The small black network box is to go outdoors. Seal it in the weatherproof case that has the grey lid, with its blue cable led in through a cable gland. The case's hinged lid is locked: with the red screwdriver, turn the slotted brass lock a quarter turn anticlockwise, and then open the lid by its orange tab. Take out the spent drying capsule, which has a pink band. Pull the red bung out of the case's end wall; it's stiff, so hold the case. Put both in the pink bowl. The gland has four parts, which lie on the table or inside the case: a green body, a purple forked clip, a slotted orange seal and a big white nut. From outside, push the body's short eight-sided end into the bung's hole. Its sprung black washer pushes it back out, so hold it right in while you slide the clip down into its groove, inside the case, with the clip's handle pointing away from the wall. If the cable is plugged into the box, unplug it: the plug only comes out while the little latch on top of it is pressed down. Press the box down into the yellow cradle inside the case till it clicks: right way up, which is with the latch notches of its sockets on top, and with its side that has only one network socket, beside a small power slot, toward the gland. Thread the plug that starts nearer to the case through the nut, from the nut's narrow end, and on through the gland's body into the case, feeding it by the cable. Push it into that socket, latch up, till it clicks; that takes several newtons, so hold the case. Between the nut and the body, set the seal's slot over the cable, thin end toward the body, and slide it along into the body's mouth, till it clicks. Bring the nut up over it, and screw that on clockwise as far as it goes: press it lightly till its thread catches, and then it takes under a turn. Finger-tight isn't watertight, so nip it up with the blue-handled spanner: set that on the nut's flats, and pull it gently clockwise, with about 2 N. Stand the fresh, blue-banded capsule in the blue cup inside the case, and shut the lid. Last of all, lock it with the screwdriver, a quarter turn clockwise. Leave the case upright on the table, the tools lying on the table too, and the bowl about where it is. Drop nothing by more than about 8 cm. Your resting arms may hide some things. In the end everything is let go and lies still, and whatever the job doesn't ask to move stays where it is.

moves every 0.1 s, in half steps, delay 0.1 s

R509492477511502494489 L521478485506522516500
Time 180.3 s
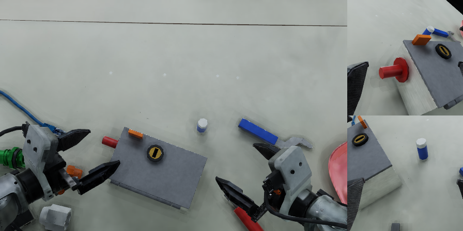C573 R529699294431542560572527564086e567683222 L478699300579528554560454435085e435689232

R519484454521504485489 L544456469510542534500
R524482438533504478473 L555442460515562547489
R526482437544504474478 L551448461514568551489
R525490436545504473468 L531464472512570555476
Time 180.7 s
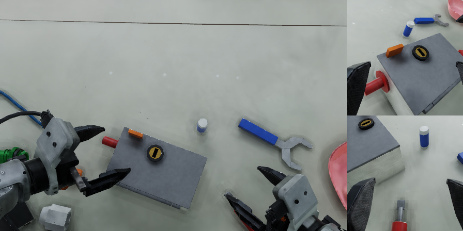C573 R533699285437541566576516563061e566681210 L485690296584541535548473417078e431682242

R523496437547502472478 L518480480510568556481
R520506445546502470483 L493504501510564556473
R516518450546502470493 L480518511510564556481
R503532466532500479500 L465540526513564559481
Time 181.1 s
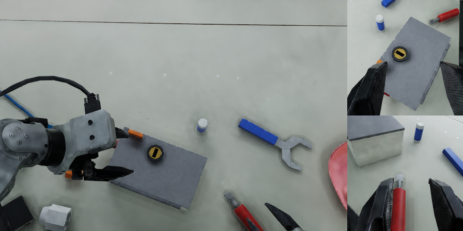C573 R538700274446531578579487560031e557678193 L489684294575566504512492401045e429665259

R493544479520496486500 L454552535516566560489
R491532489508496494500 L446566542515556553495
R494518492 L446570544514548545500
R493504495 L452562542510528528500e520490518
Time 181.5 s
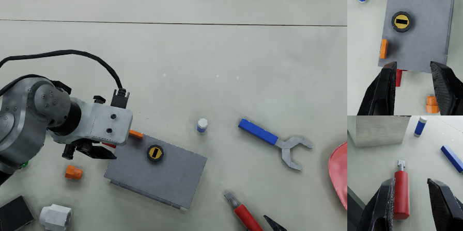C573 R538706271447527581576473559029e551679191 L483693298549586485475498403031e435658267

R495502497 L461548540509512514500e512490511
R496502495 L470536530505502503500
R496502495 L480528527
R496502495 L491512520
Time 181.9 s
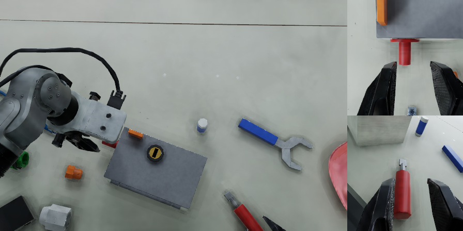C573 R538706271447527580576473559029e551679191 L477703303538591483465497406031e437658269

L493500516
L497492513
L499492511
L499490511
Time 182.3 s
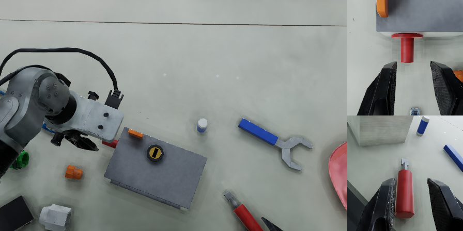C573 R537706270447527580576473559029e551679191 L476705304539590483465497406031e438659269

L499490511
L500490510
L499492508
L499494506
L500496503
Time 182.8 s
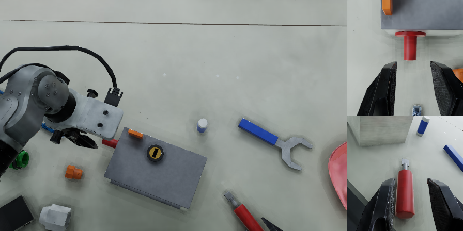C573 R537706270447527580576473559029e551679191 L476704305539591484466498406031e438659269

hold
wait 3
R496520511499504498500 L510520497502500496500
R492542522499506498500 L523542494503502495500
R491548520 L524546491
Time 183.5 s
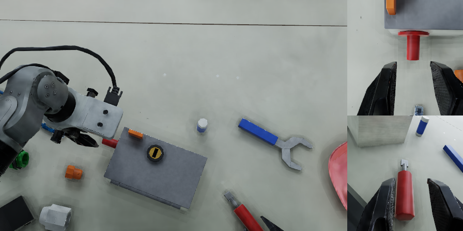C573 R537708271448526581577473558029e551680192 L476706305540590486467500406031e438660269

R492542512 L519536492
R495526504 L509522492
R497512503 L505514493
R498504501499500498479 L501510494498500501475
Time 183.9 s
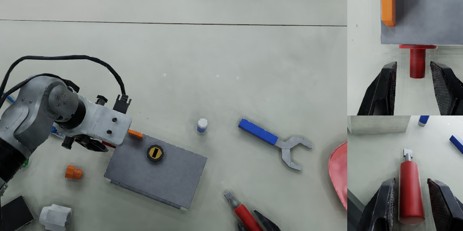C573 R536713274449527582578473557029e549683195 L479710305542590487466502406031e439662269

R498504501499500498479 L501510494497500500475
R498502501500500500489 L501508494497500500488
R500502500500500500489 L501508494497500500493
R500502500500500500489 L501508494498500501493
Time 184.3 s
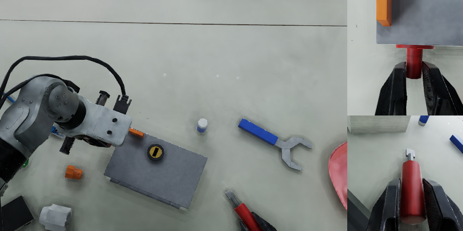C573 R536714274450527582578473557020e549684195 L479711305542590487466502406013e439662269

L501508494498500501493
L501506494
L501506494
L501506494
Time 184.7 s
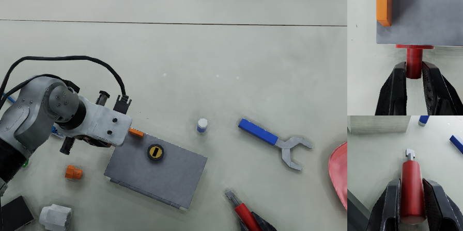C573 R536714274450527582578473557020e549684195 L479711304542590487466502406013e439662269

L501506494
L501506494
L501506494
L501506494
L501506494
L501506494
L501506494
L501506494
L501506494
L501506494
L497506484497492500490
L495506475497482500490
L494504461496472501490
L493504451493468501490
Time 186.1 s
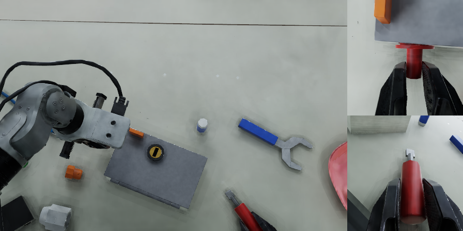C573 R536714274450527582578473557020e549684195 L479711304543590493473505404013e436662267

L495504444493466501490
L500504443494464499490
L503502441494462499490
L506502441493462501490
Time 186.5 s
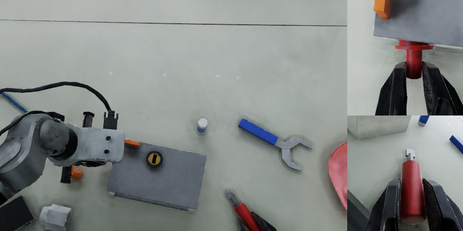C573 R536714274450527582578473557020e549684195 L477711297543590503496505400013e430662261

L507502442492466499490
L506502448492470499490
L507500455493474498490
L507500461494478499490
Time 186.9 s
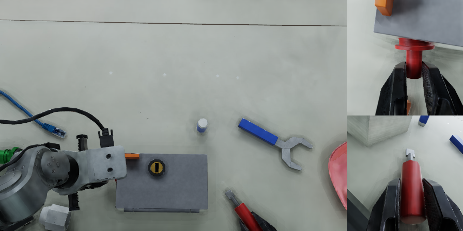C573 R536714274450527582578473557020e549684195 L478711289542590512518505402013e427664257

R498474523 L504500471494488499490
R494446546 L502500480494496499490
R485416567498496494490 L503500487494500499518
R477398576500492490490 L502500490497502500518
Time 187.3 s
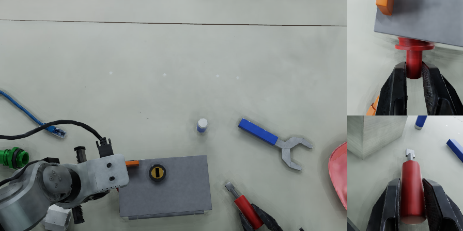C573 R535710279450529581577473557020e552684198 L479711286541590514526503403015e427666255

R463398575490478466490 L498480494500504490515
R455404568483464444490 L492458499503506479500
R445418556476458429490 L491450505506506466509
R443434544469462427490 L496452508508508457509
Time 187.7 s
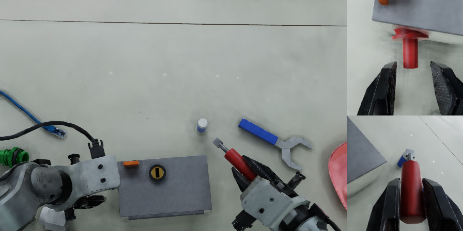C573 R528690294446545571557457570020e564682221 L477709284546588512525500403033e424664251

R443452534465464426490 L495456512510508453513
R446468529463464424490 L493452516513508453509
R450484521465464423490 L488450517514508455512
R452490517465464420490 L484450518516508456508
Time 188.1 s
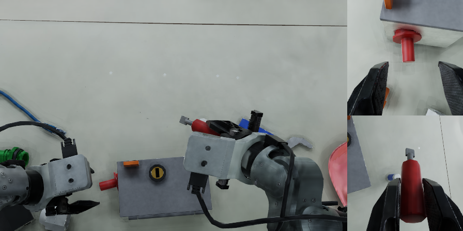C573 R515676301457576548512452587020e565657258 L475704284568573511521496402048e419661242

R452496508469462422490 L480452517516508456509
R455496506474462421490 L477456516513508456506
R463504496479462424490 L477458513512506454500
R467504491481460427490e378438502 L473460512511506457500
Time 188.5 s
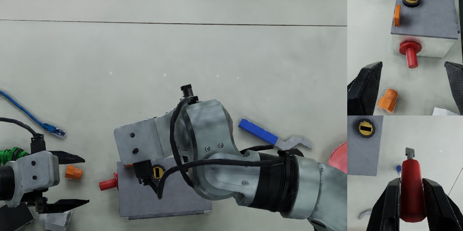C573 R504676300490597523468475592020e546636270 L471697286585551512516497401059e419663237

R478512482486468442490e403456492 L474460509510506458500
R480518472489476455490 L475460508510506458500
R489524468494488477490 L481472505506504472500
R489520470501496492490 L488484502504502486500
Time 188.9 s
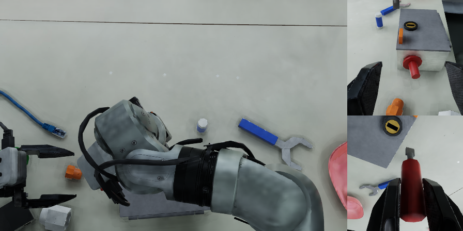C573 R499681295521597514445500584020e529630271 L468692287595528510511498401059e420669236

R491514474 L496490501
R490514475e488484492 L498492501
R490504488505500503490e492480491 L498492501
R493494495 L498494501e496488501
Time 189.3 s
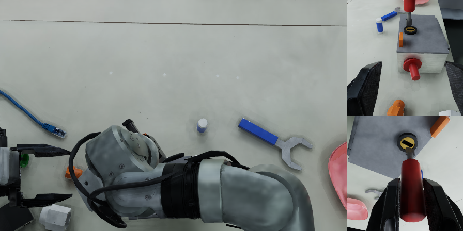C573 R499686290525596514444502583020e527631271 L467691287596525510511498401059e421670237

R493490504 L498494501e496488501
R491486508504498505490
R490484510505500503490
R490484510505500503490
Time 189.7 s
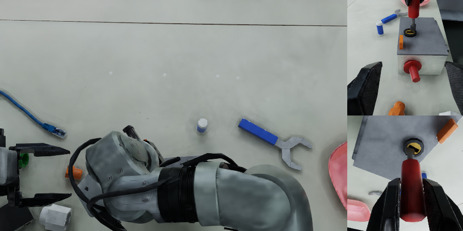C573 R499687288525596513444503583020e526630270 L467690287597524510510499401059e421669237

R494488508504500505490
R494494502
R496496501
hold
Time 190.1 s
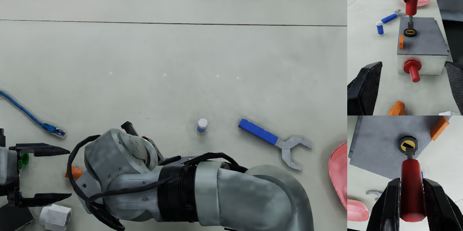C573 R498685289523596514445501583020e526629270 L467690287597524510510499401059e420669237

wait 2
R503500500504512499490
R504502499506524498490
R506506498507532496490
R506508498506534495490
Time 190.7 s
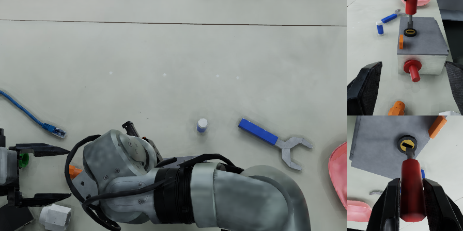C573 R498685289525596515451499587020e525629270 L467690287597524510510499401059e420669237

R507506499505524496490e481492492
R506502501502512499490e489490493
R506504498
R506506501
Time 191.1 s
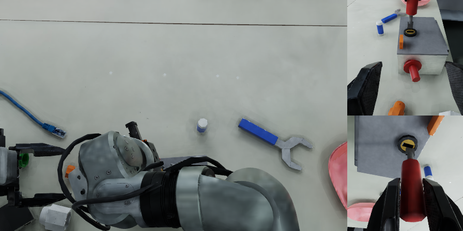C573 R498685289527595515461497592020e522628269 L467690287597524510510499401059e420669237

R506502501
R506502501
R504502502
hold
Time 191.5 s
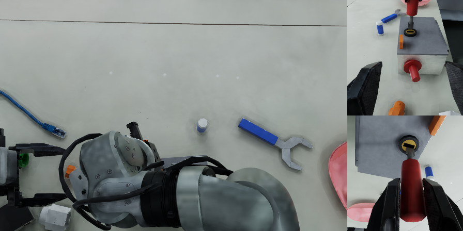C573 R498686289527595514461497592020e522628269 L467690287597524510510499401059e420669237

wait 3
R502502499
R502504499500500503490
R500506497
R497508497
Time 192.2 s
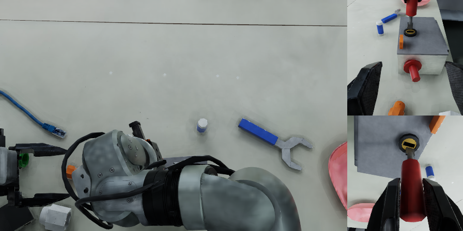C573 R499686289527595514462497593020e523629269 L467690287597524510510499401059e420669237

R496506498
R496506498
R495510497
R495514497e492498496
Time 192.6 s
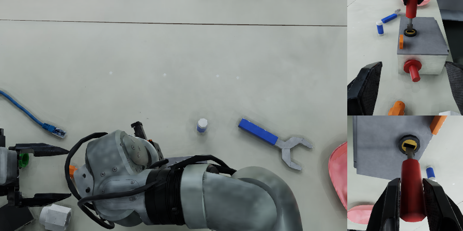C573 R499688289527595514463497593020e523629269 L467690287597524510510499401059e420669237

R496510498e492496496
R499506498
hold
hold
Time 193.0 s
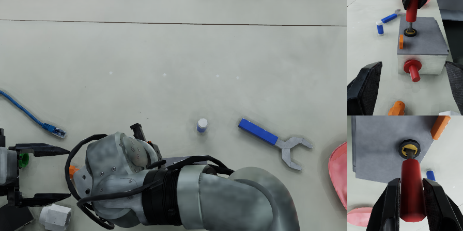C573 R499689289526596513462497593020e522629269 L467690287597524510510499401059e420669237

hold
R497500497502482496490
R497500497502468490490
R497500497504446492490
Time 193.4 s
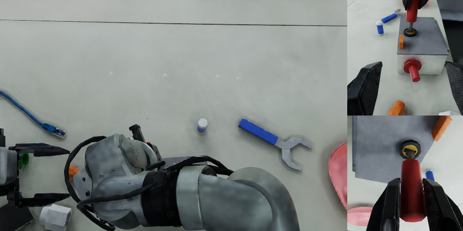C573 R499689289527595515458498591020e523629269 L467690287597524510510499401059e420669237

R500500500503434495490
R502500499500428497490
R502500499502426496490
R500500500502426496490
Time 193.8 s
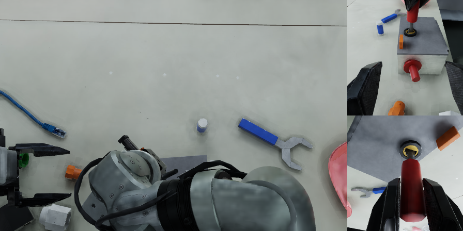C573 R499689288521594525427498569020e527626269 L467690287597524510510499401059e420669237

R499500498502424496490
R500500500500424497490
R502500499501424494490
R502500499501426494490
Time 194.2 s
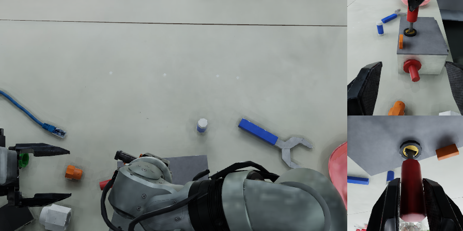C573 R499689289509594532405499531020e534623268 L467690287597524510510499401059e420669237

R502500499502426496490
R502500499502424496490
R502500499502424496490
R502502499501434494490e530510499
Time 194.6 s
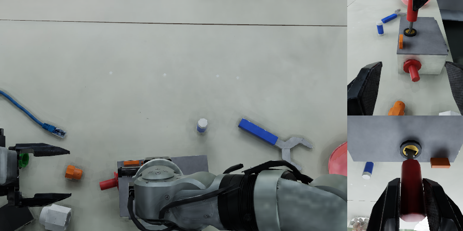C573 R500689289498594533400500493020e540622266 L467690287597524510510499401059e420669237

R502502499499444496490e524512501
R499500498500464497490
R499500498502482499490
hold
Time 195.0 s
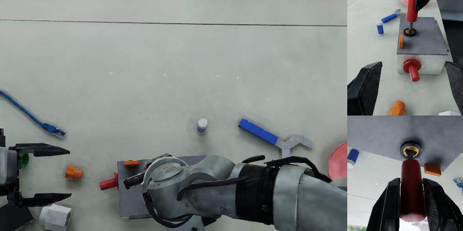C573 R500689289488594531408502460020e545623266 L467690287597524510510499401059e420669237

hold
hold
R499488498
R499476498
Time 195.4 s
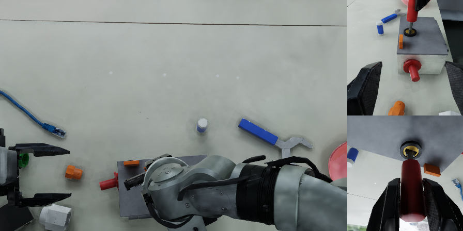C573 R500689289488594531409502459020e545623266 L467690287597524510510499401059e420669237

R499460498
R500450500
R512448495485502513490
R525450490471502524490
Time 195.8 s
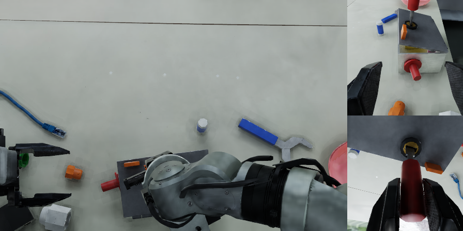C573 R501683289487594531409502458020e547621264 L467690287597524510510499401059e420669237

R526470481448504540490
R519486476435504551490
R518494480432510559490
R519490482434514562490
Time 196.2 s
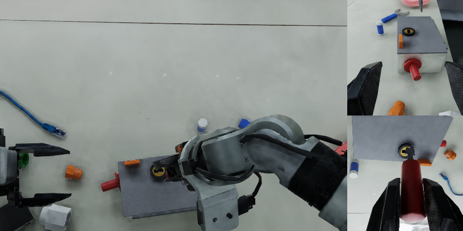C573 R506679287470595508410475465020e554623262 L467690287597524510510499401059e420669237

R519490482438520564490 Le497488503
R520488483441524564490 Le497488503
R523488487443532563490
R524488488446536563490
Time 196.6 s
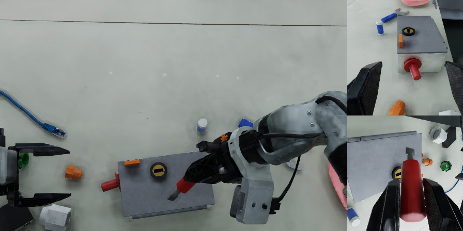C573 R512682283435572477426433500020e562636262 L467690287597524509510499400059e420667238

R526492491447544562490e536570478
R529496491447548559490
R529492497452554555490
R531494500455556552490
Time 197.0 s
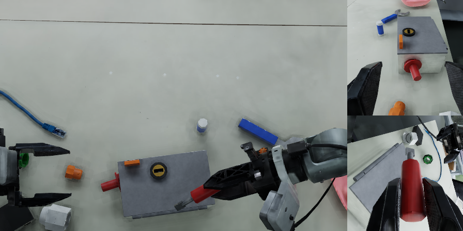C573 R518684280409537480458421544020e568649258 L467690287597524510510499401059e420667238

R534504498454562545490
R534506498456564544490
R534510503458570537490
R534516503457572533490e530510421
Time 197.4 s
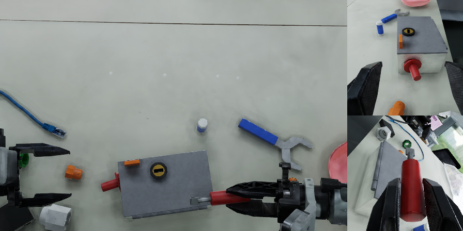C573 R525688278401512511500433575020e575655247 L467690287597524510510499401059e420667238

R534520503458576524490e528494420 L518506509499500514496
R534520506460578520490 L534512516499500527500
R530520509465576511490 L548518517496504537477
R528532500463574505490 L550522516494504536479
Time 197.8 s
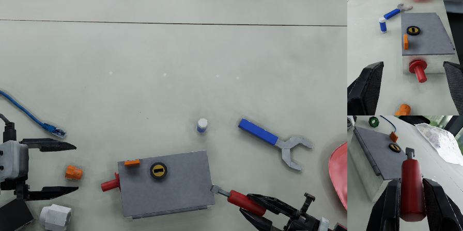C573 R532693277416509553545457578020e579654234 L470690290594533510511500401051e420665240

R523536497463568499490 L547524516492502538476
R521538493462564495490 L544530513493502539485
R521548493472544497490 L542534507494500531492
R520558489480526498490 L539536504495500522500
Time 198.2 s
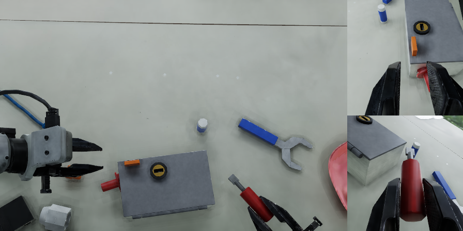C573 R537698278443523579572469562020e580650229 L479693293585551508509500400023e422663247

R514558489490510500490 L523526499496500511500
R511552491494506499490 L510514500499502506500
R505542491 L503504500
R502538490
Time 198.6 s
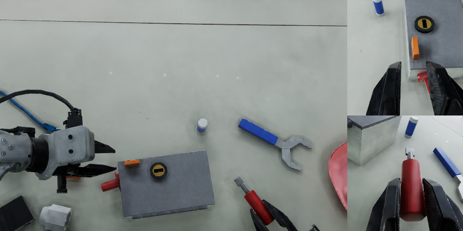C573 R539707278449527582577471557020e580655229 L483696293582557507509498400022e423665250

R500536490
R498536491
R500524490
R501512492
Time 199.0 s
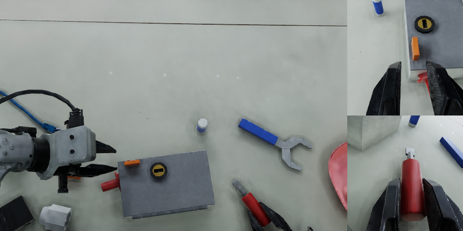C573 R539713278450527582577471557020e579660230 L483697294582557507509499400022e423665250

R498504491497500503514
R496502493495500504511
R495502491495500504507
R496504493
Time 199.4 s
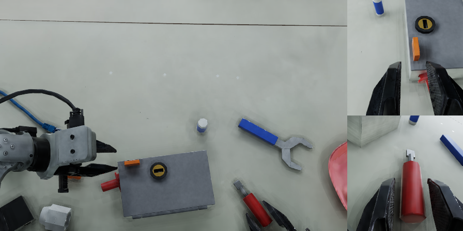C573 R539713277449527582577471557029e579661230 L483697294582558507509499400022e423665250

R498504491
R499504493
R499502496
hold
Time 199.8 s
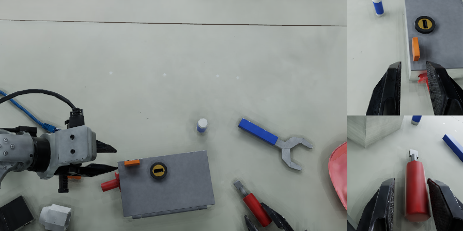C573 R539713277449527581577472558029e579661230 L483696294582558507509499400022e423665250

hold
hold
hold
R501470502487494506500 L514508499496496501500
R498440504472488513500 L530518499493494501500
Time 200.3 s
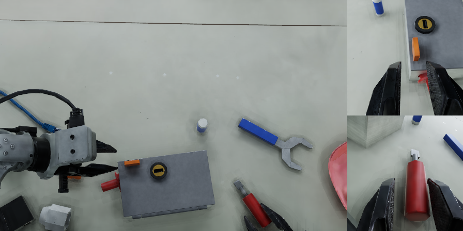C573 R539713276448528581577474559029e579659230 L483697294581558507509499400022e424665250

R487426516450482528500 L540524495491492502500
R471436524435476541500 L539528494490492503500
R465444534426474545500 L525520495493496504500
R462448536420474545500 L511512494
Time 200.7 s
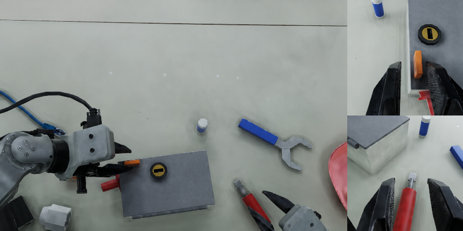C573 R537701280434541563570502572029e580645231 L489700294581558508514495401022e426668253

R459448541420474545500 L503506495498500501478
R460450543422472544500 L502504496498500501478
R462456542425474541500 L502504496498500501491
R467458545428476539500 L502504496498500501495
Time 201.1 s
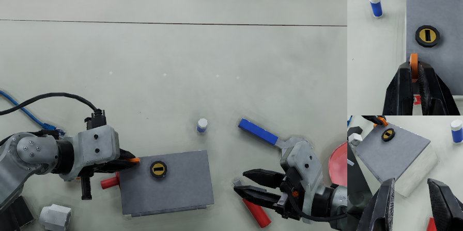C573 R529694286414544527549553569029e578644239 L490700294580559508514494401006e426669253

R469468541448484528500 L501492494515500503495
R472476539468494518500e469532554 L501478492532500505495
R486482527489500509500e487522521 L502468490546502506495
R492480519 L505458491553504505495
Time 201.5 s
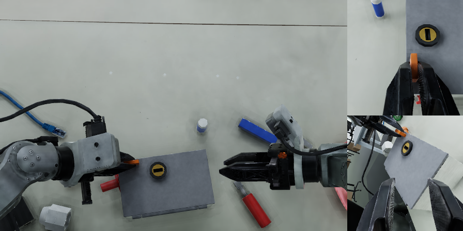C573 R523692290406535504532580551029e573650252 L490699293579560515515505401006e425667251

R497478518508500501500 L507458489553504505495
R496482514507500502500 L507460486552504506495
R496484514507500502500 L507462484552504506495
R496482514507500502500 L506462482553504505495
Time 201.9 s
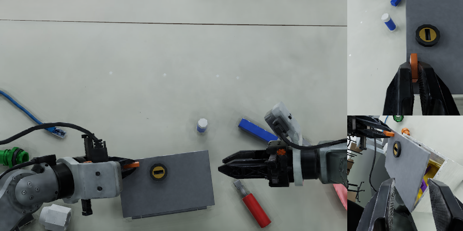C573 R523691291406535503532581550029e572651253 L490693291576556532513535407006e421664245

R496486511507500502500 L505472488537504504495
R498490507e500508497 L503484495517504502495
R498496504 L503492500506502501495
L503494500
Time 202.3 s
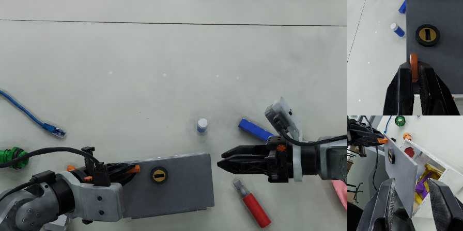C573 R522689293406534504531579552029e572651253 L491690289575552540511550414006e419661242

L503494500
L503494500
L503494500
L503496500
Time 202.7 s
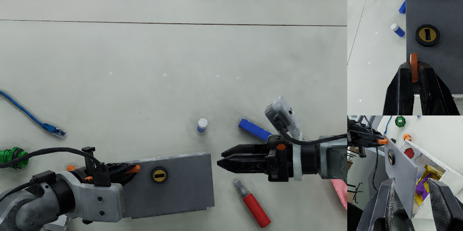C573 R522689293406534505531579553029e572652253 L491690289575552541511551415006e419661242

L500496500
hold
hold
hold
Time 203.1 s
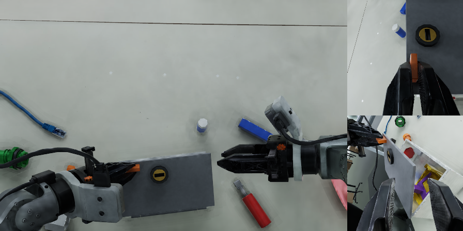C573 R522689293406534505531579553029e572652253 L491689289575551541511552415006e419661242

hold
R480504501502500499500
R462508501504500499500
R446506500506500501500
R442504501507502502500
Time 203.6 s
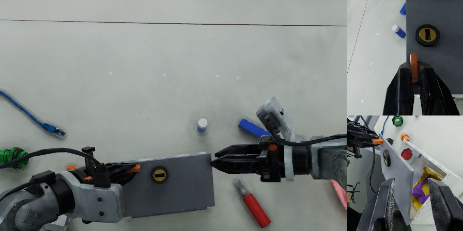C573 R519691293407535505533578553029e572653253 L491689289576551541511552415006e419661242

R462500501507502502500 L500500500500500500519
R482496500e500514497 L500500500500500500519
R496494501e500510497 L498504501500498500513
R498494501 L497508500
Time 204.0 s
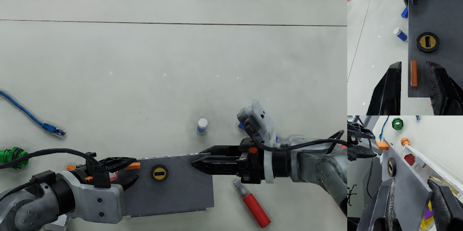C573 R513692293407535508533577555030e571655254 L491688289577550541511553416022e419661242

R496494501 L497506500
R496494501 L497506500
R497494500 L499504498
R497494500 L478490489
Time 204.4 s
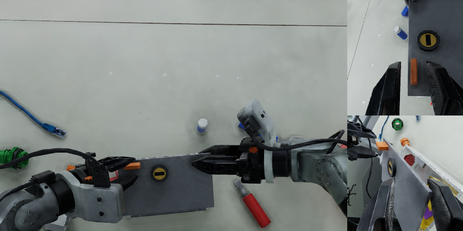C573 R513692293407535508533576555030e571656253 L491689289576550541511553416023e419659241

R497496500 L457476479
L438464476
L436450482506504492500
R501472470510500515500 L474436506517508489500e494516448
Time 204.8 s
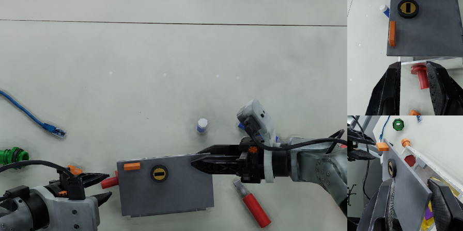C573 R513692293407535507533576556030e571656253 L481692283572557539511546412023e417648235

R506446441520502530500 L490436529528502493500
R507446427530494530500e539500421 L498484507509504505500
R501456432539486522500e524504438 L498496501
R499474452552478504500
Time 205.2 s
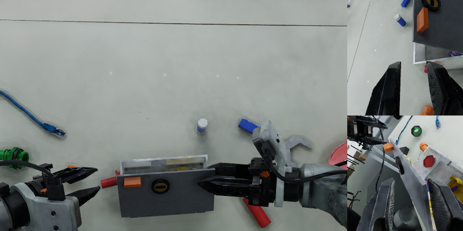C573 R514685284402520510521574564030e577655244 L478684284576551541511552415023e416650228

R503486469559478490500
R504498476558478483500
R508506475556480480500
R508510475555482478500
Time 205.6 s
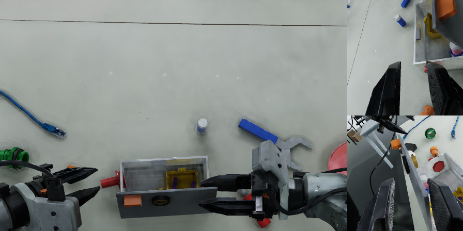C573 R514682279402519504513551585030e578654239 L478684284576551541511552416023e416650228

R508512475555484478500
R507514476556486477500
R507512476556486477500 Le501490504
R507514476556488477500 Le501490504
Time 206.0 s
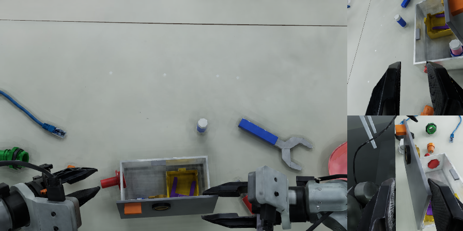C573 R515683275405530502508519598030e579651236 L478684284576551541511552416023e416651228

R505514478556488477500 L501496502
R505514478558490476500 L499496506
R505514478558490476500
R504512483536494484500
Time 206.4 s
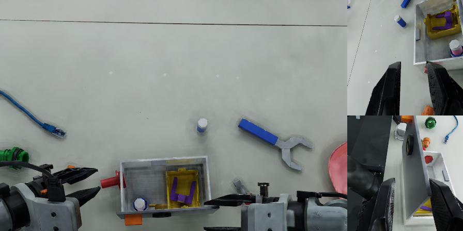C573 R516684271410543509499479598030e580646232 L478684284576550541511553416023e416649228

R500508490515496493500
R502508496
R505510496
R504508499
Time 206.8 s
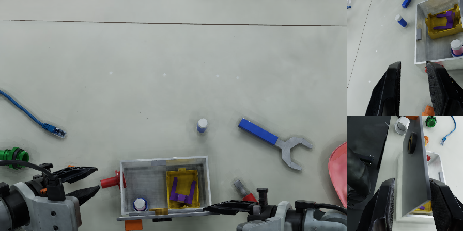C573 R516684269412545511495467594030e580644230 L478684285576550541511553416023e417649229

R504508499
R504508499
R504508499
R504506499
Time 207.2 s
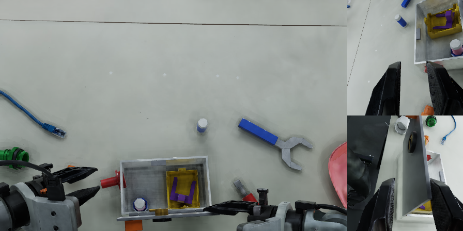C573 R516685269412545511495467594030e580644230 L478684284576551541511553416023e417649229

hold
hold
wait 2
R500504490514500501500 L492504509487506503500
R500506482530500501500 L482508520474514503500
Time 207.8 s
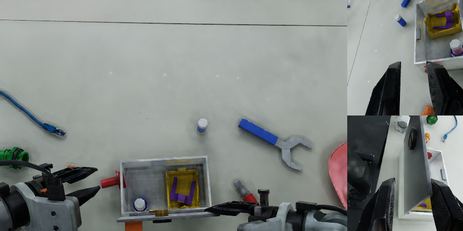C573 R517686269412546512496467594030e580643230 L478684284576551540510552415023e417647230

R498508473538498502500 L473512527465516505500
R494506474541496503500 L467512530463514502500
R512490477527494504500 L468506534465510498494
R530474480513494503500 L473494543469510494494
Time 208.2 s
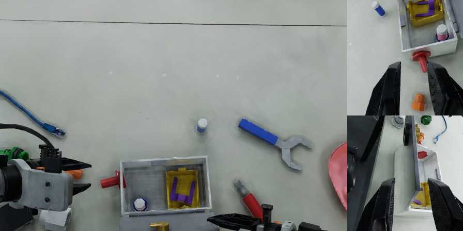C573 R518688266412543522497449586030e579640227 L474689286575564517496530405022e424634244

R543464486 L479482551476514496495
R544462487 L478480552477516498500
R528442493499502506494 L478468546487508503500
R510456497499502506494 L487450547507502502500
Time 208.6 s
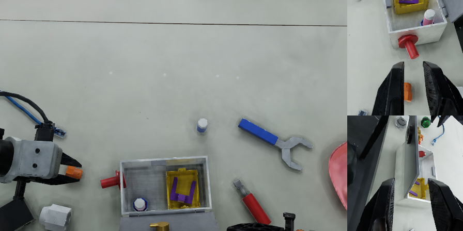C573 R525682263412543521494446584029e577632226 L469694288576565493488503401017e427641252

R497474500499502506500 L494456536511500501500e496512495
R496490501499502506500 L498478517507500499500e496510495
R498496501 L497484513507498499500
L500478516510500500500
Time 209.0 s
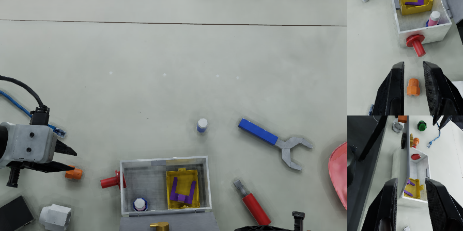C573 R526678262412542521494446584025e574628226 L468691292576565493488504401017e426645252

L498488510
L494496505
L495496504
L497498503
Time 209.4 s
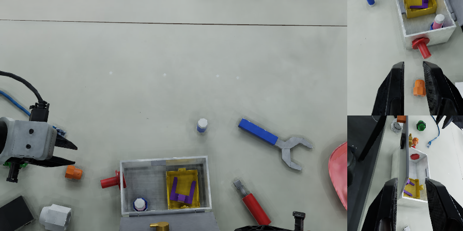C573 R526678263412542522495446584025e574627226 L468689294576565495487507401017e426645252

hold
hold
hold
hold
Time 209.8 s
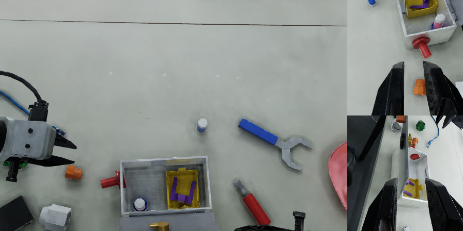C573 R526678263412541522496446584025e575628226 L468688294576565495488507401017e426645252

R500500503e503504500
R502504506503500500500e506510501
R506512513503498497500e511520501
R508520519505496496500e517532502
R507526528506496495500e519542505
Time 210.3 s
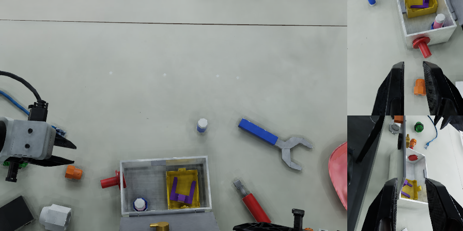C573 R525678264411540522495445583025e576630226 L468688294576565495488507401017e426645252

R505530535505496493500e519550510
R501538538502492490500e517556520
R493540545501488489500e512560534
R481540546498484488500e505562547
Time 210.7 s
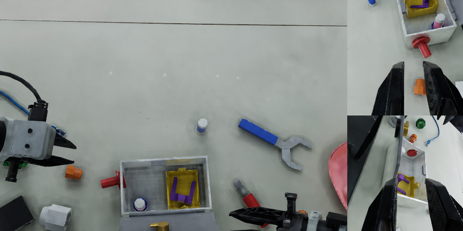C573 R524683270410541518490441580025e579640229 L468688294576565496488507401017e426645252

R473544543494480487500e497560559
R461544540492476484500e486556571
R451540538491470479500e474546581
R440534531490466475500e462534589
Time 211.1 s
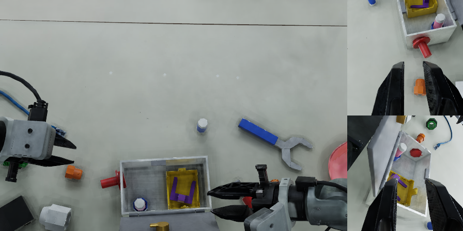C573 R517689277411546503473444578025e578651241 L468688294576565496488507401017e426645252

R438530525489462468500e449520592
R437524515492460462500e437506591
R441516510494458458500e428494585
R447510502496460454500e420482576
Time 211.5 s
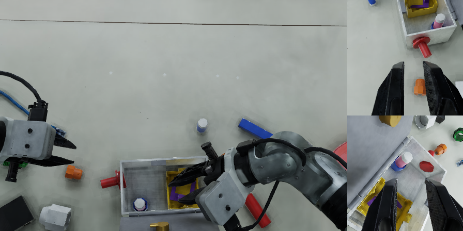C573 R504694280424561478444455570025e568655257 L468688294576565496488507401017e426645252

R456504500499462452500e417472566
R465500498502466449500e417466553
R472496497505470449500e418464542
R479492497507474452500e423462530
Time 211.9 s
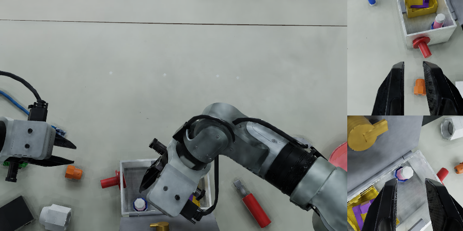C573 R495695279453579460417477551025e553651269 L468688294576565496488507401017e426645252

R487488497508480460500e433464519
R492488499508484465500e445470512
R494488502507490474500e458476506
R495490504507494484500e471484503
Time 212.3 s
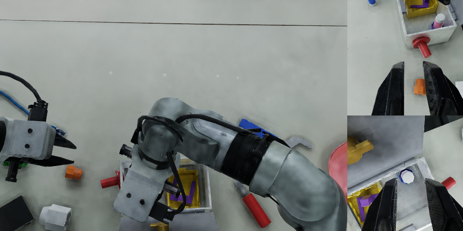C573 R493694277477588459408495539025e542646273 L468688294576565496488507401017e426645252

R498490507505498493500e488490502
R497490505
R495490507
R495490507
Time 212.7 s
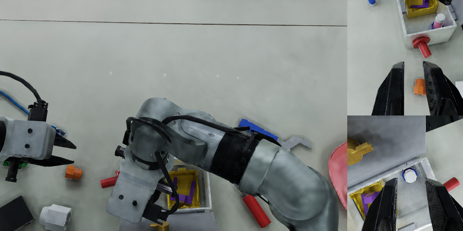C573 R493694277485590459407501537025e539645273 L468688294576565496488507401017e426645252

R495490507
R495492504
R495494504
R497496503
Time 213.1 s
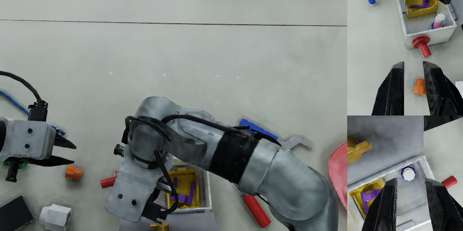C573 R492693278485590460407501537025e539644273 L468688294576565496488507401017e426645252

hold
hold
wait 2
R500528500
R502556499501502502500
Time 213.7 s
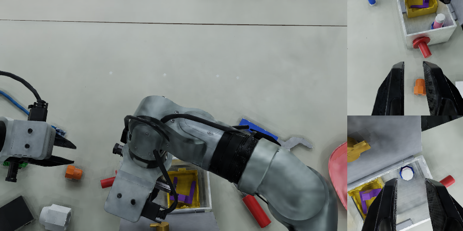C573 R492693278484590460407500536025e539645273 L468688294576565496488507401017e426645252

R504572499
R506570501
R503556500e492516499
R504546502e492510499
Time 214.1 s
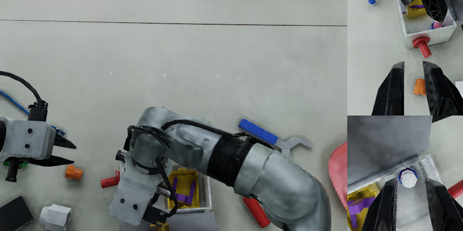C573 R492704278483590461407499537025e538650274 L468688294576565496488507401017e426645252

R506528501
R503514497
R503506495498500501483
R503504495498500501483
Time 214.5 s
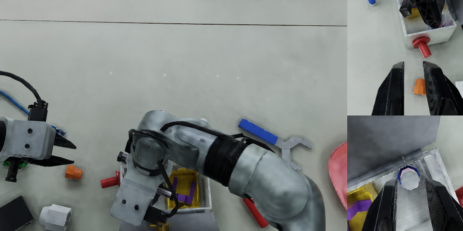C573 R492708278484591462407499537021e537650274 L468688294576565496488507401017e426645252

R502504496498500501492
R502506496499500498492
R502504496499500498492
R502504496
R502504496
R502504496
R502504496
R502504496
R502504496
R502504496
R502504496
R500504497
R502504496
R502504496
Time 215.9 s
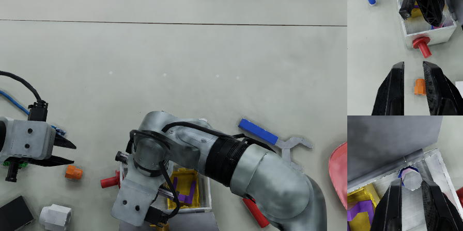C573 R492708278483591462407498537016e537650274 L468688294576565496488507401017e426645252

R502504496
R500504497
R502474496
R502444496
R513416500
R524404504
R549412509497524500490
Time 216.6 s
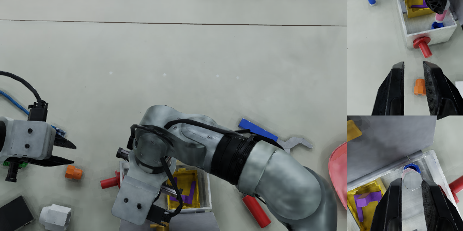C573 R494701278485591462407500537016e539646274 L468688294576565496488507401017e426645252

R567422509496548495490e571428467
R587438511495570491490e583430453
R593454509493578488490
R605472512491584486490
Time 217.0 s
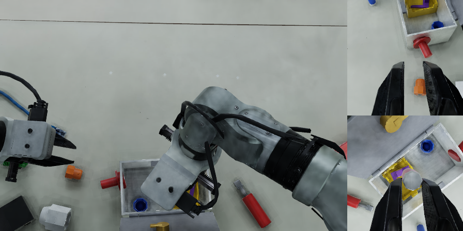C573 R508685282476592468423502564016e553633267 L468688294576565496488507401017e426645252

R609476516493582485490
R613484518493580485490
R617488520494578487490
R619494521494578487490
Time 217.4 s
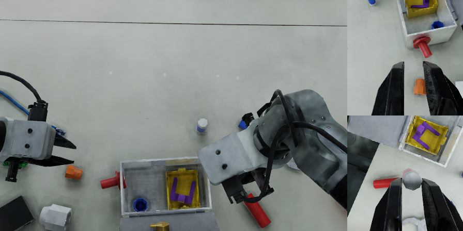C573 R528681285470593479465510593016e565629256 L468688294576565496488507401017e426645252

R621498525495578488490
R624506528496578485490
R627510528497580484490
R628520527497584484490
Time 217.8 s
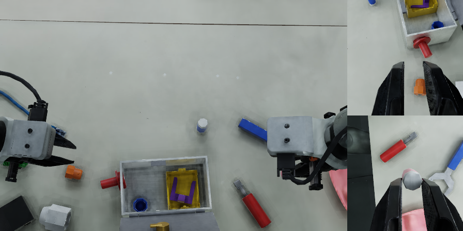C573 R549681289469595491512514598016e570629249 L468688294576565496488507401017e426645252

R628526527497586484490
R618534524496588485490
R612538522497588484490
R591540519497580487490
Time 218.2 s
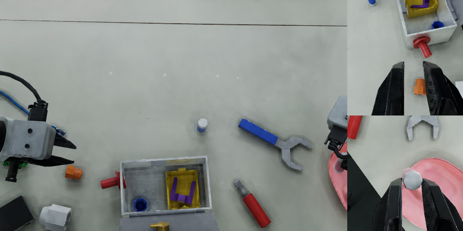C573 R570687292478597502560512579016e572632249 L468688294576565496488507401017e426645252

R575540516498572488490
R559542511499548493490
R547542510502526496490
R530540511503510497490
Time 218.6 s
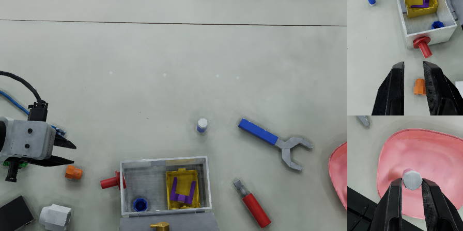C573 R582695294485599506585509552016e571637253 L468688294576565496488507401017e426645252

R522538511506504498490
R514532507
R507528505
R504514505
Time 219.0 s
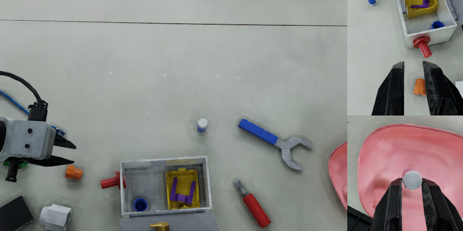C573 R585703295486599507586508550016e570642255 L468688294576565496488507401017e426645252

R505504503
R507498502502502499515
R506498501500502500515
R506498501500502500510
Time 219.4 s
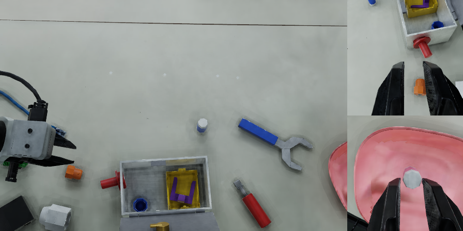C573 R585705295486599508586508551024e570643255 L468688294576565496488507401017e426645252

R506498501
R504500499
hold
R502474499
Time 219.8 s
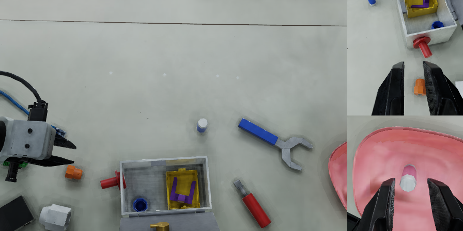C573 R585704296486599508586508550029e570642256 L468688294576565496488507401017e426645252

R502450499
R502434499
R506436492
R505460493
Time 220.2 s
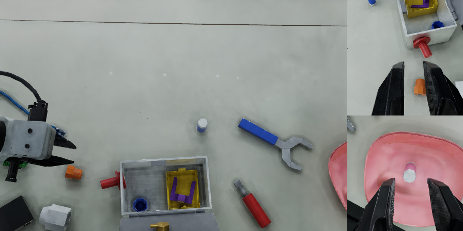C573 R584695297485598510586508550029e570639255 L468688294576565496488507401017e426645252

R505484493
R503498495
R503498497
hold
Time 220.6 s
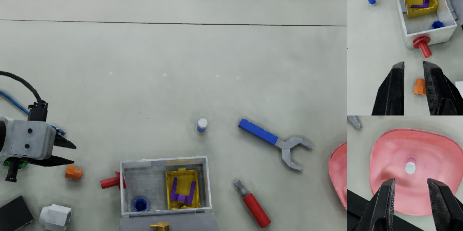C573 R585692296485599509586509550029e570637254 L468688294576565496488507401017e426645252

hold
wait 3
L498498501e500498500
L496498501500498503500e499496498
L490496503501496504500e497494497
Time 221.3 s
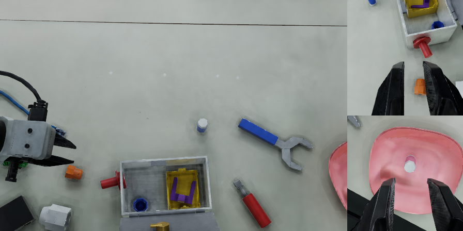C573 R585692296486599508586508550029e570637254 L468688294576565496488508401017e426645252

L485496504501494507500e498490494
L481496505500494510500e496488493
L475496505499490511500e495486491
L468496505500488513500e494484487
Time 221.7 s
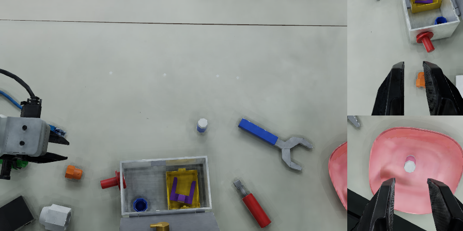C573 R585692296486599508586508550029e570637254 L465687295573568499491508401017e425643251

L464492506500484513500e493482485
L460494505500482513500e492482481
L454494504500480513500e491484479
L450494502500478513500e491486476
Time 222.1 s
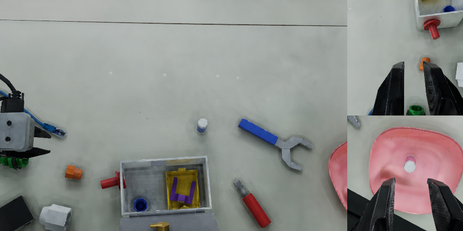C573 R585692296486599508586508550029e570637254 L459684297568573508501510401017e424640248

L449496501499474511500e490488475
L448498499498472510500e490490472
L448500496496472508500e489494470
L449502495495470504500e489500470
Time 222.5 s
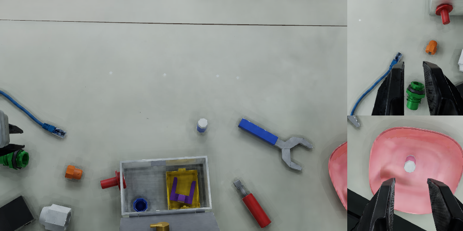C573 R585692296486599508586508550029e570637254 L451681298562576519514513402017e422638243

L452506493496470501500e487504469
L458506493497470497500e487510469
L466508494498472494500e489518470
L475516492495472488500e487528475
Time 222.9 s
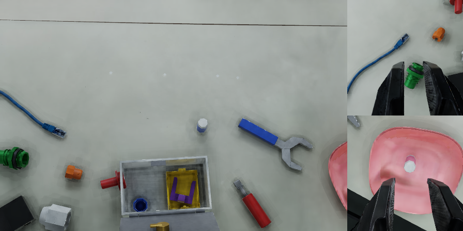C573 R585692296486599508586508550029e570637254 L441681297557576530533512406017e420638237

L484532487489474483500e487538477
L495554481480478482500e490544485
L505566478475482482500e494544492
L521558485479488481500e496544498
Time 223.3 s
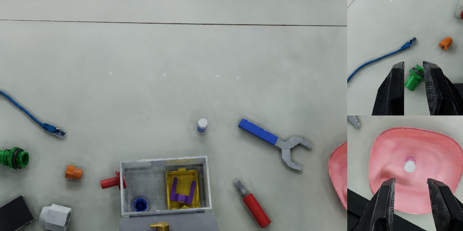C573 R585692296486599508586508550029e570637254 L438681297561568541551507414017e417646233

L536552491481494480500e498546507
L550548495482500481500e501546514
L564546496480504482500e505544522
L577542496482510484500e509542529
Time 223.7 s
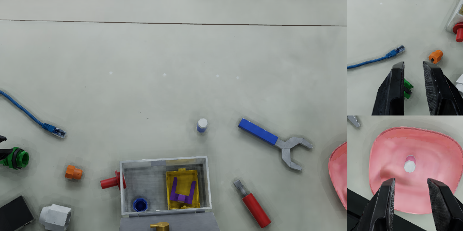C573 R585692296486599508586508550029e570637254 L446688297570560539554491417017e417655234

L587536496482516484500e512538537
L593532493483522488500e516534544
L598526487484526493500e519530549
L600522483485530497500e522524552
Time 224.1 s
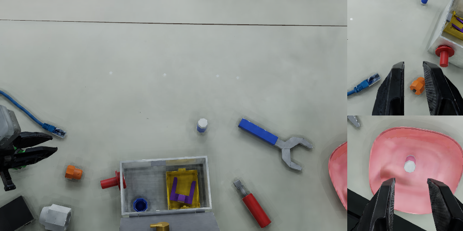C573 R585692296486599508586508550029e570637254 L462692299580553528544478413017e420663241

L600516477486532501500e525516555
L596512475489534506500e529508557
L591512469493536511500e530502555
L584510464496536514500e532498554
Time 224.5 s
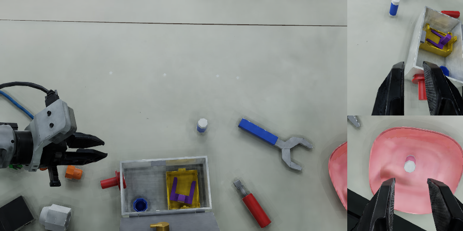C573 R585692296486599508586508550029e570637254 L481693296586551508525472407017e425666251

L575508462498536517500e532492551
L563508461499534521500e534486550
L553510461503532523500e533482546
L543512464505532525500e532478541
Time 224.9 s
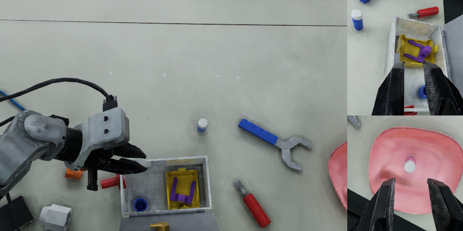C573 R585692296486599508586508550029e570637254 L496692291581557489506473404017e431665261

L535512466508530525500e531476537
L526512471508526525500e530476533
L518512475509522524500e527476527
L512512480511518522500e525476524
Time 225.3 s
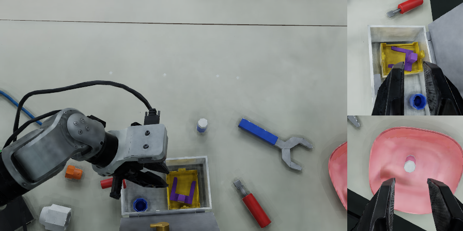C573 R585692296486599508586508550029e570637254 L504693285570567477492476403017e437661268

L507510484512516521500e521476519
L504508486510514518500e518478516
L501506492507512515500e516482513
L499506496507508512500e510486510
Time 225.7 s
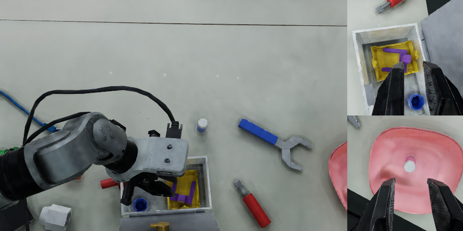C573 R585692296486599508586508550029e570637254 L506694282560575474484480403017e441658272

L497504500506504508500e507490505
L495502504507502505500e501494502
L497498503
L498498504
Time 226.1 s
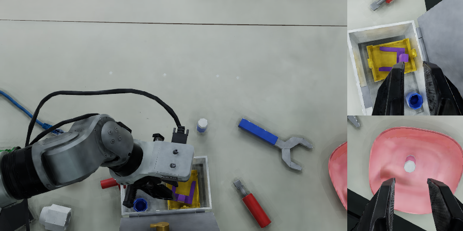C573 R585692296486599508586508550029e570637254 L506695281557578473482480404017e442657273

L498498504
L498498504
L497498503
hold
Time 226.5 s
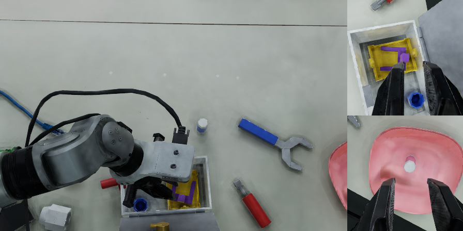C573 R585692296486599508586508550029e570637254 L506694281556579474482482403017e442657273

hold
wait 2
L506518498
L513534497
L519546495503500500500
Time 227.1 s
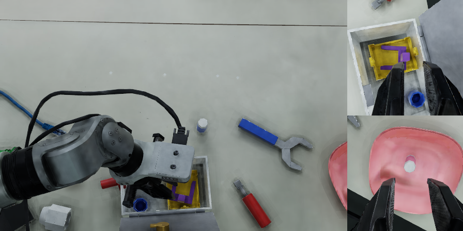C573 R585692296486599508586508550029e570637254 L506696281556579474481482403017e443657273

L517550496504500499500
L512534498
L506516501
L503504500
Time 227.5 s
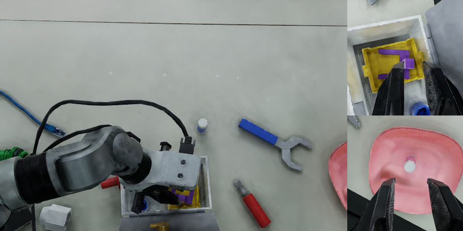C573 R585692296486599508586508550029e570637254 L509703280556579476481484403017e444661272

hold
hold
L503502497
hold
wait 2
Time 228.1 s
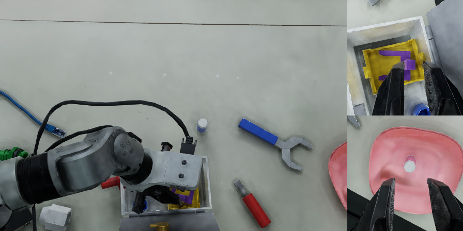C573 R585692296486599508586508550029e570637254 L509703280556579476481484403017e444661272

hold
L500510500
L500520500
L498528501
L500528503
L500518503
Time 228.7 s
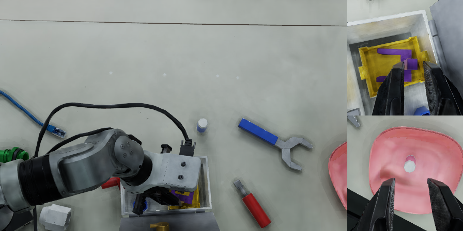C573 R585692296486599508586508550029e570637254 L509706280556579475481483403017e444663272

L501508502
L498502501501500502483
L500500500501500502483
L500500500500500500490
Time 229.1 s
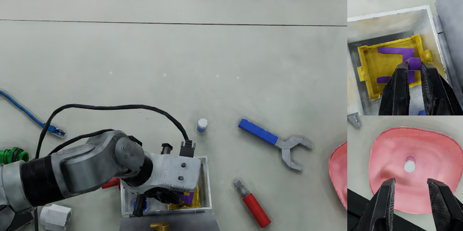C573 R585692296486599508586508550029e570637254 L509708280556579476481483403010e445664272

L498502501500500500491
L500500500500500500491
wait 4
L500478500
L500454500
L504428502500498500491
L507416502
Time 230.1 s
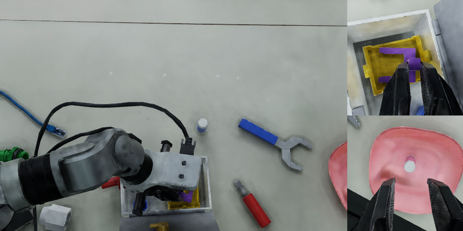C573 R585692296486599508586508550029e570637254 L509704281556580477482485403009e445662273

L533438522504484499491
L557466541509468498491
L574486558512458498491
L572492568513454500491
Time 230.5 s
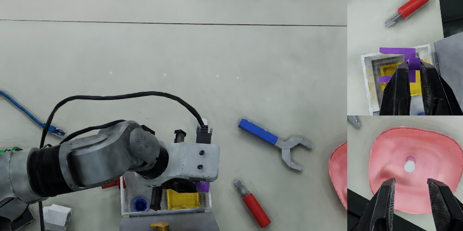C573 R585692296486599508586508550029e570637254 L517695285558580486492488401009e451659276

L562508560513460500491
L550524555510464500491
L535538546510472500491
L529544538510478500491
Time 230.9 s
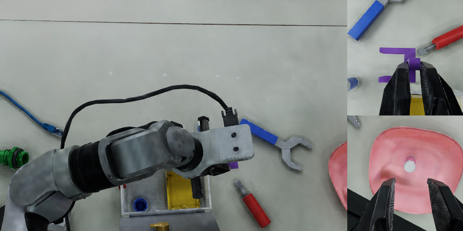C573 R585692296486599508586508550029e570637254 L528699293558581503514494401009e463664276

L525548534509482498491
L526552528507484499491
L517532520507490499491
L507512512506496501491
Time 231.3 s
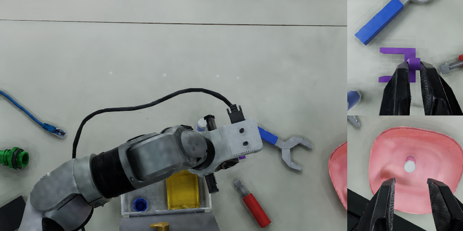C573 R585692296486599508586508550029e570637254 L532708298557581513526497403009e468669274

L504498505
L504496502
L504494502
L504494502
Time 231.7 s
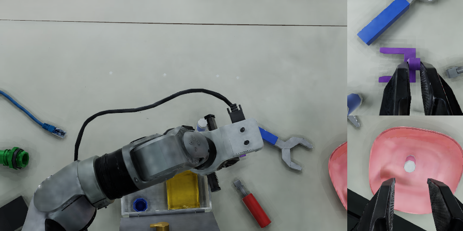C573 R585692296486599508586508550029e570637254 L532709299557581515527498404009e469669274

L504496499
hold
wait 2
L502506499
L502514499
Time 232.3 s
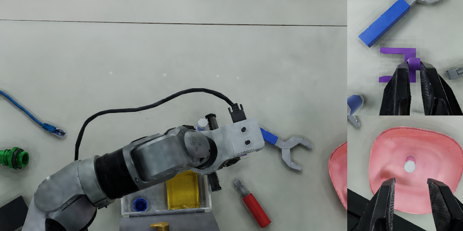C573 R585692296486599508586508550029e570637254 L532709299557581515527499404009e469669274

L500520500
L497526500
L497518500
L499512498
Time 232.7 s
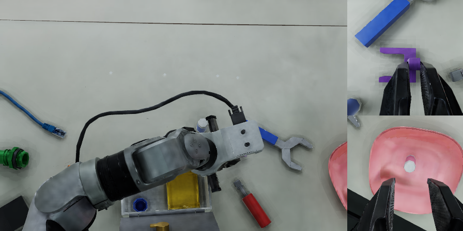C573 R585692296486599508586508550029e570637254 L533711299557580516526500404009e469670274

L499506498497500500514
L497506500497500500512
L497506500498498501508
L498504501
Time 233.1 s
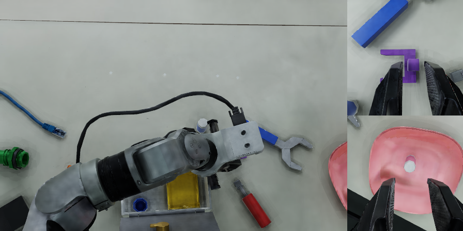C573 R585692296486599508586508550029e570637254 L533712299558580515526499403019e469671273

L496504501
hold
R464500504504486505500 L500474500
R428500507508470509500 L500446500
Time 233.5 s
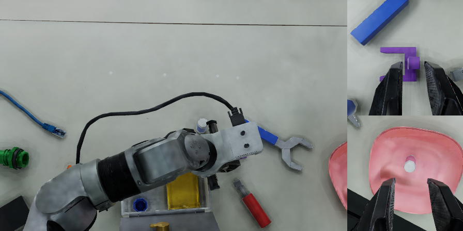C573 R585692296486599508586508550029e570636254 L533712299557581515527499404020e468670273

R401500509511460514493 L477426498501502494500
R391500512511458517493 L452420495501502492500
R391500512511458517493 L422436484501502489500
R392498514512456518500 L406454471500506487500
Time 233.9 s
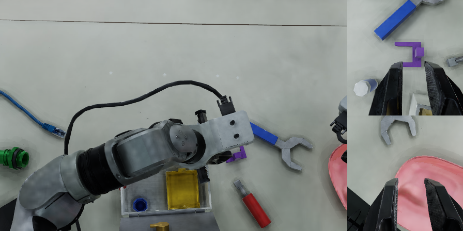C573 R570692297477597510573510568023e571634251 L526701300558579517528500404020e462667274

R390498511514456517500 L390474467503506487508
R388500509514456517500 L391482462504508486508
R387504505512456518500 L393486461504508483509
R389504503514456520500 L395484467506508482505
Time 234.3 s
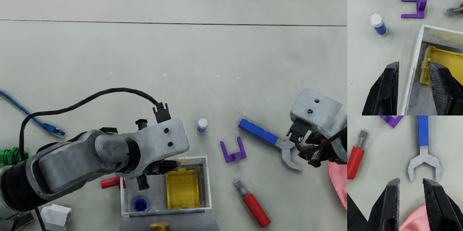C573 R553693298466594509552511585021e570634252 L504699296562577517528499404028e441668267

R389508498514458520500 L405490469508508481500
R388510493514458520500 L414494475510508481500
R389512491512456518500 L425504479510506481500
R390512489512456518500 L432510483512506483500
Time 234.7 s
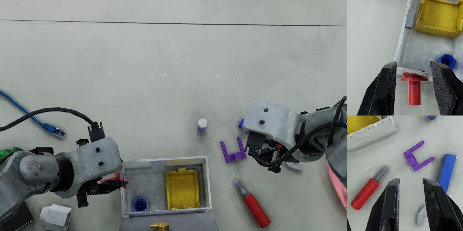C573 R535695298455589505528509596021e568636256 L484701289568571516526496404031e423663250

R397514491514460517500 L447518489511504485500
R403512492514462517500 L461520496511502491500e487484469
R419512496513468515500 L478512502509502495500e495488488
R432510499510474512500 L487508500
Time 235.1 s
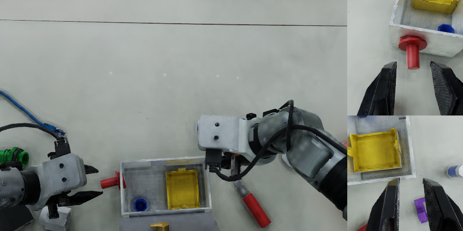C573 R518699295447585498504505600021e564639261 L476705286574565517524499403031e419660241

R460502505508486509500 L493506498
R478496505505492506500 L492504499
R491494505 L492504499
R491494502 L492504499
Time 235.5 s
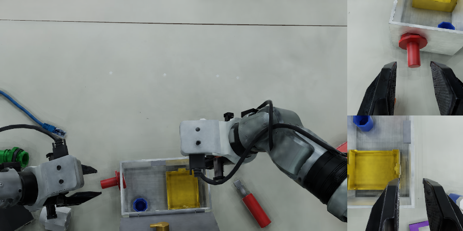C573 R512701296444583496495502600021e562642264 L475705286575564518523500403031e419659241

R492494499 L494504499
R492494499 L497502500
R492496499
R494498499
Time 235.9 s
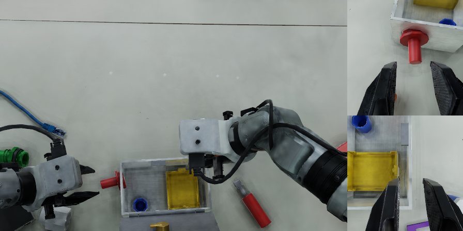C573 R512700296443582497495501600021e562642264 L475705286574565518524500403031e419659240

hold
hold
hold
Le501528489
Le506556479
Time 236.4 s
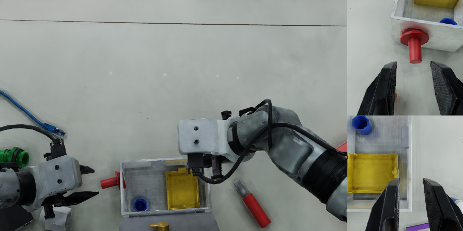C573 R511700296443582496494500600021e562642264 L475706286574565517524499403031e419660240

L498494507e514572476
L495490512505498503500e522572479
L494498505e530578480
L493502501e533570480
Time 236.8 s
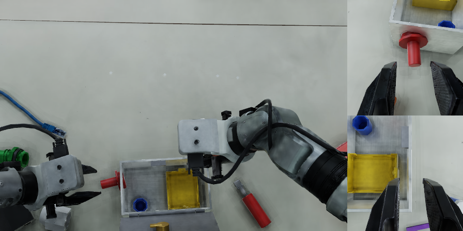C573 R511700296443582496494500600021e562642264 L476705286575564517522500402031e421669237

L488502502498494501500
L492502499497494500500
L497502497497496497500
hold
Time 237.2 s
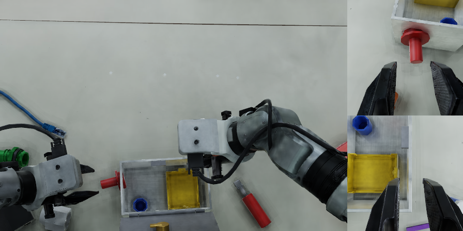C573 R511700296443582496494500600021e562642264 L475705286574565518524500403031e423675236

hold
hold
hold
hold
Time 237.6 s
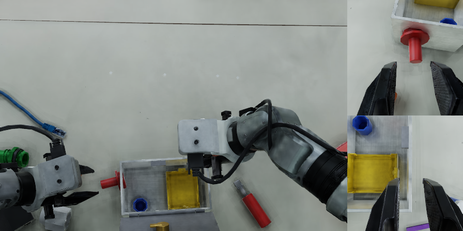C573 R511700296443582496494500600021e562642264 L474705286574565518524500403031e424677235

hold
hold
R500516500 L517514502500498500500
R497532500 L531530503500496500500
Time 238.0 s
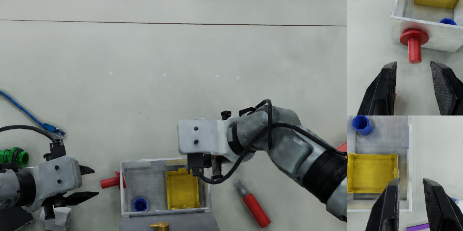C573 R511700296443582496494501600021e562642264 L475706286574564518525499403031e425678235

R497540503503500500500 L535534502
R501542504 L530530501
R504528505 L517520502
R503516503 L507512499
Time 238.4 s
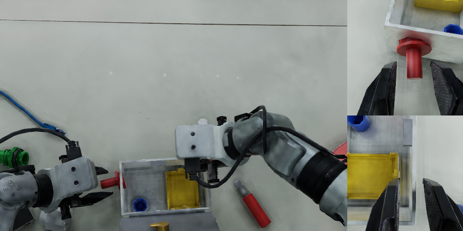C573 R510706296442581497494500600021e561646265 L480710287574564520526500403031e427681236

R504506499502500499480 L502506499498500501469
R503504497502500499480 L503502500498500501469
R503502497500500500493 L503502500500500500483
R503502500 L503502500500500500488
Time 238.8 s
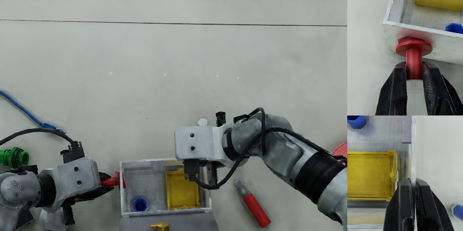C573 R510707296442582497494499600003e561647265 L480711287574565519526499403013e427681236

R503502500 L502502499500500500488
L502502499500500500487
hold
hold
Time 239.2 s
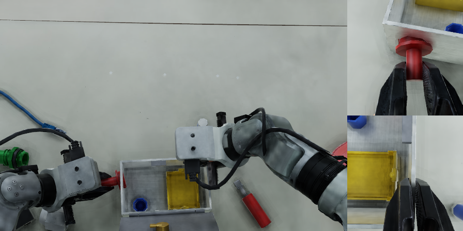C573 R510707296442582497494499600003e561646265 L480711287574565520526499404013e427681236

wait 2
L490502498
L481502495
L471500493
L462500495
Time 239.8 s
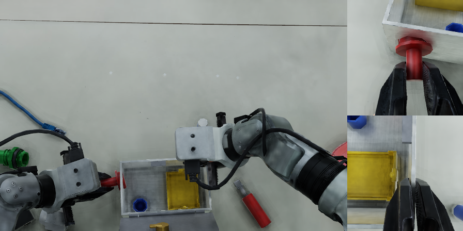C573 R510707295442581497493499600003e561646265 L480711287574564520526501403013e427681235

R504502502 L461500496
R504502502 L467492501
L477492501
L487492503
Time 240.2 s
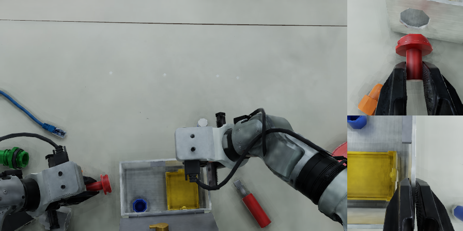C573 R510707295442581497493499600003e561647265 L474712285573565519526499404013e425679233

L494492505
L494494502
L494494502
L495494504
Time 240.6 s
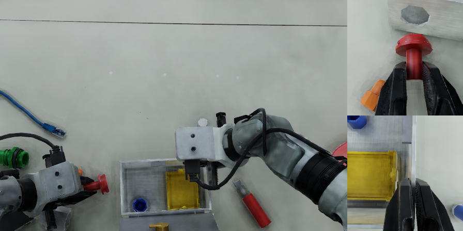C573 R510707295442581497493499600003e561647265 L473712285573565520526499404013e425679232

L497496503
hold
hold
hold
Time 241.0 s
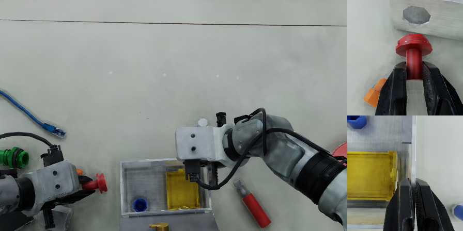C573 R510707295442581497493499600003e561647265 L473711286573565520526500404013e425679232

hold
R500500500502500499517 L503468500509500495490
R500500500502500499517 L507436502521502491490
R496476498498500501512 L518420500533504486490
R495452494 L525420502537504485490
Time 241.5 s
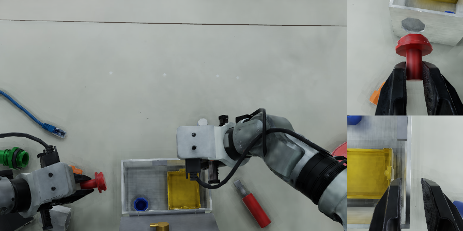C573 R511708296443582499495498600018e561646265 L473705285576561524526505404013e424678231

R476430486493494516524 L539436504539502484490
R453420474486490530524 L548450505539502484490
R438418468485488538515 L555464504539502484490
R433416469483488540500 L557474503540504485490
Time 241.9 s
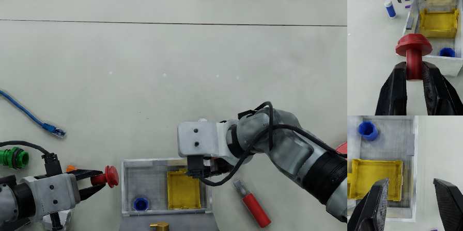C573 R509699294438578493493504600042e562643264 L480694286581546535527524407013e426680228

R429426468485488538509 L540486498525504492490
R425434469485488538508 L520496496512504498490
R445452478492490528500 L509502495
R470470489497494515500 L507502496
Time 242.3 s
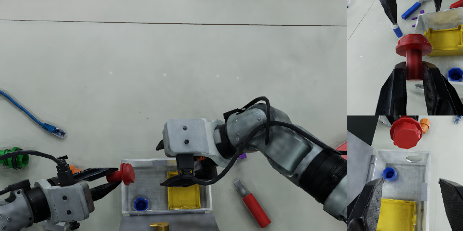C573 R499690289425564482487512598051e561643264 L485692287584537540527535410013e428683227

R486480496502496509500 L505502496
R487484497501496507500 L505502496
R487484497501496507500 L503500497
R489484496501496507500
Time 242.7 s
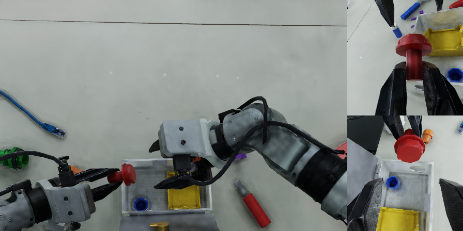C573 R497688288423561481485512598051e561643265 L485692287584537540526536410013e428683227

R490488498
R493492498
R497496500
hold
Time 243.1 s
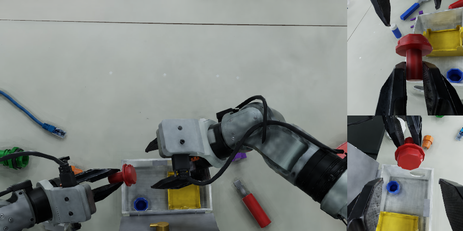C573 R496687288422559480484512598051e561643265 L486692287584537539526536410013e428683227

hold
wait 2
R487506497502502499500
R475512495
R468518493
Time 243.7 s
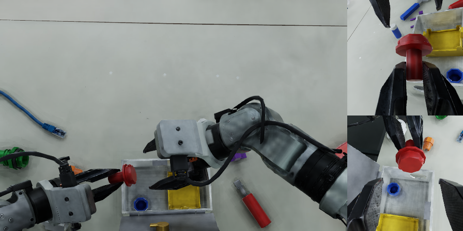C573 R495687288422559480483511598051e560644265 L486692287584537539526536410013e428683227

R469520494502504499500
R471520493500506497500
R471522493500506497500
R482518494
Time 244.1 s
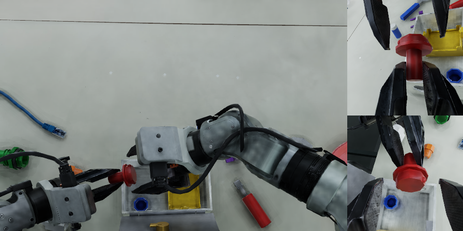C573 R488689286422560482485510598051e558645267 L486692287584537539526536410013e428683227

R496512498
R503508500499502498471
R504508499499502498471
R504508499499502498484
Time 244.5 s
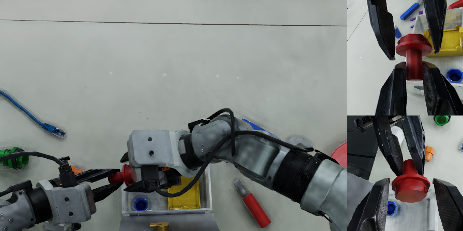C573 R486690286422560483485509599036e557645268 L486692287584537539526536410013e428683227

R504506499499502498491
R503506500499500498491
R503506500499500498491
R503504500
R503504500
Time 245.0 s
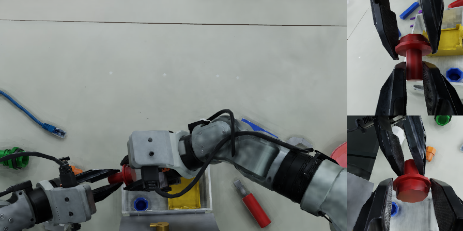C573 R486691286421559483486509598033e557646268 L485692287584538539526536410013e428683226

R503504500
R503504500
R503504500
hold
L501500502502500499516
L501500502502500499516
L500500500500500500513
R494490502 L497506500
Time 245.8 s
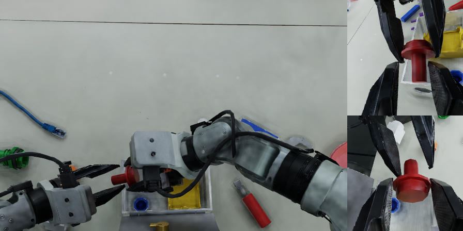C573 R487692286423561483487512598033e557646268 L486691287584536540526537411027e428683226

R494490502 L499504498
R496490501
R496492501
R497494500 L471490487
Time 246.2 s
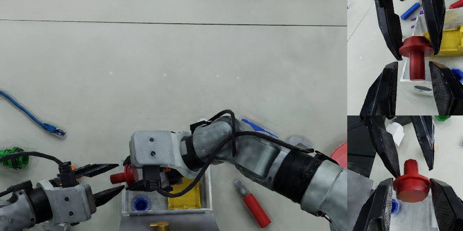C573 R487692286422560483487511599033e557646268 L486692287584537540526536410028e428683226

L440480477500500503500
R533500512501502492490 L417482493496502517500
R569500524502506483490 L409492518494504531500
R605504533501508473490 L407506535491504539506
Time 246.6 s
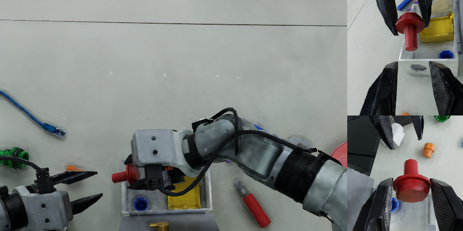C573 R490690287423561484487510599033e558645267 L476691284582545536521535409028e425678223

R620510533500510469490 L407516535486502540505
R631510530500510466490 L408518537487502541506
R637510527501510463490 L406522536486500543500
R639512521501510463490 L406526534486502543500
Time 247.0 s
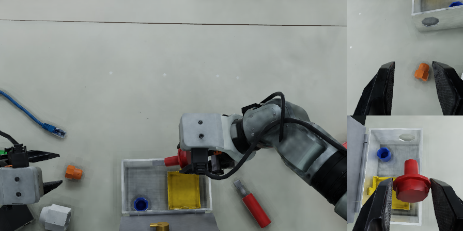C573 R510690293434574489494510599033e564640262 L461693290569566530509533406035e420670231

R640512519501510463490 L407528532484502544500
R642512512499510464490 L411534527484502544500
R641512508501510463490 L413540520484502544500e499462537
R645512500501510463490 L421548511484502544500e501468530
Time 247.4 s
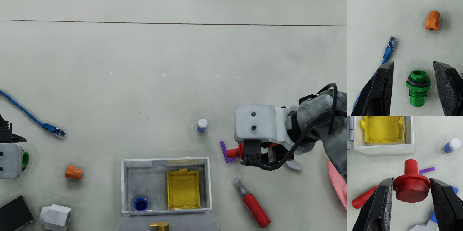C573 R534691296450586493501509600033e568637257 L446697296550584522498527404036e419664239

R644512495501510463490 L427552506484502544500
R646512489501512463490 L453538503489500527500
R647514483501512463490 L472518500496498514500
R646516473499512464490 L489504499
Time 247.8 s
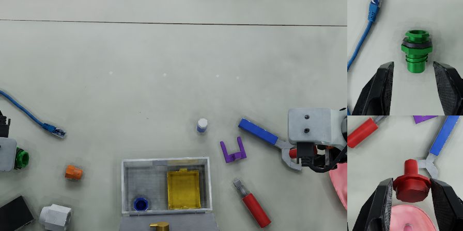C573 R558692296469595498508505600033e571636253 L437704297532594514491518402036e420660244

R644516470499510464490 L493498504e497482500
R643516463499512464490 L495494507e497478503
R643516457499512464490 L497494505
R613528461500510472490 L500498503
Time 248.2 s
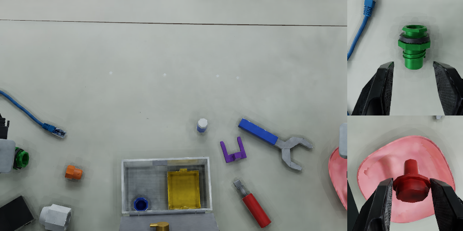C573 R582693291488599500514502599033e573637249 L436704297530594514491517402036e419658243

R581540469498506478490 L497496505
R545556479498504488490 L498496504
R525564487498504494490 L498496504
R514554491
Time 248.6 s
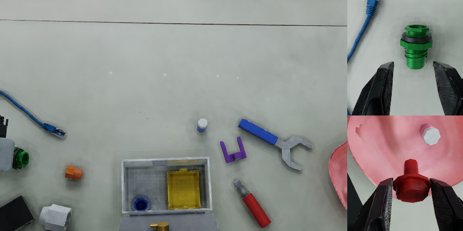C573 R593701288499600500516500599033e574640248 L435704297530594515492518402036e419658244

R512542493497504497490
R512522493497506497490 Le498486501
R511512491497504497490 Le498486501
R512506490497504497515
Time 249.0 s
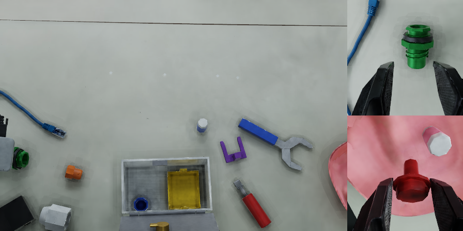C573 R593707288499600500516500599033e574644250 L435704297530594515491519402036e419657244

R511506488497504497515 L502504496
R513506487497504497510
R511506485496504498500
R511504488
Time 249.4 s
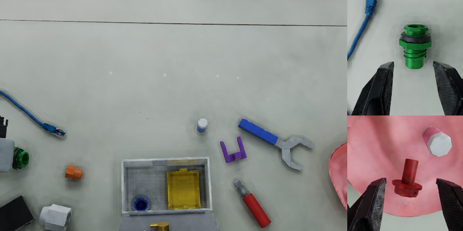C573 R594707288499600500516500599046e574644250 L435704297530594515492518402036e419656244

R508502494
hold
hold
hold
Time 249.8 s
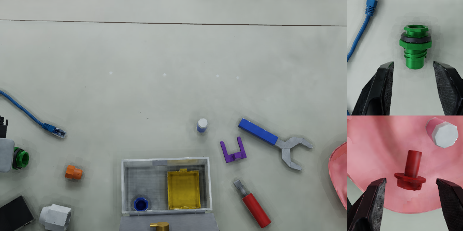C573 R595707287500600500518500598046e574644250 L435704297530594515492518402036e419656244

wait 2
L504518502497502500500
L508538504494502499500
L507550502492502499500
L503552497490502500500
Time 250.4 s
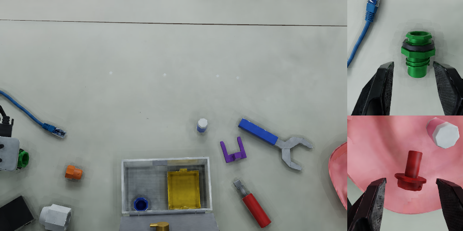C573 R595707287500600500517500598046e574644250 L437707298532594513491517402036e420659245

L500542497494502502500
L500532497
L499518498
L500512497
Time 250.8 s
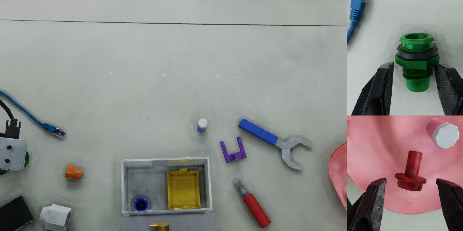C573 R595707287500600500517500598046e574644250 L438713298532594510490514401036e421662247

L499506498498500501482
L500506497497500500482
L500506497497500500490
L500506497499500498492
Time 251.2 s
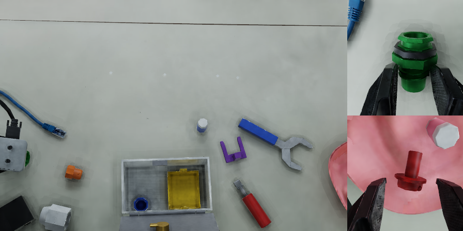C573 R595707287500600500517500598046e574644250 L438714298532594510490514401028e421663247

L500506497500500500492
L500504497500500500492
L510502497498484501490
L520500496498468501490
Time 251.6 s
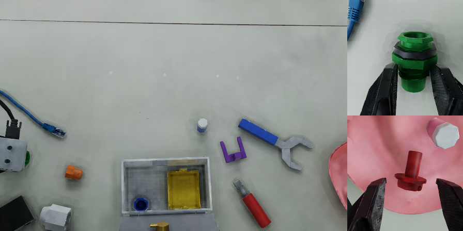C573 R595707287500600500517500598046e574644250 L438714298532594511491514401028e421663247

L529500497499458498490
L534500498499456496490
L533502496497454497490
L533506496499454498490
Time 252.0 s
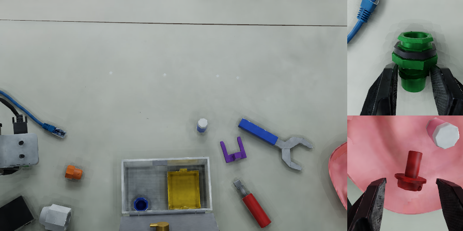C573 R595707287500600500517500598046e574644250 L442714298527594518515515402028e420662245

L522504495499470498490
L511504494499486498490
L505504493496498498514
L505504493496500498509
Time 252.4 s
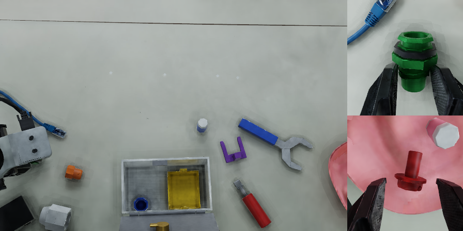C573 R595707287500600500517500598046e574644250 L444714298524594523531516406029e421663245

L503504495496500498505
hold
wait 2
L501498502503502485500
L501498502503504469500
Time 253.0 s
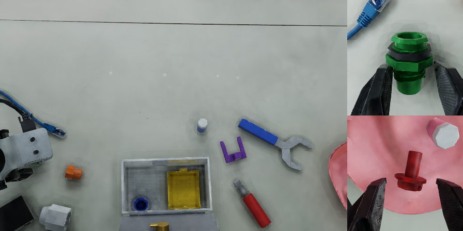C573 R595707287500600500517500598046e574644250 L445715297525594521531513406037e421664244

L501494502504506458500
L501494502503506456500
L501494502504506455500
L501494504504506455500
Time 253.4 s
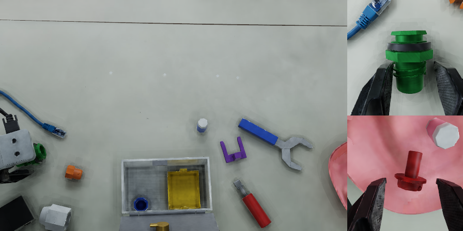C573 R595707287500600500517500598046e574644250 L445715297547586521531506405037e421666242

L498492504506504456500
L497492503506504456500
L496492501506502472500
L496494501503502487500
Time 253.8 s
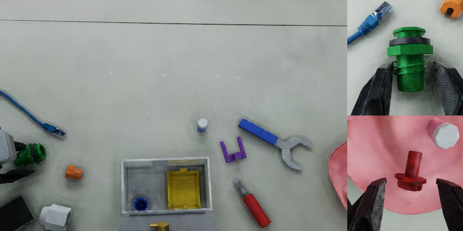C573 R595707287500600500517500598046e574644250 L445715297568570521529500404037e423671243

L497494500
L500496503
hold
hold
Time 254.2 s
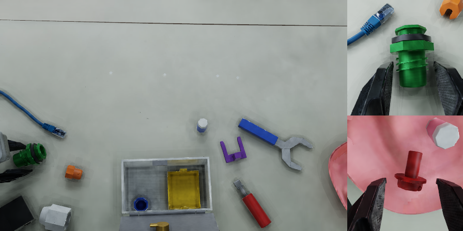C573 R595707287500600500517500598046e574644250 L445715297570568521529500404037e424672244

hold
hold
R500460500 L501498502500494500500
R500420500 L503498503502486499500
R475420520515492511500 L503496503502488499500
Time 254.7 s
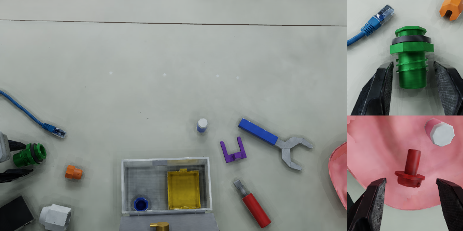C573 R595703287499600501518500598046e574643249 L445715297570568522530499405037e423672243

R451444538529482523500 L499492506502494499500
R421466558544480541500 L497494505503498500479
R401472571556482555500 L497496503501498502479
R394482569558494564493 L504470502501502502488
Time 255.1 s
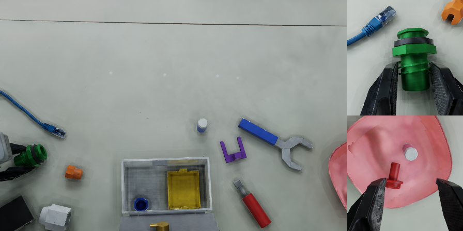C573 R587695293484597516511485598046e575639246 L446715297570567524533499406028e423671242

R393482562556504568493 L511444501501504504489
R393484552550518570490 L540444488499512508489
R393486544544528570494 L565462472496518514490
R398494530533540569491 L583482460496524517490
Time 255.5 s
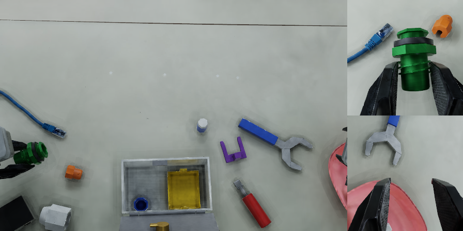C573 R569695302451575544526464590036e577643243 L449707296568570521529500404028e421667241

R400500520526548566493 L587494454495524519490
R404510506514558561494 L582506458496522517490
R411518496505562556500 L574512465496520517490
R420524485496560545500 L557522479496514514490
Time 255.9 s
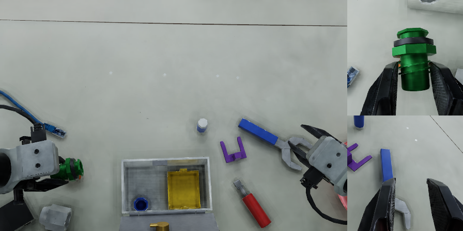C573 R552697305446547570565469570028e578645240 L464705289564577510515500401028e420664242

R427526480489558537500 L547528487496510511490
R434526477486548527500 L535532495498506510490
R446524475485542523500 L533532499499506508490
R460520476484532516500 L518524500499504506490
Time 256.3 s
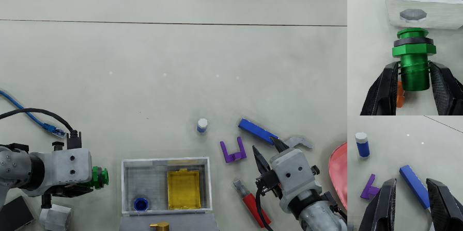C573 R540702302464541584589488544027e578649241 L473709287560580504509498400028e422667246

R465516477486526511500 L506514501
R469516479486522509500 L497506503
R467516478488520510500
R477508485492512506500
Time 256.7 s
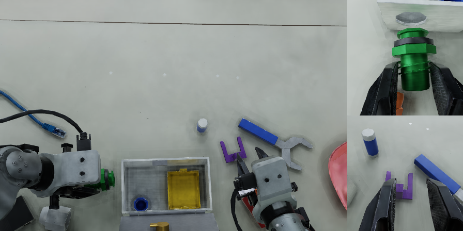C573 R535706299476546585596497528027e577652244 L475711287559581502508498400028e424669248

R485498491498504504500
R492494496
R490494498
R489492496
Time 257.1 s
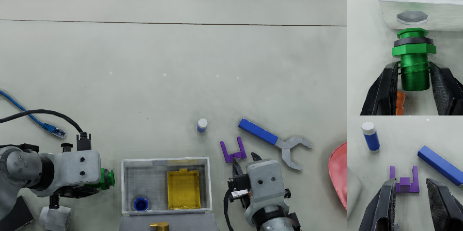C573 R534707298480549585597498524027e576654245 L475711287558581503508498400028e424669248

R489492496
R490494498
R494496499
hold
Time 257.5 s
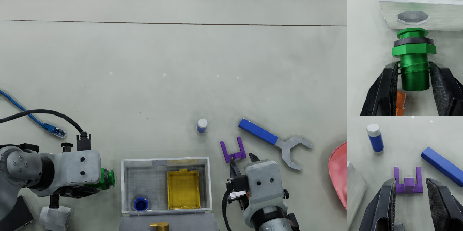C573 R533707298479548585597499525027e576654245 L475711287558581503508498400028e424669248

hold
hold
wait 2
R499522508
R496542517503498500500
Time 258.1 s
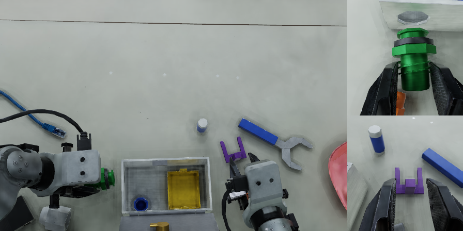C573 R532707298478548585597500525027e576655246 L475711287559581503507498400028e424669248

R501544520
R507532518
R507514512
R505504506
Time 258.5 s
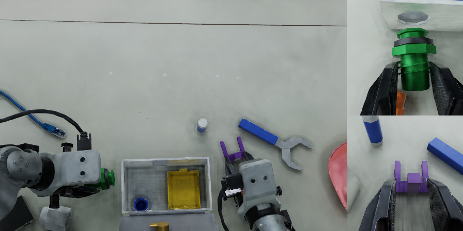C573 R532713300478547586597500525027e574660247 L475711287559581503507498400028e424669248

R503504500499500498473
R503504500499498498473
R503504500499500498487
R504504499499500498491
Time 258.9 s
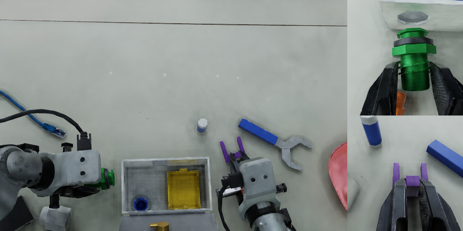C573 R532713301477546586597500526010e574661248 L475711287559581503507498400028e424669248

R504504499497500497491
R504504499499500498491
R504504499
R504502499
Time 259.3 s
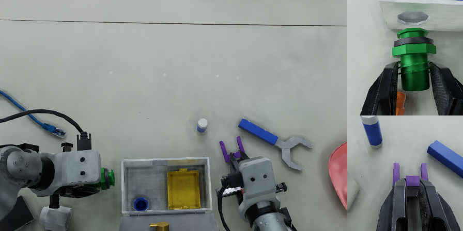C573 R532713301477546586596499526010e574661248 L475711287559581503507498400028e424669248

R503504497
R502502499
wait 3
R500472497
R500442497
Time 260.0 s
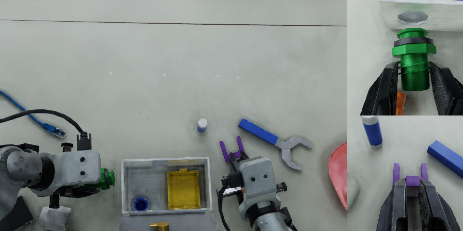C573 R532713301477546586596499526010e574660248 L475711287559581503507498400028e424669248

R478430505512482495491
R456438513525462492491
R442448517540442483491
R440448521548434476491
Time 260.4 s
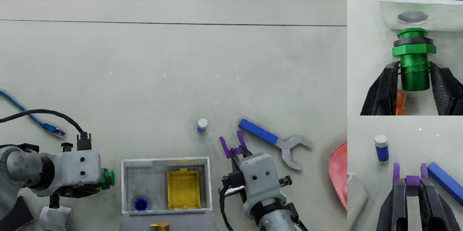C573 R530704301469542585592492537010e576654247 L475711287559581503507498400028e424669248

R438450520554430471491
R437452515555428473491
R439456511557430471491
R442454511558430470491
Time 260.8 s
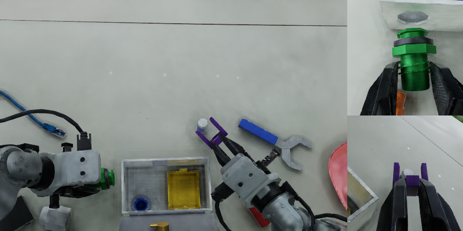C573 R521699304441527576567463565010e574653249 L475711287559581503507498400028e424669248

R445456509561432468491
R451458507561434468491
R453462503561434468491
R456462500561436468491
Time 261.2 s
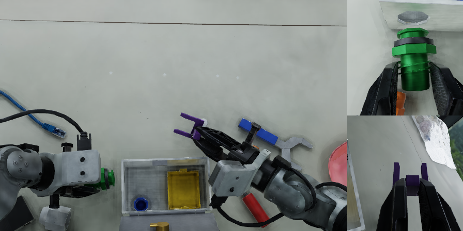C573 R512694305418519554528431567010e571654254 L475711287559581503507498400028e424669248

R460466499564438468491
R462470498566440467491
R465474495566440467491
R469476494566442467491
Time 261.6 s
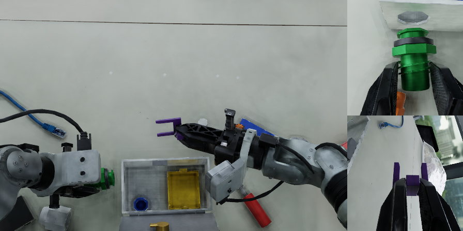C573 R505691304406523527489409540010e565654261 L475711287559581503507498400028e424669248

R474480493564442468491
R474482490564444468491
R474486488564444468491
R476488486567444468491
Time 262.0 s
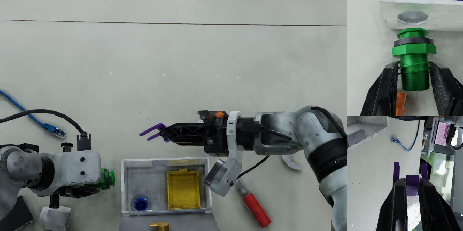C573 R500689302407537504462407496010e558650267 L475711287559581503507498400028e424669248

R475490482567442468491
R475492482565442469491
R475494479565440469491
R477498478565440469491
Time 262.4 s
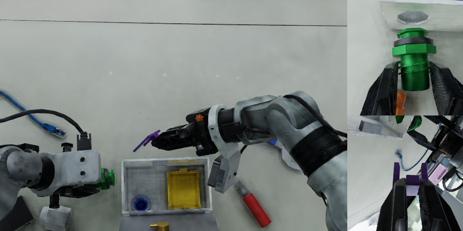C573 R497689299418556491455427448010e555644268 L475711287559581503507498400028e424669248

R480502475564440468491 L504502502501510502490
R481504474564440468491 L505504503500522503490
R484506474566440467491 L503504503500518503490
R484508471563438466491 L499506498500508503490
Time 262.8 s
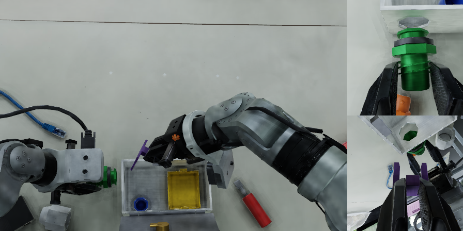C573 R495691294435575489470461413010e553638269 L476711288558581500501500400028e425669249

R487506475557444469491 L497504497
R489506478551450471491
R493514488534468482491
R492522496519482492491
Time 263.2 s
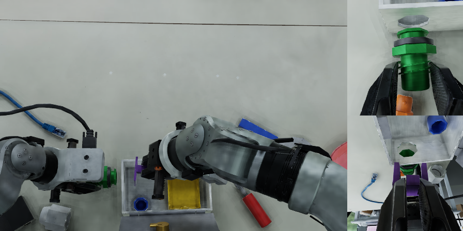C573 R493693289453588495497493400010e550634269 L475711288558582499499499400028e425669250

R494512505509492498491
R492500506506496501491e490492500
R494492508
R492492506
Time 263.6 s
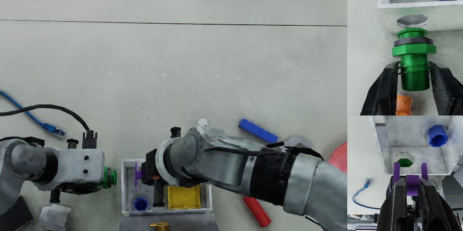C573 R493696288455589496503497400010e549634269 L475711288558582499499499400028e425669250

R492492506
R492490506
R494490505
R495492504
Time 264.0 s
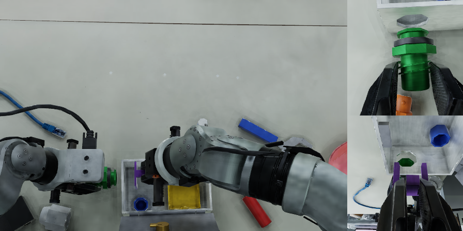C573 R493696288455589497503498400010e549633269 L475711288558582499499499400028e425669250

R497496503
hold
hold
hold
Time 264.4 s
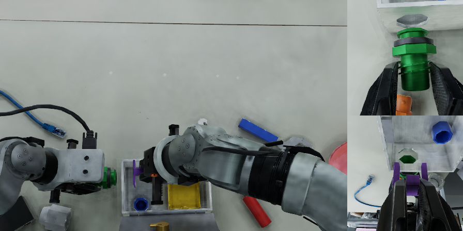C573 R493695289455589498503499400010e549633269 L475712288558582499499499400028e425669250

R490510500501498502491 L504500499
R480522501503496503491 L510500500
R477524501 L509502498
R480518504 L506500501
R490510503e484494503 L504498502
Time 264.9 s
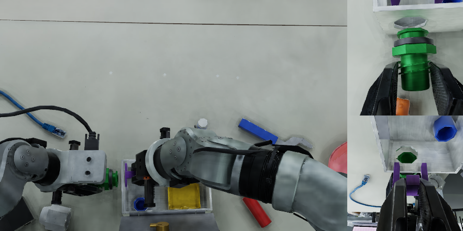C573 R489698288453588497505499400010e546635270 L476712288557582498498499400028e425669250

R497504503e490492500
hold
L504498502
hold
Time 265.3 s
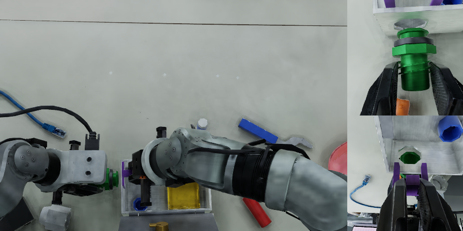C573 R488699289454589498505500400010e545634271 L476712288557582498498499400028e425669250

hold
hold
hold
R498502501 L503500500
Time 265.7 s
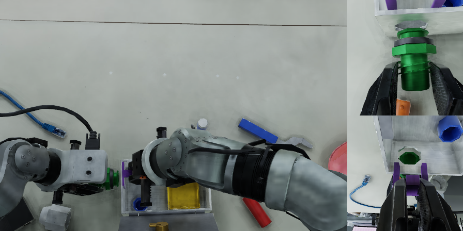C573 R488699289454589498505500400010e545634271 L477712288558582498498499400028e425669250

R497504503497502497491 L504500502
R497504503 L506500501
L504500502
L506500501
Re490486498 L506500501
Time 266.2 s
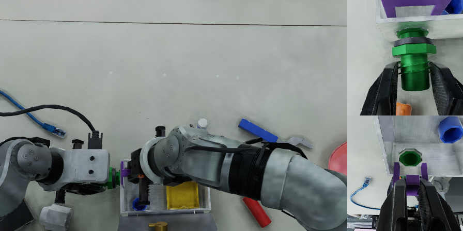C573 R488700289455589498504499400010e544634271 L478711288558582498498499400028e426670251

Re490484498 L507500499
L507500499
L511500501
L514500501
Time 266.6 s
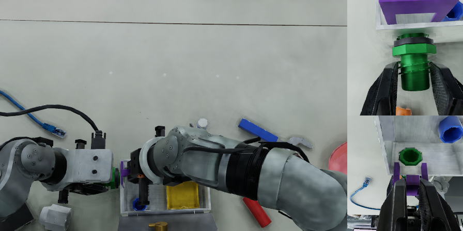C573 R488699289455589497504499400010e543633271 L479711288558582498498499400028e426670252

L516502500
L518502500
L514500499
L512500498
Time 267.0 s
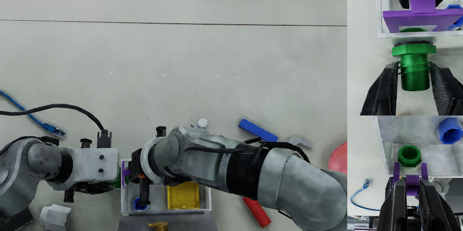C573 R488700289455589497503499400010e543633271 L481712289557582499499499400028e427671253

R496496498 L509500498
R496496498 L509500498
R496496498 L507500496
R496496498 L507500496
R496496498 L506500498
R496498498 L506500498
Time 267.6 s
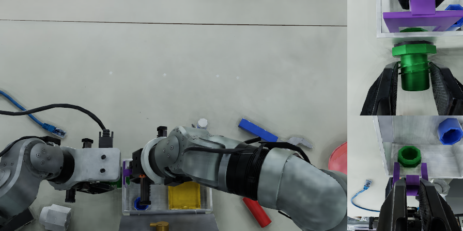C573 R489700289456590498503499400010e543633271 L481712289556583499499499400028e428671253

R497498500 L506500498
R496498501 L506500498
R497498500 L506500498
L506500498
L506500498
L506500498
L506500498
L506500498
R497504500499498506491 L506500498
R497510500499498511491 L506500498
R496518498499498508491 L506500498
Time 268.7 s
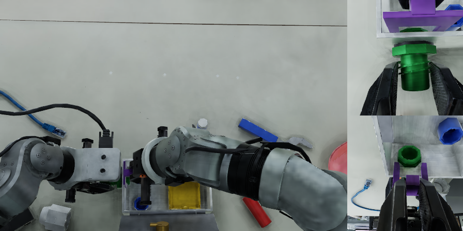C573 R489700289454589497503499400010e543633271 L481712289556583499499499400028e428671253

R496524495 L506500498
R497526497 L506500498
R497528497 L506500498
R499530496e485506504 L506500498
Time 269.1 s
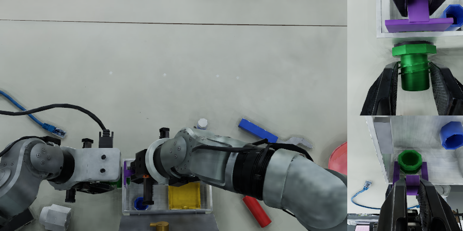C573 R489703289451587497503498400010e544635271 L481712289556583499499499400028e428671253

R499534496e484506506 L506500498
R501526494 L506500498
R501514494 L506500498
R501510494 L506500498
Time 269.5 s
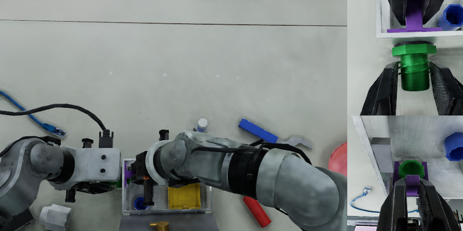C573 R489706290451587498504499400010e543636272 L481712289556583499499499400028e428671253

R499510493 L506500498
R499508493 L506500498
R501508494 L506500498
R499508493 L506500498
R499508493 L506500498
R499508493 L506500498
R499508493 L506500498
R501508494 L506500498
R501508494 L506500498
R499508493 L506500498
R500504497500500500514 L506500498
R500500500500500500507 L506500498
R503502497499500498508 L506500498
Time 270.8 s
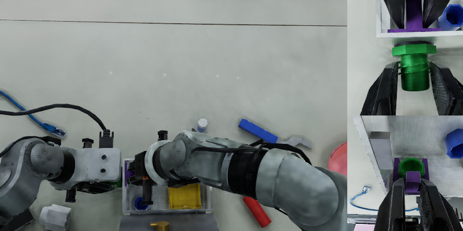C573 R488706290450586498504500400015e543636272 L481712289556583499499500400028e428671253

R506504498 L505498496
R507504499 L505498496
R507506499 L503498497
R507506499 L503500497
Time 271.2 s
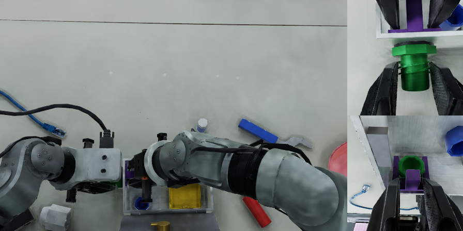C573 R488706289449586498504500400020e543636272 L481712289557582499499500400028e428671253

R507506499 L503500497
R517482499 L500498500499500498514
R526458500 L496498501498500501500
R528444503493504501500 L491500502500498503511
R531452506484510500500 L488502505
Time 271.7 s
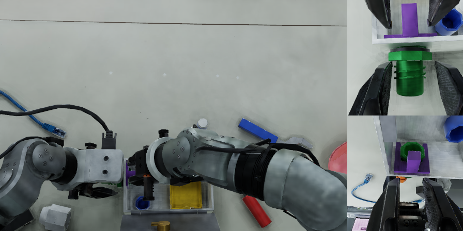C573 R488701290448585498505501400020e544633271 L482712288558581498498500400039e428671253

R523452515474518506500e511478488 L474480503
R515450524466524512500e505486493 L460460505
R513450528461530519500 L460458505496484495500
R513452528457532523500 L467470507494472487500
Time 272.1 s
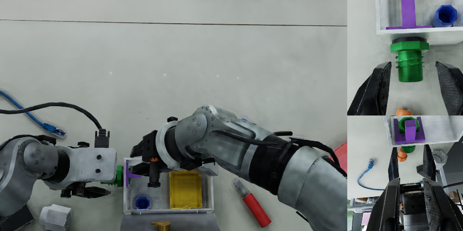C573 R489690291442581491499489401020e546629268 L480709288557582499498500400041e427669253

R512454527458530527509 L468478505492462481500
R509458524457528530509 L465476511495458481500
R508462519459526532515 L458476509496454480500
R507466518461526532511 L452474508497452477500
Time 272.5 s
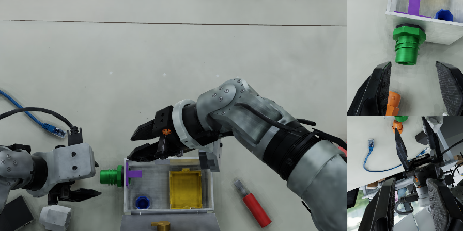C573 R489681295425564483488461409030e548631268 L475705287567574507518492402041e422668244

R506474513466522531514 L439472501499448477510
R506480511469520528509 L428468497503448479510
R506486508475516526510 L409470484510454490514
R507488505479514522506 L398470477512462498509
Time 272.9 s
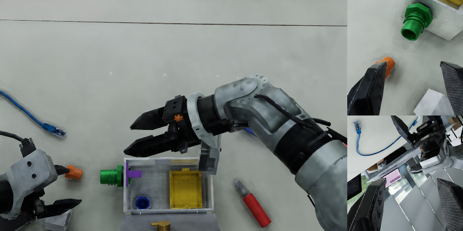C573 R489676297412544482488443419047e551635269 L464704284572565525546483413052e419668229

R505492503482512520507 L403478474512476508507
R504494502483510517500 L410484473511488517500
R506498501484508516500 L423494473508496522500
R506500501486508514500 L429502470503500523500
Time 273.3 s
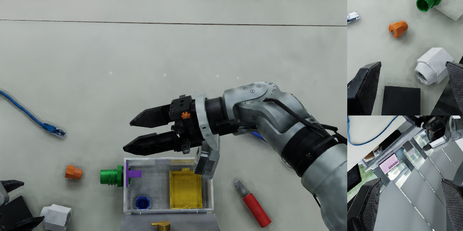C573 R488674298406530484492435425055e553638269 L450702278566565539559488420061e420665215

R506500501487508513500 L440504474499502521500
R504500499487506513500 L444508473497502521500
R506502498489504506500 L451508475497504518500
R506504498493502501500 L457510476496504517500
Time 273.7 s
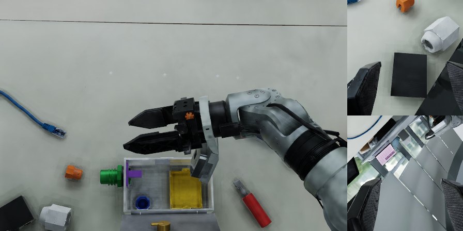C573 R488673298403521486495431428055e554640268 L441702273560570539558496419061e421662210

R506506498493502498500 L458510477496504517500
R507506499495502497500 L458510475494502518500
R507506499 L468508483495502512500
R504508499 L478504489495500507500
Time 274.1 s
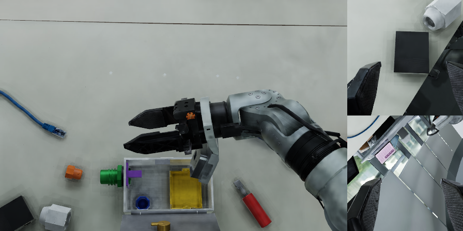C573 R488673298403520487495430429055e555641268 L436703270555574537556500417061e421661208

R502506499 L486504493495498504500
R503504500 L491504495495498504500
R502504499 L491504495494498505500
L491504495494500505500
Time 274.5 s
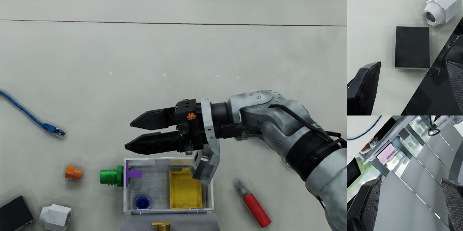C573 R489673298403521487494429430055e555641268 L435703269555575537556500417061e421661208

L492502496
L496500498
L496500498
hold
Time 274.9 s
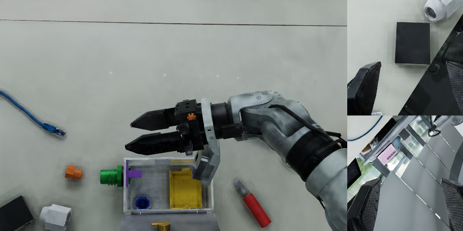C573 R489673298403521487494429430055e555641268 L434703269553576536556500417061e421661208

hold
hold
L505520503
L512538505500502500500
L519552508500506500500
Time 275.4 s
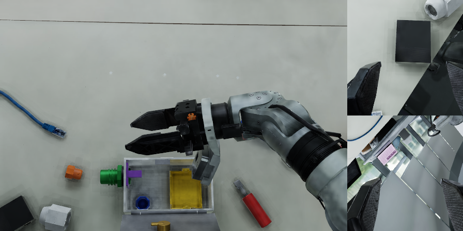C573 R489673298403521487494429430055e555641268 L434705269553577536556500417061e421661208

L519554505
L517546502
L513536500
L510520500
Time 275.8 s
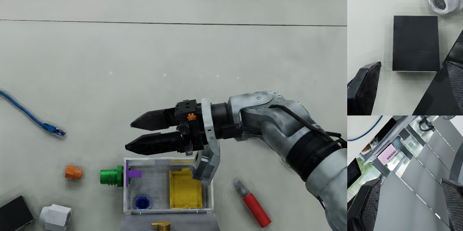C573 R489673298403521487494429430055e555641268 L436713271553577535554500416061e421664210

L507510499
L504504499500502497471
L504502499500502497471
L504502499500500497483
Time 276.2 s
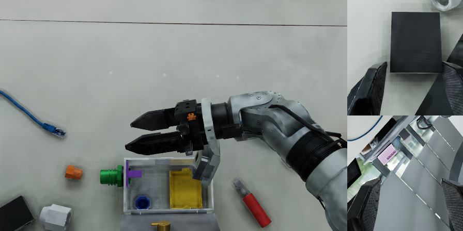C573 R489673298403521487494429430055e555641268 L437714271553577534554500416047e421665211

L504502499499500498489
L504500499499500498489
L503502497499500498489
L502476499
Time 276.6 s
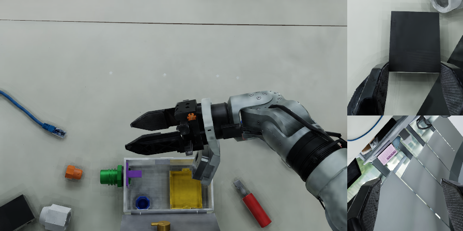C573 R489673298403521487494429430055e555641268 L437714271554577534554500416044e421666211

L502452499
L506434513501496492490
L514432533507494484490
L524440548506488469490
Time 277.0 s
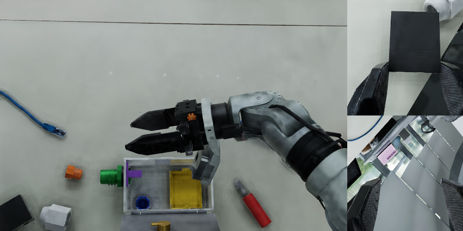C573 R489673298403521487494429430055e555641268 L438708271555576534555497417044e421663211

L533444556505484459490
L537446558502480449490
L542452554498480444490
L543452552499484442490
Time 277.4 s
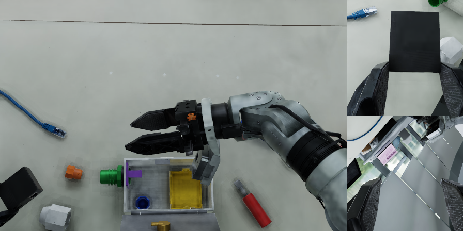C573 R489673298403521487494429430055e555641268 L444698280569559542560485421044e420666216

L544454547497486440490
L546456540497488440490
L549456537497492440490
L551458533497496440490
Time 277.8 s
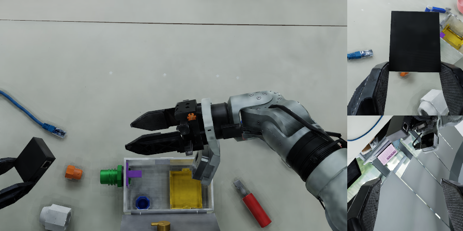C573 R489673298403521487494429430055e555641268 L451692288580536547559467426044e421671221

L553460529494498440490
L553462521494502440490
L554462518496506441490
L551464512497508446490
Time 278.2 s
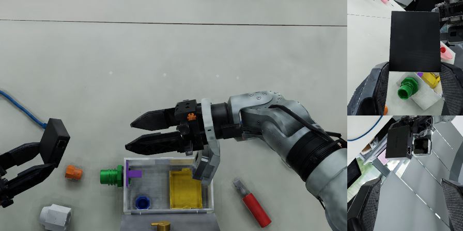C573 R489673298403521487494429430055e555641268 L461685294587503548541444429044e425680227

L550468508495510450490
L545472504496510457490
L543474501497510461490
L536478499498510466490
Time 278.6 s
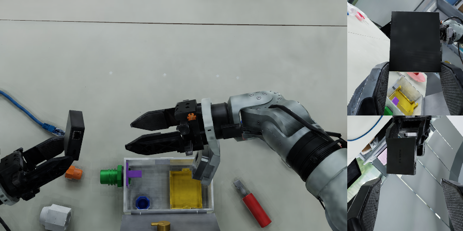C573 R489673298403521487494429430055e555641268 L470681295587479545520432429044e431686230

L532478497500510469490
L527480496501510476490
L525482495501510479490
L523482497502510480490
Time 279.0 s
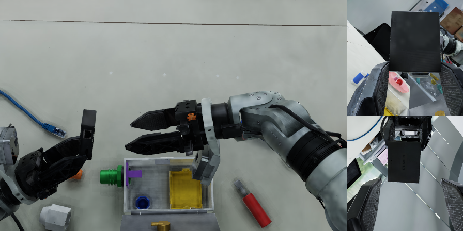C573 R489673298403521487494429430055e555641268 L475679295584466541505428430044e435689231

L523482497502510480490
L515486496501506486490
L507488496504504492490
L504488499503502495490
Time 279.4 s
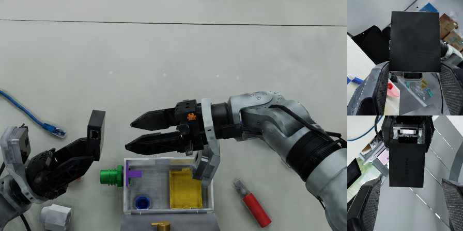C573 R489673298403521487494429430055e555641268 L478678294583460539497428431044e437691232

L504488499
L503488500
L503488500
L503490500
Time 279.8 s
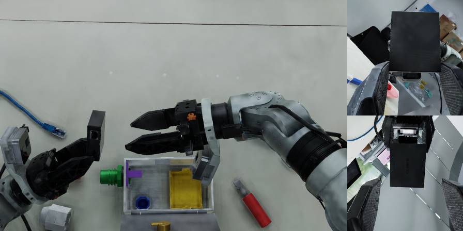C573 R489673298403521487494429430055e555641268 L478678294582459539496428431044e437691232

L502492499
L502496499
hold
hold
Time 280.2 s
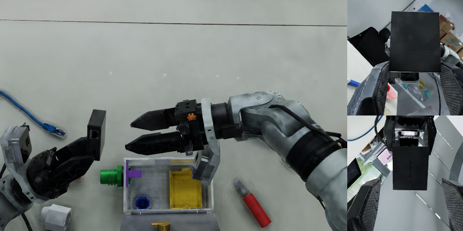C573 R489673298403521487494429430055e555641268 L478677294582457538495429430044e437691233

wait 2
R484500500500500503500
R469500500
R456498500501498504500
R453496503
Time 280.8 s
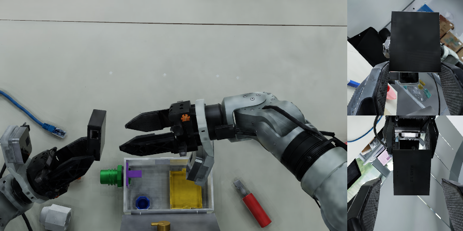C573 R486674298403521486495428431055e553641269 L478677294582457538495429430044e437691233

R454496504503498503500
R454494504503498503500
R470494504
R485492504
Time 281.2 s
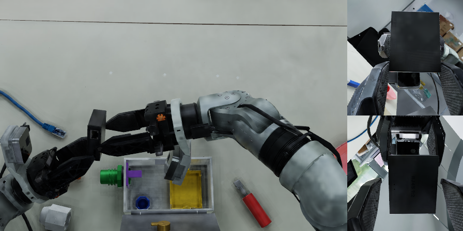C573 R478675297403520485497428430055e549643271 L478677294582457538495429430044e437691233

R495492504
R496492501
R496492501
R494492499
R497494500
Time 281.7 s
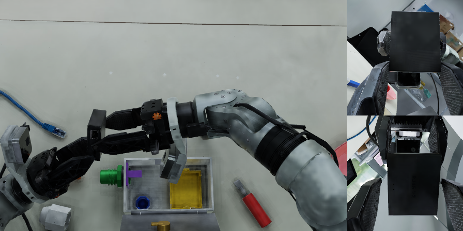C573 R477674298403519485497429430055e548643271 L478677294582457538495429430044e437691233

hold
hold
hold
R499500498500500503495
R499502498500500503495
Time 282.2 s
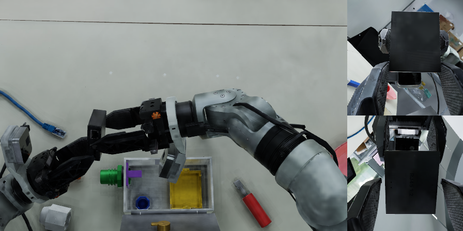C573 R477674298403519485497429430054e548643271 L478677294582457538495429430044e437691233

R499502498500500503479
R500504497498500501481
R500502497498500501489
R500502497498500501489
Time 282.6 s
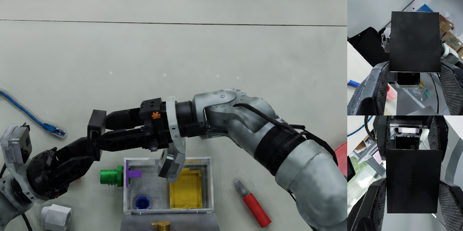C573 R477673298403518486497429429044e548643271 L478677294582457537495429430044e437691233

R502502499500500500489
hold
hold
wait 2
L500498500500500500517
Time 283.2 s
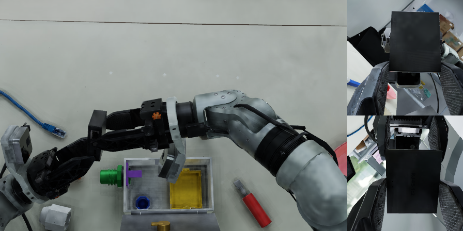C573 R477674298403518486497429429044e548643271 L478677294582457537495429430044e437691233

L500498500500500500517
L500498500500500500511
R501502504
R501500504
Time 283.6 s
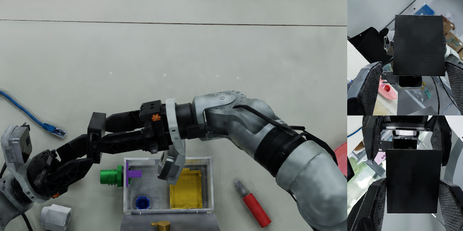C573 R477674297403517485498429430044e548643271 L478677295582458538495428430059e437691233

R501500504
hold
L473514486
L447528476
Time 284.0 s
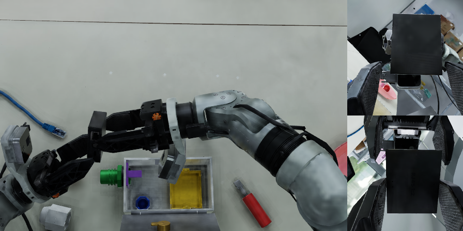C573 R477674298403518485498429429044e548643271 L478677294582457537495429430059e437690232

R508502501494514492490 L447538476510496518500
R517504502487528485490 L463538481521494532500
R524502498479540478490 L478538482531494547500
R522502495474542475490 L483540483535496554500
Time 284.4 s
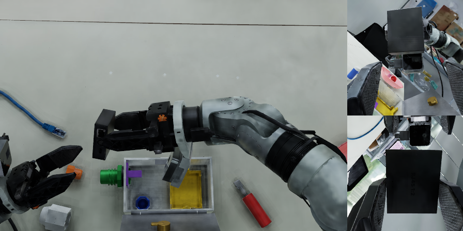C573 R480675299403525497484427433044e552641269 L471682290586463535503434425059e433688229

R524506491470542470490 L482542481537500563500
R527510488468540467490 L481542477538504568500
R531516487465538464490 L478544477534510570500
R535524486460538461490 L477544475533516571500
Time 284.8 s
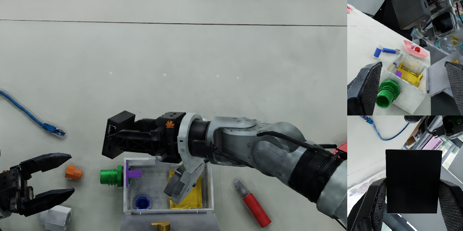C573 R485676299412544516454425453044e558635265 L468689286595490529522457413059e429684228

R536528484457534457490 L477544475529522572500
R539528484456530456490 L476544473524526573500
R540532483455526454490 L474540475519530570495e464440506
R540534480455522454490 L473538473515530568495e466434510
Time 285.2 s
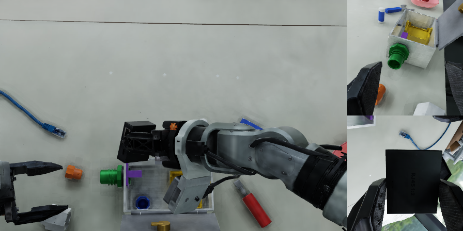C573 R492680297431570519427434481044e557629263 L464695282595528517522482404058e424677228

R541538477453516453490 L477534475510528562500
R542538476455510452490 L479530478509526555500
R542538476456504453490 L480524482507524549500
R543536477458500455490 L477524485504522546500
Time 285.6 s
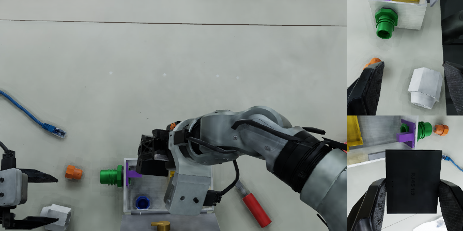C573 R499687293458591503409458502044e550627266 L461700278581559503508495400055e419667230

R539534478463496461490 L479520487503518542500
R536532478468494464490 L478518489503516539500e492452512
R532528482476492471490 L480514491504514533500e493454511
R527526483478490474490 L482514491504512527500
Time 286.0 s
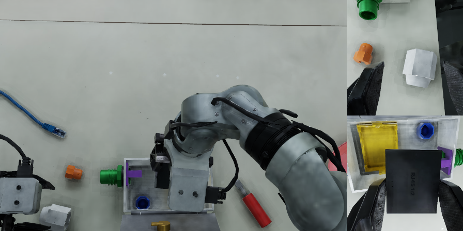C573 R505693289482597481402482504044e542631270 L458702275564577495496498400055e417660232

R524524485483492480490 L486512493505510522500
R520520486486492483490 L483510496505508525500
R520518489489492486490 L483510496503508526500
R517518489489492486490 L482508497505508525500
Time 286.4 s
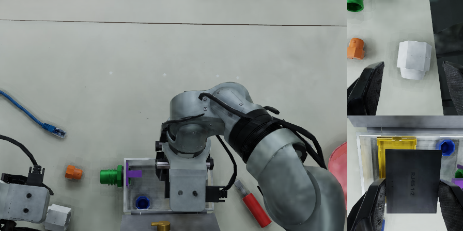C573 R508697286495596471400495499044e537636272 L457703273553584493488499401055e417655233

R513512494492496491490 L484506500504504517500
R507506496496500495490 L487504503503500510500
R507502499 L489502506502498506500
R504502499 L489502506
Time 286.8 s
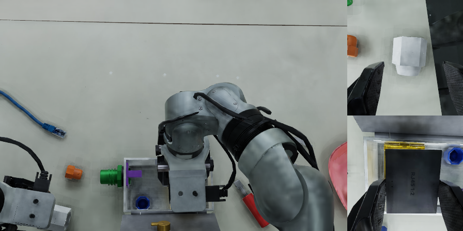C573 R509699285500594467400499496044e535638273 L456704272547588491485499401055e417653234

R504502499 L488502507
R504502499 L488502507
L489502506
L495500504
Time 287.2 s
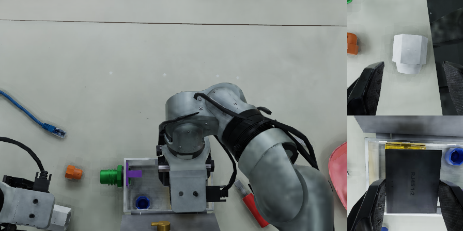C573 R510699285501594467400499496044e536638273 L456704272545589492485499401055e417653234

L497500503
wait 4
R503508500500502497490 L514524499500508500500
R503518500 L526548497500516500500
R506524501499504493490 L527556488496514501500
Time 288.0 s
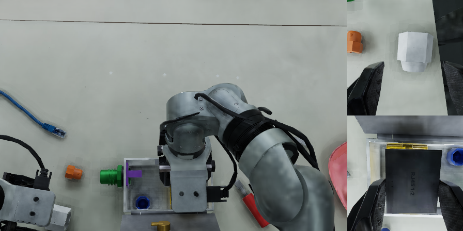C573 R510700284501594466400500497044e536639273 L457706274545589494483502401055e417654235

R507526502499502493490 L518554480494508502500
R505516503501502494490 L507532486494504502500
R503508503 L504514492
L502504496498500501474
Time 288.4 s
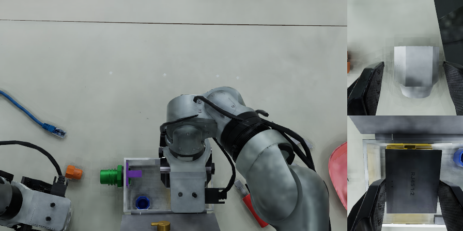C573 R511703284502594465400502499044e535641273 L459713273544589490478500402055e418660237

L503504495497500500474
L503502495497502500486
L503502495499502498489
L502502496500500500489
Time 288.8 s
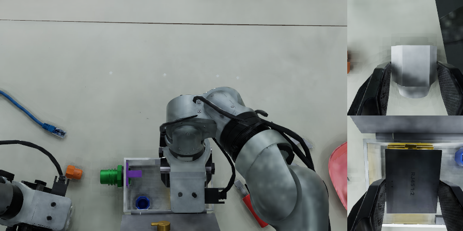C573 R511703284503594466400503499044e535641273 L460713273544589490478500402041e418660237

L500502497500500500489
L500502497
L500502497
hold
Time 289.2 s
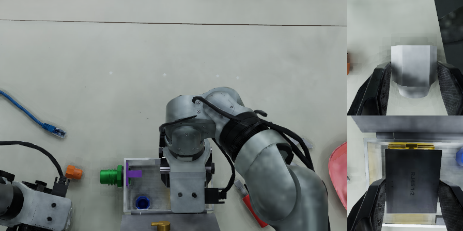C573 R511704284504594466400504499044e535641273 L460713273544589490478500402041e418660237

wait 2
R500502500
R500504500500500503490
R500506500499502506490
R500508500499502506490
R502508499
R503510497
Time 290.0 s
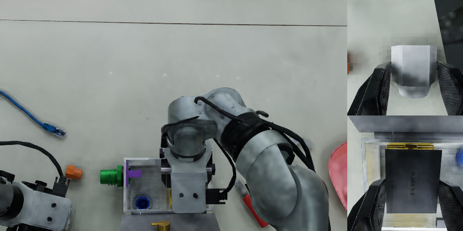C573 R511705284502594466400501499044e535642274 L460713273544589490478500402041e418660237

R500516497
R502518499
R501512502
R498504501
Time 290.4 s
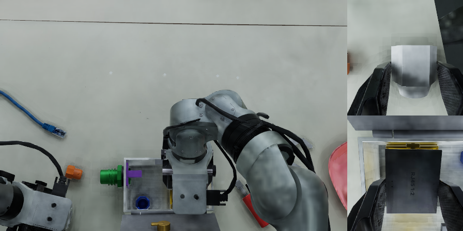C573 R511707284501594466400501500044e535643274 L460713273544589490478500402041e418660237

hold
hold
hold
hold
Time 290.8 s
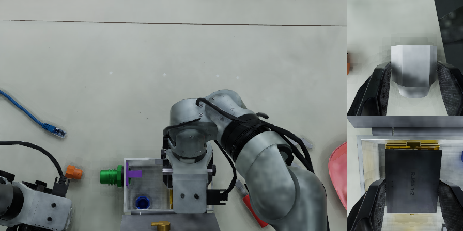C573 R511707285501594466400501500044e535643274 L460713273544589490478500402041e418660237

hold
R496504498
R496508498
R497510500
R500512500
R502514499499500498490
R502514499
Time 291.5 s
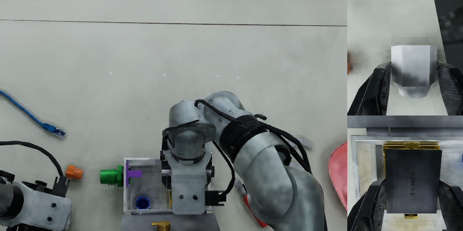C573 R511709284501594466400501500044e535645274 L460713273544589490478500402041e418660237

R502510499
R502506499
R502506499
R500506497
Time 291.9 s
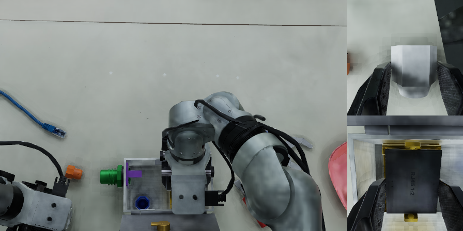C573 R511710284501594465400501499044e534646274 L460713273544589490478500402041e418660237

R500506497
R500506497
R500504497
R500504497
R500504497
R500504497
R500504497
R500504497
R500504497
R499504498 L500480500
R500502500 L501456504
R507502502500508500490 L502446527
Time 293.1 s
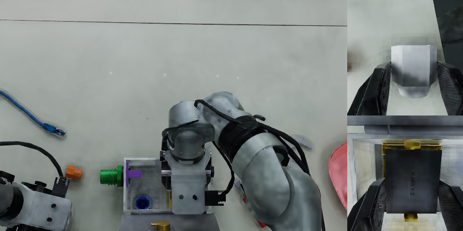C573 R511710284501594465400501499044e535646274 L459712272543590489478499402041e418660238

R514502504500516500490 L505446550
R519502505502524499490 L504464571500502497490
R525502508500528497490 L504480574
R528502508499530496490 L505494581497502503490e531516573
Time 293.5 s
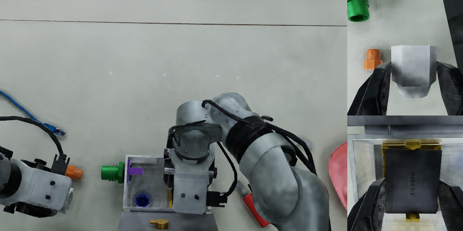C573 R512710285496594466400498508044e537645274 L461704281545589489476501403041e420660244

R529502510501530494490 L505502579e536504572
R530502509501530494490 L508508569498502504490
R530502509501528494490 L511510561
R524502507499518496490 L510506554
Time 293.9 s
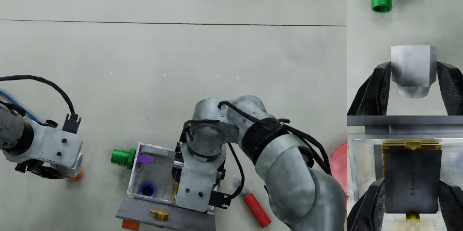C573 R514710286490594467403498525044e541643273 L464704295544589487474499403041e427663257

R519500505499510496490 L512502552
R515502503501504494490 L510500544503500500490e525482534
R515502503501504494490 L509498536e521476529
R515502503501504494490 L511496530
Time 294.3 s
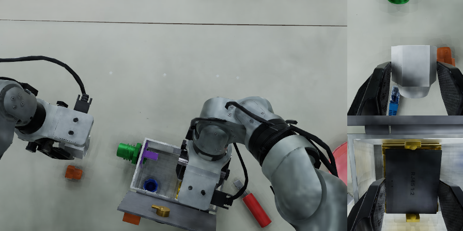C573 R515710286488594467405498530044e542643273 L466706302542590486474498404041e433664263

R514502501 L516498529
R513500503 L512492524
R508500501 L505488519
R506500501 L503484513506502498490
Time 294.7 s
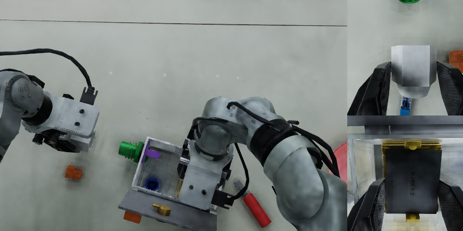C573 R516710286488594467405499531044e543643273 L468708305543589485474497404041e436663266

R506500501 L505484512506502498490
L506484511506502498490
L506484511506502498490
L505488509
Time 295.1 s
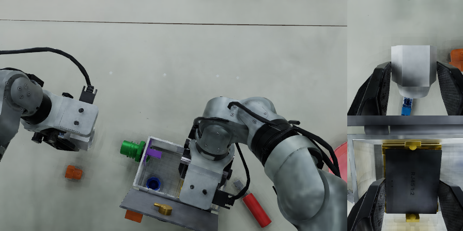C573 R516710287489594467405499532044e543643273 L468707305543589486474498404041e436663267

L502492506
L501494504
L501496502
hold
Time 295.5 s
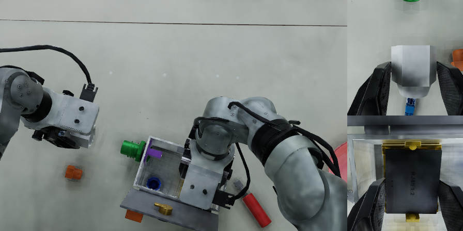C573 R516710287489594467405500532044e543643273 L468706306543589487473499404041e436662267

hold
hold
R500500500500500500514
hold
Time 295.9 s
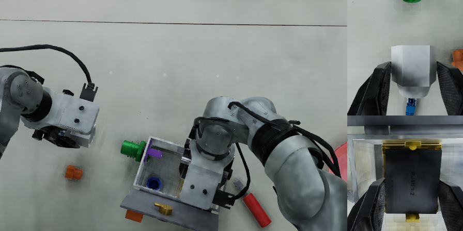C573 R517710287489594467405500532045e543643273 L468706306543589487473499404041e436662267

hold
R492500499501500504492
R492500499501500504491
R492500499500500503495
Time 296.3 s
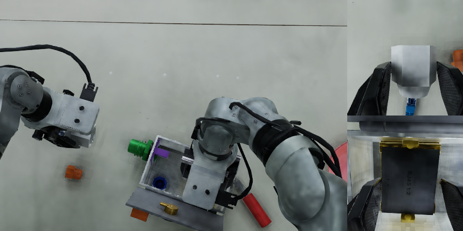C573 R518711287492594467405503532051e543643273 L468706306543589487473499404041e436662267

R492500499
R494500499
R494500499
R494494499
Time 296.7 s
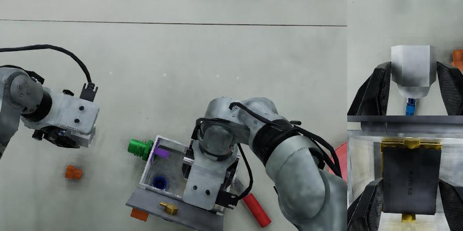C573 R518711287492594468405503532048e543642273 L468706306543589487473499404041e436662267

R494488499
R496478501
R495470504 Le497482503
R496460508 Le497480503
R496454508 L502504496
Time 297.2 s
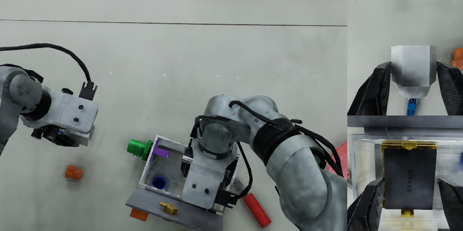C573 R518708287492594467405503532048e543641272 L468705307543590488473500404041e436661267

R487458513496512517500 L503508495
R483464517491526530500
R477468522486540543500
R471466524486544545500
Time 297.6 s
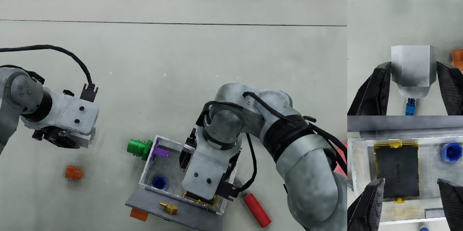C573 R515702289477591465409493542048e546641272 L468706306543589487472499404041e435660267

R466466525484550547505 Le498482504
R465464526484552547505 Le498482504
R465468526482556544505
R462468523480556542500 L499504498
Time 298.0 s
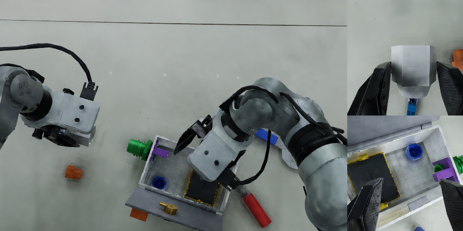C573 R510698292444577469431477569053e552645270 L468706306543589487472499404041e435658268

R462472521479556538500
R463474518478558536500
R462480513476558530505
R460484512474558529505
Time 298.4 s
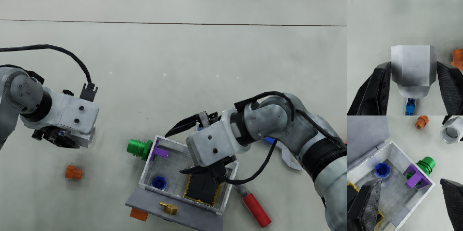C573 R504694296420559486466475591055e557645267 L468706306543589487473499404041e435658268

R462490508474554522500 L497508500
R467494507474550519500 L496518498500498500490e500494500
R473498502476544512500 L495526497498496501490e500496500
R474498503479538509500 L493528495
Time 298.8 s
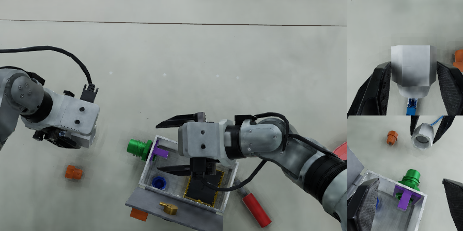C573 R498693298412547507501487599058e561644265 L468708306543589487473500404041e435658268

R479500499484530506500 L495520497
R482500500485524504500 L497510497
R483498498490520503500 L500504497
R483498498490520503500 L500504497
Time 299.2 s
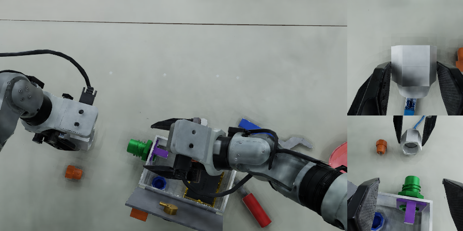C573 R495694298414546519520497598058e561644265 L467710306543590488474499403041e436658268

R487496497494510502500 L499504498
R492492496 L499504498
R493490498 L500504497
R493490498
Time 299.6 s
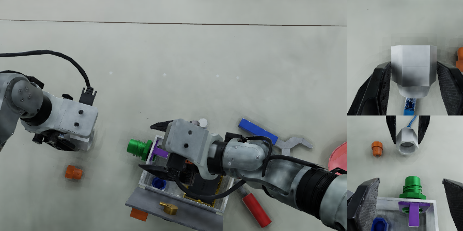C573 R494695299415547524527501596058e561643265 L467711306543590487474499403041e436658268

R493490498
R493490498
R495492497
R496496498
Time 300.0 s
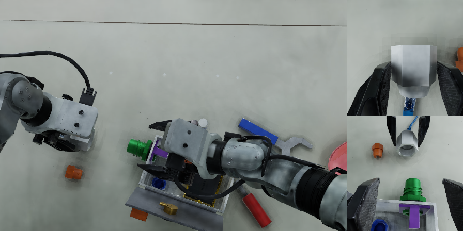C573 R493694298415547524527501596058e561643265 L467711306543590487474499403041e436658268

hold
hold
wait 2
L511502507501506502490
L521504513501510502490
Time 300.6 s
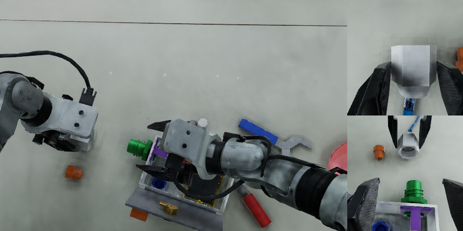C573 R493694298415546523527501596058e561643265 L468711306543589487474498403041e436658268

L518508516501510502490
L506512513501506502490
L498508507
L495504504
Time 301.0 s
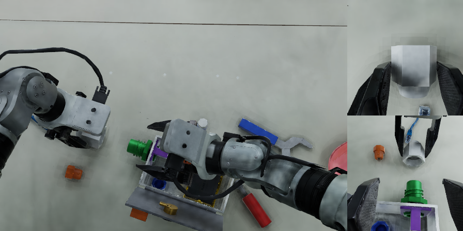C573 R493694298415546523527501596058e561643265 L472713308543589485469499405041e440660271

L494502502501502504514
L494500502501500504512
L496500501500500503508
L497498503
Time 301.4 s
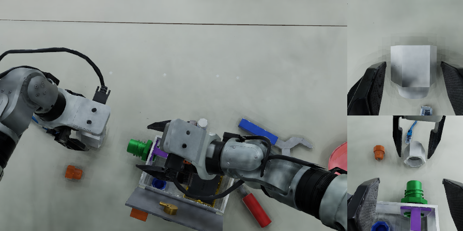C573 R493694298414546523527501596058e561643265 L471713308542589485469499405051e441660271

L497498503
hold
L481470508504502505500
L461442516508504509500
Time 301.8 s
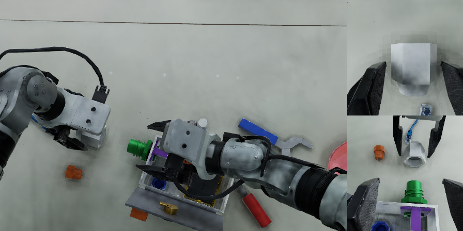C573 R493694298414546523527501596058e561643265 L471712308542590485469499405051e441659271

L435448528518508524495
L420468532526512538495
L407488538532512549482
L402496539535514552484
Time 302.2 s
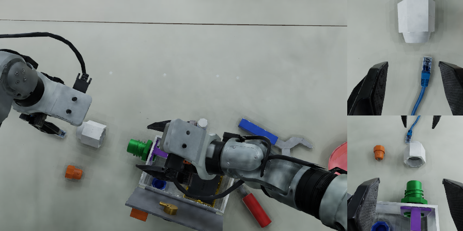C573 R493694298414546523527501596058e561643265 L459704313526596495464505407044e438654270

L410504538534514550480
L412508538531514547487
L424512534526510541489
L435512531524510535495
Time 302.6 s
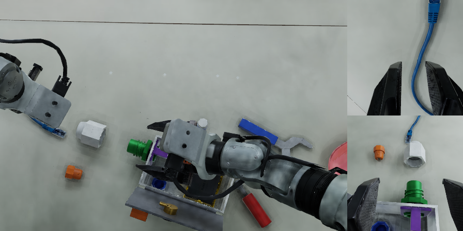C573 R493694298414546523527501596058e561643265 L444705320498599514454511412020e436651269

L445512525520506528500
L453514518516506523500
L460514515514504520500
L465512514512504518500
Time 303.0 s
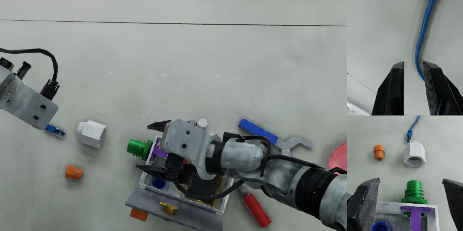C573 R493694298414546523527501596058e561643265 L436706324484596525449513415017e435651268

L475508508507502512500
L484504503502500506500
L492504499
L493504498
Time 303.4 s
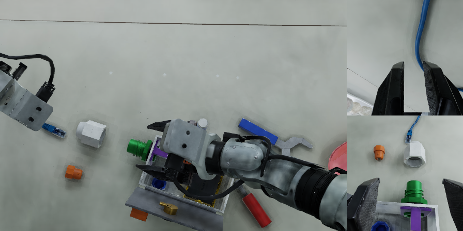C573 R493694298414546523527501596058e561643265 L432707326478593530446514417017e435652268

L494502499
L494502499
L496502498
hold
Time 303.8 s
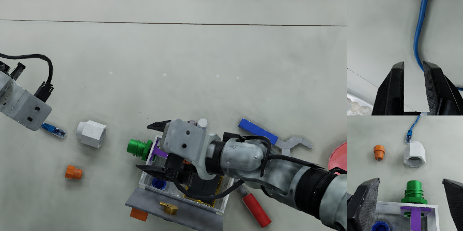C573 R493694298414546523527501596058e561643265 L432707326478593530446514417017e435652268

hold
hold
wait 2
L500522500500504500500
L501546502500508500500
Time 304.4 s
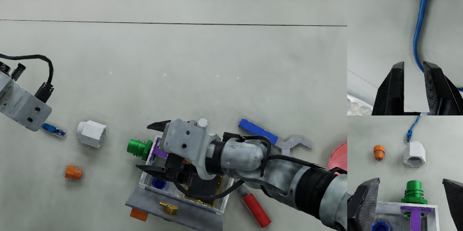C573 R493694298414546523527501596058e561643265 L432708326478593530446514417017e435652268

L500546503501506502500
L497534503
L497516503
L497506503
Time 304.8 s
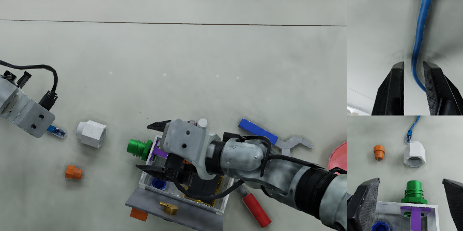C573 R493694298414546523527501596058e561643265 L432715326479593531443514419017e436656269

L499504498498500501483
L499504498498500501483
L502502499497500500495
hold
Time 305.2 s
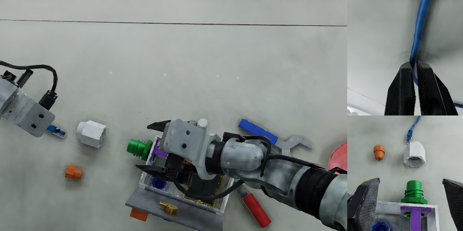C573 R493694298414546523527501596058e561643265 L432715326478592531443514419004e436656269

hold
hold
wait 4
L501492502499498496497
L504484502498496491497
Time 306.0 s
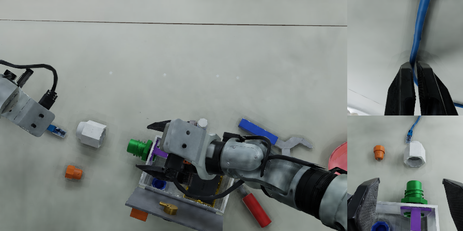C573 R493694298414546523527501596058e561643265 L432715326478593530443513419004e437656269

L508484506494490484497
L512484511493486479497
L506486511497488484497
L498488507501492492497
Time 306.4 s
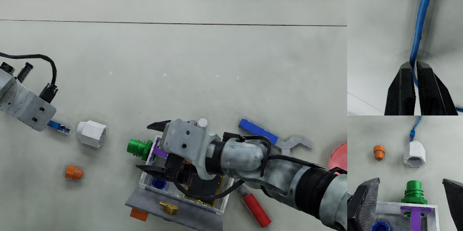C573 R493694298414546523527501596058e561643265 L433715326484596525448513416004e440656271

L499490506
L499492506
L502492506
L502492506
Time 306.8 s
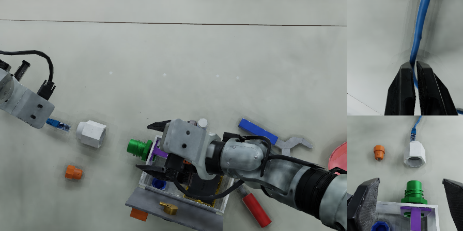C573 R493694298414546523527501596058e561643265 L433714326485596524450514414004e441656272

L501494504
L500496503
hold
hold
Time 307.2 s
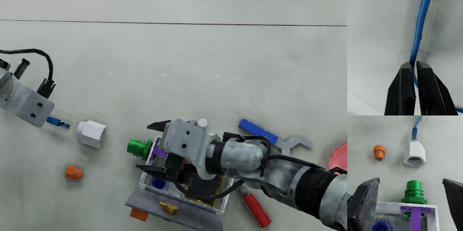C573 R493694298414546523527501596058e561643265 L433713327486596525451515414004e440656272

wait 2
L507500499
L516502497501498502497
L519502495
L521504493
L516506492
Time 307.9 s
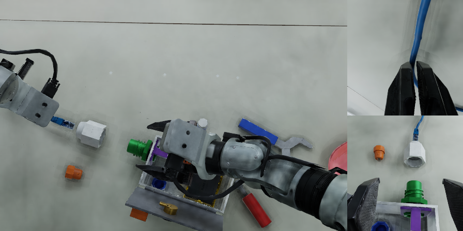C573 R493694298414546523527501596058e561643265 L435713327485595526451516414004e439655271

L515506493
L514504491
L512504493
L514504491
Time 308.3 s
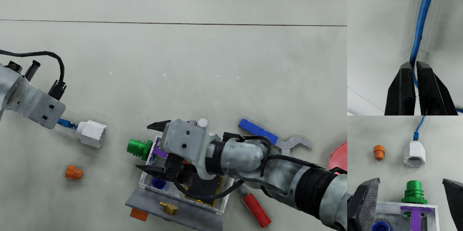C573 R493694298414546523527501596058e561643265 L438713326485595526451516414004e438655270

L512504493
L509504495
L505504496
L502504496
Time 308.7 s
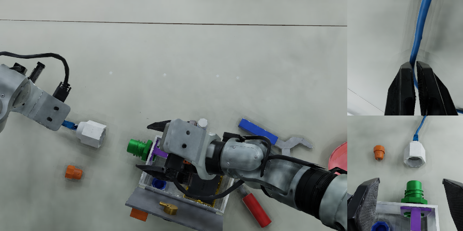C573 R493694298414546523527501596058e561643265 L439713325485595526451515414004e438655270

L502504496
L500504497
L500504497
L502504499
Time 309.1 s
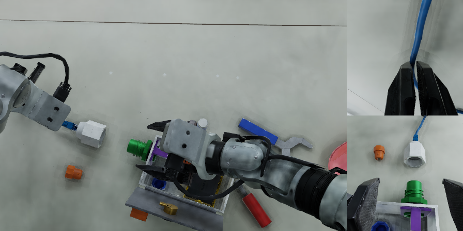C573 R493694298414546523527501596058e561643265 L439713325485595526451515414004e437655270

hold
hold
hold
hold
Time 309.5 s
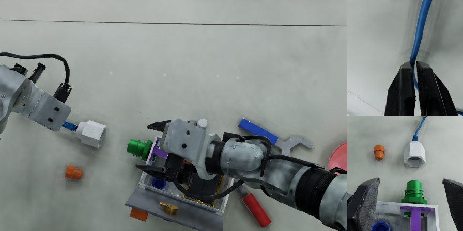C573 R493694298414546523527501596058e561643265 L440713325485596525451515414004e437655270

L512500495
L521498491
L531496485500496500497
L530494480501492502497
L532496482500492497497
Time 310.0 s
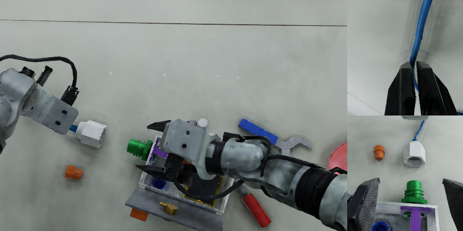C573 R493694298414546523527501596058e561643265 L443713323484596525452515413004e437655269

L536500484498494491497
L536500484497494490497
L536498481497492490497
L536496478498492491497
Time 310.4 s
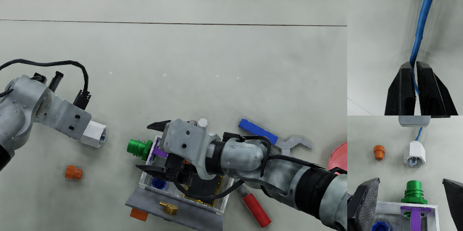C573 R493694298414546523527501596058e561643265 L449713320487596523456515411004e436655269

L533494478499490493497
L521494485502492496497
L511496494
hold
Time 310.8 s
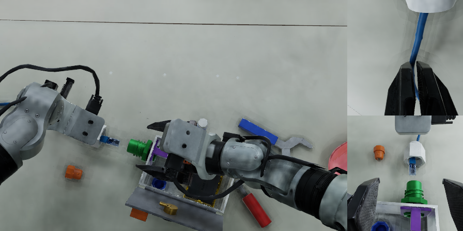C573 R493694298414546523527501596058e561643265 L454713317489597522461516409004e436655269

hold
hold
hold
hold
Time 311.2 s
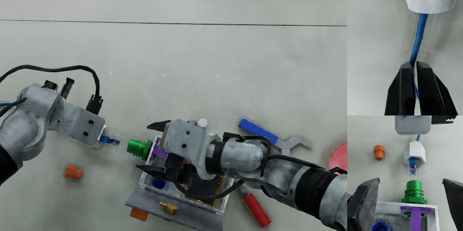C573 R493694298414546523527501596058e561643265 L454713317489597522462516409004e436655268

hold
hold
L503500495498496501497
L505500491498492501497
L508500488500488500497
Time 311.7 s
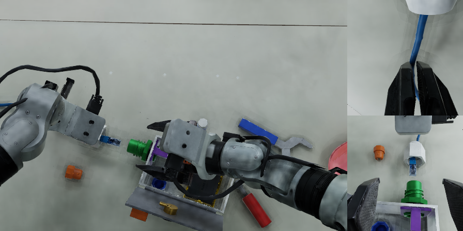C573 R493694298414546523527501596058e561643265 L454713316488597522463516409004e436655268

L511498485500488500497
L511498488500492500497
L512498493
L513500494501498502497
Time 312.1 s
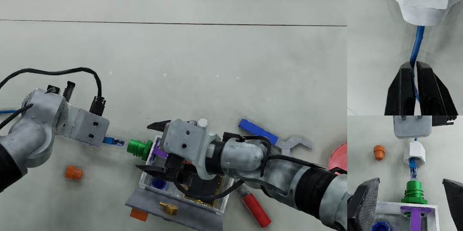C573 R493694298414546523527501596058e561643265 L455712314487597521469516406004e436655268

L513498494
L513498494500498503497
L512498495
L513496494501498504497
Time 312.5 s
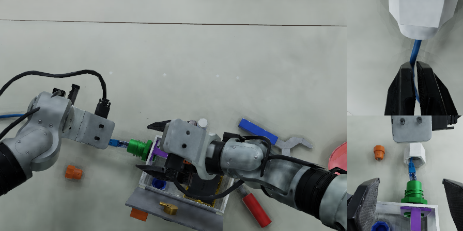C573 R493694298414546523527501596058e561643265 L457712313486597520471515406004e436655269

L515496493
L512498495
L506498501
hold
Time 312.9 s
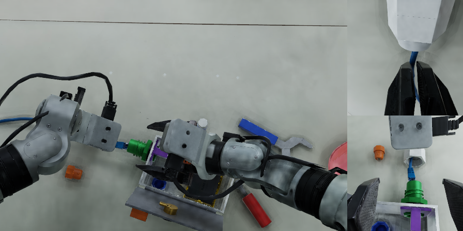C573 R493694298414546523527501596058e561643265 L459712312485597520472515405004e437656270

hold
hold
L508498501
L517498499
L516500497501500502514
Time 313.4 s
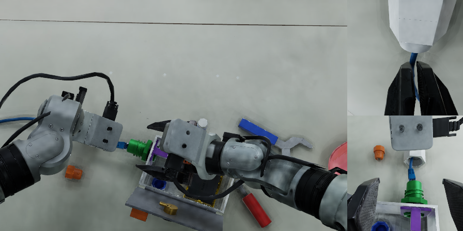C573 R493694298414546523527501596058e561643265 L460712312485597520472515405004e438656270

L507502499501500502505
L500504500501500502507
L500506500
L472490507498494494505
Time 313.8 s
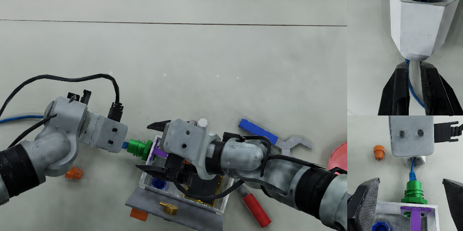C573 R493694298414546523527501596058e561643265 L461712311484597521472516405012e438656270

L443472513493488488500
L422472515486480473507
L418478513484474464506
L428492513485474463500
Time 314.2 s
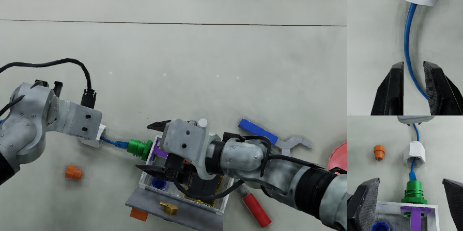C573 R493694298414546523527501596058e561643265 L450708313490598515481513403019e434653267

L439500511487478469500
L452506508491484476500
L464506506492488481500
L481504502495492488500
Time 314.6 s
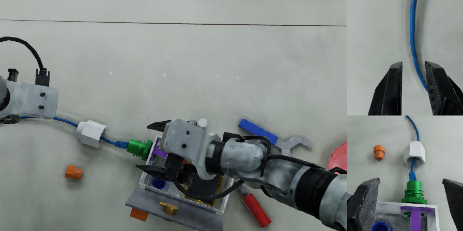C573 R493694298414546523527501596058e561643265 L439708316505600508496508400020e433654266

L492502499498496494500
hold
hold
hold
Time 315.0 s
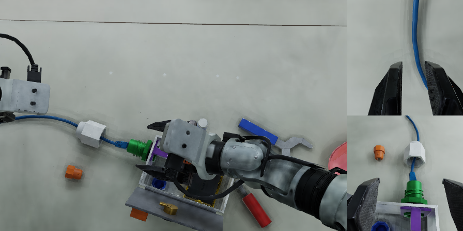C573 R493694298414546523527501596058e561643265 L438709316508599507498507400020e434654267

hold
hold
hold
hold
L499512498500488500500
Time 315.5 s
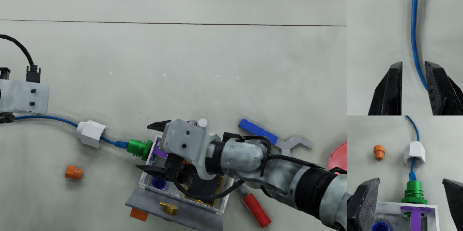C573 R493694298414546523527501596058e561643265 L438709316508599506498507400020e433655267

L499522498500476500500
L500528500500474500500
L504526502502480499500
L505524503502490499500
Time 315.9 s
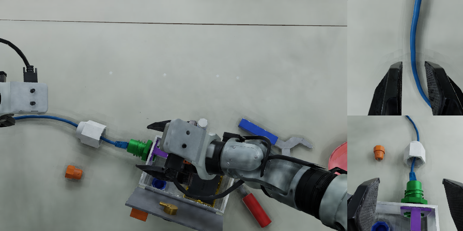C573 R493694298414546523527501596058e561643265 L437712315507600507510506401020e433656266

L505520503
L505512503
L501506502
L503502503500502500480
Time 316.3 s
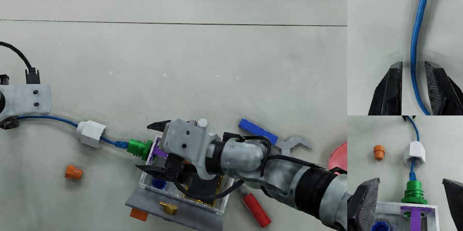C573 R493694298414546523527501596058e561643265 L437716315507599507514506401020e434658267

L504502502500502500480
L501502502500500500492
hold
hold
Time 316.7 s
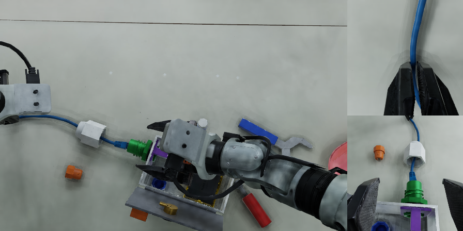C573 R493694298414546523527501596058e561643265 L437716315508599507514506401005e434658267

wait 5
L511496491500498500496
L519490482500496500496
L528486477
L530484480500494500496
L537484485
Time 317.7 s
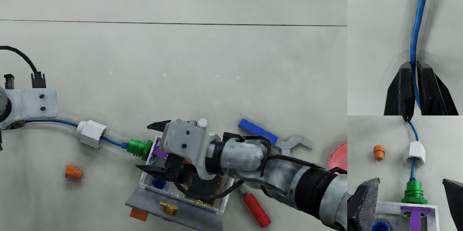C573 R493694298414546523527501596058e561643265 L440715313507599507515506401005e432657265

L542484488500498500496
L543484493502502499496
L543486496
L545488494502504499496
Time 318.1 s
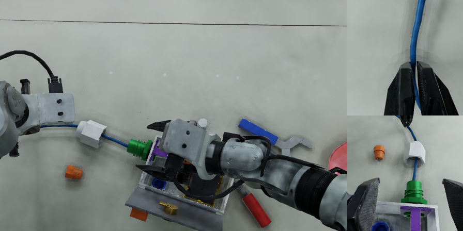C573 R493694298414546523527501596058e561643265 L448713310507600507515505401005e432656265

L545488494502506499496
L539490494
L536490494502504499496
L533490493
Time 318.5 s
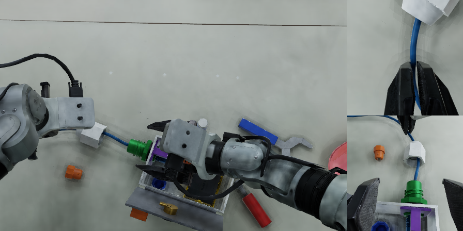C573 R493694298414546523527501596058e561643265 L456712309507600506512505401005e433656266

L531490493503504500496
L520492496
L507494499
L501494502
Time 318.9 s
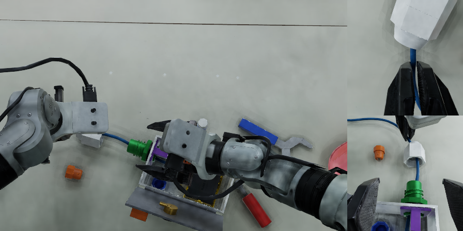C573 R493694298414546523527501596058e561643265 L460712307507599507510506401005e435656267

L500494503
L500494503
L500494503
L498496501
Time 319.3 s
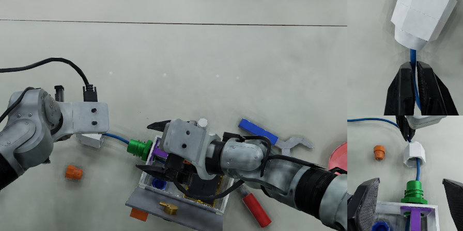C573 R493694298414546523527501596058e561643265 L460712308507599507510506401005e435656267

hold
hold
hold
R512502495497502487500 L501502502500498500514
R522506492492502475500 L501504502500498500512
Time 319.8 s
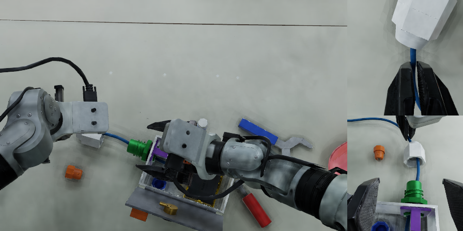C573 R493694298415547523527500596058e561642265 L460712308507599507510507401006e434655267

R532514489488504463491 L498474501500498500508
R538522487483506457491 L500444500
R538526487482508456478 L519442495497508484506
R538528487480508454483 L537458488496518470506
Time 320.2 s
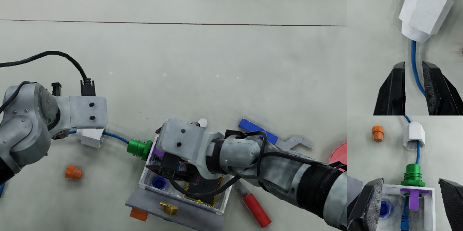C573 R497694297427564521527499596047e559635264 L460705308508599508510507401016e434653267

R534530488482508456477 L551474486496526457511
R532530489484506456485 L559480487496528451508
R529528494487508462489 L562486490496528449511
R526524497488508466500 L559488490498528450508
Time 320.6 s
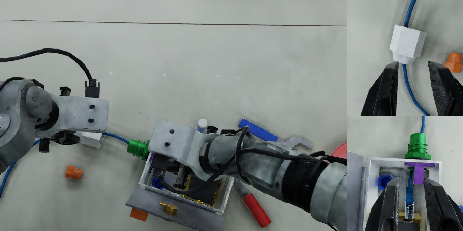C573 R502698295446583516529500596020e554630265 L469701306532595502496504400029e432653265

R521520501489508470500 L558494491499528452509
R520518502491506474500 L558500491499526452506
R517514504495506478500e485510510 L550504492498522457500
R515512503496506483500e492514509 L542506494499520462500
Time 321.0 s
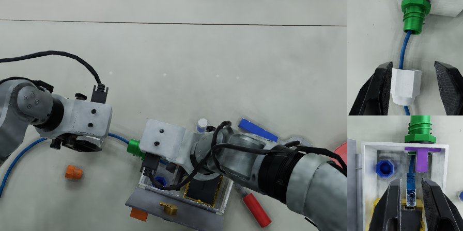C573 R504701294462592512531501595017e548628267 L478702304557582493481505402039e432658265

R509508505497504484500 L535506495499516467500
R508506506499502486500 L530508496499514470500
R507504505500502490500 L523508497498510476500
R505500506 L520508496499508480500
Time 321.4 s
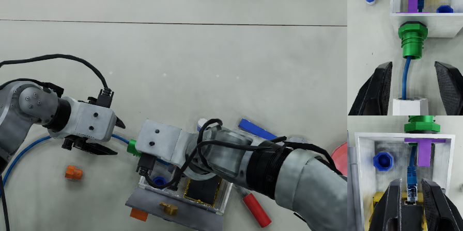C573 R506703294470595510532500595017e546630269 L484703303570570486472509404039e436664266

R504498505e507512502 L517508496499508483500
R502498506e510514502 L517508496499508483500
R502498506 L510506497498504488500
R505496509 L503502497498502494500
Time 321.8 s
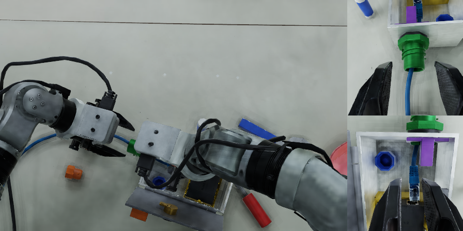C573 R505704293471595509532501595017e547631269 L488705302575563482468511406039e439667267

R504498505
R503500503
L504500499
L504500499
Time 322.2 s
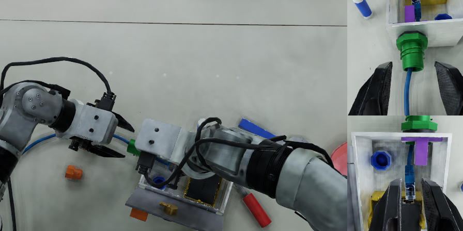C573 R506703294472595510533500594017e547631269 L487705302576562481467511406039e439668267

hold
hold
hold
hold
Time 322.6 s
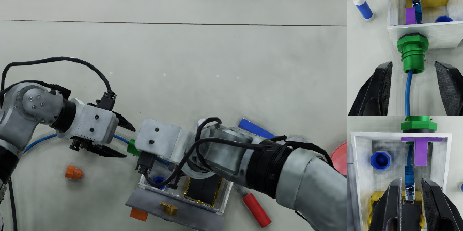C573 R506703294472595510533500594017e547632269 L488705302577561481468511406039e440668267

R497516500500494500500 L509516498
R493530501502486499500 L517532496502498499500
R493536501502488499500 L522536495
R497534503502494499500 L519534495
R500532500 L512522495
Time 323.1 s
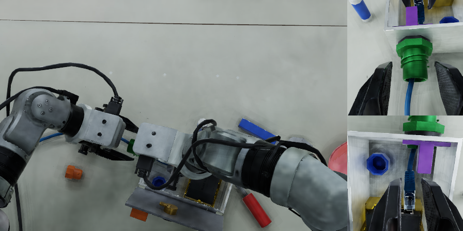C573 R505708294471595509528499596017e546635270 L491709302578560482469512406039e441670267

R500532500 L503514497
R503520503 L496508498500500503460
R504510505 L496506498500500503460
R504504505 L497506497500500503473
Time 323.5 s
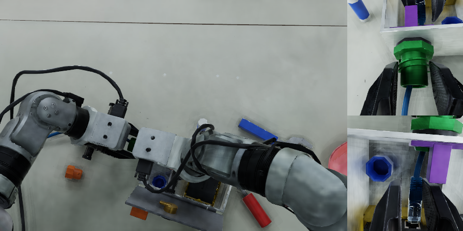C573 R504712294470595508528500596017e545638271 L493710301578560482469512406028e442671267

R503504503 L497506497500500503473
R503502503 L497506497500500503473
R503502503502500499483 L497506497
R504502502502500499483 L499504498
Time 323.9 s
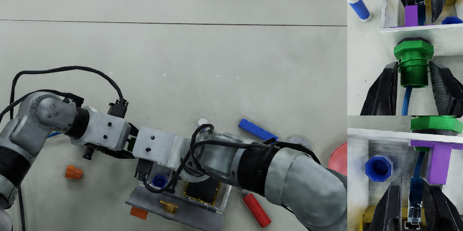C573 R504712294471595508528500596017e545638271 L493710302578560483469513406028e442671267

R500500497497498500491 L499504498
R499500496497498500491 L499504498
R500500497499498498491 L499504498
L499504498
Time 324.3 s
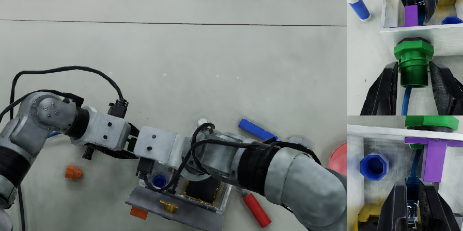C573 R505713295472595509528499596010e545638271 L493710302578560483469513406028e442671267

L499504498
L499504498
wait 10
R500498500500506503491
R502498499501510504491
R502496499501508504491
R499498498501506504491
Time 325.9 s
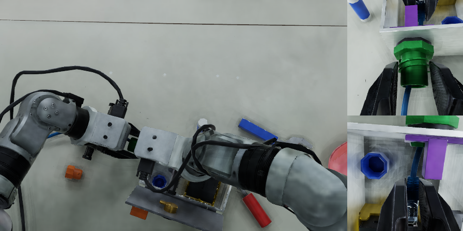C573 R506712294472595510529498596010e545637271 L493710302578560483469513406028e442671267

hold
hold
hold
hold
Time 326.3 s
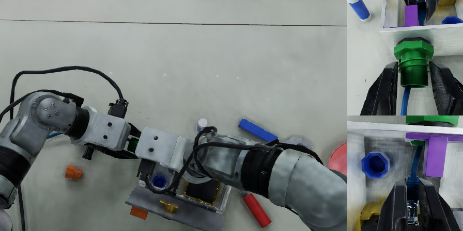C573 R506712294471595511530498595010e546637271 L493710302578560483469513406028e442671267

hold
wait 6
R503500500
R507500499
R509502498
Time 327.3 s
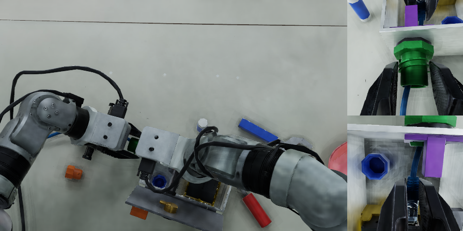C573 R505712294470595511531499595010e547638271 L493710302578560483469513406028e442671267

R510504497
R510506497
R513506497
R515508496
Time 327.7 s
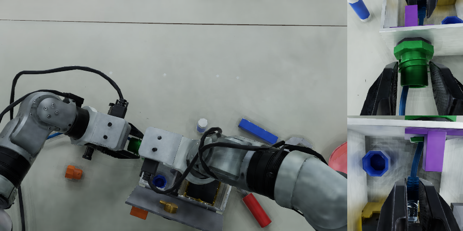C573 R506712294469594511532499595010e548638271 L493710302578560483469513406028e442671267

R516510494
R515510496
R513510497
R512510495
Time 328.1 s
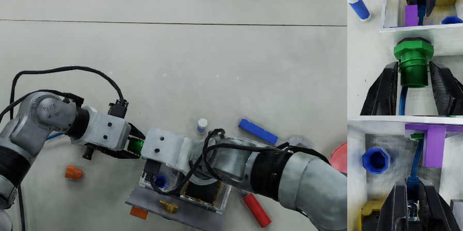C573 R506712294468594511531499595010e549638270 L493710302578560483469513406028e442671267

R512510495
R513510497
R513510497
R512510495
R510508497
R510508497
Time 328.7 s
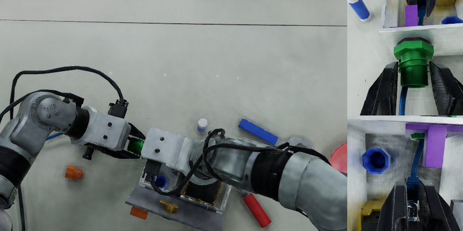C573 R507712294468594511531499595010e549638270 L493710302578560483469513406028e442671267

R510508497
R510508497
R510508497
R510508497
R509508498
R509506498
R509506498
R507506496
R507506496
R509506498
R509506498
R507506496
R509506498
R512508495 L496504501
R515508496 L491506502498498504490
R516510494496502495491 L491506502
R518510493498502494491 L493506501
R518510493498502494491 L491506502
R516510494498502494491 L491506502
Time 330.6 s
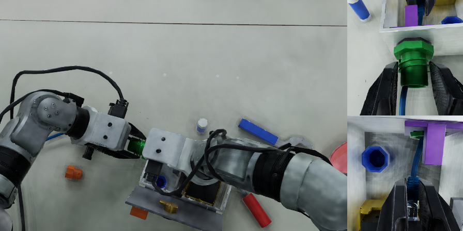C573 R507712294467594512531499595010e549638270 L493710302578561483469513406028e442671267

R516510494495502494491 L491506502
R516510494495502494491 L491506502
R516510494495502494491 L491504502
R516510494496502493491 L491504502
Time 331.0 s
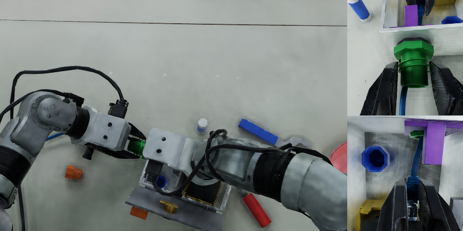C573 R507712294467594512531499595010e549638270 L493710302578561483469513406028e442671267

R516510494496502493491 L493504501
R516510494498502494491 L491504502
R516510494498502494491 L493504504
R515510493496502493491 L491504502
R516508494496502493491 L493504501
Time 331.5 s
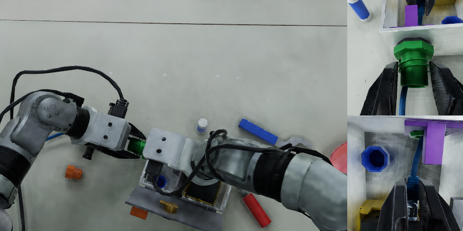C573 R507712294467594512531499595010e550638270 L493710302578561483469513406028e442671267

R516508494496502493491 L494504502
R515510493496502493491 L494504502
R516510494496502493491 L493504501
R516508494496502493491 L494504502
R525512492495502491491 L488506505
R535516489494504489491 L481508508499494506490
R544520487493504485491 L476510509499492508490
R551522486493506482491 L470512511499490508490
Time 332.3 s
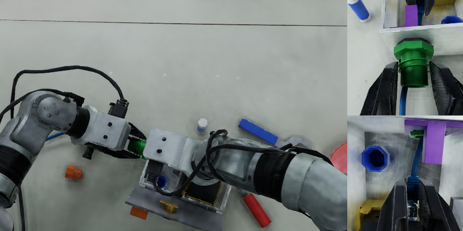C573 R507712294467594512531499595010e550638270 L493710302578561482468513406028e442671267

R547522487493506482491 L470512511499490508490
R540520488493504485491 L472510510499492508490
R522514495495504488491 L479508507498494507490
R504506499496502493491 L488506502498496504490
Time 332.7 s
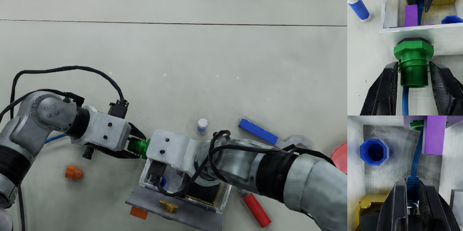C573 R508712293468594511531499595010e550637270 L493710302578561483468513406028e442671267

R488500505499500496491 L496504501498498501490
R472492507501500502491 L503500497499500498490
R477494506
R481496505
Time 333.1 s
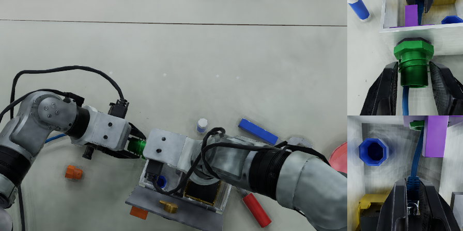C573 R508713293472595510531499595010e548637270 L493710302577561483469513406028e442671267

R482496507
R482494507504498505491
R482494507504498505491
R483496504502498506491
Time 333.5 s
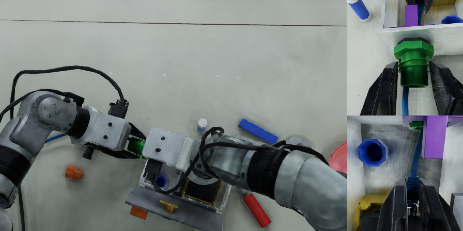C573 R508713293473596510532499595010e548637271 L493710302577561483469513406028e442671267

R481494505502498506491
R481494505502498506491
R483494504502498506491
R483494504504498505491
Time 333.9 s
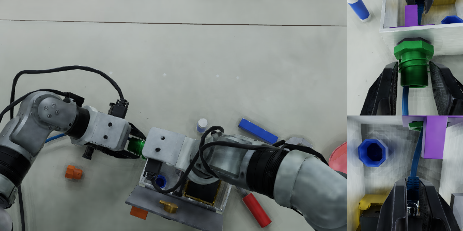C573 R508713293473596509532500595010e548637271 L493710302577561483469513406028e442671267

R483494504504498505491
R483494504504498505491
R483494504504498505491
R491498502503498503514 L500500500500500500514
R503500500500500500500 L500498500500500500507
L501498502500500500510
R501496504501500502496 L508486504503502495500
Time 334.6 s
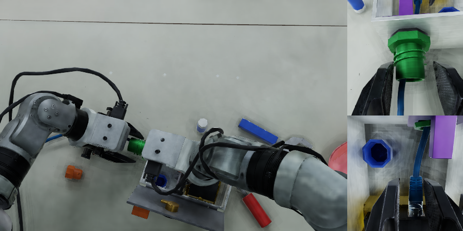C573 R508713293473596509532501595021e548638271 L491712301576563482469510405036e442671267

R499496506503500500495 L508486504505502493500
R498494504 L511484504505502493500
R497496503 L512482505505502493500
R496496501 L511484504505502493500
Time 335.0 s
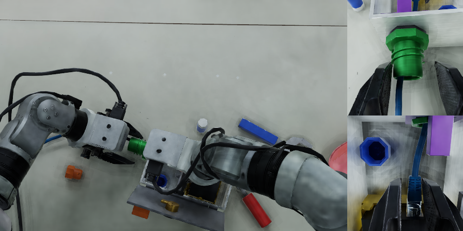C573 R509714293473596509532500595018e548638271 L491713301576563482469510405039e442671267

R497496503 L509486505503502495500
R494464502 L491462505503500500500
R494434502 L471438503502496509500
R515422506506502516500 L449436488502494527500
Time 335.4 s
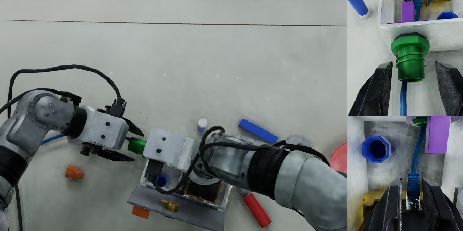C573 R509710294474596510531498595017e549636269 L490708302576563483469512406039e440669267

R537428504507500533500 L440446474502492540500
R549450503512498542500 L434468467501490548500
R548470505514492543500 L434488464499490550500
R540492501512492537500 L437504471500490547500
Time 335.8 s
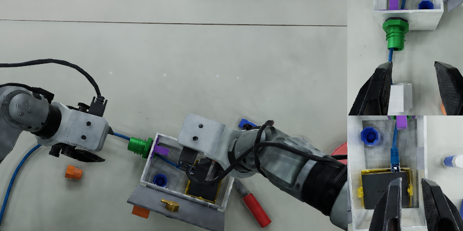C573 R518699296458589516536500593017e561631261 L478698298560579489472507404039e430657262

R531500503513492531500 L438514476502490543500
R519504505512492524500 L448520481502492537500
R518506509511494520500 L452522485504492533500
R508502506507496512500 L460522489502492527500
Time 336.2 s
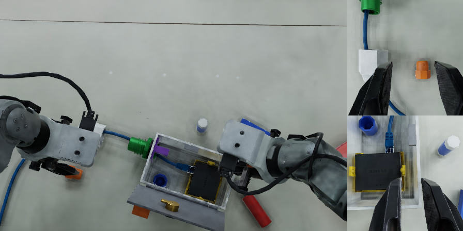C573 R525700295443580520534501594017e570635254 L469700294540591491475501403039e426652259

R501498504505498506500 L464522494503492523500
R495494504 L468520495504494520500
R497496503 L468520495502494519500
R497496503 L476514499503496513500
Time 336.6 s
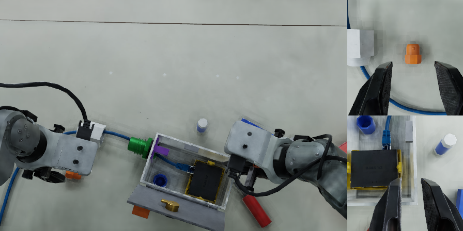C573 R526701296441578521534500594017e570636253 L464703292528596493478499402039e425651257

R497496503 L486510501502498509500
R497498503 L490506503
L491504502
L494504502
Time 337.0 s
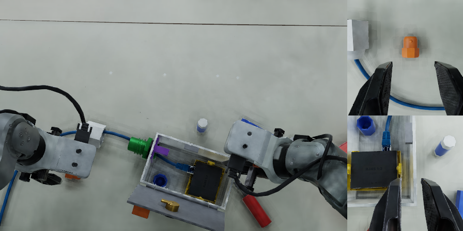C573 R526700296440577521533500594017e570636253 L462704291525597494479499402039e425651257

L494504502
L494502502
L496502501
hold
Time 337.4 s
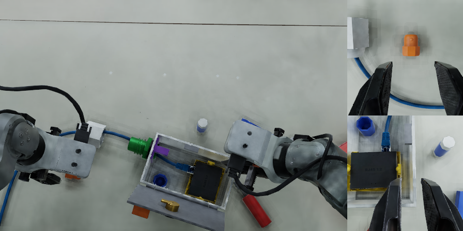C573 R526700296440577521533500594017e570637253 L461704292524597494479499402039e425651257

hold
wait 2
R498502504501498502500 L503528500
R499506508504496502500 L506556501502498499500
R501518507 L507558502
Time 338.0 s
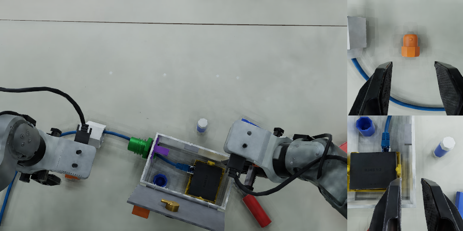C573 R525701297439577521533500594017e570637254 L461707291524597494480499402039e425652257

R501526504 L505544503
R501532504 L504522505
R503534503 L503510503
R503522503 L501502502500500500471
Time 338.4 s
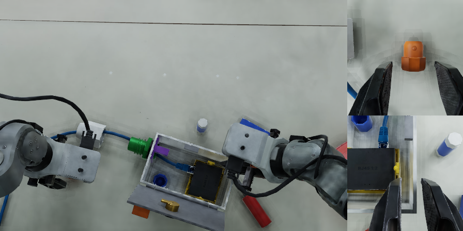C573 R525705297438576521531499595017e570640255 L462714292524597495480500402039e426655258

R507514499 L503500500500500500471
R510510497 L503500500500500500484
R510510497 L503500500500502500490
R510510497497504497500 L503500500500500500491
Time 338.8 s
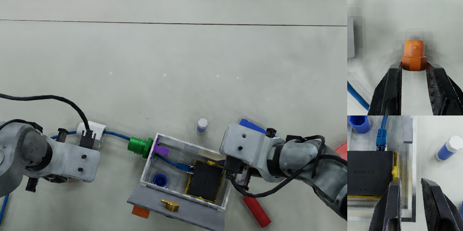C573 R524706298437575521530498595017e569641256 L462715292524597495481500402021e426656258

R510510497 L502500499500500500491
R510510497497504497483
R510508497497502497483
R509506498497502497495
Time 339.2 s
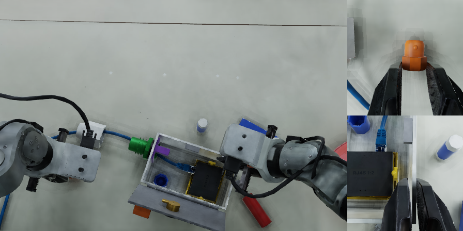C573 R524706298437575522531498595005e569641256 L462715292523597495481500402021e426656258

R507506496
R506504498
R506504498
R506504498
R504502499
hold
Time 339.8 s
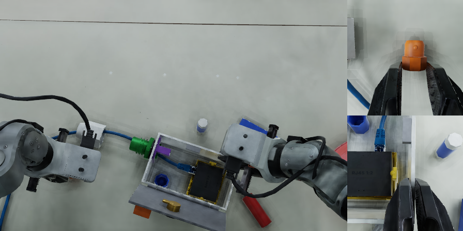C573 R524706298437575522531498595004e569641256 L462715292523597495481500402021e426655258

hold
L500472500
L500442500
L522432521497506490490
L546438543495510481490
L555458558492512478490
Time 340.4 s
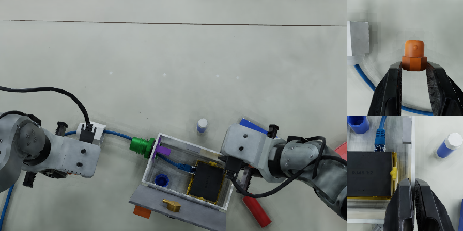C573 R524706298437575522531498595004e570641256 L464706294525597494478499402021e427653259

L551472562493508479490
L540488552496506483490
L530496546497504484490
L521502535498504488490
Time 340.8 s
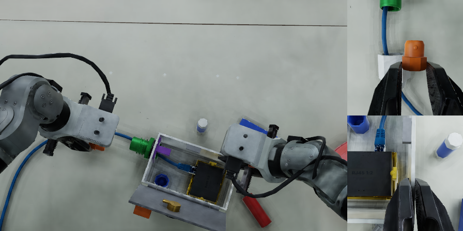C573 R524706298437575522531498595004e570641256 L473703303536593487471498404021e435655267

L520502530500504490490
L511498520501502494490
L505494512
L502492509
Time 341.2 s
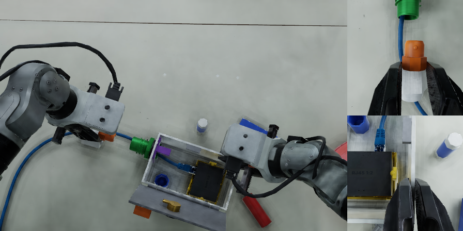C573 R524706298437575522531498595004e570641256 L476705306540590485470497405021e439658270

L505492506
L505492506e501488502
L503492503e498488501
hold
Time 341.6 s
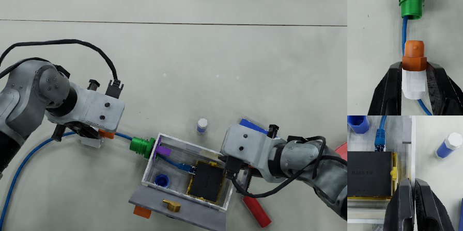C573 R524706298437575522531498595004e570641256 L477704307540591486469499405021e440657271

hold
hold
hold
L517512502500504500490
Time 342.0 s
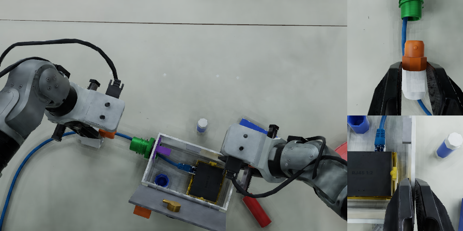C573 R524706298437575522531498595004e570641256 L477703307540590485469498405021e440656271

L534520503500508500490
L535528505500508500490
L524530507501506502490
L512528505
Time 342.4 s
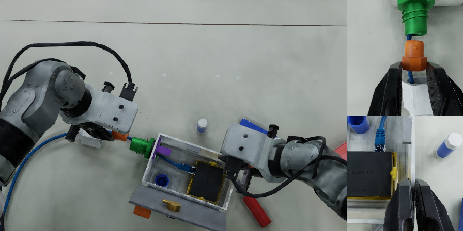C573 R524706298437575522531498595004e570641256 L482707307541590483466498406021e443658273

L504528502
L495516494501494502490
L494502487501490502490
L498496488501492502490
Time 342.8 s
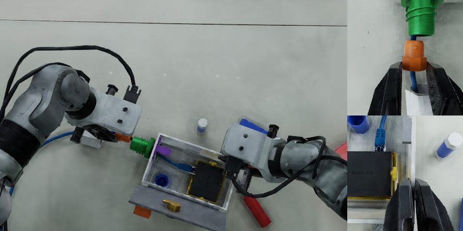C573 R524706298437575522531498595004e570641256 L482711307540590484467498405021e445660273

L506496492
L506500495
L503500497
L503498497e501490502
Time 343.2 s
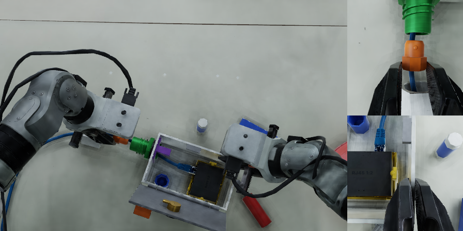C573 R525706298437575522531498595004e570641256 L482711306540591486470499405021e442659272

Le503490503
hold
hold
hold
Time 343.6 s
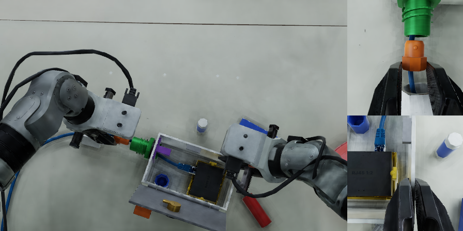C573 R525706298437575522531498595004e570641256 L482710306541590486470499405021e442658272

hold
L502502499
L503502497
L505500496
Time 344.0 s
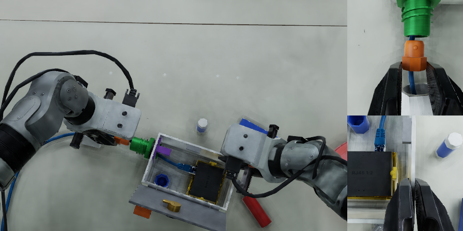C573 R525706298437575522531498595004e570641256 L482711306541590486470499405021e442658272

L507500496
L507500496
L509500498
L510498497
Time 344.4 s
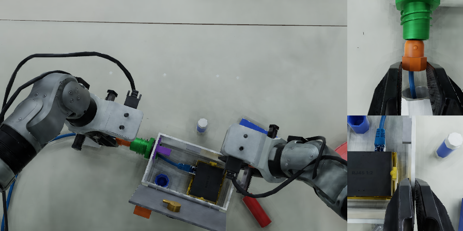C573 R525706298437575522531498595004e570641256 L483711305540590486470499405021e442658272

L512498498
L516500494
L518500493
L515500493
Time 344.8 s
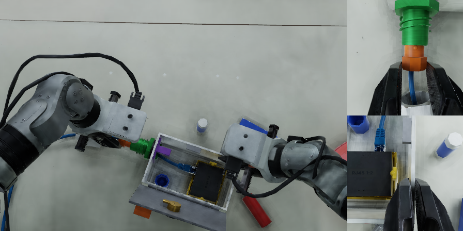C573 R525706298437575522531498595004e570641256 L484711305540591486470499405021e442658272

L510500497
L507500499
L506498498
L504498499
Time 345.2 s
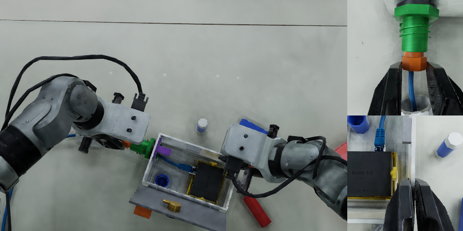C573 R525706298437575522531498595004e570641256 L486711304540591486470499405021e443658272

L504498499
hold
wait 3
L510498497499504496490
L521498491498506494490
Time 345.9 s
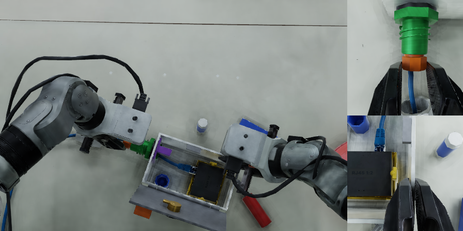C573 R525706298437575522531498595004e570641256 L486711304541590486470499405021e443658272

L518498493499504496490
L513498494
L512498495
L512498495
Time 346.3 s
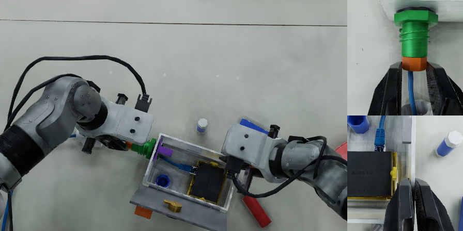C573 R525706297438575522531499595003e570641256 L487711304541590485469498405021e443659273

L511498494499504496490
L512496495
L509498495
L507498496
R496502501 L507498496
R496502501 L506498498
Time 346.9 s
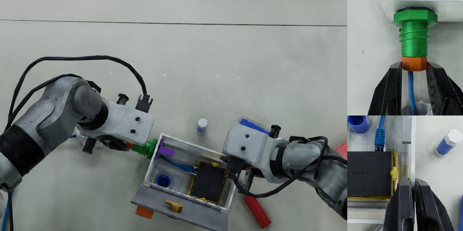C573 R525706297438575522531499595003e570641256 L487711304541590485469499405021e443659273

R496502501 L505498496
R496502501 L505498496
R496502501 L506498498
R496502501 L506498498
R496502501 L505498496
R496502501 L505498496
R496502501 L505498496
R496502501 L506498498
R496502501 L503498497
R496502501 L502498499500502500509
R496502501 L502498499
R496502501 L498500501500500500514
R496502501 L496500501500500500507
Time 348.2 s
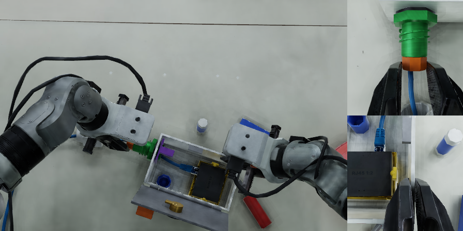C573 R525706297438575521531499595003e570641256 L488710303542589484468499405024e443659272

R496502501 L479480507504496502508
R496502501 L465458514507494499505
R496502501 L449458516521494488513
R496502501 L442468517535494476510
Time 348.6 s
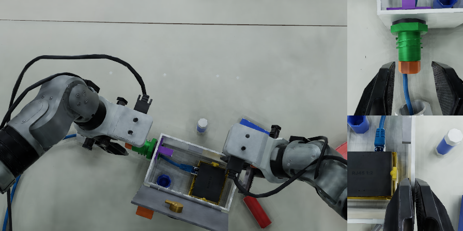C573 R525706297438575521531499595003e570641256 L487706303546588485466502406036e440657271

R496502501 L442482514541496471509
R496502501 L451484512540498470505
R496502501 L455490514535498474500
R496502501 L456492516532498479500
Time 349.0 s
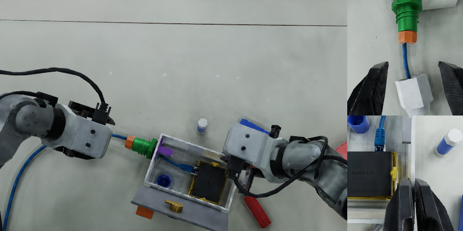C573 R525706297438575521531499595003e570641256 L479703304561579503469527409047e429657262

R496502501 L460498517526496484500
R496502501 L459502516522494489500
R496502501 L457506514518494493500
R496502501 L459508513516494494500
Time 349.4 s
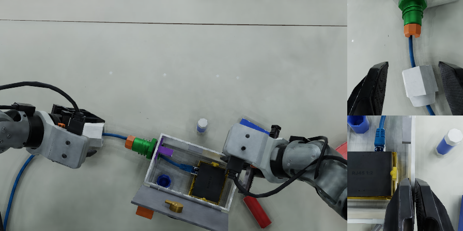C573 R525706297438575521531499595003e570641256 L475702304572568513473544414047e426659258

R496502501 L465508511510492500500
R496502501 L474508509505492503500
R496502501 L477508506501494507500
R496502501 L477508506499494508500
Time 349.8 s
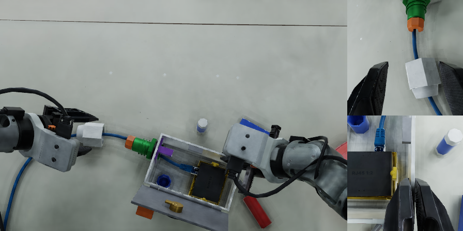C573 R525706297438575521531499595003e570641256 L473702305575564517476550417047e426660256

R496502501 L475510505499494508500
R496502501 L477510506499492508500
R496502501 L481508505501494507500
R496502501 L487506503499496506500
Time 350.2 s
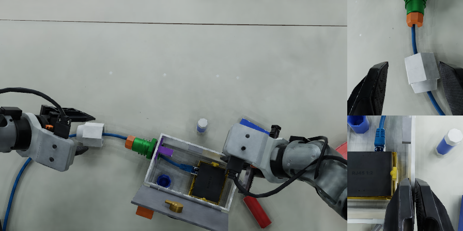C573 R525706297438575521531499595003e570641256 L472703306573566518476550417047e425659256

R496502501 L494504499
R496502501 L497504500
R496502501
R496502501
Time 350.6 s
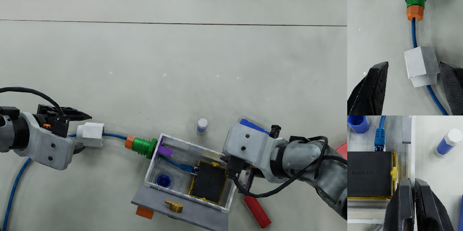C573 R525706297438575521531499595003e570641256 L470703306572567519476549416047e425659256

R496502501
R496502501
R496502501
R496502501 L501508502500484500500
R496502501 L504516502500468500500
R496502501 L507526502500468500500
R496502501 L509532505500474500500
R496502501 L506536508502486499500
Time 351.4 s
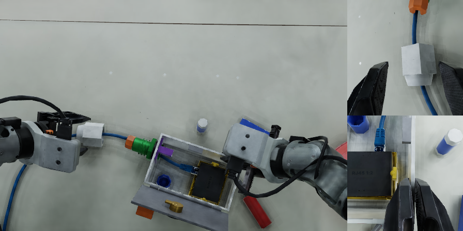C573 R525706297438575521531499595003e570641256 L470707307568567530490549413047e423658253

R496502501 L506538508
R496502501 L504524505
R496502501 L498510504
R496502501 L500502500500500500481
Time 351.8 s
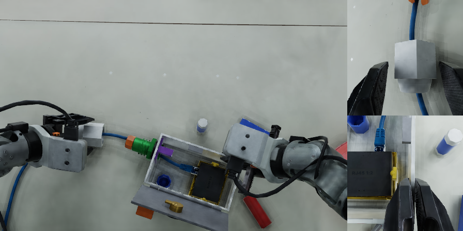C573 R525706297438575521531499595003e570641256 L471712308567567533493549413047e424661254

R496502501 L500502500500500500481
R496502501 L502502499500500500490
R496502501 L502502499500500500493
R496502501 L502502499500500500493
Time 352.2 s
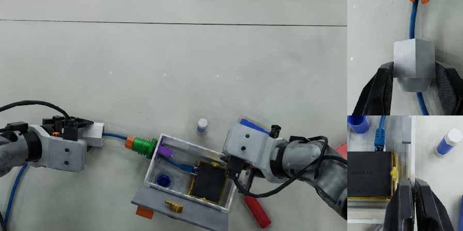C573 R525706297438575521531499595003e570641256 L471712308566567533494550413036e424661254

R496502501 L502502499500500500493
R496502501
R496502501
R496502501
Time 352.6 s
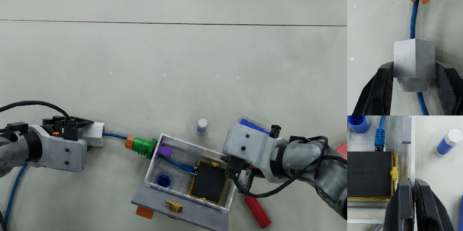C573 R525706297438575521531499595003e570641256 L471712308567567534494550414036e425661254

R496502501
R496502501
R496502501
R496502501
R496502501
R496502501
R496502501
R496502501
R496502501
R496502501
R496502501 L509494498487508503490
R496502501 L517488496477516506490
R496502501 L522488498468518508504
R496502501 L520486502468518505500
R496502501 L520488502468518505490
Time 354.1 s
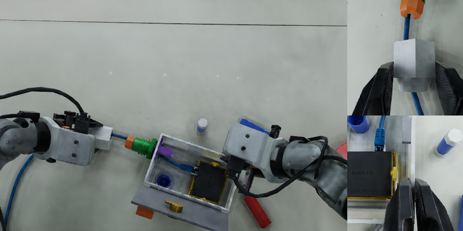C573 R525706297438575521531499595003e570641256 L475711306566573516482536409036e428662259

R496502501 L518488503469516507490
R496502501 L515488503471516509504
R496502501 L517488504469516507500
R496502501 L508490506480510504490
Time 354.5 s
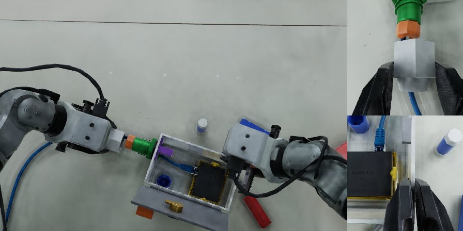C573 R525706297438575521531499595003e570641256 L480710305563577492468516406036e435663266

R496502501 L498490510493502501490
R496502501 L496490508502498499504
R496502501 L502488509
R496502501 L504488507504500499490
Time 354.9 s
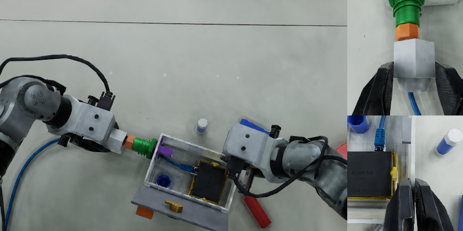C573 R525706297438575521531499595003e570641256 L480711305561577484466508406036e440663269

R496502501 L502488509
R496502501 L501490507503498497504
R496502501 L501494504
R496502501 L500496503502500499490
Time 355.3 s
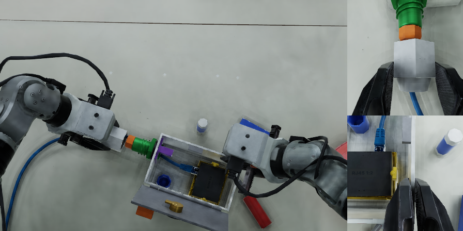C573 R525706297438575521531499595003e570641256 L481710306562577485466509406036e439663269

R496502501
R496502501 L500498500500500500504
R496502501
R496502501 L500500500500500500490
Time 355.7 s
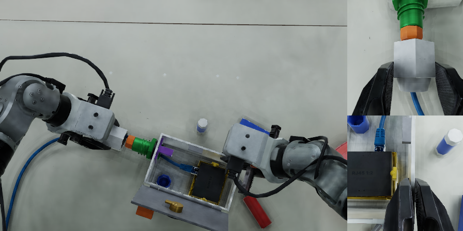C573 R525706297438575521531499595003e570641256 L481709306562577486466510406036e439663269

R496502501
R496502501 L501500502500500500504
R496502501 L501502502497498500500
R496502501 L501504502493496498490
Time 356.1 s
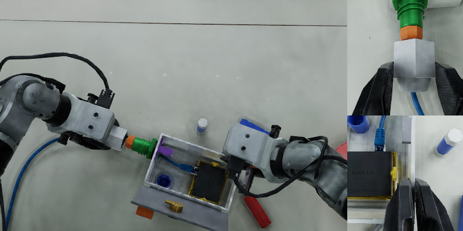C573 R525706297438575521531499595003e570641256 L481709306562577486466510406036e440663269

R496502501 L512504498489498499490
R496502501 L517502496487498503504
R496502501 L522500492481500505500
R496502501 L522502489475500510490
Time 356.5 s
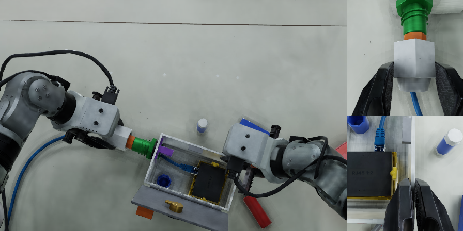C573 R525706297438575521531499595003e570641256 L483709306562576482467504406036e442663271

R496502501 L525504490474500509490
R496502501 L521504491475498510504
R496502501 L518504490482498507500
R496502501 L518502490489498506490
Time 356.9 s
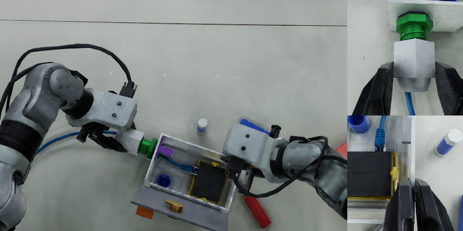C573 R525706297438575521531499595003e570641256 L488709304559575471467489406036e449663274

R496502501 L516500492494500502490
R496502501 L519500492497504500504
R496502501 L512500495515502493500
R496502501 L506500498534500488490e442486480
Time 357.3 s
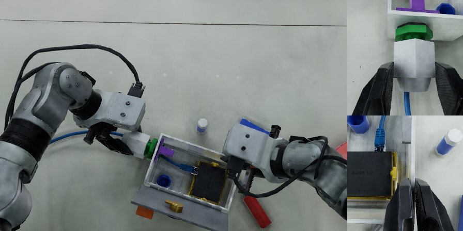C573 R525706297438575521531499595003e570641256 L490709303558575469468487406036e449663274

R496502501 L514498491553504480490e421486464
R496502501 L517500489565504475504
R496502501 L518498488572506471500
R496502501 L520496489576506473490
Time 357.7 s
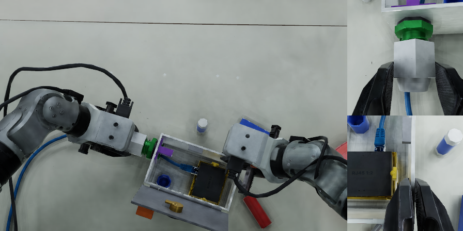C573 R525706297438575521531499595003e570641256 L489710303567574495470520407036e437661267

R496502501 L518496490576506473490
R496502501 L514494491576504473504
R496502501 L512496493568506475500
R496502501 L509496492559506480490
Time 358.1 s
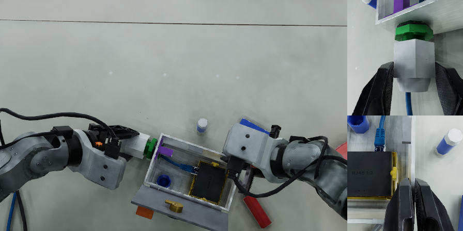C573 R525706297438575521531499595003e570641256 L490710303577558526477563426036e429663259

R496502501 L506496495535504489490
R496502501 L505498493516504494504
R496502501 L505498493
R496502501 L503500495502502499490
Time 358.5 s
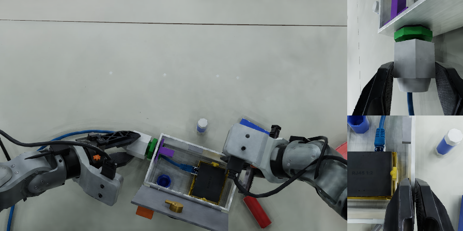C573 R525706297438575521531499595003e570641256 L491709303581547535480578441036e427665257

R496502501 L503502495
R496502501 L503502495499502498504
R496502501 L502500496
R496502501 L502500496499500498490
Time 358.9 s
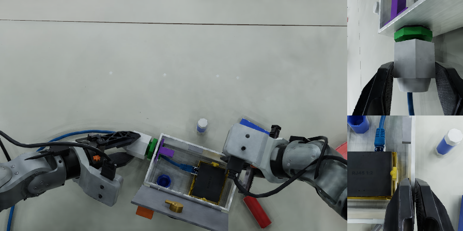C573 R525706297438575521531499595003e570641256 L491709303581547536480578441036e427665257

R496502501 L502502496
R496502501 L503500497500500500504
R496502501
R496502501 L503500497500502500490
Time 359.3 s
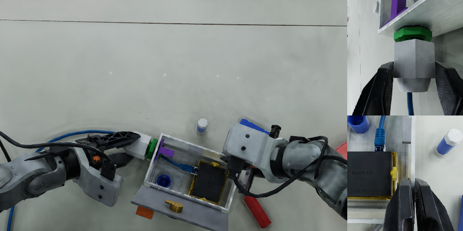C573 R525706297438575521531499595003e570641256 L491710303581547536481578441036e427665256

R496502501
R496502501 L502500499500502500516
R496502501 L503500497500502500516
R496502501 L498502501500500500511
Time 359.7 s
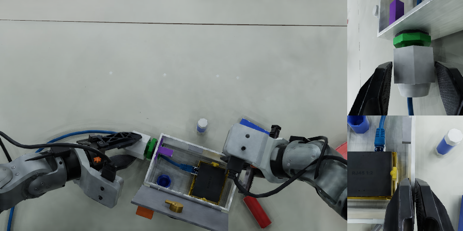C573 R525706297438575521531499595003e570641256 L492709302582546534480578441044e427665256

R496502501 L492502506
R496502501 L494502505
R496502501 L495502504
R496502501 L495502504
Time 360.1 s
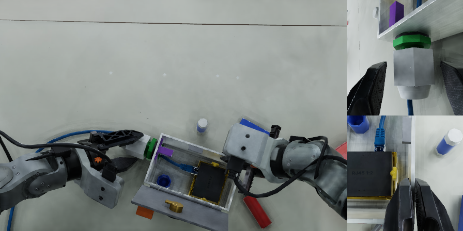C573 R525706297438575521531499595003e570641256 L492709302582546534480578441050e428665257

R496502501 L495500507468496518500
R496502501 L495500507436496532500
R496502501 L498498501402494539500
R496502501 L496506493382494540500
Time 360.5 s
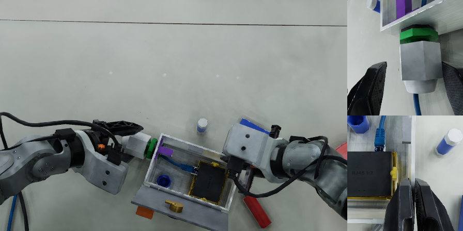C573 R525706297438575521531499595003e570641256 L491709304574563523471561426050e430662261

R496502501 L492506494381492538496
R496502501 L487504497390490536500
R496502501 L483502501431490523495
R496502501 L481500505469490510495
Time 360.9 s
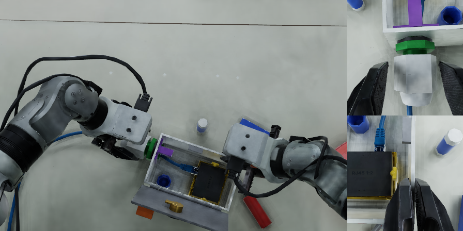C573 R525706297438575521531499595003e570641256 L493709303558578476465497406047e445661273

R496502501 L484500503493494504495
R496502501 L499498498497500500495
R496502501 L500498500500500500495
R496502501 L500498500500500500495
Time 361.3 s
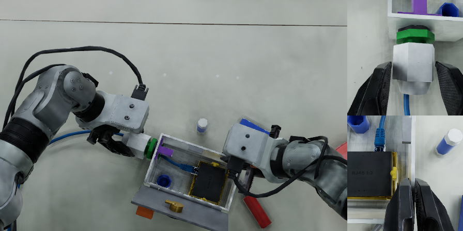C573 R525706297438575521531499595003e570641256 L491710303556577471468488406040e448661274

R496502501 L502498499500502500495
R496502501 L500498500500500500495
R496502501 L501498502500500500495
R496502501 L504498499524502491508
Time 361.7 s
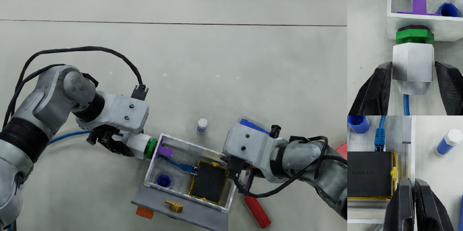C573 R525706297438575521531499595003e570641256 L491710303556577471468488406039e447661274

R496502501 L507496496547504482500
R496502501 L514496491572506471500
R496502501 L522494489587508467500
R496502501 L519492492593508465500
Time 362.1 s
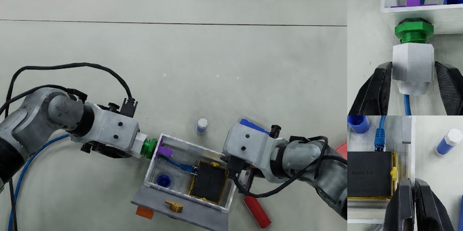C573 R525706297438575521531499595003e570641256 L489710303564576495470519406039e437661268

R496502501 L521492491594510466500e449528438
R496502501 L518492490587508470500e468532449
R496502501 L516492492579508474500
R496502501 L514494491548508483500
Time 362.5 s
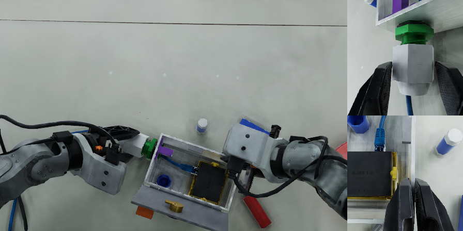C573 R525706297438575521531499595003e570641256 L490710303576556532478569431039e428664258

R496502501 L511494491522508492500
R496502501 L509498492505504496500
R496502501 L508498494
R496502501 L508498494
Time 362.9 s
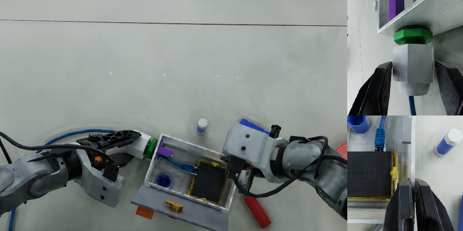C573 R525706297438575521531499595003e570641256 L491710303579548538479579443039e427665256

R494502499 L508498494
R496502501 L508498494
R496502501 L506498495
R494502502 L506498495
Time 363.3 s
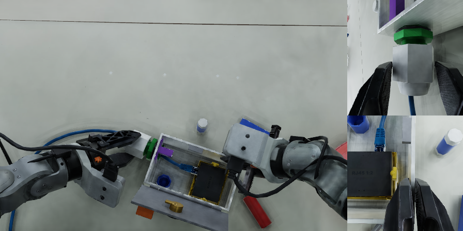C573 R525706297438575521531499595003e570641256 L491710303579548538480580443039e427666256

R496502501 L506498495
R496502501 L506498495
R496502501 L506498495
R496502501 L505498496
R496502501 L505498496
R496502501 L502500496
R496502501 L502500496
R496502501 L503500497
R496502501
R496502501 L502500499500502500514
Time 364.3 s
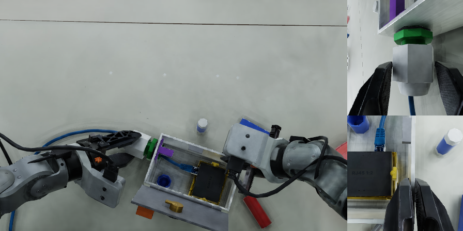C573 R525706297438575521531499595003e570641256 L491710303579547538480580443039e427666256

R494502502 L502500499500502500509
R494502502 L486506511502494506500
R494502499 L478508518502492509500
R494502499 L486506511501494504500
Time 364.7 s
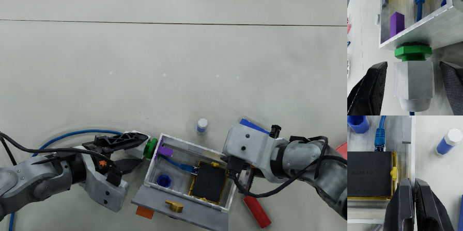C573 R525706297438575521531499595003e570641256 L493709301582546535480580444049e427666256

R494502499 L491502505
R496502501 L491502505485498507500
R494502502 L493502504469498513500
R494502502 L493500504456496516500
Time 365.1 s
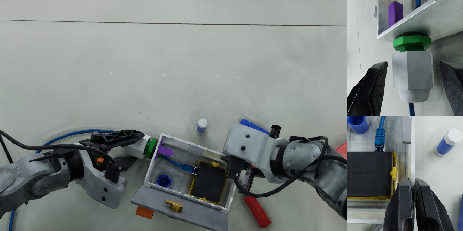C573 R525706297438575521531499595003e570641256 L492709302579550534477577441049e427665256

R494502499 L491502502453496515500
R494502499 L494502499468496508500
R496502501 L499502498483498501500
R493502501 L499502498494498499500
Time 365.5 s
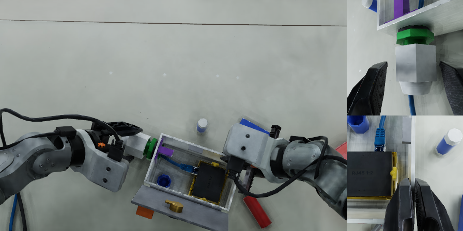C573 R525706297438575521531499595003e570641256 L491709303574563523473560425049e429663259

R496502501
R496502501
R494502502
R496502501
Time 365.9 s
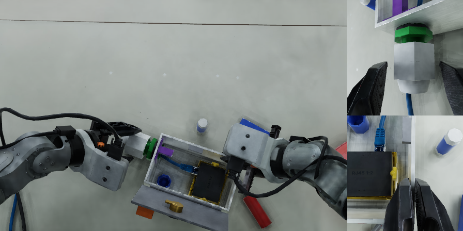C573 R525706297438575521531499595003e570641256 L490709303574563523473559424049e429663259

R496502501
R496502501
R496502501
R494502502
R493502501
R496502501
R496502501 L500500500500500500480
R496502501 L500500500500500500480
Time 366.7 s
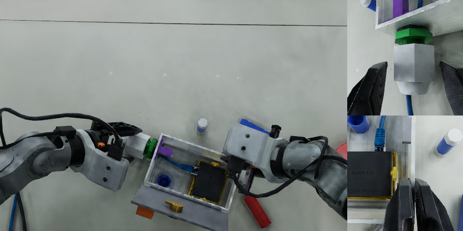C573 R525706297438575521531499595003e570641256 L491709303574563523473559424044e429663259

R494502499 L500500500500500500489
R494502502 L500500500500500500493
R493502501 L500500500500500500493
R496502501 L500500500500500500493
R496502501 L500500500479496512490
R496502501 L501498502457492523490
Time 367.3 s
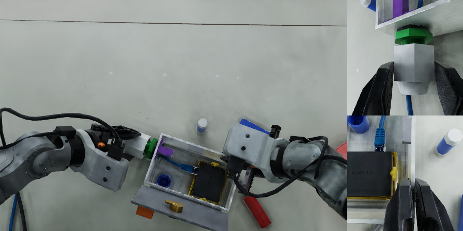C573 R525706297438575521531499595003e570641256 L490709303574564522473558423036e430663260

R496502501 L500500500429494533504
R494502502 L500502500413496533500
R493502501 L494502502413494530490
R496502501 L493502504419494525490
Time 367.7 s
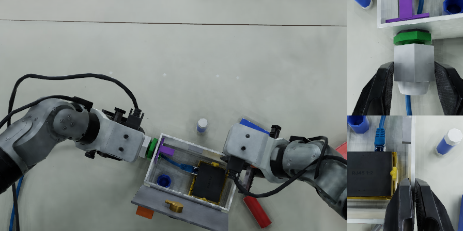C573 R525706297438575521531499595003e570641256 L491709303560580493466517407036e437661268

R494502499 L498500501452496514504
R494502499 L503500500478496505500
R493502501 L511498494496502498490
R493502501 L512498495
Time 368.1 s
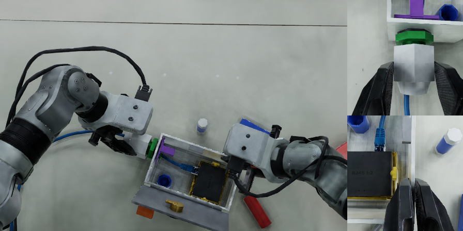C573 R526706297438575522532499595003e570641256 L491709303554579472468488406036e447661274

R493502501 L512498495516502492504
R493502501 L512496493533504486500
R493502501 L515496490555506478490
R493502501 L515494493568506475490
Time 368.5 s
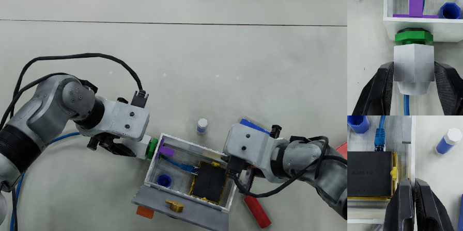C573 R526706297438575522532499595003e570641256 L491709303558579482470501405036e442661271

R493502501 L518494490575508475504
R493502501 L516492492576506473500
R493502501 L516494492576506473490
R493502501 L516494492576506473490
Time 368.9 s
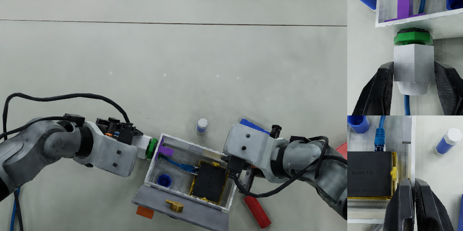C573 R526706297438575522532499595003e570641256 L491709302569570517474546415036e431661262

R493502501 L514494491567506478504
R493502501 L514494491559506480500
R493502501 L512496493537506488490
R493502501 L511496494518506493490
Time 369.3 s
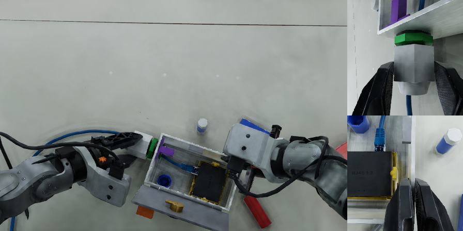C573 R526706297438575522532499595003e570641256 L492709302576551540481577439036e426664256

R493502501 L511498494504506499504
R493502501 L509498492
R493502501 L509498492500504497490
R493502501 L509498492
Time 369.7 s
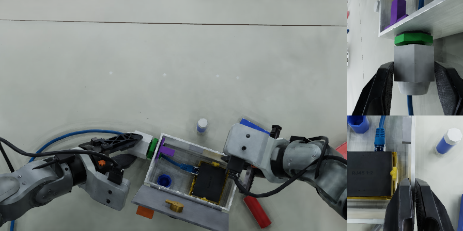C573 R526706297438575522532499595003e570641256 L492709302577548542481580443036e426664255

R493502501 L509498492500504497504
R493502501 L509498492
R493502501 L508498494499504498490
R493502501 L506498495
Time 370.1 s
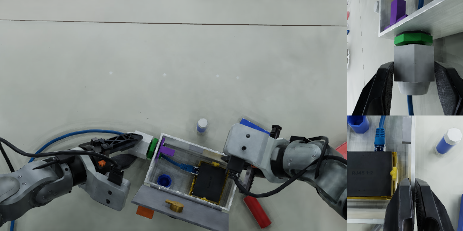C573 R526706297438575522532499595003e570641256 L492709302577548542481580443036e426664255

R493502501 L506498495499502498504
R493502501 L506498495
R493502501 L509498495500502497490
R493502501 L506498495
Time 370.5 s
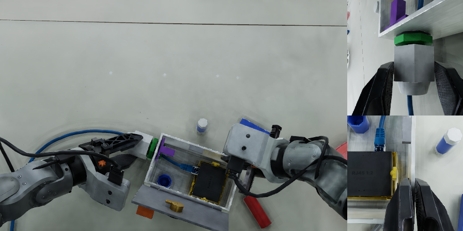C573 R526706297438575522532499595003e570641256 L492709302577548542481580443036e426664255

R493502501 L505498496
R493502501 L506498495499502498504
R493502501 L506498495
R493502501 L505500496499502498490
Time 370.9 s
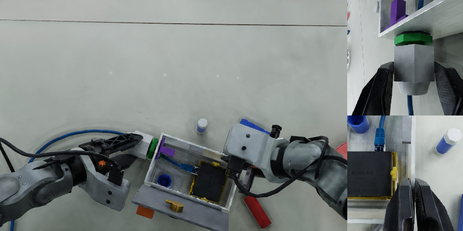C573 R526706297438576522532499595003e570641256 L492709302577548542481580443036e426665255

R493502501 L505500496
R493502501 L505498496499502498504
R493502501 L505500496
R493502501 L505500496499502498490
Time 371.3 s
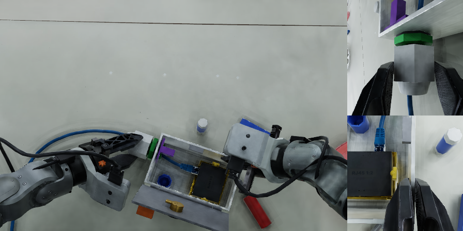C573 R526706297438576522532499595003e570641256 L492709302577548542481580443036e426665255

R493502501 L505498496
R493502501 L505500496500502500516
R493502501 L505500496500502500516
R493502501 L498502501501500502511
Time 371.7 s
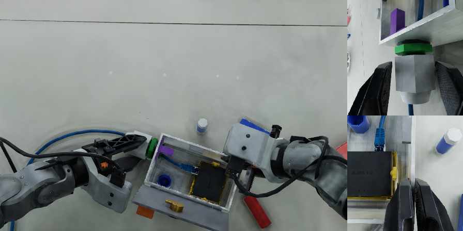C573 R526706297438576522532499595003e570641256 L494708300580546539481580443044e426665255

R493502501 L482508512501494504500
R493502501 L485506510501494504500
R493502501 L489502506
R493502501 L494502502
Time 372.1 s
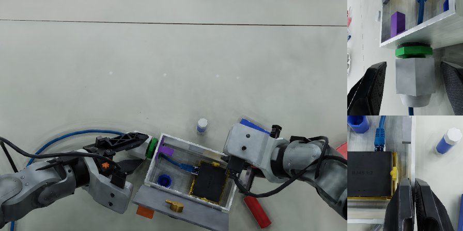C573 R526706297438576522532499595003e570641256 L494709301579547540481580443050e427665256

R493502501 L489504506475502508500
R493502501 L480506514451506512500
R493502501 L483502514426502520500
R493502501 L491502505411498524500
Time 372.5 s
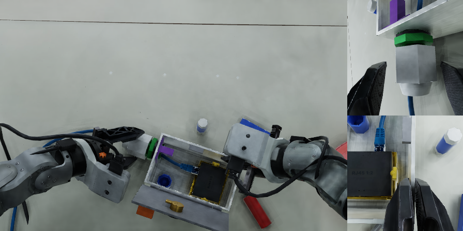C573 R526706297438576522532499595003e570641256 L491709303576558530474568431050e428663259

R493502501 L496500498404496528500
R493502501 L493502498400494530500
R493502501 L490502500409494528500
R493502501 L488500505421492526500
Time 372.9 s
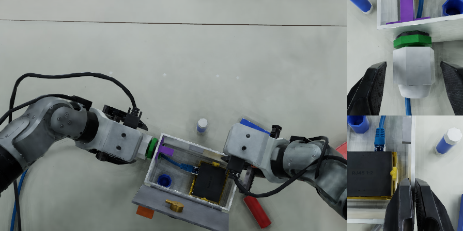C573 R526706297438576522532499595003e570641256 L492709302564576490466517408050e438661269

R493502501 L485498507452492517495
R493502501 L485496507478492508495
R493502501 L488496505494496502495
R493502501 L501494502500500500495
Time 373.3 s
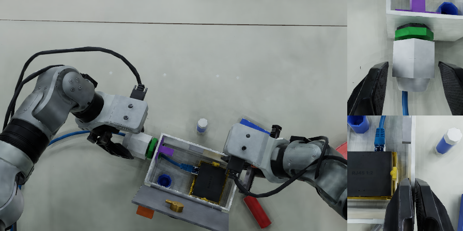C573 R526706297438576522532499595003e570641256 L491710303557576470469487406046e449662274

R493502501 L503494503502500499495
R493502501 L503494503502500499495
R493502501 L503494503500500500495
R493502501 L501496504500500500495
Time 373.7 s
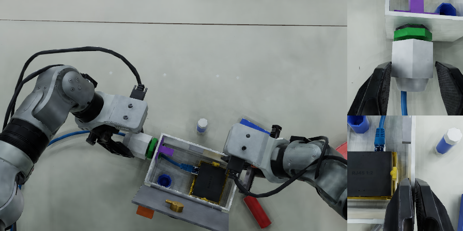C573 R526706297438576522532499595003e570641256 L491710303557576470468487406040e449662274

R493502501 L501500502500500500495
R493502501 L500500500500500500495
R493502501 L500500500500500500495
R493502501 L500500500500500500495
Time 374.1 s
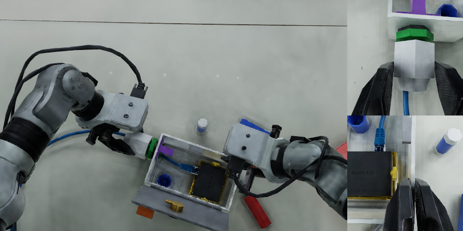C573 R526706297438576522532499595003e570641256 L491709303557576470469487406036e449662274

R493502501 L500500500500500500508
R493502501 L502500499524500491500
R493502501 L503500497547500482500
R493502501 L508498494572504474500
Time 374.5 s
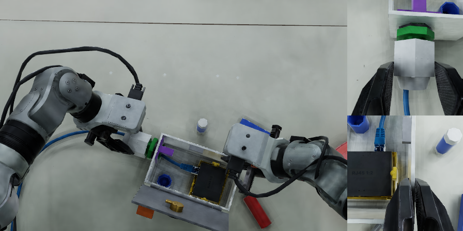C573 R526706297438575522532499595003e570641256 L490709303560577477469495405036e445661272

R493502501 L509498495585504474500
R493502501 L511496494592504471500
R493502501 L509496495595504471500
R493502501 L509496495586504473500
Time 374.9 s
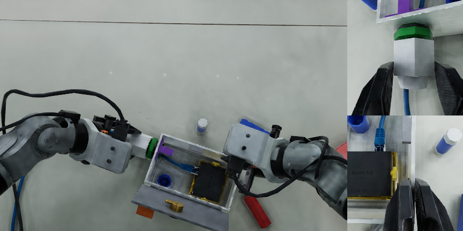C573 R526706297438576522532499595003e570641256 L490710303572567515474547416036e431662262

R493502501 L507496496576504476500e480534457
R493502501 L506498498547504487500e491526474
R494502499 L503496500523502497500
R494502499 L504498499507502499500
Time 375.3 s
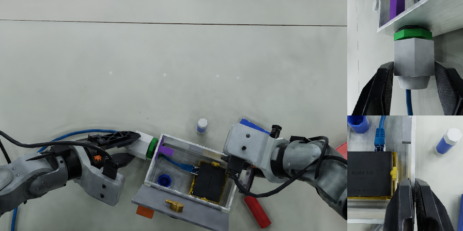C573 R526706297438576522532499595003e570641256 L491710303579548537481578440036e427666256

R493502501
R493502501
R493502501
R493502501
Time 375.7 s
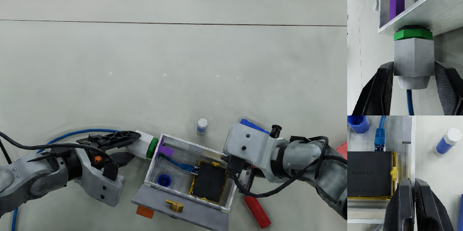C573 R526706297438576522532499595003e570641256 L491709303579548538480579442036e427666255

R493502501
R493502501
R493502501
R493502501
R493502501
R493502501
R494502499 L502500499500502500515
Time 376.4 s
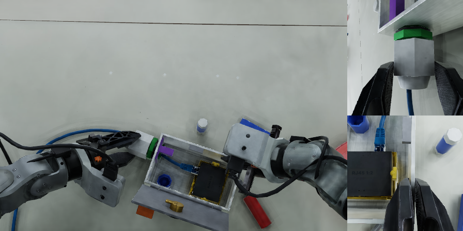C573 R526706297438576522532499595003e570641256 L491709303579547538480579442036e427666255

R493502501 L502500499500502500515
R493502501 L494502502500498503509
R493502501 L491502505
R493502501 L494502505
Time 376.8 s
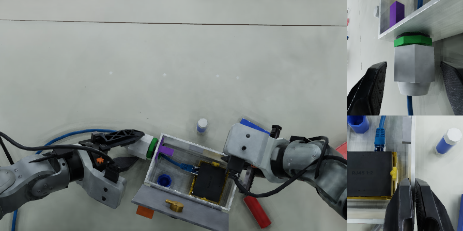C573 R526706297438576522532499595003e570641256 L492709302581547536480579442050e427666255

R493502501 L497500503
R493502501 L495500504476498509500
R493502501 L494500505454498517500
R493502501 L495500504428498523500
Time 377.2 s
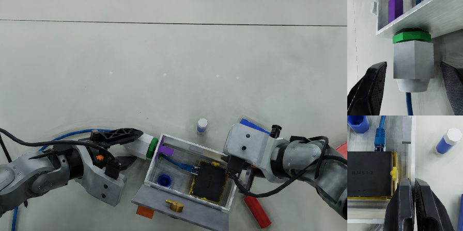C573 R526706297438576522532499595003e570641256 L491709303578553533477574437050e428665257

R493502501 L496506498412498528500
R493502501 L498506494403496530500
R493502501 L493506495402494532500
R493502501 L490506498412494528500
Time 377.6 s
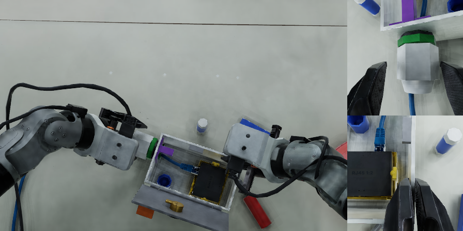C573 R526706297438576522532499595003e570641256 L492709303567574500467530411050e435662266

R493502501 L486506501421494526500
R493502501 L484504503452494517495
R493502501 L484502506479494509495
R493502501 L487500503495496504495
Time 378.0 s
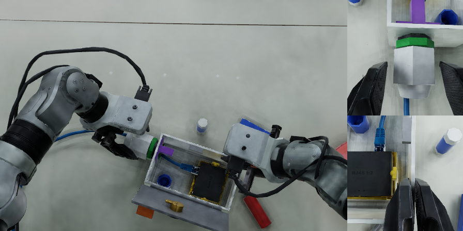C573 R526706297438576522532499595003e570641256 L492709303558576471467488406047e449663274

R493502501 L497498503500500503495
R493502501 L498498501501500502495
R493502501 L498498501501500502495
R493502501 L501498502500500500495
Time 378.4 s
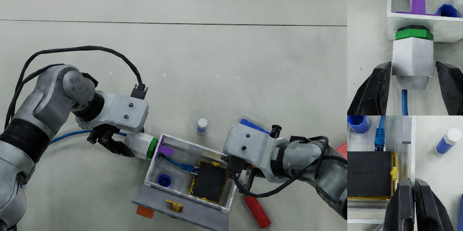C573 R526706297438576522532499595003e570641256 L491710303557576470468487406042e449662274

R493502501 L503498500500500500495
R493502501 L500498500500500500495
R493502501 L500500500500500500495
R493502501 L500500500500500500495
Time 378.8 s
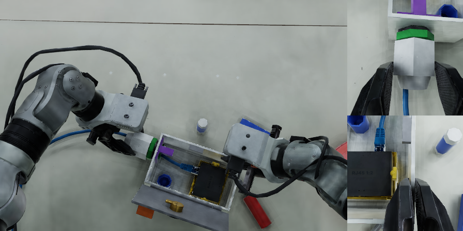C573 R526706297438576522532499595003e570641256 L491709303557576470469487406037e449662274

R493502501 L500500500500500500495
R493502501 L502500499524500491508
R493502501 L504498499547500482500
R493502501 L508498494572504474500
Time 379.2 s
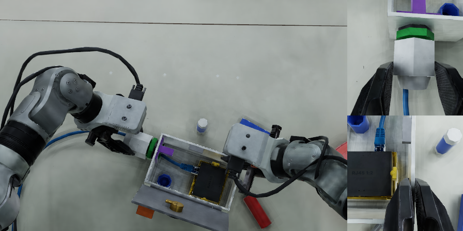C573 R526706297438576522532499595003e570641256 L491709303560576477469495405037e445662272

R494502499 L509498495586504473500
R494502499 L511498494592504471500
R493502501 L509496495594504469500
R493502501 L507494496586504473500
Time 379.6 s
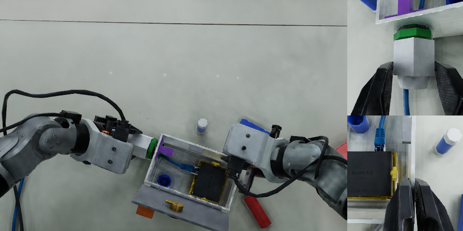C573 R526706297438576522532499595003e570641256 L491710303572567514473547416037e431663262

R493502501 L507496496576504476500
R493502501 L505496496547502487500e490524472
R493502501 L503498497522502495500e497518484
R493502501 L502498499507502499500
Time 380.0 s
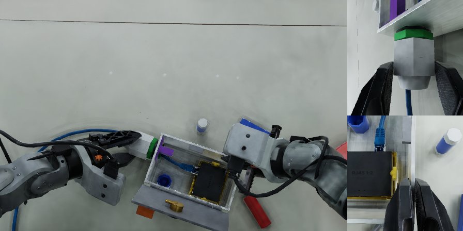C573 R526706297438576522532499595003e570641256 L491710303579548537481578440037e427666256

R493502501 L503498497
R493502501
R494502499
R493502501
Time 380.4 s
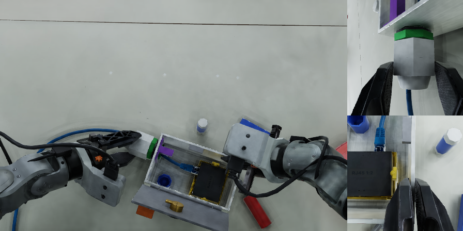C573 R526706297438576522532499595003e570641256 L491709303579548538480579441037e427667255

R493502501
R493502501
R493502501
R493502501
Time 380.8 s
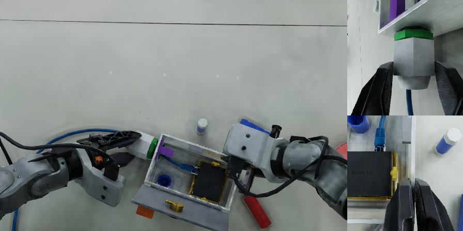C573 R526706297438576522532499595003e570641256 L491709303579548538480579442037e427667255

R493502501
R493502501
R494502499 L502500499506500498500
R493502501 L502500499512500495500
R493502501 L500500500518500493500
R493502501 L500500500519502495500
R493502501 L500500500519502495500
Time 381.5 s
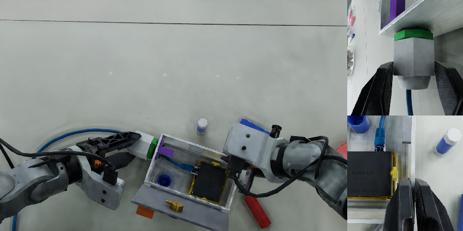C573 R526706297438576522532499595003e570641256 L491709303580543542483583447037e427668254

R493502501 L500500500519502495500
R493502501 L500500500512500495500
R493502501
R493502501
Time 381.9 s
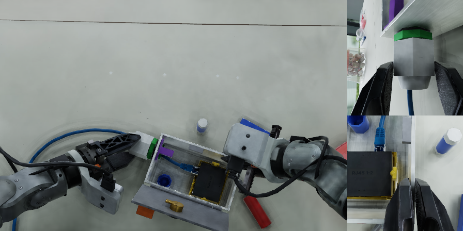C573 R526706297438576522532499595003e570641256 L491709303582537545485588455037e427669253

R494502499
R494502499
R493502501
R493502501
R493502501
R493502501
R493502501
R493502501
R493502501
R494502499
R493502501 L500500500500500500514
R493502501 L500500500500500500512
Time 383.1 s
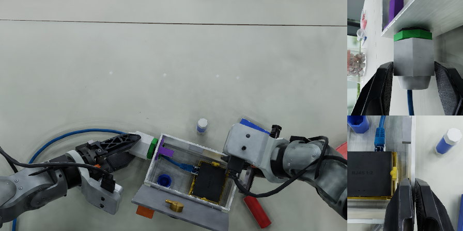C573 R526706297438576522532499595003e570641256 L491709303582536545485588456037e427669253

R493502501 L497504503500500503507
R493502501 L494504502
R493502501 L494504502
R493502501 L494502502
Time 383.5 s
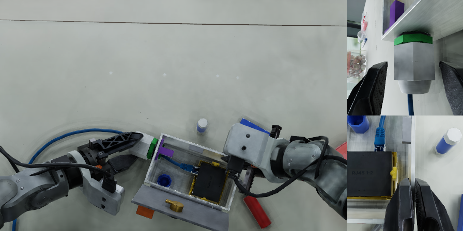C573 R526706297438576522532499595003e570641256 L492709302583535544485589456048e427669253

R493502501 L495502504473498512500
R494502499 L495502504447498520500
R494502499 L498498501418498526500
R493502501 L501500494402498529500
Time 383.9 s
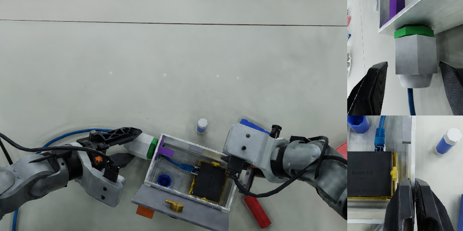C573 R526706297438576522532499595003e570641256 L491709304578551536477577440048e428667256

R493502501 L499502496393496531500
R493502501 L498504494392494532500
R493502501 L495502497400494530500
R493502501 L489502496411492527500
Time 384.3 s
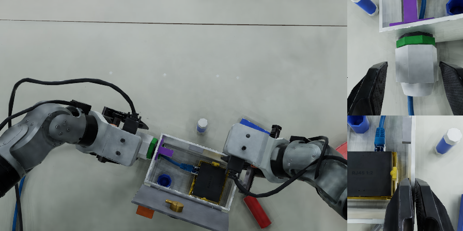C573 R526706297438576522532499595003e570641256 L493709303565576496466524409048e437663267

R493502501 L487502500444492517495
R493502501 L485500504475492508495
R493502501 L490498503494496502495
R493502501 L501494502499500498495
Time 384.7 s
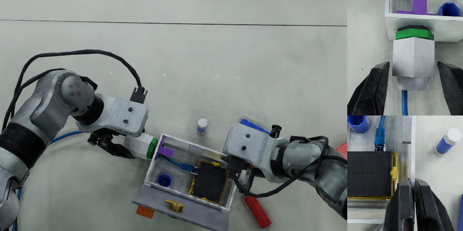C573 R526706297438576522532499595003e570641256 L491710303558577474469492405044e446663273

R493502501 L503496503500500500495
R493502501 L503496503502500499495
R493502501 L504496502502500499495
R493502501 L503496500502500499495
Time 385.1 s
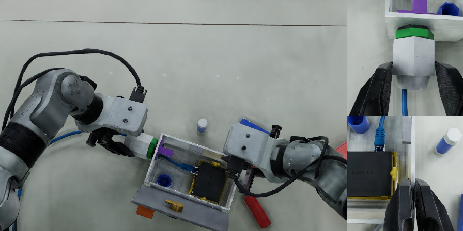C573 R526706297438576522532499595003e570641256 L491710303558577474469491405038e447663273

R494502499 L503496500500502500495
R494502499 L503498500500502500495
R493502501 L501498502500500500495
R493502501 L503498500513500494508
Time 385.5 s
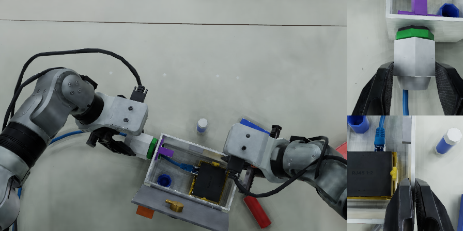C573 R526706297438576522532499595003e570641256 L491710303558577474469491405036e446663273

R493502501 L504498499527500488500
R493502501 L506498498543502483500
R493502501 L506498498554502481500
R493502501 L507498496562504480500
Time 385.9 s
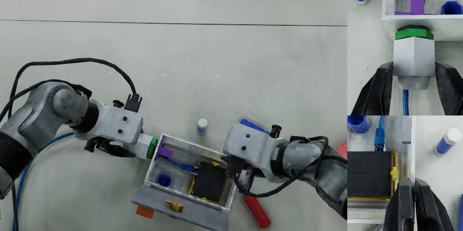C573 R526706297438575522532499595003e570641256 L491709303564576487470509405037e440663269

R494502499 L507498496562504480508
R494502499 L509498498554504484500
R493502501 L506500498545504486508
R493502501 L506502501528502493500
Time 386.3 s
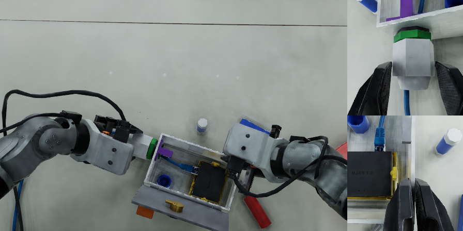C573 R526706297438576522532499595003e570641256 L491709303571569511472543414040e431663262

R493502501 L506502501515500496500
R494502499 L504504502
R493502501 L503504500
R493502501 L503504500
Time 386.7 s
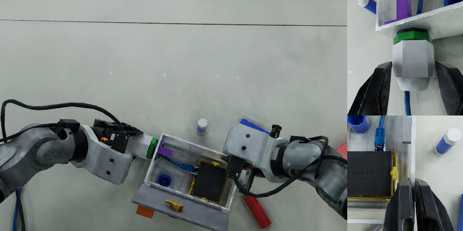C573 R526706298438576522532499595003e570641256 L491709302573567517472551419040e430664261

R493502501 L503504500
R493502501 L503504500
R494502499 L503504500
R494502499 L503504500
R493502501 L503504500
R493502501 L503504500
R493502501 L503504500
R493502501 L503504500
R492502499
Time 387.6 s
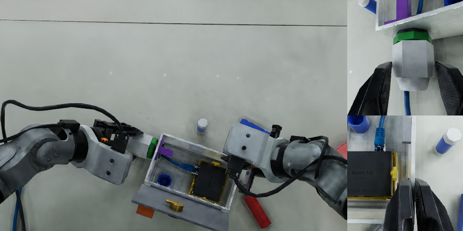C573 R526706298438576522532499595003e570641256 L491709303573566517472552419040e430664260

R492502499
R493502501501498502517 L503502500499500498514
R493502501501498502517 L503504500500500500512
R493500498501498502512 L497504500498500501507
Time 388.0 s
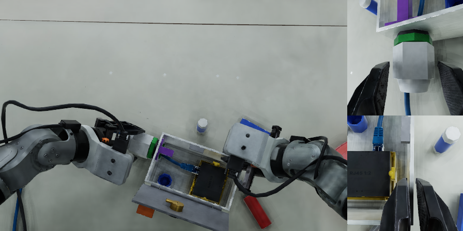C573 R526707298439576523533498595012e570641256 L492709303574565517473552419048e430664261

R492496496 L496502501
R492496496 L496502501
R494494499
R496496501
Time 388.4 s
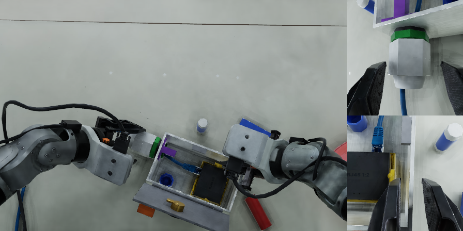C573 R526708298440576523533498594019e570641256 L492709302573566517472552419051e430664260

R500468503499500498500 L481470490
R507442505496500493500 L464440478500500503500
R520442515491504479506 L468406477489496512500
R531458521485510469505 L486388483479494522500
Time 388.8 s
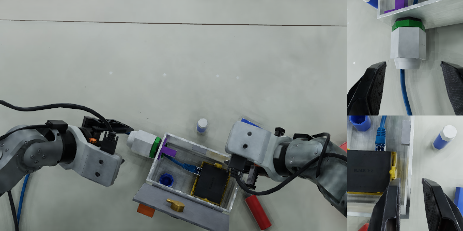C573 R528703298443580520532498595020e569638255 L486703301570569518472551419051e427659258

R542480523481512461507 L496384485474492529491
R547486526481514458505 L495392481471490534491
R550496529484514459506 L499408480471488531488
R549500532486514457500 L503418482474486529493
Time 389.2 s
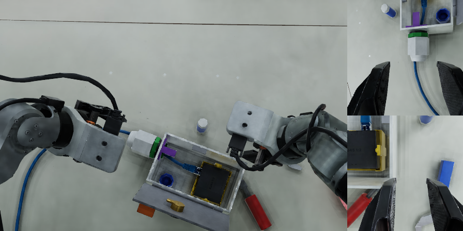C573 R535700300465593512537502593028e564632259 L485681300557582512467536413042e428647260

R547506532489512462500 L504440483478488523494
R544508531492512465500 L504452489482490520500
R537508529494510471500 L501466494484490516500
R533510527495508475500 L502470496487492513500
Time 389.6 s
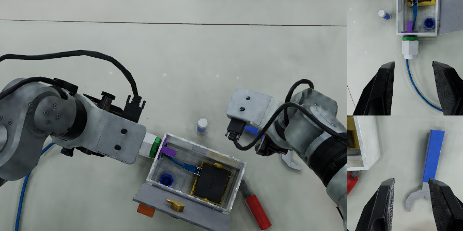C573 R542703303488599503543503590030e556633265 L488669296545589505466522409035e433639266

R528508524498506478500 L500484500492492509500
R523506522499504483500 L497496503497494505500
R521506522500504484500 L495502504
R521506522501504486500 L498502504e499484493
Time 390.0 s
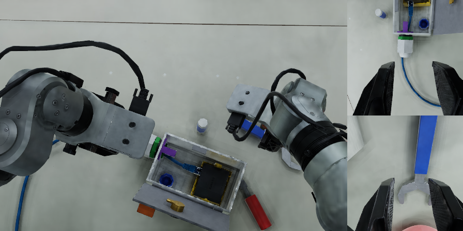C573 R546706305500600497546503589030e551636269 L488666296541591502467516407035e436636267

R514498520504502489500 L498502504e499484493
R508492516506500495500
R501490514506498498500 L498504501
R500490513 L500500503
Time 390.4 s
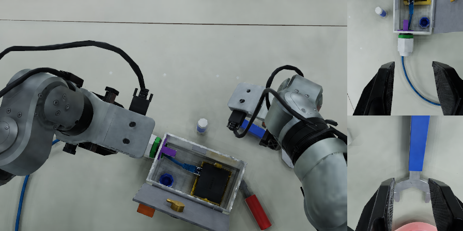C573 R548707305505600495548502588030e549638270 L488666296540592502468516407035e436635267

R501490514
R500490513
R500492513
R498494507
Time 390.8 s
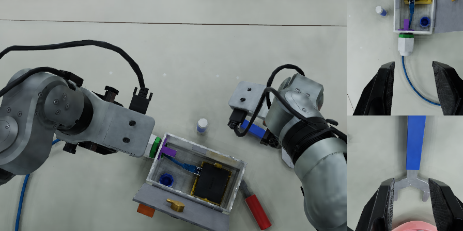C573 R548707306505600496548501588030e549638270 L488666296540592502468516407035e436635267

R499496506
hold
hold
hold
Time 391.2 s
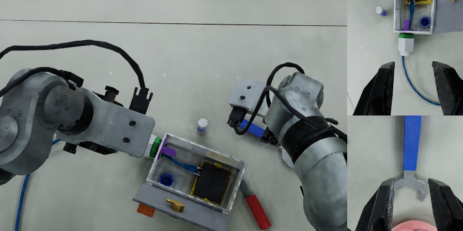C573 R548706307505600498547500588030e549638270 L488666296540592503468516407035e436634266

hold
R500528500501502502500
R502554499503502503500
R499556498502502506500
R494542502504502505500
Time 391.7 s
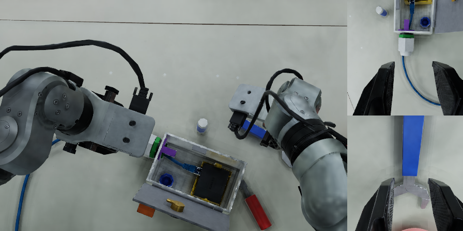C573 R549712307506600498547499588030e549641271 L488666296540592503468517407035e436634266

R493522504
R496510501
R497504500500502503477
R496504498498502504477
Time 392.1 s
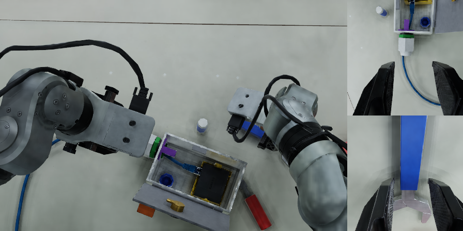C573 R549716307505600500547498588025e549644271 L488666296540592503468517407035e436634266

R496504498498502504488
R495504497500500503493
R495504497498500501493
R496504495498500501493
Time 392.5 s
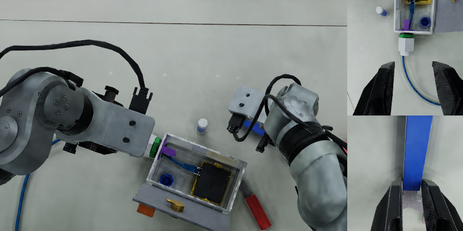C573 R549716307505600500548498588015e549644271 L488666296540592503468517407035e436634266

R496502495
R497502497
R497502497
R497502497
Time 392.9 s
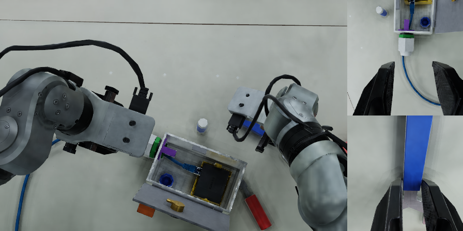C573 R549716307505600500548498588015e549644271 L488666296540592503468517407035e436634266

R497502497
hold
hold
hold
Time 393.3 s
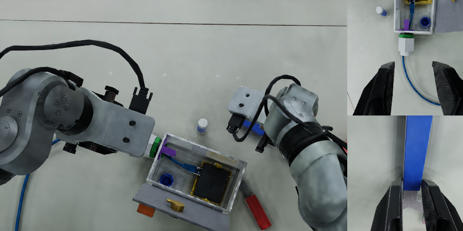C573 R549716307505600500548497588015e549643271 L488666296540592503468517407035e436634266

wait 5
R490464498501498507490
R483424498505496512490
R462400498517494530490
R442402496526490544490
R420416488530486555490
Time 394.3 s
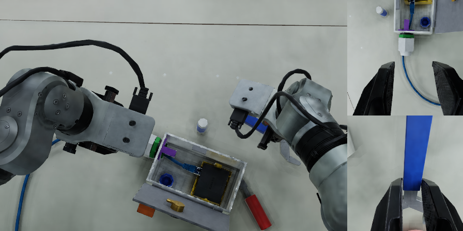C573 R545703307492600506547499588015e554635267 L488666296540592503468517407035e436634266

R410420491533482559490
R408426493534482560490
R406430492537482560490
R406440489537482560490
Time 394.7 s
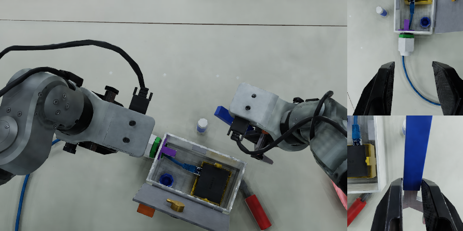C573 R532691305457588521540498592015e565630257 L488666296540592503468517407035e436634266

R409448487537484560490
R408454485538484562490
R409456484539484563490
R415464485538484559490
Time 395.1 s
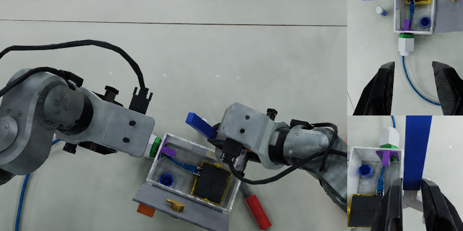C573 R517686301427562530534494594015e571635252 L488666296540592503468517407035e436634266

R423468485539486556490
R433476485535486549490
R443480487533488543490
R452484493529492536490
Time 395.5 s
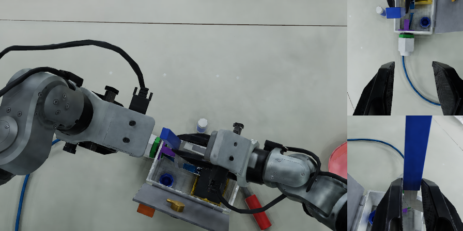C573 R504685297410530532530489595015e571645255 L488666296540592503468517407035e436634266

R458488493525494531490
R463488502518496519490
R465488511512498508490
R463490518507500502490
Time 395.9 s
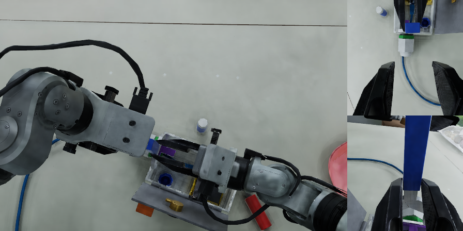C573 R497686296406512531529484594015e568654259 L488666296540592503468517407035e436634266

R460490517
R475490513
R488490507
R497488505
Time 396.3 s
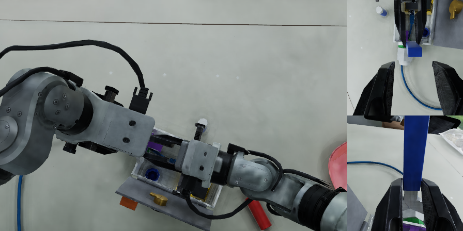C573 R491686298406512531528483594015e564655261 L488666296540592503468517407035e436634266

R497488505
R495488504
R495488504
R495488504
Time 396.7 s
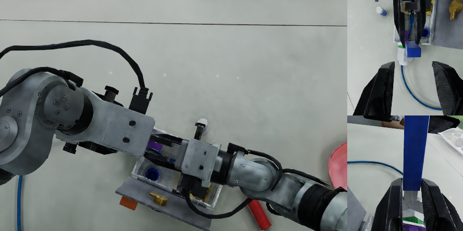C573 R491686298406512531529482594015e564655261 L488666296540592503468517407035e436634266

R496490501
R497494500
hold
hold
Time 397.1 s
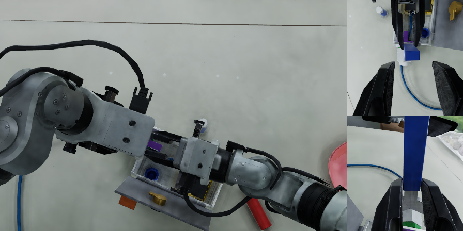C573 R491685299406511531529481594015e564655262 L488666296540592503468517407035e436635266

hold
L504512502499500496500
L508526504499498493500
L511534501498498491500
L516532500500500490500
L516532500501498489500
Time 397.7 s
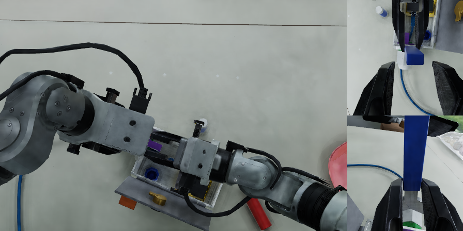C573 R491685299406511531529481594015e564655262 L488670297542591502470516406035e436637267

L517532502501498489500
L513518500502500493500
L509504498
L506498495502504499473
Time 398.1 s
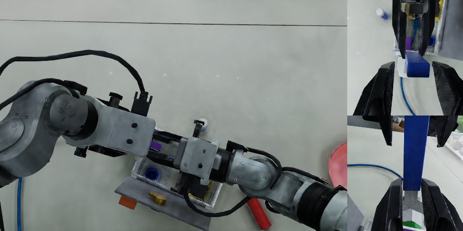C573 R491685299406511531529481594015e564655262 L490676298547588504473518405035e435640267

L505498496499502498473
L503498497499502498485
L503498497499502498492
L504498499500502497492
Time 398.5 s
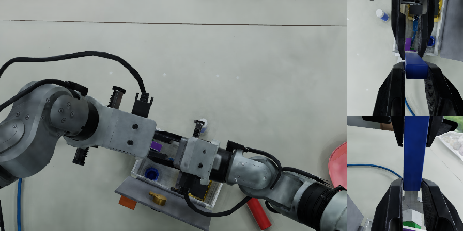C573 R491685299406511531529481594015e564655262 L490676298547588503473518405016e435640267

L503498497502502499492
L504498499
L503498497
hold
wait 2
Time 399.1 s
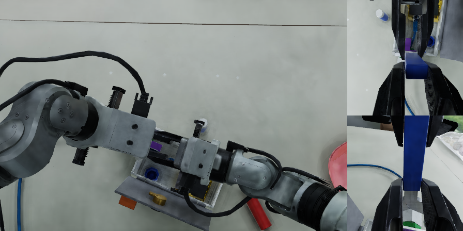C573 R491685299406510531529481594015e564655262 L490676298547588503473518405016e434640267

hold
R500502500500500500517
R500502500500500500517
R500500500500500500512
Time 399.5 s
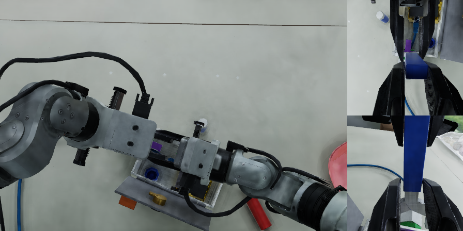C573 R491685299406510531529481594024e564655262 L491676297548587503472519406016e434640267

L494504505
L495504504
L494502502
L496502501
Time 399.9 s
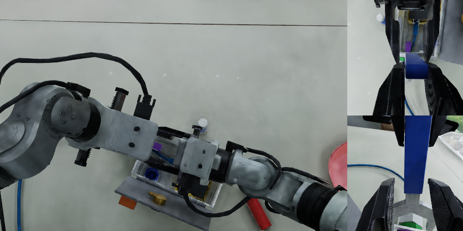C573 R491685299406510531529481594030e565655261 L491676297548587503472519406016e435640267

R531498490
R560494482
R568504482490504485496 L498494501
R557514487479506471500 L498486501
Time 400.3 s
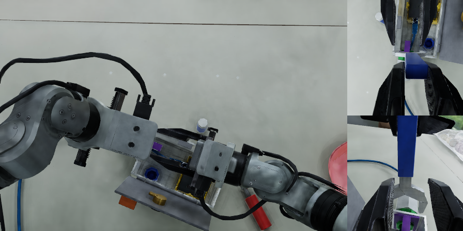C573 R498685298406512533530481593030e568653258 L491676297548588503472518406016e435640267

R550530495468508459493 L498482501
R550542501463512455495 L498480501
R547548500463512455495 L500486500
R547548500466514458500 L501492502
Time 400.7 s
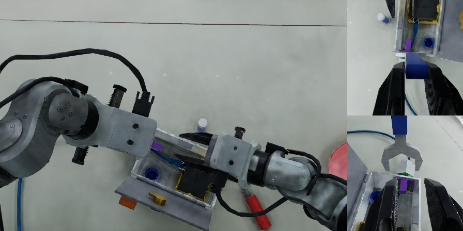C573 R507688298414539534531487594023e571643254 L491673297547588503472518406016e435639267

R541544500469512463500
R538540499473512468500 L503496500
R534534500477510472500 L503498500
R530530501480508475500 L503498500
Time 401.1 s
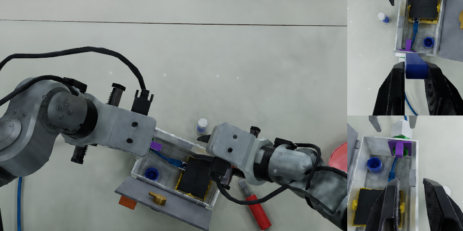C573 R514694298428561531536494593021e571638254 L491673297547588503472518406016e435639267

R525526502483506480500
R524524504488508482500
R521520503489506483500
R519520505489506483500
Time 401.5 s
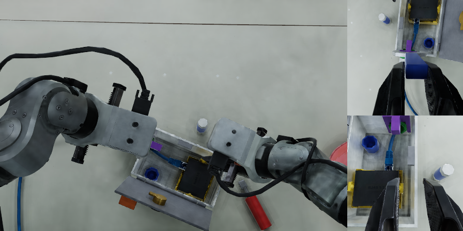C573 R518698298437573527538499592021e569637255 L491672297548588503472519406016e435639267

R515512506491506489500
R508506504496504495500
R505500503
R503500503
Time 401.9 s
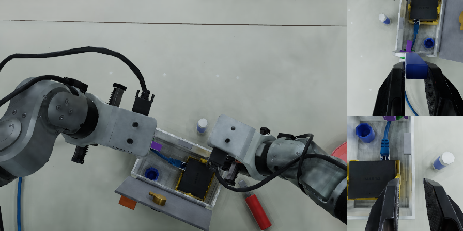C573 R520700298442577525540500592021e568636256 L491672297548588503472519406016e435639267

hold
R503500503
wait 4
R501514502
R504528502
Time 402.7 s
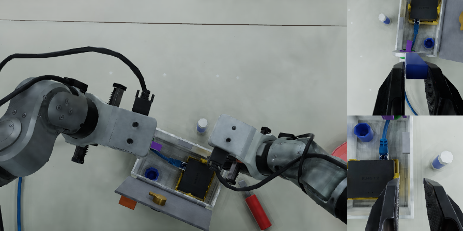C573 R520701298442577526540500591021e568637256 L491673297548588503472519406016e435639267

R506538501
R506538501
R503524500
R503512500
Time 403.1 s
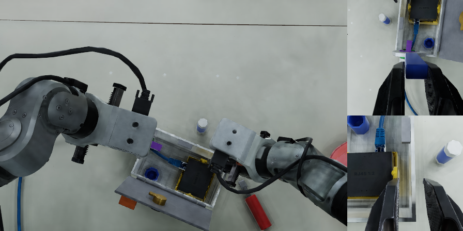C573 R521706298441577525541501591021e568639258 L491673297548588503472519406016e435639267

R500506497499498498479
R500506497499498498479
R500506497499498498492
R502506499
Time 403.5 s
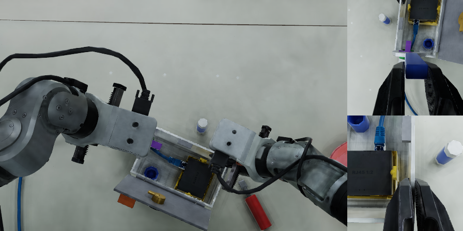C573 R521707299441577525540501592003e568640258 L491673297548588503472519406016e435639267

R500504497
R502504496
R505504496499496498497
R506504495499492498498
R508504494499488498498 L498502501495498504490
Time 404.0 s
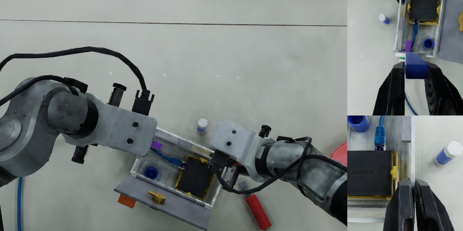C573 R521707299441577525539500592003e568640258 L491673297548588503472519406016e435639267

R511504494499488498498 L498504504491496508490
R513504494499488498497 L497506505489494512490
R513504494499488498498 L492508506487494513490
R513504494499488498498 L491508508487494513490
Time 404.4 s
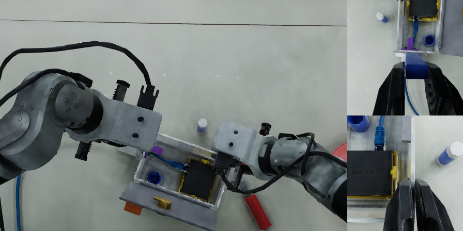C573 R522706298439576521532500595003e568641258 L491673298544590500473513405016e438638269

R513504494499488498497 L491508508487494513490
R511504494499492498497 L491508508487494513490
R509504495 L492508506487494513490
R507504496 L494506505492496509490
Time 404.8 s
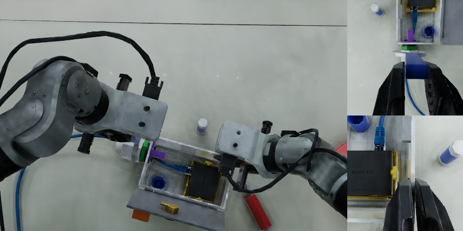C573 R523706298438576517526500597003e568641258 L491674299538592494475504403016e441637271

R507504496 L494502502497496505490e504486499
R507504496 L496500501e499486496
R506504498
R506504498 L496502498
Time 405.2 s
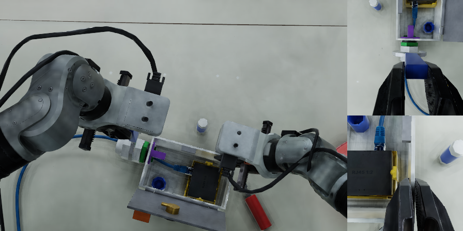C573 R523706298437576517526500597003e568641258 L490675300535593493476502403016e443636271

R506504498
R503504497
R503504497
R503504497
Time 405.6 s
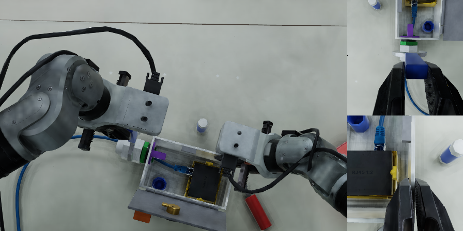C573 R523706298437576517525500597003e568641258 L490675300535593493476501403016e442636271

R503502497
R503502497
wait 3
L496510498504500499490
L492520494509502498490
L494524492506502498490
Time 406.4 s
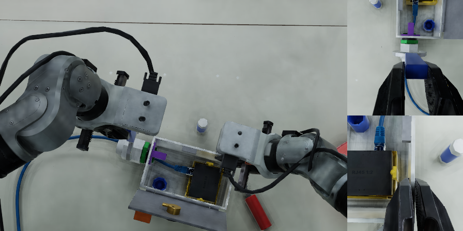C573 R523706298437576517525500597003e568641258 L489676300535593494477503403016e442636271

L502520493
L506518498
L504518499
L503520500
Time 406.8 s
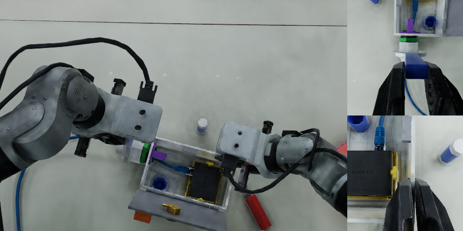C573 R523706298437576517525500597003e568641258 L488679299536593496477504403016e440638270

L504522499
L504526499
L503530500
L502522499
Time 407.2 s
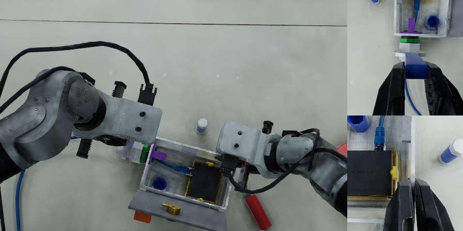C573 R523706298437576517525500597003e568641258 L488683299537593496477505403016e439639270

L503512497
L503504497
L502504499
L502504499
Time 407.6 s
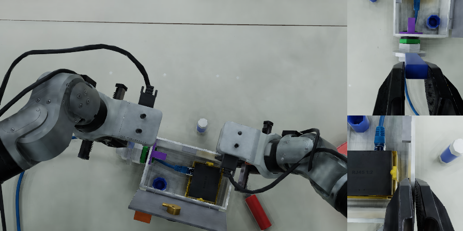C573 R523706298437576517525500597003e568641258 L489685299537593496477505403016e439640270

L502504499
hold
hold
hold
hold
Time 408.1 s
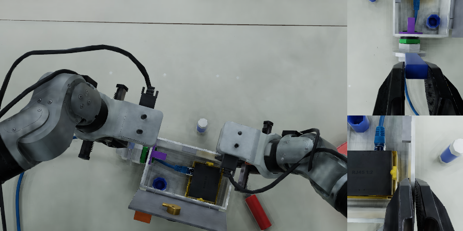C573 R523706298437576517525500597003e568641258 L489685299536593495476504403016e439641270

hold
L499502493509502498490
L497504487516500494490
L498502481521500493490
L499500480522500492490
R504502502 L500502482516502494490
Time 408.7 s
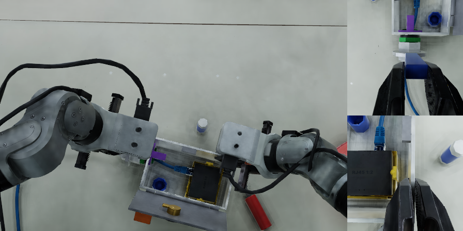C573 R523706298437576516525500597003e568641258 L487686297538592504477513404016e435641268

R505500506500506500497 L502506483512502495490
R508500509500508500497 L502508483509502498490
R509498511500508500497 L502510480507502496490
R510498512502510499497 L501512479506504498490
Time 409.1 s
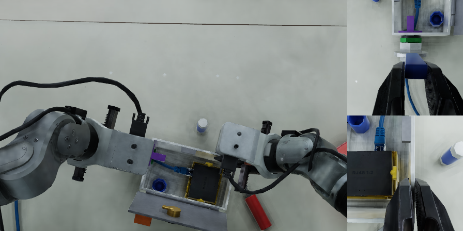C573 R523706297437576516524499597003e568641258 L487686295540591512477522405016e432641265

R511496517502510499497 L499514477503504497490
R512496518503512497497 L498516473502504499490
R515496521504512499497 L499518470502504499490
R515496521504512499497 L498518473
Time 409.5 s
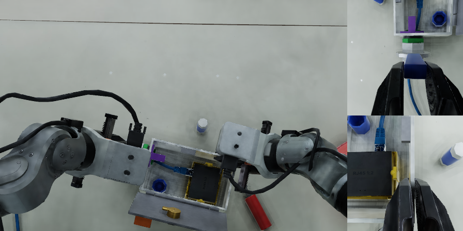C573 R523706297437576516524500597004e568641258 L487686294542589519478530407017e430641262

R515496521504512499497 L501518476493504501490
R515498521503512497497 L501518479490504503490
R515498521503512497497 L501516479490504503490
R515498521503512497497 L498516478490502503490
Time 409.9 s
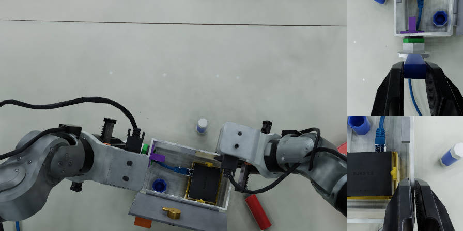C573 R523706297436576516524500597004e568641258 L487686294543588521478533408017e429642261

R515496521506512498497 L498516478488502502490
R515496521506512498497 L499516480488504502490
R514496520506512498497 L501516479488504502490
R514496520505512496497 L501516479488504502490
R514498520503512497497 L499516480488504502490
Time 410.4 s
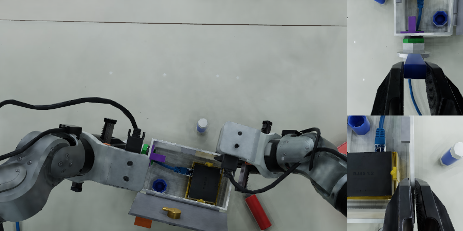C573 R523706297436576516524500597004e568641258 L487686294543588521478533408017e429642262

R514498520503512497497 L499516480488504502490
R515496521504512499497 L499516480490504503490
R514496520504512499497 L499516480490504503490
R511500514503508497497 L500512484487502503490
R508502509500506497497 L501508492483502504490
R505506503500504497497 L502504499481500505490
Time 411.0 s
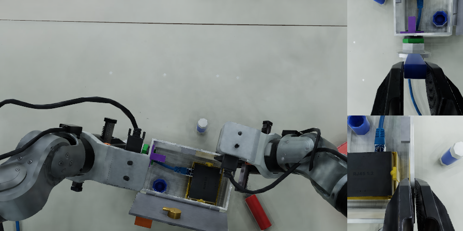C573 R523706297436576516524500597004e568641258 L487686294543588520478531408017e430642262

R503508497497502497497 L501500504481500505490
R502506499 L500496510485500504490
R502506499 L502492512487500503490
R501504502499502498514 L499476506491500502490
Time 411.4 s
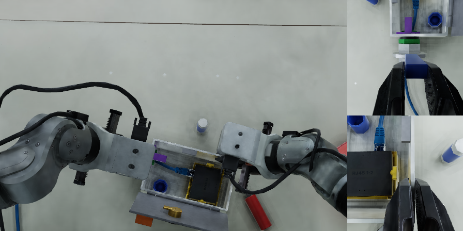C573 R523706297437576515525501597004e568641258 L488686294540591510476521405016e432641265

R500502503500502500511 L497462500
R498502501500502500513 L492450496
R497500500500500500507 L491440495
R497480500500500500506 L481448524499484486490
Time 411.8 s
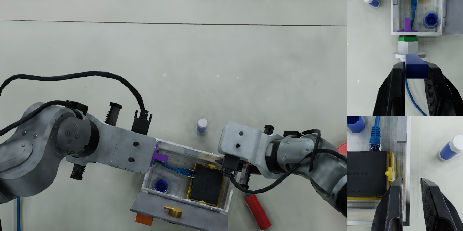C573 R524707298438577517526500596017e568641258 L487679294539592508475519405016e433639265

R494462499 L471462550496470473490
R490452513500490500506 L466484569493460459490
R483450530502482499506 L470496577495456453490
R478458546505476496507 L472508580496454451490
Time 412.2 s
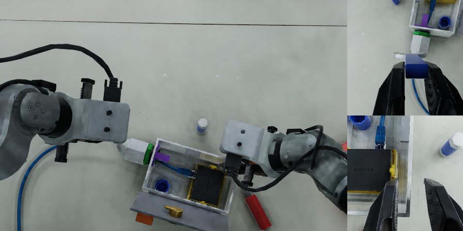C573 R525704297441580513524502597024e567639258 L482676302551585512495517402016e430640262

R478464552506474495505 L472512580499454452490
R481472552506476495500 L474518573500458456490
R485474551509478495500 L476522569500460459490
R486478545509480498500 L480522561501466463490
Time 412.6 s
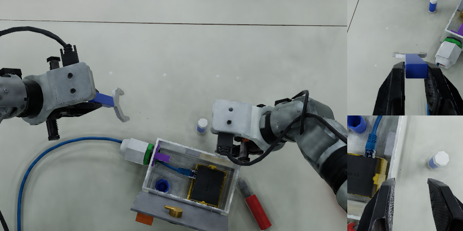C573 R523702303444583502510504599030e561640264 L477682314566571526525511404016e428646261

R487482541509482498500 L483522555502470467490
R488484536508484501500 L484518547503474472490
R488484533508486501500 L486518543502476475490
R489484530508486501500 L486516537502480477490
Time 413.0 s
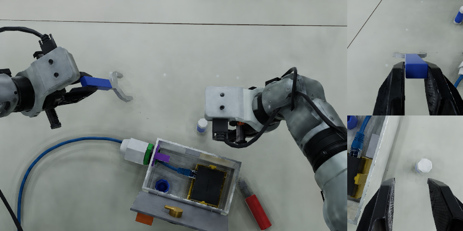C573 R522702308447585497500504600030e555643269 L474688323571560537543504410016e429653262

R489484530508486501500 L488514533502482480490
R489482525508492501500 L487512531502482483490
R492482519510496502500 L486514530502482483490
R492482512508496504500 L489506522503488487490e507524502
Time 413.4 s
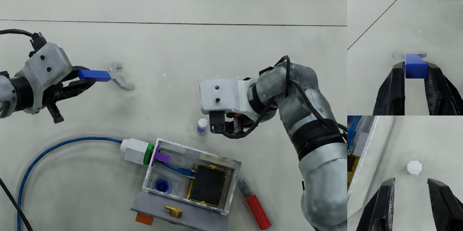C573 R521703311449586494495504600030e550646271 L472694327573553543552499415016e430658263

R492482512507496505500 L493496514502494493490e503516500
R492482512507496505500 L495488507
R490482510507496505500 L495488504
R492486506505498503500 L497494503
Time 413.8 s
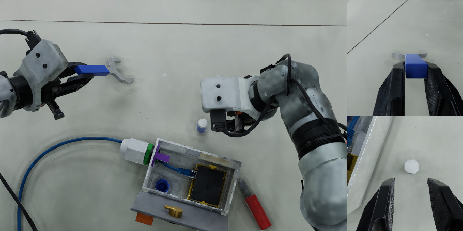C573 R521702312449586495494502600030e550646271 L472694330573550547555497417016e431661263

R494490505 L498494501
R496494501 L497496503
R498496501 L498496501
R498496501
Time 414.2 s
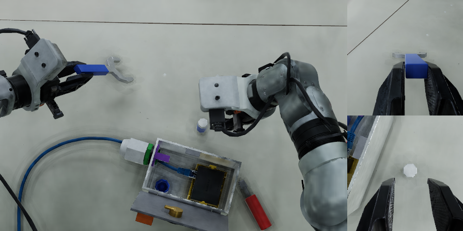C573 R520701312448585495493501600030e550646271 L471694330573549547555497417016e431660263

hold
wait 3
R497512500 L499510498500500500506
R494524499 L495520497
R492534499 L484532490
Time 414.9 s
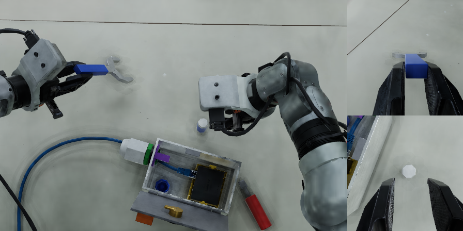C573 R520701312448585496493501600030e550646271 L471694330573549547556497417016e431661263

R489538496 L475540482
R493532498 L471550477
R495530497 L464566475
R495526497 L465576477494498502500
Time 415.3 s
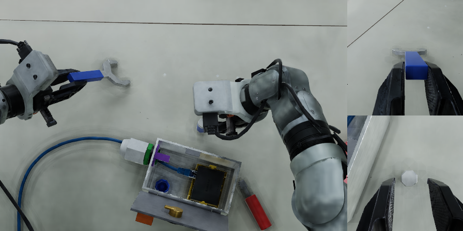C573 R518706312447585496494501600030e548650271 L467699328574547548555498416016e430664261

R496526495 L472578479
R499518496 L480570482
R502512496 L486564486495500504500
R502508496 L490544488495500504500
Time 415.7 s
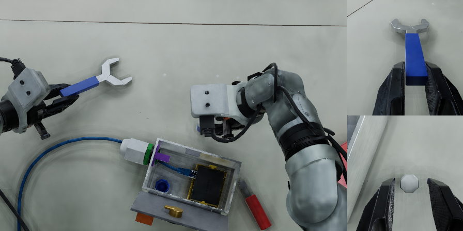C573 R517709312447585496494500600030e547652272 L464708326574546548556498417016e432669260

R502508496 L491532489494500505500
R501508494497498497478 L494520489494500505514
R501510494497498497478 L497520490494500505514
R502508496499498498488 L501514492496500501509
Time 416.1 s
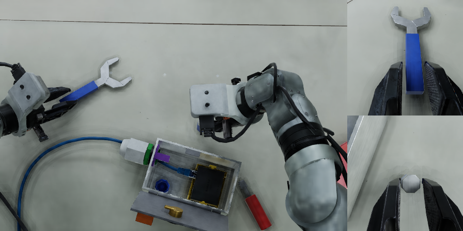C573 R517709312447585497494500600017e547652272 L462713325573548548556498417024e434671261

R503506497499500498492 L501512492
R502506496499500498493 L501510494
R502506496499500498493 L500506497
R502506496
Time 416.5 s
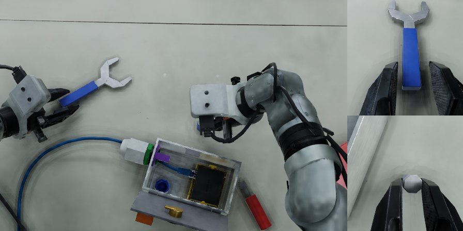C573 R517709312447585496493500600016e547652272 L462714324573549547556497417029e434671260

R500504497
R500504497
R500504497
R500504497
R500504497
R500504497
R500504497
R500504497
R500504497
R500504497
R500504497
R500504497
R500476497 L500474500
R500448497 L500450500
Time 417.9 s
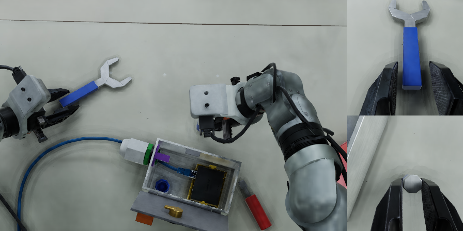C573 R517709312447585497493500600015e548651271 L462714324573549548556497417029e433671260

R496420495 L511432488502512496500
R493406495500496503490 L523424478502524490500
R475420466498484504490 L532424463506536485500
R460434445498474504490 L537428454509542482500
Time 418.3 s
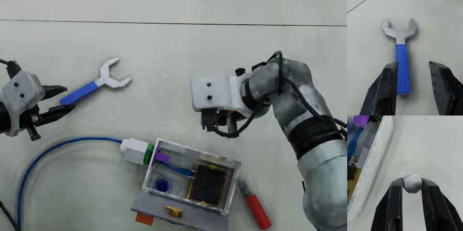C573 R517697311449586495492500600015e550642270 L463704321578547541549496413029e429666258

R446454425500464503490 L545440450510544481500
R442472421500460503490 L546450452512540483500
R444496419500460503490 L542462460509534485500
R448510424501460502490 L542468463507530486500
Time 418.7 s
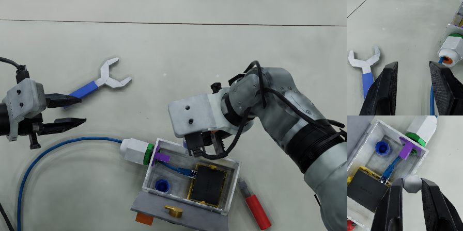C573 R509690298450585483472502596015e552634268 L470696312590538522525496403029e428664258

R455520436503466503490 L533476470507524489500
R461524449503472503490 L534478472507522489500
R473528470503484503490 L529484479506516492500
R484534484503492503490 L524486482505514493500
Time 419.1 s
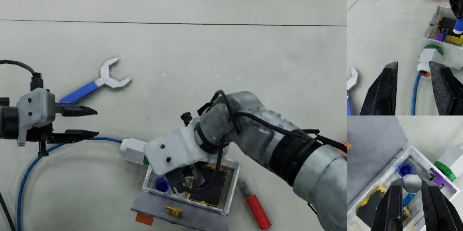C573 R503695288454585474455503589015e551634269 L476693307594532509511497401029e428665258

R491530495 L523488484505512493500
R492524496 L523490484503512495500
R493510501 L517490489505508496500
R493498504 L508494494
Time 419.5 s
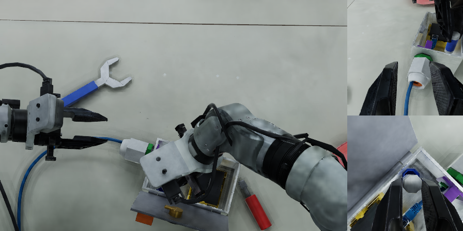C573 R502701286455585473453503588015e550637270 L480692304596529504504498400029e429665258

R493492504 L502494499
R493492504 L500496500
R493492504 L501496502
R494492502 L501496502
R494492502 L501496502
R494494502 L500496500
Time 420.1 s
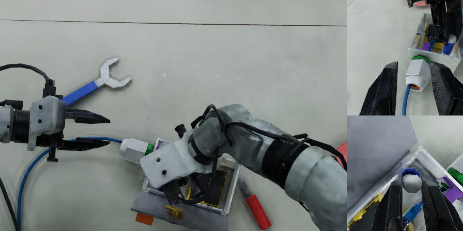C573 R502702286455585474453502588015e550637270 L481691303596528502503499400029e429665258

R497496503
R500496503
hold
hold
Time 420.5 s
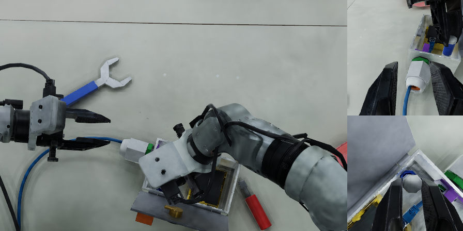C573 R501701286454585474452501588015e550637270 L481691303596528502502499400029e429665258

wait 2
R499504498
R497508497
R496512495
R495516491
R498514491
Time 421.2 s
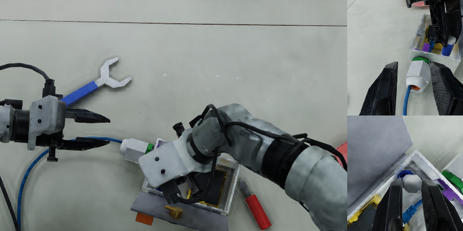C573 R501702286453585475453500588015e550637270 L481691303596528502502500400029e429665258

R499510493
R501508494
R502508493
R502506493
R501506494
R502506496
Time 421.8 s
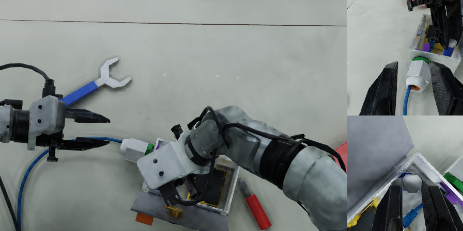C573 R500703286453585475453500588015e549638270 L481691303596528502502500400029e429665258

R503504497
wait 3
R501502502
R503502503
R501506504
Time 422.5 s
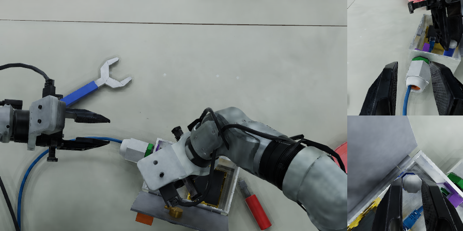C573 R501703285454585474453501588015e549638270 L481691303596528502502500400029e429665258

R498508501
R500510500
R500510500
R500514500
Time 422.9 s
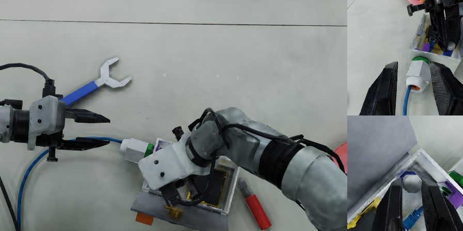C573 R501705285454585474453501588015e549639270 L481691303596528502502500400029e429665258

R500520500
R500514500
R500506500
hold
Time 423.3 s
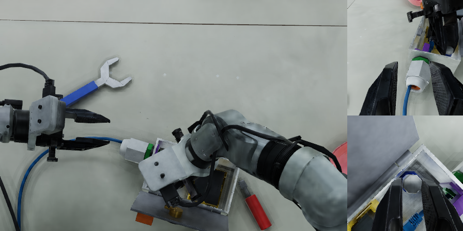C573 R501707285454585474453501588015e549641271 L481691303596528502502500400029e429665258

hold
R500500500500500500514
R500500500500500500507
hold
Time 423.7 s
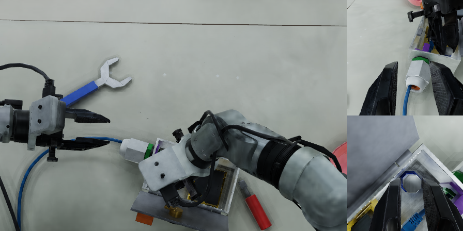C573 R501707286453585475453500588020e549641271 L481691303596528502502500400029e429665258

hold
hold
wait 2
R501480502
R505458503
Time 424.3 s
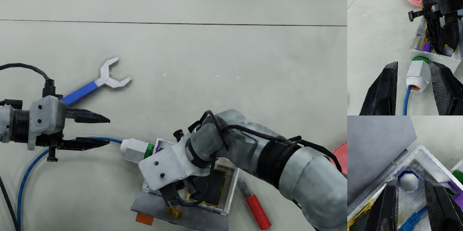C573 R501707286454585475453500588022e549640271 L481691303596528502502500400029e429665258

R515426509
R520406512
R545434530503512523500
R571472545507524543500
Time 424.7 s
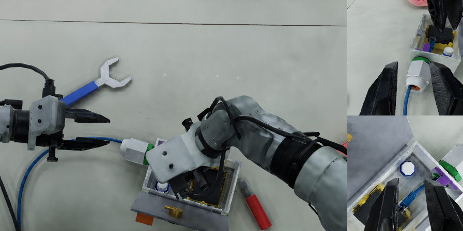C573 R505695288453585476453500588022e553635268 L481691303596528502502500400029e429665258

R586494554512532555500
R584496555519532554500
R578492550522536555500 L497492474507512496500
R575490547523542553500 L494484448514522491500
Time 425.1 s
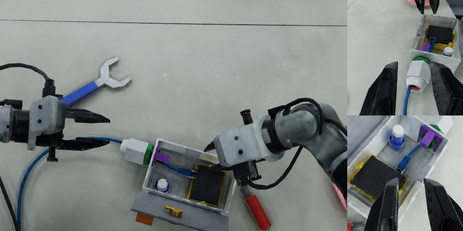C573 R520697295427568490474486596022e565644261 L481691303596528502502500400029e428665258

R571488540525546549500 L497480430521528488500
R568490532523550546500 L507478427523530487500
R562492519522556542504 L514482432523528487500
R558494507521560538500 L517486439520526489500
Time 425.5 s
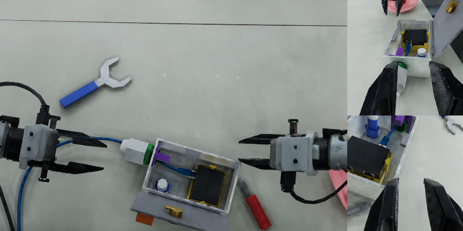C573 R533699298413545518507475596023e571654254 L480689292597523490487511401029e426665254

R547498487517562530500 L519494451516520492500
R534504472514562527500 L520498458515518493500
R520514452508558519500 L517500468511514494500
R510518440506556516500 L514502473509510495500
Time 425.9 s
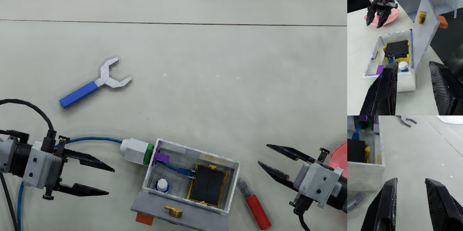C573 R541700296421527556548470582025e576656244 L483688283596520479475521405029e424666252

R500516438502550509500 L514502476506508495500
R495516437499544506500 L515502477505508496500
R491516442497538503500 L510502484503506497500
R491514445498534501500 L507502489
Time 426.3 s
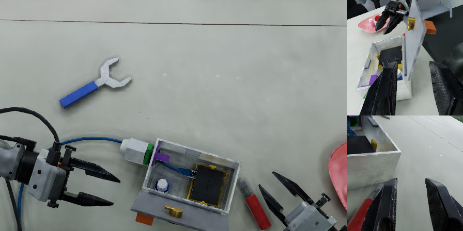C573 R542703287442522578573472562025e579655237 L485687279595519476471526408029e424666251

R492510452497528500500 L503504495
R491510458496522498500 L503504497
R494510461496520498500 L503504497
R494510461496520498500 L502504499
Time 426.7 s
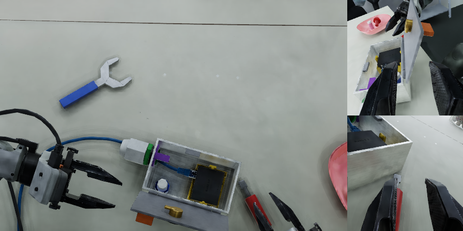C573 R541705280456522587583472549025e580655233 L485687279595518475471527408029e424666251

R494508471496512498500 L500504497
R493504482497504500500
R498504488
R498504488
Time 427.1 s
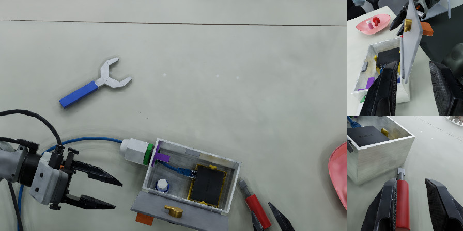C573 R540705277462522590585471543025e580656232 L485688279595518475470526408029e424667251

R498504488
R498506488
R498504491
R499504493
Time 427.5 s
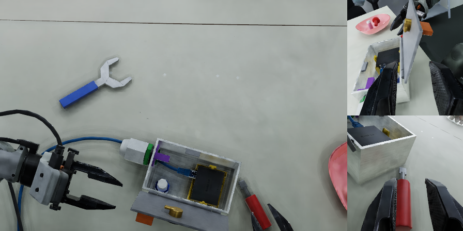C573 R540705276462523590585472543025e580656232 L485688278595518475470526408029e424667251

R499502496
hold
hold
hold
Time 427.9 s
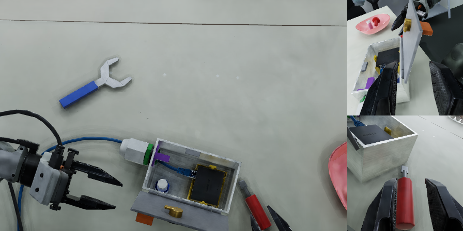C573 R540706276462523589586472544025e580657232 L485688278595518475470526408029e424667251

R503508503500502500506 L519502495
R502516509500504500506 L537504488
R503522510500504500505 L552506481500498500500
R505522512 L553506480
R506522511 L540500495484496500492
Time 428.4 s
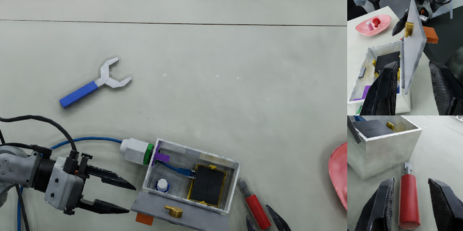C573 R539708276462523589586473544031e579658232 L490689277595518476472526408029e425667251

R504522507 L526496510469494500492
R504522505 L517490530453486500493
R504522505 L513490538443484500500
R505514506 L513494547437480502500
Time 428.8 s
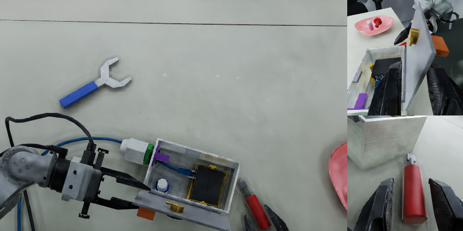C573 R539712276462524589586473544032e578662233 L496689278596515477475513404021e426668253

R505506506 L513500547436476504500
R505506503499502496476 L511508545434478508500
R505506503499504496476 L511512545434480511500
R504504502499502498487 L510516541435484512500
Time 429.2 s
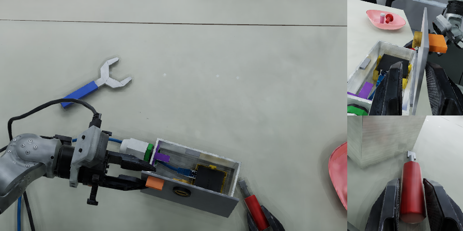C573 R539713277462523590586473543021e578664233 L499689287599510486490471405020e429668257

R503504503499502498489 L508522538433486513500
R504504502499502498489 L507526533433486513500
R504504502500502497489 L507528531435486515500
L503526523443488513500
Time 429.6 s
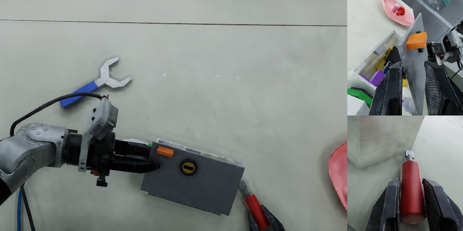C573 R539713277463523590586473543020e578664233 L500693293598515491502437423020e433668261

L502524519451490512500
R503488500 L496516514464494509500
R504474499 L492510512474496506500
R507462499 L482500510488498502500e505502503
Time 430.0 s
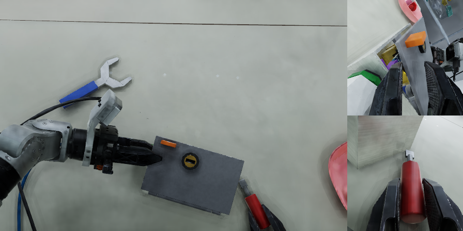C573 R540713277464524590586471542020e578663233 L500698296598520491512419443020e436668265

R499452498501498507490 L478494511
R497466500501498507490 L473492512
R494480499501498507490 L472492513
R493488501502498506490 L480490511
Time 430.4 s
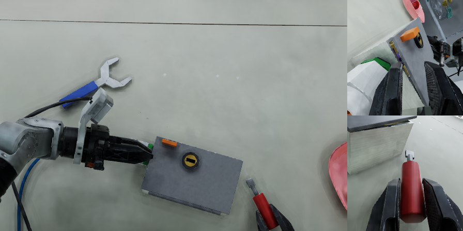C573 R542708277464525590586471542020e579658232 L496699297597520491512416447019e437668265

R494488502 L490492510
R494488502 L497494505
R494488502 L498494504
R496490501 L501492502
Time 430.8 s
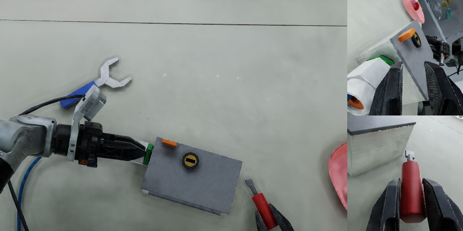C573 R541708277464525590586472542020e579657232 L494699298598520491512416447019e436668265

R498494501 L500494503
L501494502
L501496502
hold
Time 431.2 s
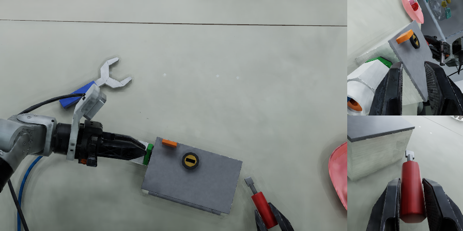C573 R541707277464524590586473542020e580657232 L495698298598520491512417446019e436667265

hold
R502472512506492501490 L491490505518502500500
R505444525510482502490 L482482507537504501500
R495436548520460502490 L478476508551508502500
R481448565528444503490 L479474507555510501500
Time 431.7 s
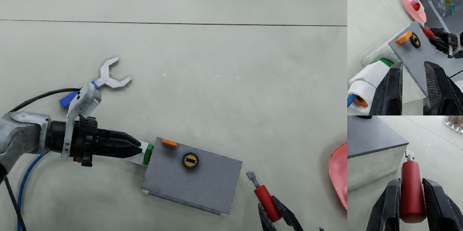C573 R541701280456519587582470548020e580654233 L492697299597522493512424436019e434666264

R474456573533434493490 L481478508555510501500
R477454576537432485490 L479480507555510501500
R479456572536438471490 L481484508552508501500
R477460566536442462490 L481486508550508501500
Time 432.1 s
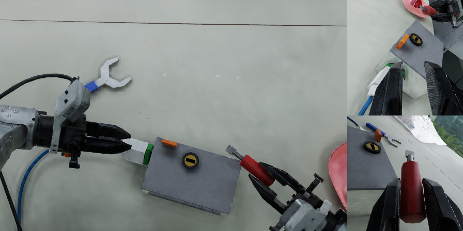C573 R535693292423508564554455571020e577655242 L488693300596526495509449415019e431664262

R478466555532450451490 L482488507543508498500
R475470549532454445490 L484490506538506499500
R475474539530460439490 L482494507534504500500
R470482533529462435490 L484494508533502502500
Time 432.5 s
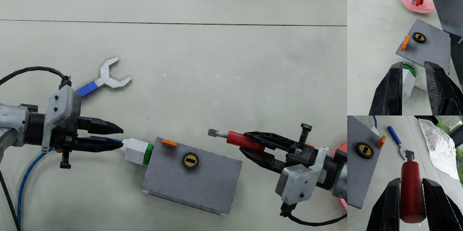C573 R530688300410524537512432572020e573652251 L485692301596527497505472404019e430664260

R471484524529466432490 L487496506528502500500
R470486517528468430490 L487498506524502501500
R468488508527470429490 L487498506521502501500
R468488505527472429490 L487498506520502502500
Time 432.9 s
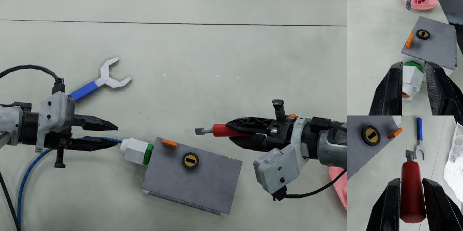C573 R525685303420555523465426557020e570642256 L484691302596528499503487401019e429665259

R470492499526472427490 L488500505518502500500
R471492496523472427490e476460509 L491500505518502500500
R470492491522472430490e471464516 L493500504513500500500
R465484490522470433490
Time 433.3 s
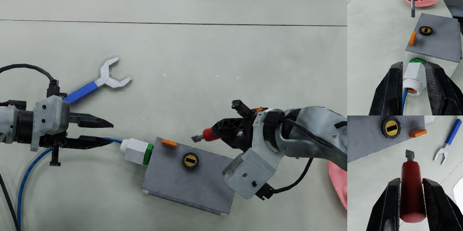C573 R521685301448583518425445537020e566632257 L482691303596528501502498400019e429665258

R465478490520470439490
R471484487517474445490
R477486488513476453490
R480486488511478457490
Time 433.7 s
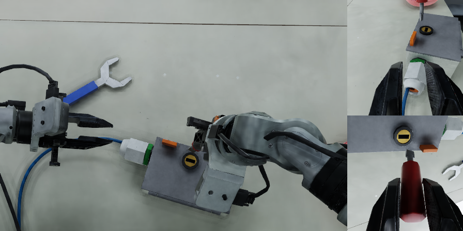C573 R516683297478596519404475516020e559626260 L482691303596528501501499400019e429665258

R481486487508480462490
R483486488508480465490
R485500494505488478490
R488516502505496491490
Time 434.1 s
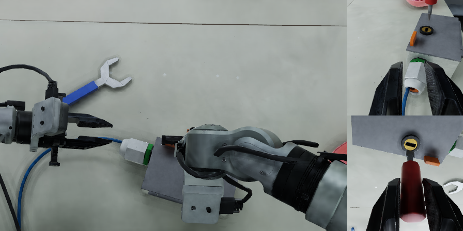C573 R513683294499598520400498502020e551623263 L482691303596528501502499400019e429665258

R492512506
R492502509
R491492508
R491490508
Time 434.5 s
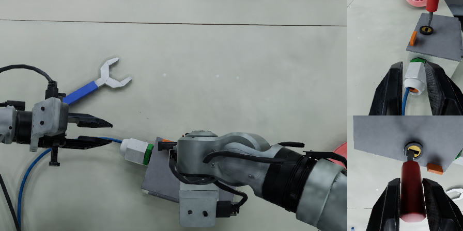C573 R514686293502598520400502501020e550623264 L482691303596528501502499400019e429665258

R491490508
R491490508
R491490508
R492492506
R494494502
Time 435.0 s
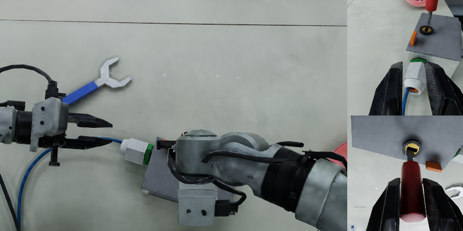C573 R513685294502598521400502501020e550623264 L482691303596528501502499400019e429665258

hold
hold
hold
hold
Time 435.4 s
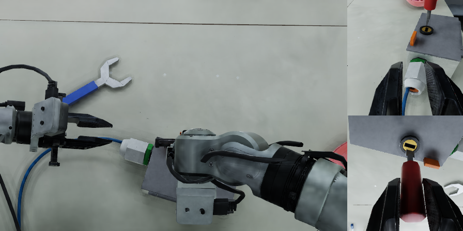C573 R512685294501597522400501501020e549623264 L482691303596528501502499400019e429665258

R500506500
R500510500
R502514499
R504518499
R504516499
R504514499
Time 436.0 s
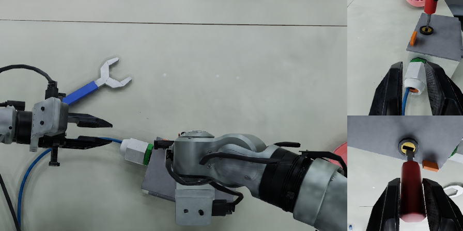C573 R512686294501597523400501501020e549624265 L482691303596528501502499400019e429665258

R504512499
R504512499
R504516499
R504518499
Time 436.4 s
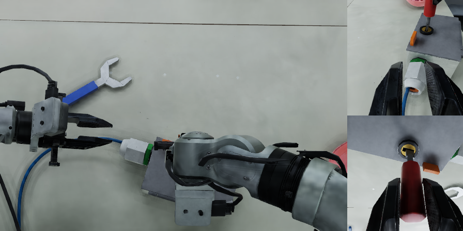C573 R512688294501597523400501501020e549624265 L482691303596528501502499400019e429665258

R504514499
R503510497
R502506499
R502506499
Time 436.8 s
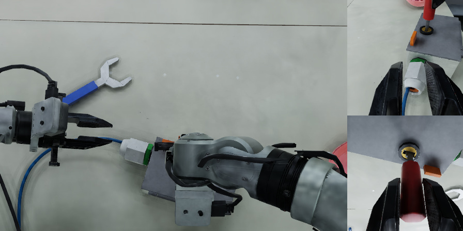C573 R512689294501597523400501501020e549625265 L482691303596528501502499400019e429665258

R503506497
R503506497
R502504499
R502504499
R502504499
R502504499
R502504499
R502504499
R502504499
R502504499500516500490
R503504500500534500490
R503504500499558498490
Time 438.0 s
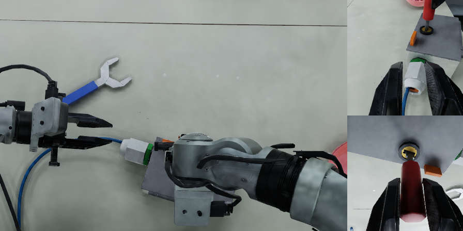C573 R512689294502597523400501505020e548625266 L482691303596528501502499400019e429665258

R500504500499570498490
R501502502500578500490
R500504500498578501490
R501504502498578501490
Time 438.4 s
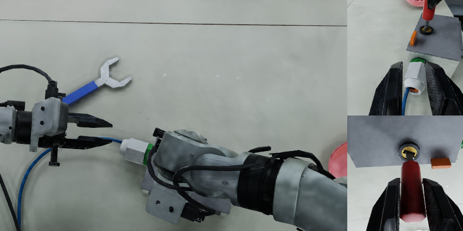C573 R512689294512597521410502543020e544625267 L482691303596528501502499400019e429665258

R501502502498578501490
R500502500500580503490
R498502501501580502490
R500502503501578502490
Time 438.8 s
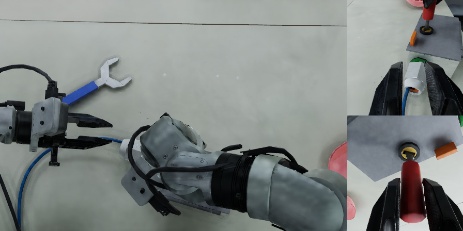C573 R512689294520597513439502579020e538626269 L482691303596528501502499400019e429665258

R500502503500578503490
R500502503500578503490
R498502504500578503490
R498502504500566503490
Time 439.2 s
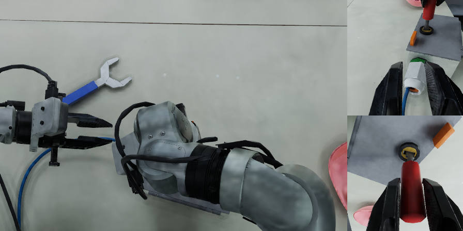C573 R512689295525597503482501598020e532628270 L482691303596528501502499400019e429665258

R498502504500558503490
R497502503501534502490
R497502503501514502490
hold
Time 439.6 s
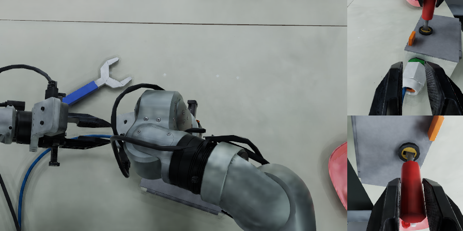C573 R511689295524597497512500599020e527631271 L482691303596528501502499400019e429665258

hold
hold
R499492498498494501490
R499482498498490501490
R503468510503488510490
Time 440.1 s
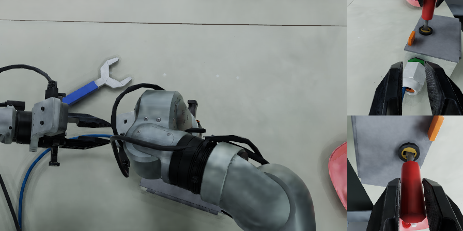C573 R511689295524597497511501599020e528630271 L482691303596528501502499400019e429665258

R509454524510490518490
R517476546518498534490
R521500560525502546490
R524518563529506557490
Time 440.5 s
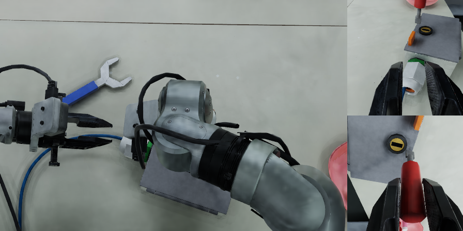C573 R515686300511599503509496600020e537629270 L482691303596528501502499400019e429665258

R520518562533504559490
R515516555534504560490
R512514552535504562490
R511512548538504562490
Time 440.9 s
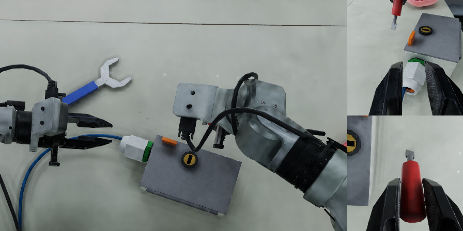C573 R523694310479596519521485597020e556639266 L482691303596528501502499400019e429665258

R513510544538504562490
R515506540539502563490
R519504539539504563490
R525504534541506562490
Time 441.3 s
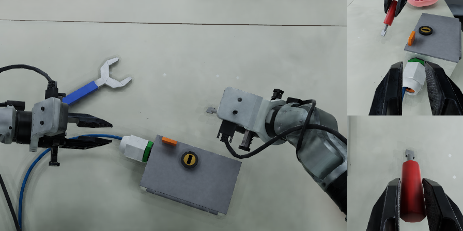C573 R528702314453582534531479593020e568649259 L482691303596528501502499400019e429665258

R530502530544508562490
R535502523540508558490
R535504518539508553490
R530502517527506532490
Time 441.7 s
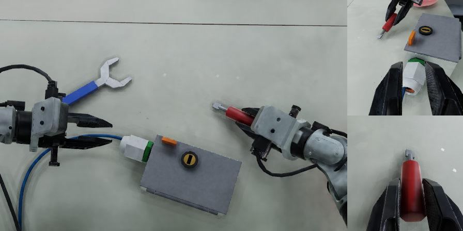C573 R534711316430550551546477586020e569665253 L482691303596528501502499400019e429665258

R526506515519506513490
R516504513510504502490
R508508506
R507506502
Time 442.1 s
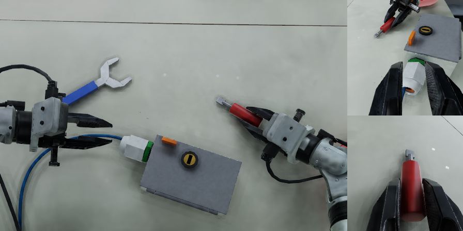C573 R536713318426536557550474582020e563674254 L482691303596528501502499400019e429665258

R508504501
R504504499497500500514
R504504499497500500514
R504500499498500501510
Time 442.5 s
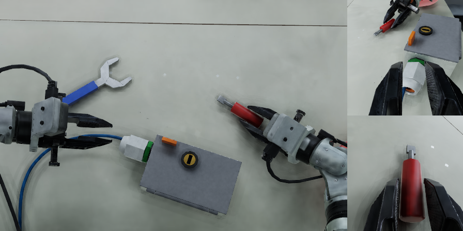C573 R536714318427536557551474582027e561675255 L482691303596528501502499400019e429665258

R500494500
R500494503
R500496503
R500496503
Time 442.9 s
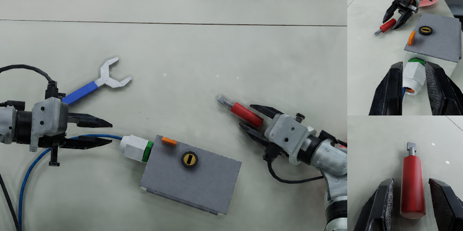C573 R537714318426537557551475582032e561674255 L482691303596528501502499400019e429665258

R500478503
R498460501
R501448492500498500510
R503450482498496501510
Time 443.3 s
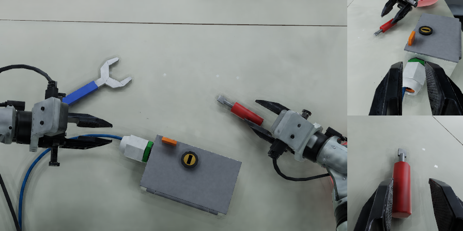C573 R539709319427536558552473581034e565671253 L482691303596528501502499400019e429665258

R509448477498496501518
R517444476498498501514
R510462484500500503507
R499482493
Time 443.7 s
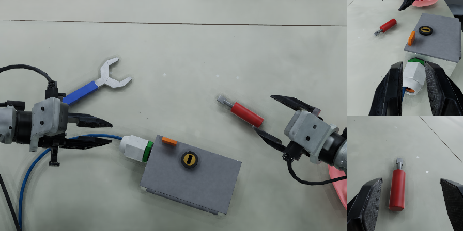C573 R542700315427538557550473582054e573663248 L482691303596528501502499400019e429665258

R497494500
R503494503
R505496503
R504496502
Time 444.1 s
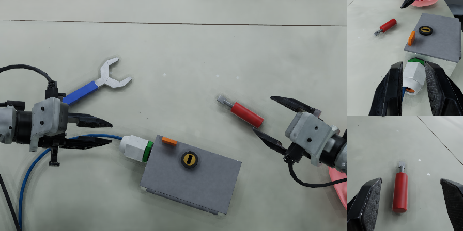C573 R541699314426537557550474582054e574662247 L482691303596528501502499400019e429665258

R504496502
hold
hold
hold
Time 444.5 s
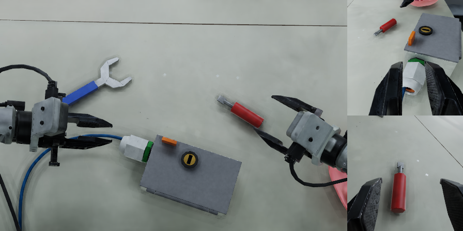C573 R541699314426536557551474582054e574662247 L482691303596528501502499400019e429665258

hold
hold
hold
hold
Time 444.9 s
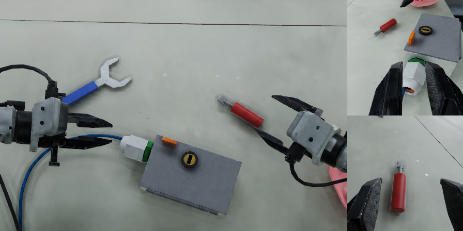C573 R541699315426536557551474582054e574662247 L482691303596528501502500400019e429665258

hold
hold
hold
hold
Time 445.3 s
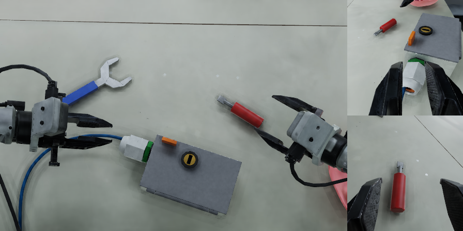C573 R541699315426536557551474582054e574662247 L482691303596528501502500400019e429665258

hold
hold
hold
hold
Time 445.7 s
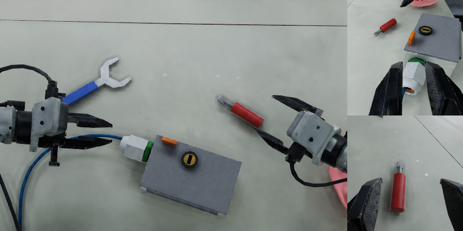C573 R542699315426536557551474582054e574662247 L482691303596528501502500400019e429665258

done
